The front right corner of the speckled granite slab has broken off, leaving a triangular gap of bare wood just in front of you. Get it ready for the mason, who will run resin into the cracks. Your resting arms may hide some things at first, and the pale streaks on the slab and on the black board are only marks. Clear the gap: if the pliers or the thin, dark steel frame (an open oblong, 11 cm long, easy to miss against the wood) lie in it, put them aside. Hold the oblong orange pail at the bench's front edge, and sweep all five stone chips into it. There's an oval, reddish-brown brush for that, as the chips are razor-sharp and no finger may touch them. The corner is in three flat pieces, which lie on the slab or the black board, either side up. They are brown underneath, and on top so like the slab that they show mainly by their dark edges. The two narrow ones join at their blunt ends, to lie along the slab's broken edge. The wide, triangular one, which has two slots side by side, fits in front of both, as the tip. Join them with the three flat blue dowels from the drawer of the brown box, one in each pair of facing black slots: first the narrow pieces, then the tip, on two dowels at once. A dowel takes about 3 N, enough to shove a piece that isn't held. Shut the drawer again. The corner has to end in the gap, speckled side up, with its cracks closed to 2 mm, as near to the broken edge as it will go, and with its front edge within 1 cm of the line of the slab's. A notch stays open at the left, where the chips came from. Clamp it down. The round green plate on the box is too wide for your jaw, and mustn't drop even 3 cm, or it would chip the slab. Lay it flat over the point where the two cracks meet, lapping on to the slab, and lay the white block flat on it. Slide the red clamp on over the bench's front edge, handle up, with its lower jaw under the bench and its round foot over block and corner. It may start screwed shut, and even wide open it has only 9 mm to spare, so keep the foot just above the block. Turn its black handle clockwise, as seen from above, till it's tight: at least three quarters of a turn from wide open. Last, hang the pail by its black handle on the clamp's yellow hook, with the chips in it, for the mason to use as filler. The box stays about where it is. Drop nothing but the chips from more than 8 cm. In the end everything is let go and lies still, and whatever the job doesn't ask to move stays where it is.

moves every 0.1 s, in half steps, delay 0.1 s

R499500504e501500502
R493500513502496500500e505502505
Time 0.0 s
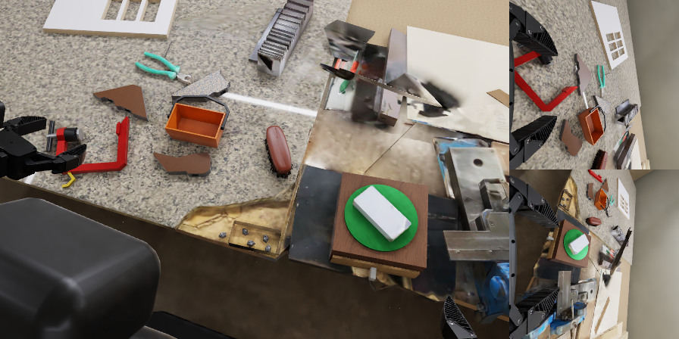C562 R577650281491557581600504509106e536658190 L401681366542558570584503447105e369670249

R485498527502490499500e511504513
R478496540504486499500e517506523
R471494553506482499500e522508530
R462492565508478500500e527508535
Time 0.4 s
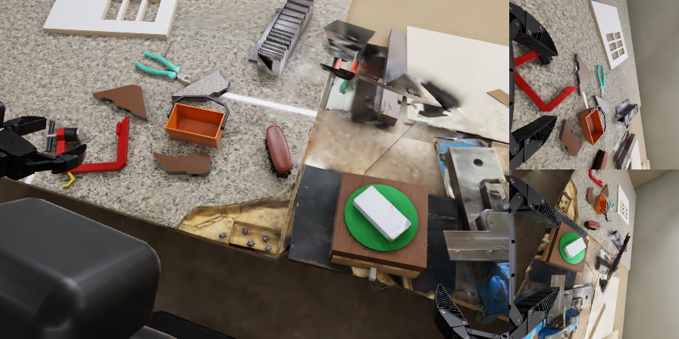C562 R574649287485556582599503516105e539659193 L401681366542558570584503447105e369670249

R452490573509476498500e532506540
R445488577509472496500e534506547
R433484583509468496500e539504552
R425482585507466496500e542500557
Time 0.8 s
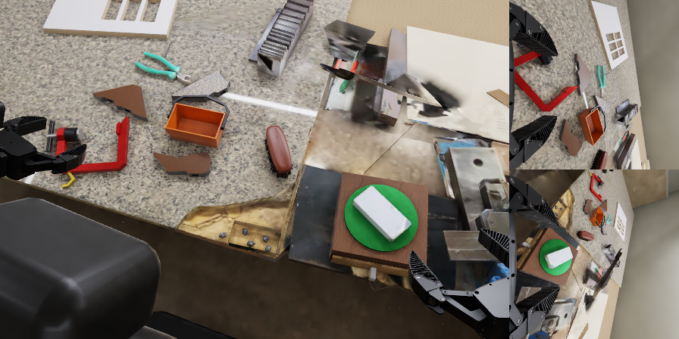C562 R564647302472551581594500533105e544660201 L401681366542558570584503447105e369670249

R417480583508464494500e543496561
R407480581508462492500e541494563
R400482575509462490500e541490563
R396484568507460489500e541484563
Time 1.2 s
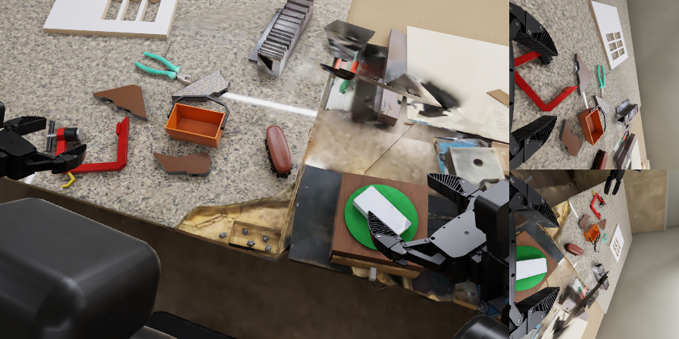C562 R546644318455549574583493556105e553659213 L401681366542558570584503447105e369670249

R392490559505460489500e541478563
R392496551505462487500e541474561
R392504538504462484500e540468559
R397512529500462484500e538464556
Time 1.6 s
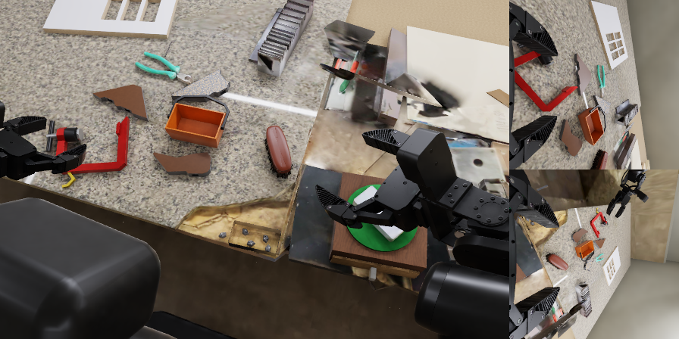C562 R525642330440551562564483575105e561655225 L401681366542558570584503447105e369670249

R403520520498466483500e538458556
R411528510498468483500e534456547
R424538501496470483500e532454540
R435546495492474484500e530450538
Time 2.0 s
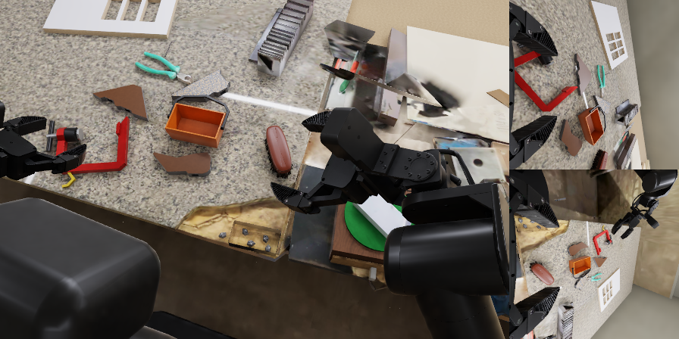C562 R506647333434559546542478588105e568647235 L401681366542558570584503447105e369670249

R449552490492478484500e529448534
R462558487492480484500e527448525
R475562482490482483500e524448520
R489564479488488483500e521450515
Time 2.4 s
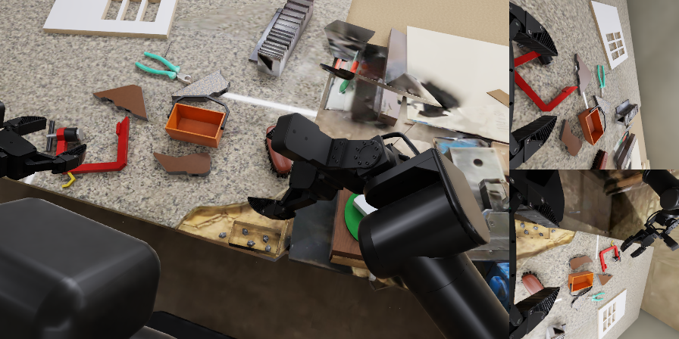C562 R496657331435569532525480595105e574637240 L401681366542558570584503447105e369670249

R499564477487492485500e520452509
R508564475489494487500e518454500
R518562475488496489500e517456496
R525558473488498489500e514458493
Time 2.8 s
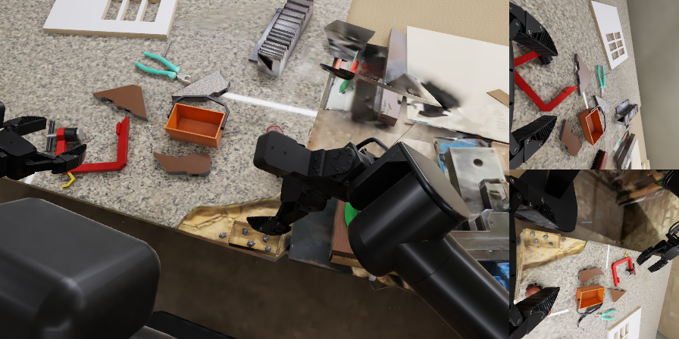C562 R496670326440577523518485597105e578627242 L401681366542558570584503447105e369670249

R530554476488502489500e512462493
R530550476490502491500e511466490
R532544477491504494500e510470486
R532540479491506496500e508474485
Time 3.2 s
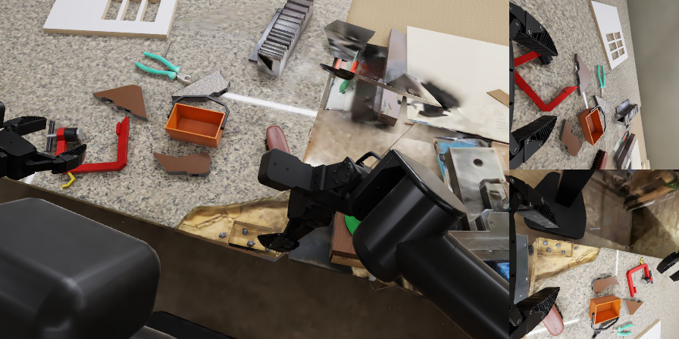C562 R501681321445582517518491598105e580620240 L401681366542558570584503447105e369670249

R529534480491506496500e505478487
R529528482493506496500e505480489
R524522485495504497500e505484489
R521518489e502488490
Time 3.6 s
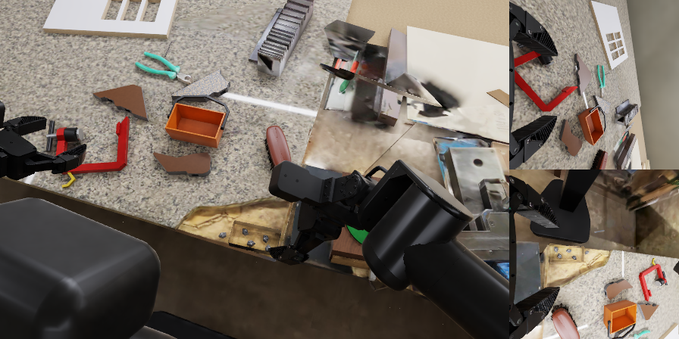C562 R506687317448584514521497598105e581616237 L401681366542558570584503447105e369670249

R514514493498504500500e501492494
R511508496e501494496
R504504499e500498500
hold
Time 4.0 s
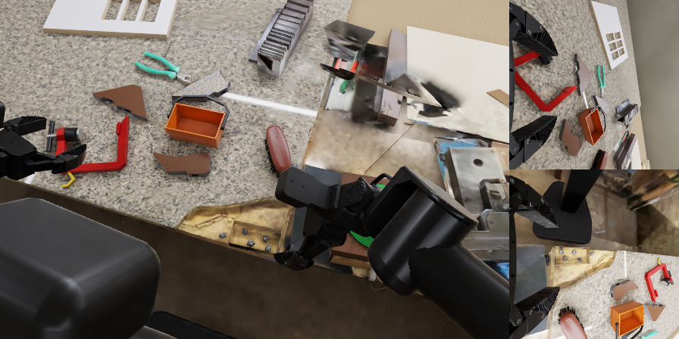C562 R509690315448585514523498597105e582614236 L401681366542558570584503447105e369670249

hold
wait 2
R486520505500500498487 L519502508496510509493
R475540509500500498487 L538504515491518520493
R462560505498498501473 L565504530488530534482
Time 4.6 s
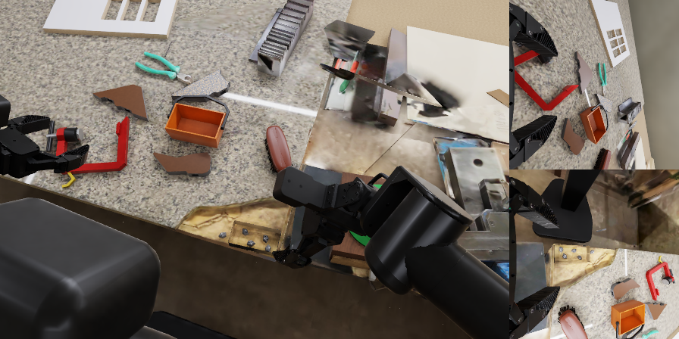C562 R507692317449585515523497597101e581616238 L403682366542562566582506443103e365668256

R459570507496500501478 L584506536484540543485
R460568503496500499478 L594506545488554544475
R478540499498498500487 L557500530488526532482
R480538499498498500493 L556500532485520540488e469320700
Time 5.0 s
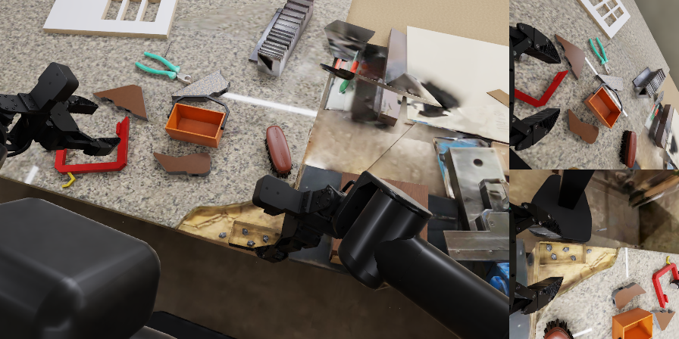C562 R500704319449585514523497597073e579623245 L419684372540578548559518421081e352656289

R480538506 L581500540479530553481e529280743
R476538498 L598496554473546572485e598240774
R490522500 L590490571471554588475e663210760
R497510497 L580490587474560603481e726190728
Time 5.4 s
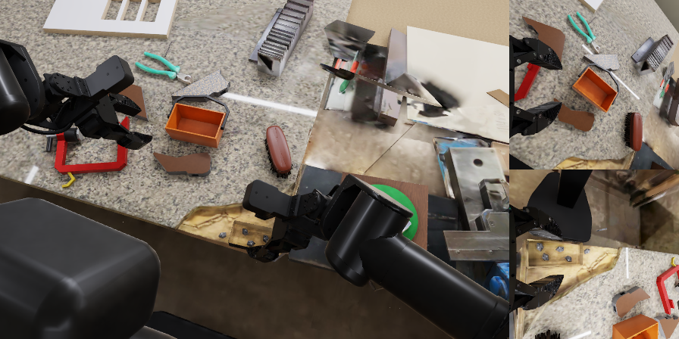C562 R496710320449585514522498597069e577627248 L438688374538587532540516410060e356640314

R500502498500502500460 L570490605475564613475e779180685
R500502498500500500460 L551484631483568623482e827190630
R501500496500500500460 L516472658495564624480e831226576
R500502498500500500460 L486454684507560621487e823278525
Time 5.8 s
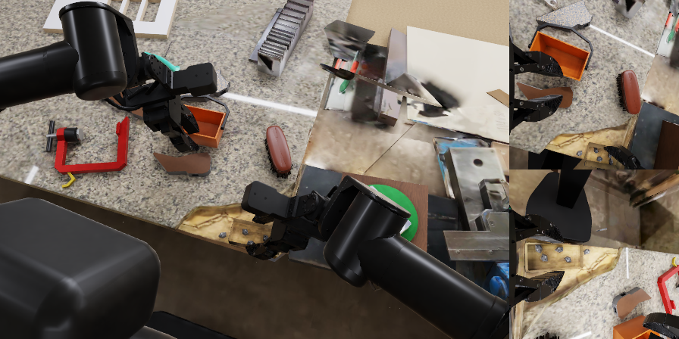C562 R496711320449585514523498597054e577627248 L465694368525597503504502400033e383620336

R500502498500500500460 L460432696518548607488e774338486
R499500498498500500460 L455416683523536586493e716404465
L465420630523516551500e620454469
L484464552513500515500
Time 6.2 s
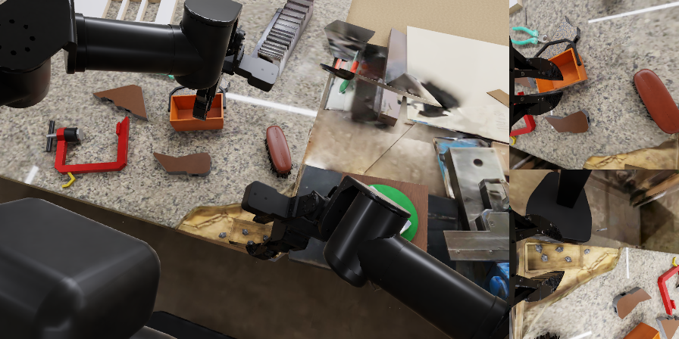C562 R496711320450585514523498597054e577627248 L465690389476597504475498403020e422599338

L490500508
hold
hold
hold
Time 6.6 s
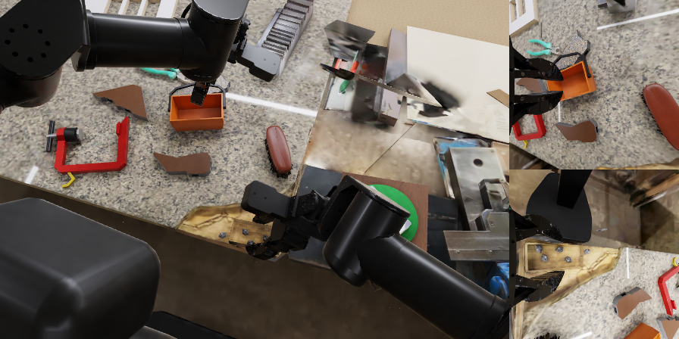C562 R496711320450585514523498597054e577627248 L464687393473596507476500403020e425598337

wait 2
L482510514499488494500
L466518531497474485500
L450526546497460479500
L449532550497456479500
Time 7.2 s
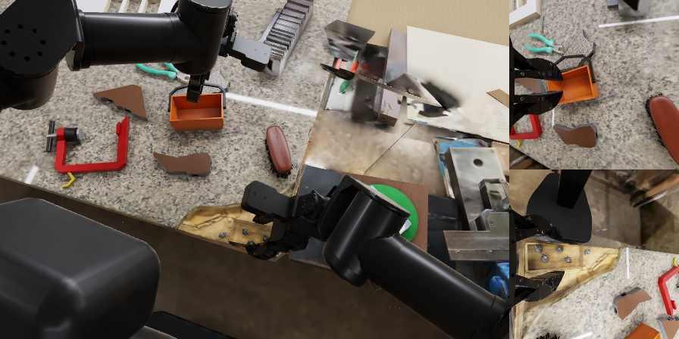C562 R496711320450585513523498597054e577627248 L459690397478598503487500401020e423601338

L462542530499472487500
L478548513499488494500e487546501
L494548499e494542499
L495546495
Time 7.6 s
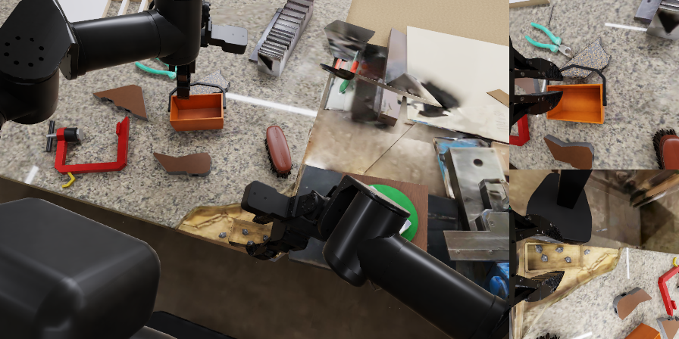C562 R496711319450585513523498597054e577627248 L453698403486599499503500400020e420609339

L499526498
L502508500
L503498503500500498480
L500498500500498498480
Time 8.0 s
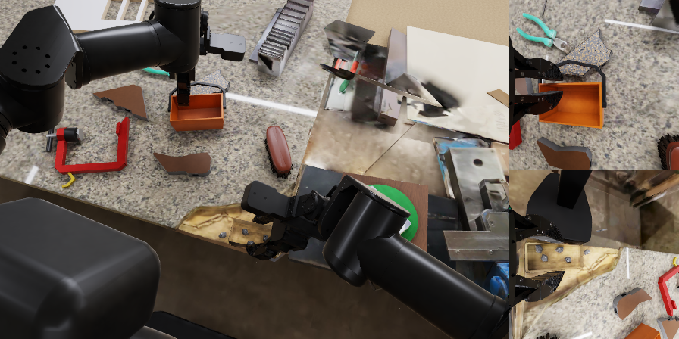C562 R496711319450585513523498597054e577627248 L452703402486599498504499400016e420613338

L500500500500498500488
hold
hold
hold
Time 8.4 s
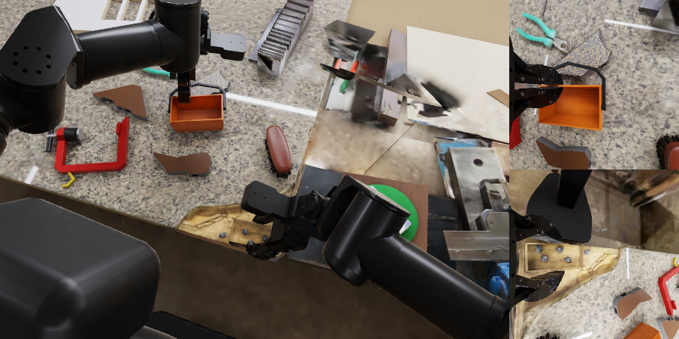C562 R496711319450585513523498597054e577627248 L452703402487599498505499400003e420612338

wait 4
R500490500 L497474493
R500480500 L495448486
R501472504 L500438475502528499498
R503468507 L508446459502554499498
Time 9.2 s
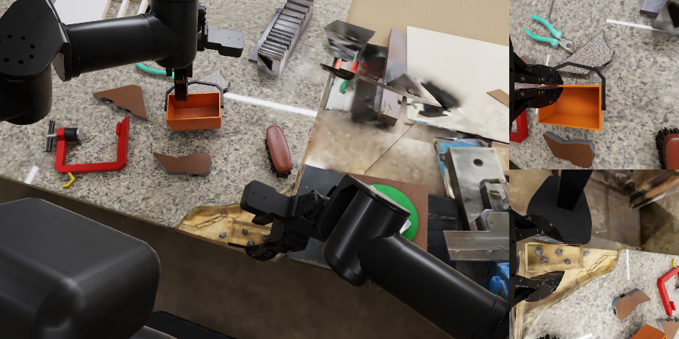C562 R496709319449585513523499597054e577627248 L452697400486599499502499400003e415608340

R503468507 L510466451502568499498
R503468507 L513482452502574499498e421470502
R502458517502506500490 L511490451502574500498e430482500
R502448527502512500490 L513492445500572500498
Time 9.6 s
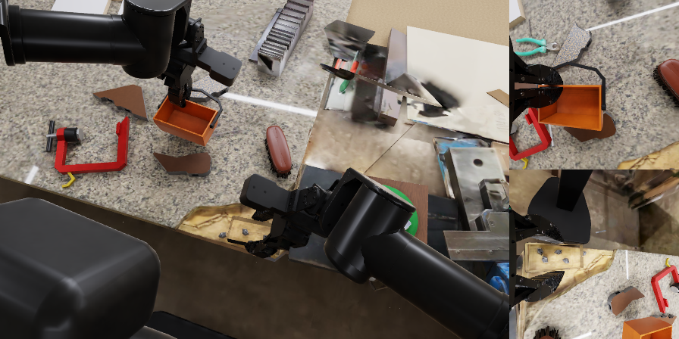C562 R496703319449585513524500597054e577625249 L454691391488599507455501411003e398598341

R502440568504534501490 L513492445500572498498
R503438601504554501490 L508492447502574499498
R504444624504562501490 L507492442502574500498
R502452632504566501490 L509494436502574500498
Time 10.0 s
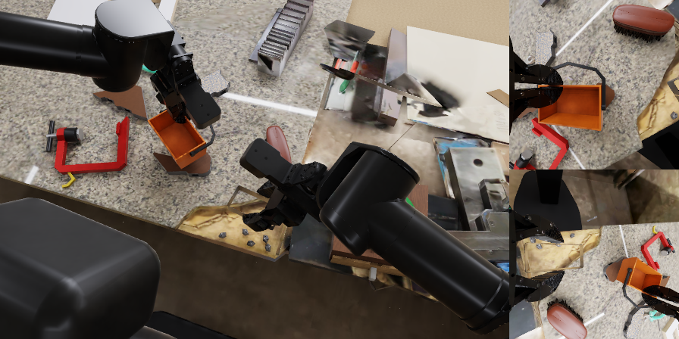C562 R497693333455585527551500586054e574627256 L456690380494599513415501447003e387595340

R500468638504568501490 L506496430502572499498e455496489
R498482641503568503490 L504496423502572499498e455502489
R497494643501570504490e420524586 L505498417500572498498
R497500645501572504490e423500583 L508496414500572498498
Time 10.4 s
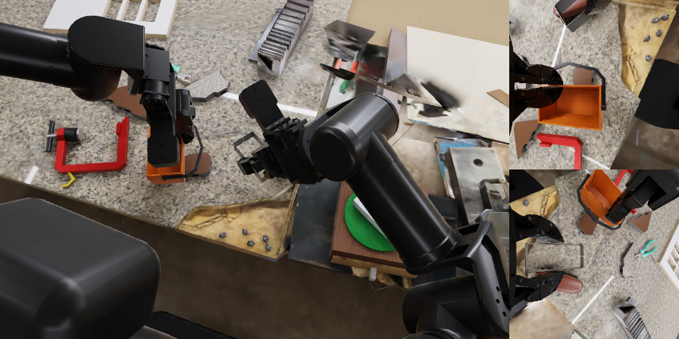C562 R497688360474584547585497553054e559638273 L457690366502599516400502499003e380593338

R507508643500568498490 L503496417500572500498
R500514631500562500490 L504498415500574500498
R501528609500546502490 L501498416502572499498e490504498
R507544594500534500490 L502500412502572499498e492508498
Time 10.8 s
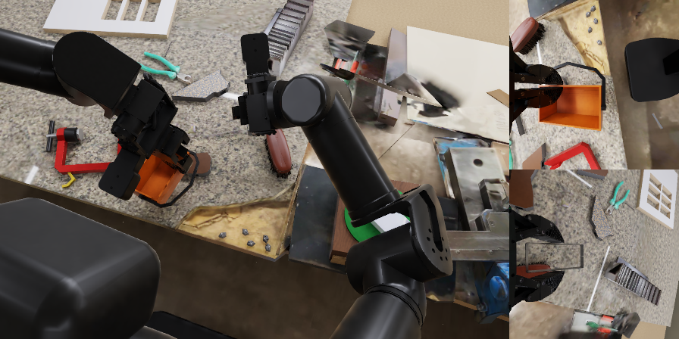C562 R497690388497584554600498509054e542638288 L458690348510599513414502550003e377590337

R513552575500526498490 L502504406500572498498
R508552561500520500490 L499506401500574498498
R508544535500512500490e470480522 L495510398500574498498
R508536516e489486512 L493510398500574500498
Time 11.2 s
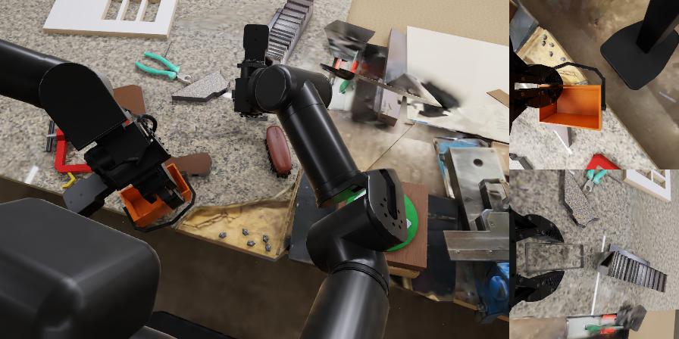C562 R498701402505584554600499492054e530636295 L457692330516598508451501587003e377591338

R513528507 L490512393500574500498
R509524504 L490512393500574498498e528528511
R501512502 L507526393500572498498e548542515
R502506500 L525538393499568496498
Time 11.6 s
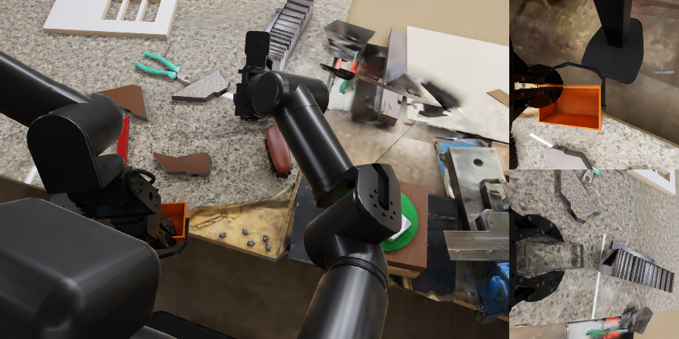C562 R499706403506584554600498491054e528635296 L456695310518598500503499600003e384595339

R503500503500500498516 L560556418496542491498
R503500503500500498516 L590572449495514488498
R501498502500500498514 L600578468495502488498
R503496503500502500506e507486504 L595576471494500490498
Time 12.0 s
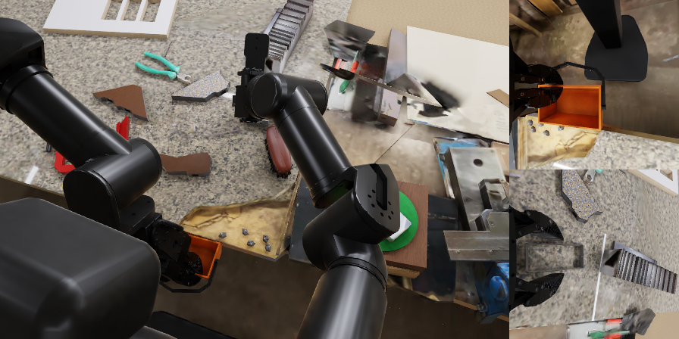C562 R499707403506584554600498491065e529635296 L470707297525597494527498596003e400606341

R502476490e526488496 L580562476494500492498
R511454480 L564552480496500493498e539566484
R509438455502494499500 L542532496e515548487
R509432436500488500500 L526516504
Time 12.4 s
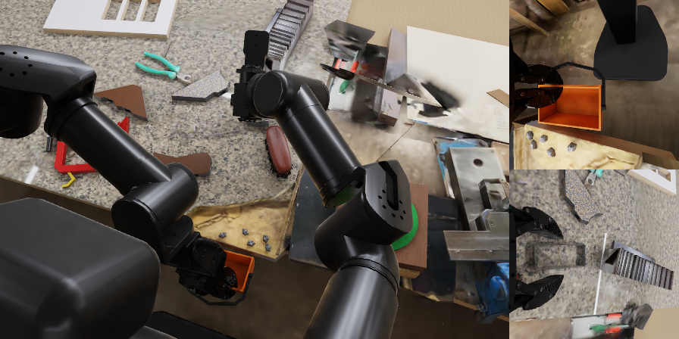C562 R499702399507584553600497491069e534634295 L485719293530595492528499596003e410618339

R526436416498484500500 L515502508
R535438405498478500500 L505500503
R543462397498476500500
R543480395496476499500
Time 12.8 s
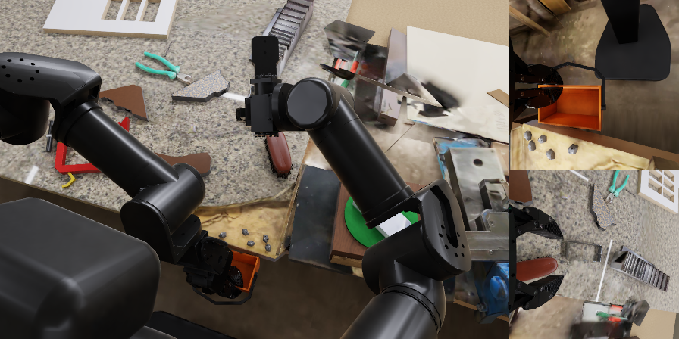C562 R503690380500586552600498505069e550634285 L487721294530595492527500596003e411621339

R537500406496480499500e571486433 L502498499e490514498
R533504421498484500500e559484440 L502498499e490516498
R524506440498488500500
R518506457498490500500
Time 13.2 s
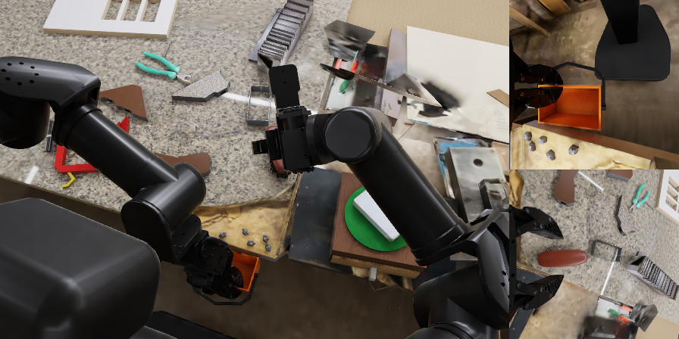C562 R510689362492587549598498519069e563633272 L487721294530595491528500596003e411623338

R511500480
R507498496
hold
hold
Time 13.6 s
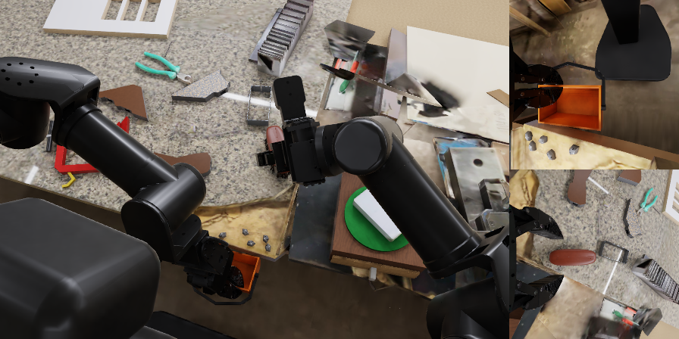C562 R512690358491587548597498522069e566632269 L487720294530595491528500596003e411623338

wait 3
R502518517
R503538531
R499552533
R497556532
R496550526
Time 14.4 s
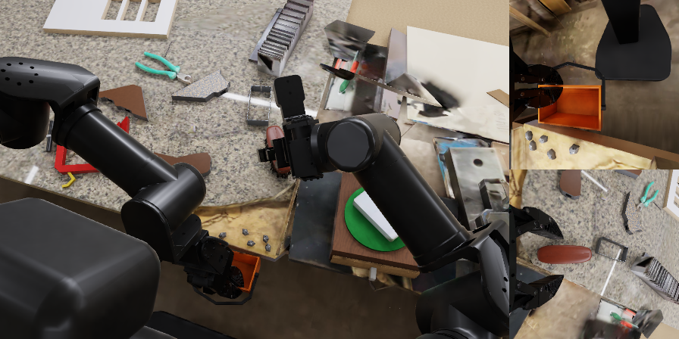C562 R512697365491587549597498522069e563634271 L487720294530595491527500596003e411623338

R496542518
R496524507
R498510500
R498502500498500500460
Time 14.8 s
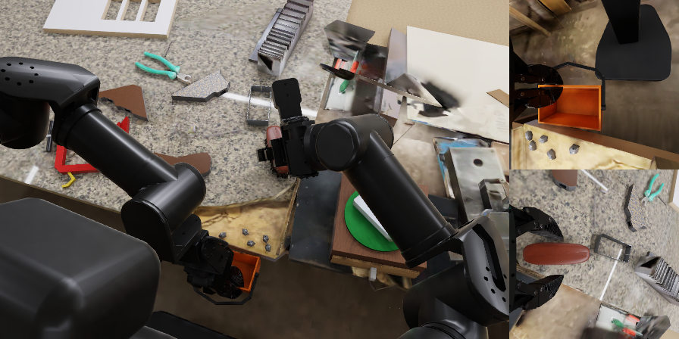C562 R512703368491587548598498522069e561636273 L487720294530595491527500596003e411623338

R498502500498500500460
R498502500500500500460
R502502500500500500460
R502502500500500500460
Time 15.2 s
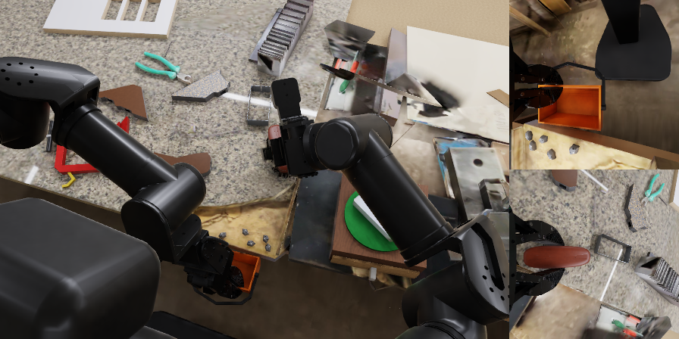C562 R511703368491587548598498522043e560636274 L487720294530595491527500596003e411623338

R502502499500500500460
hold
hold
hold
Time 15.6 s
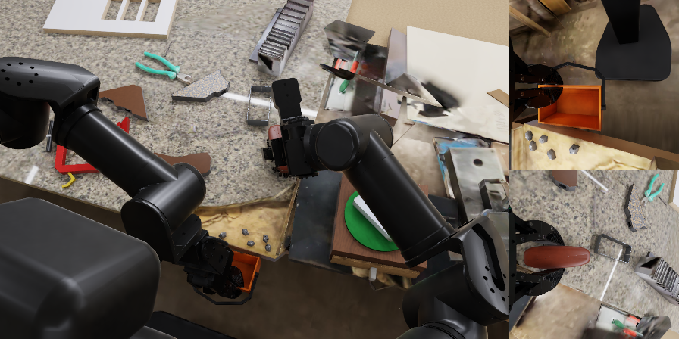C562 R511703368491587548598498522043e561636273 L487720294530595491527500596003e411623338

hold
R497480495500494498490 L502500500
R494458492500490498490 L504498501
R484460480500466500490 L504498501
R477476466500444502490 L506498501
R477490451498434500490 L506498501e497510497
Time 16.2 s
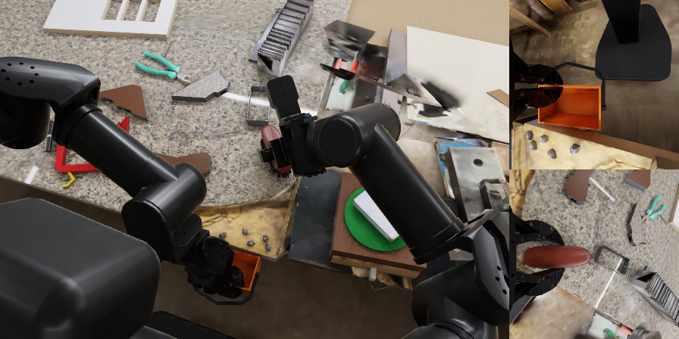C562 R508698364482587545592499540043e563632273 L488720294530595491528500596003e411623338

R470494444499430498490 L508498502e497512497
R469494439499426498490 L507500504
R469496439500426500490 L507500506
R471498440500426500490 L505498505
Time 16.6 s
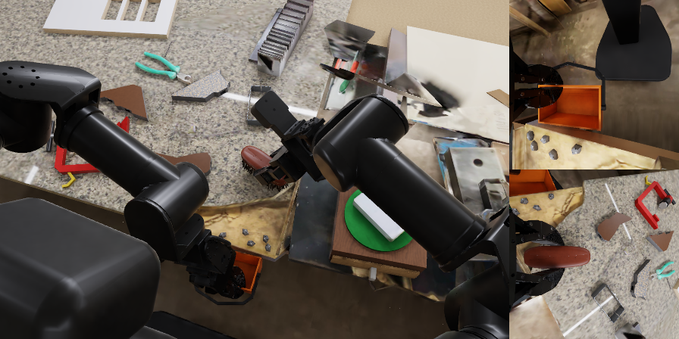C562 R502697352461588529560500580043e569623270 L488720294530595491528500596003e411624338

R471502438499426498490 L505498505
R474502443499430498490 L505498505
R475502447498434500490 L505498505e494510499
R481500459498444500490 L505498505e493512496
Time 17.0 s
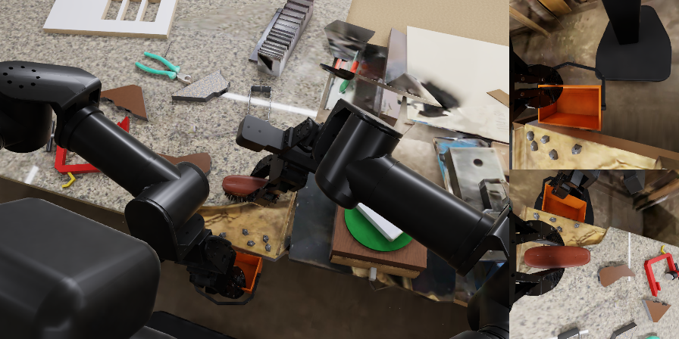C562 R495697339452588504510501600043e571617270 L489720294530595491528501596003e411625338

R482500465498452500490 L505500505
R487500478500466500490 L503500505
R489500485500476500490 L503500505
R495498495500488498490 L503500507
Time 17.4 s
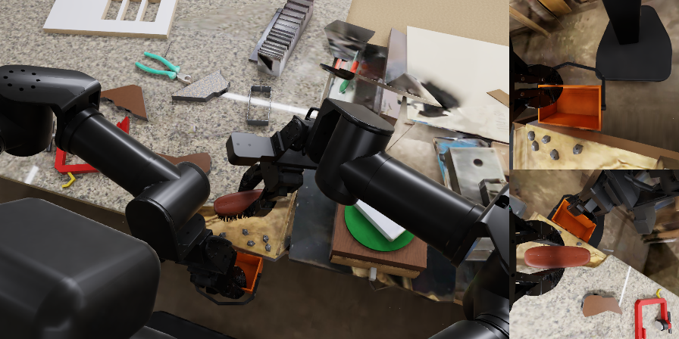C562 R492698332453587488479502598043e569616273 L489720294530595491528501596003e410626337

L503500507
R501498502 L503500505
L503500505
L503500507
L503500507
L503500505
L503500505
L503500507
L503500507
R500522500 L503500507
R502544500 L503500507
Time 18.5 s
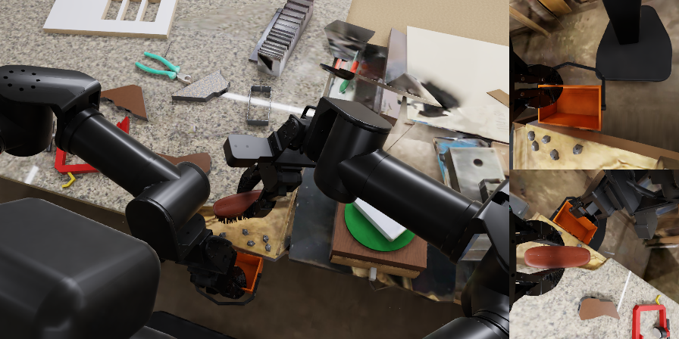C562 R492698332454588487475502597043e569616274 L489720294530595491528501596003e410626337

R503550497 L503500505
R501544496 L503500505
R492526490500502502490 L501500504
R486516482498504501490 L501500504
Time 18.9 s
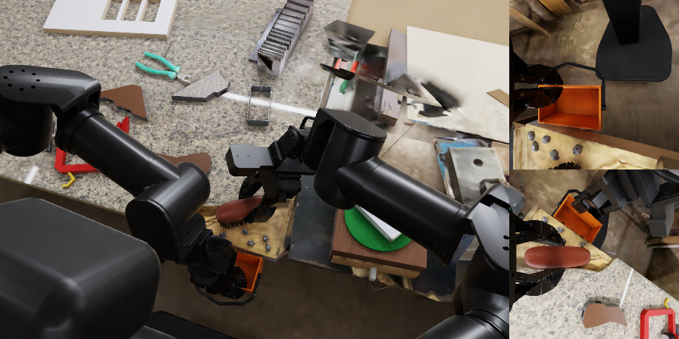C562 R492706332454588487475501597043e568619274 L489720294530595491528501596003e410626337

R483506475498506501490 L503500505
R482504473500506500490 L503500505
R483502469500506500490 L501500504
R481502467500506502490 L501500504
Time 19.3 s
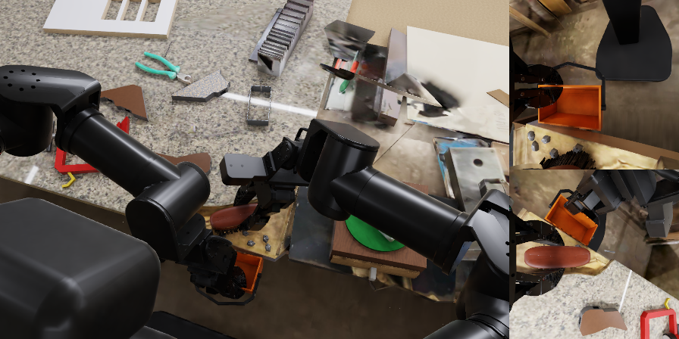C562 R489707328453588489479501598043e569619272 L489720294530595491528501596003e410626337

R485502468500506502490 L503500505
R487502468498506500490 L503500505
R492502480 L501500504
R496502491 L501500504
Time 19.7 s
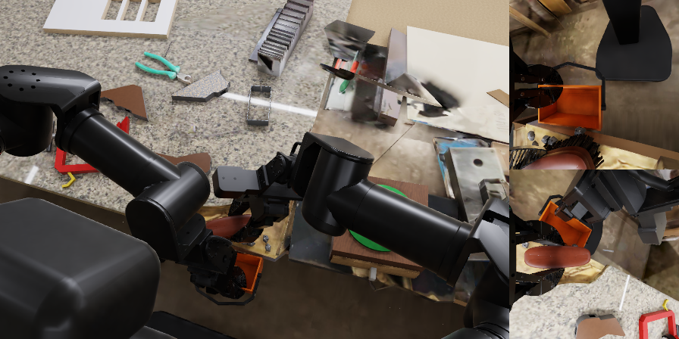C562 R486707322453588491483502599043e570619270 L489720294530595491528501596003e410626337

L503500505
L503500505
L501500504
L501500504
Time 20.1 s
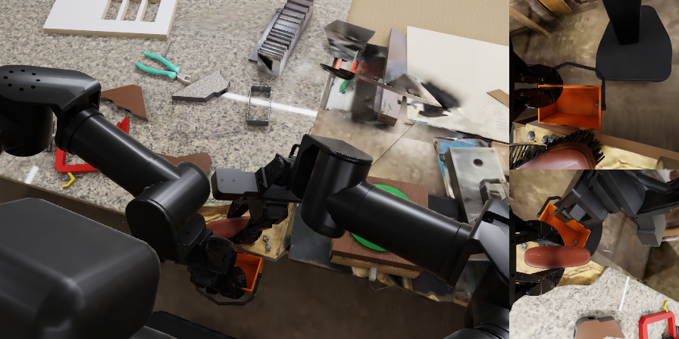C562 R486707321453588490483502599043e570619270 L489720294530595491528501596003e411626337

L503500505
L503500505
R510498517 L512500503
R523498534 L521500499
R537498542502506500490 L528498496
R545496535502508500490 L530498497
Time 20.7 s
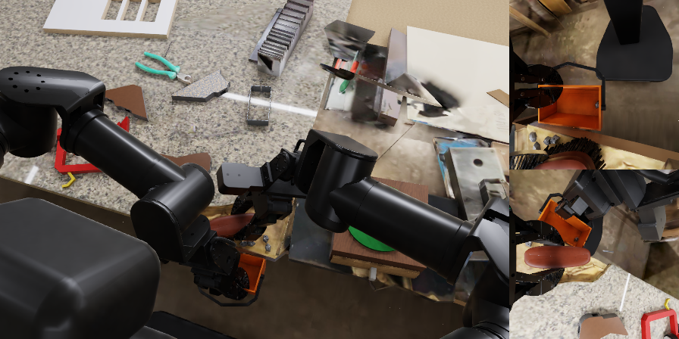C562 R488708325452587490484503599043e570619270 L491720293530595491528501596003e413627337

R545496519502516499490 L530498497
R539496507502522499490 L528498496e517518490
R522496487502526500490 L516498500e504520493
R508496475502530500490 L510498502
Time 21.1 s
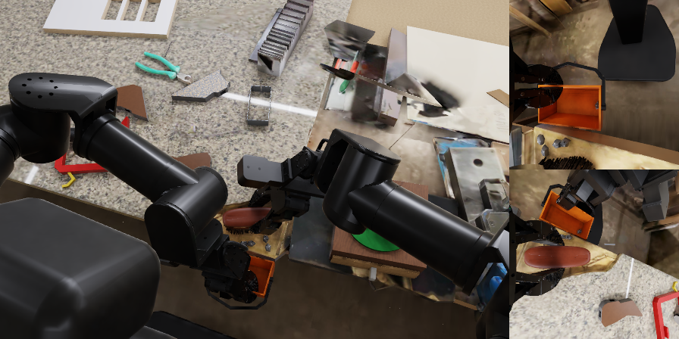C562 R497707327452588497497501600043e573618265 L495720292530595491528501596003e417628335

R496496466500526500490 L505498503
R494498466500522500490 L503498505
R493498470500518500490 L503498505
R491496469500516500490 L503498505
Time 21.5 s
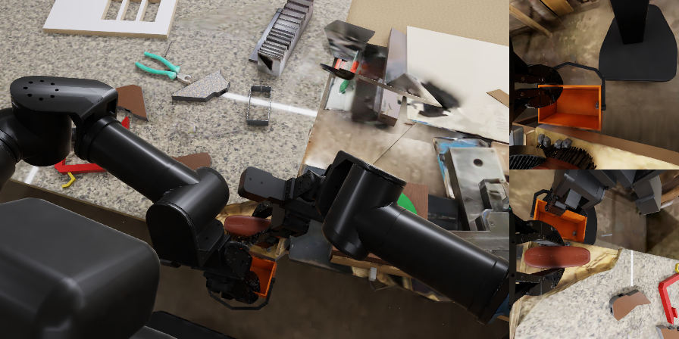C562 R497707321453588507516501599043e576618258 L496720292530595491528501596003e417629335

R490498471502516500490 L503498505e493512496
R490498471502514500490 L503498505e493514496
R494498482500508500490 L503500503
R496498493 L503500505
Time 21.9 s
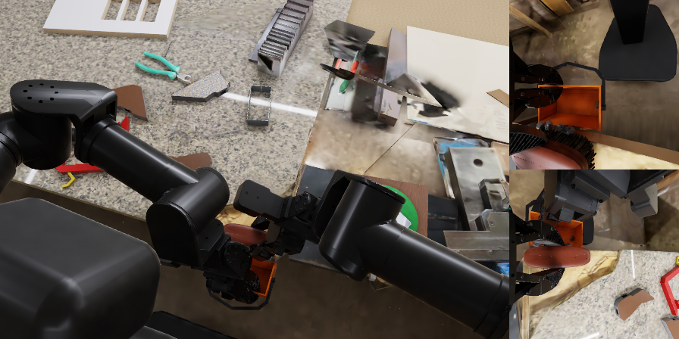C562 R495707316454588513527500596043e578619253 L496720292530595491528501596003e416631334

R500498502 L503500505
R499498504 L503500505
R499498504 L503500505
L503500505
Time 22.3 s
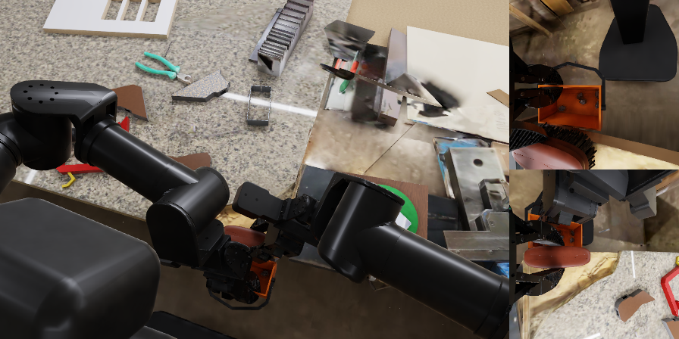C562 R495707315454588513528501596043e578619253 L496720292530595491528501596003e416631334

L503500505
L503500505
L503500505
L503500505
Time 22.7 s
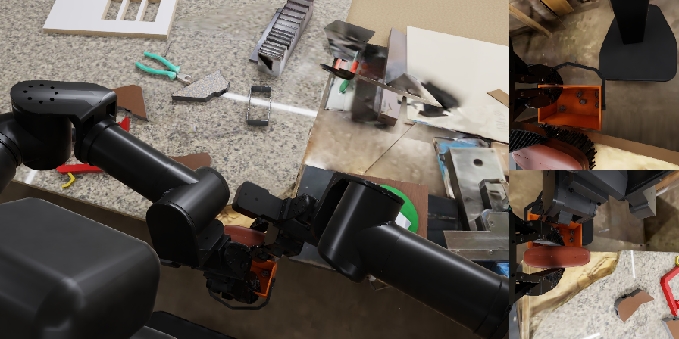C562 R495707315454588513528500596043e578619253 L496720292530595491528501596003e416631334

L503500505
R503476507 L484496496
R503454515 L466492486
R512444552504516501490 L437470496501500504498
R521448577504534501490 L418448501500500508498
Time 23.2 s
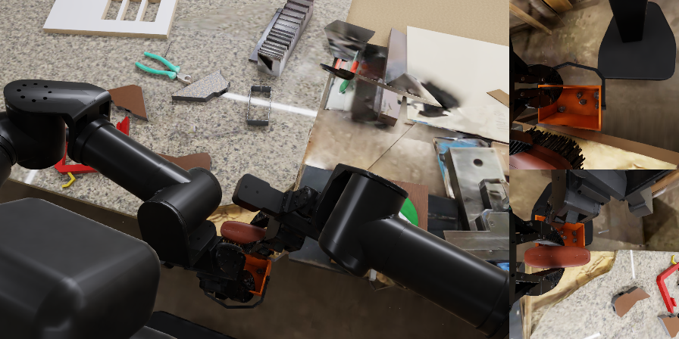C562 R495702318454588513530502595043e578617254 L491718292530595493527499596003e412630335

R531468604504554499490 L410436518502500509498
R534486617504566499490 L406434517502502509498
R534500617502570499490 L403432518502502509498
R535502615502572500490 L403432518502502509498
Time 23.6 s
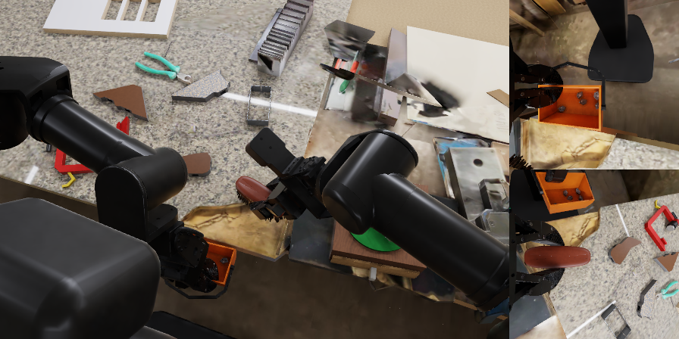C562 R502697338464588532565499576043e575619261 L473706295523597494526500597003e399622339

R530500608502566500490 L405444537503502507498
R530502600500562500490 L408456552503502505498
R522502581500552502490 L414476570
R521506569502542500490 L424490581
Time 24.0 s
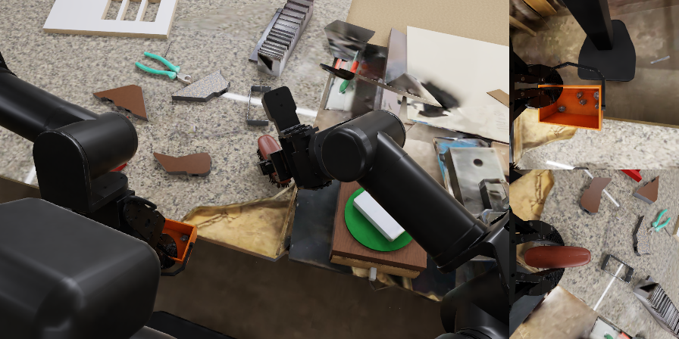C562 R508697359483587546593498537043e567626270 L454696305519598496527499596003e381613338

R513516540502526500490 L427496582
R504526519500512502490 L428498578e398472451
R503528505 L438504561e418458456
R502526500 L443508550
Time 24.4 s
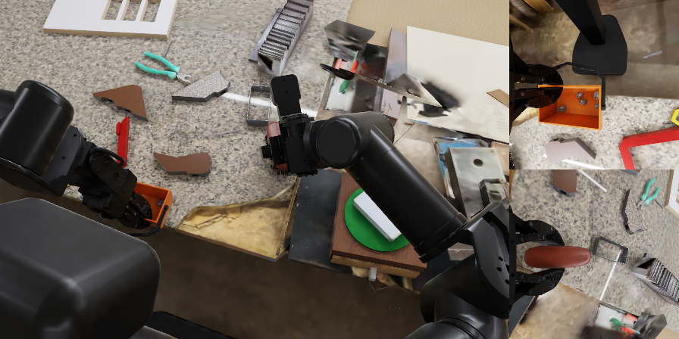C562 R511700367490587548598499522043e563630274 L440696324520598497526498596003e360611330

R500518498 L466520521
R500508498 L484530500
R500502500500500498524 L496532489
R500502500500500498524 L496532489
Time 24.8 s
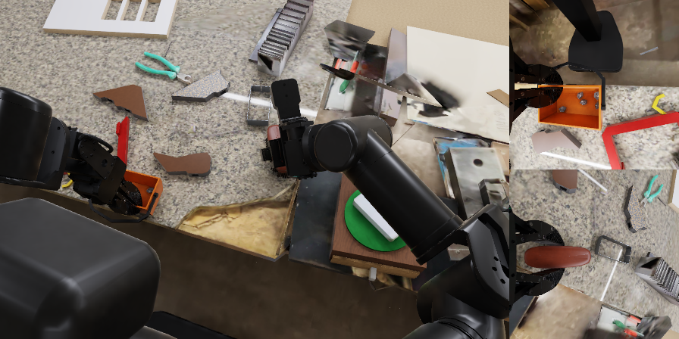C562 R511703367491587548598499521043e563631274 L434699330519598497526497596003e353608325

R500502500500500500521 L498520489
R500502498500500500509 L498508489
R503480486 L500504490498500501516
R506458475 L500504490498500501516
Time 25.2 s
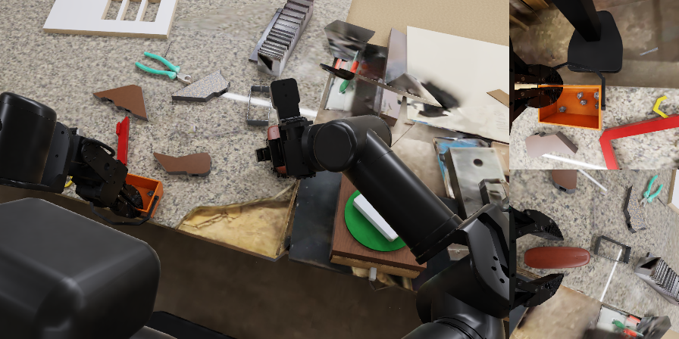C562 R510702367491587548598499521064e563630274 L434702330519598497526498597004e353609325

R517426463498502500500 L500502490496502501513
R526404453496506499500 L498502491498502501505
R542396442492512498500 L494476492
R552398428488514499500 L490450491e487464493
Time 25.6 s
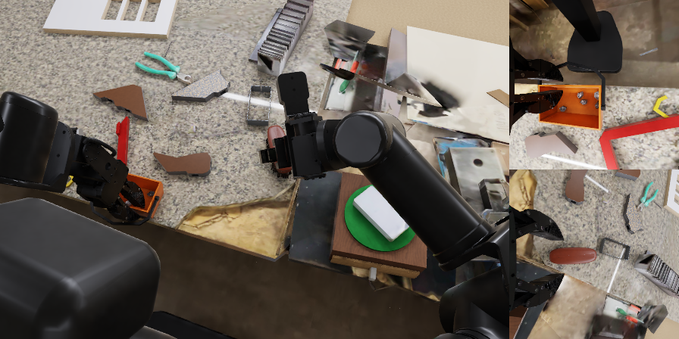C562 R514688357492589544598500518064e569625269 L434701330518598496526499597017e353609326

R568432411486516499500 L493446503493476496500e489472493
R576464397486518497500 L496458509489452495500
R578490385484518496491 L503478521486436497500
R577500381484518498491 L510492519482426496500
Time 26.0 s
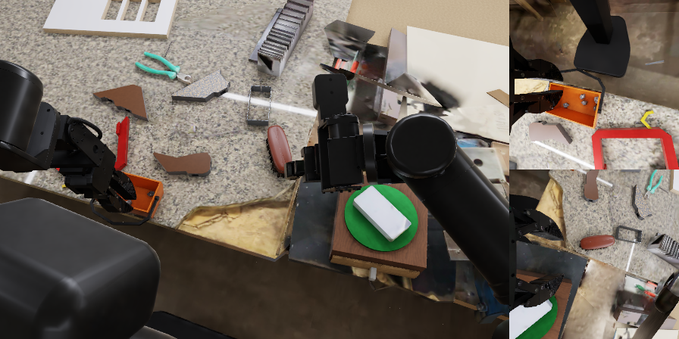C562 R527676337497594535600501506064e577616255 L433693331521598496503503600017e351606324

R577504381484520496483 L510500519479424495500
R578502379484520496487e518452387 L508502520477424495500
R570518387484518496484e508458397 L505506522476424496500
R569534397484520496489 L507508522474424496500
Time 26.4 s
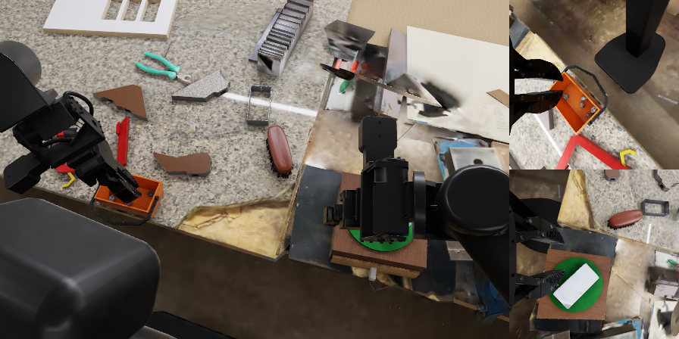C562 R542676313502597524600499492047e582609234 L435691337528596497450517585017e349607322

R550552417486516497491 L507506522473424494500
R537562437486514497495 L507506524472424496500
R519554453490508498500 L507506522472426496510
R514542466492506498500 L510506521472428496510
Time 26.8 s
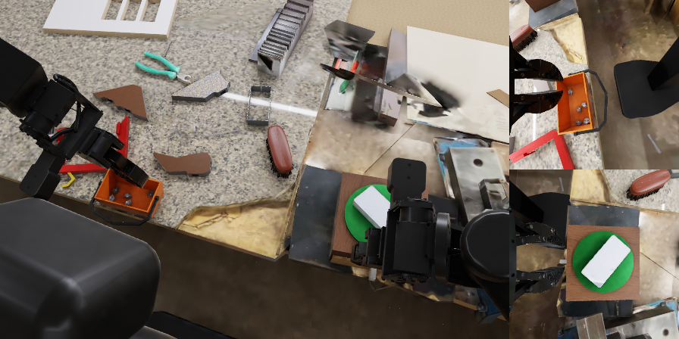C562 R552686299507599516598496482037e582605222 L437691343534594497415532541018e345609318

R507522479 L510506519470428495513
R502508490 L512506517469428493508e486520480
R503502497 L512506517468430495511e490520483
R503502497 L514504518466430494508
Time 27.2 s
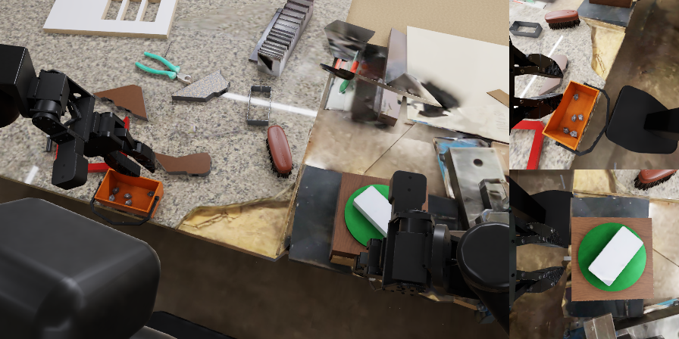C562 R553689296508599513598495480036e582605220 L439692350539592498409538484031e342611314

L516502518467430492514
L514502520467430492510
L515506516465430492512
L515510516465432492508
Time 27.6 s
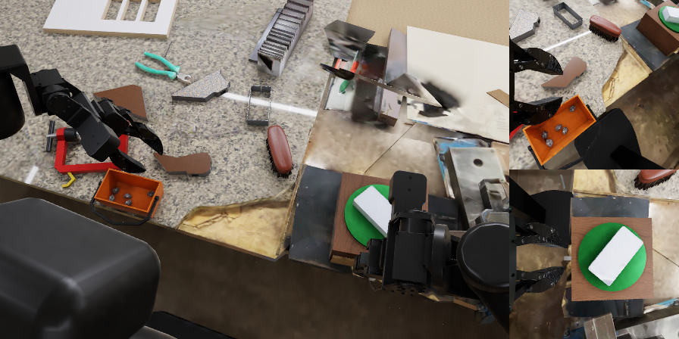C562 R553689296508599513598495480036e582605220 L441692356545589499435532431044e342613314

L514516511464436494509
L514518511464436494506
L512518511468444495500e516526512
L508516510472454496500e513528507
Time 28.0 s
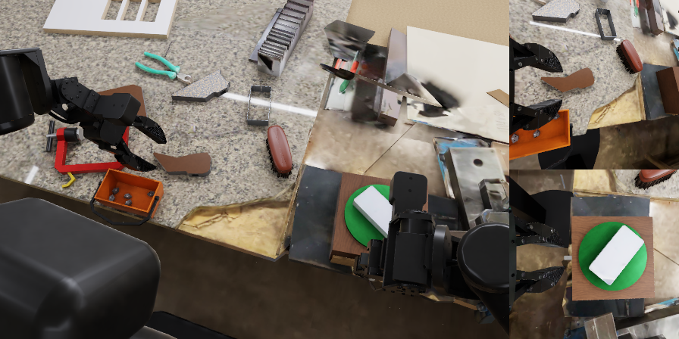C562 R553690296508599513598495480036e582605220 L443695360550587499477513404053e344615316

L509512504481466495500
L506510501486476497500
L505506497492490498500
L503504497
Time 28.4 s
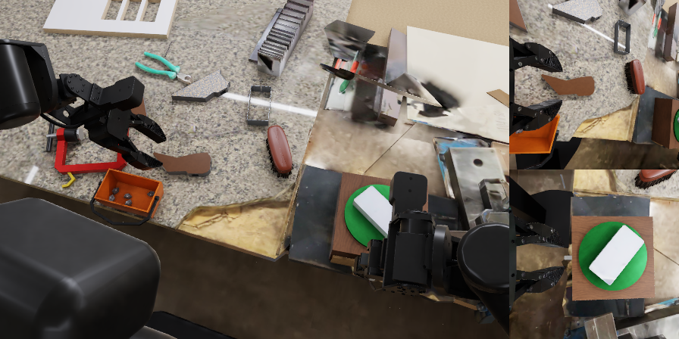C562 R553690296508599513598495480036e582605220 L444696362552585500500501400054e346618317

L504502493
L504502493
L504502493
L504502493
L504502493
L503502495
L501502496
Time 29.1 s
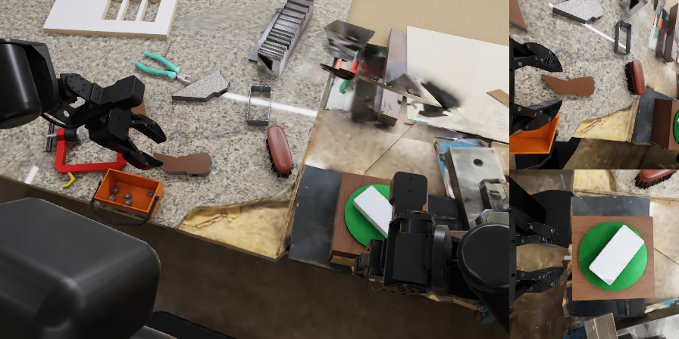C562 R553690295508599513598495480036e582605220 L444696362552585500500500400054e346618318

L501502496
L501502496
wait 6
R502520500 L508518500
R506540501 L518536500
R502550500 L522546501
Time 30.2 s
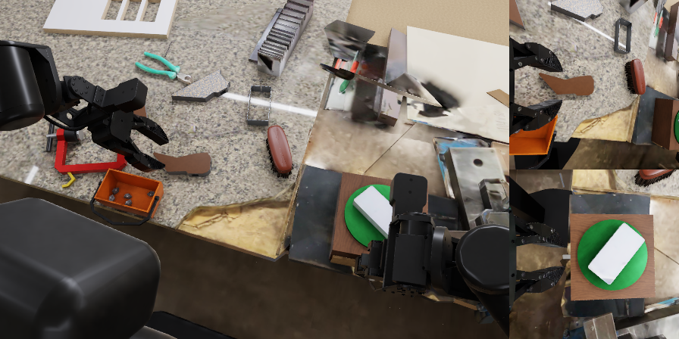C562 R554692296508599513598495480036e582605220 L446699361552585500500500400054e347620318

R500548502 L524546502
R500542502 L520538501
R500534502 L516532500
R498518501 L507516504
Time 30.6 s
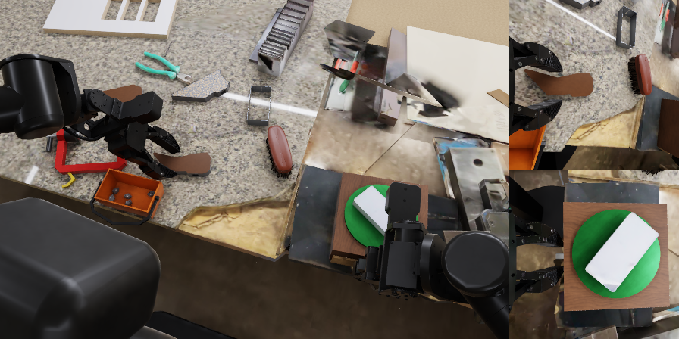C562 R555701296508599513598495480036e582608222 L451707361552585499499500400054e351624321

R496506501 L501506502
R498500501502500500463 L499500506500498500460
R498500501502500500463 L499500506500498500460
R498500500500500500474 L499500504500498500460
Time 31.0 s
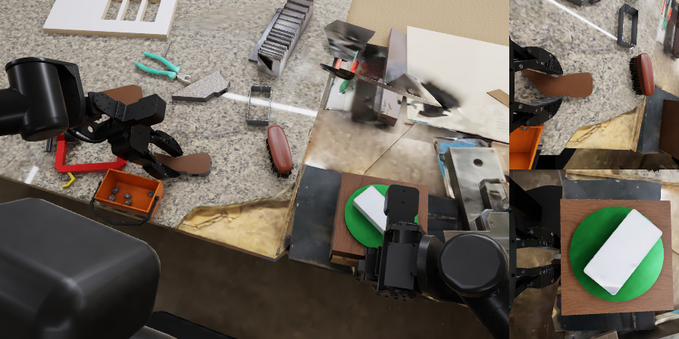C562 R555703297508599513598495480019e582608222 L451709361552585499500499400043e352625321

R498500500500500500489 L499498504500500500461
R498500500500500500489 L499498504500500500461
R498500500500500500489 L499500504500500500461
hold
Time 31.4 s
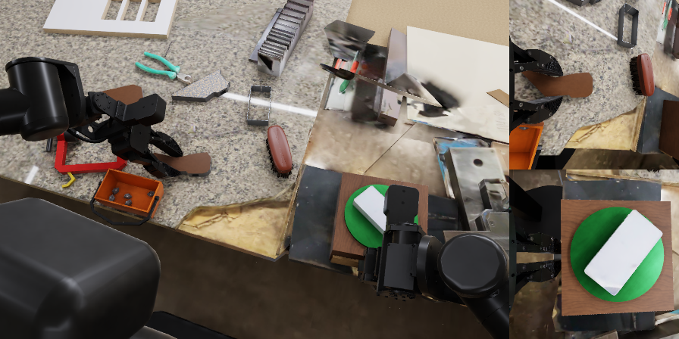C562 R555703297508599513598495480011e582608222 L451709361552585499500499400040e352625321

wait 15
R495500478 L504482499
R490500455 L510466494
R489500440 L531470481502504499490
R488502436 L548482472503506497490
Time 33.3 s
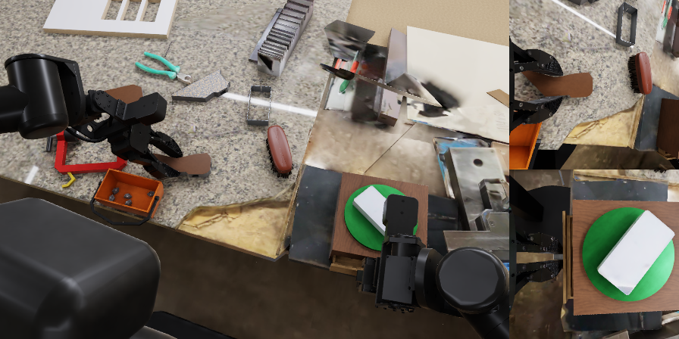C562 R553703291508599514598495479011e581606217 L452706359552586499500499400040e353624322

R487502433 L557492460501508496490
R487502431 L554492461500508498490
R489502440 L540500470
R491504451 L531506481
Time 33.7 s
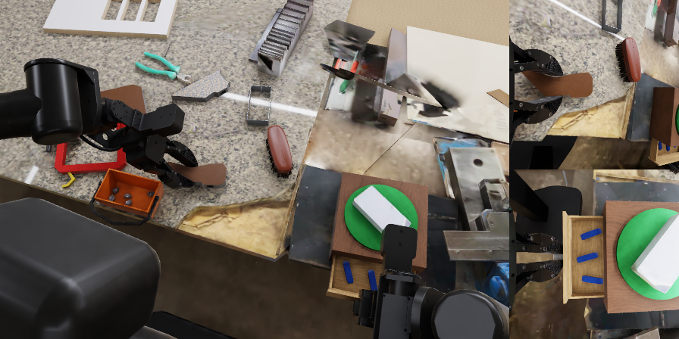C562 R551702279508599514598495480011e579600208 L462705352552585497495499400040e357627324

R494504472 L514516493
R499504487 L507518496
R499504494498500501519 L500512502
R499504494498500501519 L501500502
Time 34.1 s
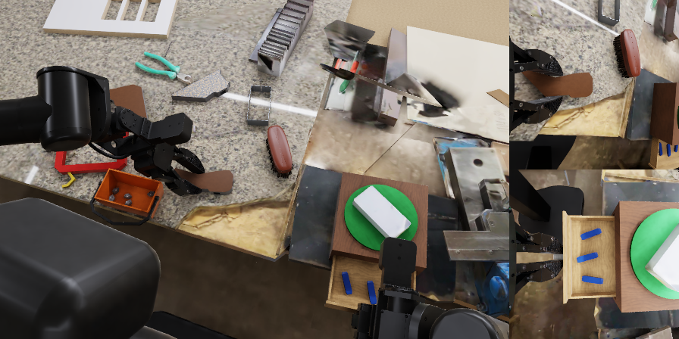C562 R550702275508599514598495480012e577597204 L465708350552585497495499400040e359629325

R501504494498500500516
R506500501500500498507 Le501508496
R506500501 Le501508496
R505500503
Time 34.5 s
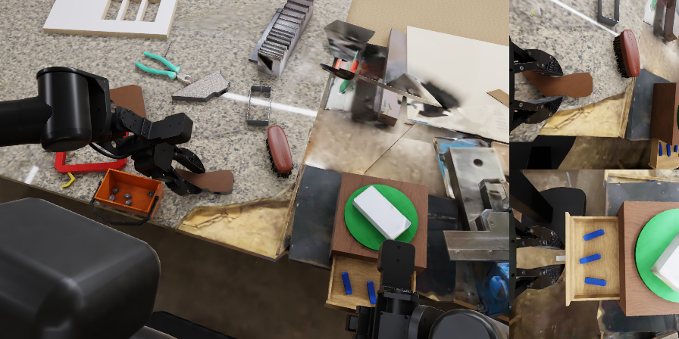C562 R549703274507599513598496480029e577597204 L465708350553585497495499400040e359629325

R508500502
R508500502
R508500502
R508500502
R508500502
R506500501
R506498501
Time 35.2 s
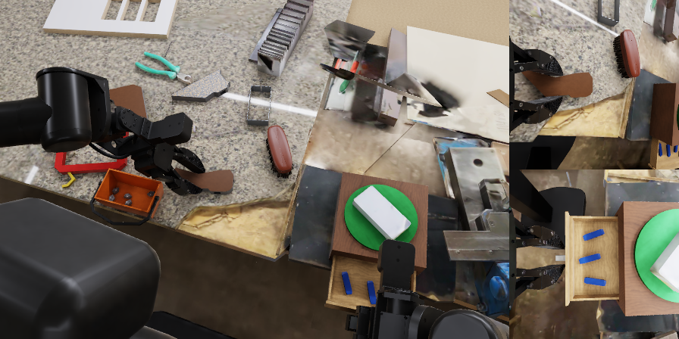C562 R549703274507599513598496480029e577597204 L465708350553585497495499400040e359630324

hold
hold
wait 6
R499476498
R497452495
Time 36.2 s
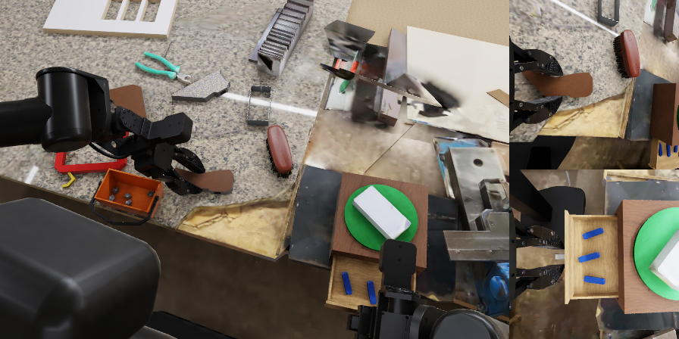C562 R550702273507599513598495480029e578597204 L465708350553585497495499400040e359630324

R503442531494488501500
R507444565485476501500
R514464596485472501494
R516486598485472501494
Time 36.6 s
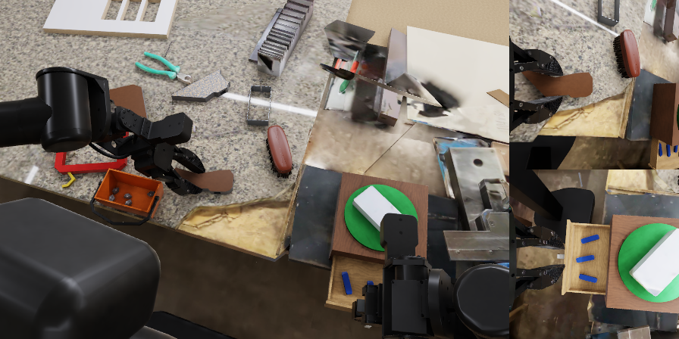C562 R550692279506600505599495491028e580601212 L465708350553585497495499400040e359630324

R511498576489478502494
R506500555491486502500
R504500528496494501500
R498502510
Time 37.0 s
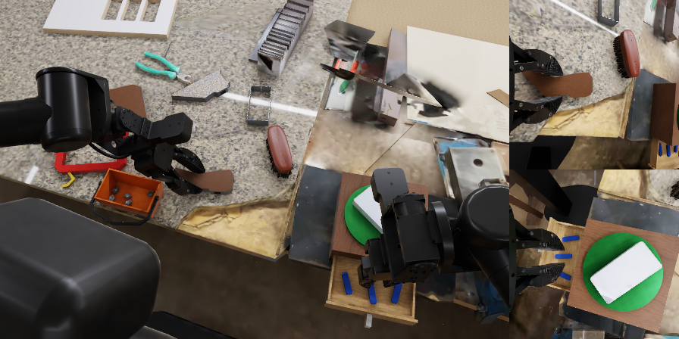C562 R553691293505600498600495505023e582611231 L465708350553585497495499400040e359630324

hold
hold
R499520498
R499538496
R497544493
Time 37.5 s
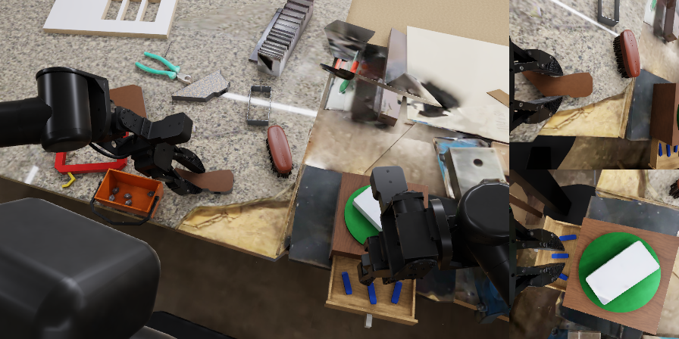C562 R553693293505600498600495505023e582612233 L465708350553585497495499400040e359630324

R497540495
R499538498
R499536498
R499522498
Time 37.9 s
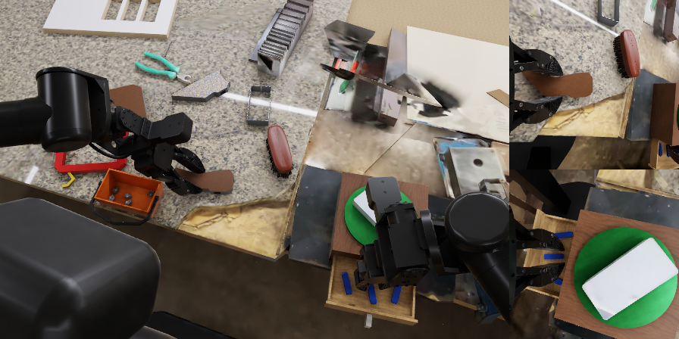C562 R553701293505600498600495505023e582614233 L465708350553585497495499400040e359630324

R498508500
R498502500500500502477
R498502500500500502477
R500502500498500500485
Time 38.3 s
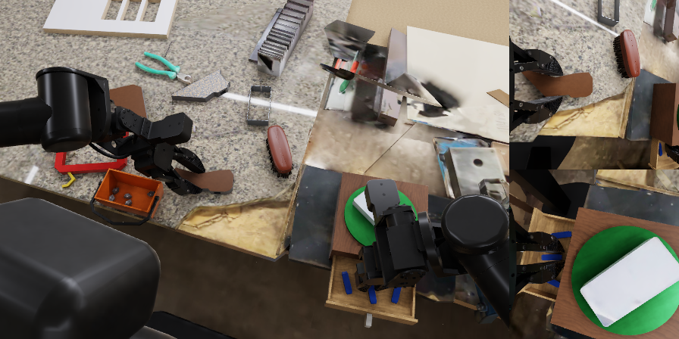C562 R553702293504600498600496505013e582615233 L465708350553585497495499400040e359630324

R500502500498500500489
R498502500500498500489
R499502498500500500489
hold
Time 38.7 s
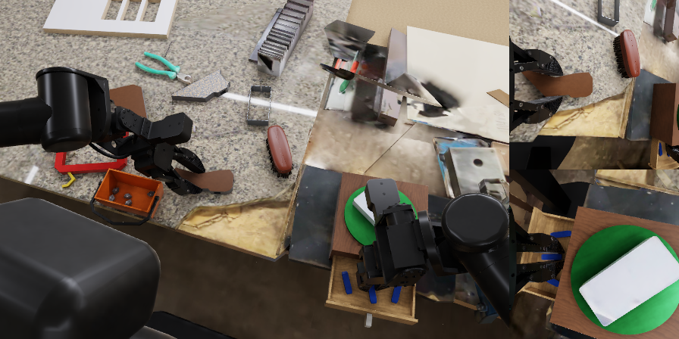C562 R553702293505600497600495505012e582615233 L465708350553585497495499400040e359630324

R499502498
R499504498
R499504498
R497502497
R499502498
R497504497
R497504497
R499502498
R499502498
R499502498
R499502498
R499502498
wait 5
R498474500
R498446500
R468436513504518499490
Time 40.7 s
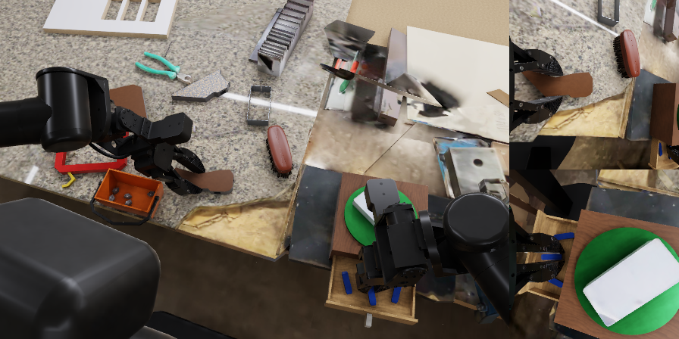C562 R553699292504600496600496505012e582614233 L465708350553585497495499400040e359630324

R434442519504536499490
R392472524504558499490
R370496535507574497490
R365512559504582501490
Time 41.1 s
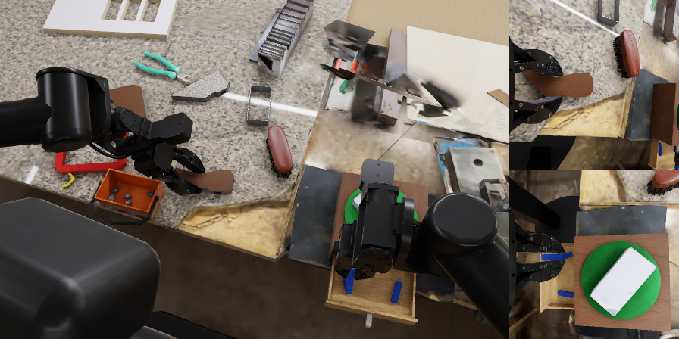C562 R539691297505600498596495474011e582614235 L465708350553585497495499400040e359630324

R369516584503588503490e474548617
R383520614503592503490e456540652
R396520638504596499490e436532676
R404522654505598497490e409530686
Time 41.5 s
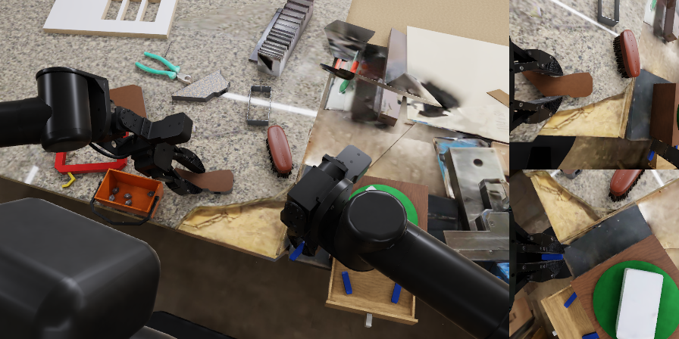C562 R519695312502600498570497428011e576622253 L465708350553585497495499400040e359630324

R407524659505598497490e383528682
R414520646504588499490e375522657
R423518628504576499490e374514626
R451522585502550499490
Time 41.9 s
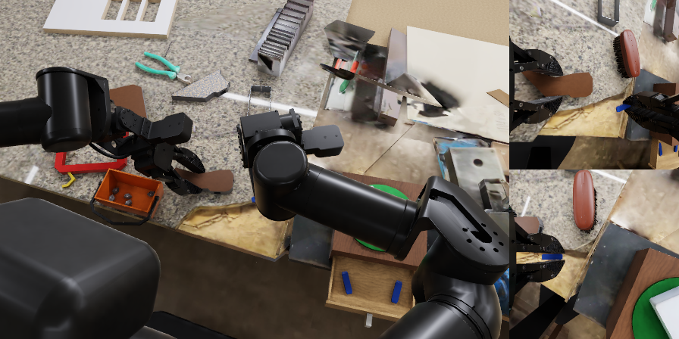C562 R502700340502600499514499401012e558627282 L465708350553585497495499400040e359630324

R472530551500530498490
R489538522500516500490
R494538507
R500522500e498500501
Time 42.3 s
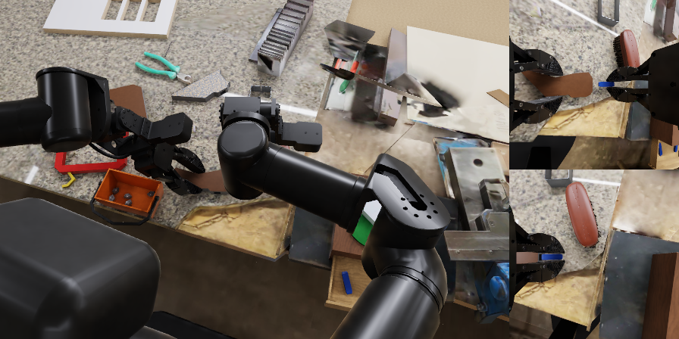C562 R497706349503600500495500400012e545630291 L465708350553585497495499400040e359630324

R498504501e501492504
R501492504
R500494502
R500494502
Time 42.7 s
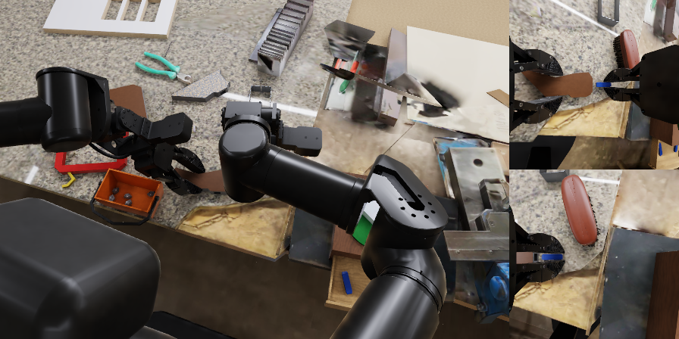C562 R497708349503600499495499400012e545631291 L465708350553585497495499400040e359630324

R500494502
R500496502
R501496504
R501496504
R500496502
R500494502
R500494502
R500496502
R500496502
R500496502
R500496502
R500496502
R500496502
R500496502
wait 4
R494502501
R487504501500498500490
R484506500
R484506500
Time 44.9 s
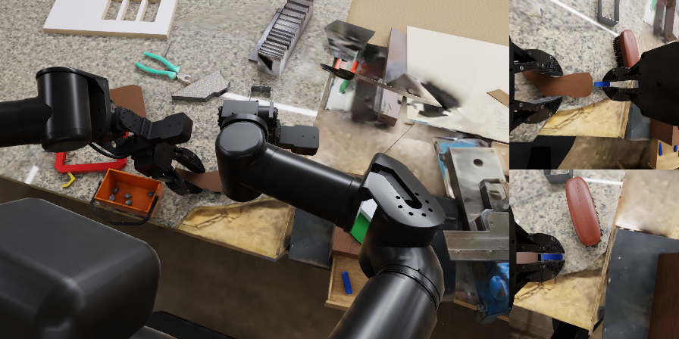C562 R495708349502600500495500400012e544631291 L465708350553585497495499400040e359630324

R482508498
R482506498
R486506497
R488504499
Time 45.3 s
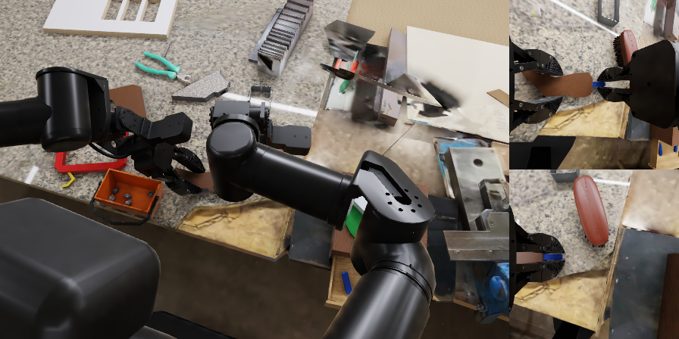C562 R492708350502600500495500400012e541631293 L465708350553585497495499400040e359630324

R485504501
R488504499
R486504499
R482504498
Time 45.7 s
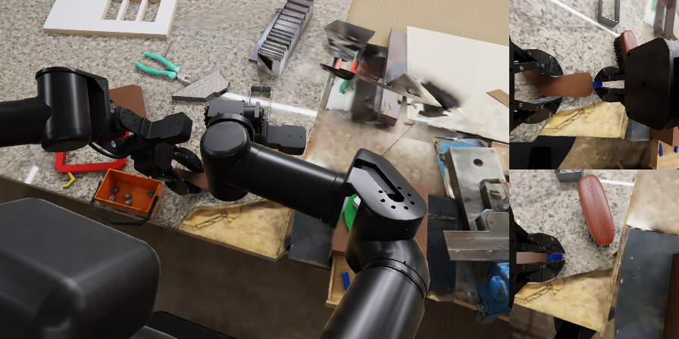C562 R490708350503600500495500400012e539631294 L465708351553585497495499400040e359630324

R486504499
R492504498
R497504497
R497504497
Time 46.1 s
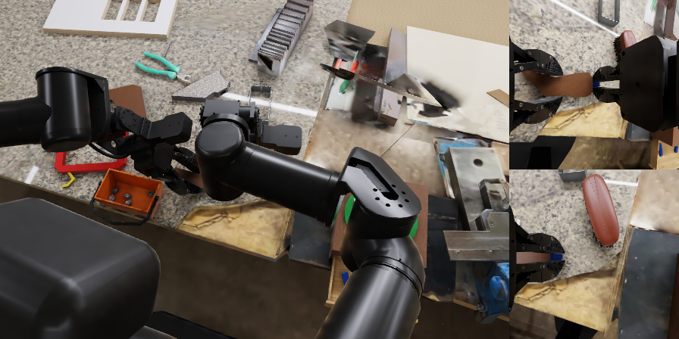C562 R488708350503600500495500400012e538632294 L465708351553585497495499400040e359630324

R497504497
R497504497
R497504497
R497502497
R497502497
R497502497498498500515
R497502497498498500515
R496502499500498500512
R496500501500498500505
R496500501
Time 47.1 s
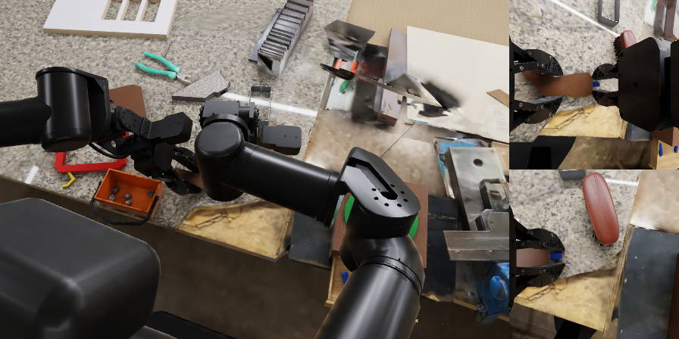C562 R488709350503600499495499400024e538631294 L465708351553585497495499400040e359630324

R496500499
R496498499
R496498499
R496498499
R510474500
R525450500501500502500
R527430498526492510508
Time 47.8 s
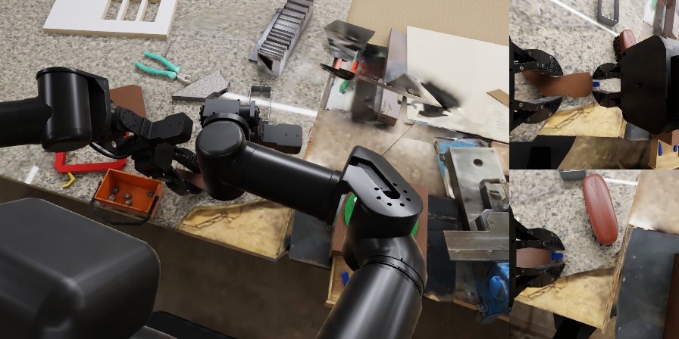C562 R489706349503600499496499400024e541631293 L465708350553585497495499400040e359630324

R525424491549482518508 L495502503
R508434473562474525514 L495502503
R498444467567470528511 L495502503
R493452459565470528516 L496476501
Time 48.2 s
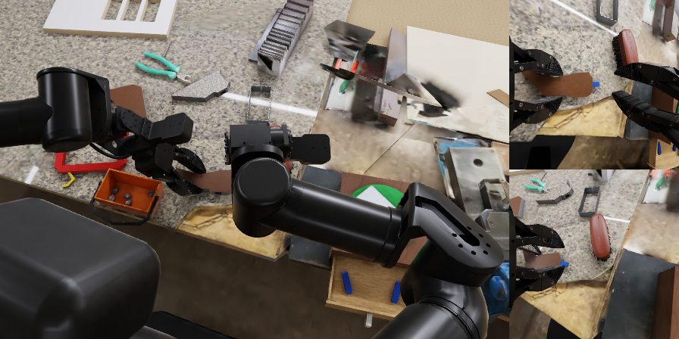C562 R492691349487592537508538408036e560631276 L465708350553585497495499400040e359630324

R499454461565472528511 L498450501
R501456461565472528516 L509426498483486484490
R506460458564472525511 L515420489464472471490
R507462461560472522516 L512438491452462466490
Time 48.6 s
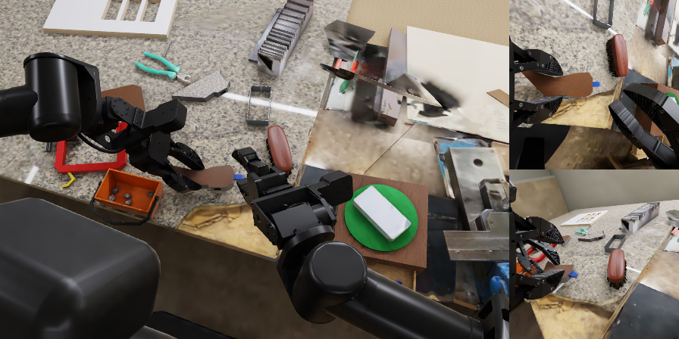C562 R489678344458556571513581443052e576632242 L466698347559580491501489401040e357628323

R512468466560474522511 L515450489449460463490
R515478473551480518513 L511458486447458463490
R512490476540484514508 L511460486445458464490e464524452
R508490485530486511508 L512462484445460464490e468524451
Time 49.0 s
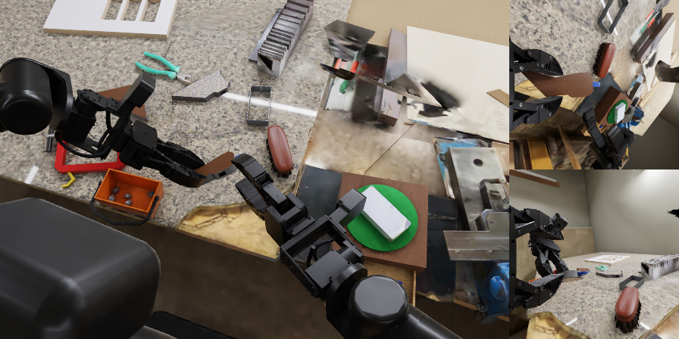C562 R489668338438513577504599486068e579625228 L470686344581556485519450416040e349629316

R507498489523490507505 L512460484445460462490
R505500497512496503500 L510462482445460462490
R504508499 L512462476445460464490
R504506501 L513464472447462465490
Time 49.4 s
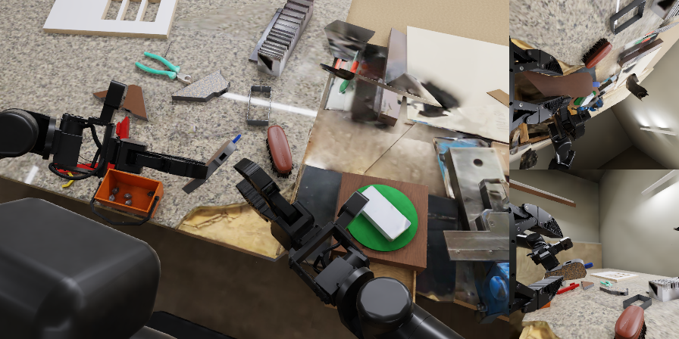C562 R489666336433499574500600501073e579626228 L473676341596526495520416450040e342632306

R504504501 L513464472447464465490
R502504500 L512468474454470469490
R502504500 L510474476461476474490
R502504500 L508480481472482481490
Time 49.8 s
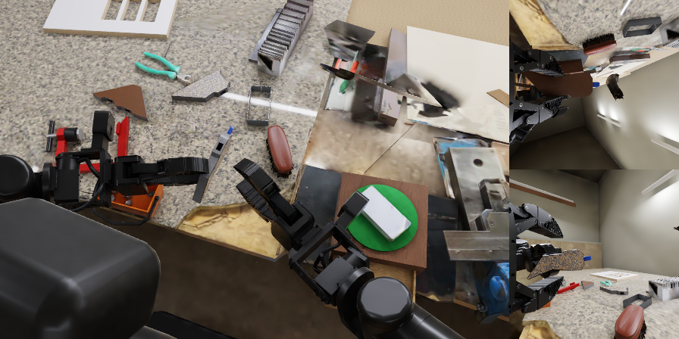C562 R489666336433499574500600500074e579626228 L475669338599505515507401485040e339634299

R504504501 L508484483479488485490e500520475
R504504501 L505490489490494491490e500516484
L501494496
L500496500
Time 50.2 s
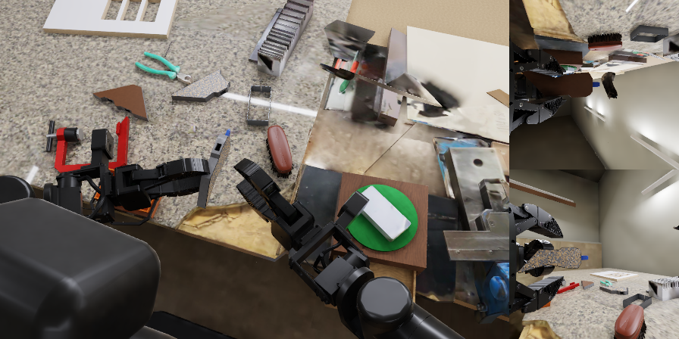C562 R489666336433500574500600500074e579626228 L476666335597499522499400498040e338637295

L500496498
L500496498
L502496499
L502496500
L500496500
L500496500
L500496500
L502496499
L502496499
L502496499
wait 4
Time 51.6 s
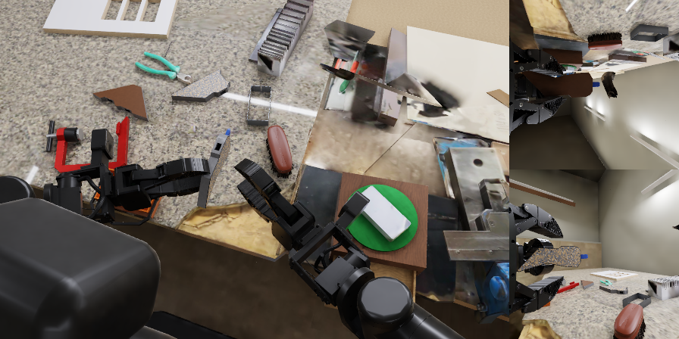C562 R490666336433500574500600500074e579627228 L477666335597498522499400498040e338637295

hold
R484498517500498498500
R468498531501496496500
R460492540
R464492541
R469494534
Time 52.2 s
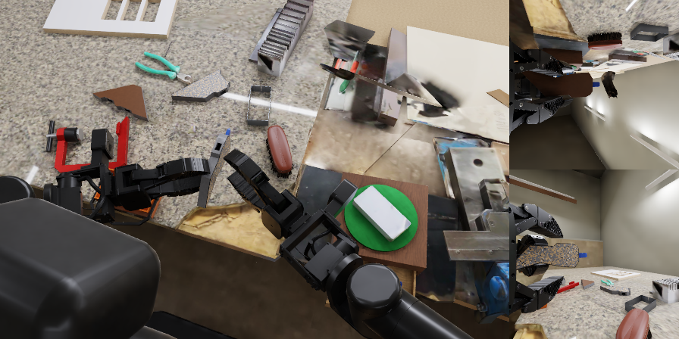C562 R484667342431501573502600500074e577631233 L477666335597498522499400498040e338637295

R475494527
R488496516
R496496507
R501496504502498499460
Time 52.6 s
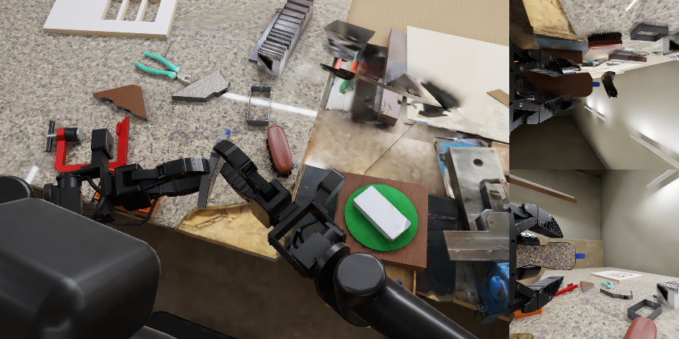C562 R480667346431501573502600500074e575634237 L477666335597498522499400498040e338637295

R500496502502498499460
R500496502502500500460
R498498501500500500460
R500498502500500500460
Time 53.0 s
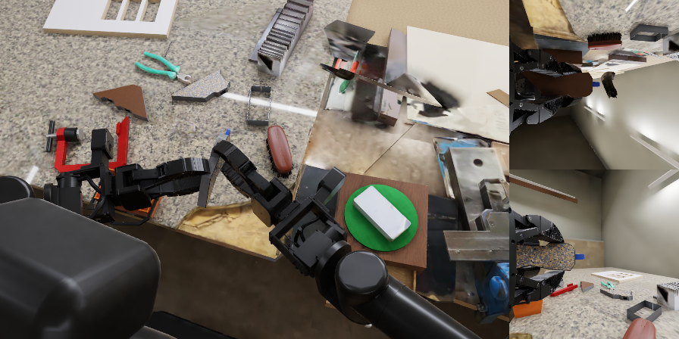C562 R480666346431501572502600501054e575634238 L477666335597499522499400498040e338637295

R500498502500500500460
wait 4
L500500500500500500523
L498500500500500500523
L498500500500500500520
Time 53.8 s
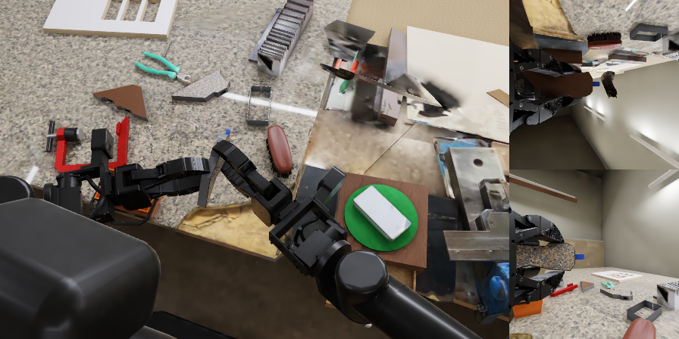C562 R480666346431501572502600500054e575634238 L477665335597498522498400497047e338637295

R498496500 L498506501500500502509
R498496500 L498508501
R498496500 L497508503
R499496498 L497508503
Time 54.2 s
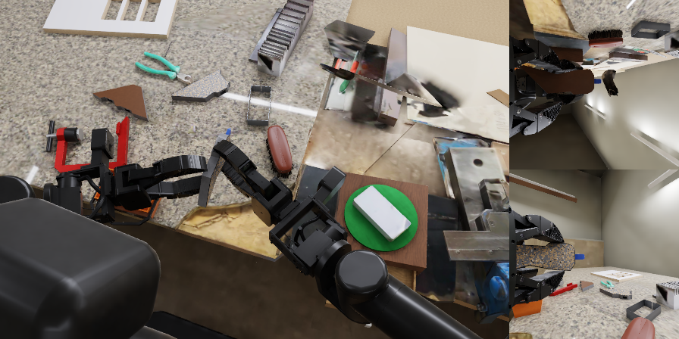C562 R480666346431501572502600500054e575634238 L477665335598497522498400497061e338635295

R499496498 L497508503
L497508503
L497508503
L472508497
L447508492
L422516492500500508500
L410518497504502511500
R500500498510490492490 L444536555521510532500
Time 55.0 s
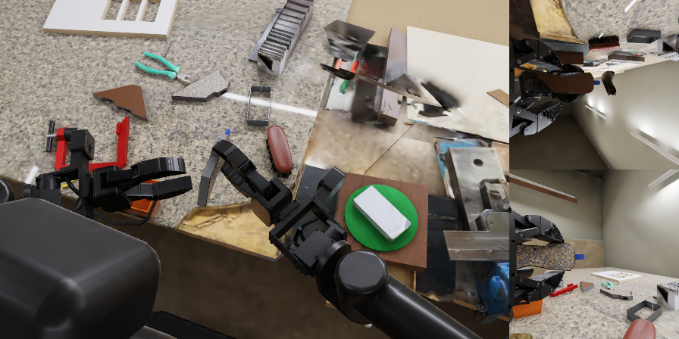C562 R480666346431501572502600500054e576634238 L465665334598498521499400496061e334626295

R503500495518480486490 L483554609538516550500
R513502497526466475490 L500544650549516553507
R516502493534456467490 L505542653549516555507
R524502495542452463490 L507538656547516552508
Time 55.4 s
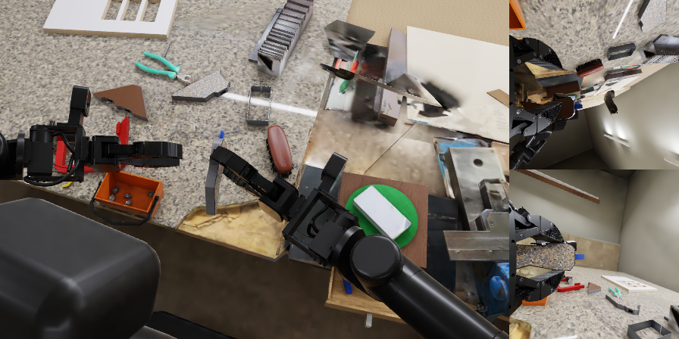C562 R480666343417501556513598518054e576632242 L461677353595529512531410469064e337626301

R524500493542450461490 L507534656547516552505e593556584
R526498494542450461490 L509536654547516552506e604536590
R524494493544448461490 L512534651545516552505
R523496491542448461490 L510536642543516551506
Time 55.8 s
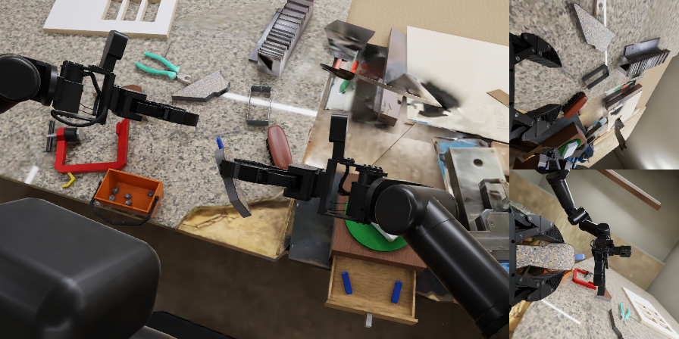C562 R484667339404514523524580554054e576626252 L462687382579560515554444437072e355636317

R523496489542448463490 L512534634542516549500
R524496487544448463490 L508532613535514543504
R522496487544448463490 L505530592528512537500
R520496486544448463490 L501526566520508527500
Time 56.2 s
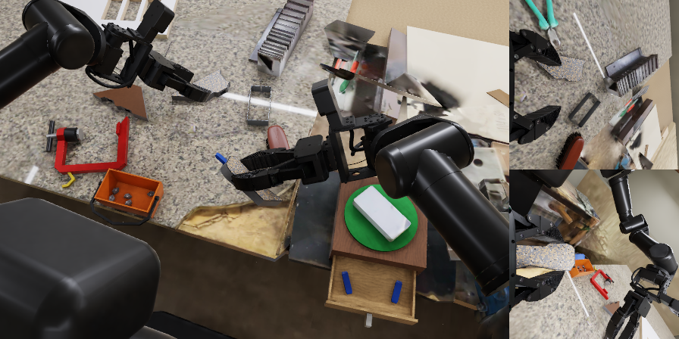C562 R489668334408539493515552584054e574619262 L464695408558577527558484420077e375631332

R518500484544446463490 L501520549516506520500e548496515
R516530483542448463490 L497512528508502510500e525502506
R516556485539450464490 L501504506
R512598484532456469490e485522519 L495502503
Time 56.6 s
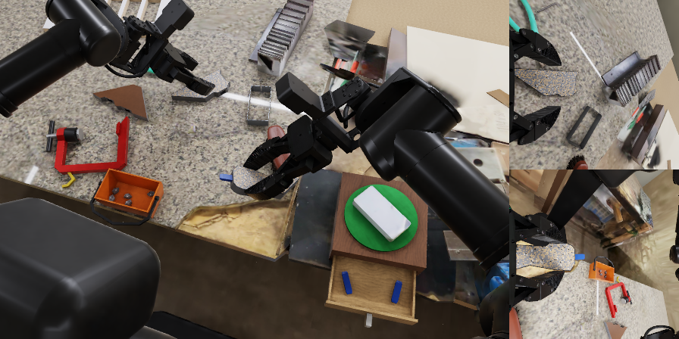C562 R494673331429567478490521597054e572614268 L465698416550581531555498417077e383630335

R507624489529460474490e482540516 L495502503
R502622484521468480490 L495502503
R503604488518474484490 L495502503
R504576493513482487490 L495502503
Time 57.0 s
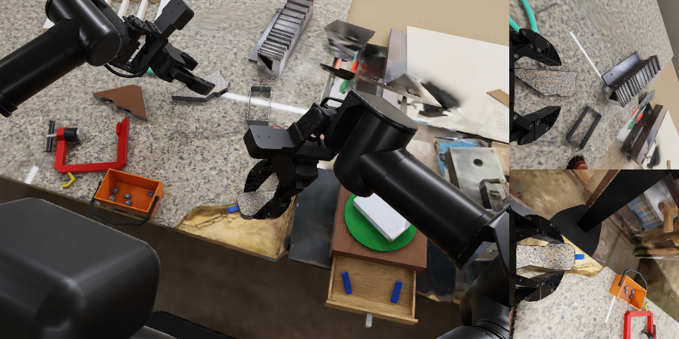C562 R496695329450584478466505594054e569619271 L464698416550581531556498417077e383629335

R502556492508488492490 L498502501
R500528498503494497490
R500510498
hold
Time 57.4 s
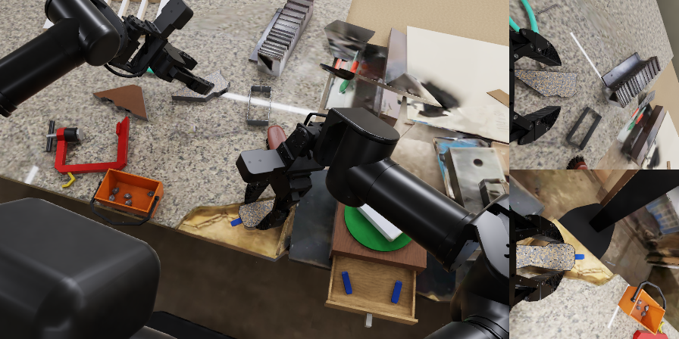C562 R497704328457587478458502591054e568621273 L464697416550581532556498417077e384630335

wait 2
R500516500500502498490 L508520508
R502530500 L517536516
R502532499 L523546514500498502500
R502526500 L523546516
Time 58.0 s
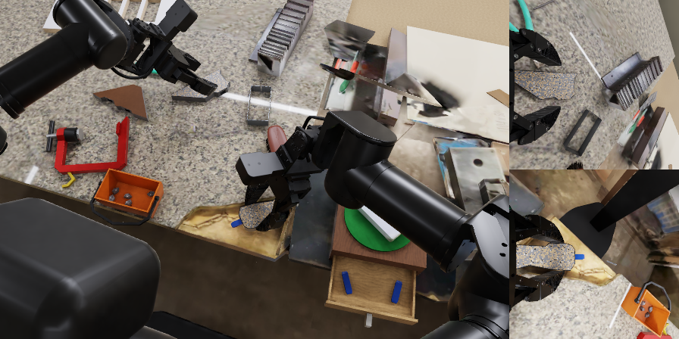C562 R497707328457588479459502591054e567622273 L466702418550580532556498417077e387631335

R500524500 L520538513
R500524500 L516532510
R500516498 L509516506
R500506500 L504504501
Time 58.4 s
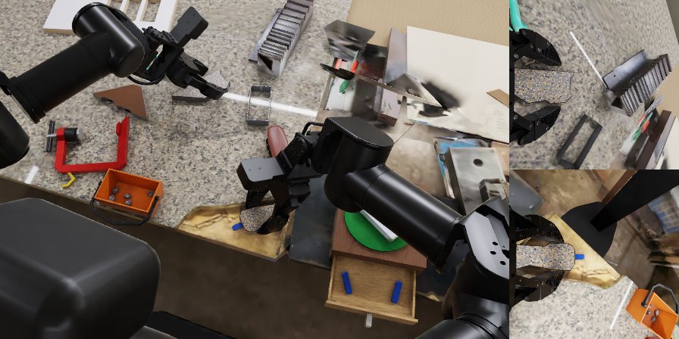C562 R497712328457588479459502591054e566624273 L470709421549581533557498418077e395632336

L500498502500500500460
L500498502500500500460
L502498500500500500460
L502498500500500500460
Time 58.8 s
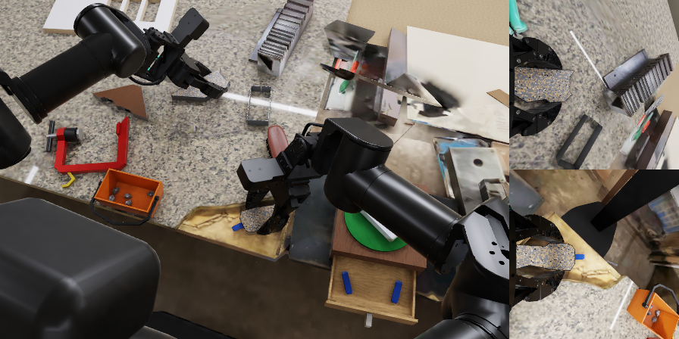C562 R497712328457588479459502591054e566624273 L470709421549581532557498418064e395632336

L502498500500500500460
L500498500500500500460
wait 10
L501472494
L503446486
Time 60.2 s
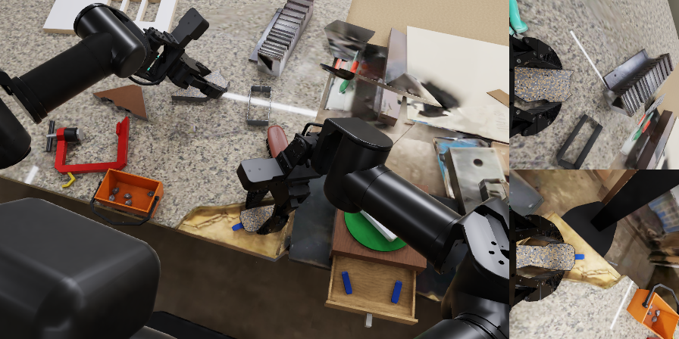C562 R497712328457588479459502591054e566624273 L470709420549581532557498418064e394632336

L508414457502504499490
L511398427502508499490
L513414392500510498490
L516434372500510498490
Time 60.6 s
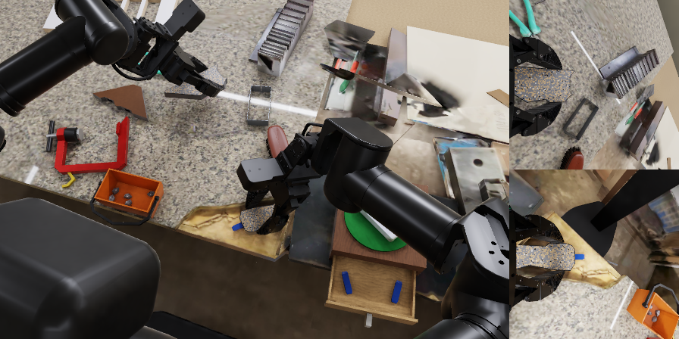C562 R497712328457588479459502591054e566624273 L470693409549581531556499417064e384631335

L514468353500510498490e456556461
L512486351500508498490e465566455
L512500345499508498490
L511502348500508498490
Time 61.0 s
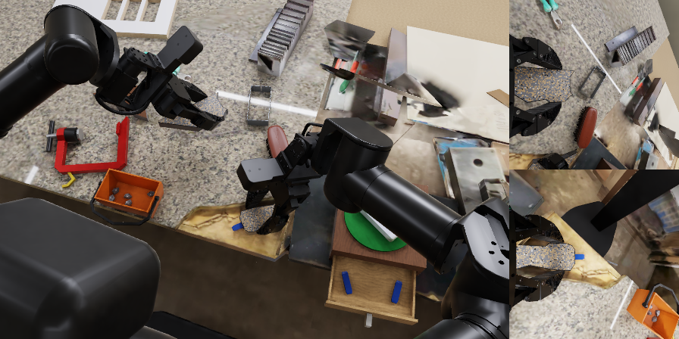C562 R497712328457588479459502591054e566624273 L472687380550581529551499414064e375639328

L511502348499508498490
L512502345499508498490e467524466
L511512350499508498490e467518467
L508526346498510500490
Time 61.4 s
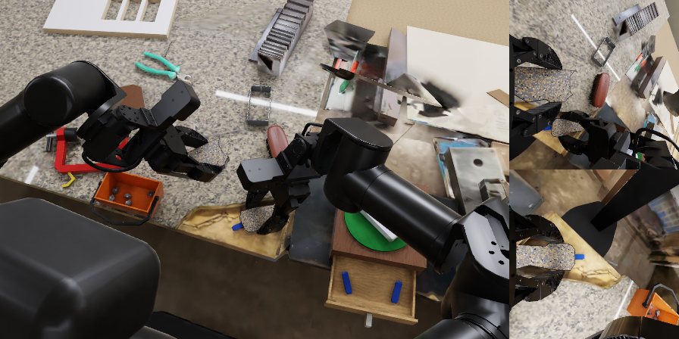C562 R497712328457588479459502591054e566624273 L474686350553580527547499412064e370648319

L508556360498510500490
L508580377498510500490
L505584407496506501490
L508576424494506501490
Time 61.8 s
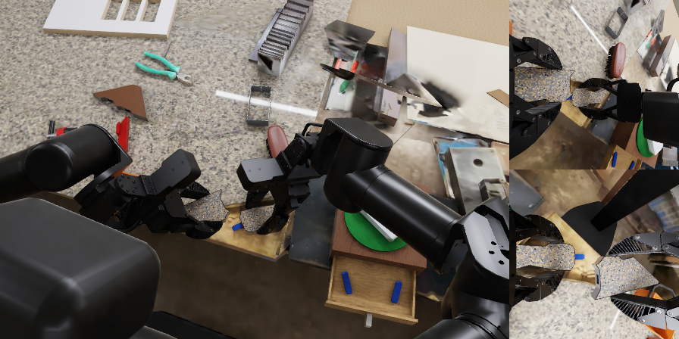C562 R497712328457588479459502591054e566624273 L475698326554580526543500410064e366655310

L508558459
L510546476
L510536492
L508534494
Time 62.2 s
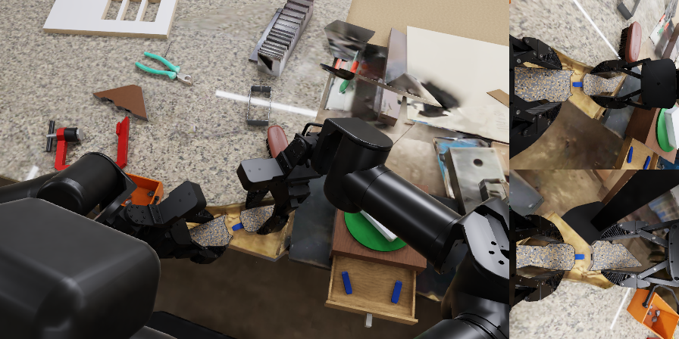C562 R497712328457588479459502591054e566624273 L476709319554581524541499409064e366659304

L506520493
L503508495
L505500497
L503500497
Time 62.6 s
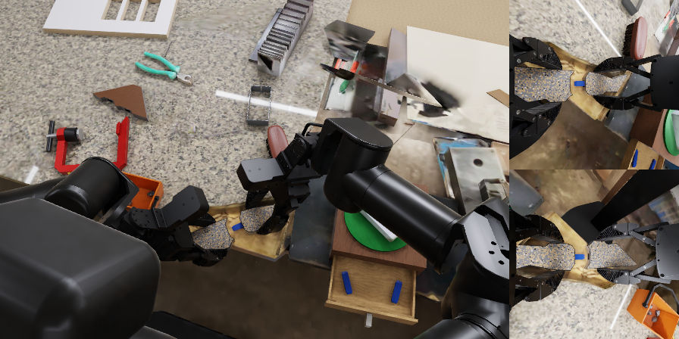C562 R497712328457588479459502591054e566624273 L477712319554581523541499409064e366660303

L503500497
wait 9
L505498505
L507496512500498498490
L513496515
L515496514
L518496512
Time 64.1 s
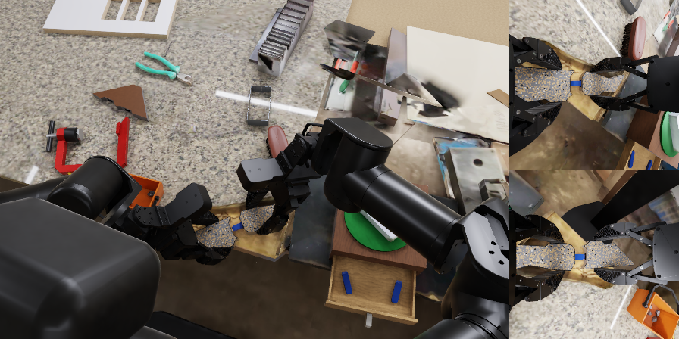C562 R497712328457588479459502591054e566624273 L479712320555580523541498409064e367660303

L518498512
L510500509
L510500509
L512500509
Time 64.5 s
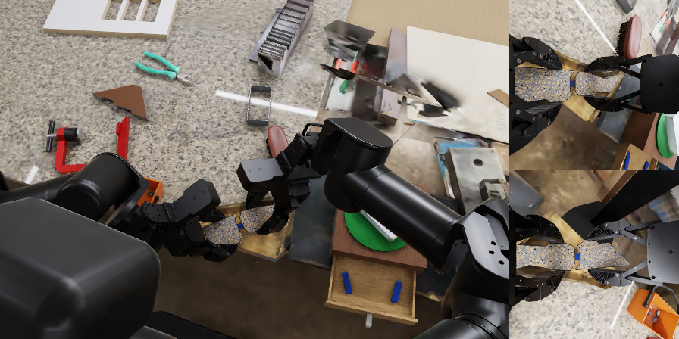C562 R497712328457588479459502591054e566624273 L482712322555580523541498409064e371661304

L510498509
L510498509
L514498510
L510498509
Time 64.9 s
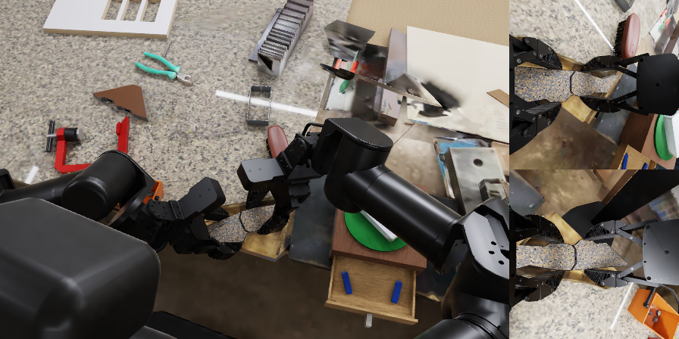C562 R497712329458588479459502591054e566624273 L484712323555581523541498409064e373662305

R496498499 L505496505
R494498499 L503496505
R494498499 L503496505
R494498499 L503496505
R494498499 L503496505
R494498499 L503496505
R494498499 L503496505
R494498499 L503496505
R497498497500500500514 L502498500500500500514
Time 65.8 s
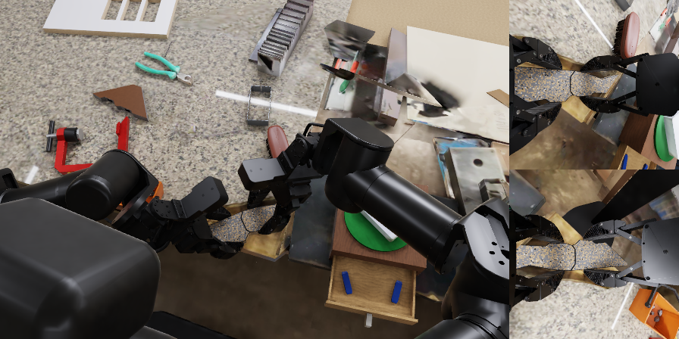C562 R498712329458588479460503592054e566624273 L485712323554581523541498409064e374662306

R501500496500500500510 L501500496500500500510
R501500496500500500508 L503500497500500500508
R506502501
R504480501 L498494500
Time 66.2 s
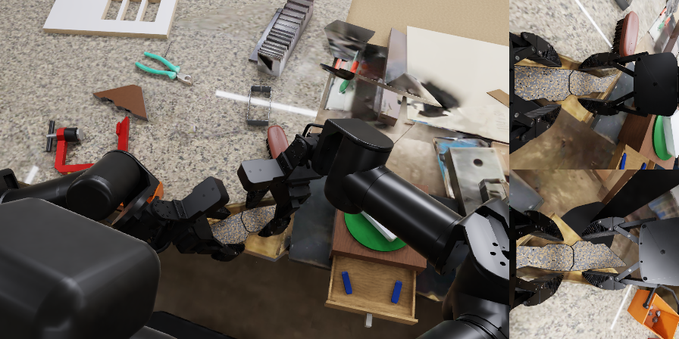C562 R497712328457588479460503591062e567624273 L486712322555580523541497409072e375662306

R504458501 L496488501
R530444478512476495491 L497478503
R555442451523454489491 L497474503
R575452427528440486481 L499472504
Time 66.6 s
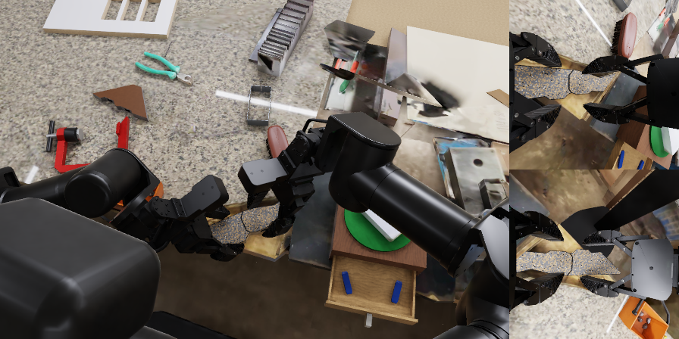C562 R501704324462590478449500586059e570620269 L485709322554581522542497409072e375662306

R582458414528430484485 L499472504
R585460411528428484478 L502476500505516505500
R582460414530430485484 L506484499507530512500
R588468422528430484483 L515494497511548521509
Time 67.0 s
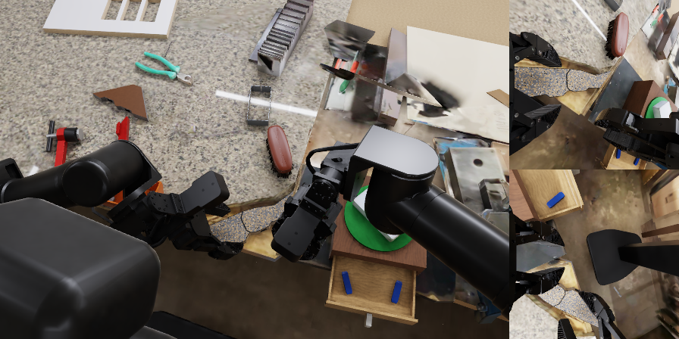C562 R517696306482597484413492549037e578612255 L486704321554582519534499406072e379660311

R591474427523430483490 L518502492514562528509e576428596
R586484448516442483492 L521502497515570530513e582404604
R580492465512450484500 L516504502519574533509
R560496479509464488500 L518504500521574534511
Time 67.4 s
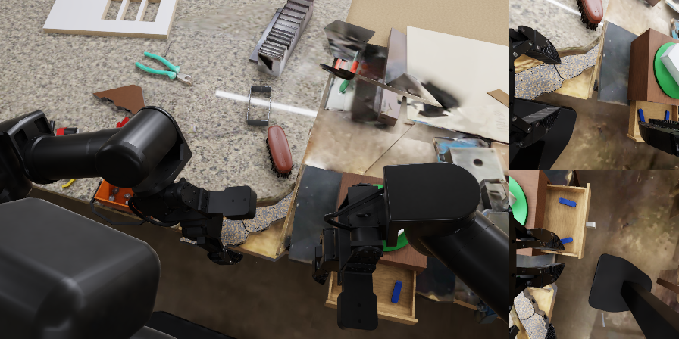C562 R535692292499600493400499502023e582607241 L490705318543590502488508401083e394645327

R544496486506474491500 L515506497521574534508
R524496495503488495500 L512506501521574534511e605332543
R510498502 L509508506521572534508e605350515
R503498505 L507508514520560529510
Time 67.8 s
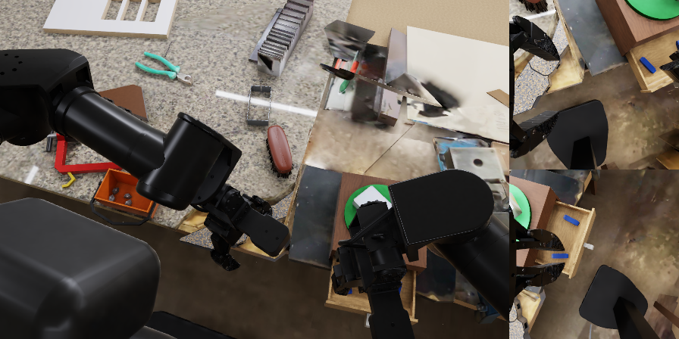C562 R542691289505600496401505486022e582606237 L495706313521598494437509423094e414618338

R503498505 L505508512515550524507
R503498505 L505504512510536517506
R503498505 L504502511509526512500e527486488
R503498505 L502502511507512506500e509506496
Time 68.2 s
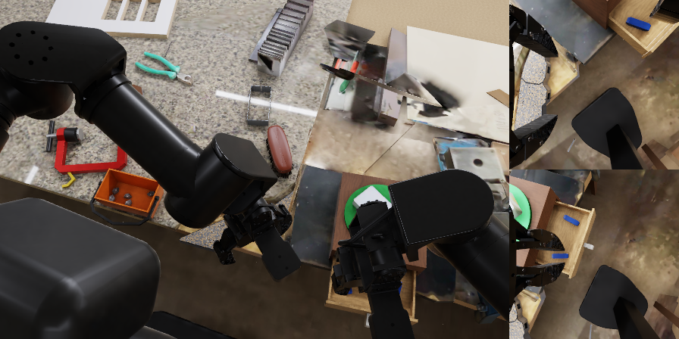C562 R542691289505600497401505486022e582606237 L497707313504600498414503450103e428603336

R501500502
hold
hold
hold
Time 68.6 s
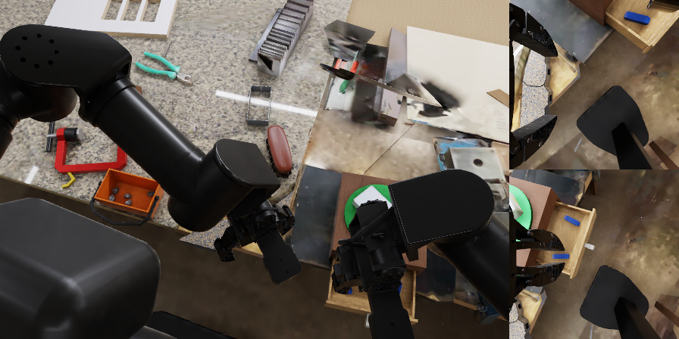C562 R542691289505600497401505486022e582606237 L497707314503600499412502453104e429603336

hold
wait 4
R503518503 L499518504
R505534503 L496538507
R504540499 L494548509498498501500
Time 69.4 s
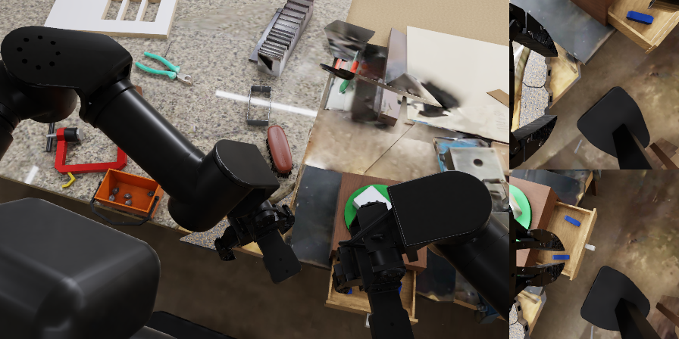C562 R543693290506600498401505486022e582607237 L497709315503600500412503453104e429605336

R501538496 L496548507e490554500
R501534496 L497532514e483548502
R501530496 L489520512
R501522496 L493506521
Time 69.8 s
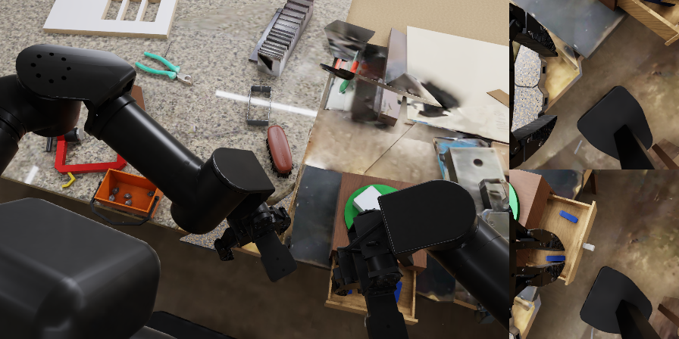C562 R543700290506600498401505486022e582609238 L496717317503600499412502452104e427612336

R501516496 L492502525
R500508498 L491500529
R500504498 L491498529502500500500e476514507
R500502498500500502478 L493498523e476520505
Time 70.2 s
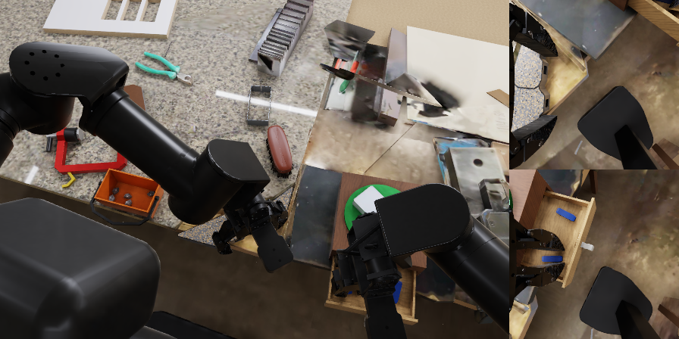C562 R544703290506600498401505486022e582609238 L495717321503600499412502453104e424612337

R500502498500498502478 L493502513
R502502499498500500486 L494502509
R500502498498500500489 L496500509
R499502498500500500489 L496500509
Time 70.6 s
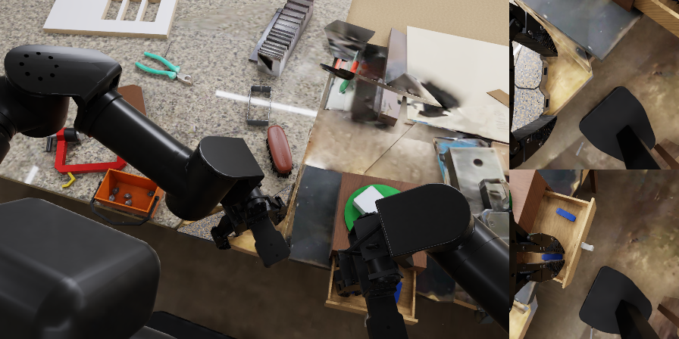C562 R544703290505600497401505486011e582609238 L494717323503600499412502453104e421615337

R499502498500500500489 L496500509
L496500509
L496500509
L496500507
L496500507
L496500509
L496500509
L496500507
L496500507
L496500509
L496500509
L490476506
L485454503
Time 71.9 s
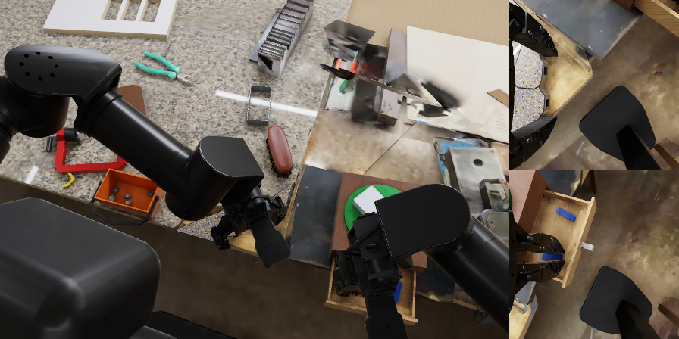C562 R544703290505600498401505486012e582609238 L494717322503600498412502453104e420614338

R500478498 L465426518502494499500
R499454498 L447410525500492498500e426458519
R482438514502496500490 L428412545500484500500e404462516
R463434526504494501490 L417420555500478498500
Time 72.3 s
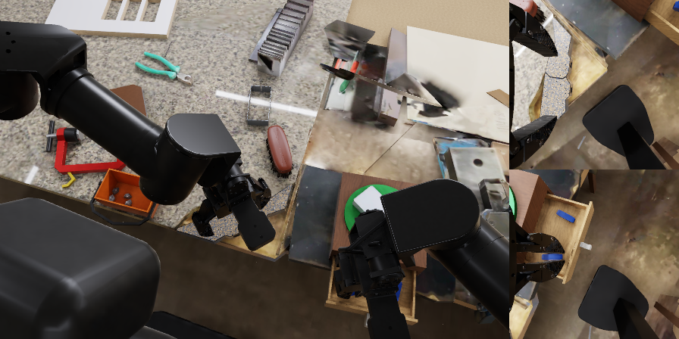C562 R542698289505600496401504486012e582608239 L484703327502600499415502448104e409607341

R424464544504488501490 L407428564500472498494
R393494555504482501490 L405434564500472500495
R376520547502478500490 L402452567500472500488
R377534541501480502490 L397466570500472498490
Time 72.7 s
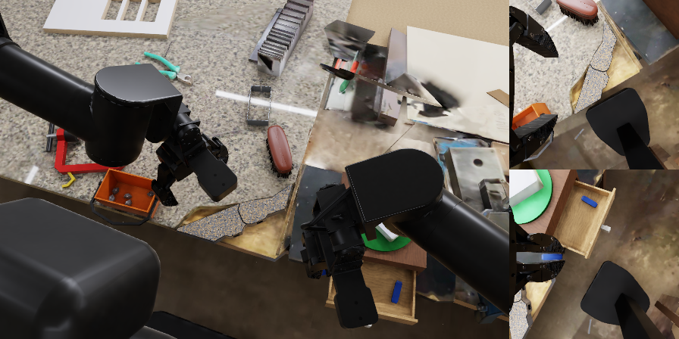C562 R526692297504600498403504478012e579609253 L464690341502600500427501432100e388600340

R380542538501480502490 L404480560500474500485
R384544538501482502490 L418488551500476500489
R400540532500484502490 L442492536500484500489e445508479
R415534529500486502490 L457494527500490500493e461510483
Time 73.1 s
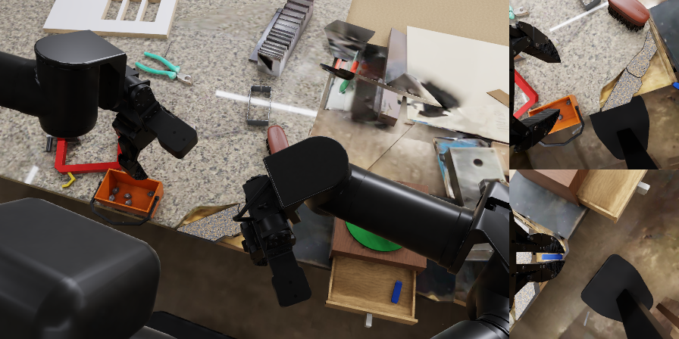C562 R502701305503600499406503465012e568615274 L446686353502600500441502419085e370597336

R448536521502492500490 L481498510
R471542512502496500490 L495498503
R491540504
R498536501
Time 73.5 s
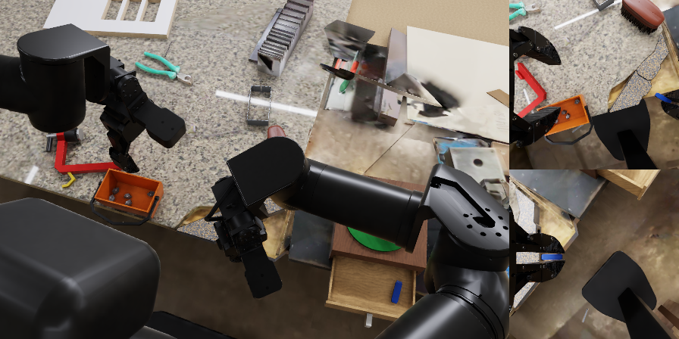C562 R492709308502600500409502460012e560621282 L441686355502600500444502418080e366598334

R502520500
R500506500
R499498504
R499498504
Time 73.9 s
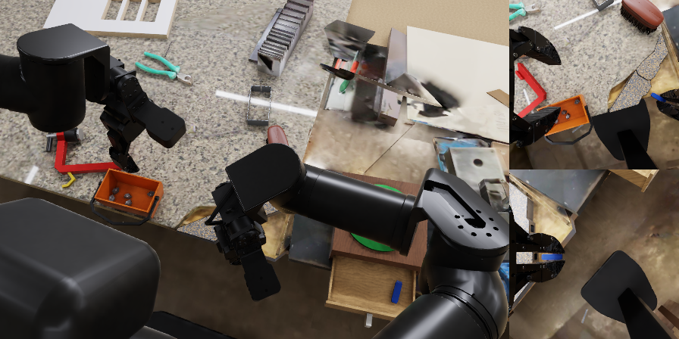C562 R492712308502600500409502460012e559623282 L442685355502600500443502418080e366598334

R501498504
R501498504
R501498504
R501498504
R501498504
R499498504
R500498502
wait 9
R498500508498502500490
R495502513496504499490
R492502517
R492502517
R492500517
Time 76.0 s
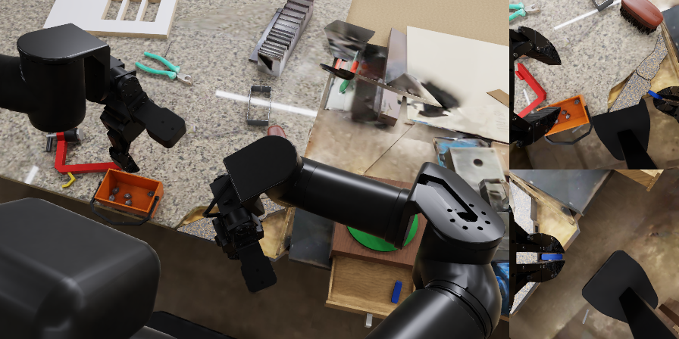C562 R491712311503600499408502461012e557623284 L442685355502600500443502418080e366598334

R492500517
R493500511
R493500511
R490500514
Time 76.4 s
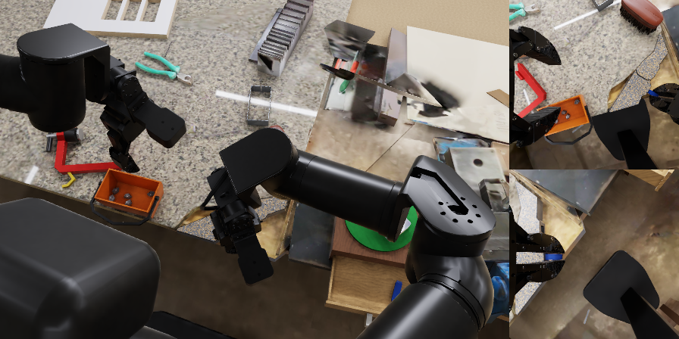C562 R490712314503600499408502461012e555622286 L442685355502600500443502418080e366598334

R493500511
R493500513
R492500517
R492500515
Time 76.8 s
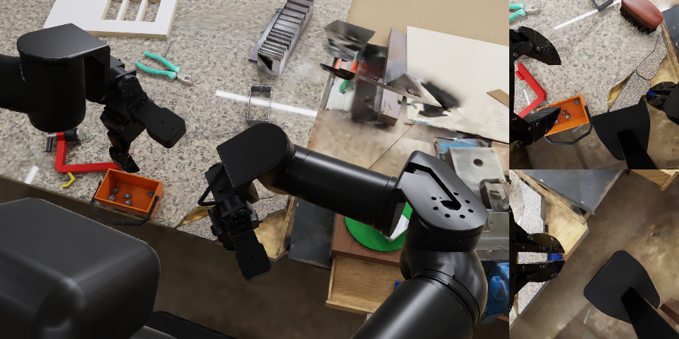C562 R489713316503600498408502461012e554622288 L442685355502600500443502418080e366598334

R496500507
R496500507
R496500507
R496500507
R497500505
R497500505
R496500507
R496500507
R496500507502502500515
R497500505502502500515
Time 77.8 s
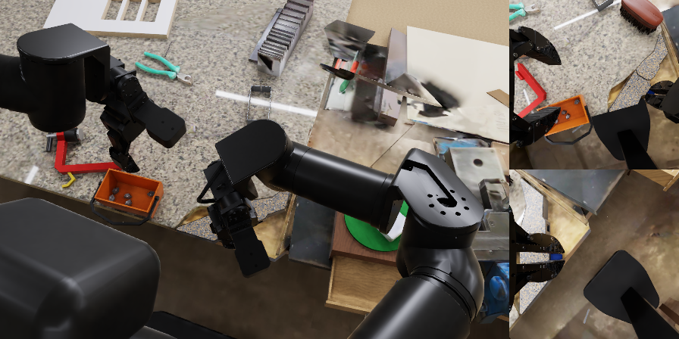C562 R488713317503600498408502461012e553622289 L442685355502600500443502418080e366598334

R496500507502502499512
R500500508502502499505
R502500509
R502500509
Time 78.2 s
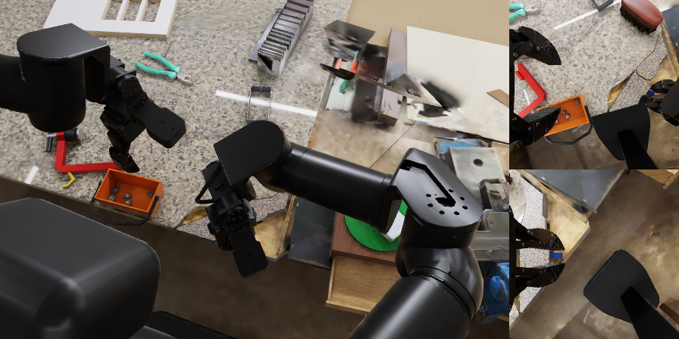C562 R488713316503600498408502461024e553622288 L442685355502600500443502418080e366598334

R502500509
R502500509
R502500509
R503474503
R506450499500500500500
R540440479500510500500
R579444461500522498500
R608450443500532498500
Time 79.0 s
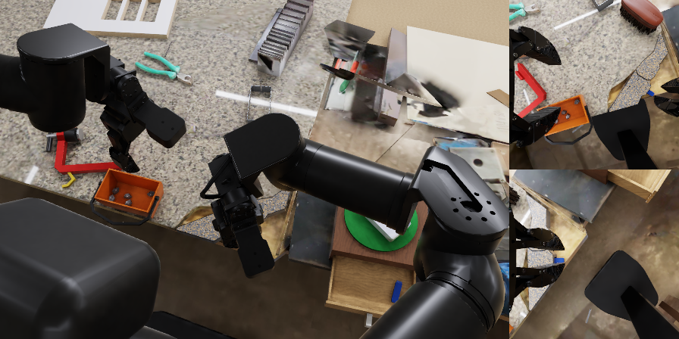C562 R494703314504600498406503467024e559617283 L442685355502600500443502418080e366598334

R617454439502536499500
R622460436500538498500
R623462439500538500500
R628470446502538499500
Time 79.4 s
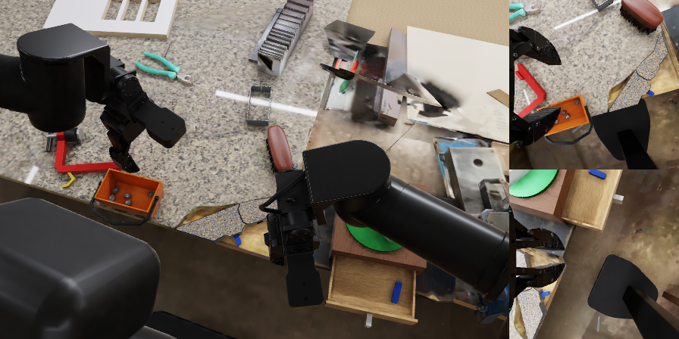C562 R518694302504600497400504492024e576611259 L442685355502600500443502418080e366598334

R631478449502540499500
R628488454500538498500
R627492460500536498500
R610496468502532499500
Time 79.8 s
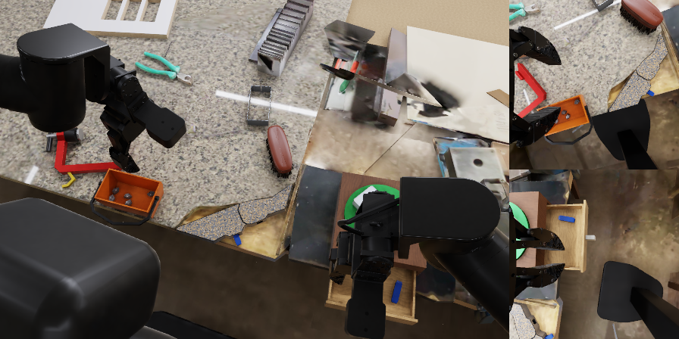C562 R544691292505600497402505518024e583606232 L442685355502600500443502418080e366598334

R594498475502528499500
R568498481500520500500
R550498487500514500500
R524498493500506500500
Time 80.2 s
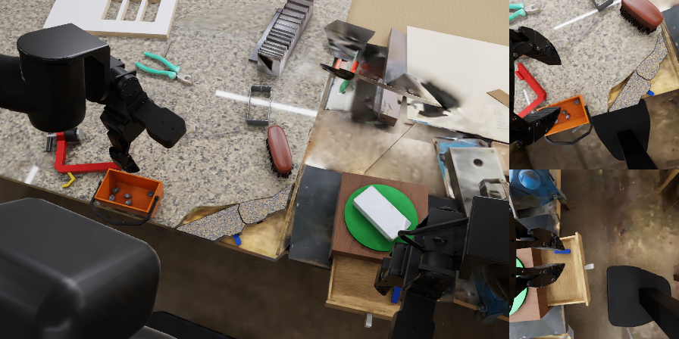C562 R561690287505600497407506535024e582605220 L442685355502600500443502418080e366598334

R507500497
hold
hold
R500518498
R499538498500502500500
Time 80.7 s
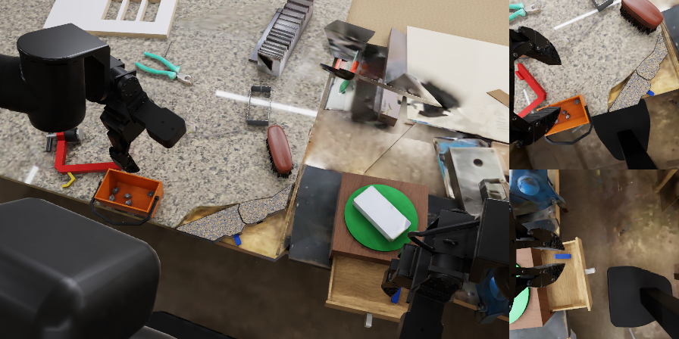C562 R563690287506600498407506537024e582604219 L442685355502600500443502418080e366598334

R497544493
R498542491
R499536494
R497532493
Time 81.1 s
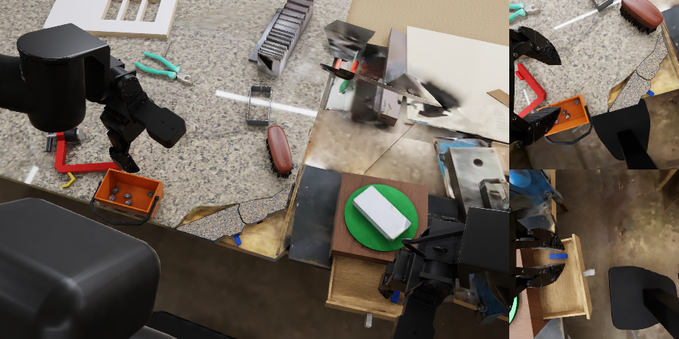C562 R564698287506600498407506537024e582605220 L442685355502600500443502418080e366598334

R495524497
R495518497
R497510497
R497506495
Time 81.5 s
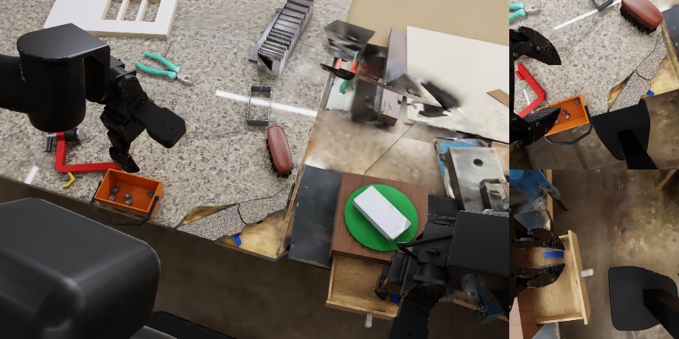C562 R563701287506600498407506537024e582606221 L442685355502600500443502418080e366598334

R499504496498500501475
R499504496498500501475
R497502497500500502484
R497502497500500502489
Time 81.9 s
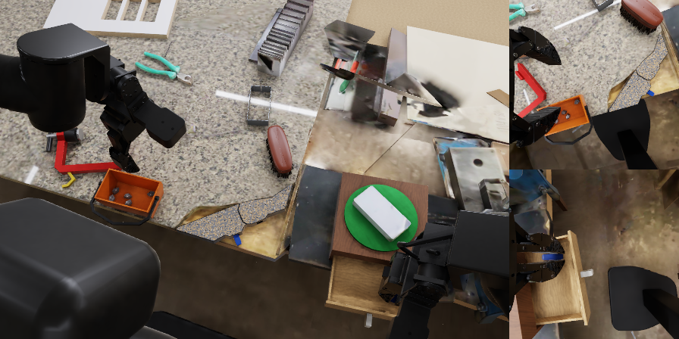C562 R563702286505600497408506538011e582606221 L442685355502600500443502418080e366598334

R499502496500500500489
R499502496498500500489
R499502498
R497504497
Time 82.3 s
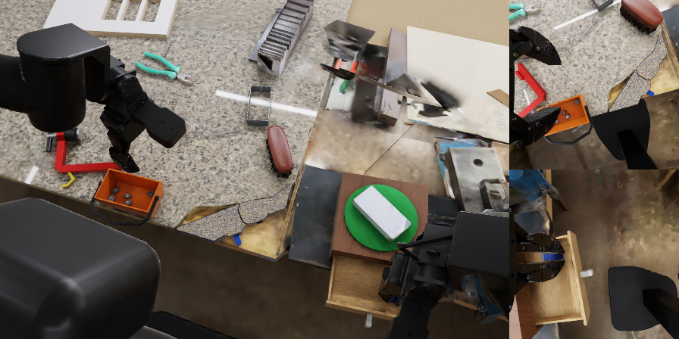C562 R563701286506600497408506538011e582606221 L442685355502600500443502418080e366598334

R499504498
R499504498
R499502498
R499502496
R499504496
R499504496
R499502496
R499502496
R499502496
R499502496
R499502496
R499502498
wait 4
R496476491
R495448486
R465436500504490501490
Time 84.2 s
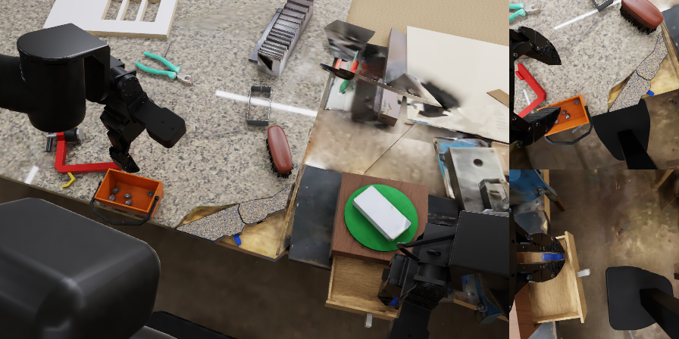C562 R562699284505600495408506538012e582606221 L442685355502600500443502418080e366598334

R435440514504480501490
R391468528501464502490
R366492545501454502490
R354510552501450504490
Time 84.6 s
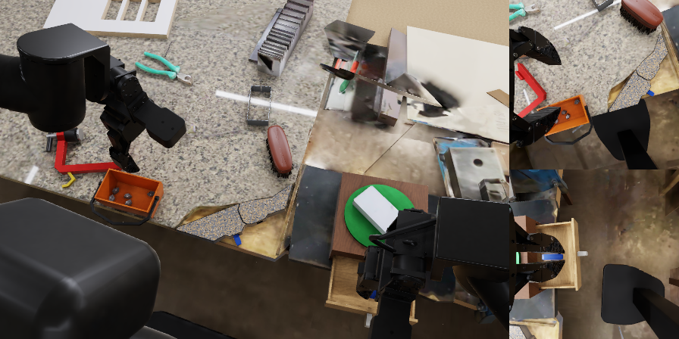C562 R547690287505600497402506521012e582606227 L442685355502600500443502418080e366598334

R359520557501450504490
R372534573500450502490
R385546586500450502490
R406548585500456502490
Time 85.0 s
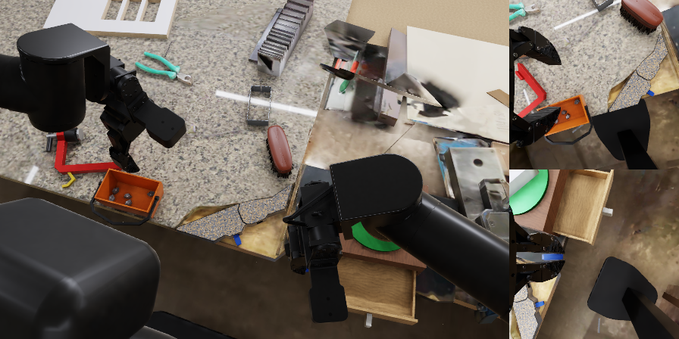C562 R520696301504600499401503486012e578611256 L442685355502600500443502418080e366598334

R420546580500462502490
R447546557500474500490
R467548535500484500490
R486544515500494502490
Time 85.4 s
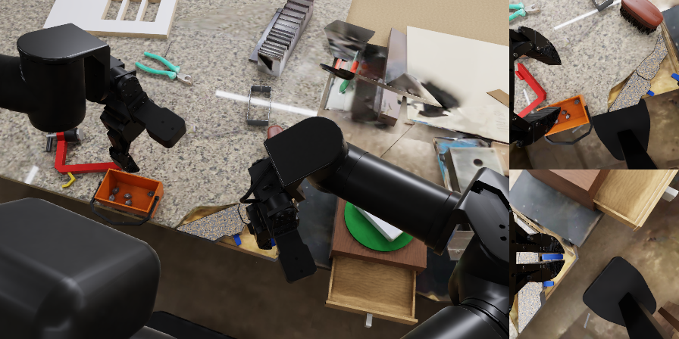C562 R506705315503600499407503462012e565616278 L442685355502600500443502418080e366598334

R495538503
R500520502
R498504501
R497498503
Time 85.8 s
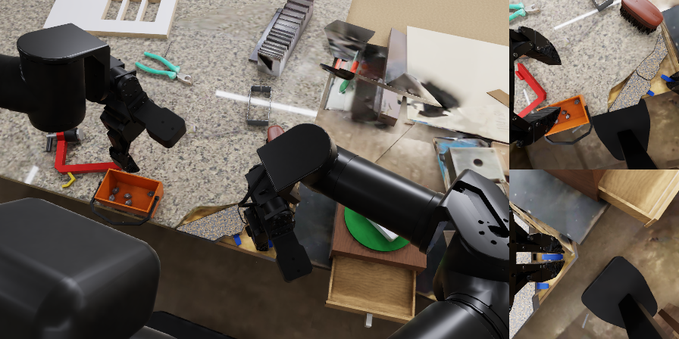C562 R505712315503600499408502461012e563620279 L442685355502600500443502418080e366598334

R497498503
R497498503
R497498503
R499498504
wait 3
R499500506
R495502511
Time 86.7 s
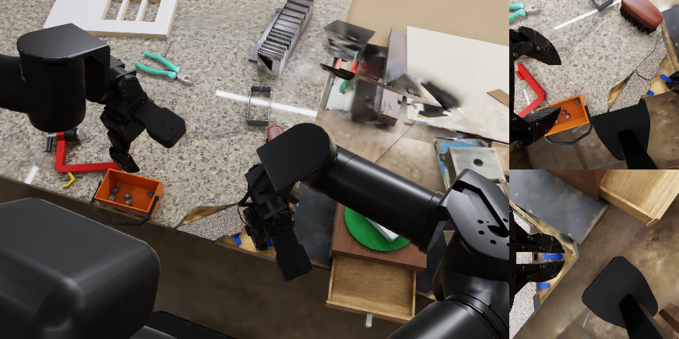C562 R505712316502600499408502461012e563620280 L442685355502600500443502418080e366598334

R492502515499500498490
R494500517
R496500518
R496500516
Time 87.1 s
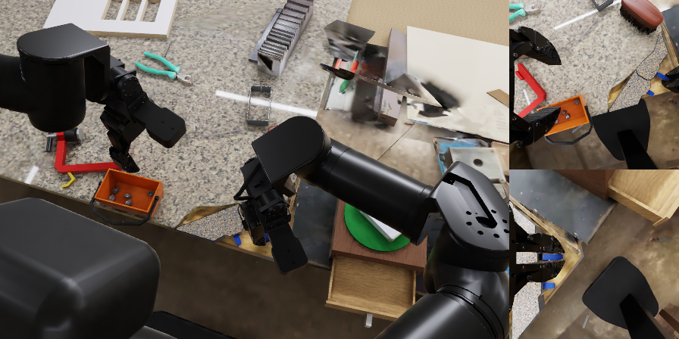C562 R503712319503600498408502461012e560620283 L442685355502600500443502418080e366598334

R494500517
R494500517
R493500519
R493500519
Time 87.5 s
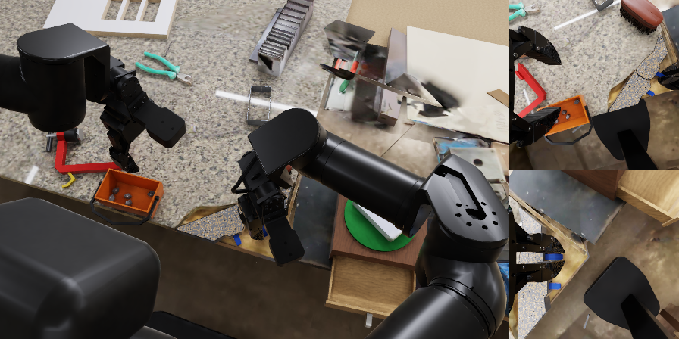C562 R502712322503600498408502461012e558620285 L442685355502600500443502418080e366598334

R493500519
R493500519
R495500513
R498500508
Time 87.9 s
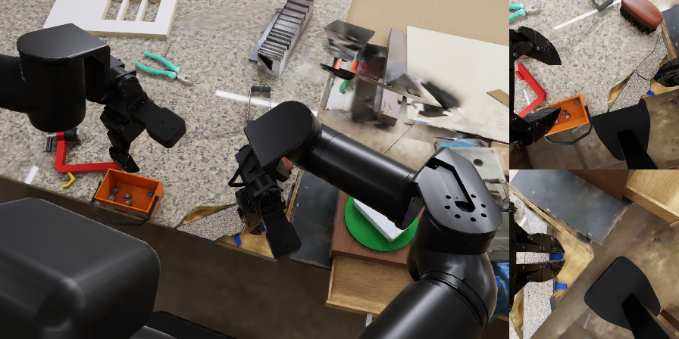C562 R501712324503600498408502460012e556620287 L442685355502600500443502418080e366598334

R498500508
R498500508
R498500508
R498500508
R498500508
R498500508
R498500508502502500515 L479506501497492493495
R498500508502502500515 L459512501497484485495
R498500510502500500512 L426520501496472474487
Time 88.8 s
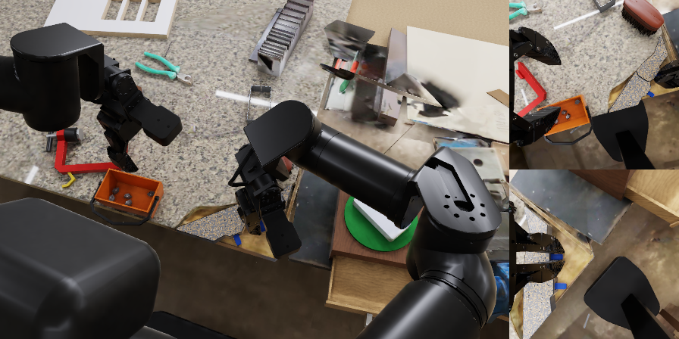C562 R501712324503600497408502460016e555620287 L439686356506600500446503416078e361599330

R502498511502500499505 L410522499495468468489
R505472505 L387528502495460462481
R506446499 L381530501494458457485
R524416475 L379532500493456461481
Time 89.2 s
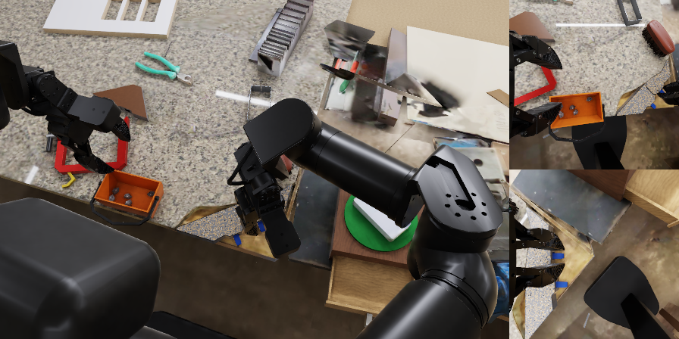C562 R501709324503600497408502460024e557618286 L421690357531595502469512406062e338605309

R542400452500502500500 L385530502494458464486
R563418435502530500500 L403526500495466470485
R574444423504556501500 L415526503495472476490e482488438
R574476415501570502500 L442518501496480481491e492484465
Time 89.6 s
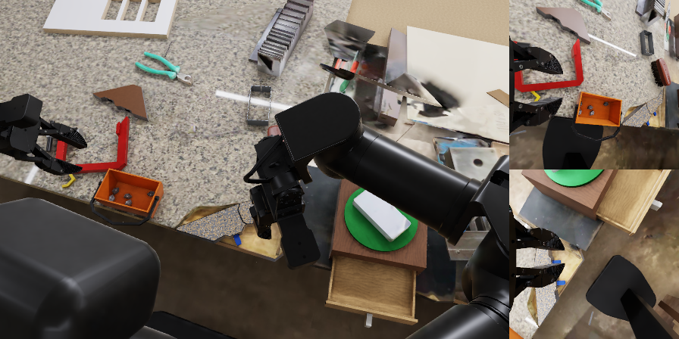C562 R510692314502600498403501475024e569609274 L401694357553584510498513401043e326607284

R561494422503576505500 L449516500496484489494
R552502428501578504500 L473510500497492495500
R547502433501578504500 L488506497
R541500440501578504500
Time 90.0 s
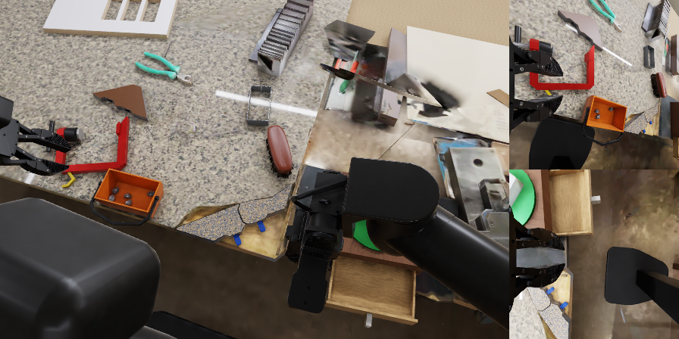C562 R523690300499600500405499531024e581608244 L393697358558580514508511401036e325605280

R538502443501578504500
R531502448501578506500
R528502449501580506500
R527502453501578504505
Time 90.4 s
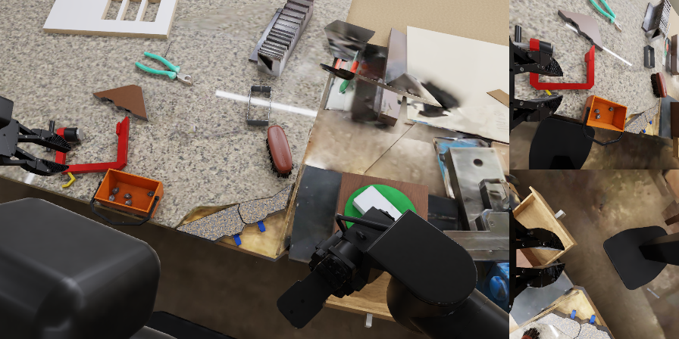C562 R531690291497600504438495578024e582606221 L393697358558580513508511401036e325605280

R525502455501578504505
R525502456501578506505
R525500456501578506500
R521500462501578504500
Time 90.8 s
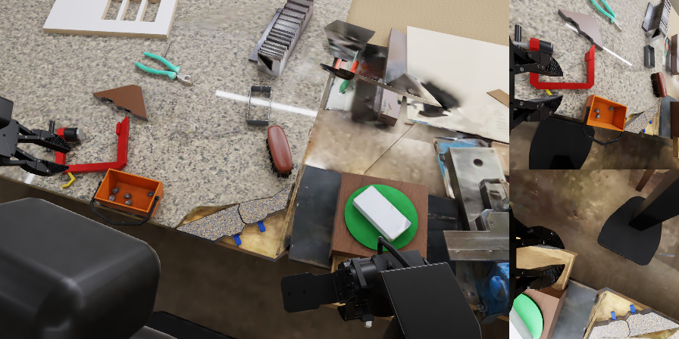C562 R538690283497600508492492599029e579604208 L393697358558580513508511401036e325605280

R516500467503576505500
R515498473503576505500
R517496479503576503500
R519490490506578501500
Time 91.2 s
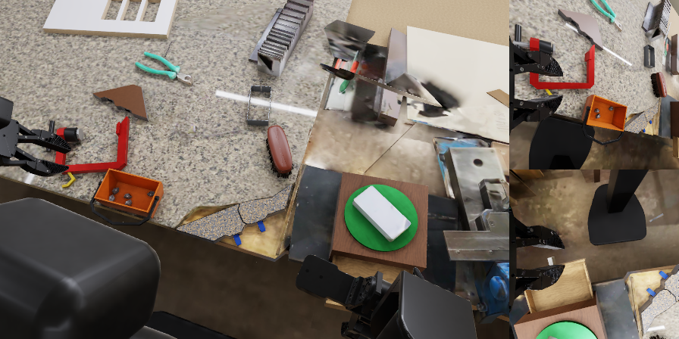C562 R541692276497600509546493588030e578605206 L393697357558580513508511401036e325605280

R526490488504590499500e511500540
R527486480502608500500e506500518
R528478470501624502500e496506489
R527468465499640504500
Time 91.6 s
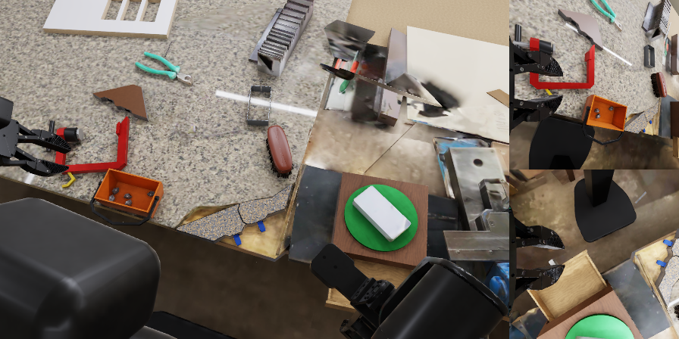C562 R543695276499599514571491570030e579607208 L393697357558580513508511401036e325605280

R529460464499652506500e472518434
R538460462495652505500e467518420
R546464460491646504500e460518415
R549474456487622503500e464512426
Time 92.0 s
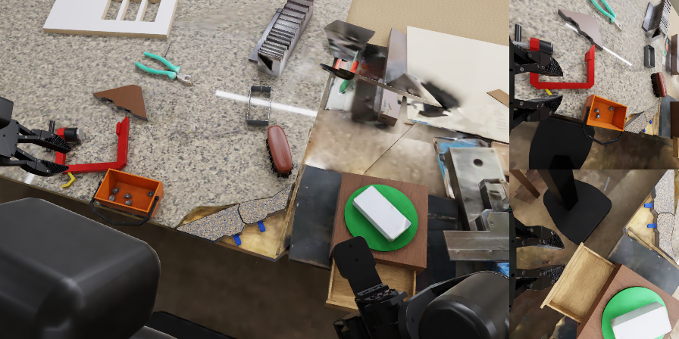C562 R542693275501598519596494527030e577608203 L393697357558580513508511401036e325605280

R543488457487590501500e469506441
R520500476494538501500
R499500494498506501500
hold
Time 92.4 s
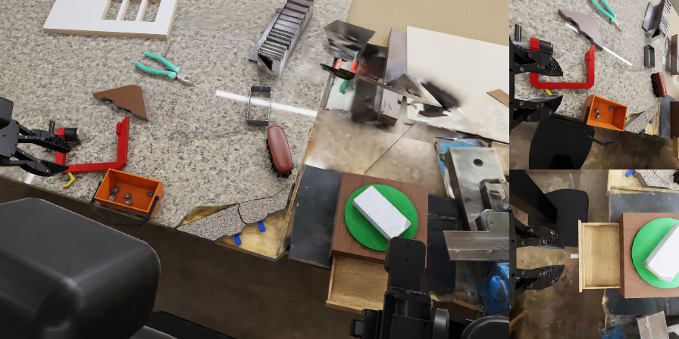C562 R548690270508599511598494479030e572609194 L393697357558580513508511401036e325605280

hold
hold
hold
R501524502 L511518505
R503548507 L525536508
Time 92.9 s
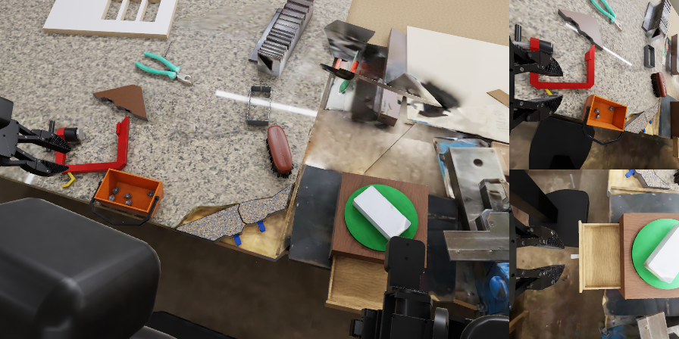C562 R549691270508599511598494479030e573609195 L393697358558580513508511401036e325605281

R503558515 L531548509
R505554524 L529548509
R509534547 L523540505
R513514567 L519532505
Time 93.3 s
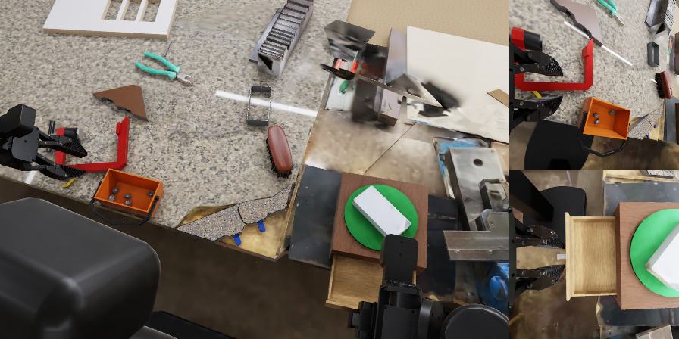C562 R550701275508599511598495479030e576609202 L399706359558580513508511401036e327607288

R517502578 L509518504
R517500576 L501506502
R515500559 L497502503502500500464
R510500544 L499500504502500500464
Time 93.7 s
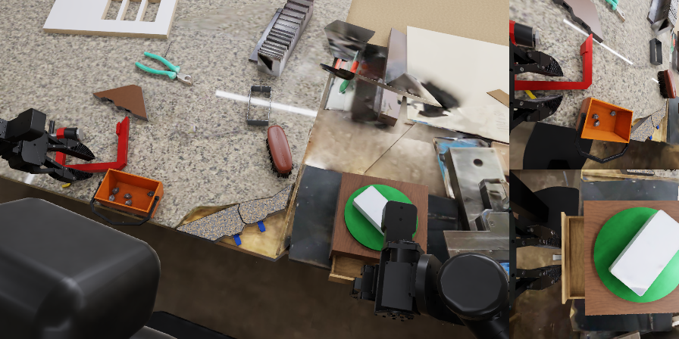C562 R553702289507599510598495479030e581606218 L401709359558580513507510401031e328608291

R509500533 L497502503500498500474
R506498528 L497502503500498500484
R506498526 L497502503502500500484
R506498528 L497502503502500500484
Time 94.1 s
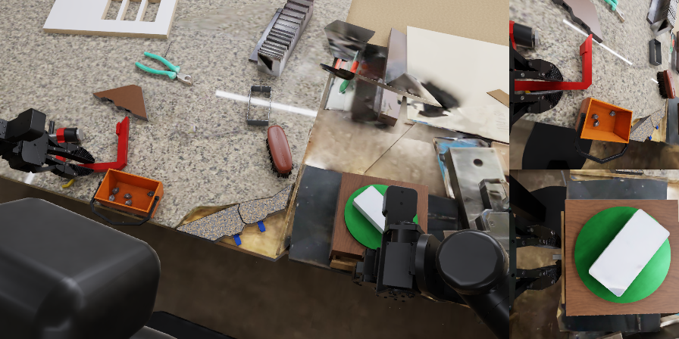C562 R554702295508599510598495480030e582604224 L402709359559580513508510401017e328608291

R504498517 L497502503
R502498509 L497502503
R503498507 L497500503
R503498507 L497500503
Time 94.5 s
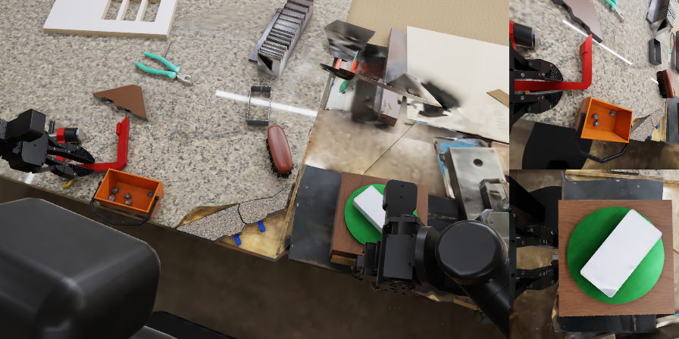C562 R554703297507599510598495480030e583604226 L402709359559580513507511401017e328608290

R503496507 L497502503
R503496507 L497502503
R503498507 L497500503
R503498507 L497500503
R503496507 L497502503
R503496507 L497502503
R503498507 L497500503
R503498507 L497500503
R499476496 L497476503
R497456487 L495450503
R492426490504496501500 L523414516502484500490
R493406496504494501500 L547394526502472499490
R502388525503474503500 L589394533505458497490
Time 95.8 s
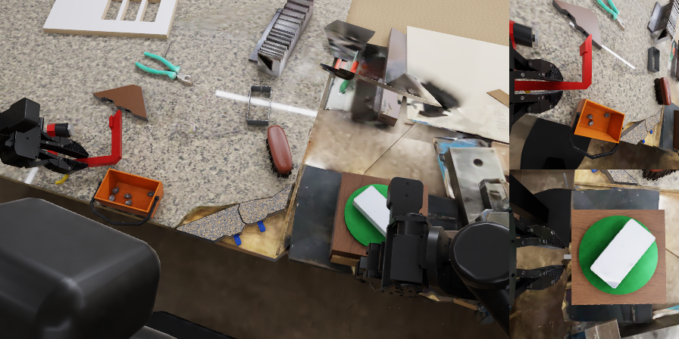C562 R553692294507599510598495481030e582603223 L402699359556581516517508402017e327606287

R509382549505454503500 L609408544504444499490
R522422579510442502513 L625442538504454499490
R516470555506464501513 L586470528506474501490
R516488553502464500510 L582488527502472500490
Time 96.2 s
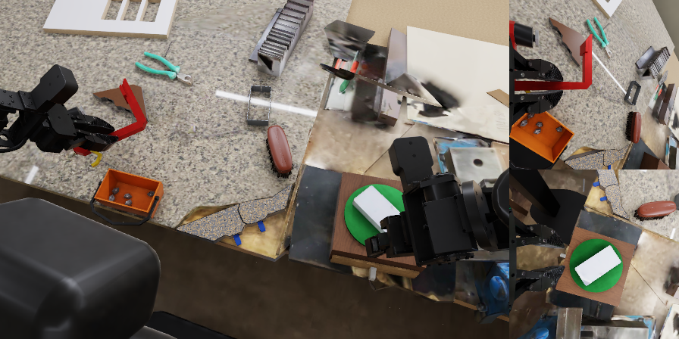C562 R555675304500599514599498512036e583597230 L422686366547581536550509414017e331606298

R508498535501472502500 L557492528502472500490
R510492544504468501519 L590490529502470499490
R507498524501478502519 L557494528502474500490
R504496536503472503514 L591494525500470498490e574534579
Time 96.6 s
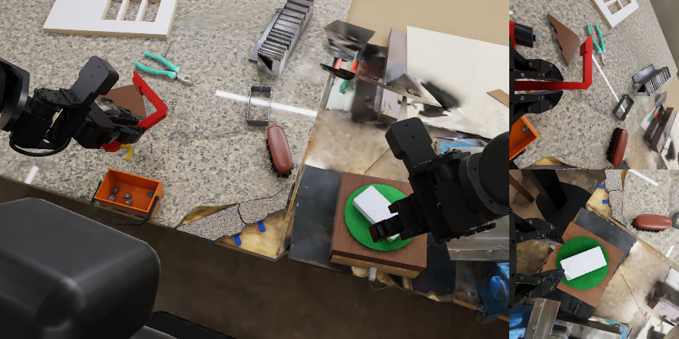C562 R557674311496599515595499532051e582595237 L436685371538581545567510427017e342607314

R509502541504460501516 L606496546500448500490e611554594
R504498546506452501512 L651494540499446496490
R500498535506458501508 L631518537499446498490
R499500520504466501500e500488492 L618534538500446498490
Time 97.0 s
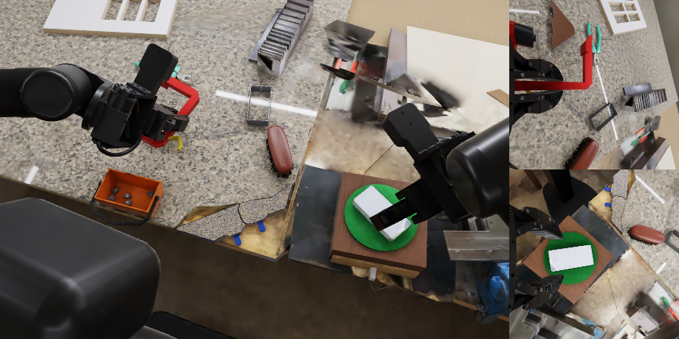C562 R559674320491598518584498554069e582595240 L458686379519581555589510455017e364616331

R499502504500486500500e499488494 L588554527498454500490
L568560518498462500490
L538550515500472502490
L530534511500482500490
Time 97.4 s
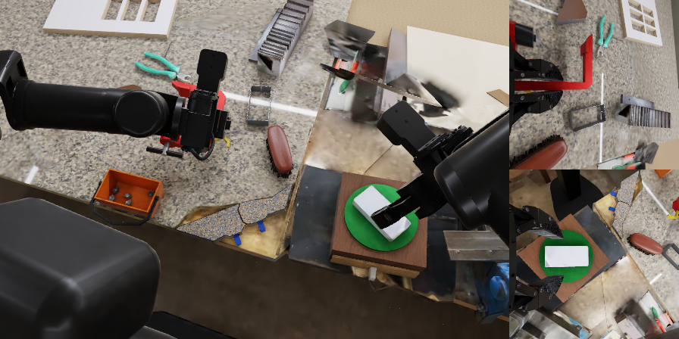C562 R559674322489598517578498562071e582594239 L474696384501582558598509485017e389626337

L514514510502490500490
L504502507
L501496506
L503494505
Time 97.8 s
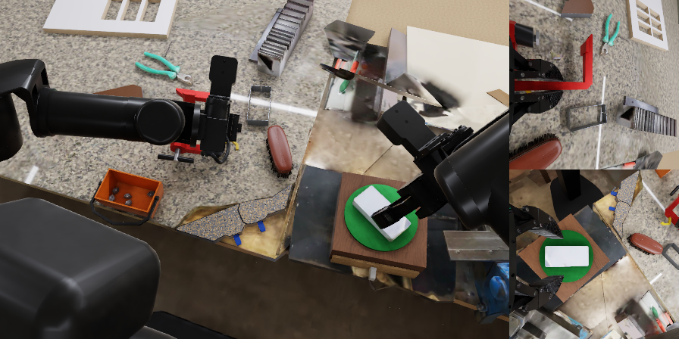C562 R559674322489598517579498562071e582594239 L477700385497582558599510491017e396629337

L503494503
L503494505
L503494505
L503494505
L503494503
L503494503
L501494502
L501494502
L501494502
L501494502
L501494502
L501496504
L501496504
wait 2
R497522503 L501510502
R495542505 L502524500
R491554502 L501532496
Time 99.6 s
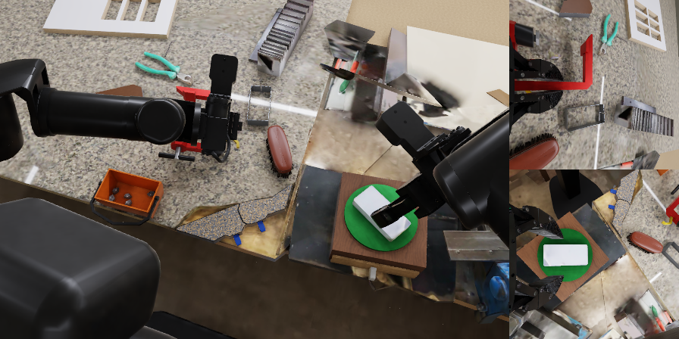C562 R559676322489598518579497562071e582595240 L477700386497581559599509491017e396630337

R491554502 L499530496
R491548502 L500524498e506496501
R494540501 L501524496e507492504
R496522501 L500514498
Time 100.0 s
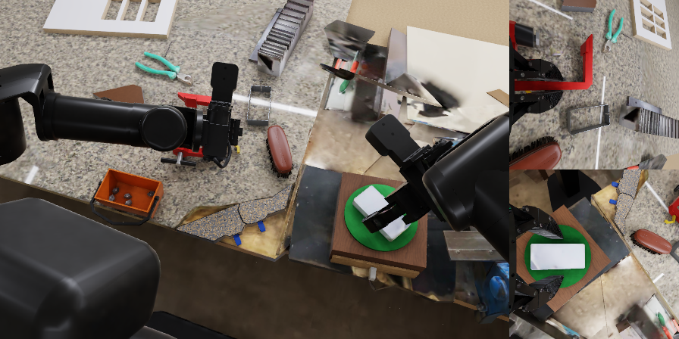C562 R558686324489598518579497562071e582597242 L477705385497581558599509491017e397631336

R498508500 L500506500
R498502500501498502460 L500502500500500500518
R498502500501498502460 L500500498498500500518
R501502496500500500460 L500502498498500500515
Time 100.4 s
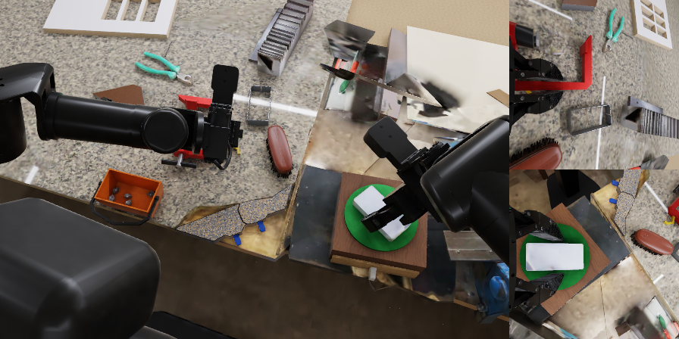C562 R558687324488598518578498562056e582598242 L477706385497581558599510491023e398630337

R499502498500500500460 L501504496500500500506
R499502498500500500460 L499506496
R499502498500500500460 L499508494
L497508493
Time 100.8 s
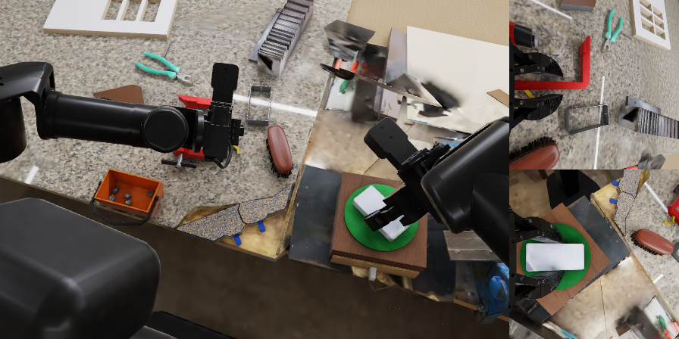C562 R558687324488598518578498562050e582598242 L478705386497581559599509492033e398630337

L499508494
L499508494
L497508493
L497508493
L497508493
L497508493
L497508493
L499506496
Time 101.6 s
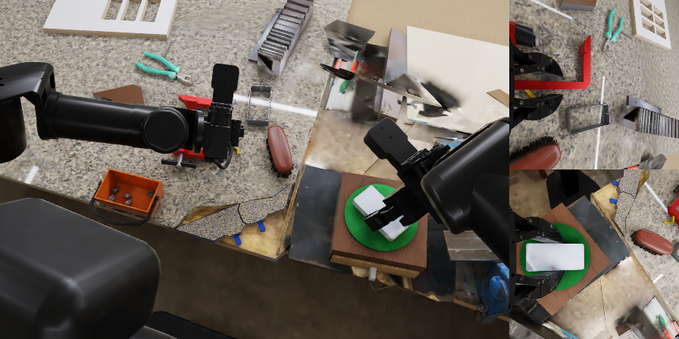C562 R558687324489598518578497562050e582598242 L478706385497581559599509492033e398630337

L499504498
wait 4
R491478502498496500490 L500478490
R485454505498490500490 L500456482
R443458532502462500490 L491432488496512507507
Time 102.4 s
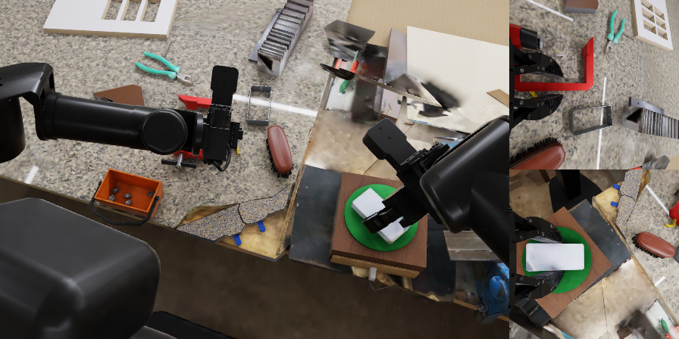C562 R556686322488598516577500564050e582597243 L477704383496581558599510492033e396629337

R402478549503438503490 L473424492492522515507
R369496549500432502490 L446438520488538526516
R366498553500438500490 L428462536481552537513e475402517
R362496556500440502490 L411474553481556539518e489406512
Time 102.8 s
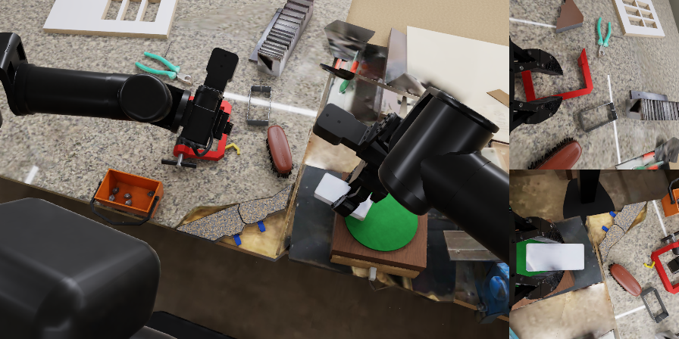C562 R536682331481598510546500589050e578593255 L469694382497586550592523468044e392618340

R364498554500440502490 L411478555481558537513
R363500556500440502490 L410490553480558534517
R364502554500440502490 L414498552479560530512
R377532551500442500490 L414504550477560527514
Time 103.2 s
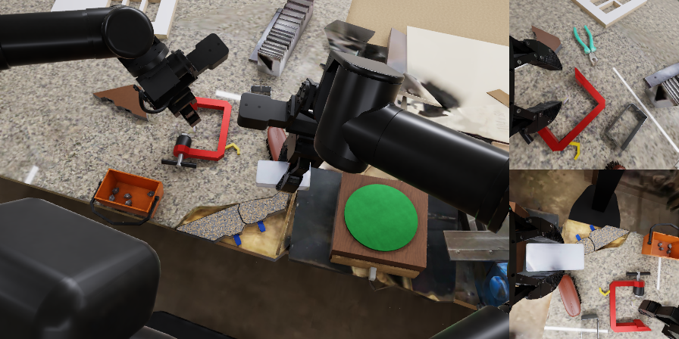C562 R507682342476597499503501600050e566592277 L452693391494592538560534428062e391603341

R388558548501444502490e418548587 L411508547475562527510
R418578532498456501490e432562564 L403510547472570530513
R444580522498468501490 L388512550467580535510e494432492
R463562516500478500490 L375512553464588541512e492440492
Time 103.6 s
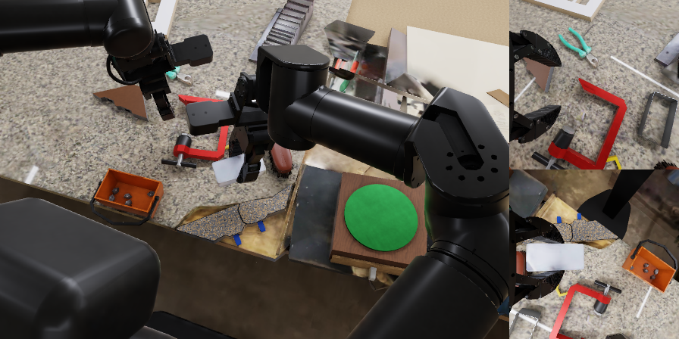C562 R487693349477597491467501594050e552599292 L441696399495596529529529409077e392597341

R477546511500484500490 L359512551460594546509e489456493
R488522509500492500490 L357510538462586547510e489474495
R497506505 L365508532469572544506e492492498
R501498504 L408504526483542529506
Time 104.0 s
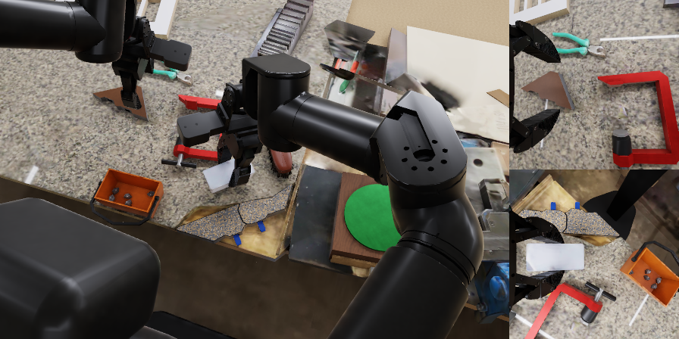C562 R482701351478597488458502591050e546605297 L424698407486598514475510404089e391592340

R501496504 L456502520491522512500
R501496504 L485500511497510505500
R501496504 L493500504
R501496504
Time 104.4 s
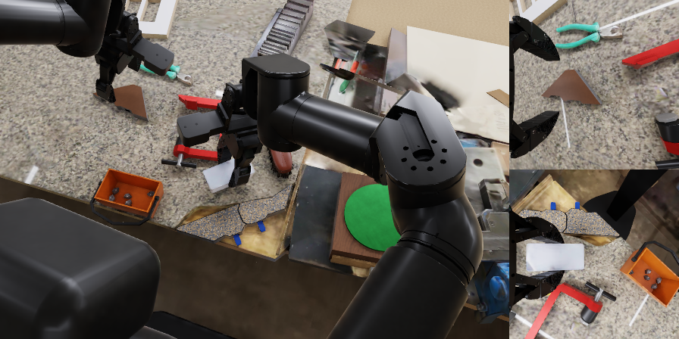C562 R482701351478597488458502591050e546605297 L414699410479597510460501408093e391593341

R501498504
hold
hold
hold
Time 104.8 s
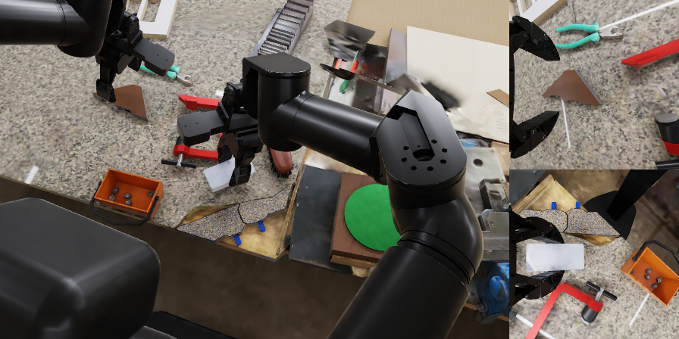C562 R483701351478597488458502591050e546605297 L414699410478597510460501408093e391593341

hold
R500512502 L495520503
R500524502 L490540506
R500530498 L486552505
R501528496 L486552505
R500524498 L491544504
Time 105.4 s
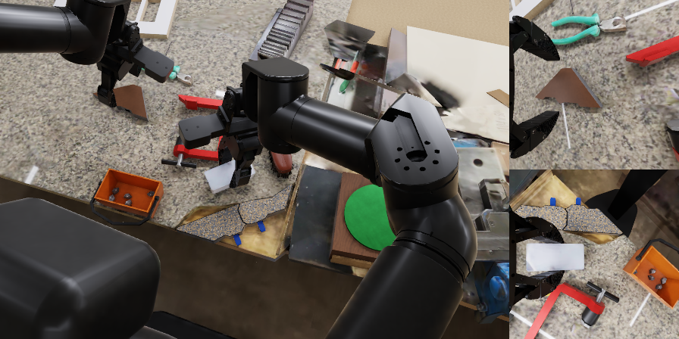C562 R483705352478597489458501591050e545607297 L412706411478597510460501409093e392598341

R500524498 L493536504
R500516498 L497518503
R499508498 L500506502
R499502498500500500519 L501500502500500498460
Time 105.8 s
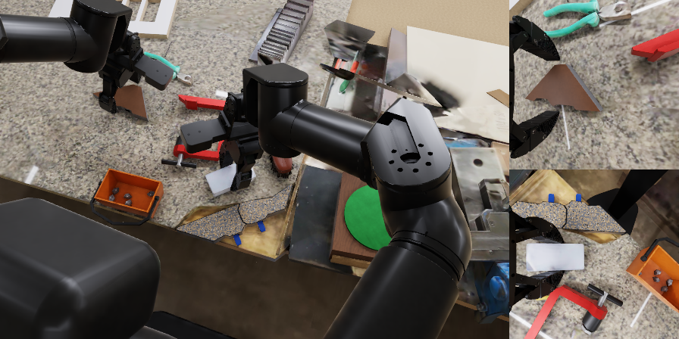C562 R483708352478597488458501591050e544609297 L411712411478597510460500408093e393602341

R499502498500500500519 L501500502500500498460
R500502498500500500516 L500500500500500500460
R500502498500500500507 L500500500500500500460
L500500500500500500460
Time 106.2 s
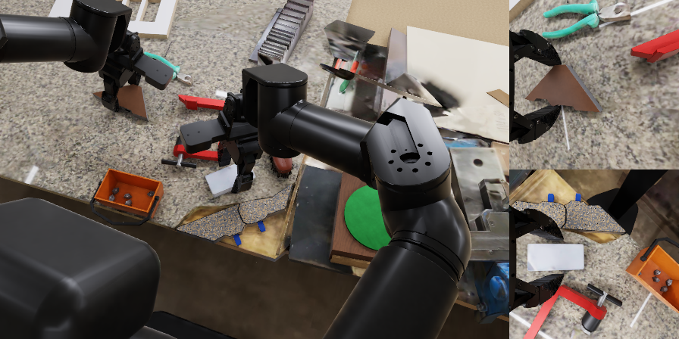C562 R483708352478597489458501591066e544609297 L411712412479597510460501409076e393602341

L500500500500500500460
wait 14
R505474503 L500472502
R511448507 L498446501
R508430510525488514505 L513420489492492492490
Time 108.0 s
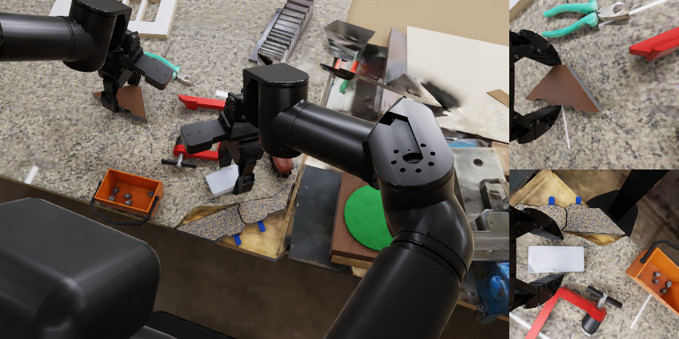C562 R484706351479597488458502591067e547608296 L411710411478597509459500409076e392600341

R498428508549476526505 L528412468481486483490
R498440491557470530507 L560430436464476469490
R491450488559466530505 L580450412452466458490
R492460482558466532507 L588462404449462455490e468526497
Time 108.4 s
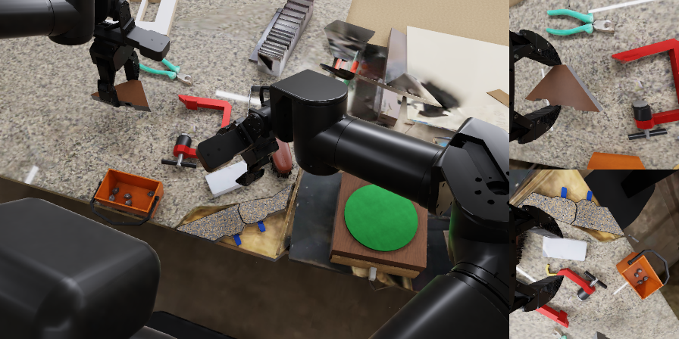C562 R483693353461591517446463576072e561603284 L419696399494599487471486405076e387594340

R492462482558466532505 L585464403448462457490e464536496
R492466480556468532508 L589464400447462455490
R494466482556468532506 L587464399445464454490
R496468483558468532508 L583464398445464454490
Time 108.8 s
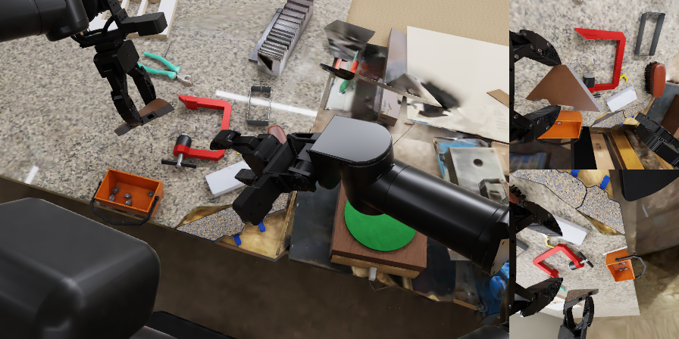C562 R480684351435564540445423534080e573606269 L437688378532583454488456411076e380600339

R497470485559470530506e512540466 L584464396445464456490
R497472487555470529507 L582464398447466457490
R496468491553470529505 L582464398447466457490e443566472
R499474496546476523506 L568468411453470462490e448566469
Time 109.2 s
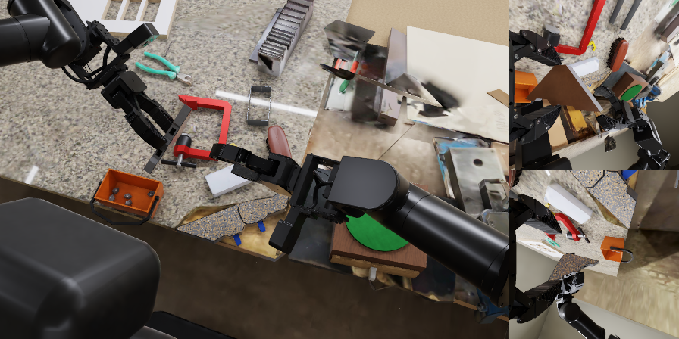C562 R479676348413528541463408484088e575613263 L455681357567546442491427432076e371608336

R497480497540480522500 L559470424458476468490
R496484499529486515500 L544476445471482475490
R498492500520490511500 L532484460480486481490
R500492502511494507500 L517488481488492489490
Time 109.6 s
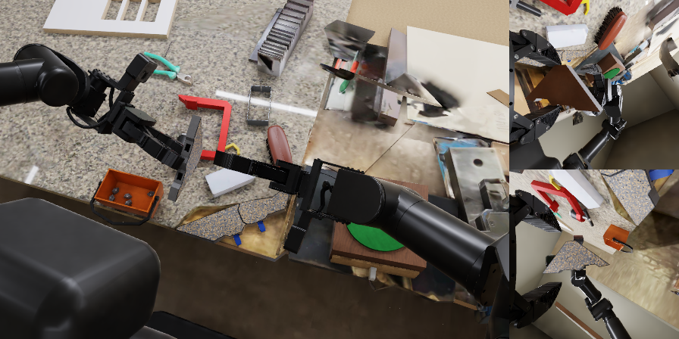C562 R478671346406505533480412456092e573618265 L466677343583516447484414451076e363618331

R501500506 L506492493
R499498504 L503492503
R499496504 L503492503
R500496502 L501492502
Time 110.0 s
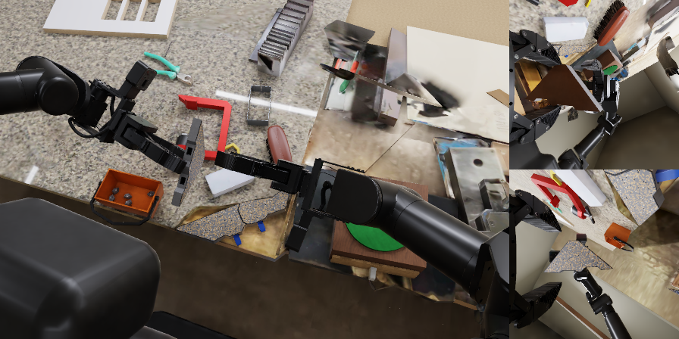C562 R478671346405502532482413453092e572619266 L467676341584512448483413453076e362620330

R500498502 L501492502
R499498504 L501492502
R499496504 L503492503
R500496502 L503492503
R500496502 L501494502
R500496502 L501496502
R500498502 L501496502
R500498502 L501494502
L501494502
L501496502
L501496502
L501496502
L501494502
L501494502
L501496502
L501496502
L501496502
L501496502
L501496502
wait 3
R478502507
R456504514500502500500
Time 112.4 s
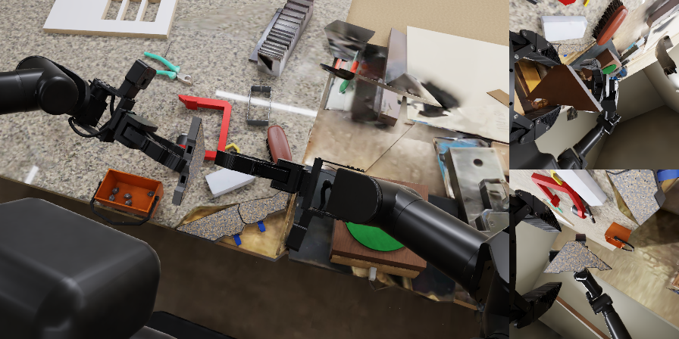C562 R477671347405502532482413453092e572620266 L467676342585511448483413453076e362620330

R445500514
R448500512
R458500511
R467500511
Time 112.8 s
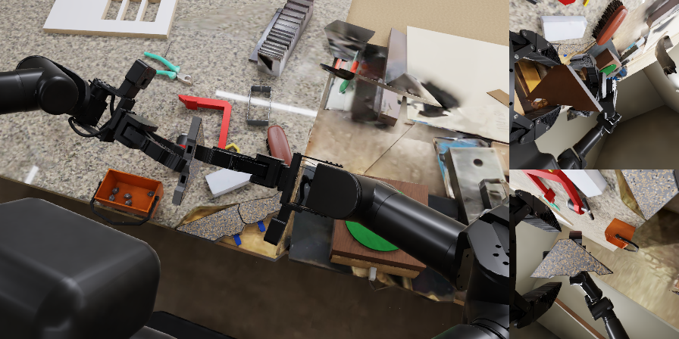C562 R468672350405502532482413453092e569622271 L467675342585511448483413453076e362620330

R482500506
R493498503
R500500500500502502460
R500500500500502502460
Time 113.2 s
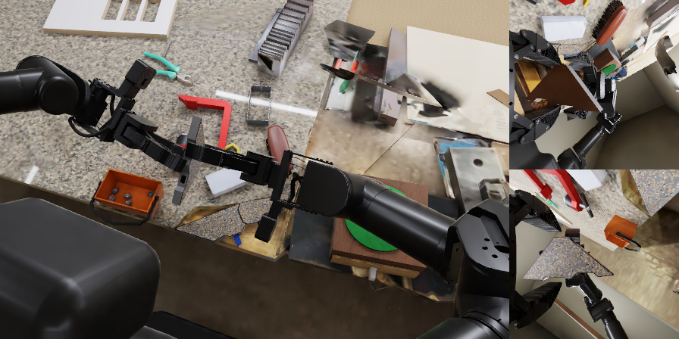C562 R465672351405502532482413453090e567623273 L467675342585511448483413453076e362620330

R500500498500500500460
R502500500500500500460
R502500500500500500460
R502500500500500500460
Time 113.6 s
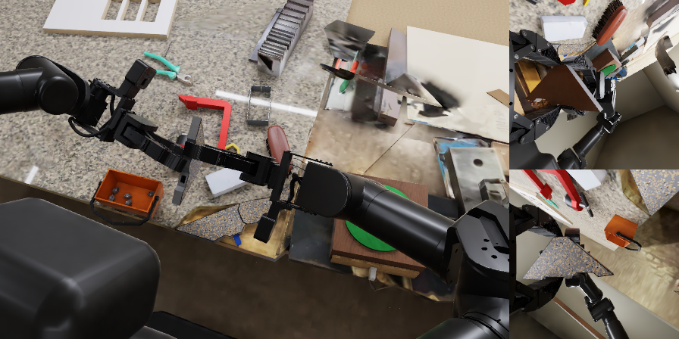C562 R464672351406502533482413453072e567623272 L467675342585511448483413453076e362620330

hold
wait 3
L500500500500500500523
L500500500500500500523
L500500500500500500520
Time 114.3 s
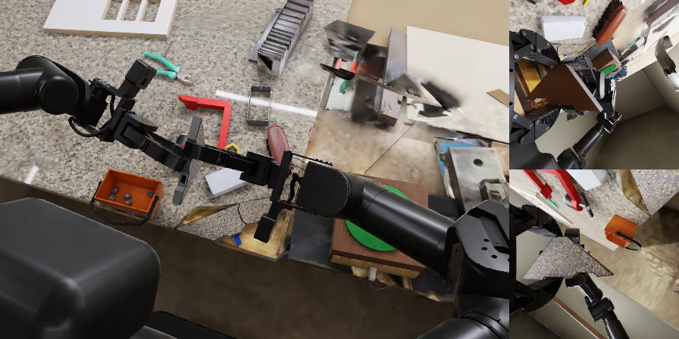C562 R465672351406502533482413454072e567623272 L467675342585511448482413453082e362620330

L499506498501500502510
L499506498
L498504500
L498506501
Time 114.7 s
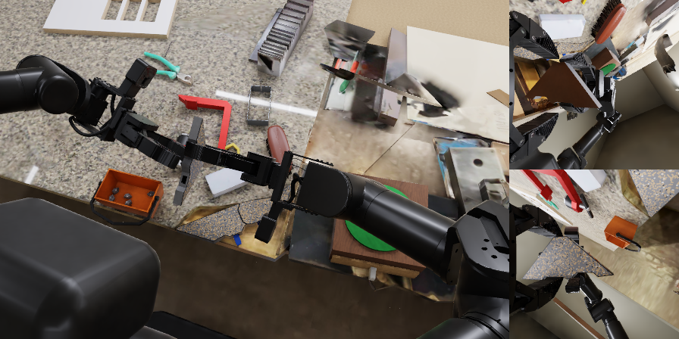C562 R465672351406502533482413454072e567623272 L468675342585511448482414453098e362620330

L496506499
L496506499
L498506500
L478502513
L457500525
L435502540505500505500
L426502544508500510500
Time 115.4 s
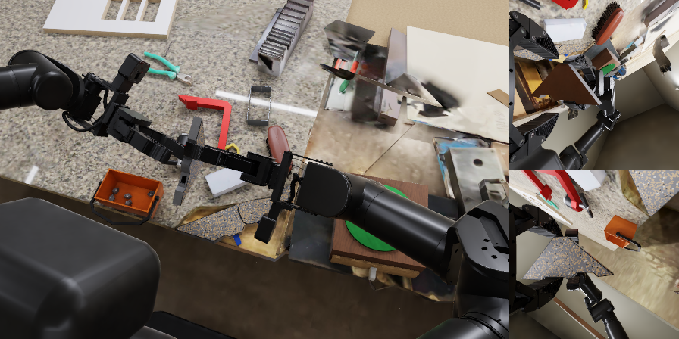C562 R465672351406502533482413454072e568623272 L462674345584511447482414453098e361618329

R511508490489508493490 L440510535529502525491
R521518482480516487490 L456518520549506538491
R533528465468524480490 L473510508556512542489
R540536454457530473490 L479512503556512542493e471462483
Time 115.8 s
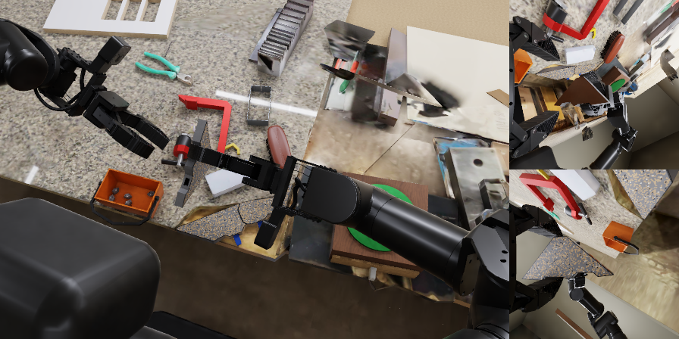C562 R468675350410513541472411465072e571620267 L451677351577541451497426433091e355611327

R546536443451534472490 L482512500558512542492e477472484
R549538442450538470490 L484510498558512542494
R549540440450538470490 L486508497554512541491
R545538439450538470490 L484512496552512539494
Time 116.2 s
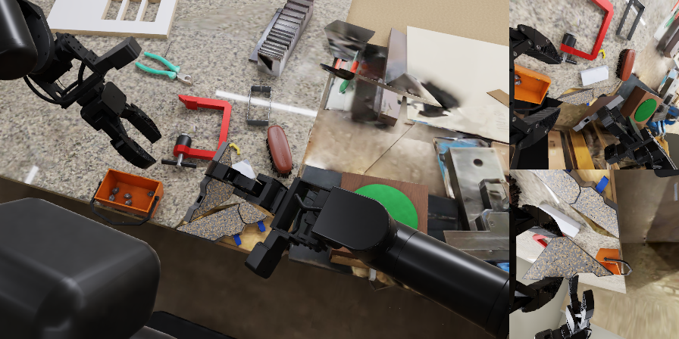C562 R479685340430549552447416510072e578615253 L447681352554579472510461409082e352604325

R547540441448538469490 L488510497546510533493
R545540441448538469490 L491508496538508530495
R546538445450538468490 L492506498528506521495
R542536444450536468490 L495504497519506515500
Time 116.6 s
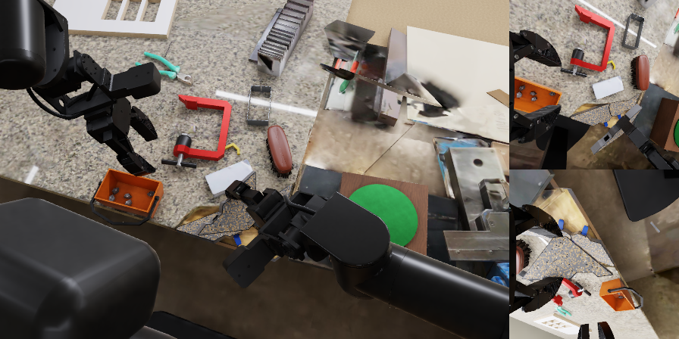C562 R492695328462582542440443556072e579613251 L444683352533594497510493401074e356600328

R539536448452534470490 L494504501508502508500
R540536452454534471490
R534532461461530474490 L498502501
R530528470466526478490 L497502503
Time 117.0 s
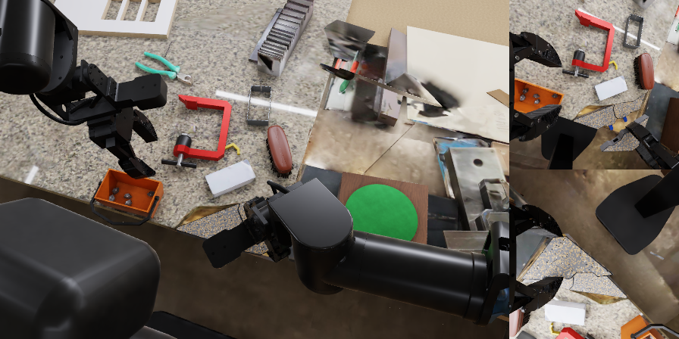C562 R502703317491598515451482585072e575613263 L444683352529596501508499400072e358599329

R522522476475518484490 L497502503
R516516483482512490490 L497502503
R509510490491506494490 L497502503
R502506499 L497502503
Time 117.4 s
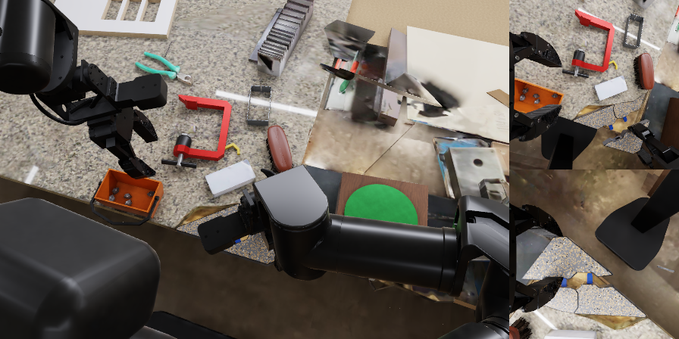C562 R506706312502600499461501592072e571615271 L444683352529596501508499400072e358599329

R499504498 L495502503
R499504496 L498502501
R499504496 L498500501
R499504496
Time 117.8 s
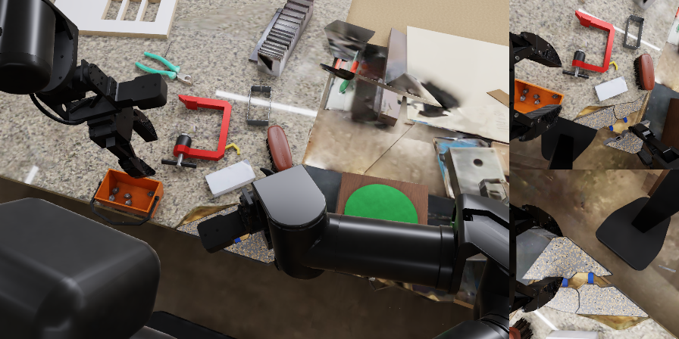C562 R506706312503600499462502592072e570615272 L444683352528596502508499400072e358599329

R499504498
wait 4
R500502498
R500504498
R500506498
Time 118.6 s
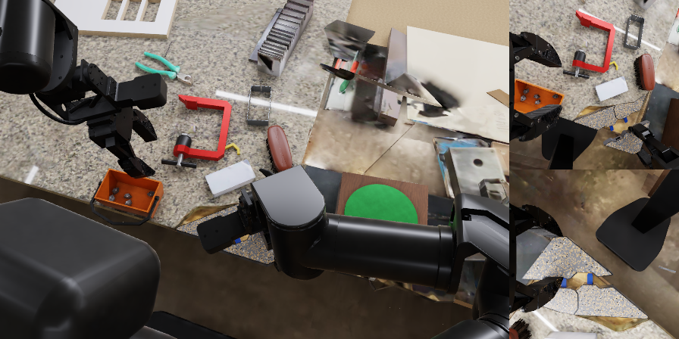C562 R506707312503600499461502592072e570615272 L444683352528596502508499400072e358599329

R500506500
R500506500
R500506500
R500506500
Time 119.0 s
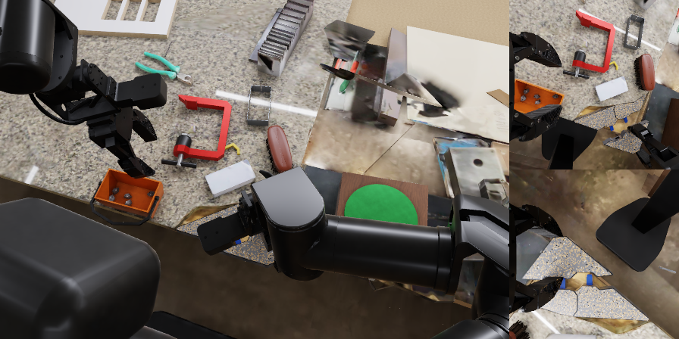C562 R506708312503600499461502592072e570615272 L443683352528596502508499400072e358599329

R500504500
hold
R500504500
R500506500
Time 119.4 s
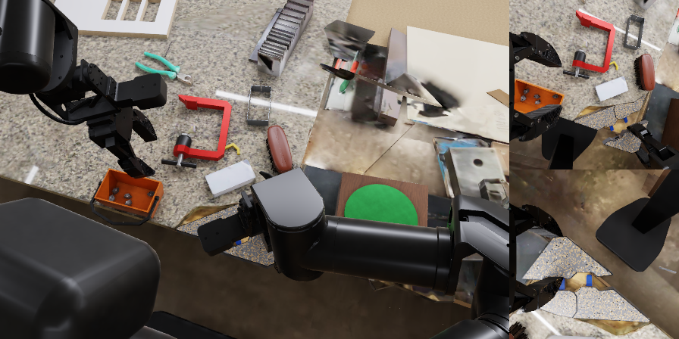C562 R506708312503600499461502592072e570616272 L443683352528596502508499400072e358599329

R500506500
R500504500
R500504500
R500506500
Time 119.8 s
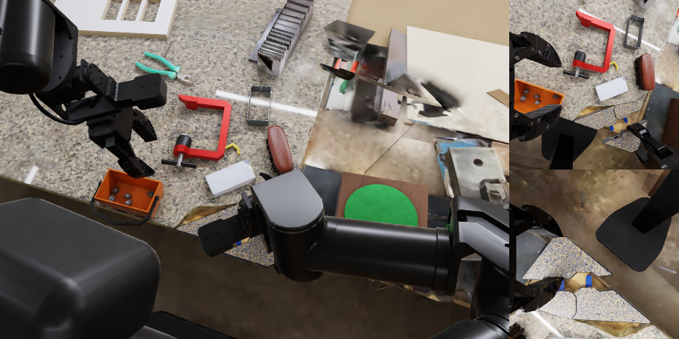C562 R506709312503600499461502592072e570616272 L443683352528596502508499400072e358599329

R500506500
R500506500
R500506500502500500490
R500504500
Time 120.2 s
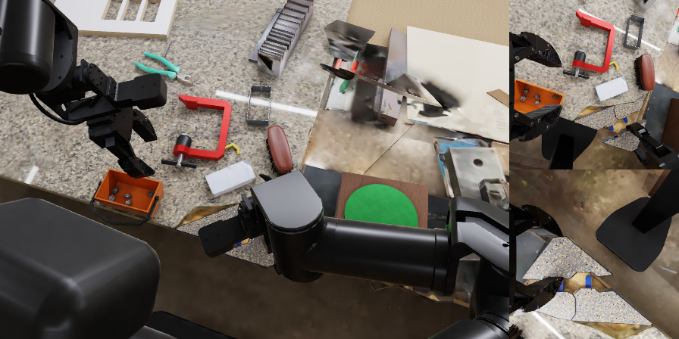C562 R506711312503600499461502592072e570617272 L443683352528596502508499400072e358599329

R500504498
R500504498
R500506498
R502506500
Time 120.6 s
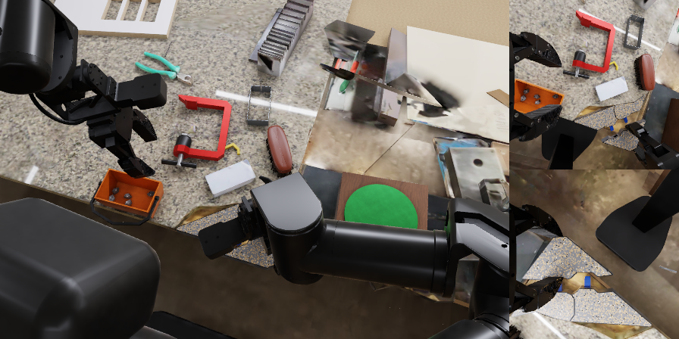C562 R506711311503600500461501592072e569617272 L443683352528596502508499400072e358599329

R502506500
R500504500
R500504500
R500506500
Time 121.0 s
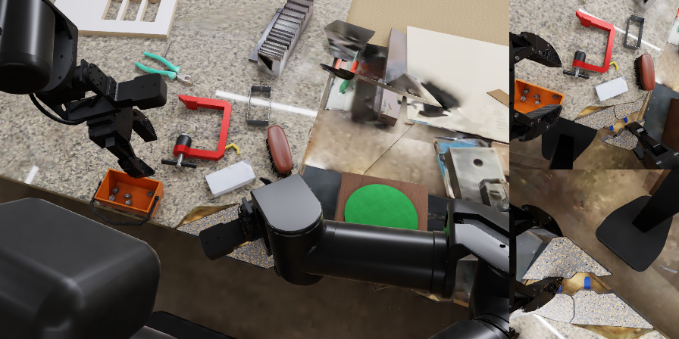C562 R506712311503600500461501592072e569618272 L443683352528596502508499400072e358599329

R500506500
R500504500
R500504500
R500506500
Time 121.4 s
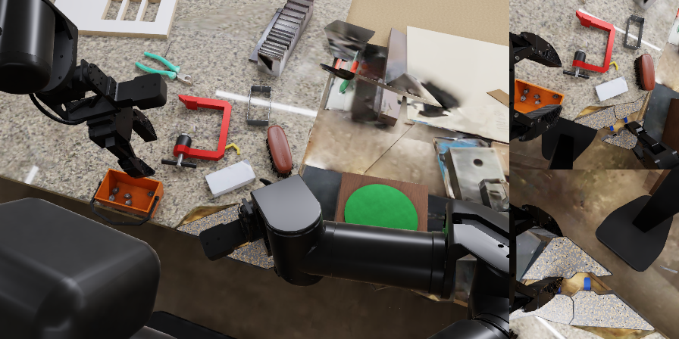C562 R506713311503600500461501592072e569618272 L443683352528596502508499400072e358599329

R500506500
R500504500
R500504500
R500506500
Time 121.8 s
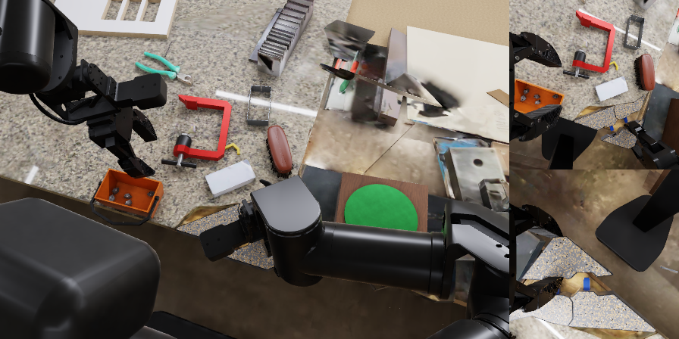C562 R506714311503600500462501592072e569618272 L443683352528596502508499400072e358599329

R500504500
R500504500
R500504502
R500506502
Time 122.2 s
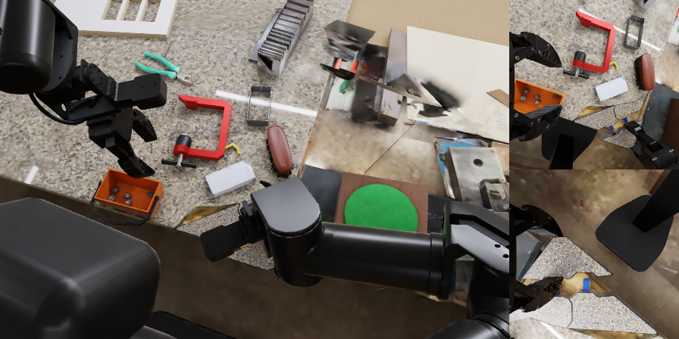C562 R507715311503600500462502592072e569619272 L443683352528596502508499400072e358599329

R500506502
R500500500
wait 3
R503498497500500500514
R503498495500500500508
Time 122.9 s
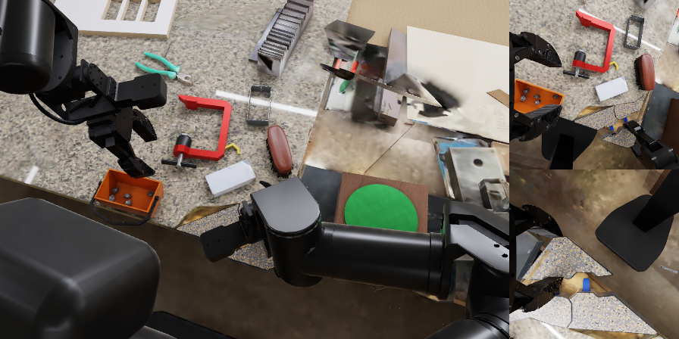C562 R506715311503600500461501592072e569619272 L443683352528596502508499400072e358599329

R503498497500500500506
hold
R502492500498500500506
R500486500498500500506
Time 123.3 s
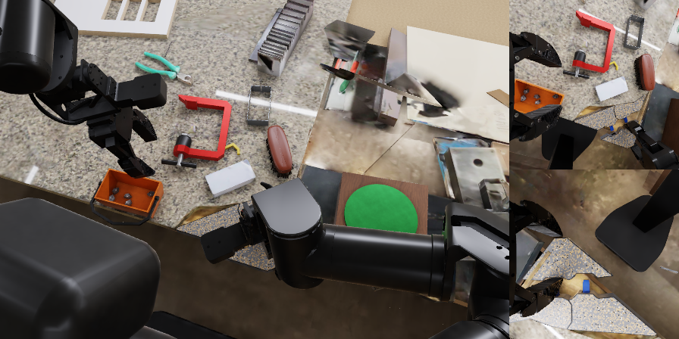C562 R507715310503600499461502592080e570619271 L443683352528596502508499400072e358599329

R492486500509500504510
R482492498519500508507
R480500491520500511508
R478504489520500511505
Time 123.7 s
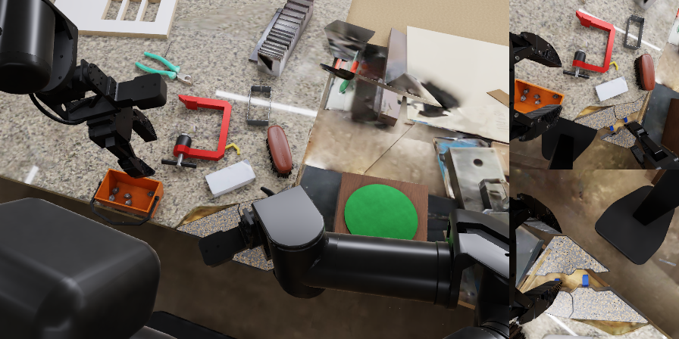C562 R504712312499600509461491592089e571619269 L443683352528596502508499400072e358599329

R481504492517500508500
R483506494513500507500
R493504496505500503500
R499504494
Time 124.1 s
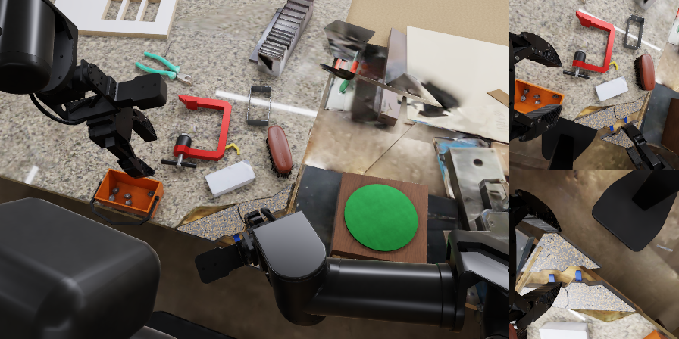C562 R501713312493597521462478590093e572621265 L443683352528596502508499400072e358599329

hold
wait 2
R497502503
R495502511
R494500517
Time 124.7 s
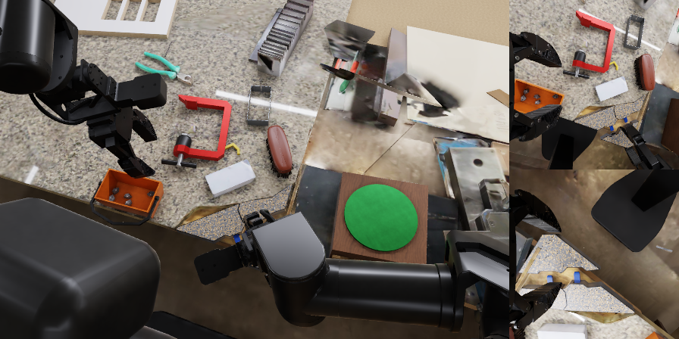C562 R500713312493598521462478590093e572621265 L443683352528596502508499400072e358599329

R493500519
R492500519
R492500519
R492500519
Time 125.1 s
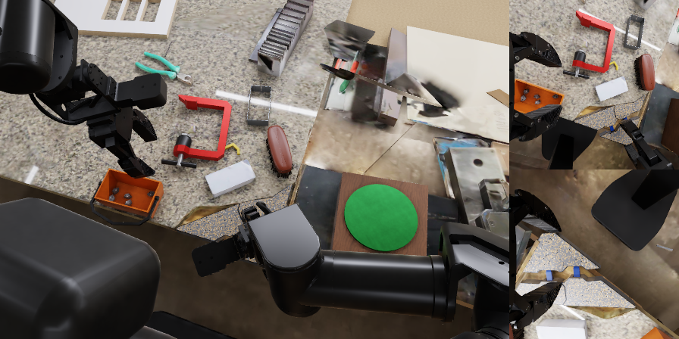C562 R499713315493598521462478590093e571622268 L443683352528596502508499400072e358599329

R492500519
R492498519
R492498519
R493498521
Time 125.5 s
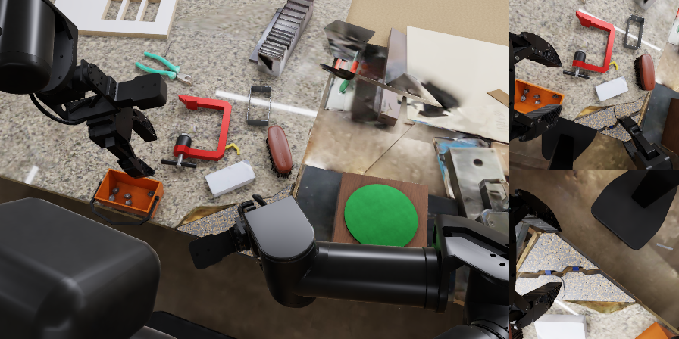C562 R498714318493598520462479590093e569623270 L443683352528596502508499400072e358599329

R490498524
R489496528
R489494530
R491494522
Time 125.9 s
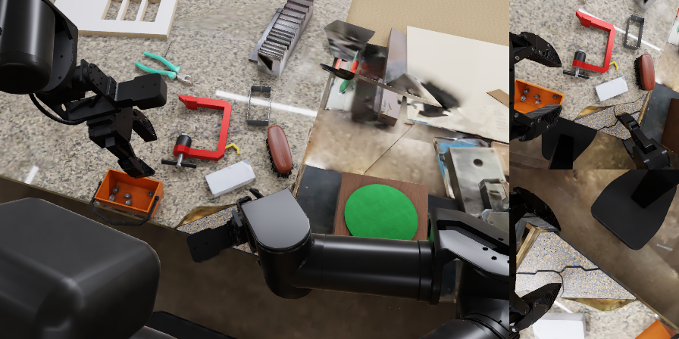C562 R497714320494598519462481590096e568623272 L443683352528596502508499400072e358599329

R493492519506500501500
R494492517506500501500
R494492517506500501507
R494492517506500501500
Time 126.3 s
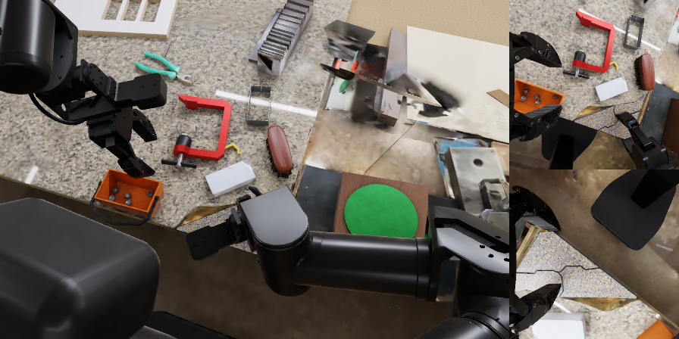C562 R496715320494598518462481591097e567623273 L443683352528596502508499400072e358599329

R494490517506498501500
R494490517506498501500
R494490517506498501500
R499490504508500502500
R504490493508500502500
R505478487
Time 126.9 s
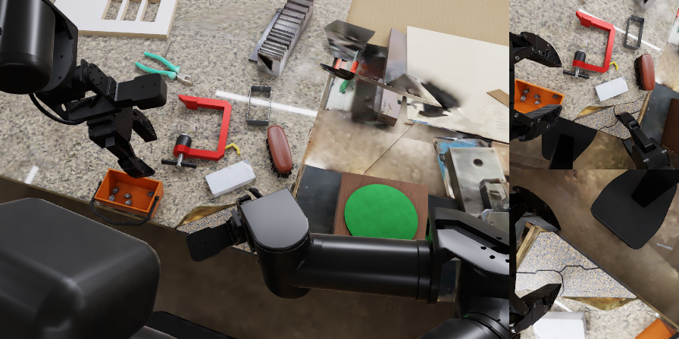C562 R496714320494598520462479590096e568623272 L443683352528596502508499400072e358599329

R508470481
R514440493501514506506
R520418503503528515500
R530422519508550527490
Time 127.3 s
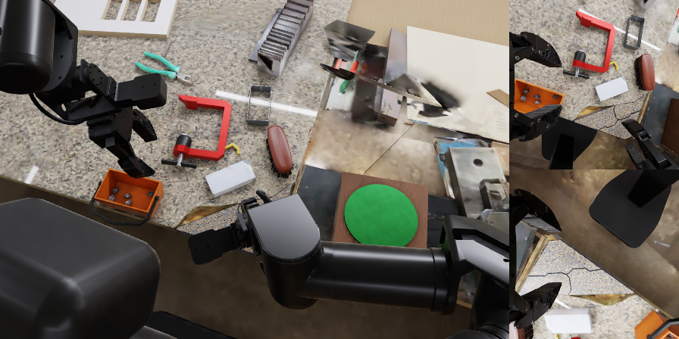C562 R499706317492597521469478592093e571621267 L443683352528596502508499400072e358599329

R542444522509566533493
R549456520506572536490 L521508499500494500500e520492513
R547456519508572537493 L541516499500490500500e540498524
R554456523508574535489 L568526500500482502500
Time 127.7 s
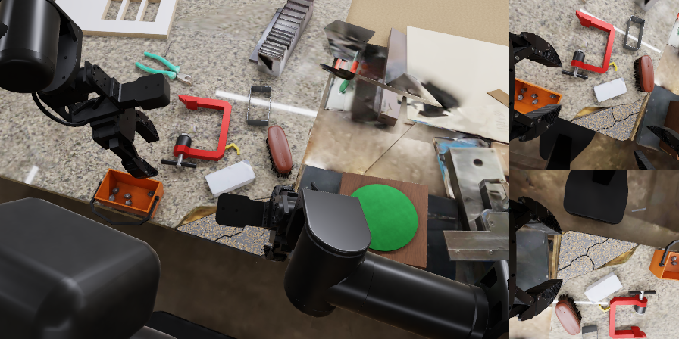C562 R507694321482593532519471594083e575627252 L446684352528596503512499401072e361599331

R559460522506574534492 L587534498500476500500
R573464530503578531487 L600538495498474500500
R586468535501584529490 L597540496498472500500
R627460555498600524484e512474509 L583536497498476501495
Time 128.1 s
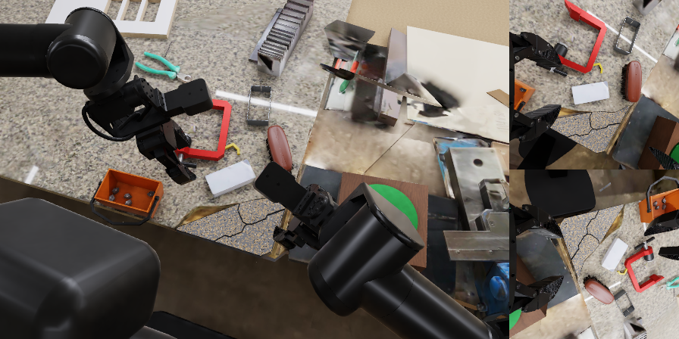C562 R516690325481588542561477576070e573638242 L464690352527596508529500404072e376602338

R661452567494618525488e520456513 L569532496498482501495e567536514
R687446579492632525484e527436517 L552522498498486500495e548532507
R714442585488642524489e529426523 L541516493498490500500
R723446581483640521487e524430528 L521508499
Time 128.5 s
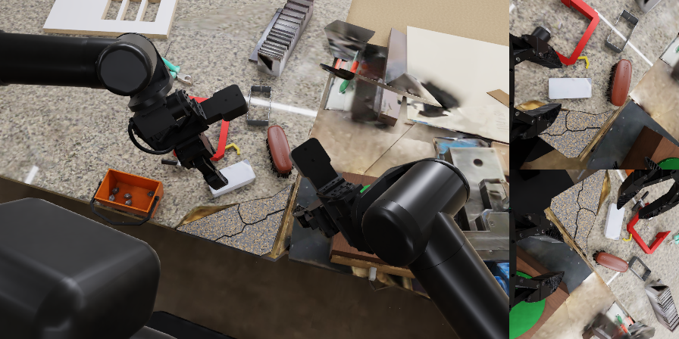C562 R529689332490588547586484549053e575634243 L477696352526596510541499409068e388607341

R718458570482630516491e516442535 L509506498
R676472548483600510492e509460531
R611488526489558504495
R538498511496520501500 L501502496
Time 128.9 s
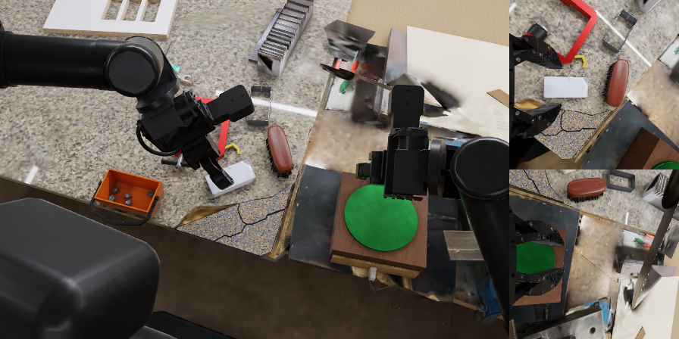C562 R560683343511591539599494485042e577626248 L478696352525596511542499409067e390608341

R505500505 L501502496
hold
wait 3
R502512500 L504520499
R501526502 L507538497
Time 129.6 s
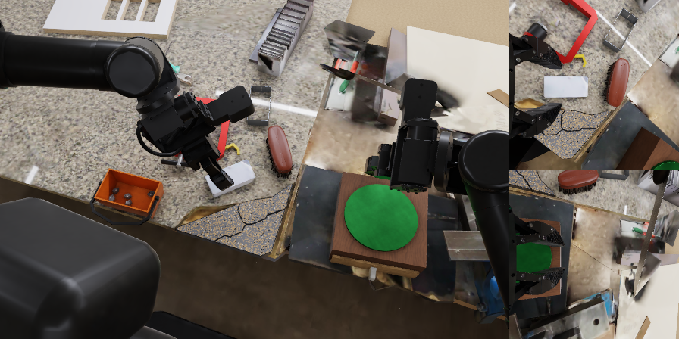C562 R563683344513592537598494480040e577626250 L479697352525596511542499409067e391608341

R500532500 L507550497
R500526500 L508550502
R502518499 L508542502
R500514498 L508532502
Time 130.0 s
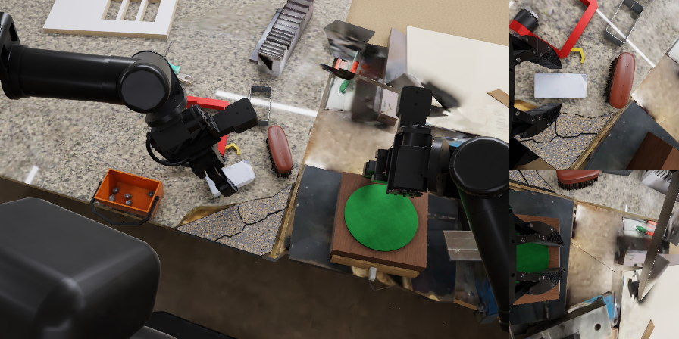C562 R563688345513592537598494480040e576628249 L480706352525596511542499409067e393613341

R500508498 L505516503
R500504498 L501506502e499512498
R501504496 L499500504499498498460e496510499
R501504496 L500500502499498498460
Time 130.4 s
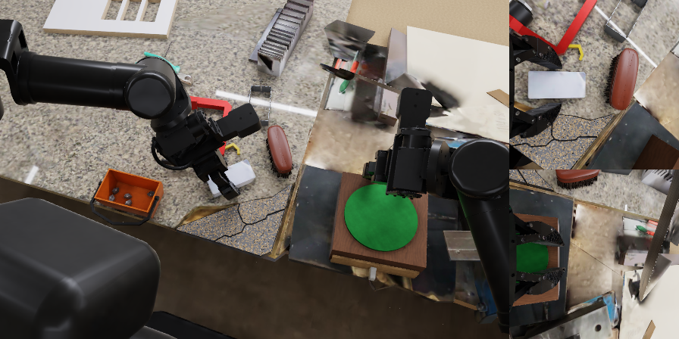C562 R563689345513592537598494480040e576628249 L481709352525596510542499409063e394615341

R501506496 L499500504500498500460
R501506496 L502500500500500500460
R501504496 L500500502500500500460
R501504496 L500498502500500500460
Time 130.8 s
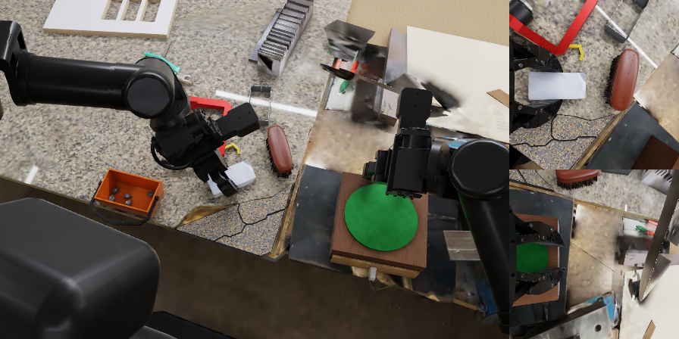C562 R563689345513592537598495480040e576628249 L481709352526596510543498410050e394615340

R501504496
R501504496
R501504496
R501504496
R501504496
R500504498
R500504498
R500504498
R500504498
R500504498
R500504498
R500504498
R500504498
R500504498
R499504487 L500476502
R495502478 L498452501
R493502468 L497426505
R492502465 L493416503
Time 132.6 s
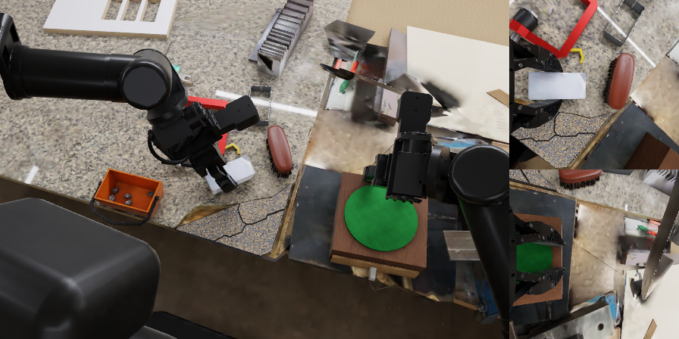C562 R563688342513592538598494479040e577628246 L481703352525596510543498410050e392612341

R492502463 L464424504502506499490
R492502463 L436438503502512499490
R492502465 L409466503502514500490e416498482
R492504465 L403484502502514500490e411510475
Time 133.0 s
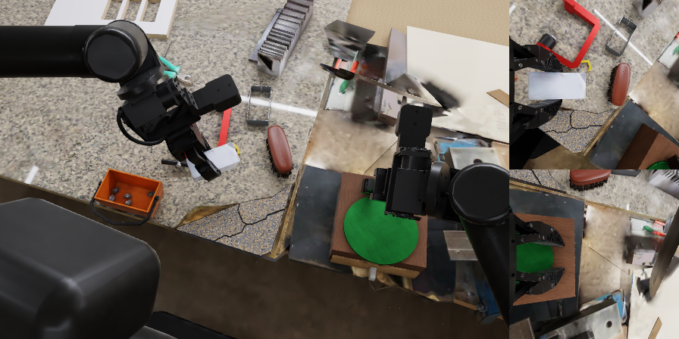C562 R561688336513592537598494479040e579626240 L471689352526596509538498407050e383605340

R493504478 L398496497500514500490
R496504491 L398496497500516500490
R496490501 L398494499502516500490
R497474505 L398494499502514499490
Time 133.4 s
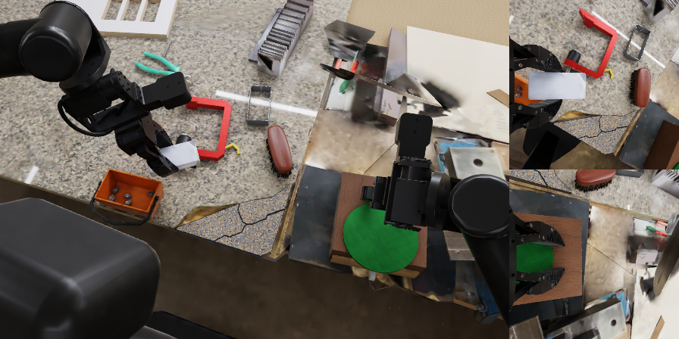C562 R561688332513592537598494479040e580624236 L450687353527596506528499404050e364606333

R497448497507488496500 L398494497500514498490
R495430485517478490500 L396496496500516500490
R497434469526460477500 L406496496502514500490
R496450458530446468500 L419496495502512500490
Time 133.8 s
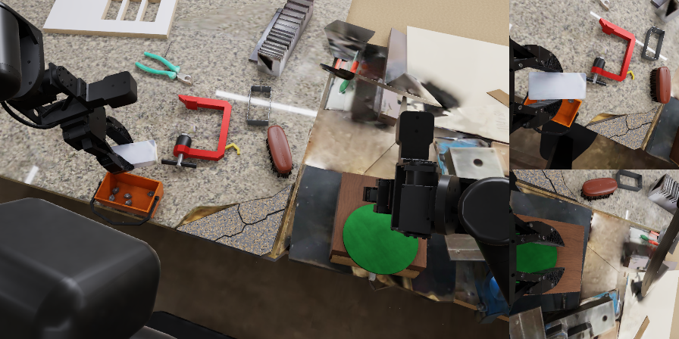C562 R560679330513588545599490491040e580615230 L428686354528596504517499402050e347605320

R491470440530446462500 L440498494500510500490
R488488427529448457500 L456500496500506500490
R480510409525448456500 L481502495
R481516405525452456500 L497502497
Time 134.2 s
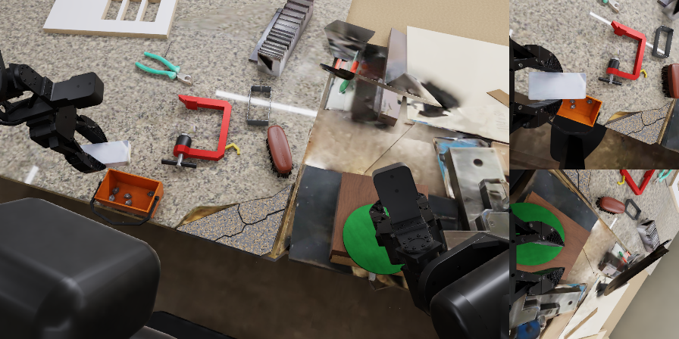C562 R560671322514569571589459522040e577584210 L416685353528596503512499401050e338604310

R483514406527458453492e461442464 L503500497
R484512404530460450492e477468482 L502500499
R483516406531462446489
R486520404532464442493
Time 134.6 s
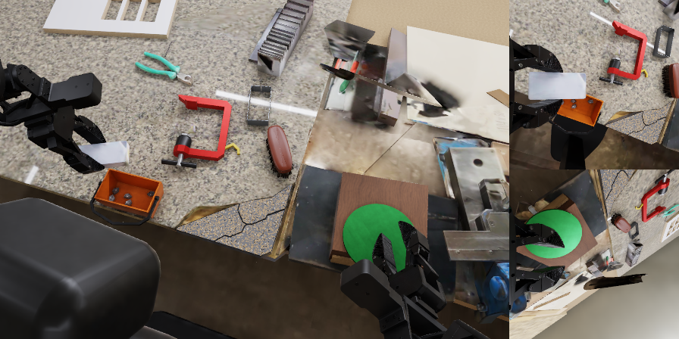C562 R558671308512547588560426531033e571573204 L416685353528596503512499401050e337604309

R488538413532470442491
R491556424529476445493
R492568445522484458494
R495568462519490463500
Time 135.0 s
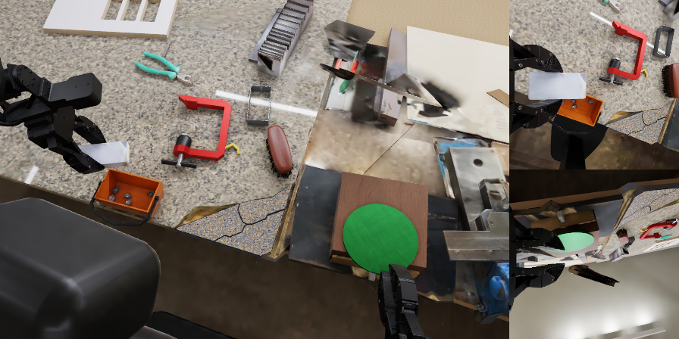C562 R556677293506519598517403518024e576584207 L416685353528596503512499401050e337604309

R495552476515492473500
R496540483510494482500
R500520492507498489500
R499508498
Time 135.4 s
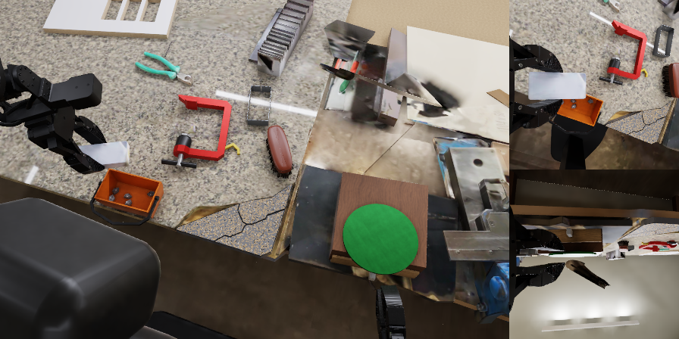C562 R555686288504509600498400509022e579600208 L416685353528596503512499401050e337604309

hold
hold
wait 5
R503504523
R504510542
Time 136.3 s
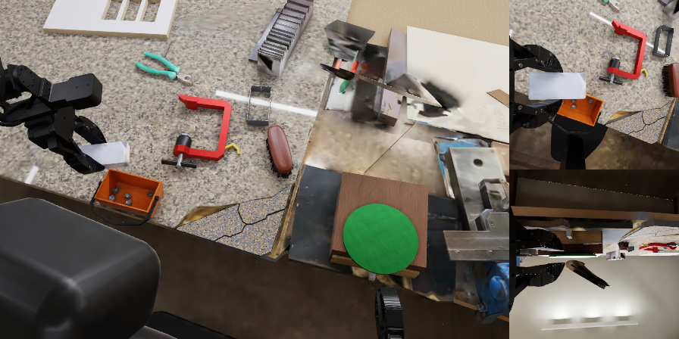C562 R555687288504508600498400508022e579602208 L416685353528596503512499401050e337604309

R505508548
R504504544
R503502542
R503500538
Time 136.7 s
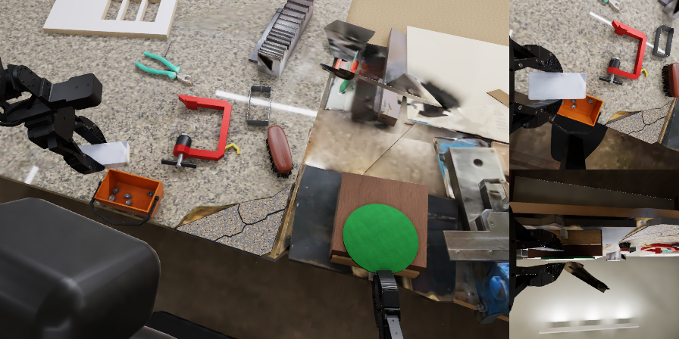C562 R556688296504508600498400509022e579606209 L416685353528596503512499401050e337604309

R503498523
R504498509
R503500503500500500478
R504500501500500500478
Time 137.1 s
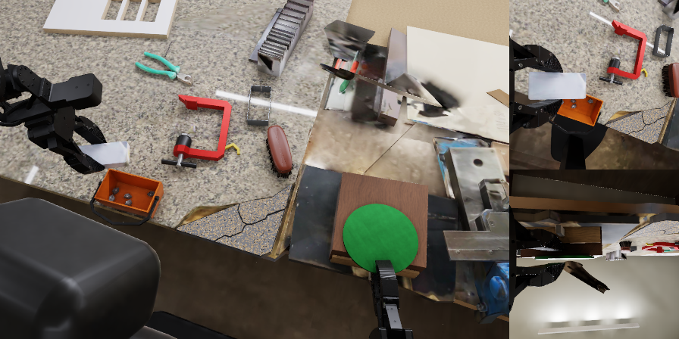C562 R556688300503508600498400508018e579607209 L416685353528596503512499401050e337604309

R502500500500500500486
R502506499498500501495
R502506499498500501495
R502506499498502501495
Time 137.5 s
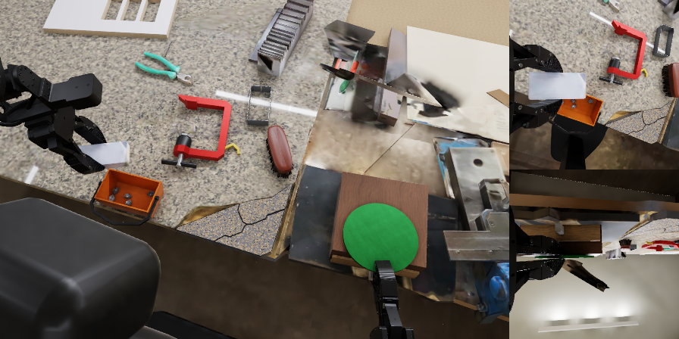C562 R556687301503507600498400507005e579607209 L416685353528596503512499401050e337604309

R502506499
R502508499
R502508499
R502508499
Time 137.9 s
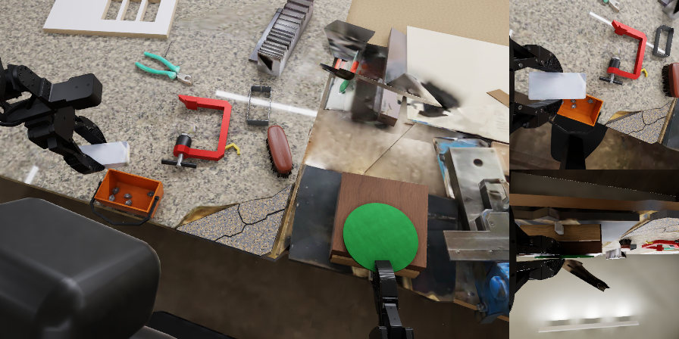C562 R556687301503506600498400506005e579606209 L416685353528596503512499401050e337604309

R502506499
R503506497
R503508497
R502508499
R502506499
R503506497
R502486490
R500464484
R457464490500492500495
R415472503502486500495
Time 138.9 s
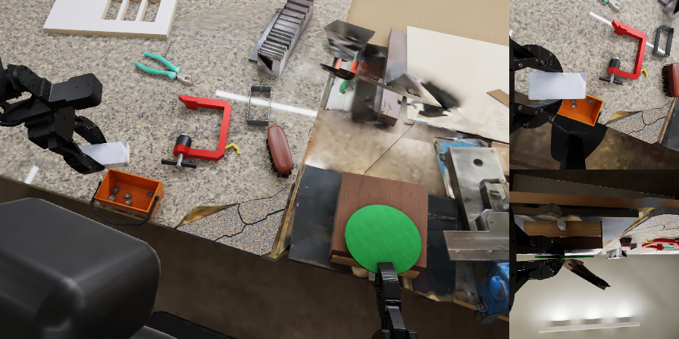C562 R554684299503508600498400508005e579604209 L416685353528596503512499401050e337604309

R389488509503486503495
R382496513503486503495
R377500514503486503495
R378498512503488503495
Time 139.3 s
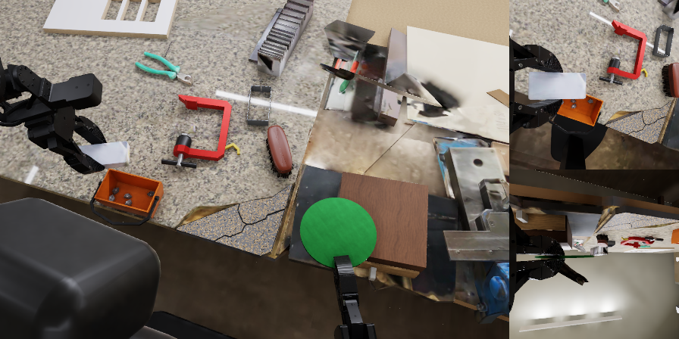C562 R533681301492505600496400505005e579612209 L416685353528596503512499401050e337604309

R378502512501488504495
R378502512501488504495
R388528513503488503495
R399556511503488503495
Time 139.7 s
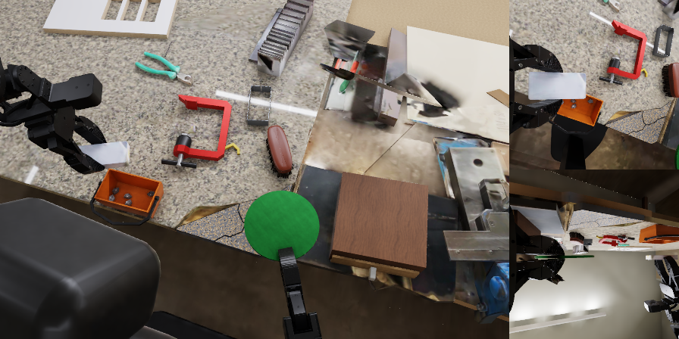C562 R508682304483504598497400503005e574630211 L416685353528596503512499401050e337604309

R426578507502490500495
R449580508504492501495
R468566507502494500495
R478544507
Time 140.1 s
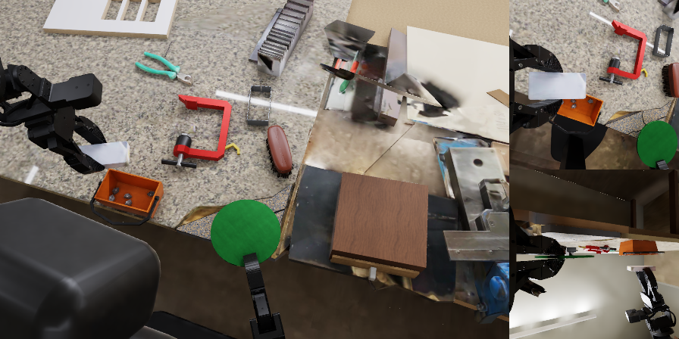C562 R494697305476502597498400502005e566646214 L416685353528596503512499401050e337604309

R490518506
R497504503
R501496502
R501496502
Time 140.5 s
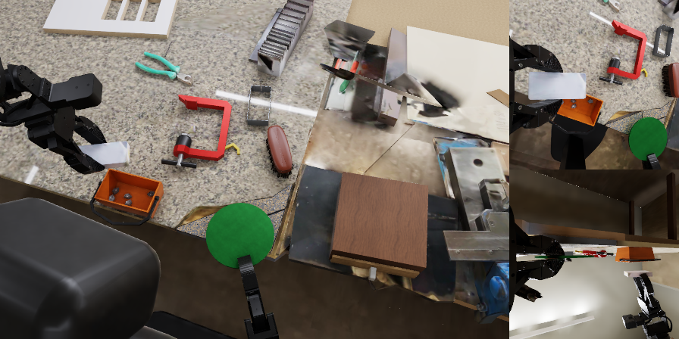C562 R492702306475502597498400501005e564650215 L416685353528596503512499401050e337604309

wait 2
R500510502
R499522504
R499526504
R499524504
R500518502
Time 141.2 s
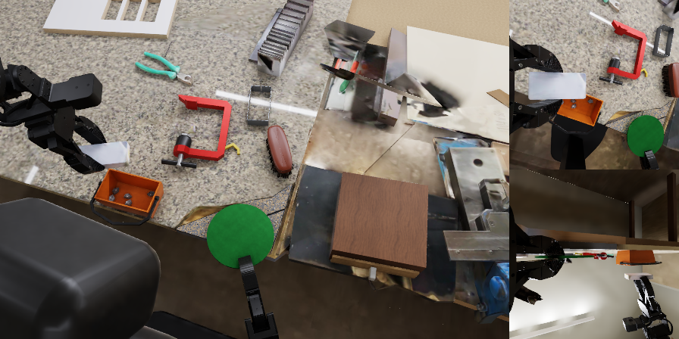C562 R492705307475502597498400501005e563651216 L416685353528596503512499401050e337604309

R500512500
R500510500
R498512500
R498506500
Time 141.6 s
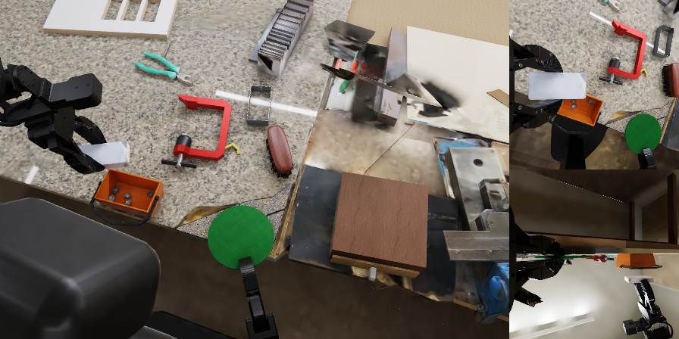C562 R492708307475502597498400501005e562653216 L416685353528596503512499401050e337604309

hold
R500500500500498500514
R500500500500498500510
R502500500500500498508
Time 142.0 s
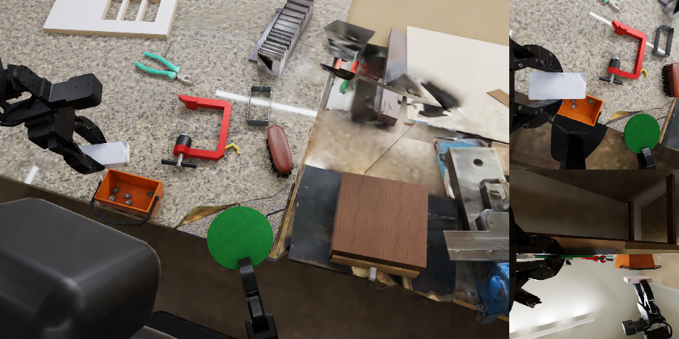C562 R492708307475501597498400501009e562653217 L416685353528596503512499401050e337604309

hold
hold
hold
hold
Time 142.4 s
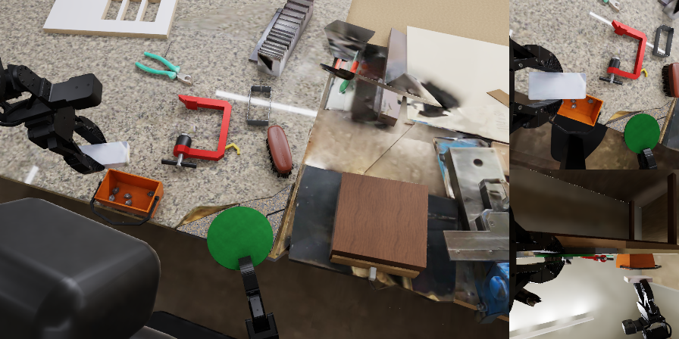C562 R492708307475501597497400500014e562653217 L416685353528596503512499401050e337604309

hold
hold
R504502484
R507502469
R503502462
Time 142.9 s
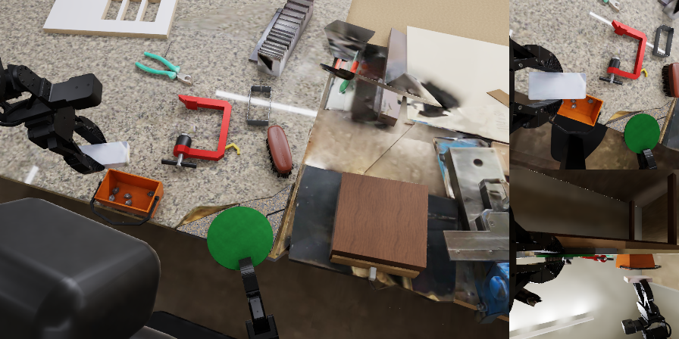C562 R492708305475501597497400500014e562652216 L416685353528596503511499401050e337604309

R497500462
R479500475496500501495
R466504486492500500495
R458500494494500501494
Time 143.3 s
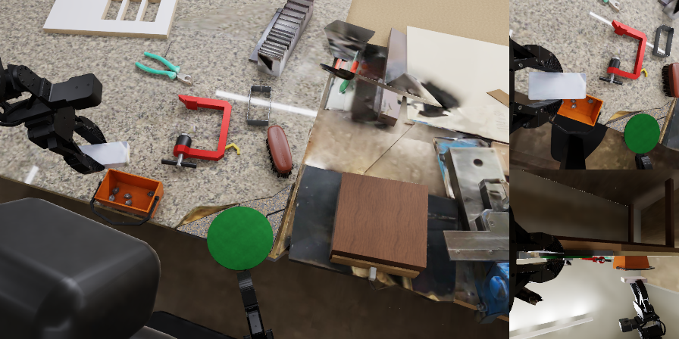C562 R490709299475503597496400503012e561652214 L416685353528596503511499401050e337604309

R458498494494500499500
R460500495494500499491
R463500493494500501493
R479500495
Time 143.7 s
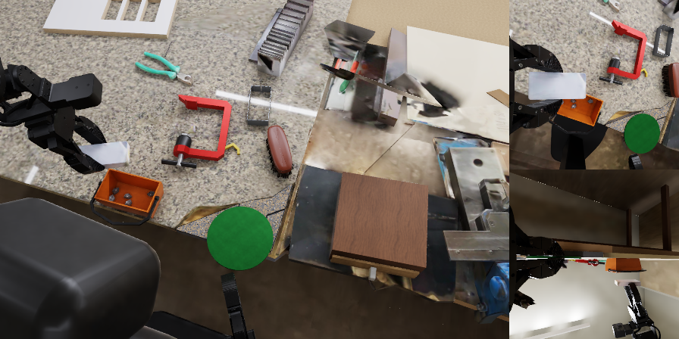C562 R482709299475508597495400507001e558656214 L416685353528596503511499401050e337604309

R491498496
hold
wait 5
R502500511
R502500519
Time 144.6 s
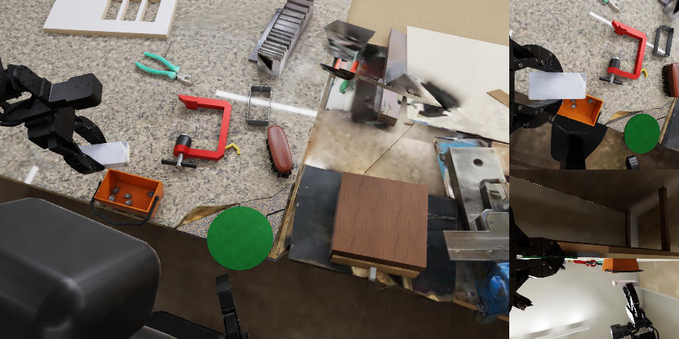C562 R480709298475509596495400508000e557657214 L416685353528596503511499401050e337604309

R506498526
R508498529
R510498527
R510498527
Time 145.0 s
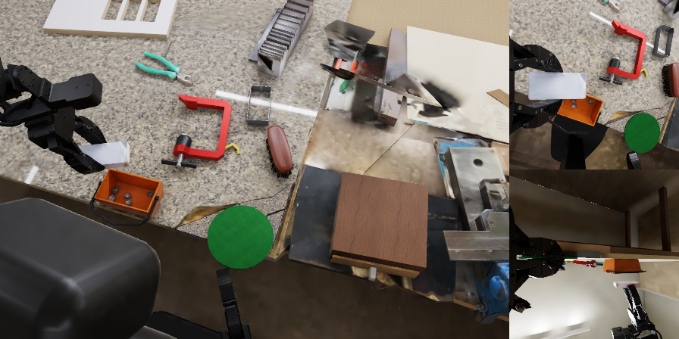C562 R481709302475509596496400509000e557657216 L416685353528596503511499401050e337604309

R510498527
R512496527
R512498527
R512498527
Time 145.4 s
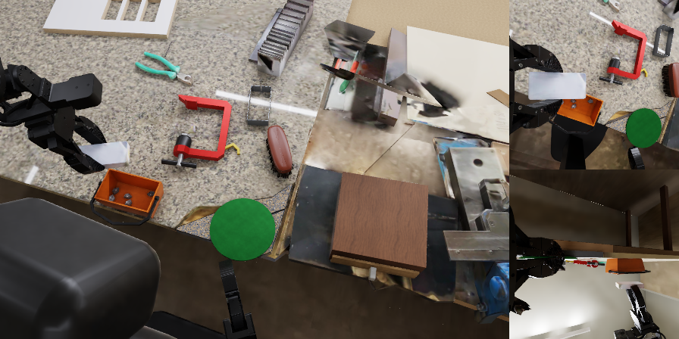C562 R482709306475509596496400509000e558657218 L416685353528596503511499401050e337604309

R508498518
R506498510
R503480497
R499460487
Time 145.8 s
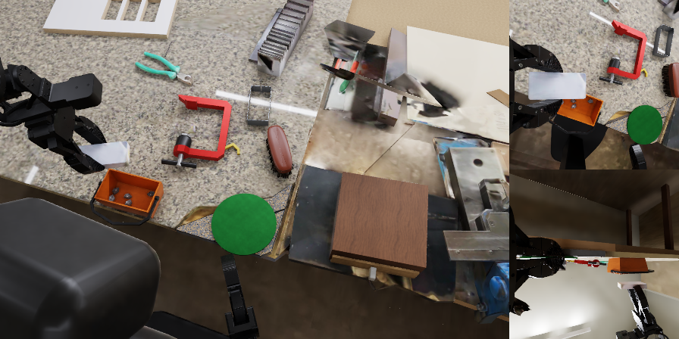C562 R483708309475509596496400508000e559656219 L416685353528596503511499401050e337604309

R497432505499496494514
R498414526495494488506
R498436569488488471507
R497476565489488469500
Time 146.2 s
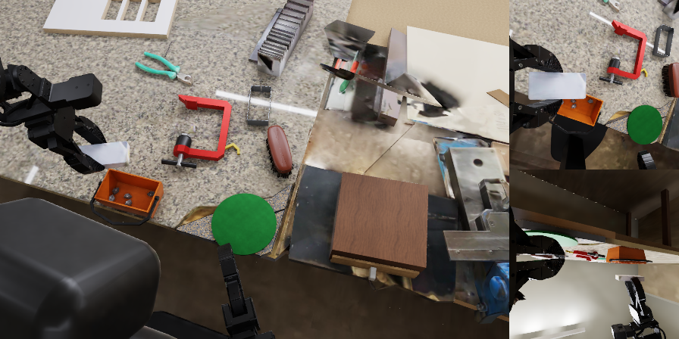C562 R482696311473516595487402513005e563652221 L416685353528596503511499401050e337604309

R500486588489482458500
R497494563489486467500
R504476596492484457508
R493498616477474439508
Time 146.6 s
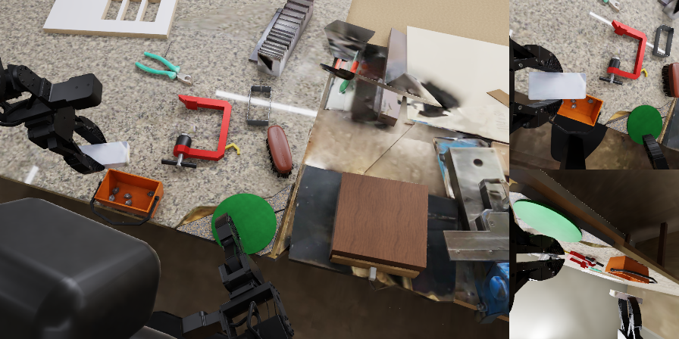C562 R480696325469535588460411521008e567647234 L416685353528596503511499401050e337604309

R497470653485470433513
R498468656483470432509
R499470654483472432513
R499468654485472433509
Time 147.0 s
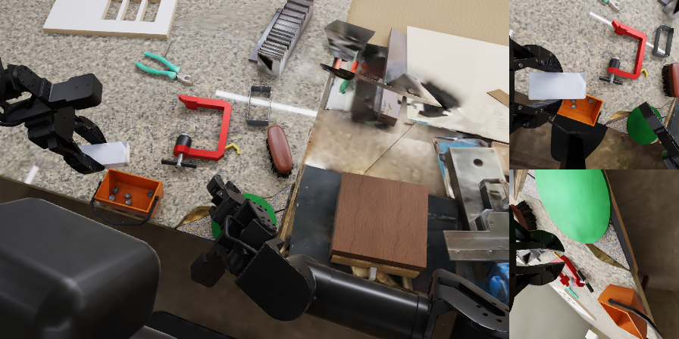C562 R479698349475566571419445523021e566638260 L416685353528596503511499401050e337604309

R498474631485476443511e428414649
R502474615489482452507e422416621
R505484585492486463507
R504490563494490472500
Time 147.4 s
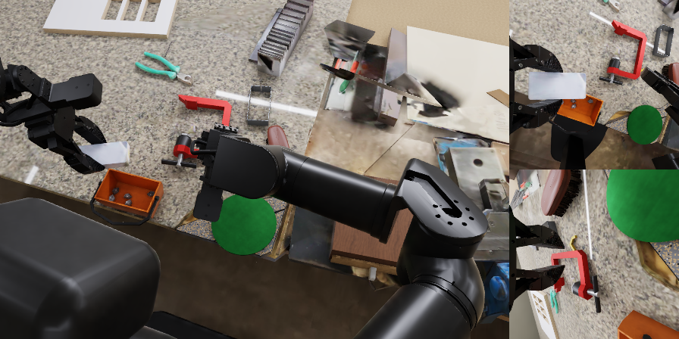C562 R477696372492580559402482511032e553624287 L416685353528596503511499401050e337604309

R507496532495496485500
R503494513
R505498503
hold
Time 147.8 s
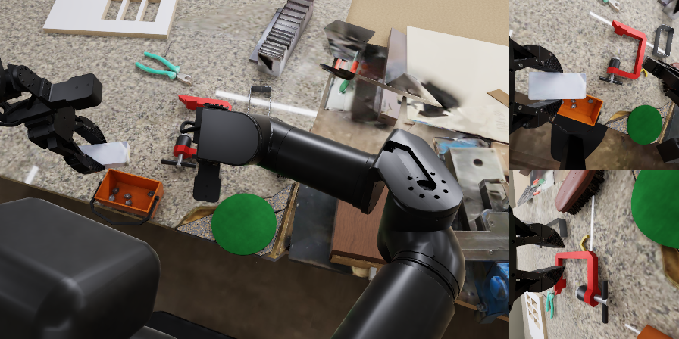C562 R478695377498582557401492509035e547620294 L416685353528596503511499401049e337604309

hold
R503518513
R505538524
R504550526
R504552526500502500500
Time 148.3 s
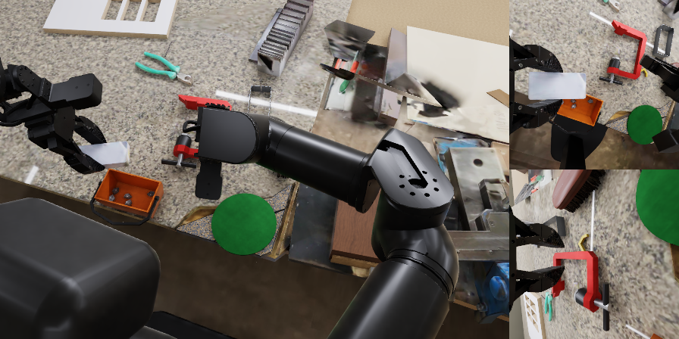C562 R478699381498582558401491508035e544621295 L416685353528596503511499401049e337604309

R503542521
R502534519
R502518511
R501506502
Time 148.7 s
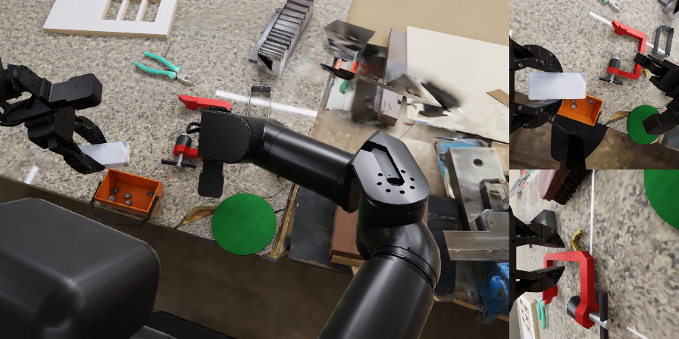C562 R478707385498582558401491509035e540624296 L416685353528596503511499401049e337604309

R502502500500500500464
R502502500500500500464
R502502500500500500474
R502502500500500500484
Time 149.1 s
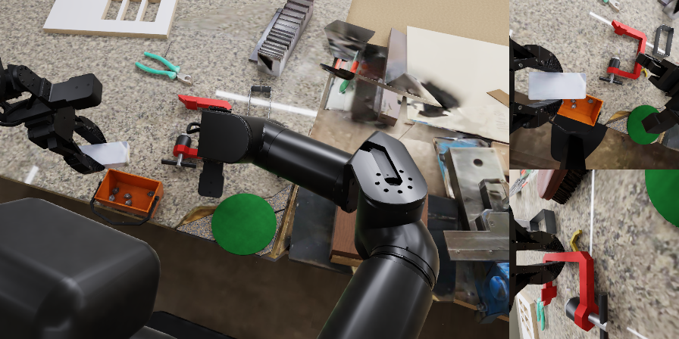C562 R478707385498582558401491509017e540624296 L416685353528596503511499401049e337604309

R500502500500500500483
R500500500500500500484
R502500500
R502502500
R500502500
hold
R500476500
R500452500
R506432475494498507490
R511422453491494512490
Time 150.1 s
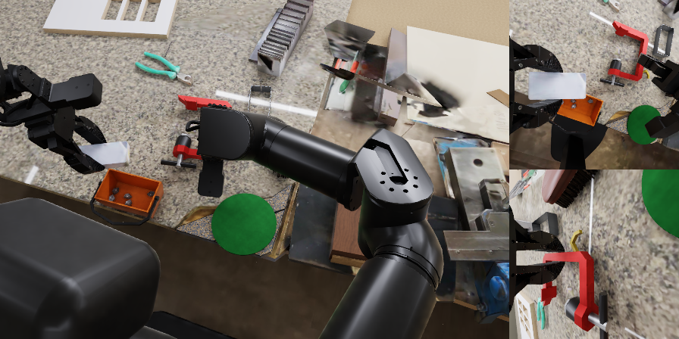C562 R479703382498583555401491509017e543622295 L416685353528596503511499401049e337604309

R522434423488492518490
R524442407484490523490
R523452394480498524490
R520454396480506524490
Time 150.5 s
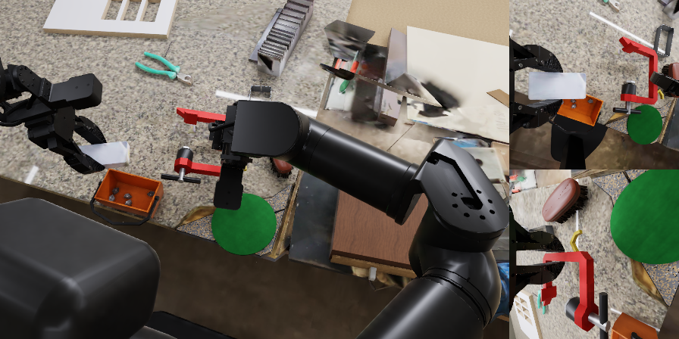C562 R483694364484588544402480506017e557617286 L416685353528596503511499401049e337604309

R511460392478516526490
R510466387475526527490
R504468386473532527490
R505470384473534527490
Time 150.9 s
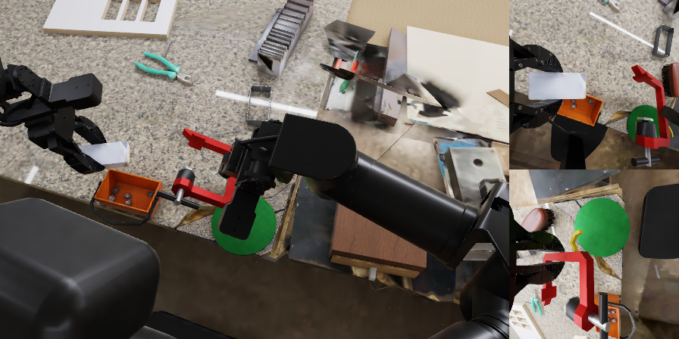C562 R486687341473591530410465526017e570616270 L416685353528596503511499401049e337604309

R503470384473536527490
R503474382471536526490
R497484380469530526490
R493494381467526525490
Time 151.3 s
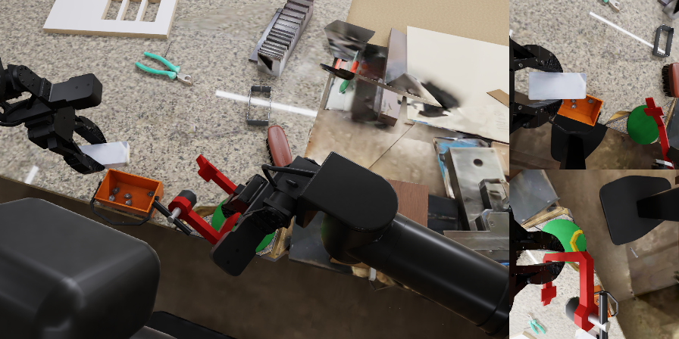C562 R487683317462591518428459556017e578616252 L416685353528596503511499401049e337604309

R484514385464520522490
R477530388464514522490
R470548390462508524490 L525500489500504500490
R468556392460502521490 L550500481
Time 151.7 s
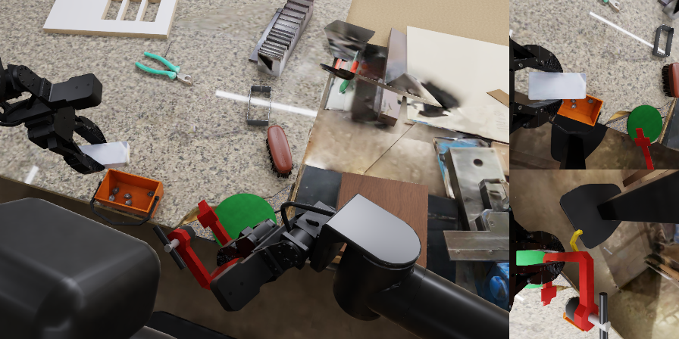C562 R483687294449586501443465574017e581616238 L417685353528596503511499401049e338604311

R467558396460502521490 L583500468500508500490
R465558395460502523490 L601500462500508500490
R477552423466522523490 L612500459500508500490
R489546452471540520490 L612500461500508500490
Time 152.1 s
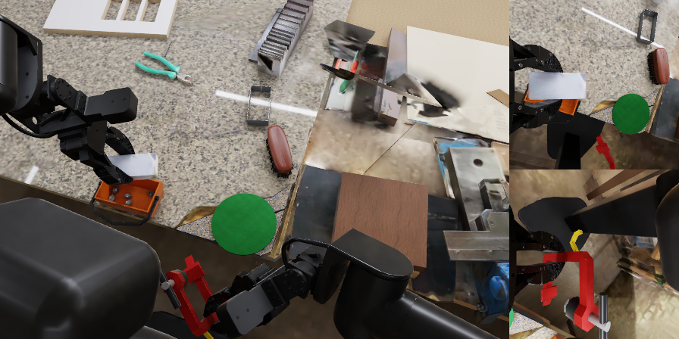C562 R477699274435574482451478585017e581620233 L435686346528596501507500400049e349605322

R502536476478550515490 L614500459500508500490
R505528489483554512490 L614500459500506500490
R507524496483554510490 L612500459500506500490
R507522497483554510490 L613502457500506500490
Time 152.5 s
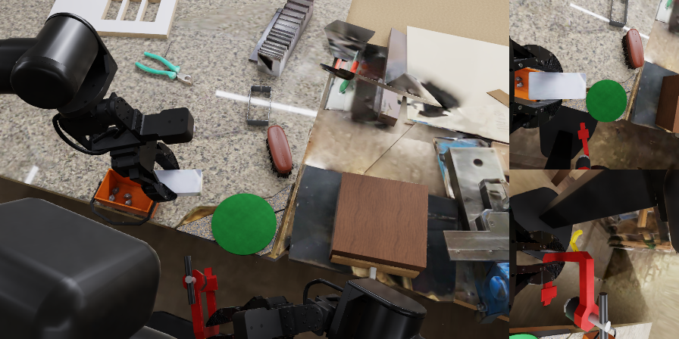C562 R477706271424565499488487598017e580619223 L458685337528596501502500400049e370607335

R506522499485552511490 L610516460500508502490
R509520498488550509490 L608530462500508502490
R505514497490538508490 L585548469
R501508496492526506490 L564564474498504500490
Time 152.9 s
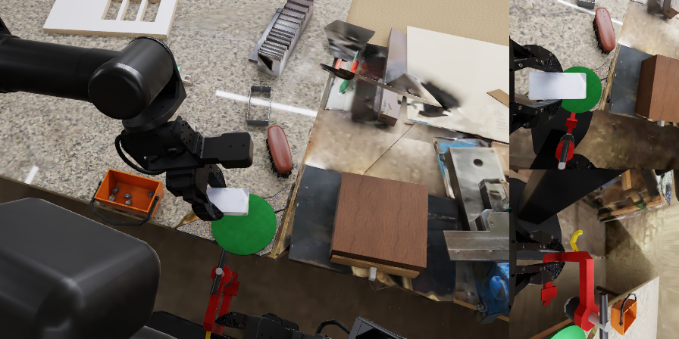C562 R479711272424561522525497597017e580616217 L481689329528596499496500400049e392609341

R496500499497512505490 L541558483
R497496497 L529542482498502501490e535514498
R496494501 L514522493e518500500
R496494501 L502508500
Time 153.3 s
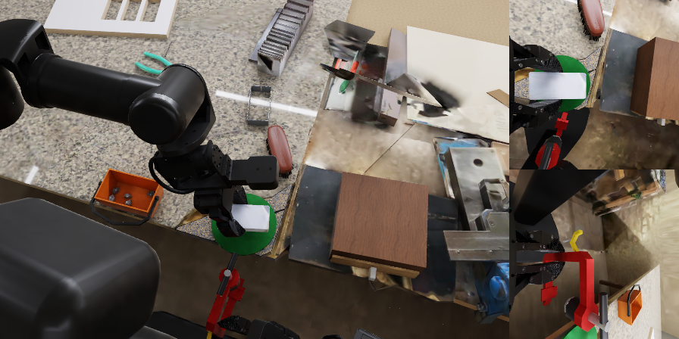C562 R480712272425560527533500594017e580616216 L489699325528596498494499400050e402614341

R496494501 L499500504
R497494503
R497494503
R497496503
R497496503
R497496503
R497494503
R497494503
R498496501
R498496501
R498496501
R498496501
R498496501
R498496501
R500496502
R500498502
hold
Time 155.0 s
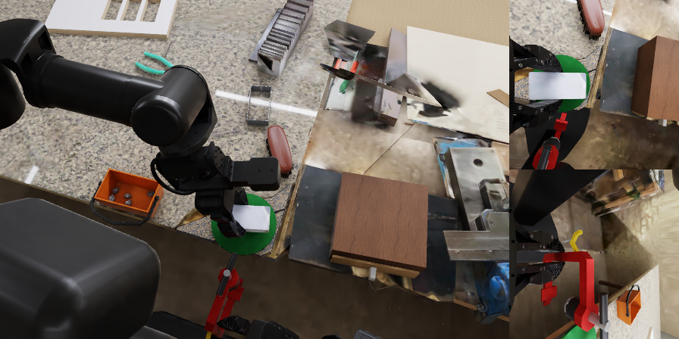C562 R479712271424559527533500594017e580616216 L489699325528596498494500400049e402614341

hold
L498514501
L494528501
L494532499
L497528495
L501524496
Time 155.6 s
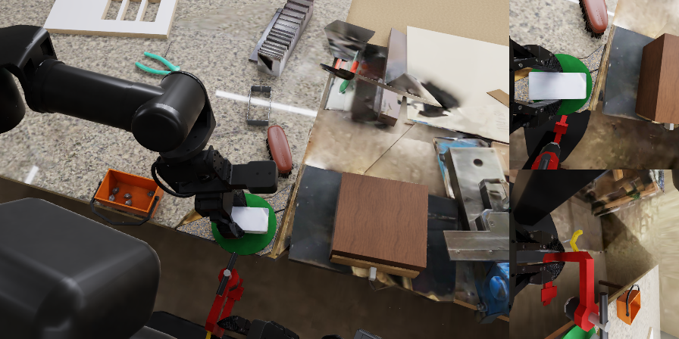C562 R479712271424559527533500594017e580616216 L489704326528596498495500400049e402616341

L499524496
L501514496
L501506496
L501502496500500500519
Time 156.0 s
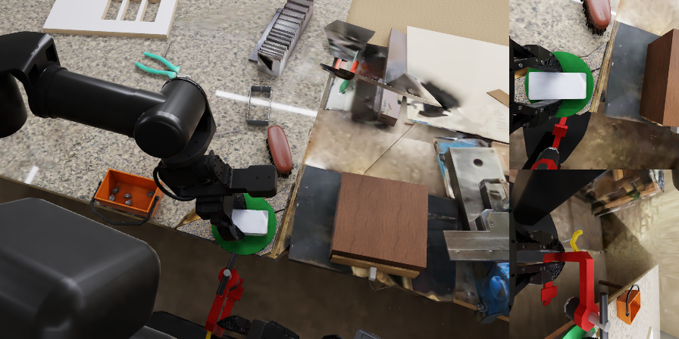C562 R479712272424559527533500594017e580616216 L489707326528596498495500400049e402618340

L501502496500500500519
L501500496500502500517
L501500496500502500508
hold
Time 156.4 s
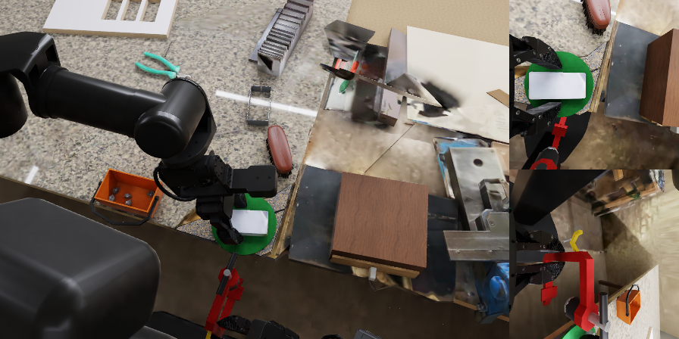C562 R479712272424559527533500594017e580616216 L489707326528596498495500400066e402618340

hold
hold
hold
hold
hold
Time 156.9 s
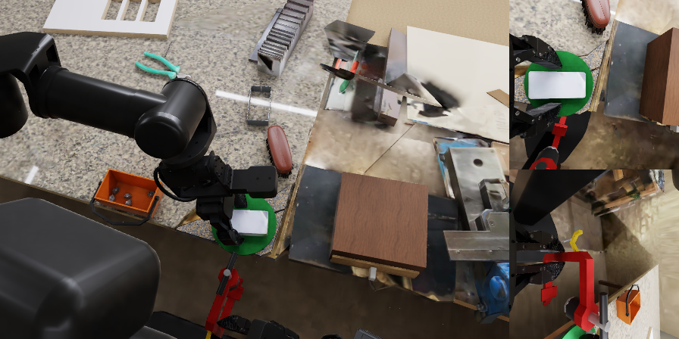C562 R479712272424559527533500594017e580616216 L489707325528596498494500400067e402617340

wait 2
L494478501
L487456501
L488430507498484500494
L488418507494468501494
L500426508491448502488
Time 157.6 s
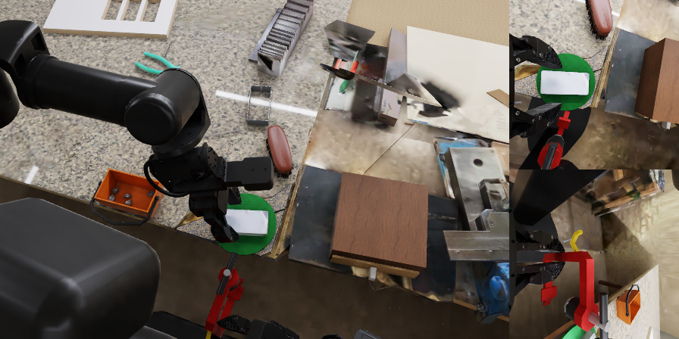C562 R479712272424559527533500594017e580616216 L486697324527596498501497400065e399613341

L510440511489432504491
L508454508486430505485e484494500
L506454508486430505488e480502499
R487500522500506500490 L508456500487434503484
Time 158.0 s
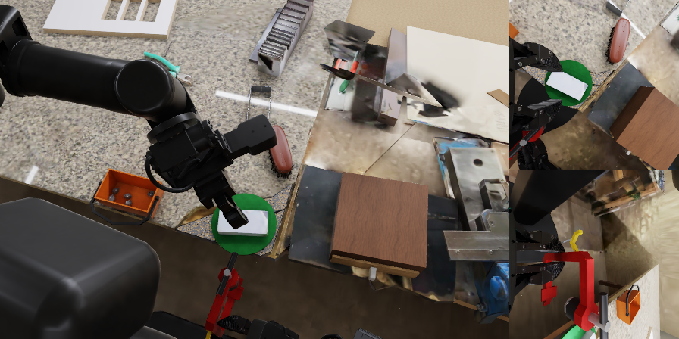C562 R479712272424559527533500594017e580617216 L487685325524597502547490412051e396609341

R471502543500512500490 L509458498487436503489
R460496556502516500490 L507464497489446504488
R459496560502516500490 L505468497491456502492
R477496552500510502490 L503476497493468503492
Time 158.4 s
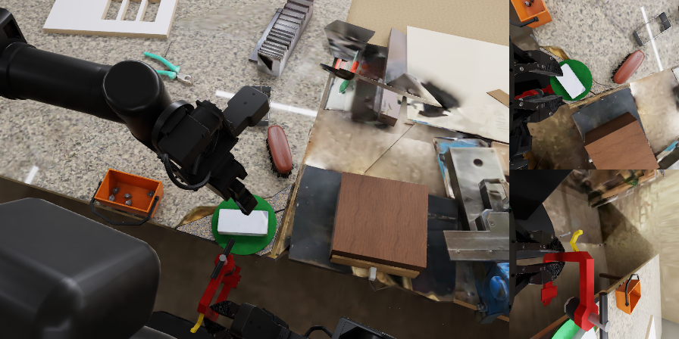C562 R474712281428560534542499591017e579622221 L489677325520598504580486441036e394609341

R497494547 L502484499494476501495e500482502
R515498541 L502492499496488499500e501478502
R518496535 L500496502
R516496528
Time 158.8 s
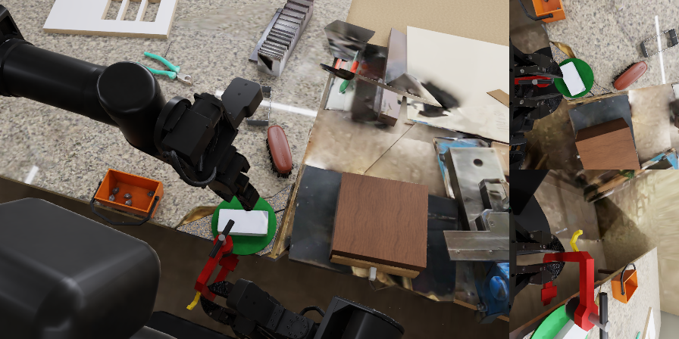C562 R474711289428559536545500589017e579625226 L490674325520598503587484453031e394607341

R514494526
R512496526
R514498528
R515498530 Le502486500
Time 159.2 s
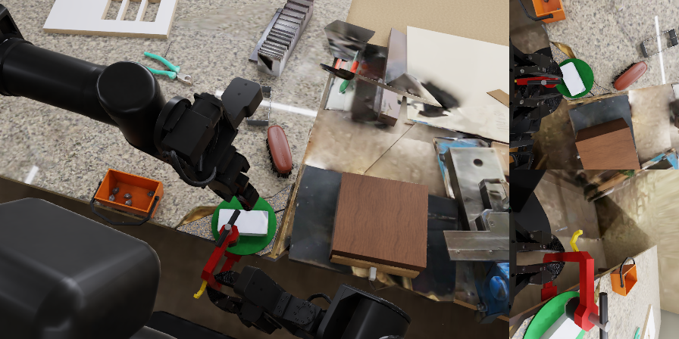C562 R476711294428559536545500589017e579624227 L490674325520598503587484453031e394606341

R515498530 Le502484500
R516500528
R514500528
R514500528
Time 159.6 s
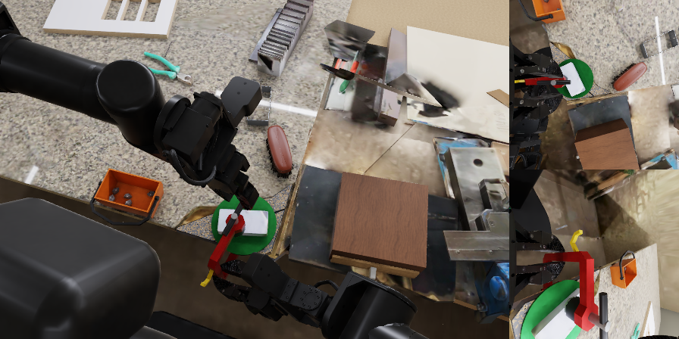C562 R479711300428559536545500589017e579624229 L490674325520598503587484454030e394605342

R514498528
R510498519
R504498509
hold
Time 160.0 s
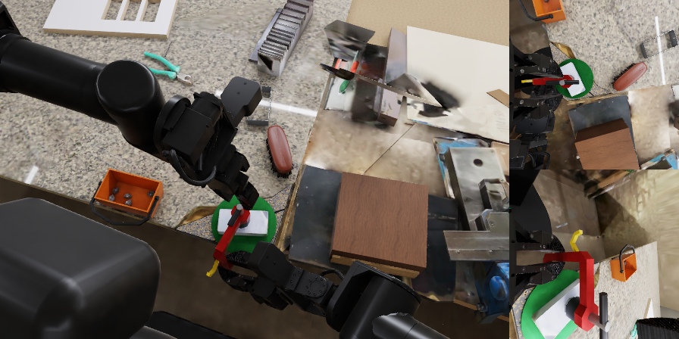C562 R481710304428559536545500589017e579625230 L490674325520598503587484454030e394605342

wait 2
L500522502500498502500
L500544502
L498554501500498502495
L498550501498498501495
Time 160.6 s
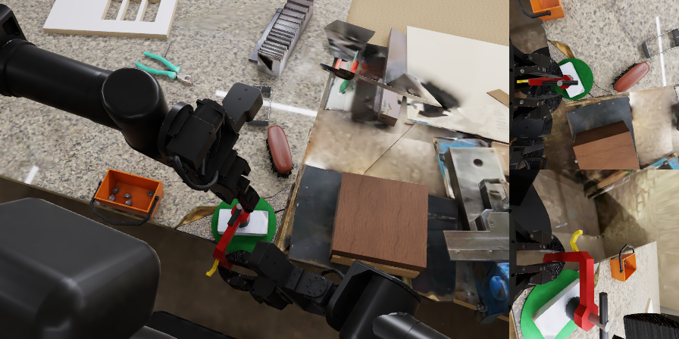C562 R481710304428559536545500589017e579625230 L490679325519598503587484454030e395607341

L498540501
L498534501
L500520500500500500491
L500510500500500500492
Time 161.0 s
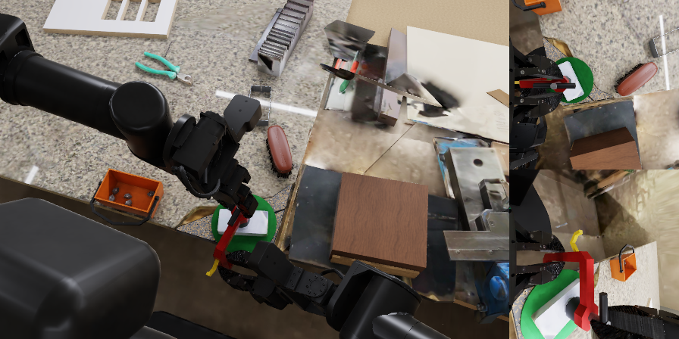C562 R481710304428559536545500589017e579625230 L490686325519598503588484455025e395610341

L500502502500498500494
hold
hold
hold
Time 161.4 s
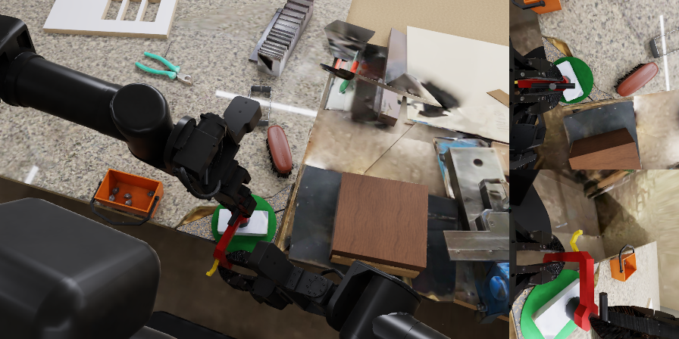C562 R481710304428559536545500589017e579625230 L490687325519598503588484455019e395610341

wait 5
L500500500504512501500
L500500500506524501500
L503500503508540502500
L503500505510552500500
L503498505512560501500
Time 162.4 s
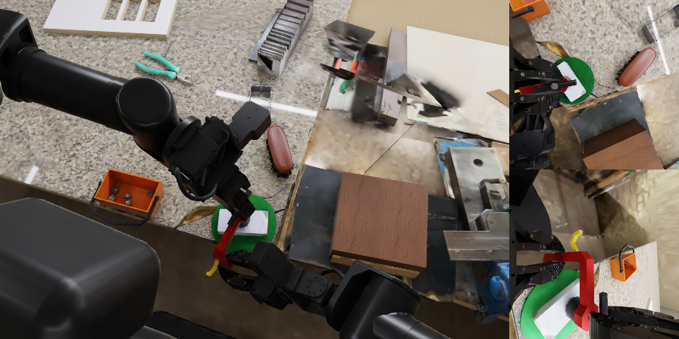C562 R481710304428559536545500589017e579625230 L489687325519598502576487436019e398608341

L501498506514562503500
L503498505514564503500e537490499
L503498505514564501500e535496498
L503498503512562501500
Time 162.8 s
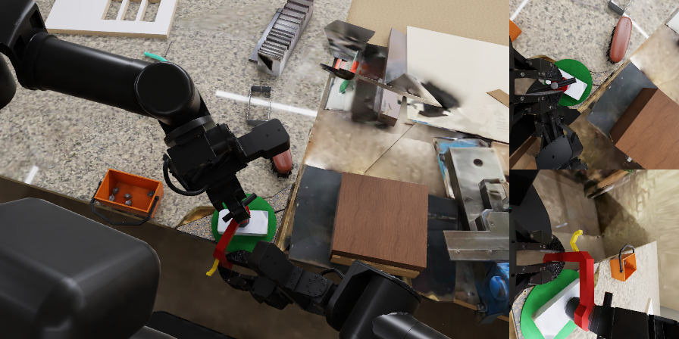C562 R481710304428559536545500589017e579625230 L489687325518598503539495408019e405605342

L503498503512562503500
L503496503512564503500
L504496501512564501500
L504496501512564501500
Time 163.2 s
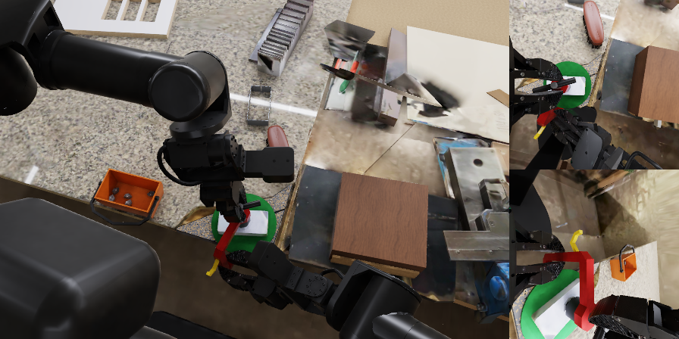C562 R481710304428559536545500589017e579625230 L489687325518598502492504400019e411605341

L504496499512564501500e500488500
L504496499515566499500e487434503
L498494500516574502500e481402502
L494496501518578504500e480404497
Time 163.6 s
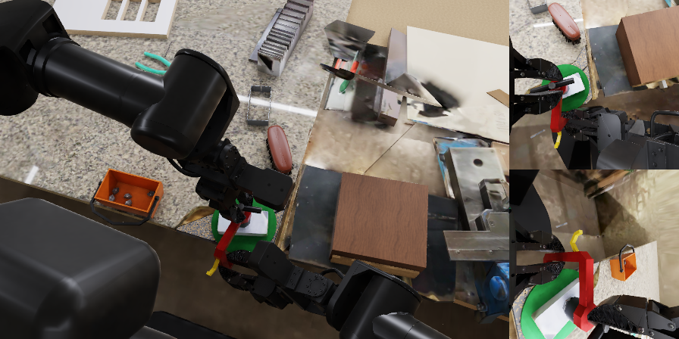C562 R481710304428559536545500589017e579625231 L491687325520598502451511413019e411602341

L489498502518572504500
L489500504516566504500
L488502505516564504500
L490502506516564504500
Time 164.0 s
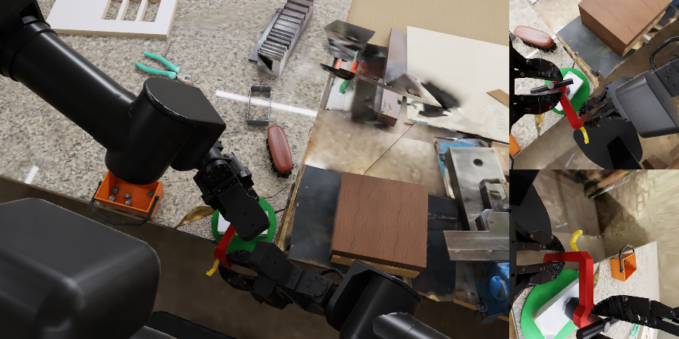C562 R481710304428559536545500589017e579625231 L491686325520598502415519451019e408587340

L490502506513564505500e482480496
L492502508513564505500e484492500
L494504507514562503500
L494502507514562503500
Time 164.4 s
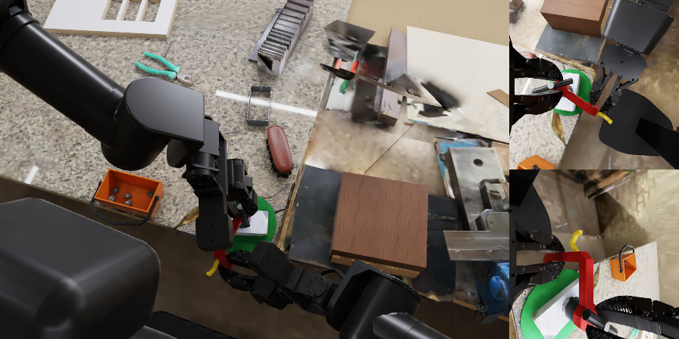C562 R481710304428559536545500589017e579625230 L490686324520598502402520499019e405582339

L494502509514562503500
L496502509514562503500e500506502
L498502510514562503500e503512503
L498502508514560503500
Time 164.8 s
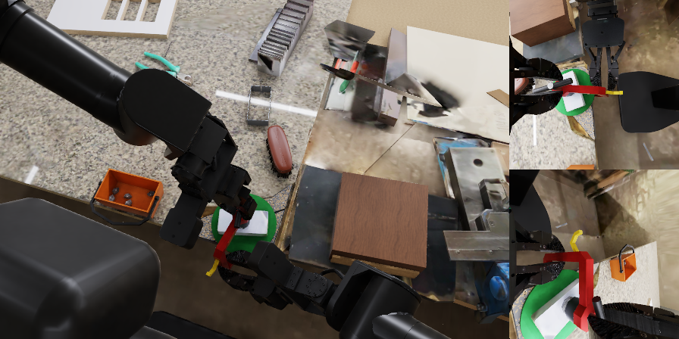C562 R481710304428559536545500589017e579625230 L490687324519598502413516546019e406580338

L501500506514562503500
L501500506514564503500e518506500
L501498506514562503500e516514502
L503500505512562501500
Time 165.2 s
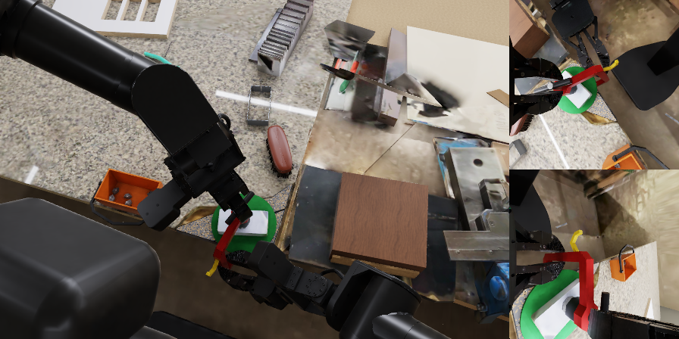C562 R481710304428559536545500589017e579625230 L489687325519598502444509582019e409581338

L503500505512564501500
L503498505514562501500
L503498503514562501500e516518502
L503496503514564503500e511526505
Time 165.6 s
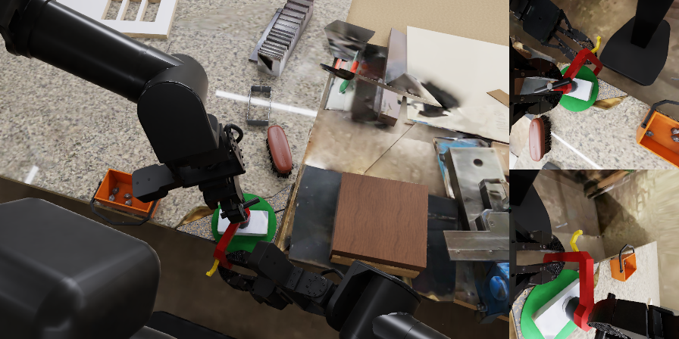C562 R481710304428559536545500589017e579625230 L489687325519598502488500599019e413581337

L504498501512562503500
L504498501512564501500
L504498501513564499500
L502498499514564501500
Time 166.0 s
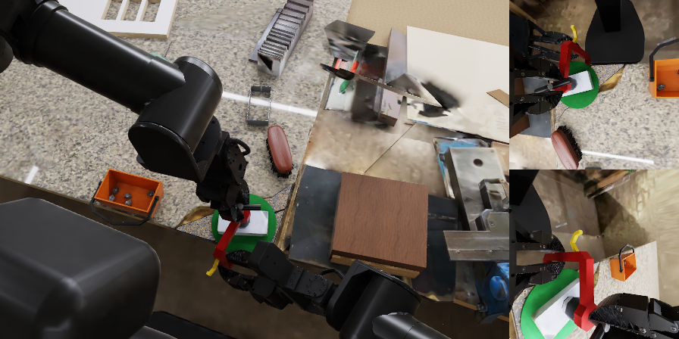C562 R481710304428559536545500589017e579625230 L489687325518598502535492593020e415584338

L502498499514564501500e492490498
L502498499514566501500e486484497
L502498499512564501500
L500498498512564501491
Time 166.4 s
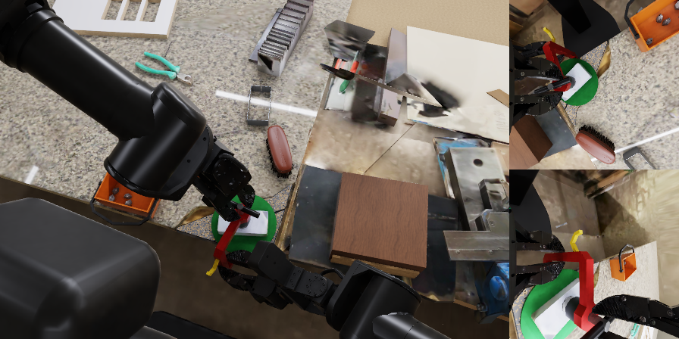C562 R481710304428559536545500589017e579625230 L490687326518598503573485566021e413581337

L500498498512566501491
L499498498512566501491
L499498498512566501490e486486497
L499498498512566503490e488494499
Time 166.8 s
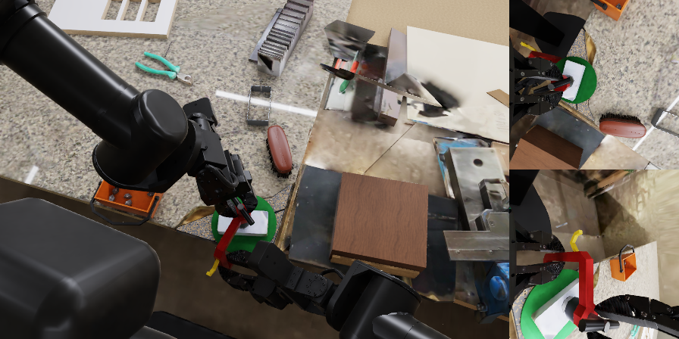C562 R481710304428559536545500589017e579625230 L490687326519598503595481523020e411575336

L499500498512564503490
L499500498512558503490
L496500499510554502490
L496500499508542502504
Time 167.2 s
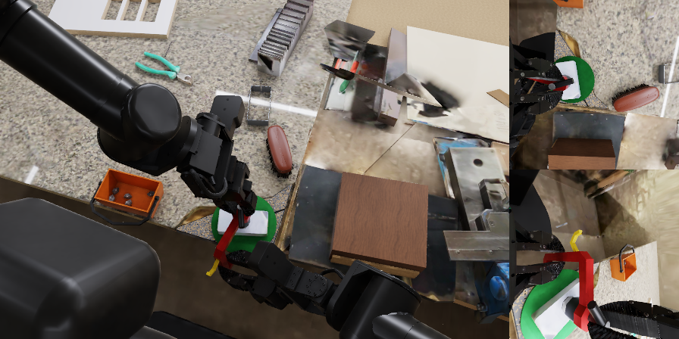C562 R481710304428559536545500589017e579625230 L490687326519598503596482478019e410573335

L498500500506532501500
L499500498503524503500e517480488
L499500498503516503500e520478486
L499500498502508500500
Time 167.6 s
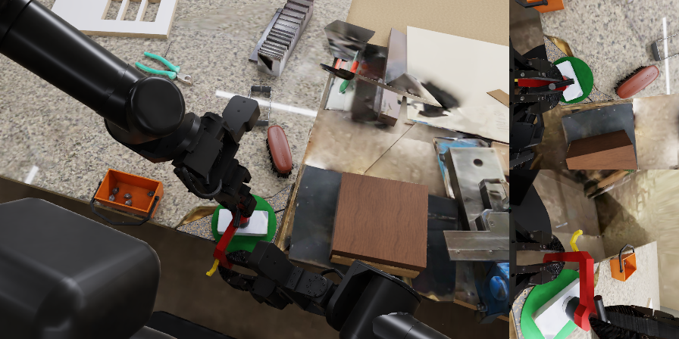C562 R481710304428559536545500589017e579625230 L490687326519598503589484458018e411571334

hold
hold
hold
hold
R499502496500502500514 L499500498500502500514
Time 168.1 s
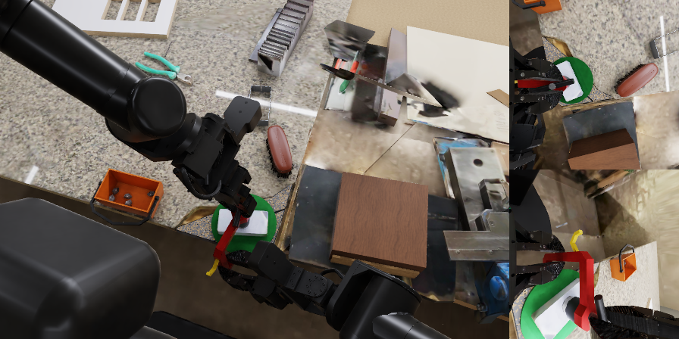C562 R481710304428559536545500589017e579625230 L490687326519598503588484456018e412570333

R497502493500502500509 L499500498500502500512
R497502493500500498507 L500500502500500500509
R505506495 L503500505
R521496490 L503474507
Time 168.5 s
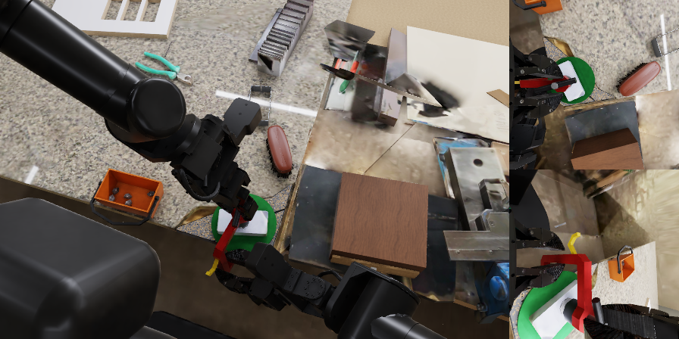C562 R480709304428559537545499589025e580624230 L489687324518598502588484455029e412569333

R534484485 L501448506
R544472471 L492440508497476493500e460460485
R546464463 L481448504493452488500e444466487
R559458458 L468472505491436486500
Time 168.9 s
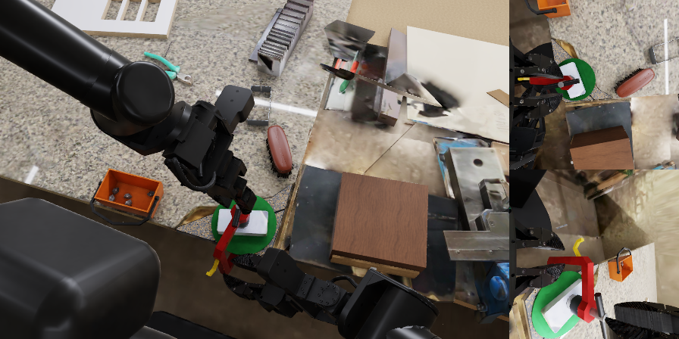C562 R486704299428559536545500589025e580618223 L488678325521598502592481466029e406565331

R566452454 L465488502488430483500
R581450460 L460498497486428482500
R588446467 L459498499484428482500
R585452479 L456500496481430483500
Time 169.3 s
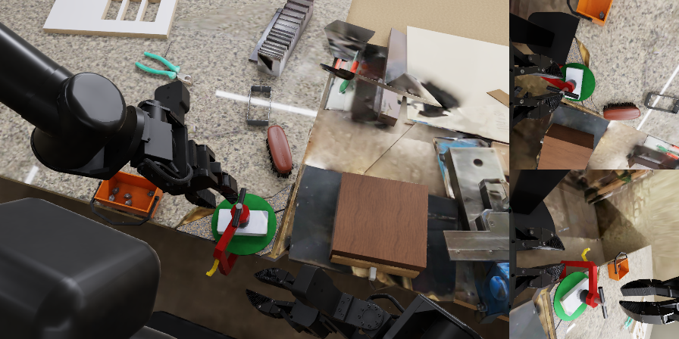C562 R499693290427559536544500590025e579604208 L481675325531595506593468518029e393565331

R576458483 L453500497479430483500
R560470488 L449500496476432480500
R547480491 L445500497473434477500
R528492496 L443500499471434477500
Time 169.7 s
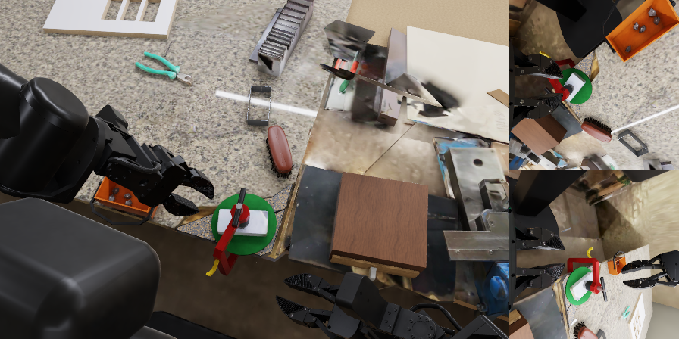C562 R511685285427559536544500590025e574594198 L471675325541591509566464566029e378574332

R516502502 L441500498470432479500
R510504502 L441500498470432479500
R508504502 L440502500468434478500
R508504502 L439504498464436477500e385582420
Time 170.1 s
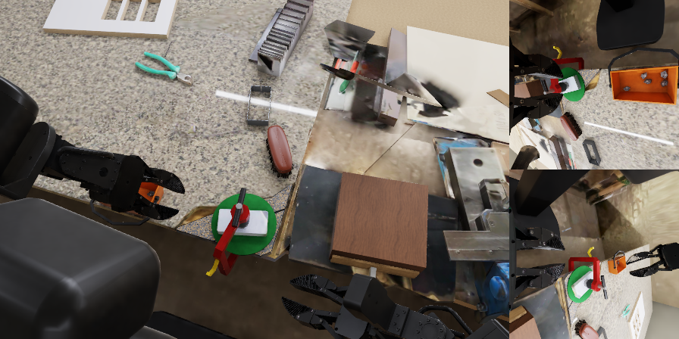C562 R512684285428559536545499589025e574592197 L459674325551585513520474595029e355586324

R508504502 L437504497464434477500e390584398
R508504502 L437502497462436477500
R508504502 L439502498461438474500
R508504502 L439504498459438474500
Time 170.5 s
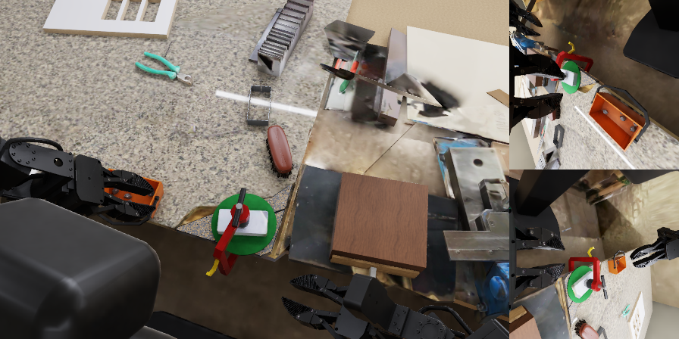C562 R512684285428559537545499589025e574592197 L447674324559579516472501596029e334602302

R506502501 L439504496457440473500
L439504498455442473500
L436504501455442473500e488522358
L438508502455442471500e498504368
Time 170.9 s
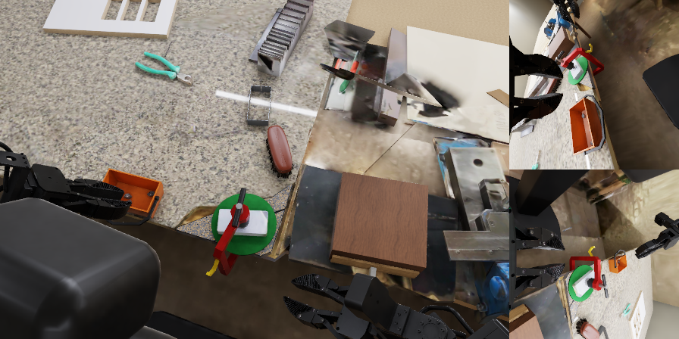C562 R513684285428559537545499589025e574592197 L435674324567572519439537570029e325614272

L436514501454442471500
L439524498451444472496
L441530498450446470500
L447540498450450470500
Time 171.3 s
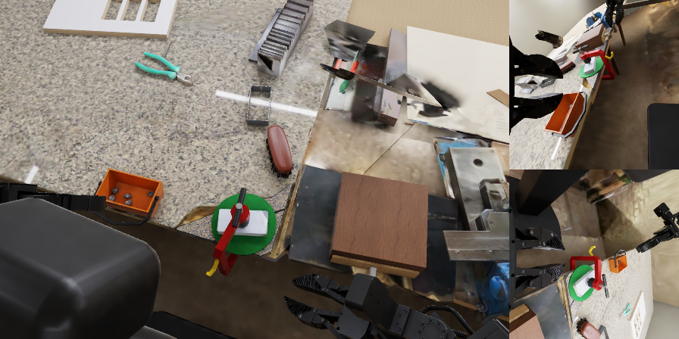C562 R513684285429559537545499589025e574592197 L424676324573564525432568525028e326614250

L447550498448450469500e504474472
L454558495446454467500e497472495
L455568491446458469500
L463562493455464473500
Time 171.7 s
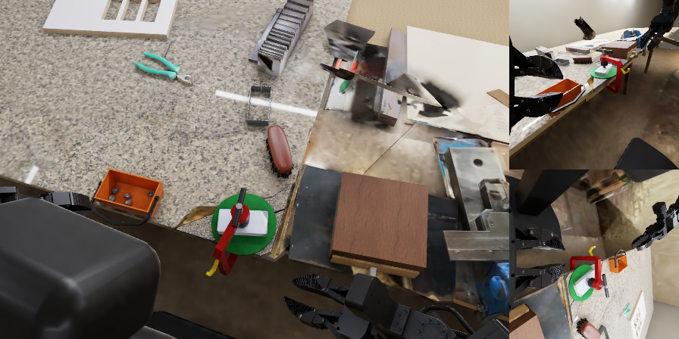C562 R513684285429559537545499589025e574592197 L415684324578555529451584476026e327611245

L468554495462470479500
L477538495471478483500
L482528496480484489500
L491516496489492493500e495492513
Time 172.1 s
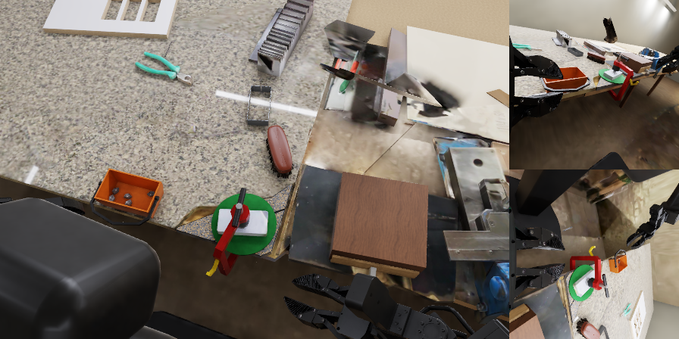C562 R513684285429559537545499589025e574592197 L410693324580550533471580448026e327612247

L495508497e495492511
L497506495
hold
hold
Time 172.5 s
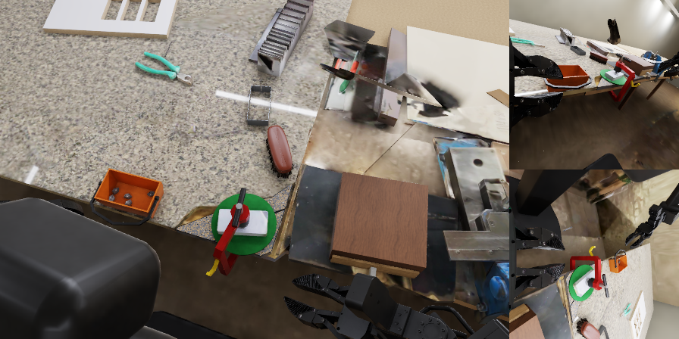C562 R513684285429559537545499589025e574592197 L409694323580549533474579445026e326611249

hold
L511512507500502500500
L525522514
L531522516
L530518511502502500500
L531514509
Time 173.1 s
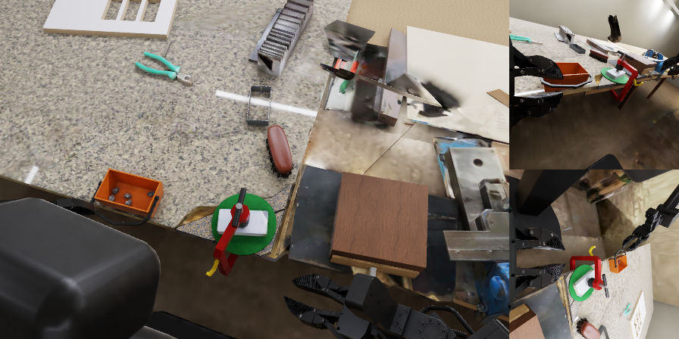C562 R513684285429559537545499589025e574592197 L413699326580550533473579445026e325613254

L529512509
L518506504e498500526
L506500501e499496514
L500500498500500500474
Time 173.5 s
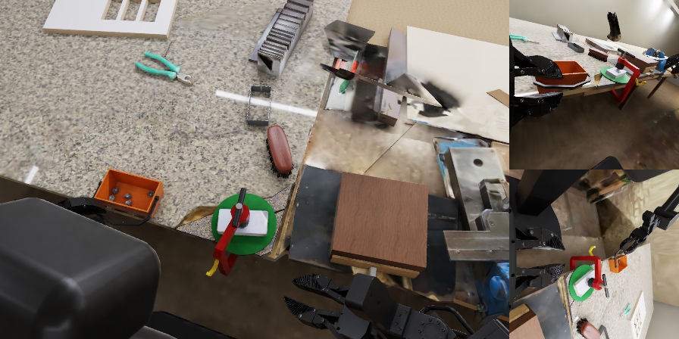C562 R513684285429559537545499589025e574592197 L417701327581550532472580446026e325615259

L500498500500500498474
L500498498500500498483
L500500498498500500494
L502500500498500500494
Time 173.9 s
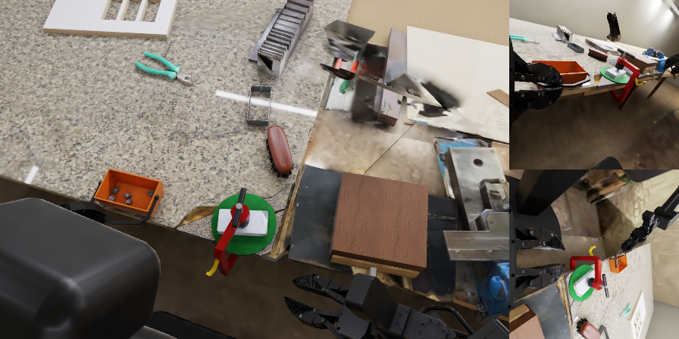C562 R513684285429559537545499589025e574592197 L417701327581549533473580446007e325615259

L502500499500502500494
hold
hold
hold
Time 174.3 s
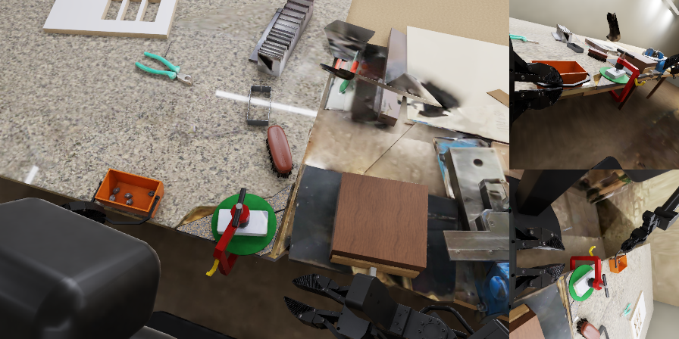C562 R513684285429559537545499589025e574592197 L418701327581549532473580446007e325614260

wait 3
L500494502489500504494
L500486502478500507494
L499480504467500511494
L499476504460500513494
L500472508456502514494
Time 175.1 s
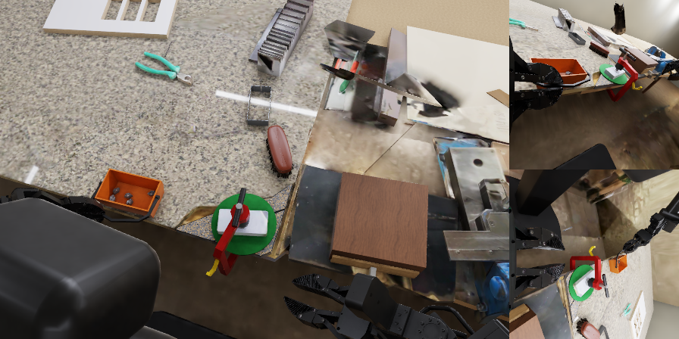C562 R513684285429559537545499589025e574592197 L418698327578559521469566432007e324612262

L502470511453502516494e497478555
L503472515453502516494e500480568
L505474515451502515494
L506476520451502515494
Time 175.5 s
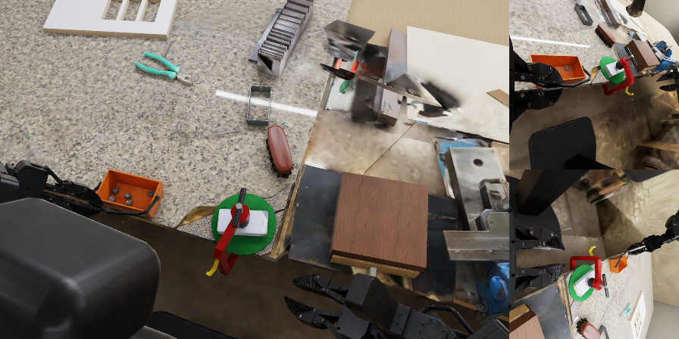C562 R513684285429559537545499589025e574592197 L418692329571570497462534414007e325609273

L504476526453502516494
L504480528453502516494
L505482530451500515494
L505484532451500515494
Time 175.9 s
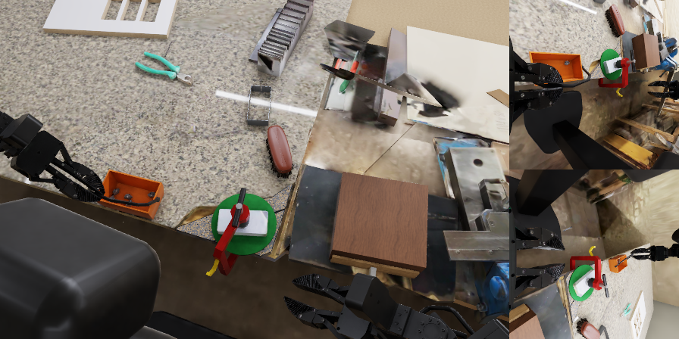C562 R513684285429559537545499589025e574592197 L419687332563571469459496409007e329608292

L504488534453502516494
L506492534451502517494
L508494535451500517494
L508498535451500515494
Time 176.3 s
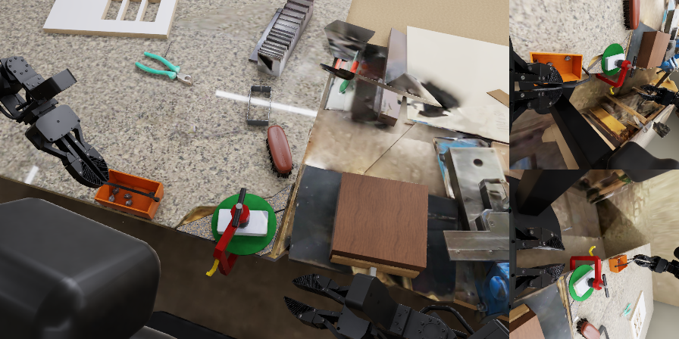C562 R513684285429559537545499589025e574592197 L421684338555561443460459418007e340607312

L505502532453500516494e577530574
L506498528458500515494e569530557
L509488525462498512494
L515478497475500509494
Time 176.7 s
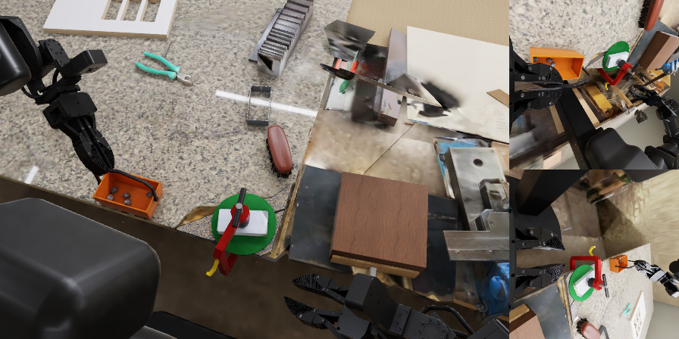C562 R513684285429559537545499589025e574592197 L422683344548545425465431437007e354611326

L523472471484504507494
L535476438489508502494
L545486420494510501494
L545496414496510501494
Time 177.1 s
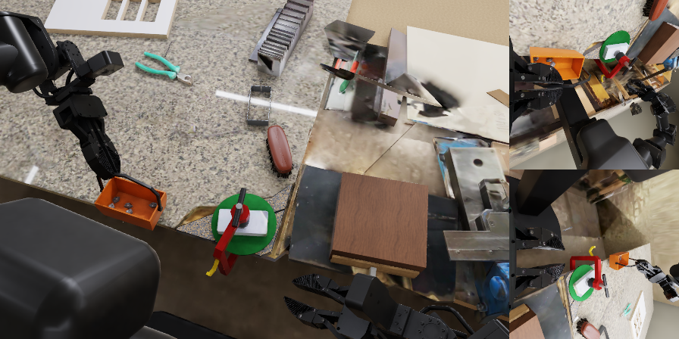C562 R513684285429559537545499589025e574592197 L428679336544539419467423445007e358610329

L547498414496510499494
L550504419496510499494
L554512420498510500494
L559520424498508500494
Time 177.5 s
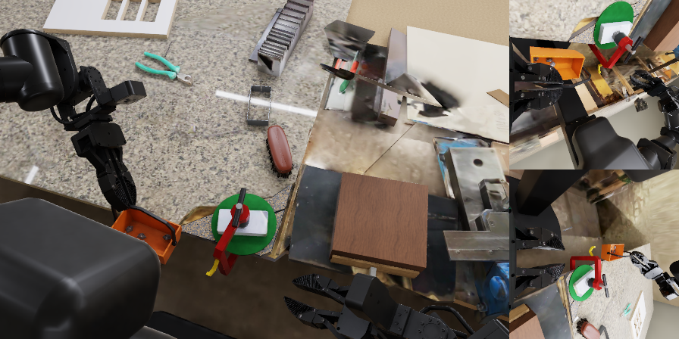C562 R513684285429559537545499589025e574592197 L438680320539538416464423448007e358611329

L561524426498508500494
L560528430498508500494e534538514
L560528430496508499494e538542513
L557526433496506499494
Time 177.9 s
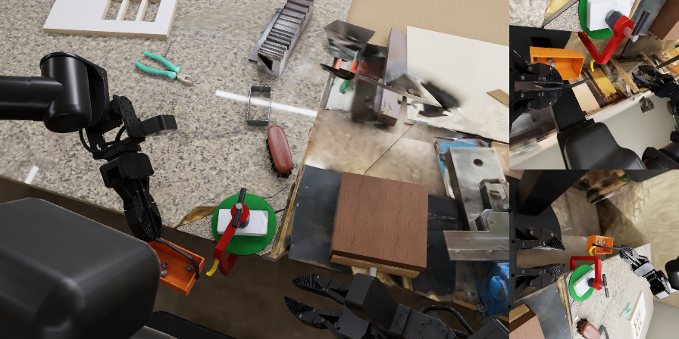C562 R513684285429559537545499589025e574592197 L450686307535538414461423450007e365615332

L554522437498506500494
L545520449498506500494
L538516453498506500494
L528514468
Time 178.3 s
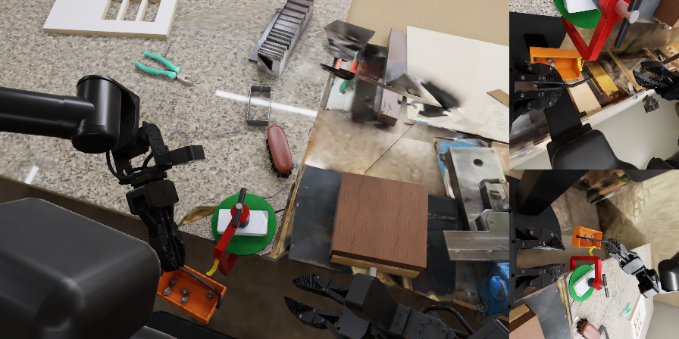C562 R513684285429559537545499589025e574592197 L461691296532538413459423452007e373621334

L522508474
L511504486
L504500493e503512497
Le499510496
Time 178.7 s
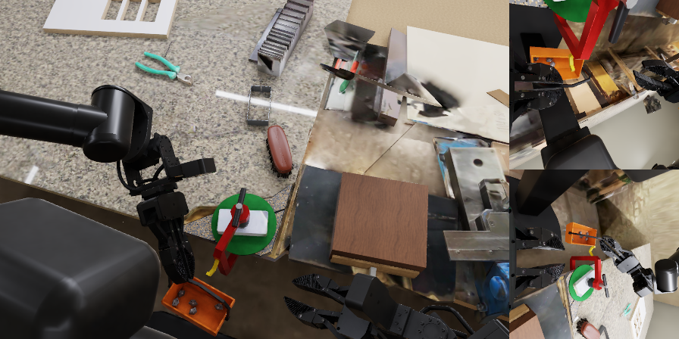C562 R513684285429559537545499589025e574592197 L464693292531538413458423452007e376623335

hold
hold
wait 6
L505500514
L510500529
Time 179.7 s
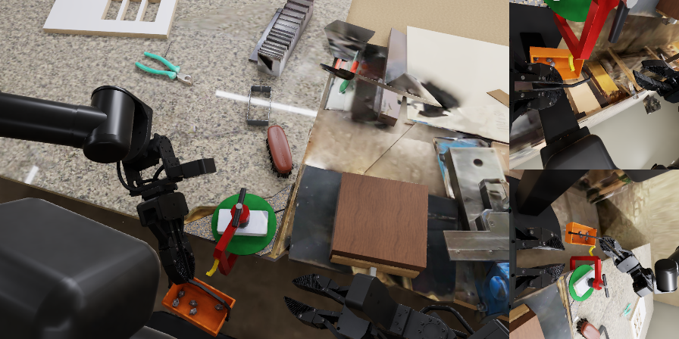C562 R513684285429559537545499589025e574592197 L464693291531537412458422453007e376624335

L516504537500498500494
L520504536
L517506531502496500494
L518508529
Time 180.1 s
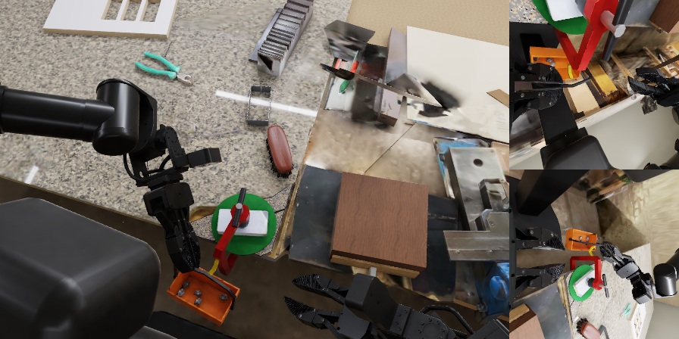C562 R513684285429559537545499589025e574592197 L467693297532536412459422453007e379625336

L512514519
L508520510
L501524502
L501526502
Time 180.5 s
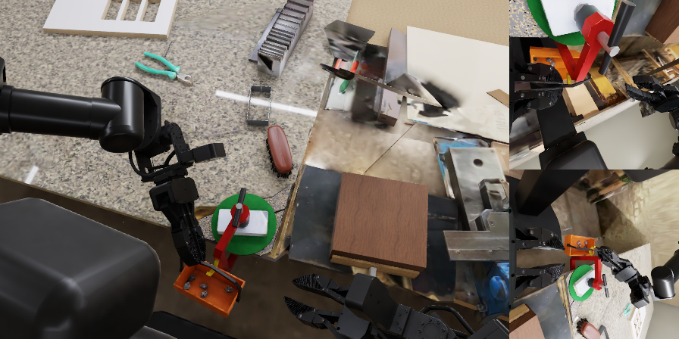C562 R513684285429559537545499589025e574592197 L469696301533537413460422452007e382626336

L502526500
L502526500e504522493
L500516500e501518494
L502504500
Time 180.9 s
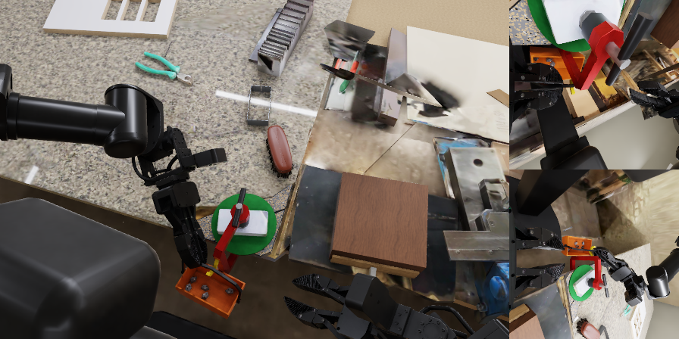C562 R513684285429559537545499589025e574592197 L469700301532537413460422452007e383629335

L500504502500500500514
L500504502500500500509
L500504500502500500506
hold
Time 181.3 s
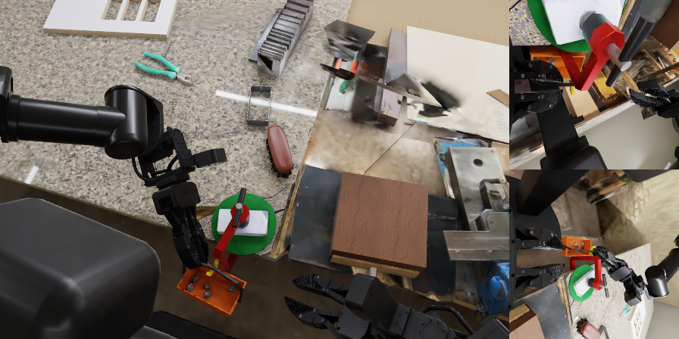C562 R513684285429559537545499589025e574592197 L469701301533536413460422452014e383630335

hold
L499502504
L501502504
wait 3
L494496517
L488488534
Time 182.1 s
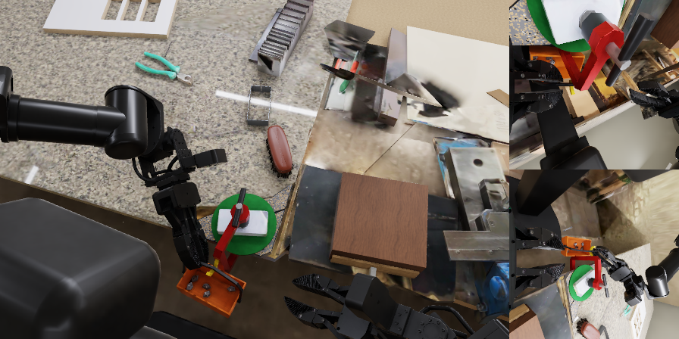C562 R513684285429559537545499589025e574592197 L469701301532537413459422452014e383629335

L482476549
L481468555
L480458557500498500507
L480450557500498500507
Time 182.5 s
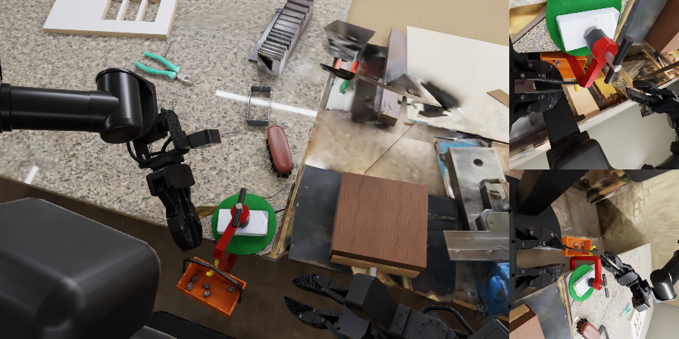C562 R513684285429559537545499589025e574592197 L465695310532536413459422453015e382626336

L485460546502498500508
L490470535502500500505
L494486517e494500499
L498496508e495508497
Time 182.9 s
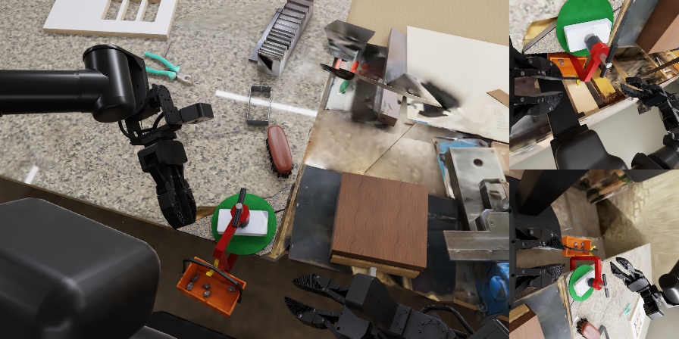C562 R513684285429559537545499589025e574592197 L463688318532537413460422452023e380621337

hold
hold
hold
hold
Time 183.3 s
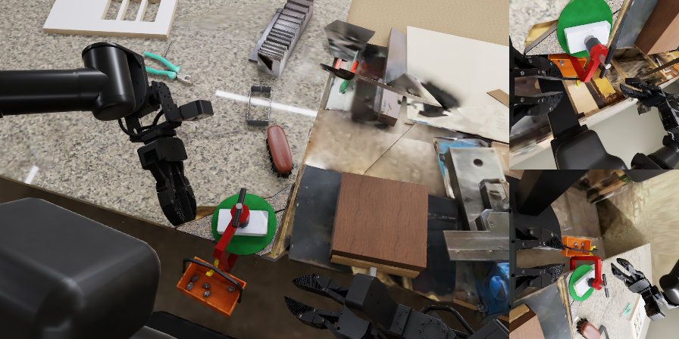C562 R513684285429559537545499589025e574592197 L463687318532537413460422452023e380622337

hold
hold
hold
hold
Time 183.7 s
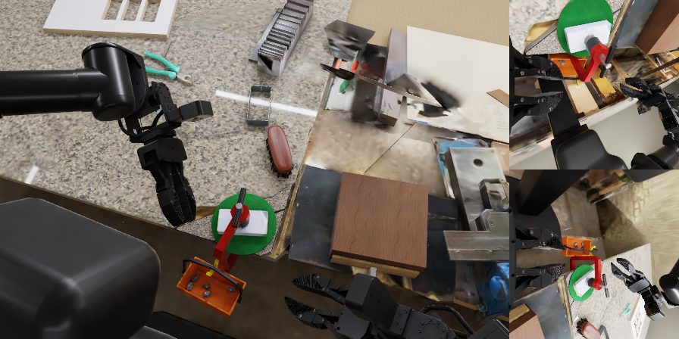C562 R513684285429559537545499589025e574592197 L463687318532537413460422452023e380622337

hold
hold
hold
hold
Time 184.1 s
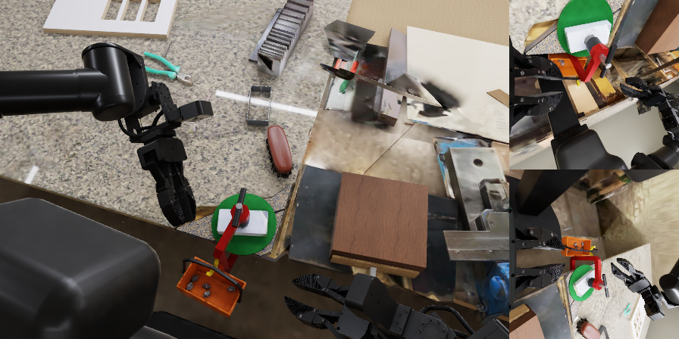C562 R513684285429559537545499589025e574592197 L463687318532537413460422452023e380622337

hold
hold
hold
hold
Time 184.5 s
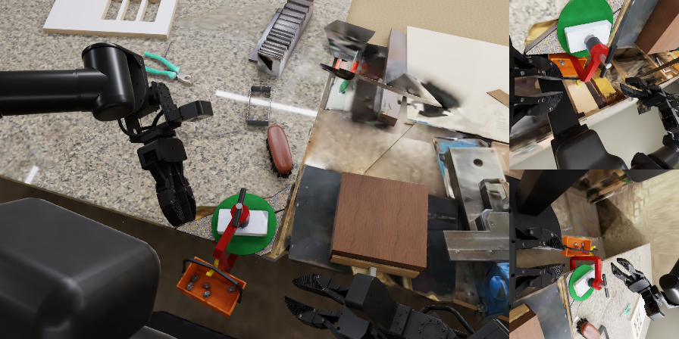C562 R513684285429559537545499589025e574592197 L463687318532537413460422452023e380622337

done
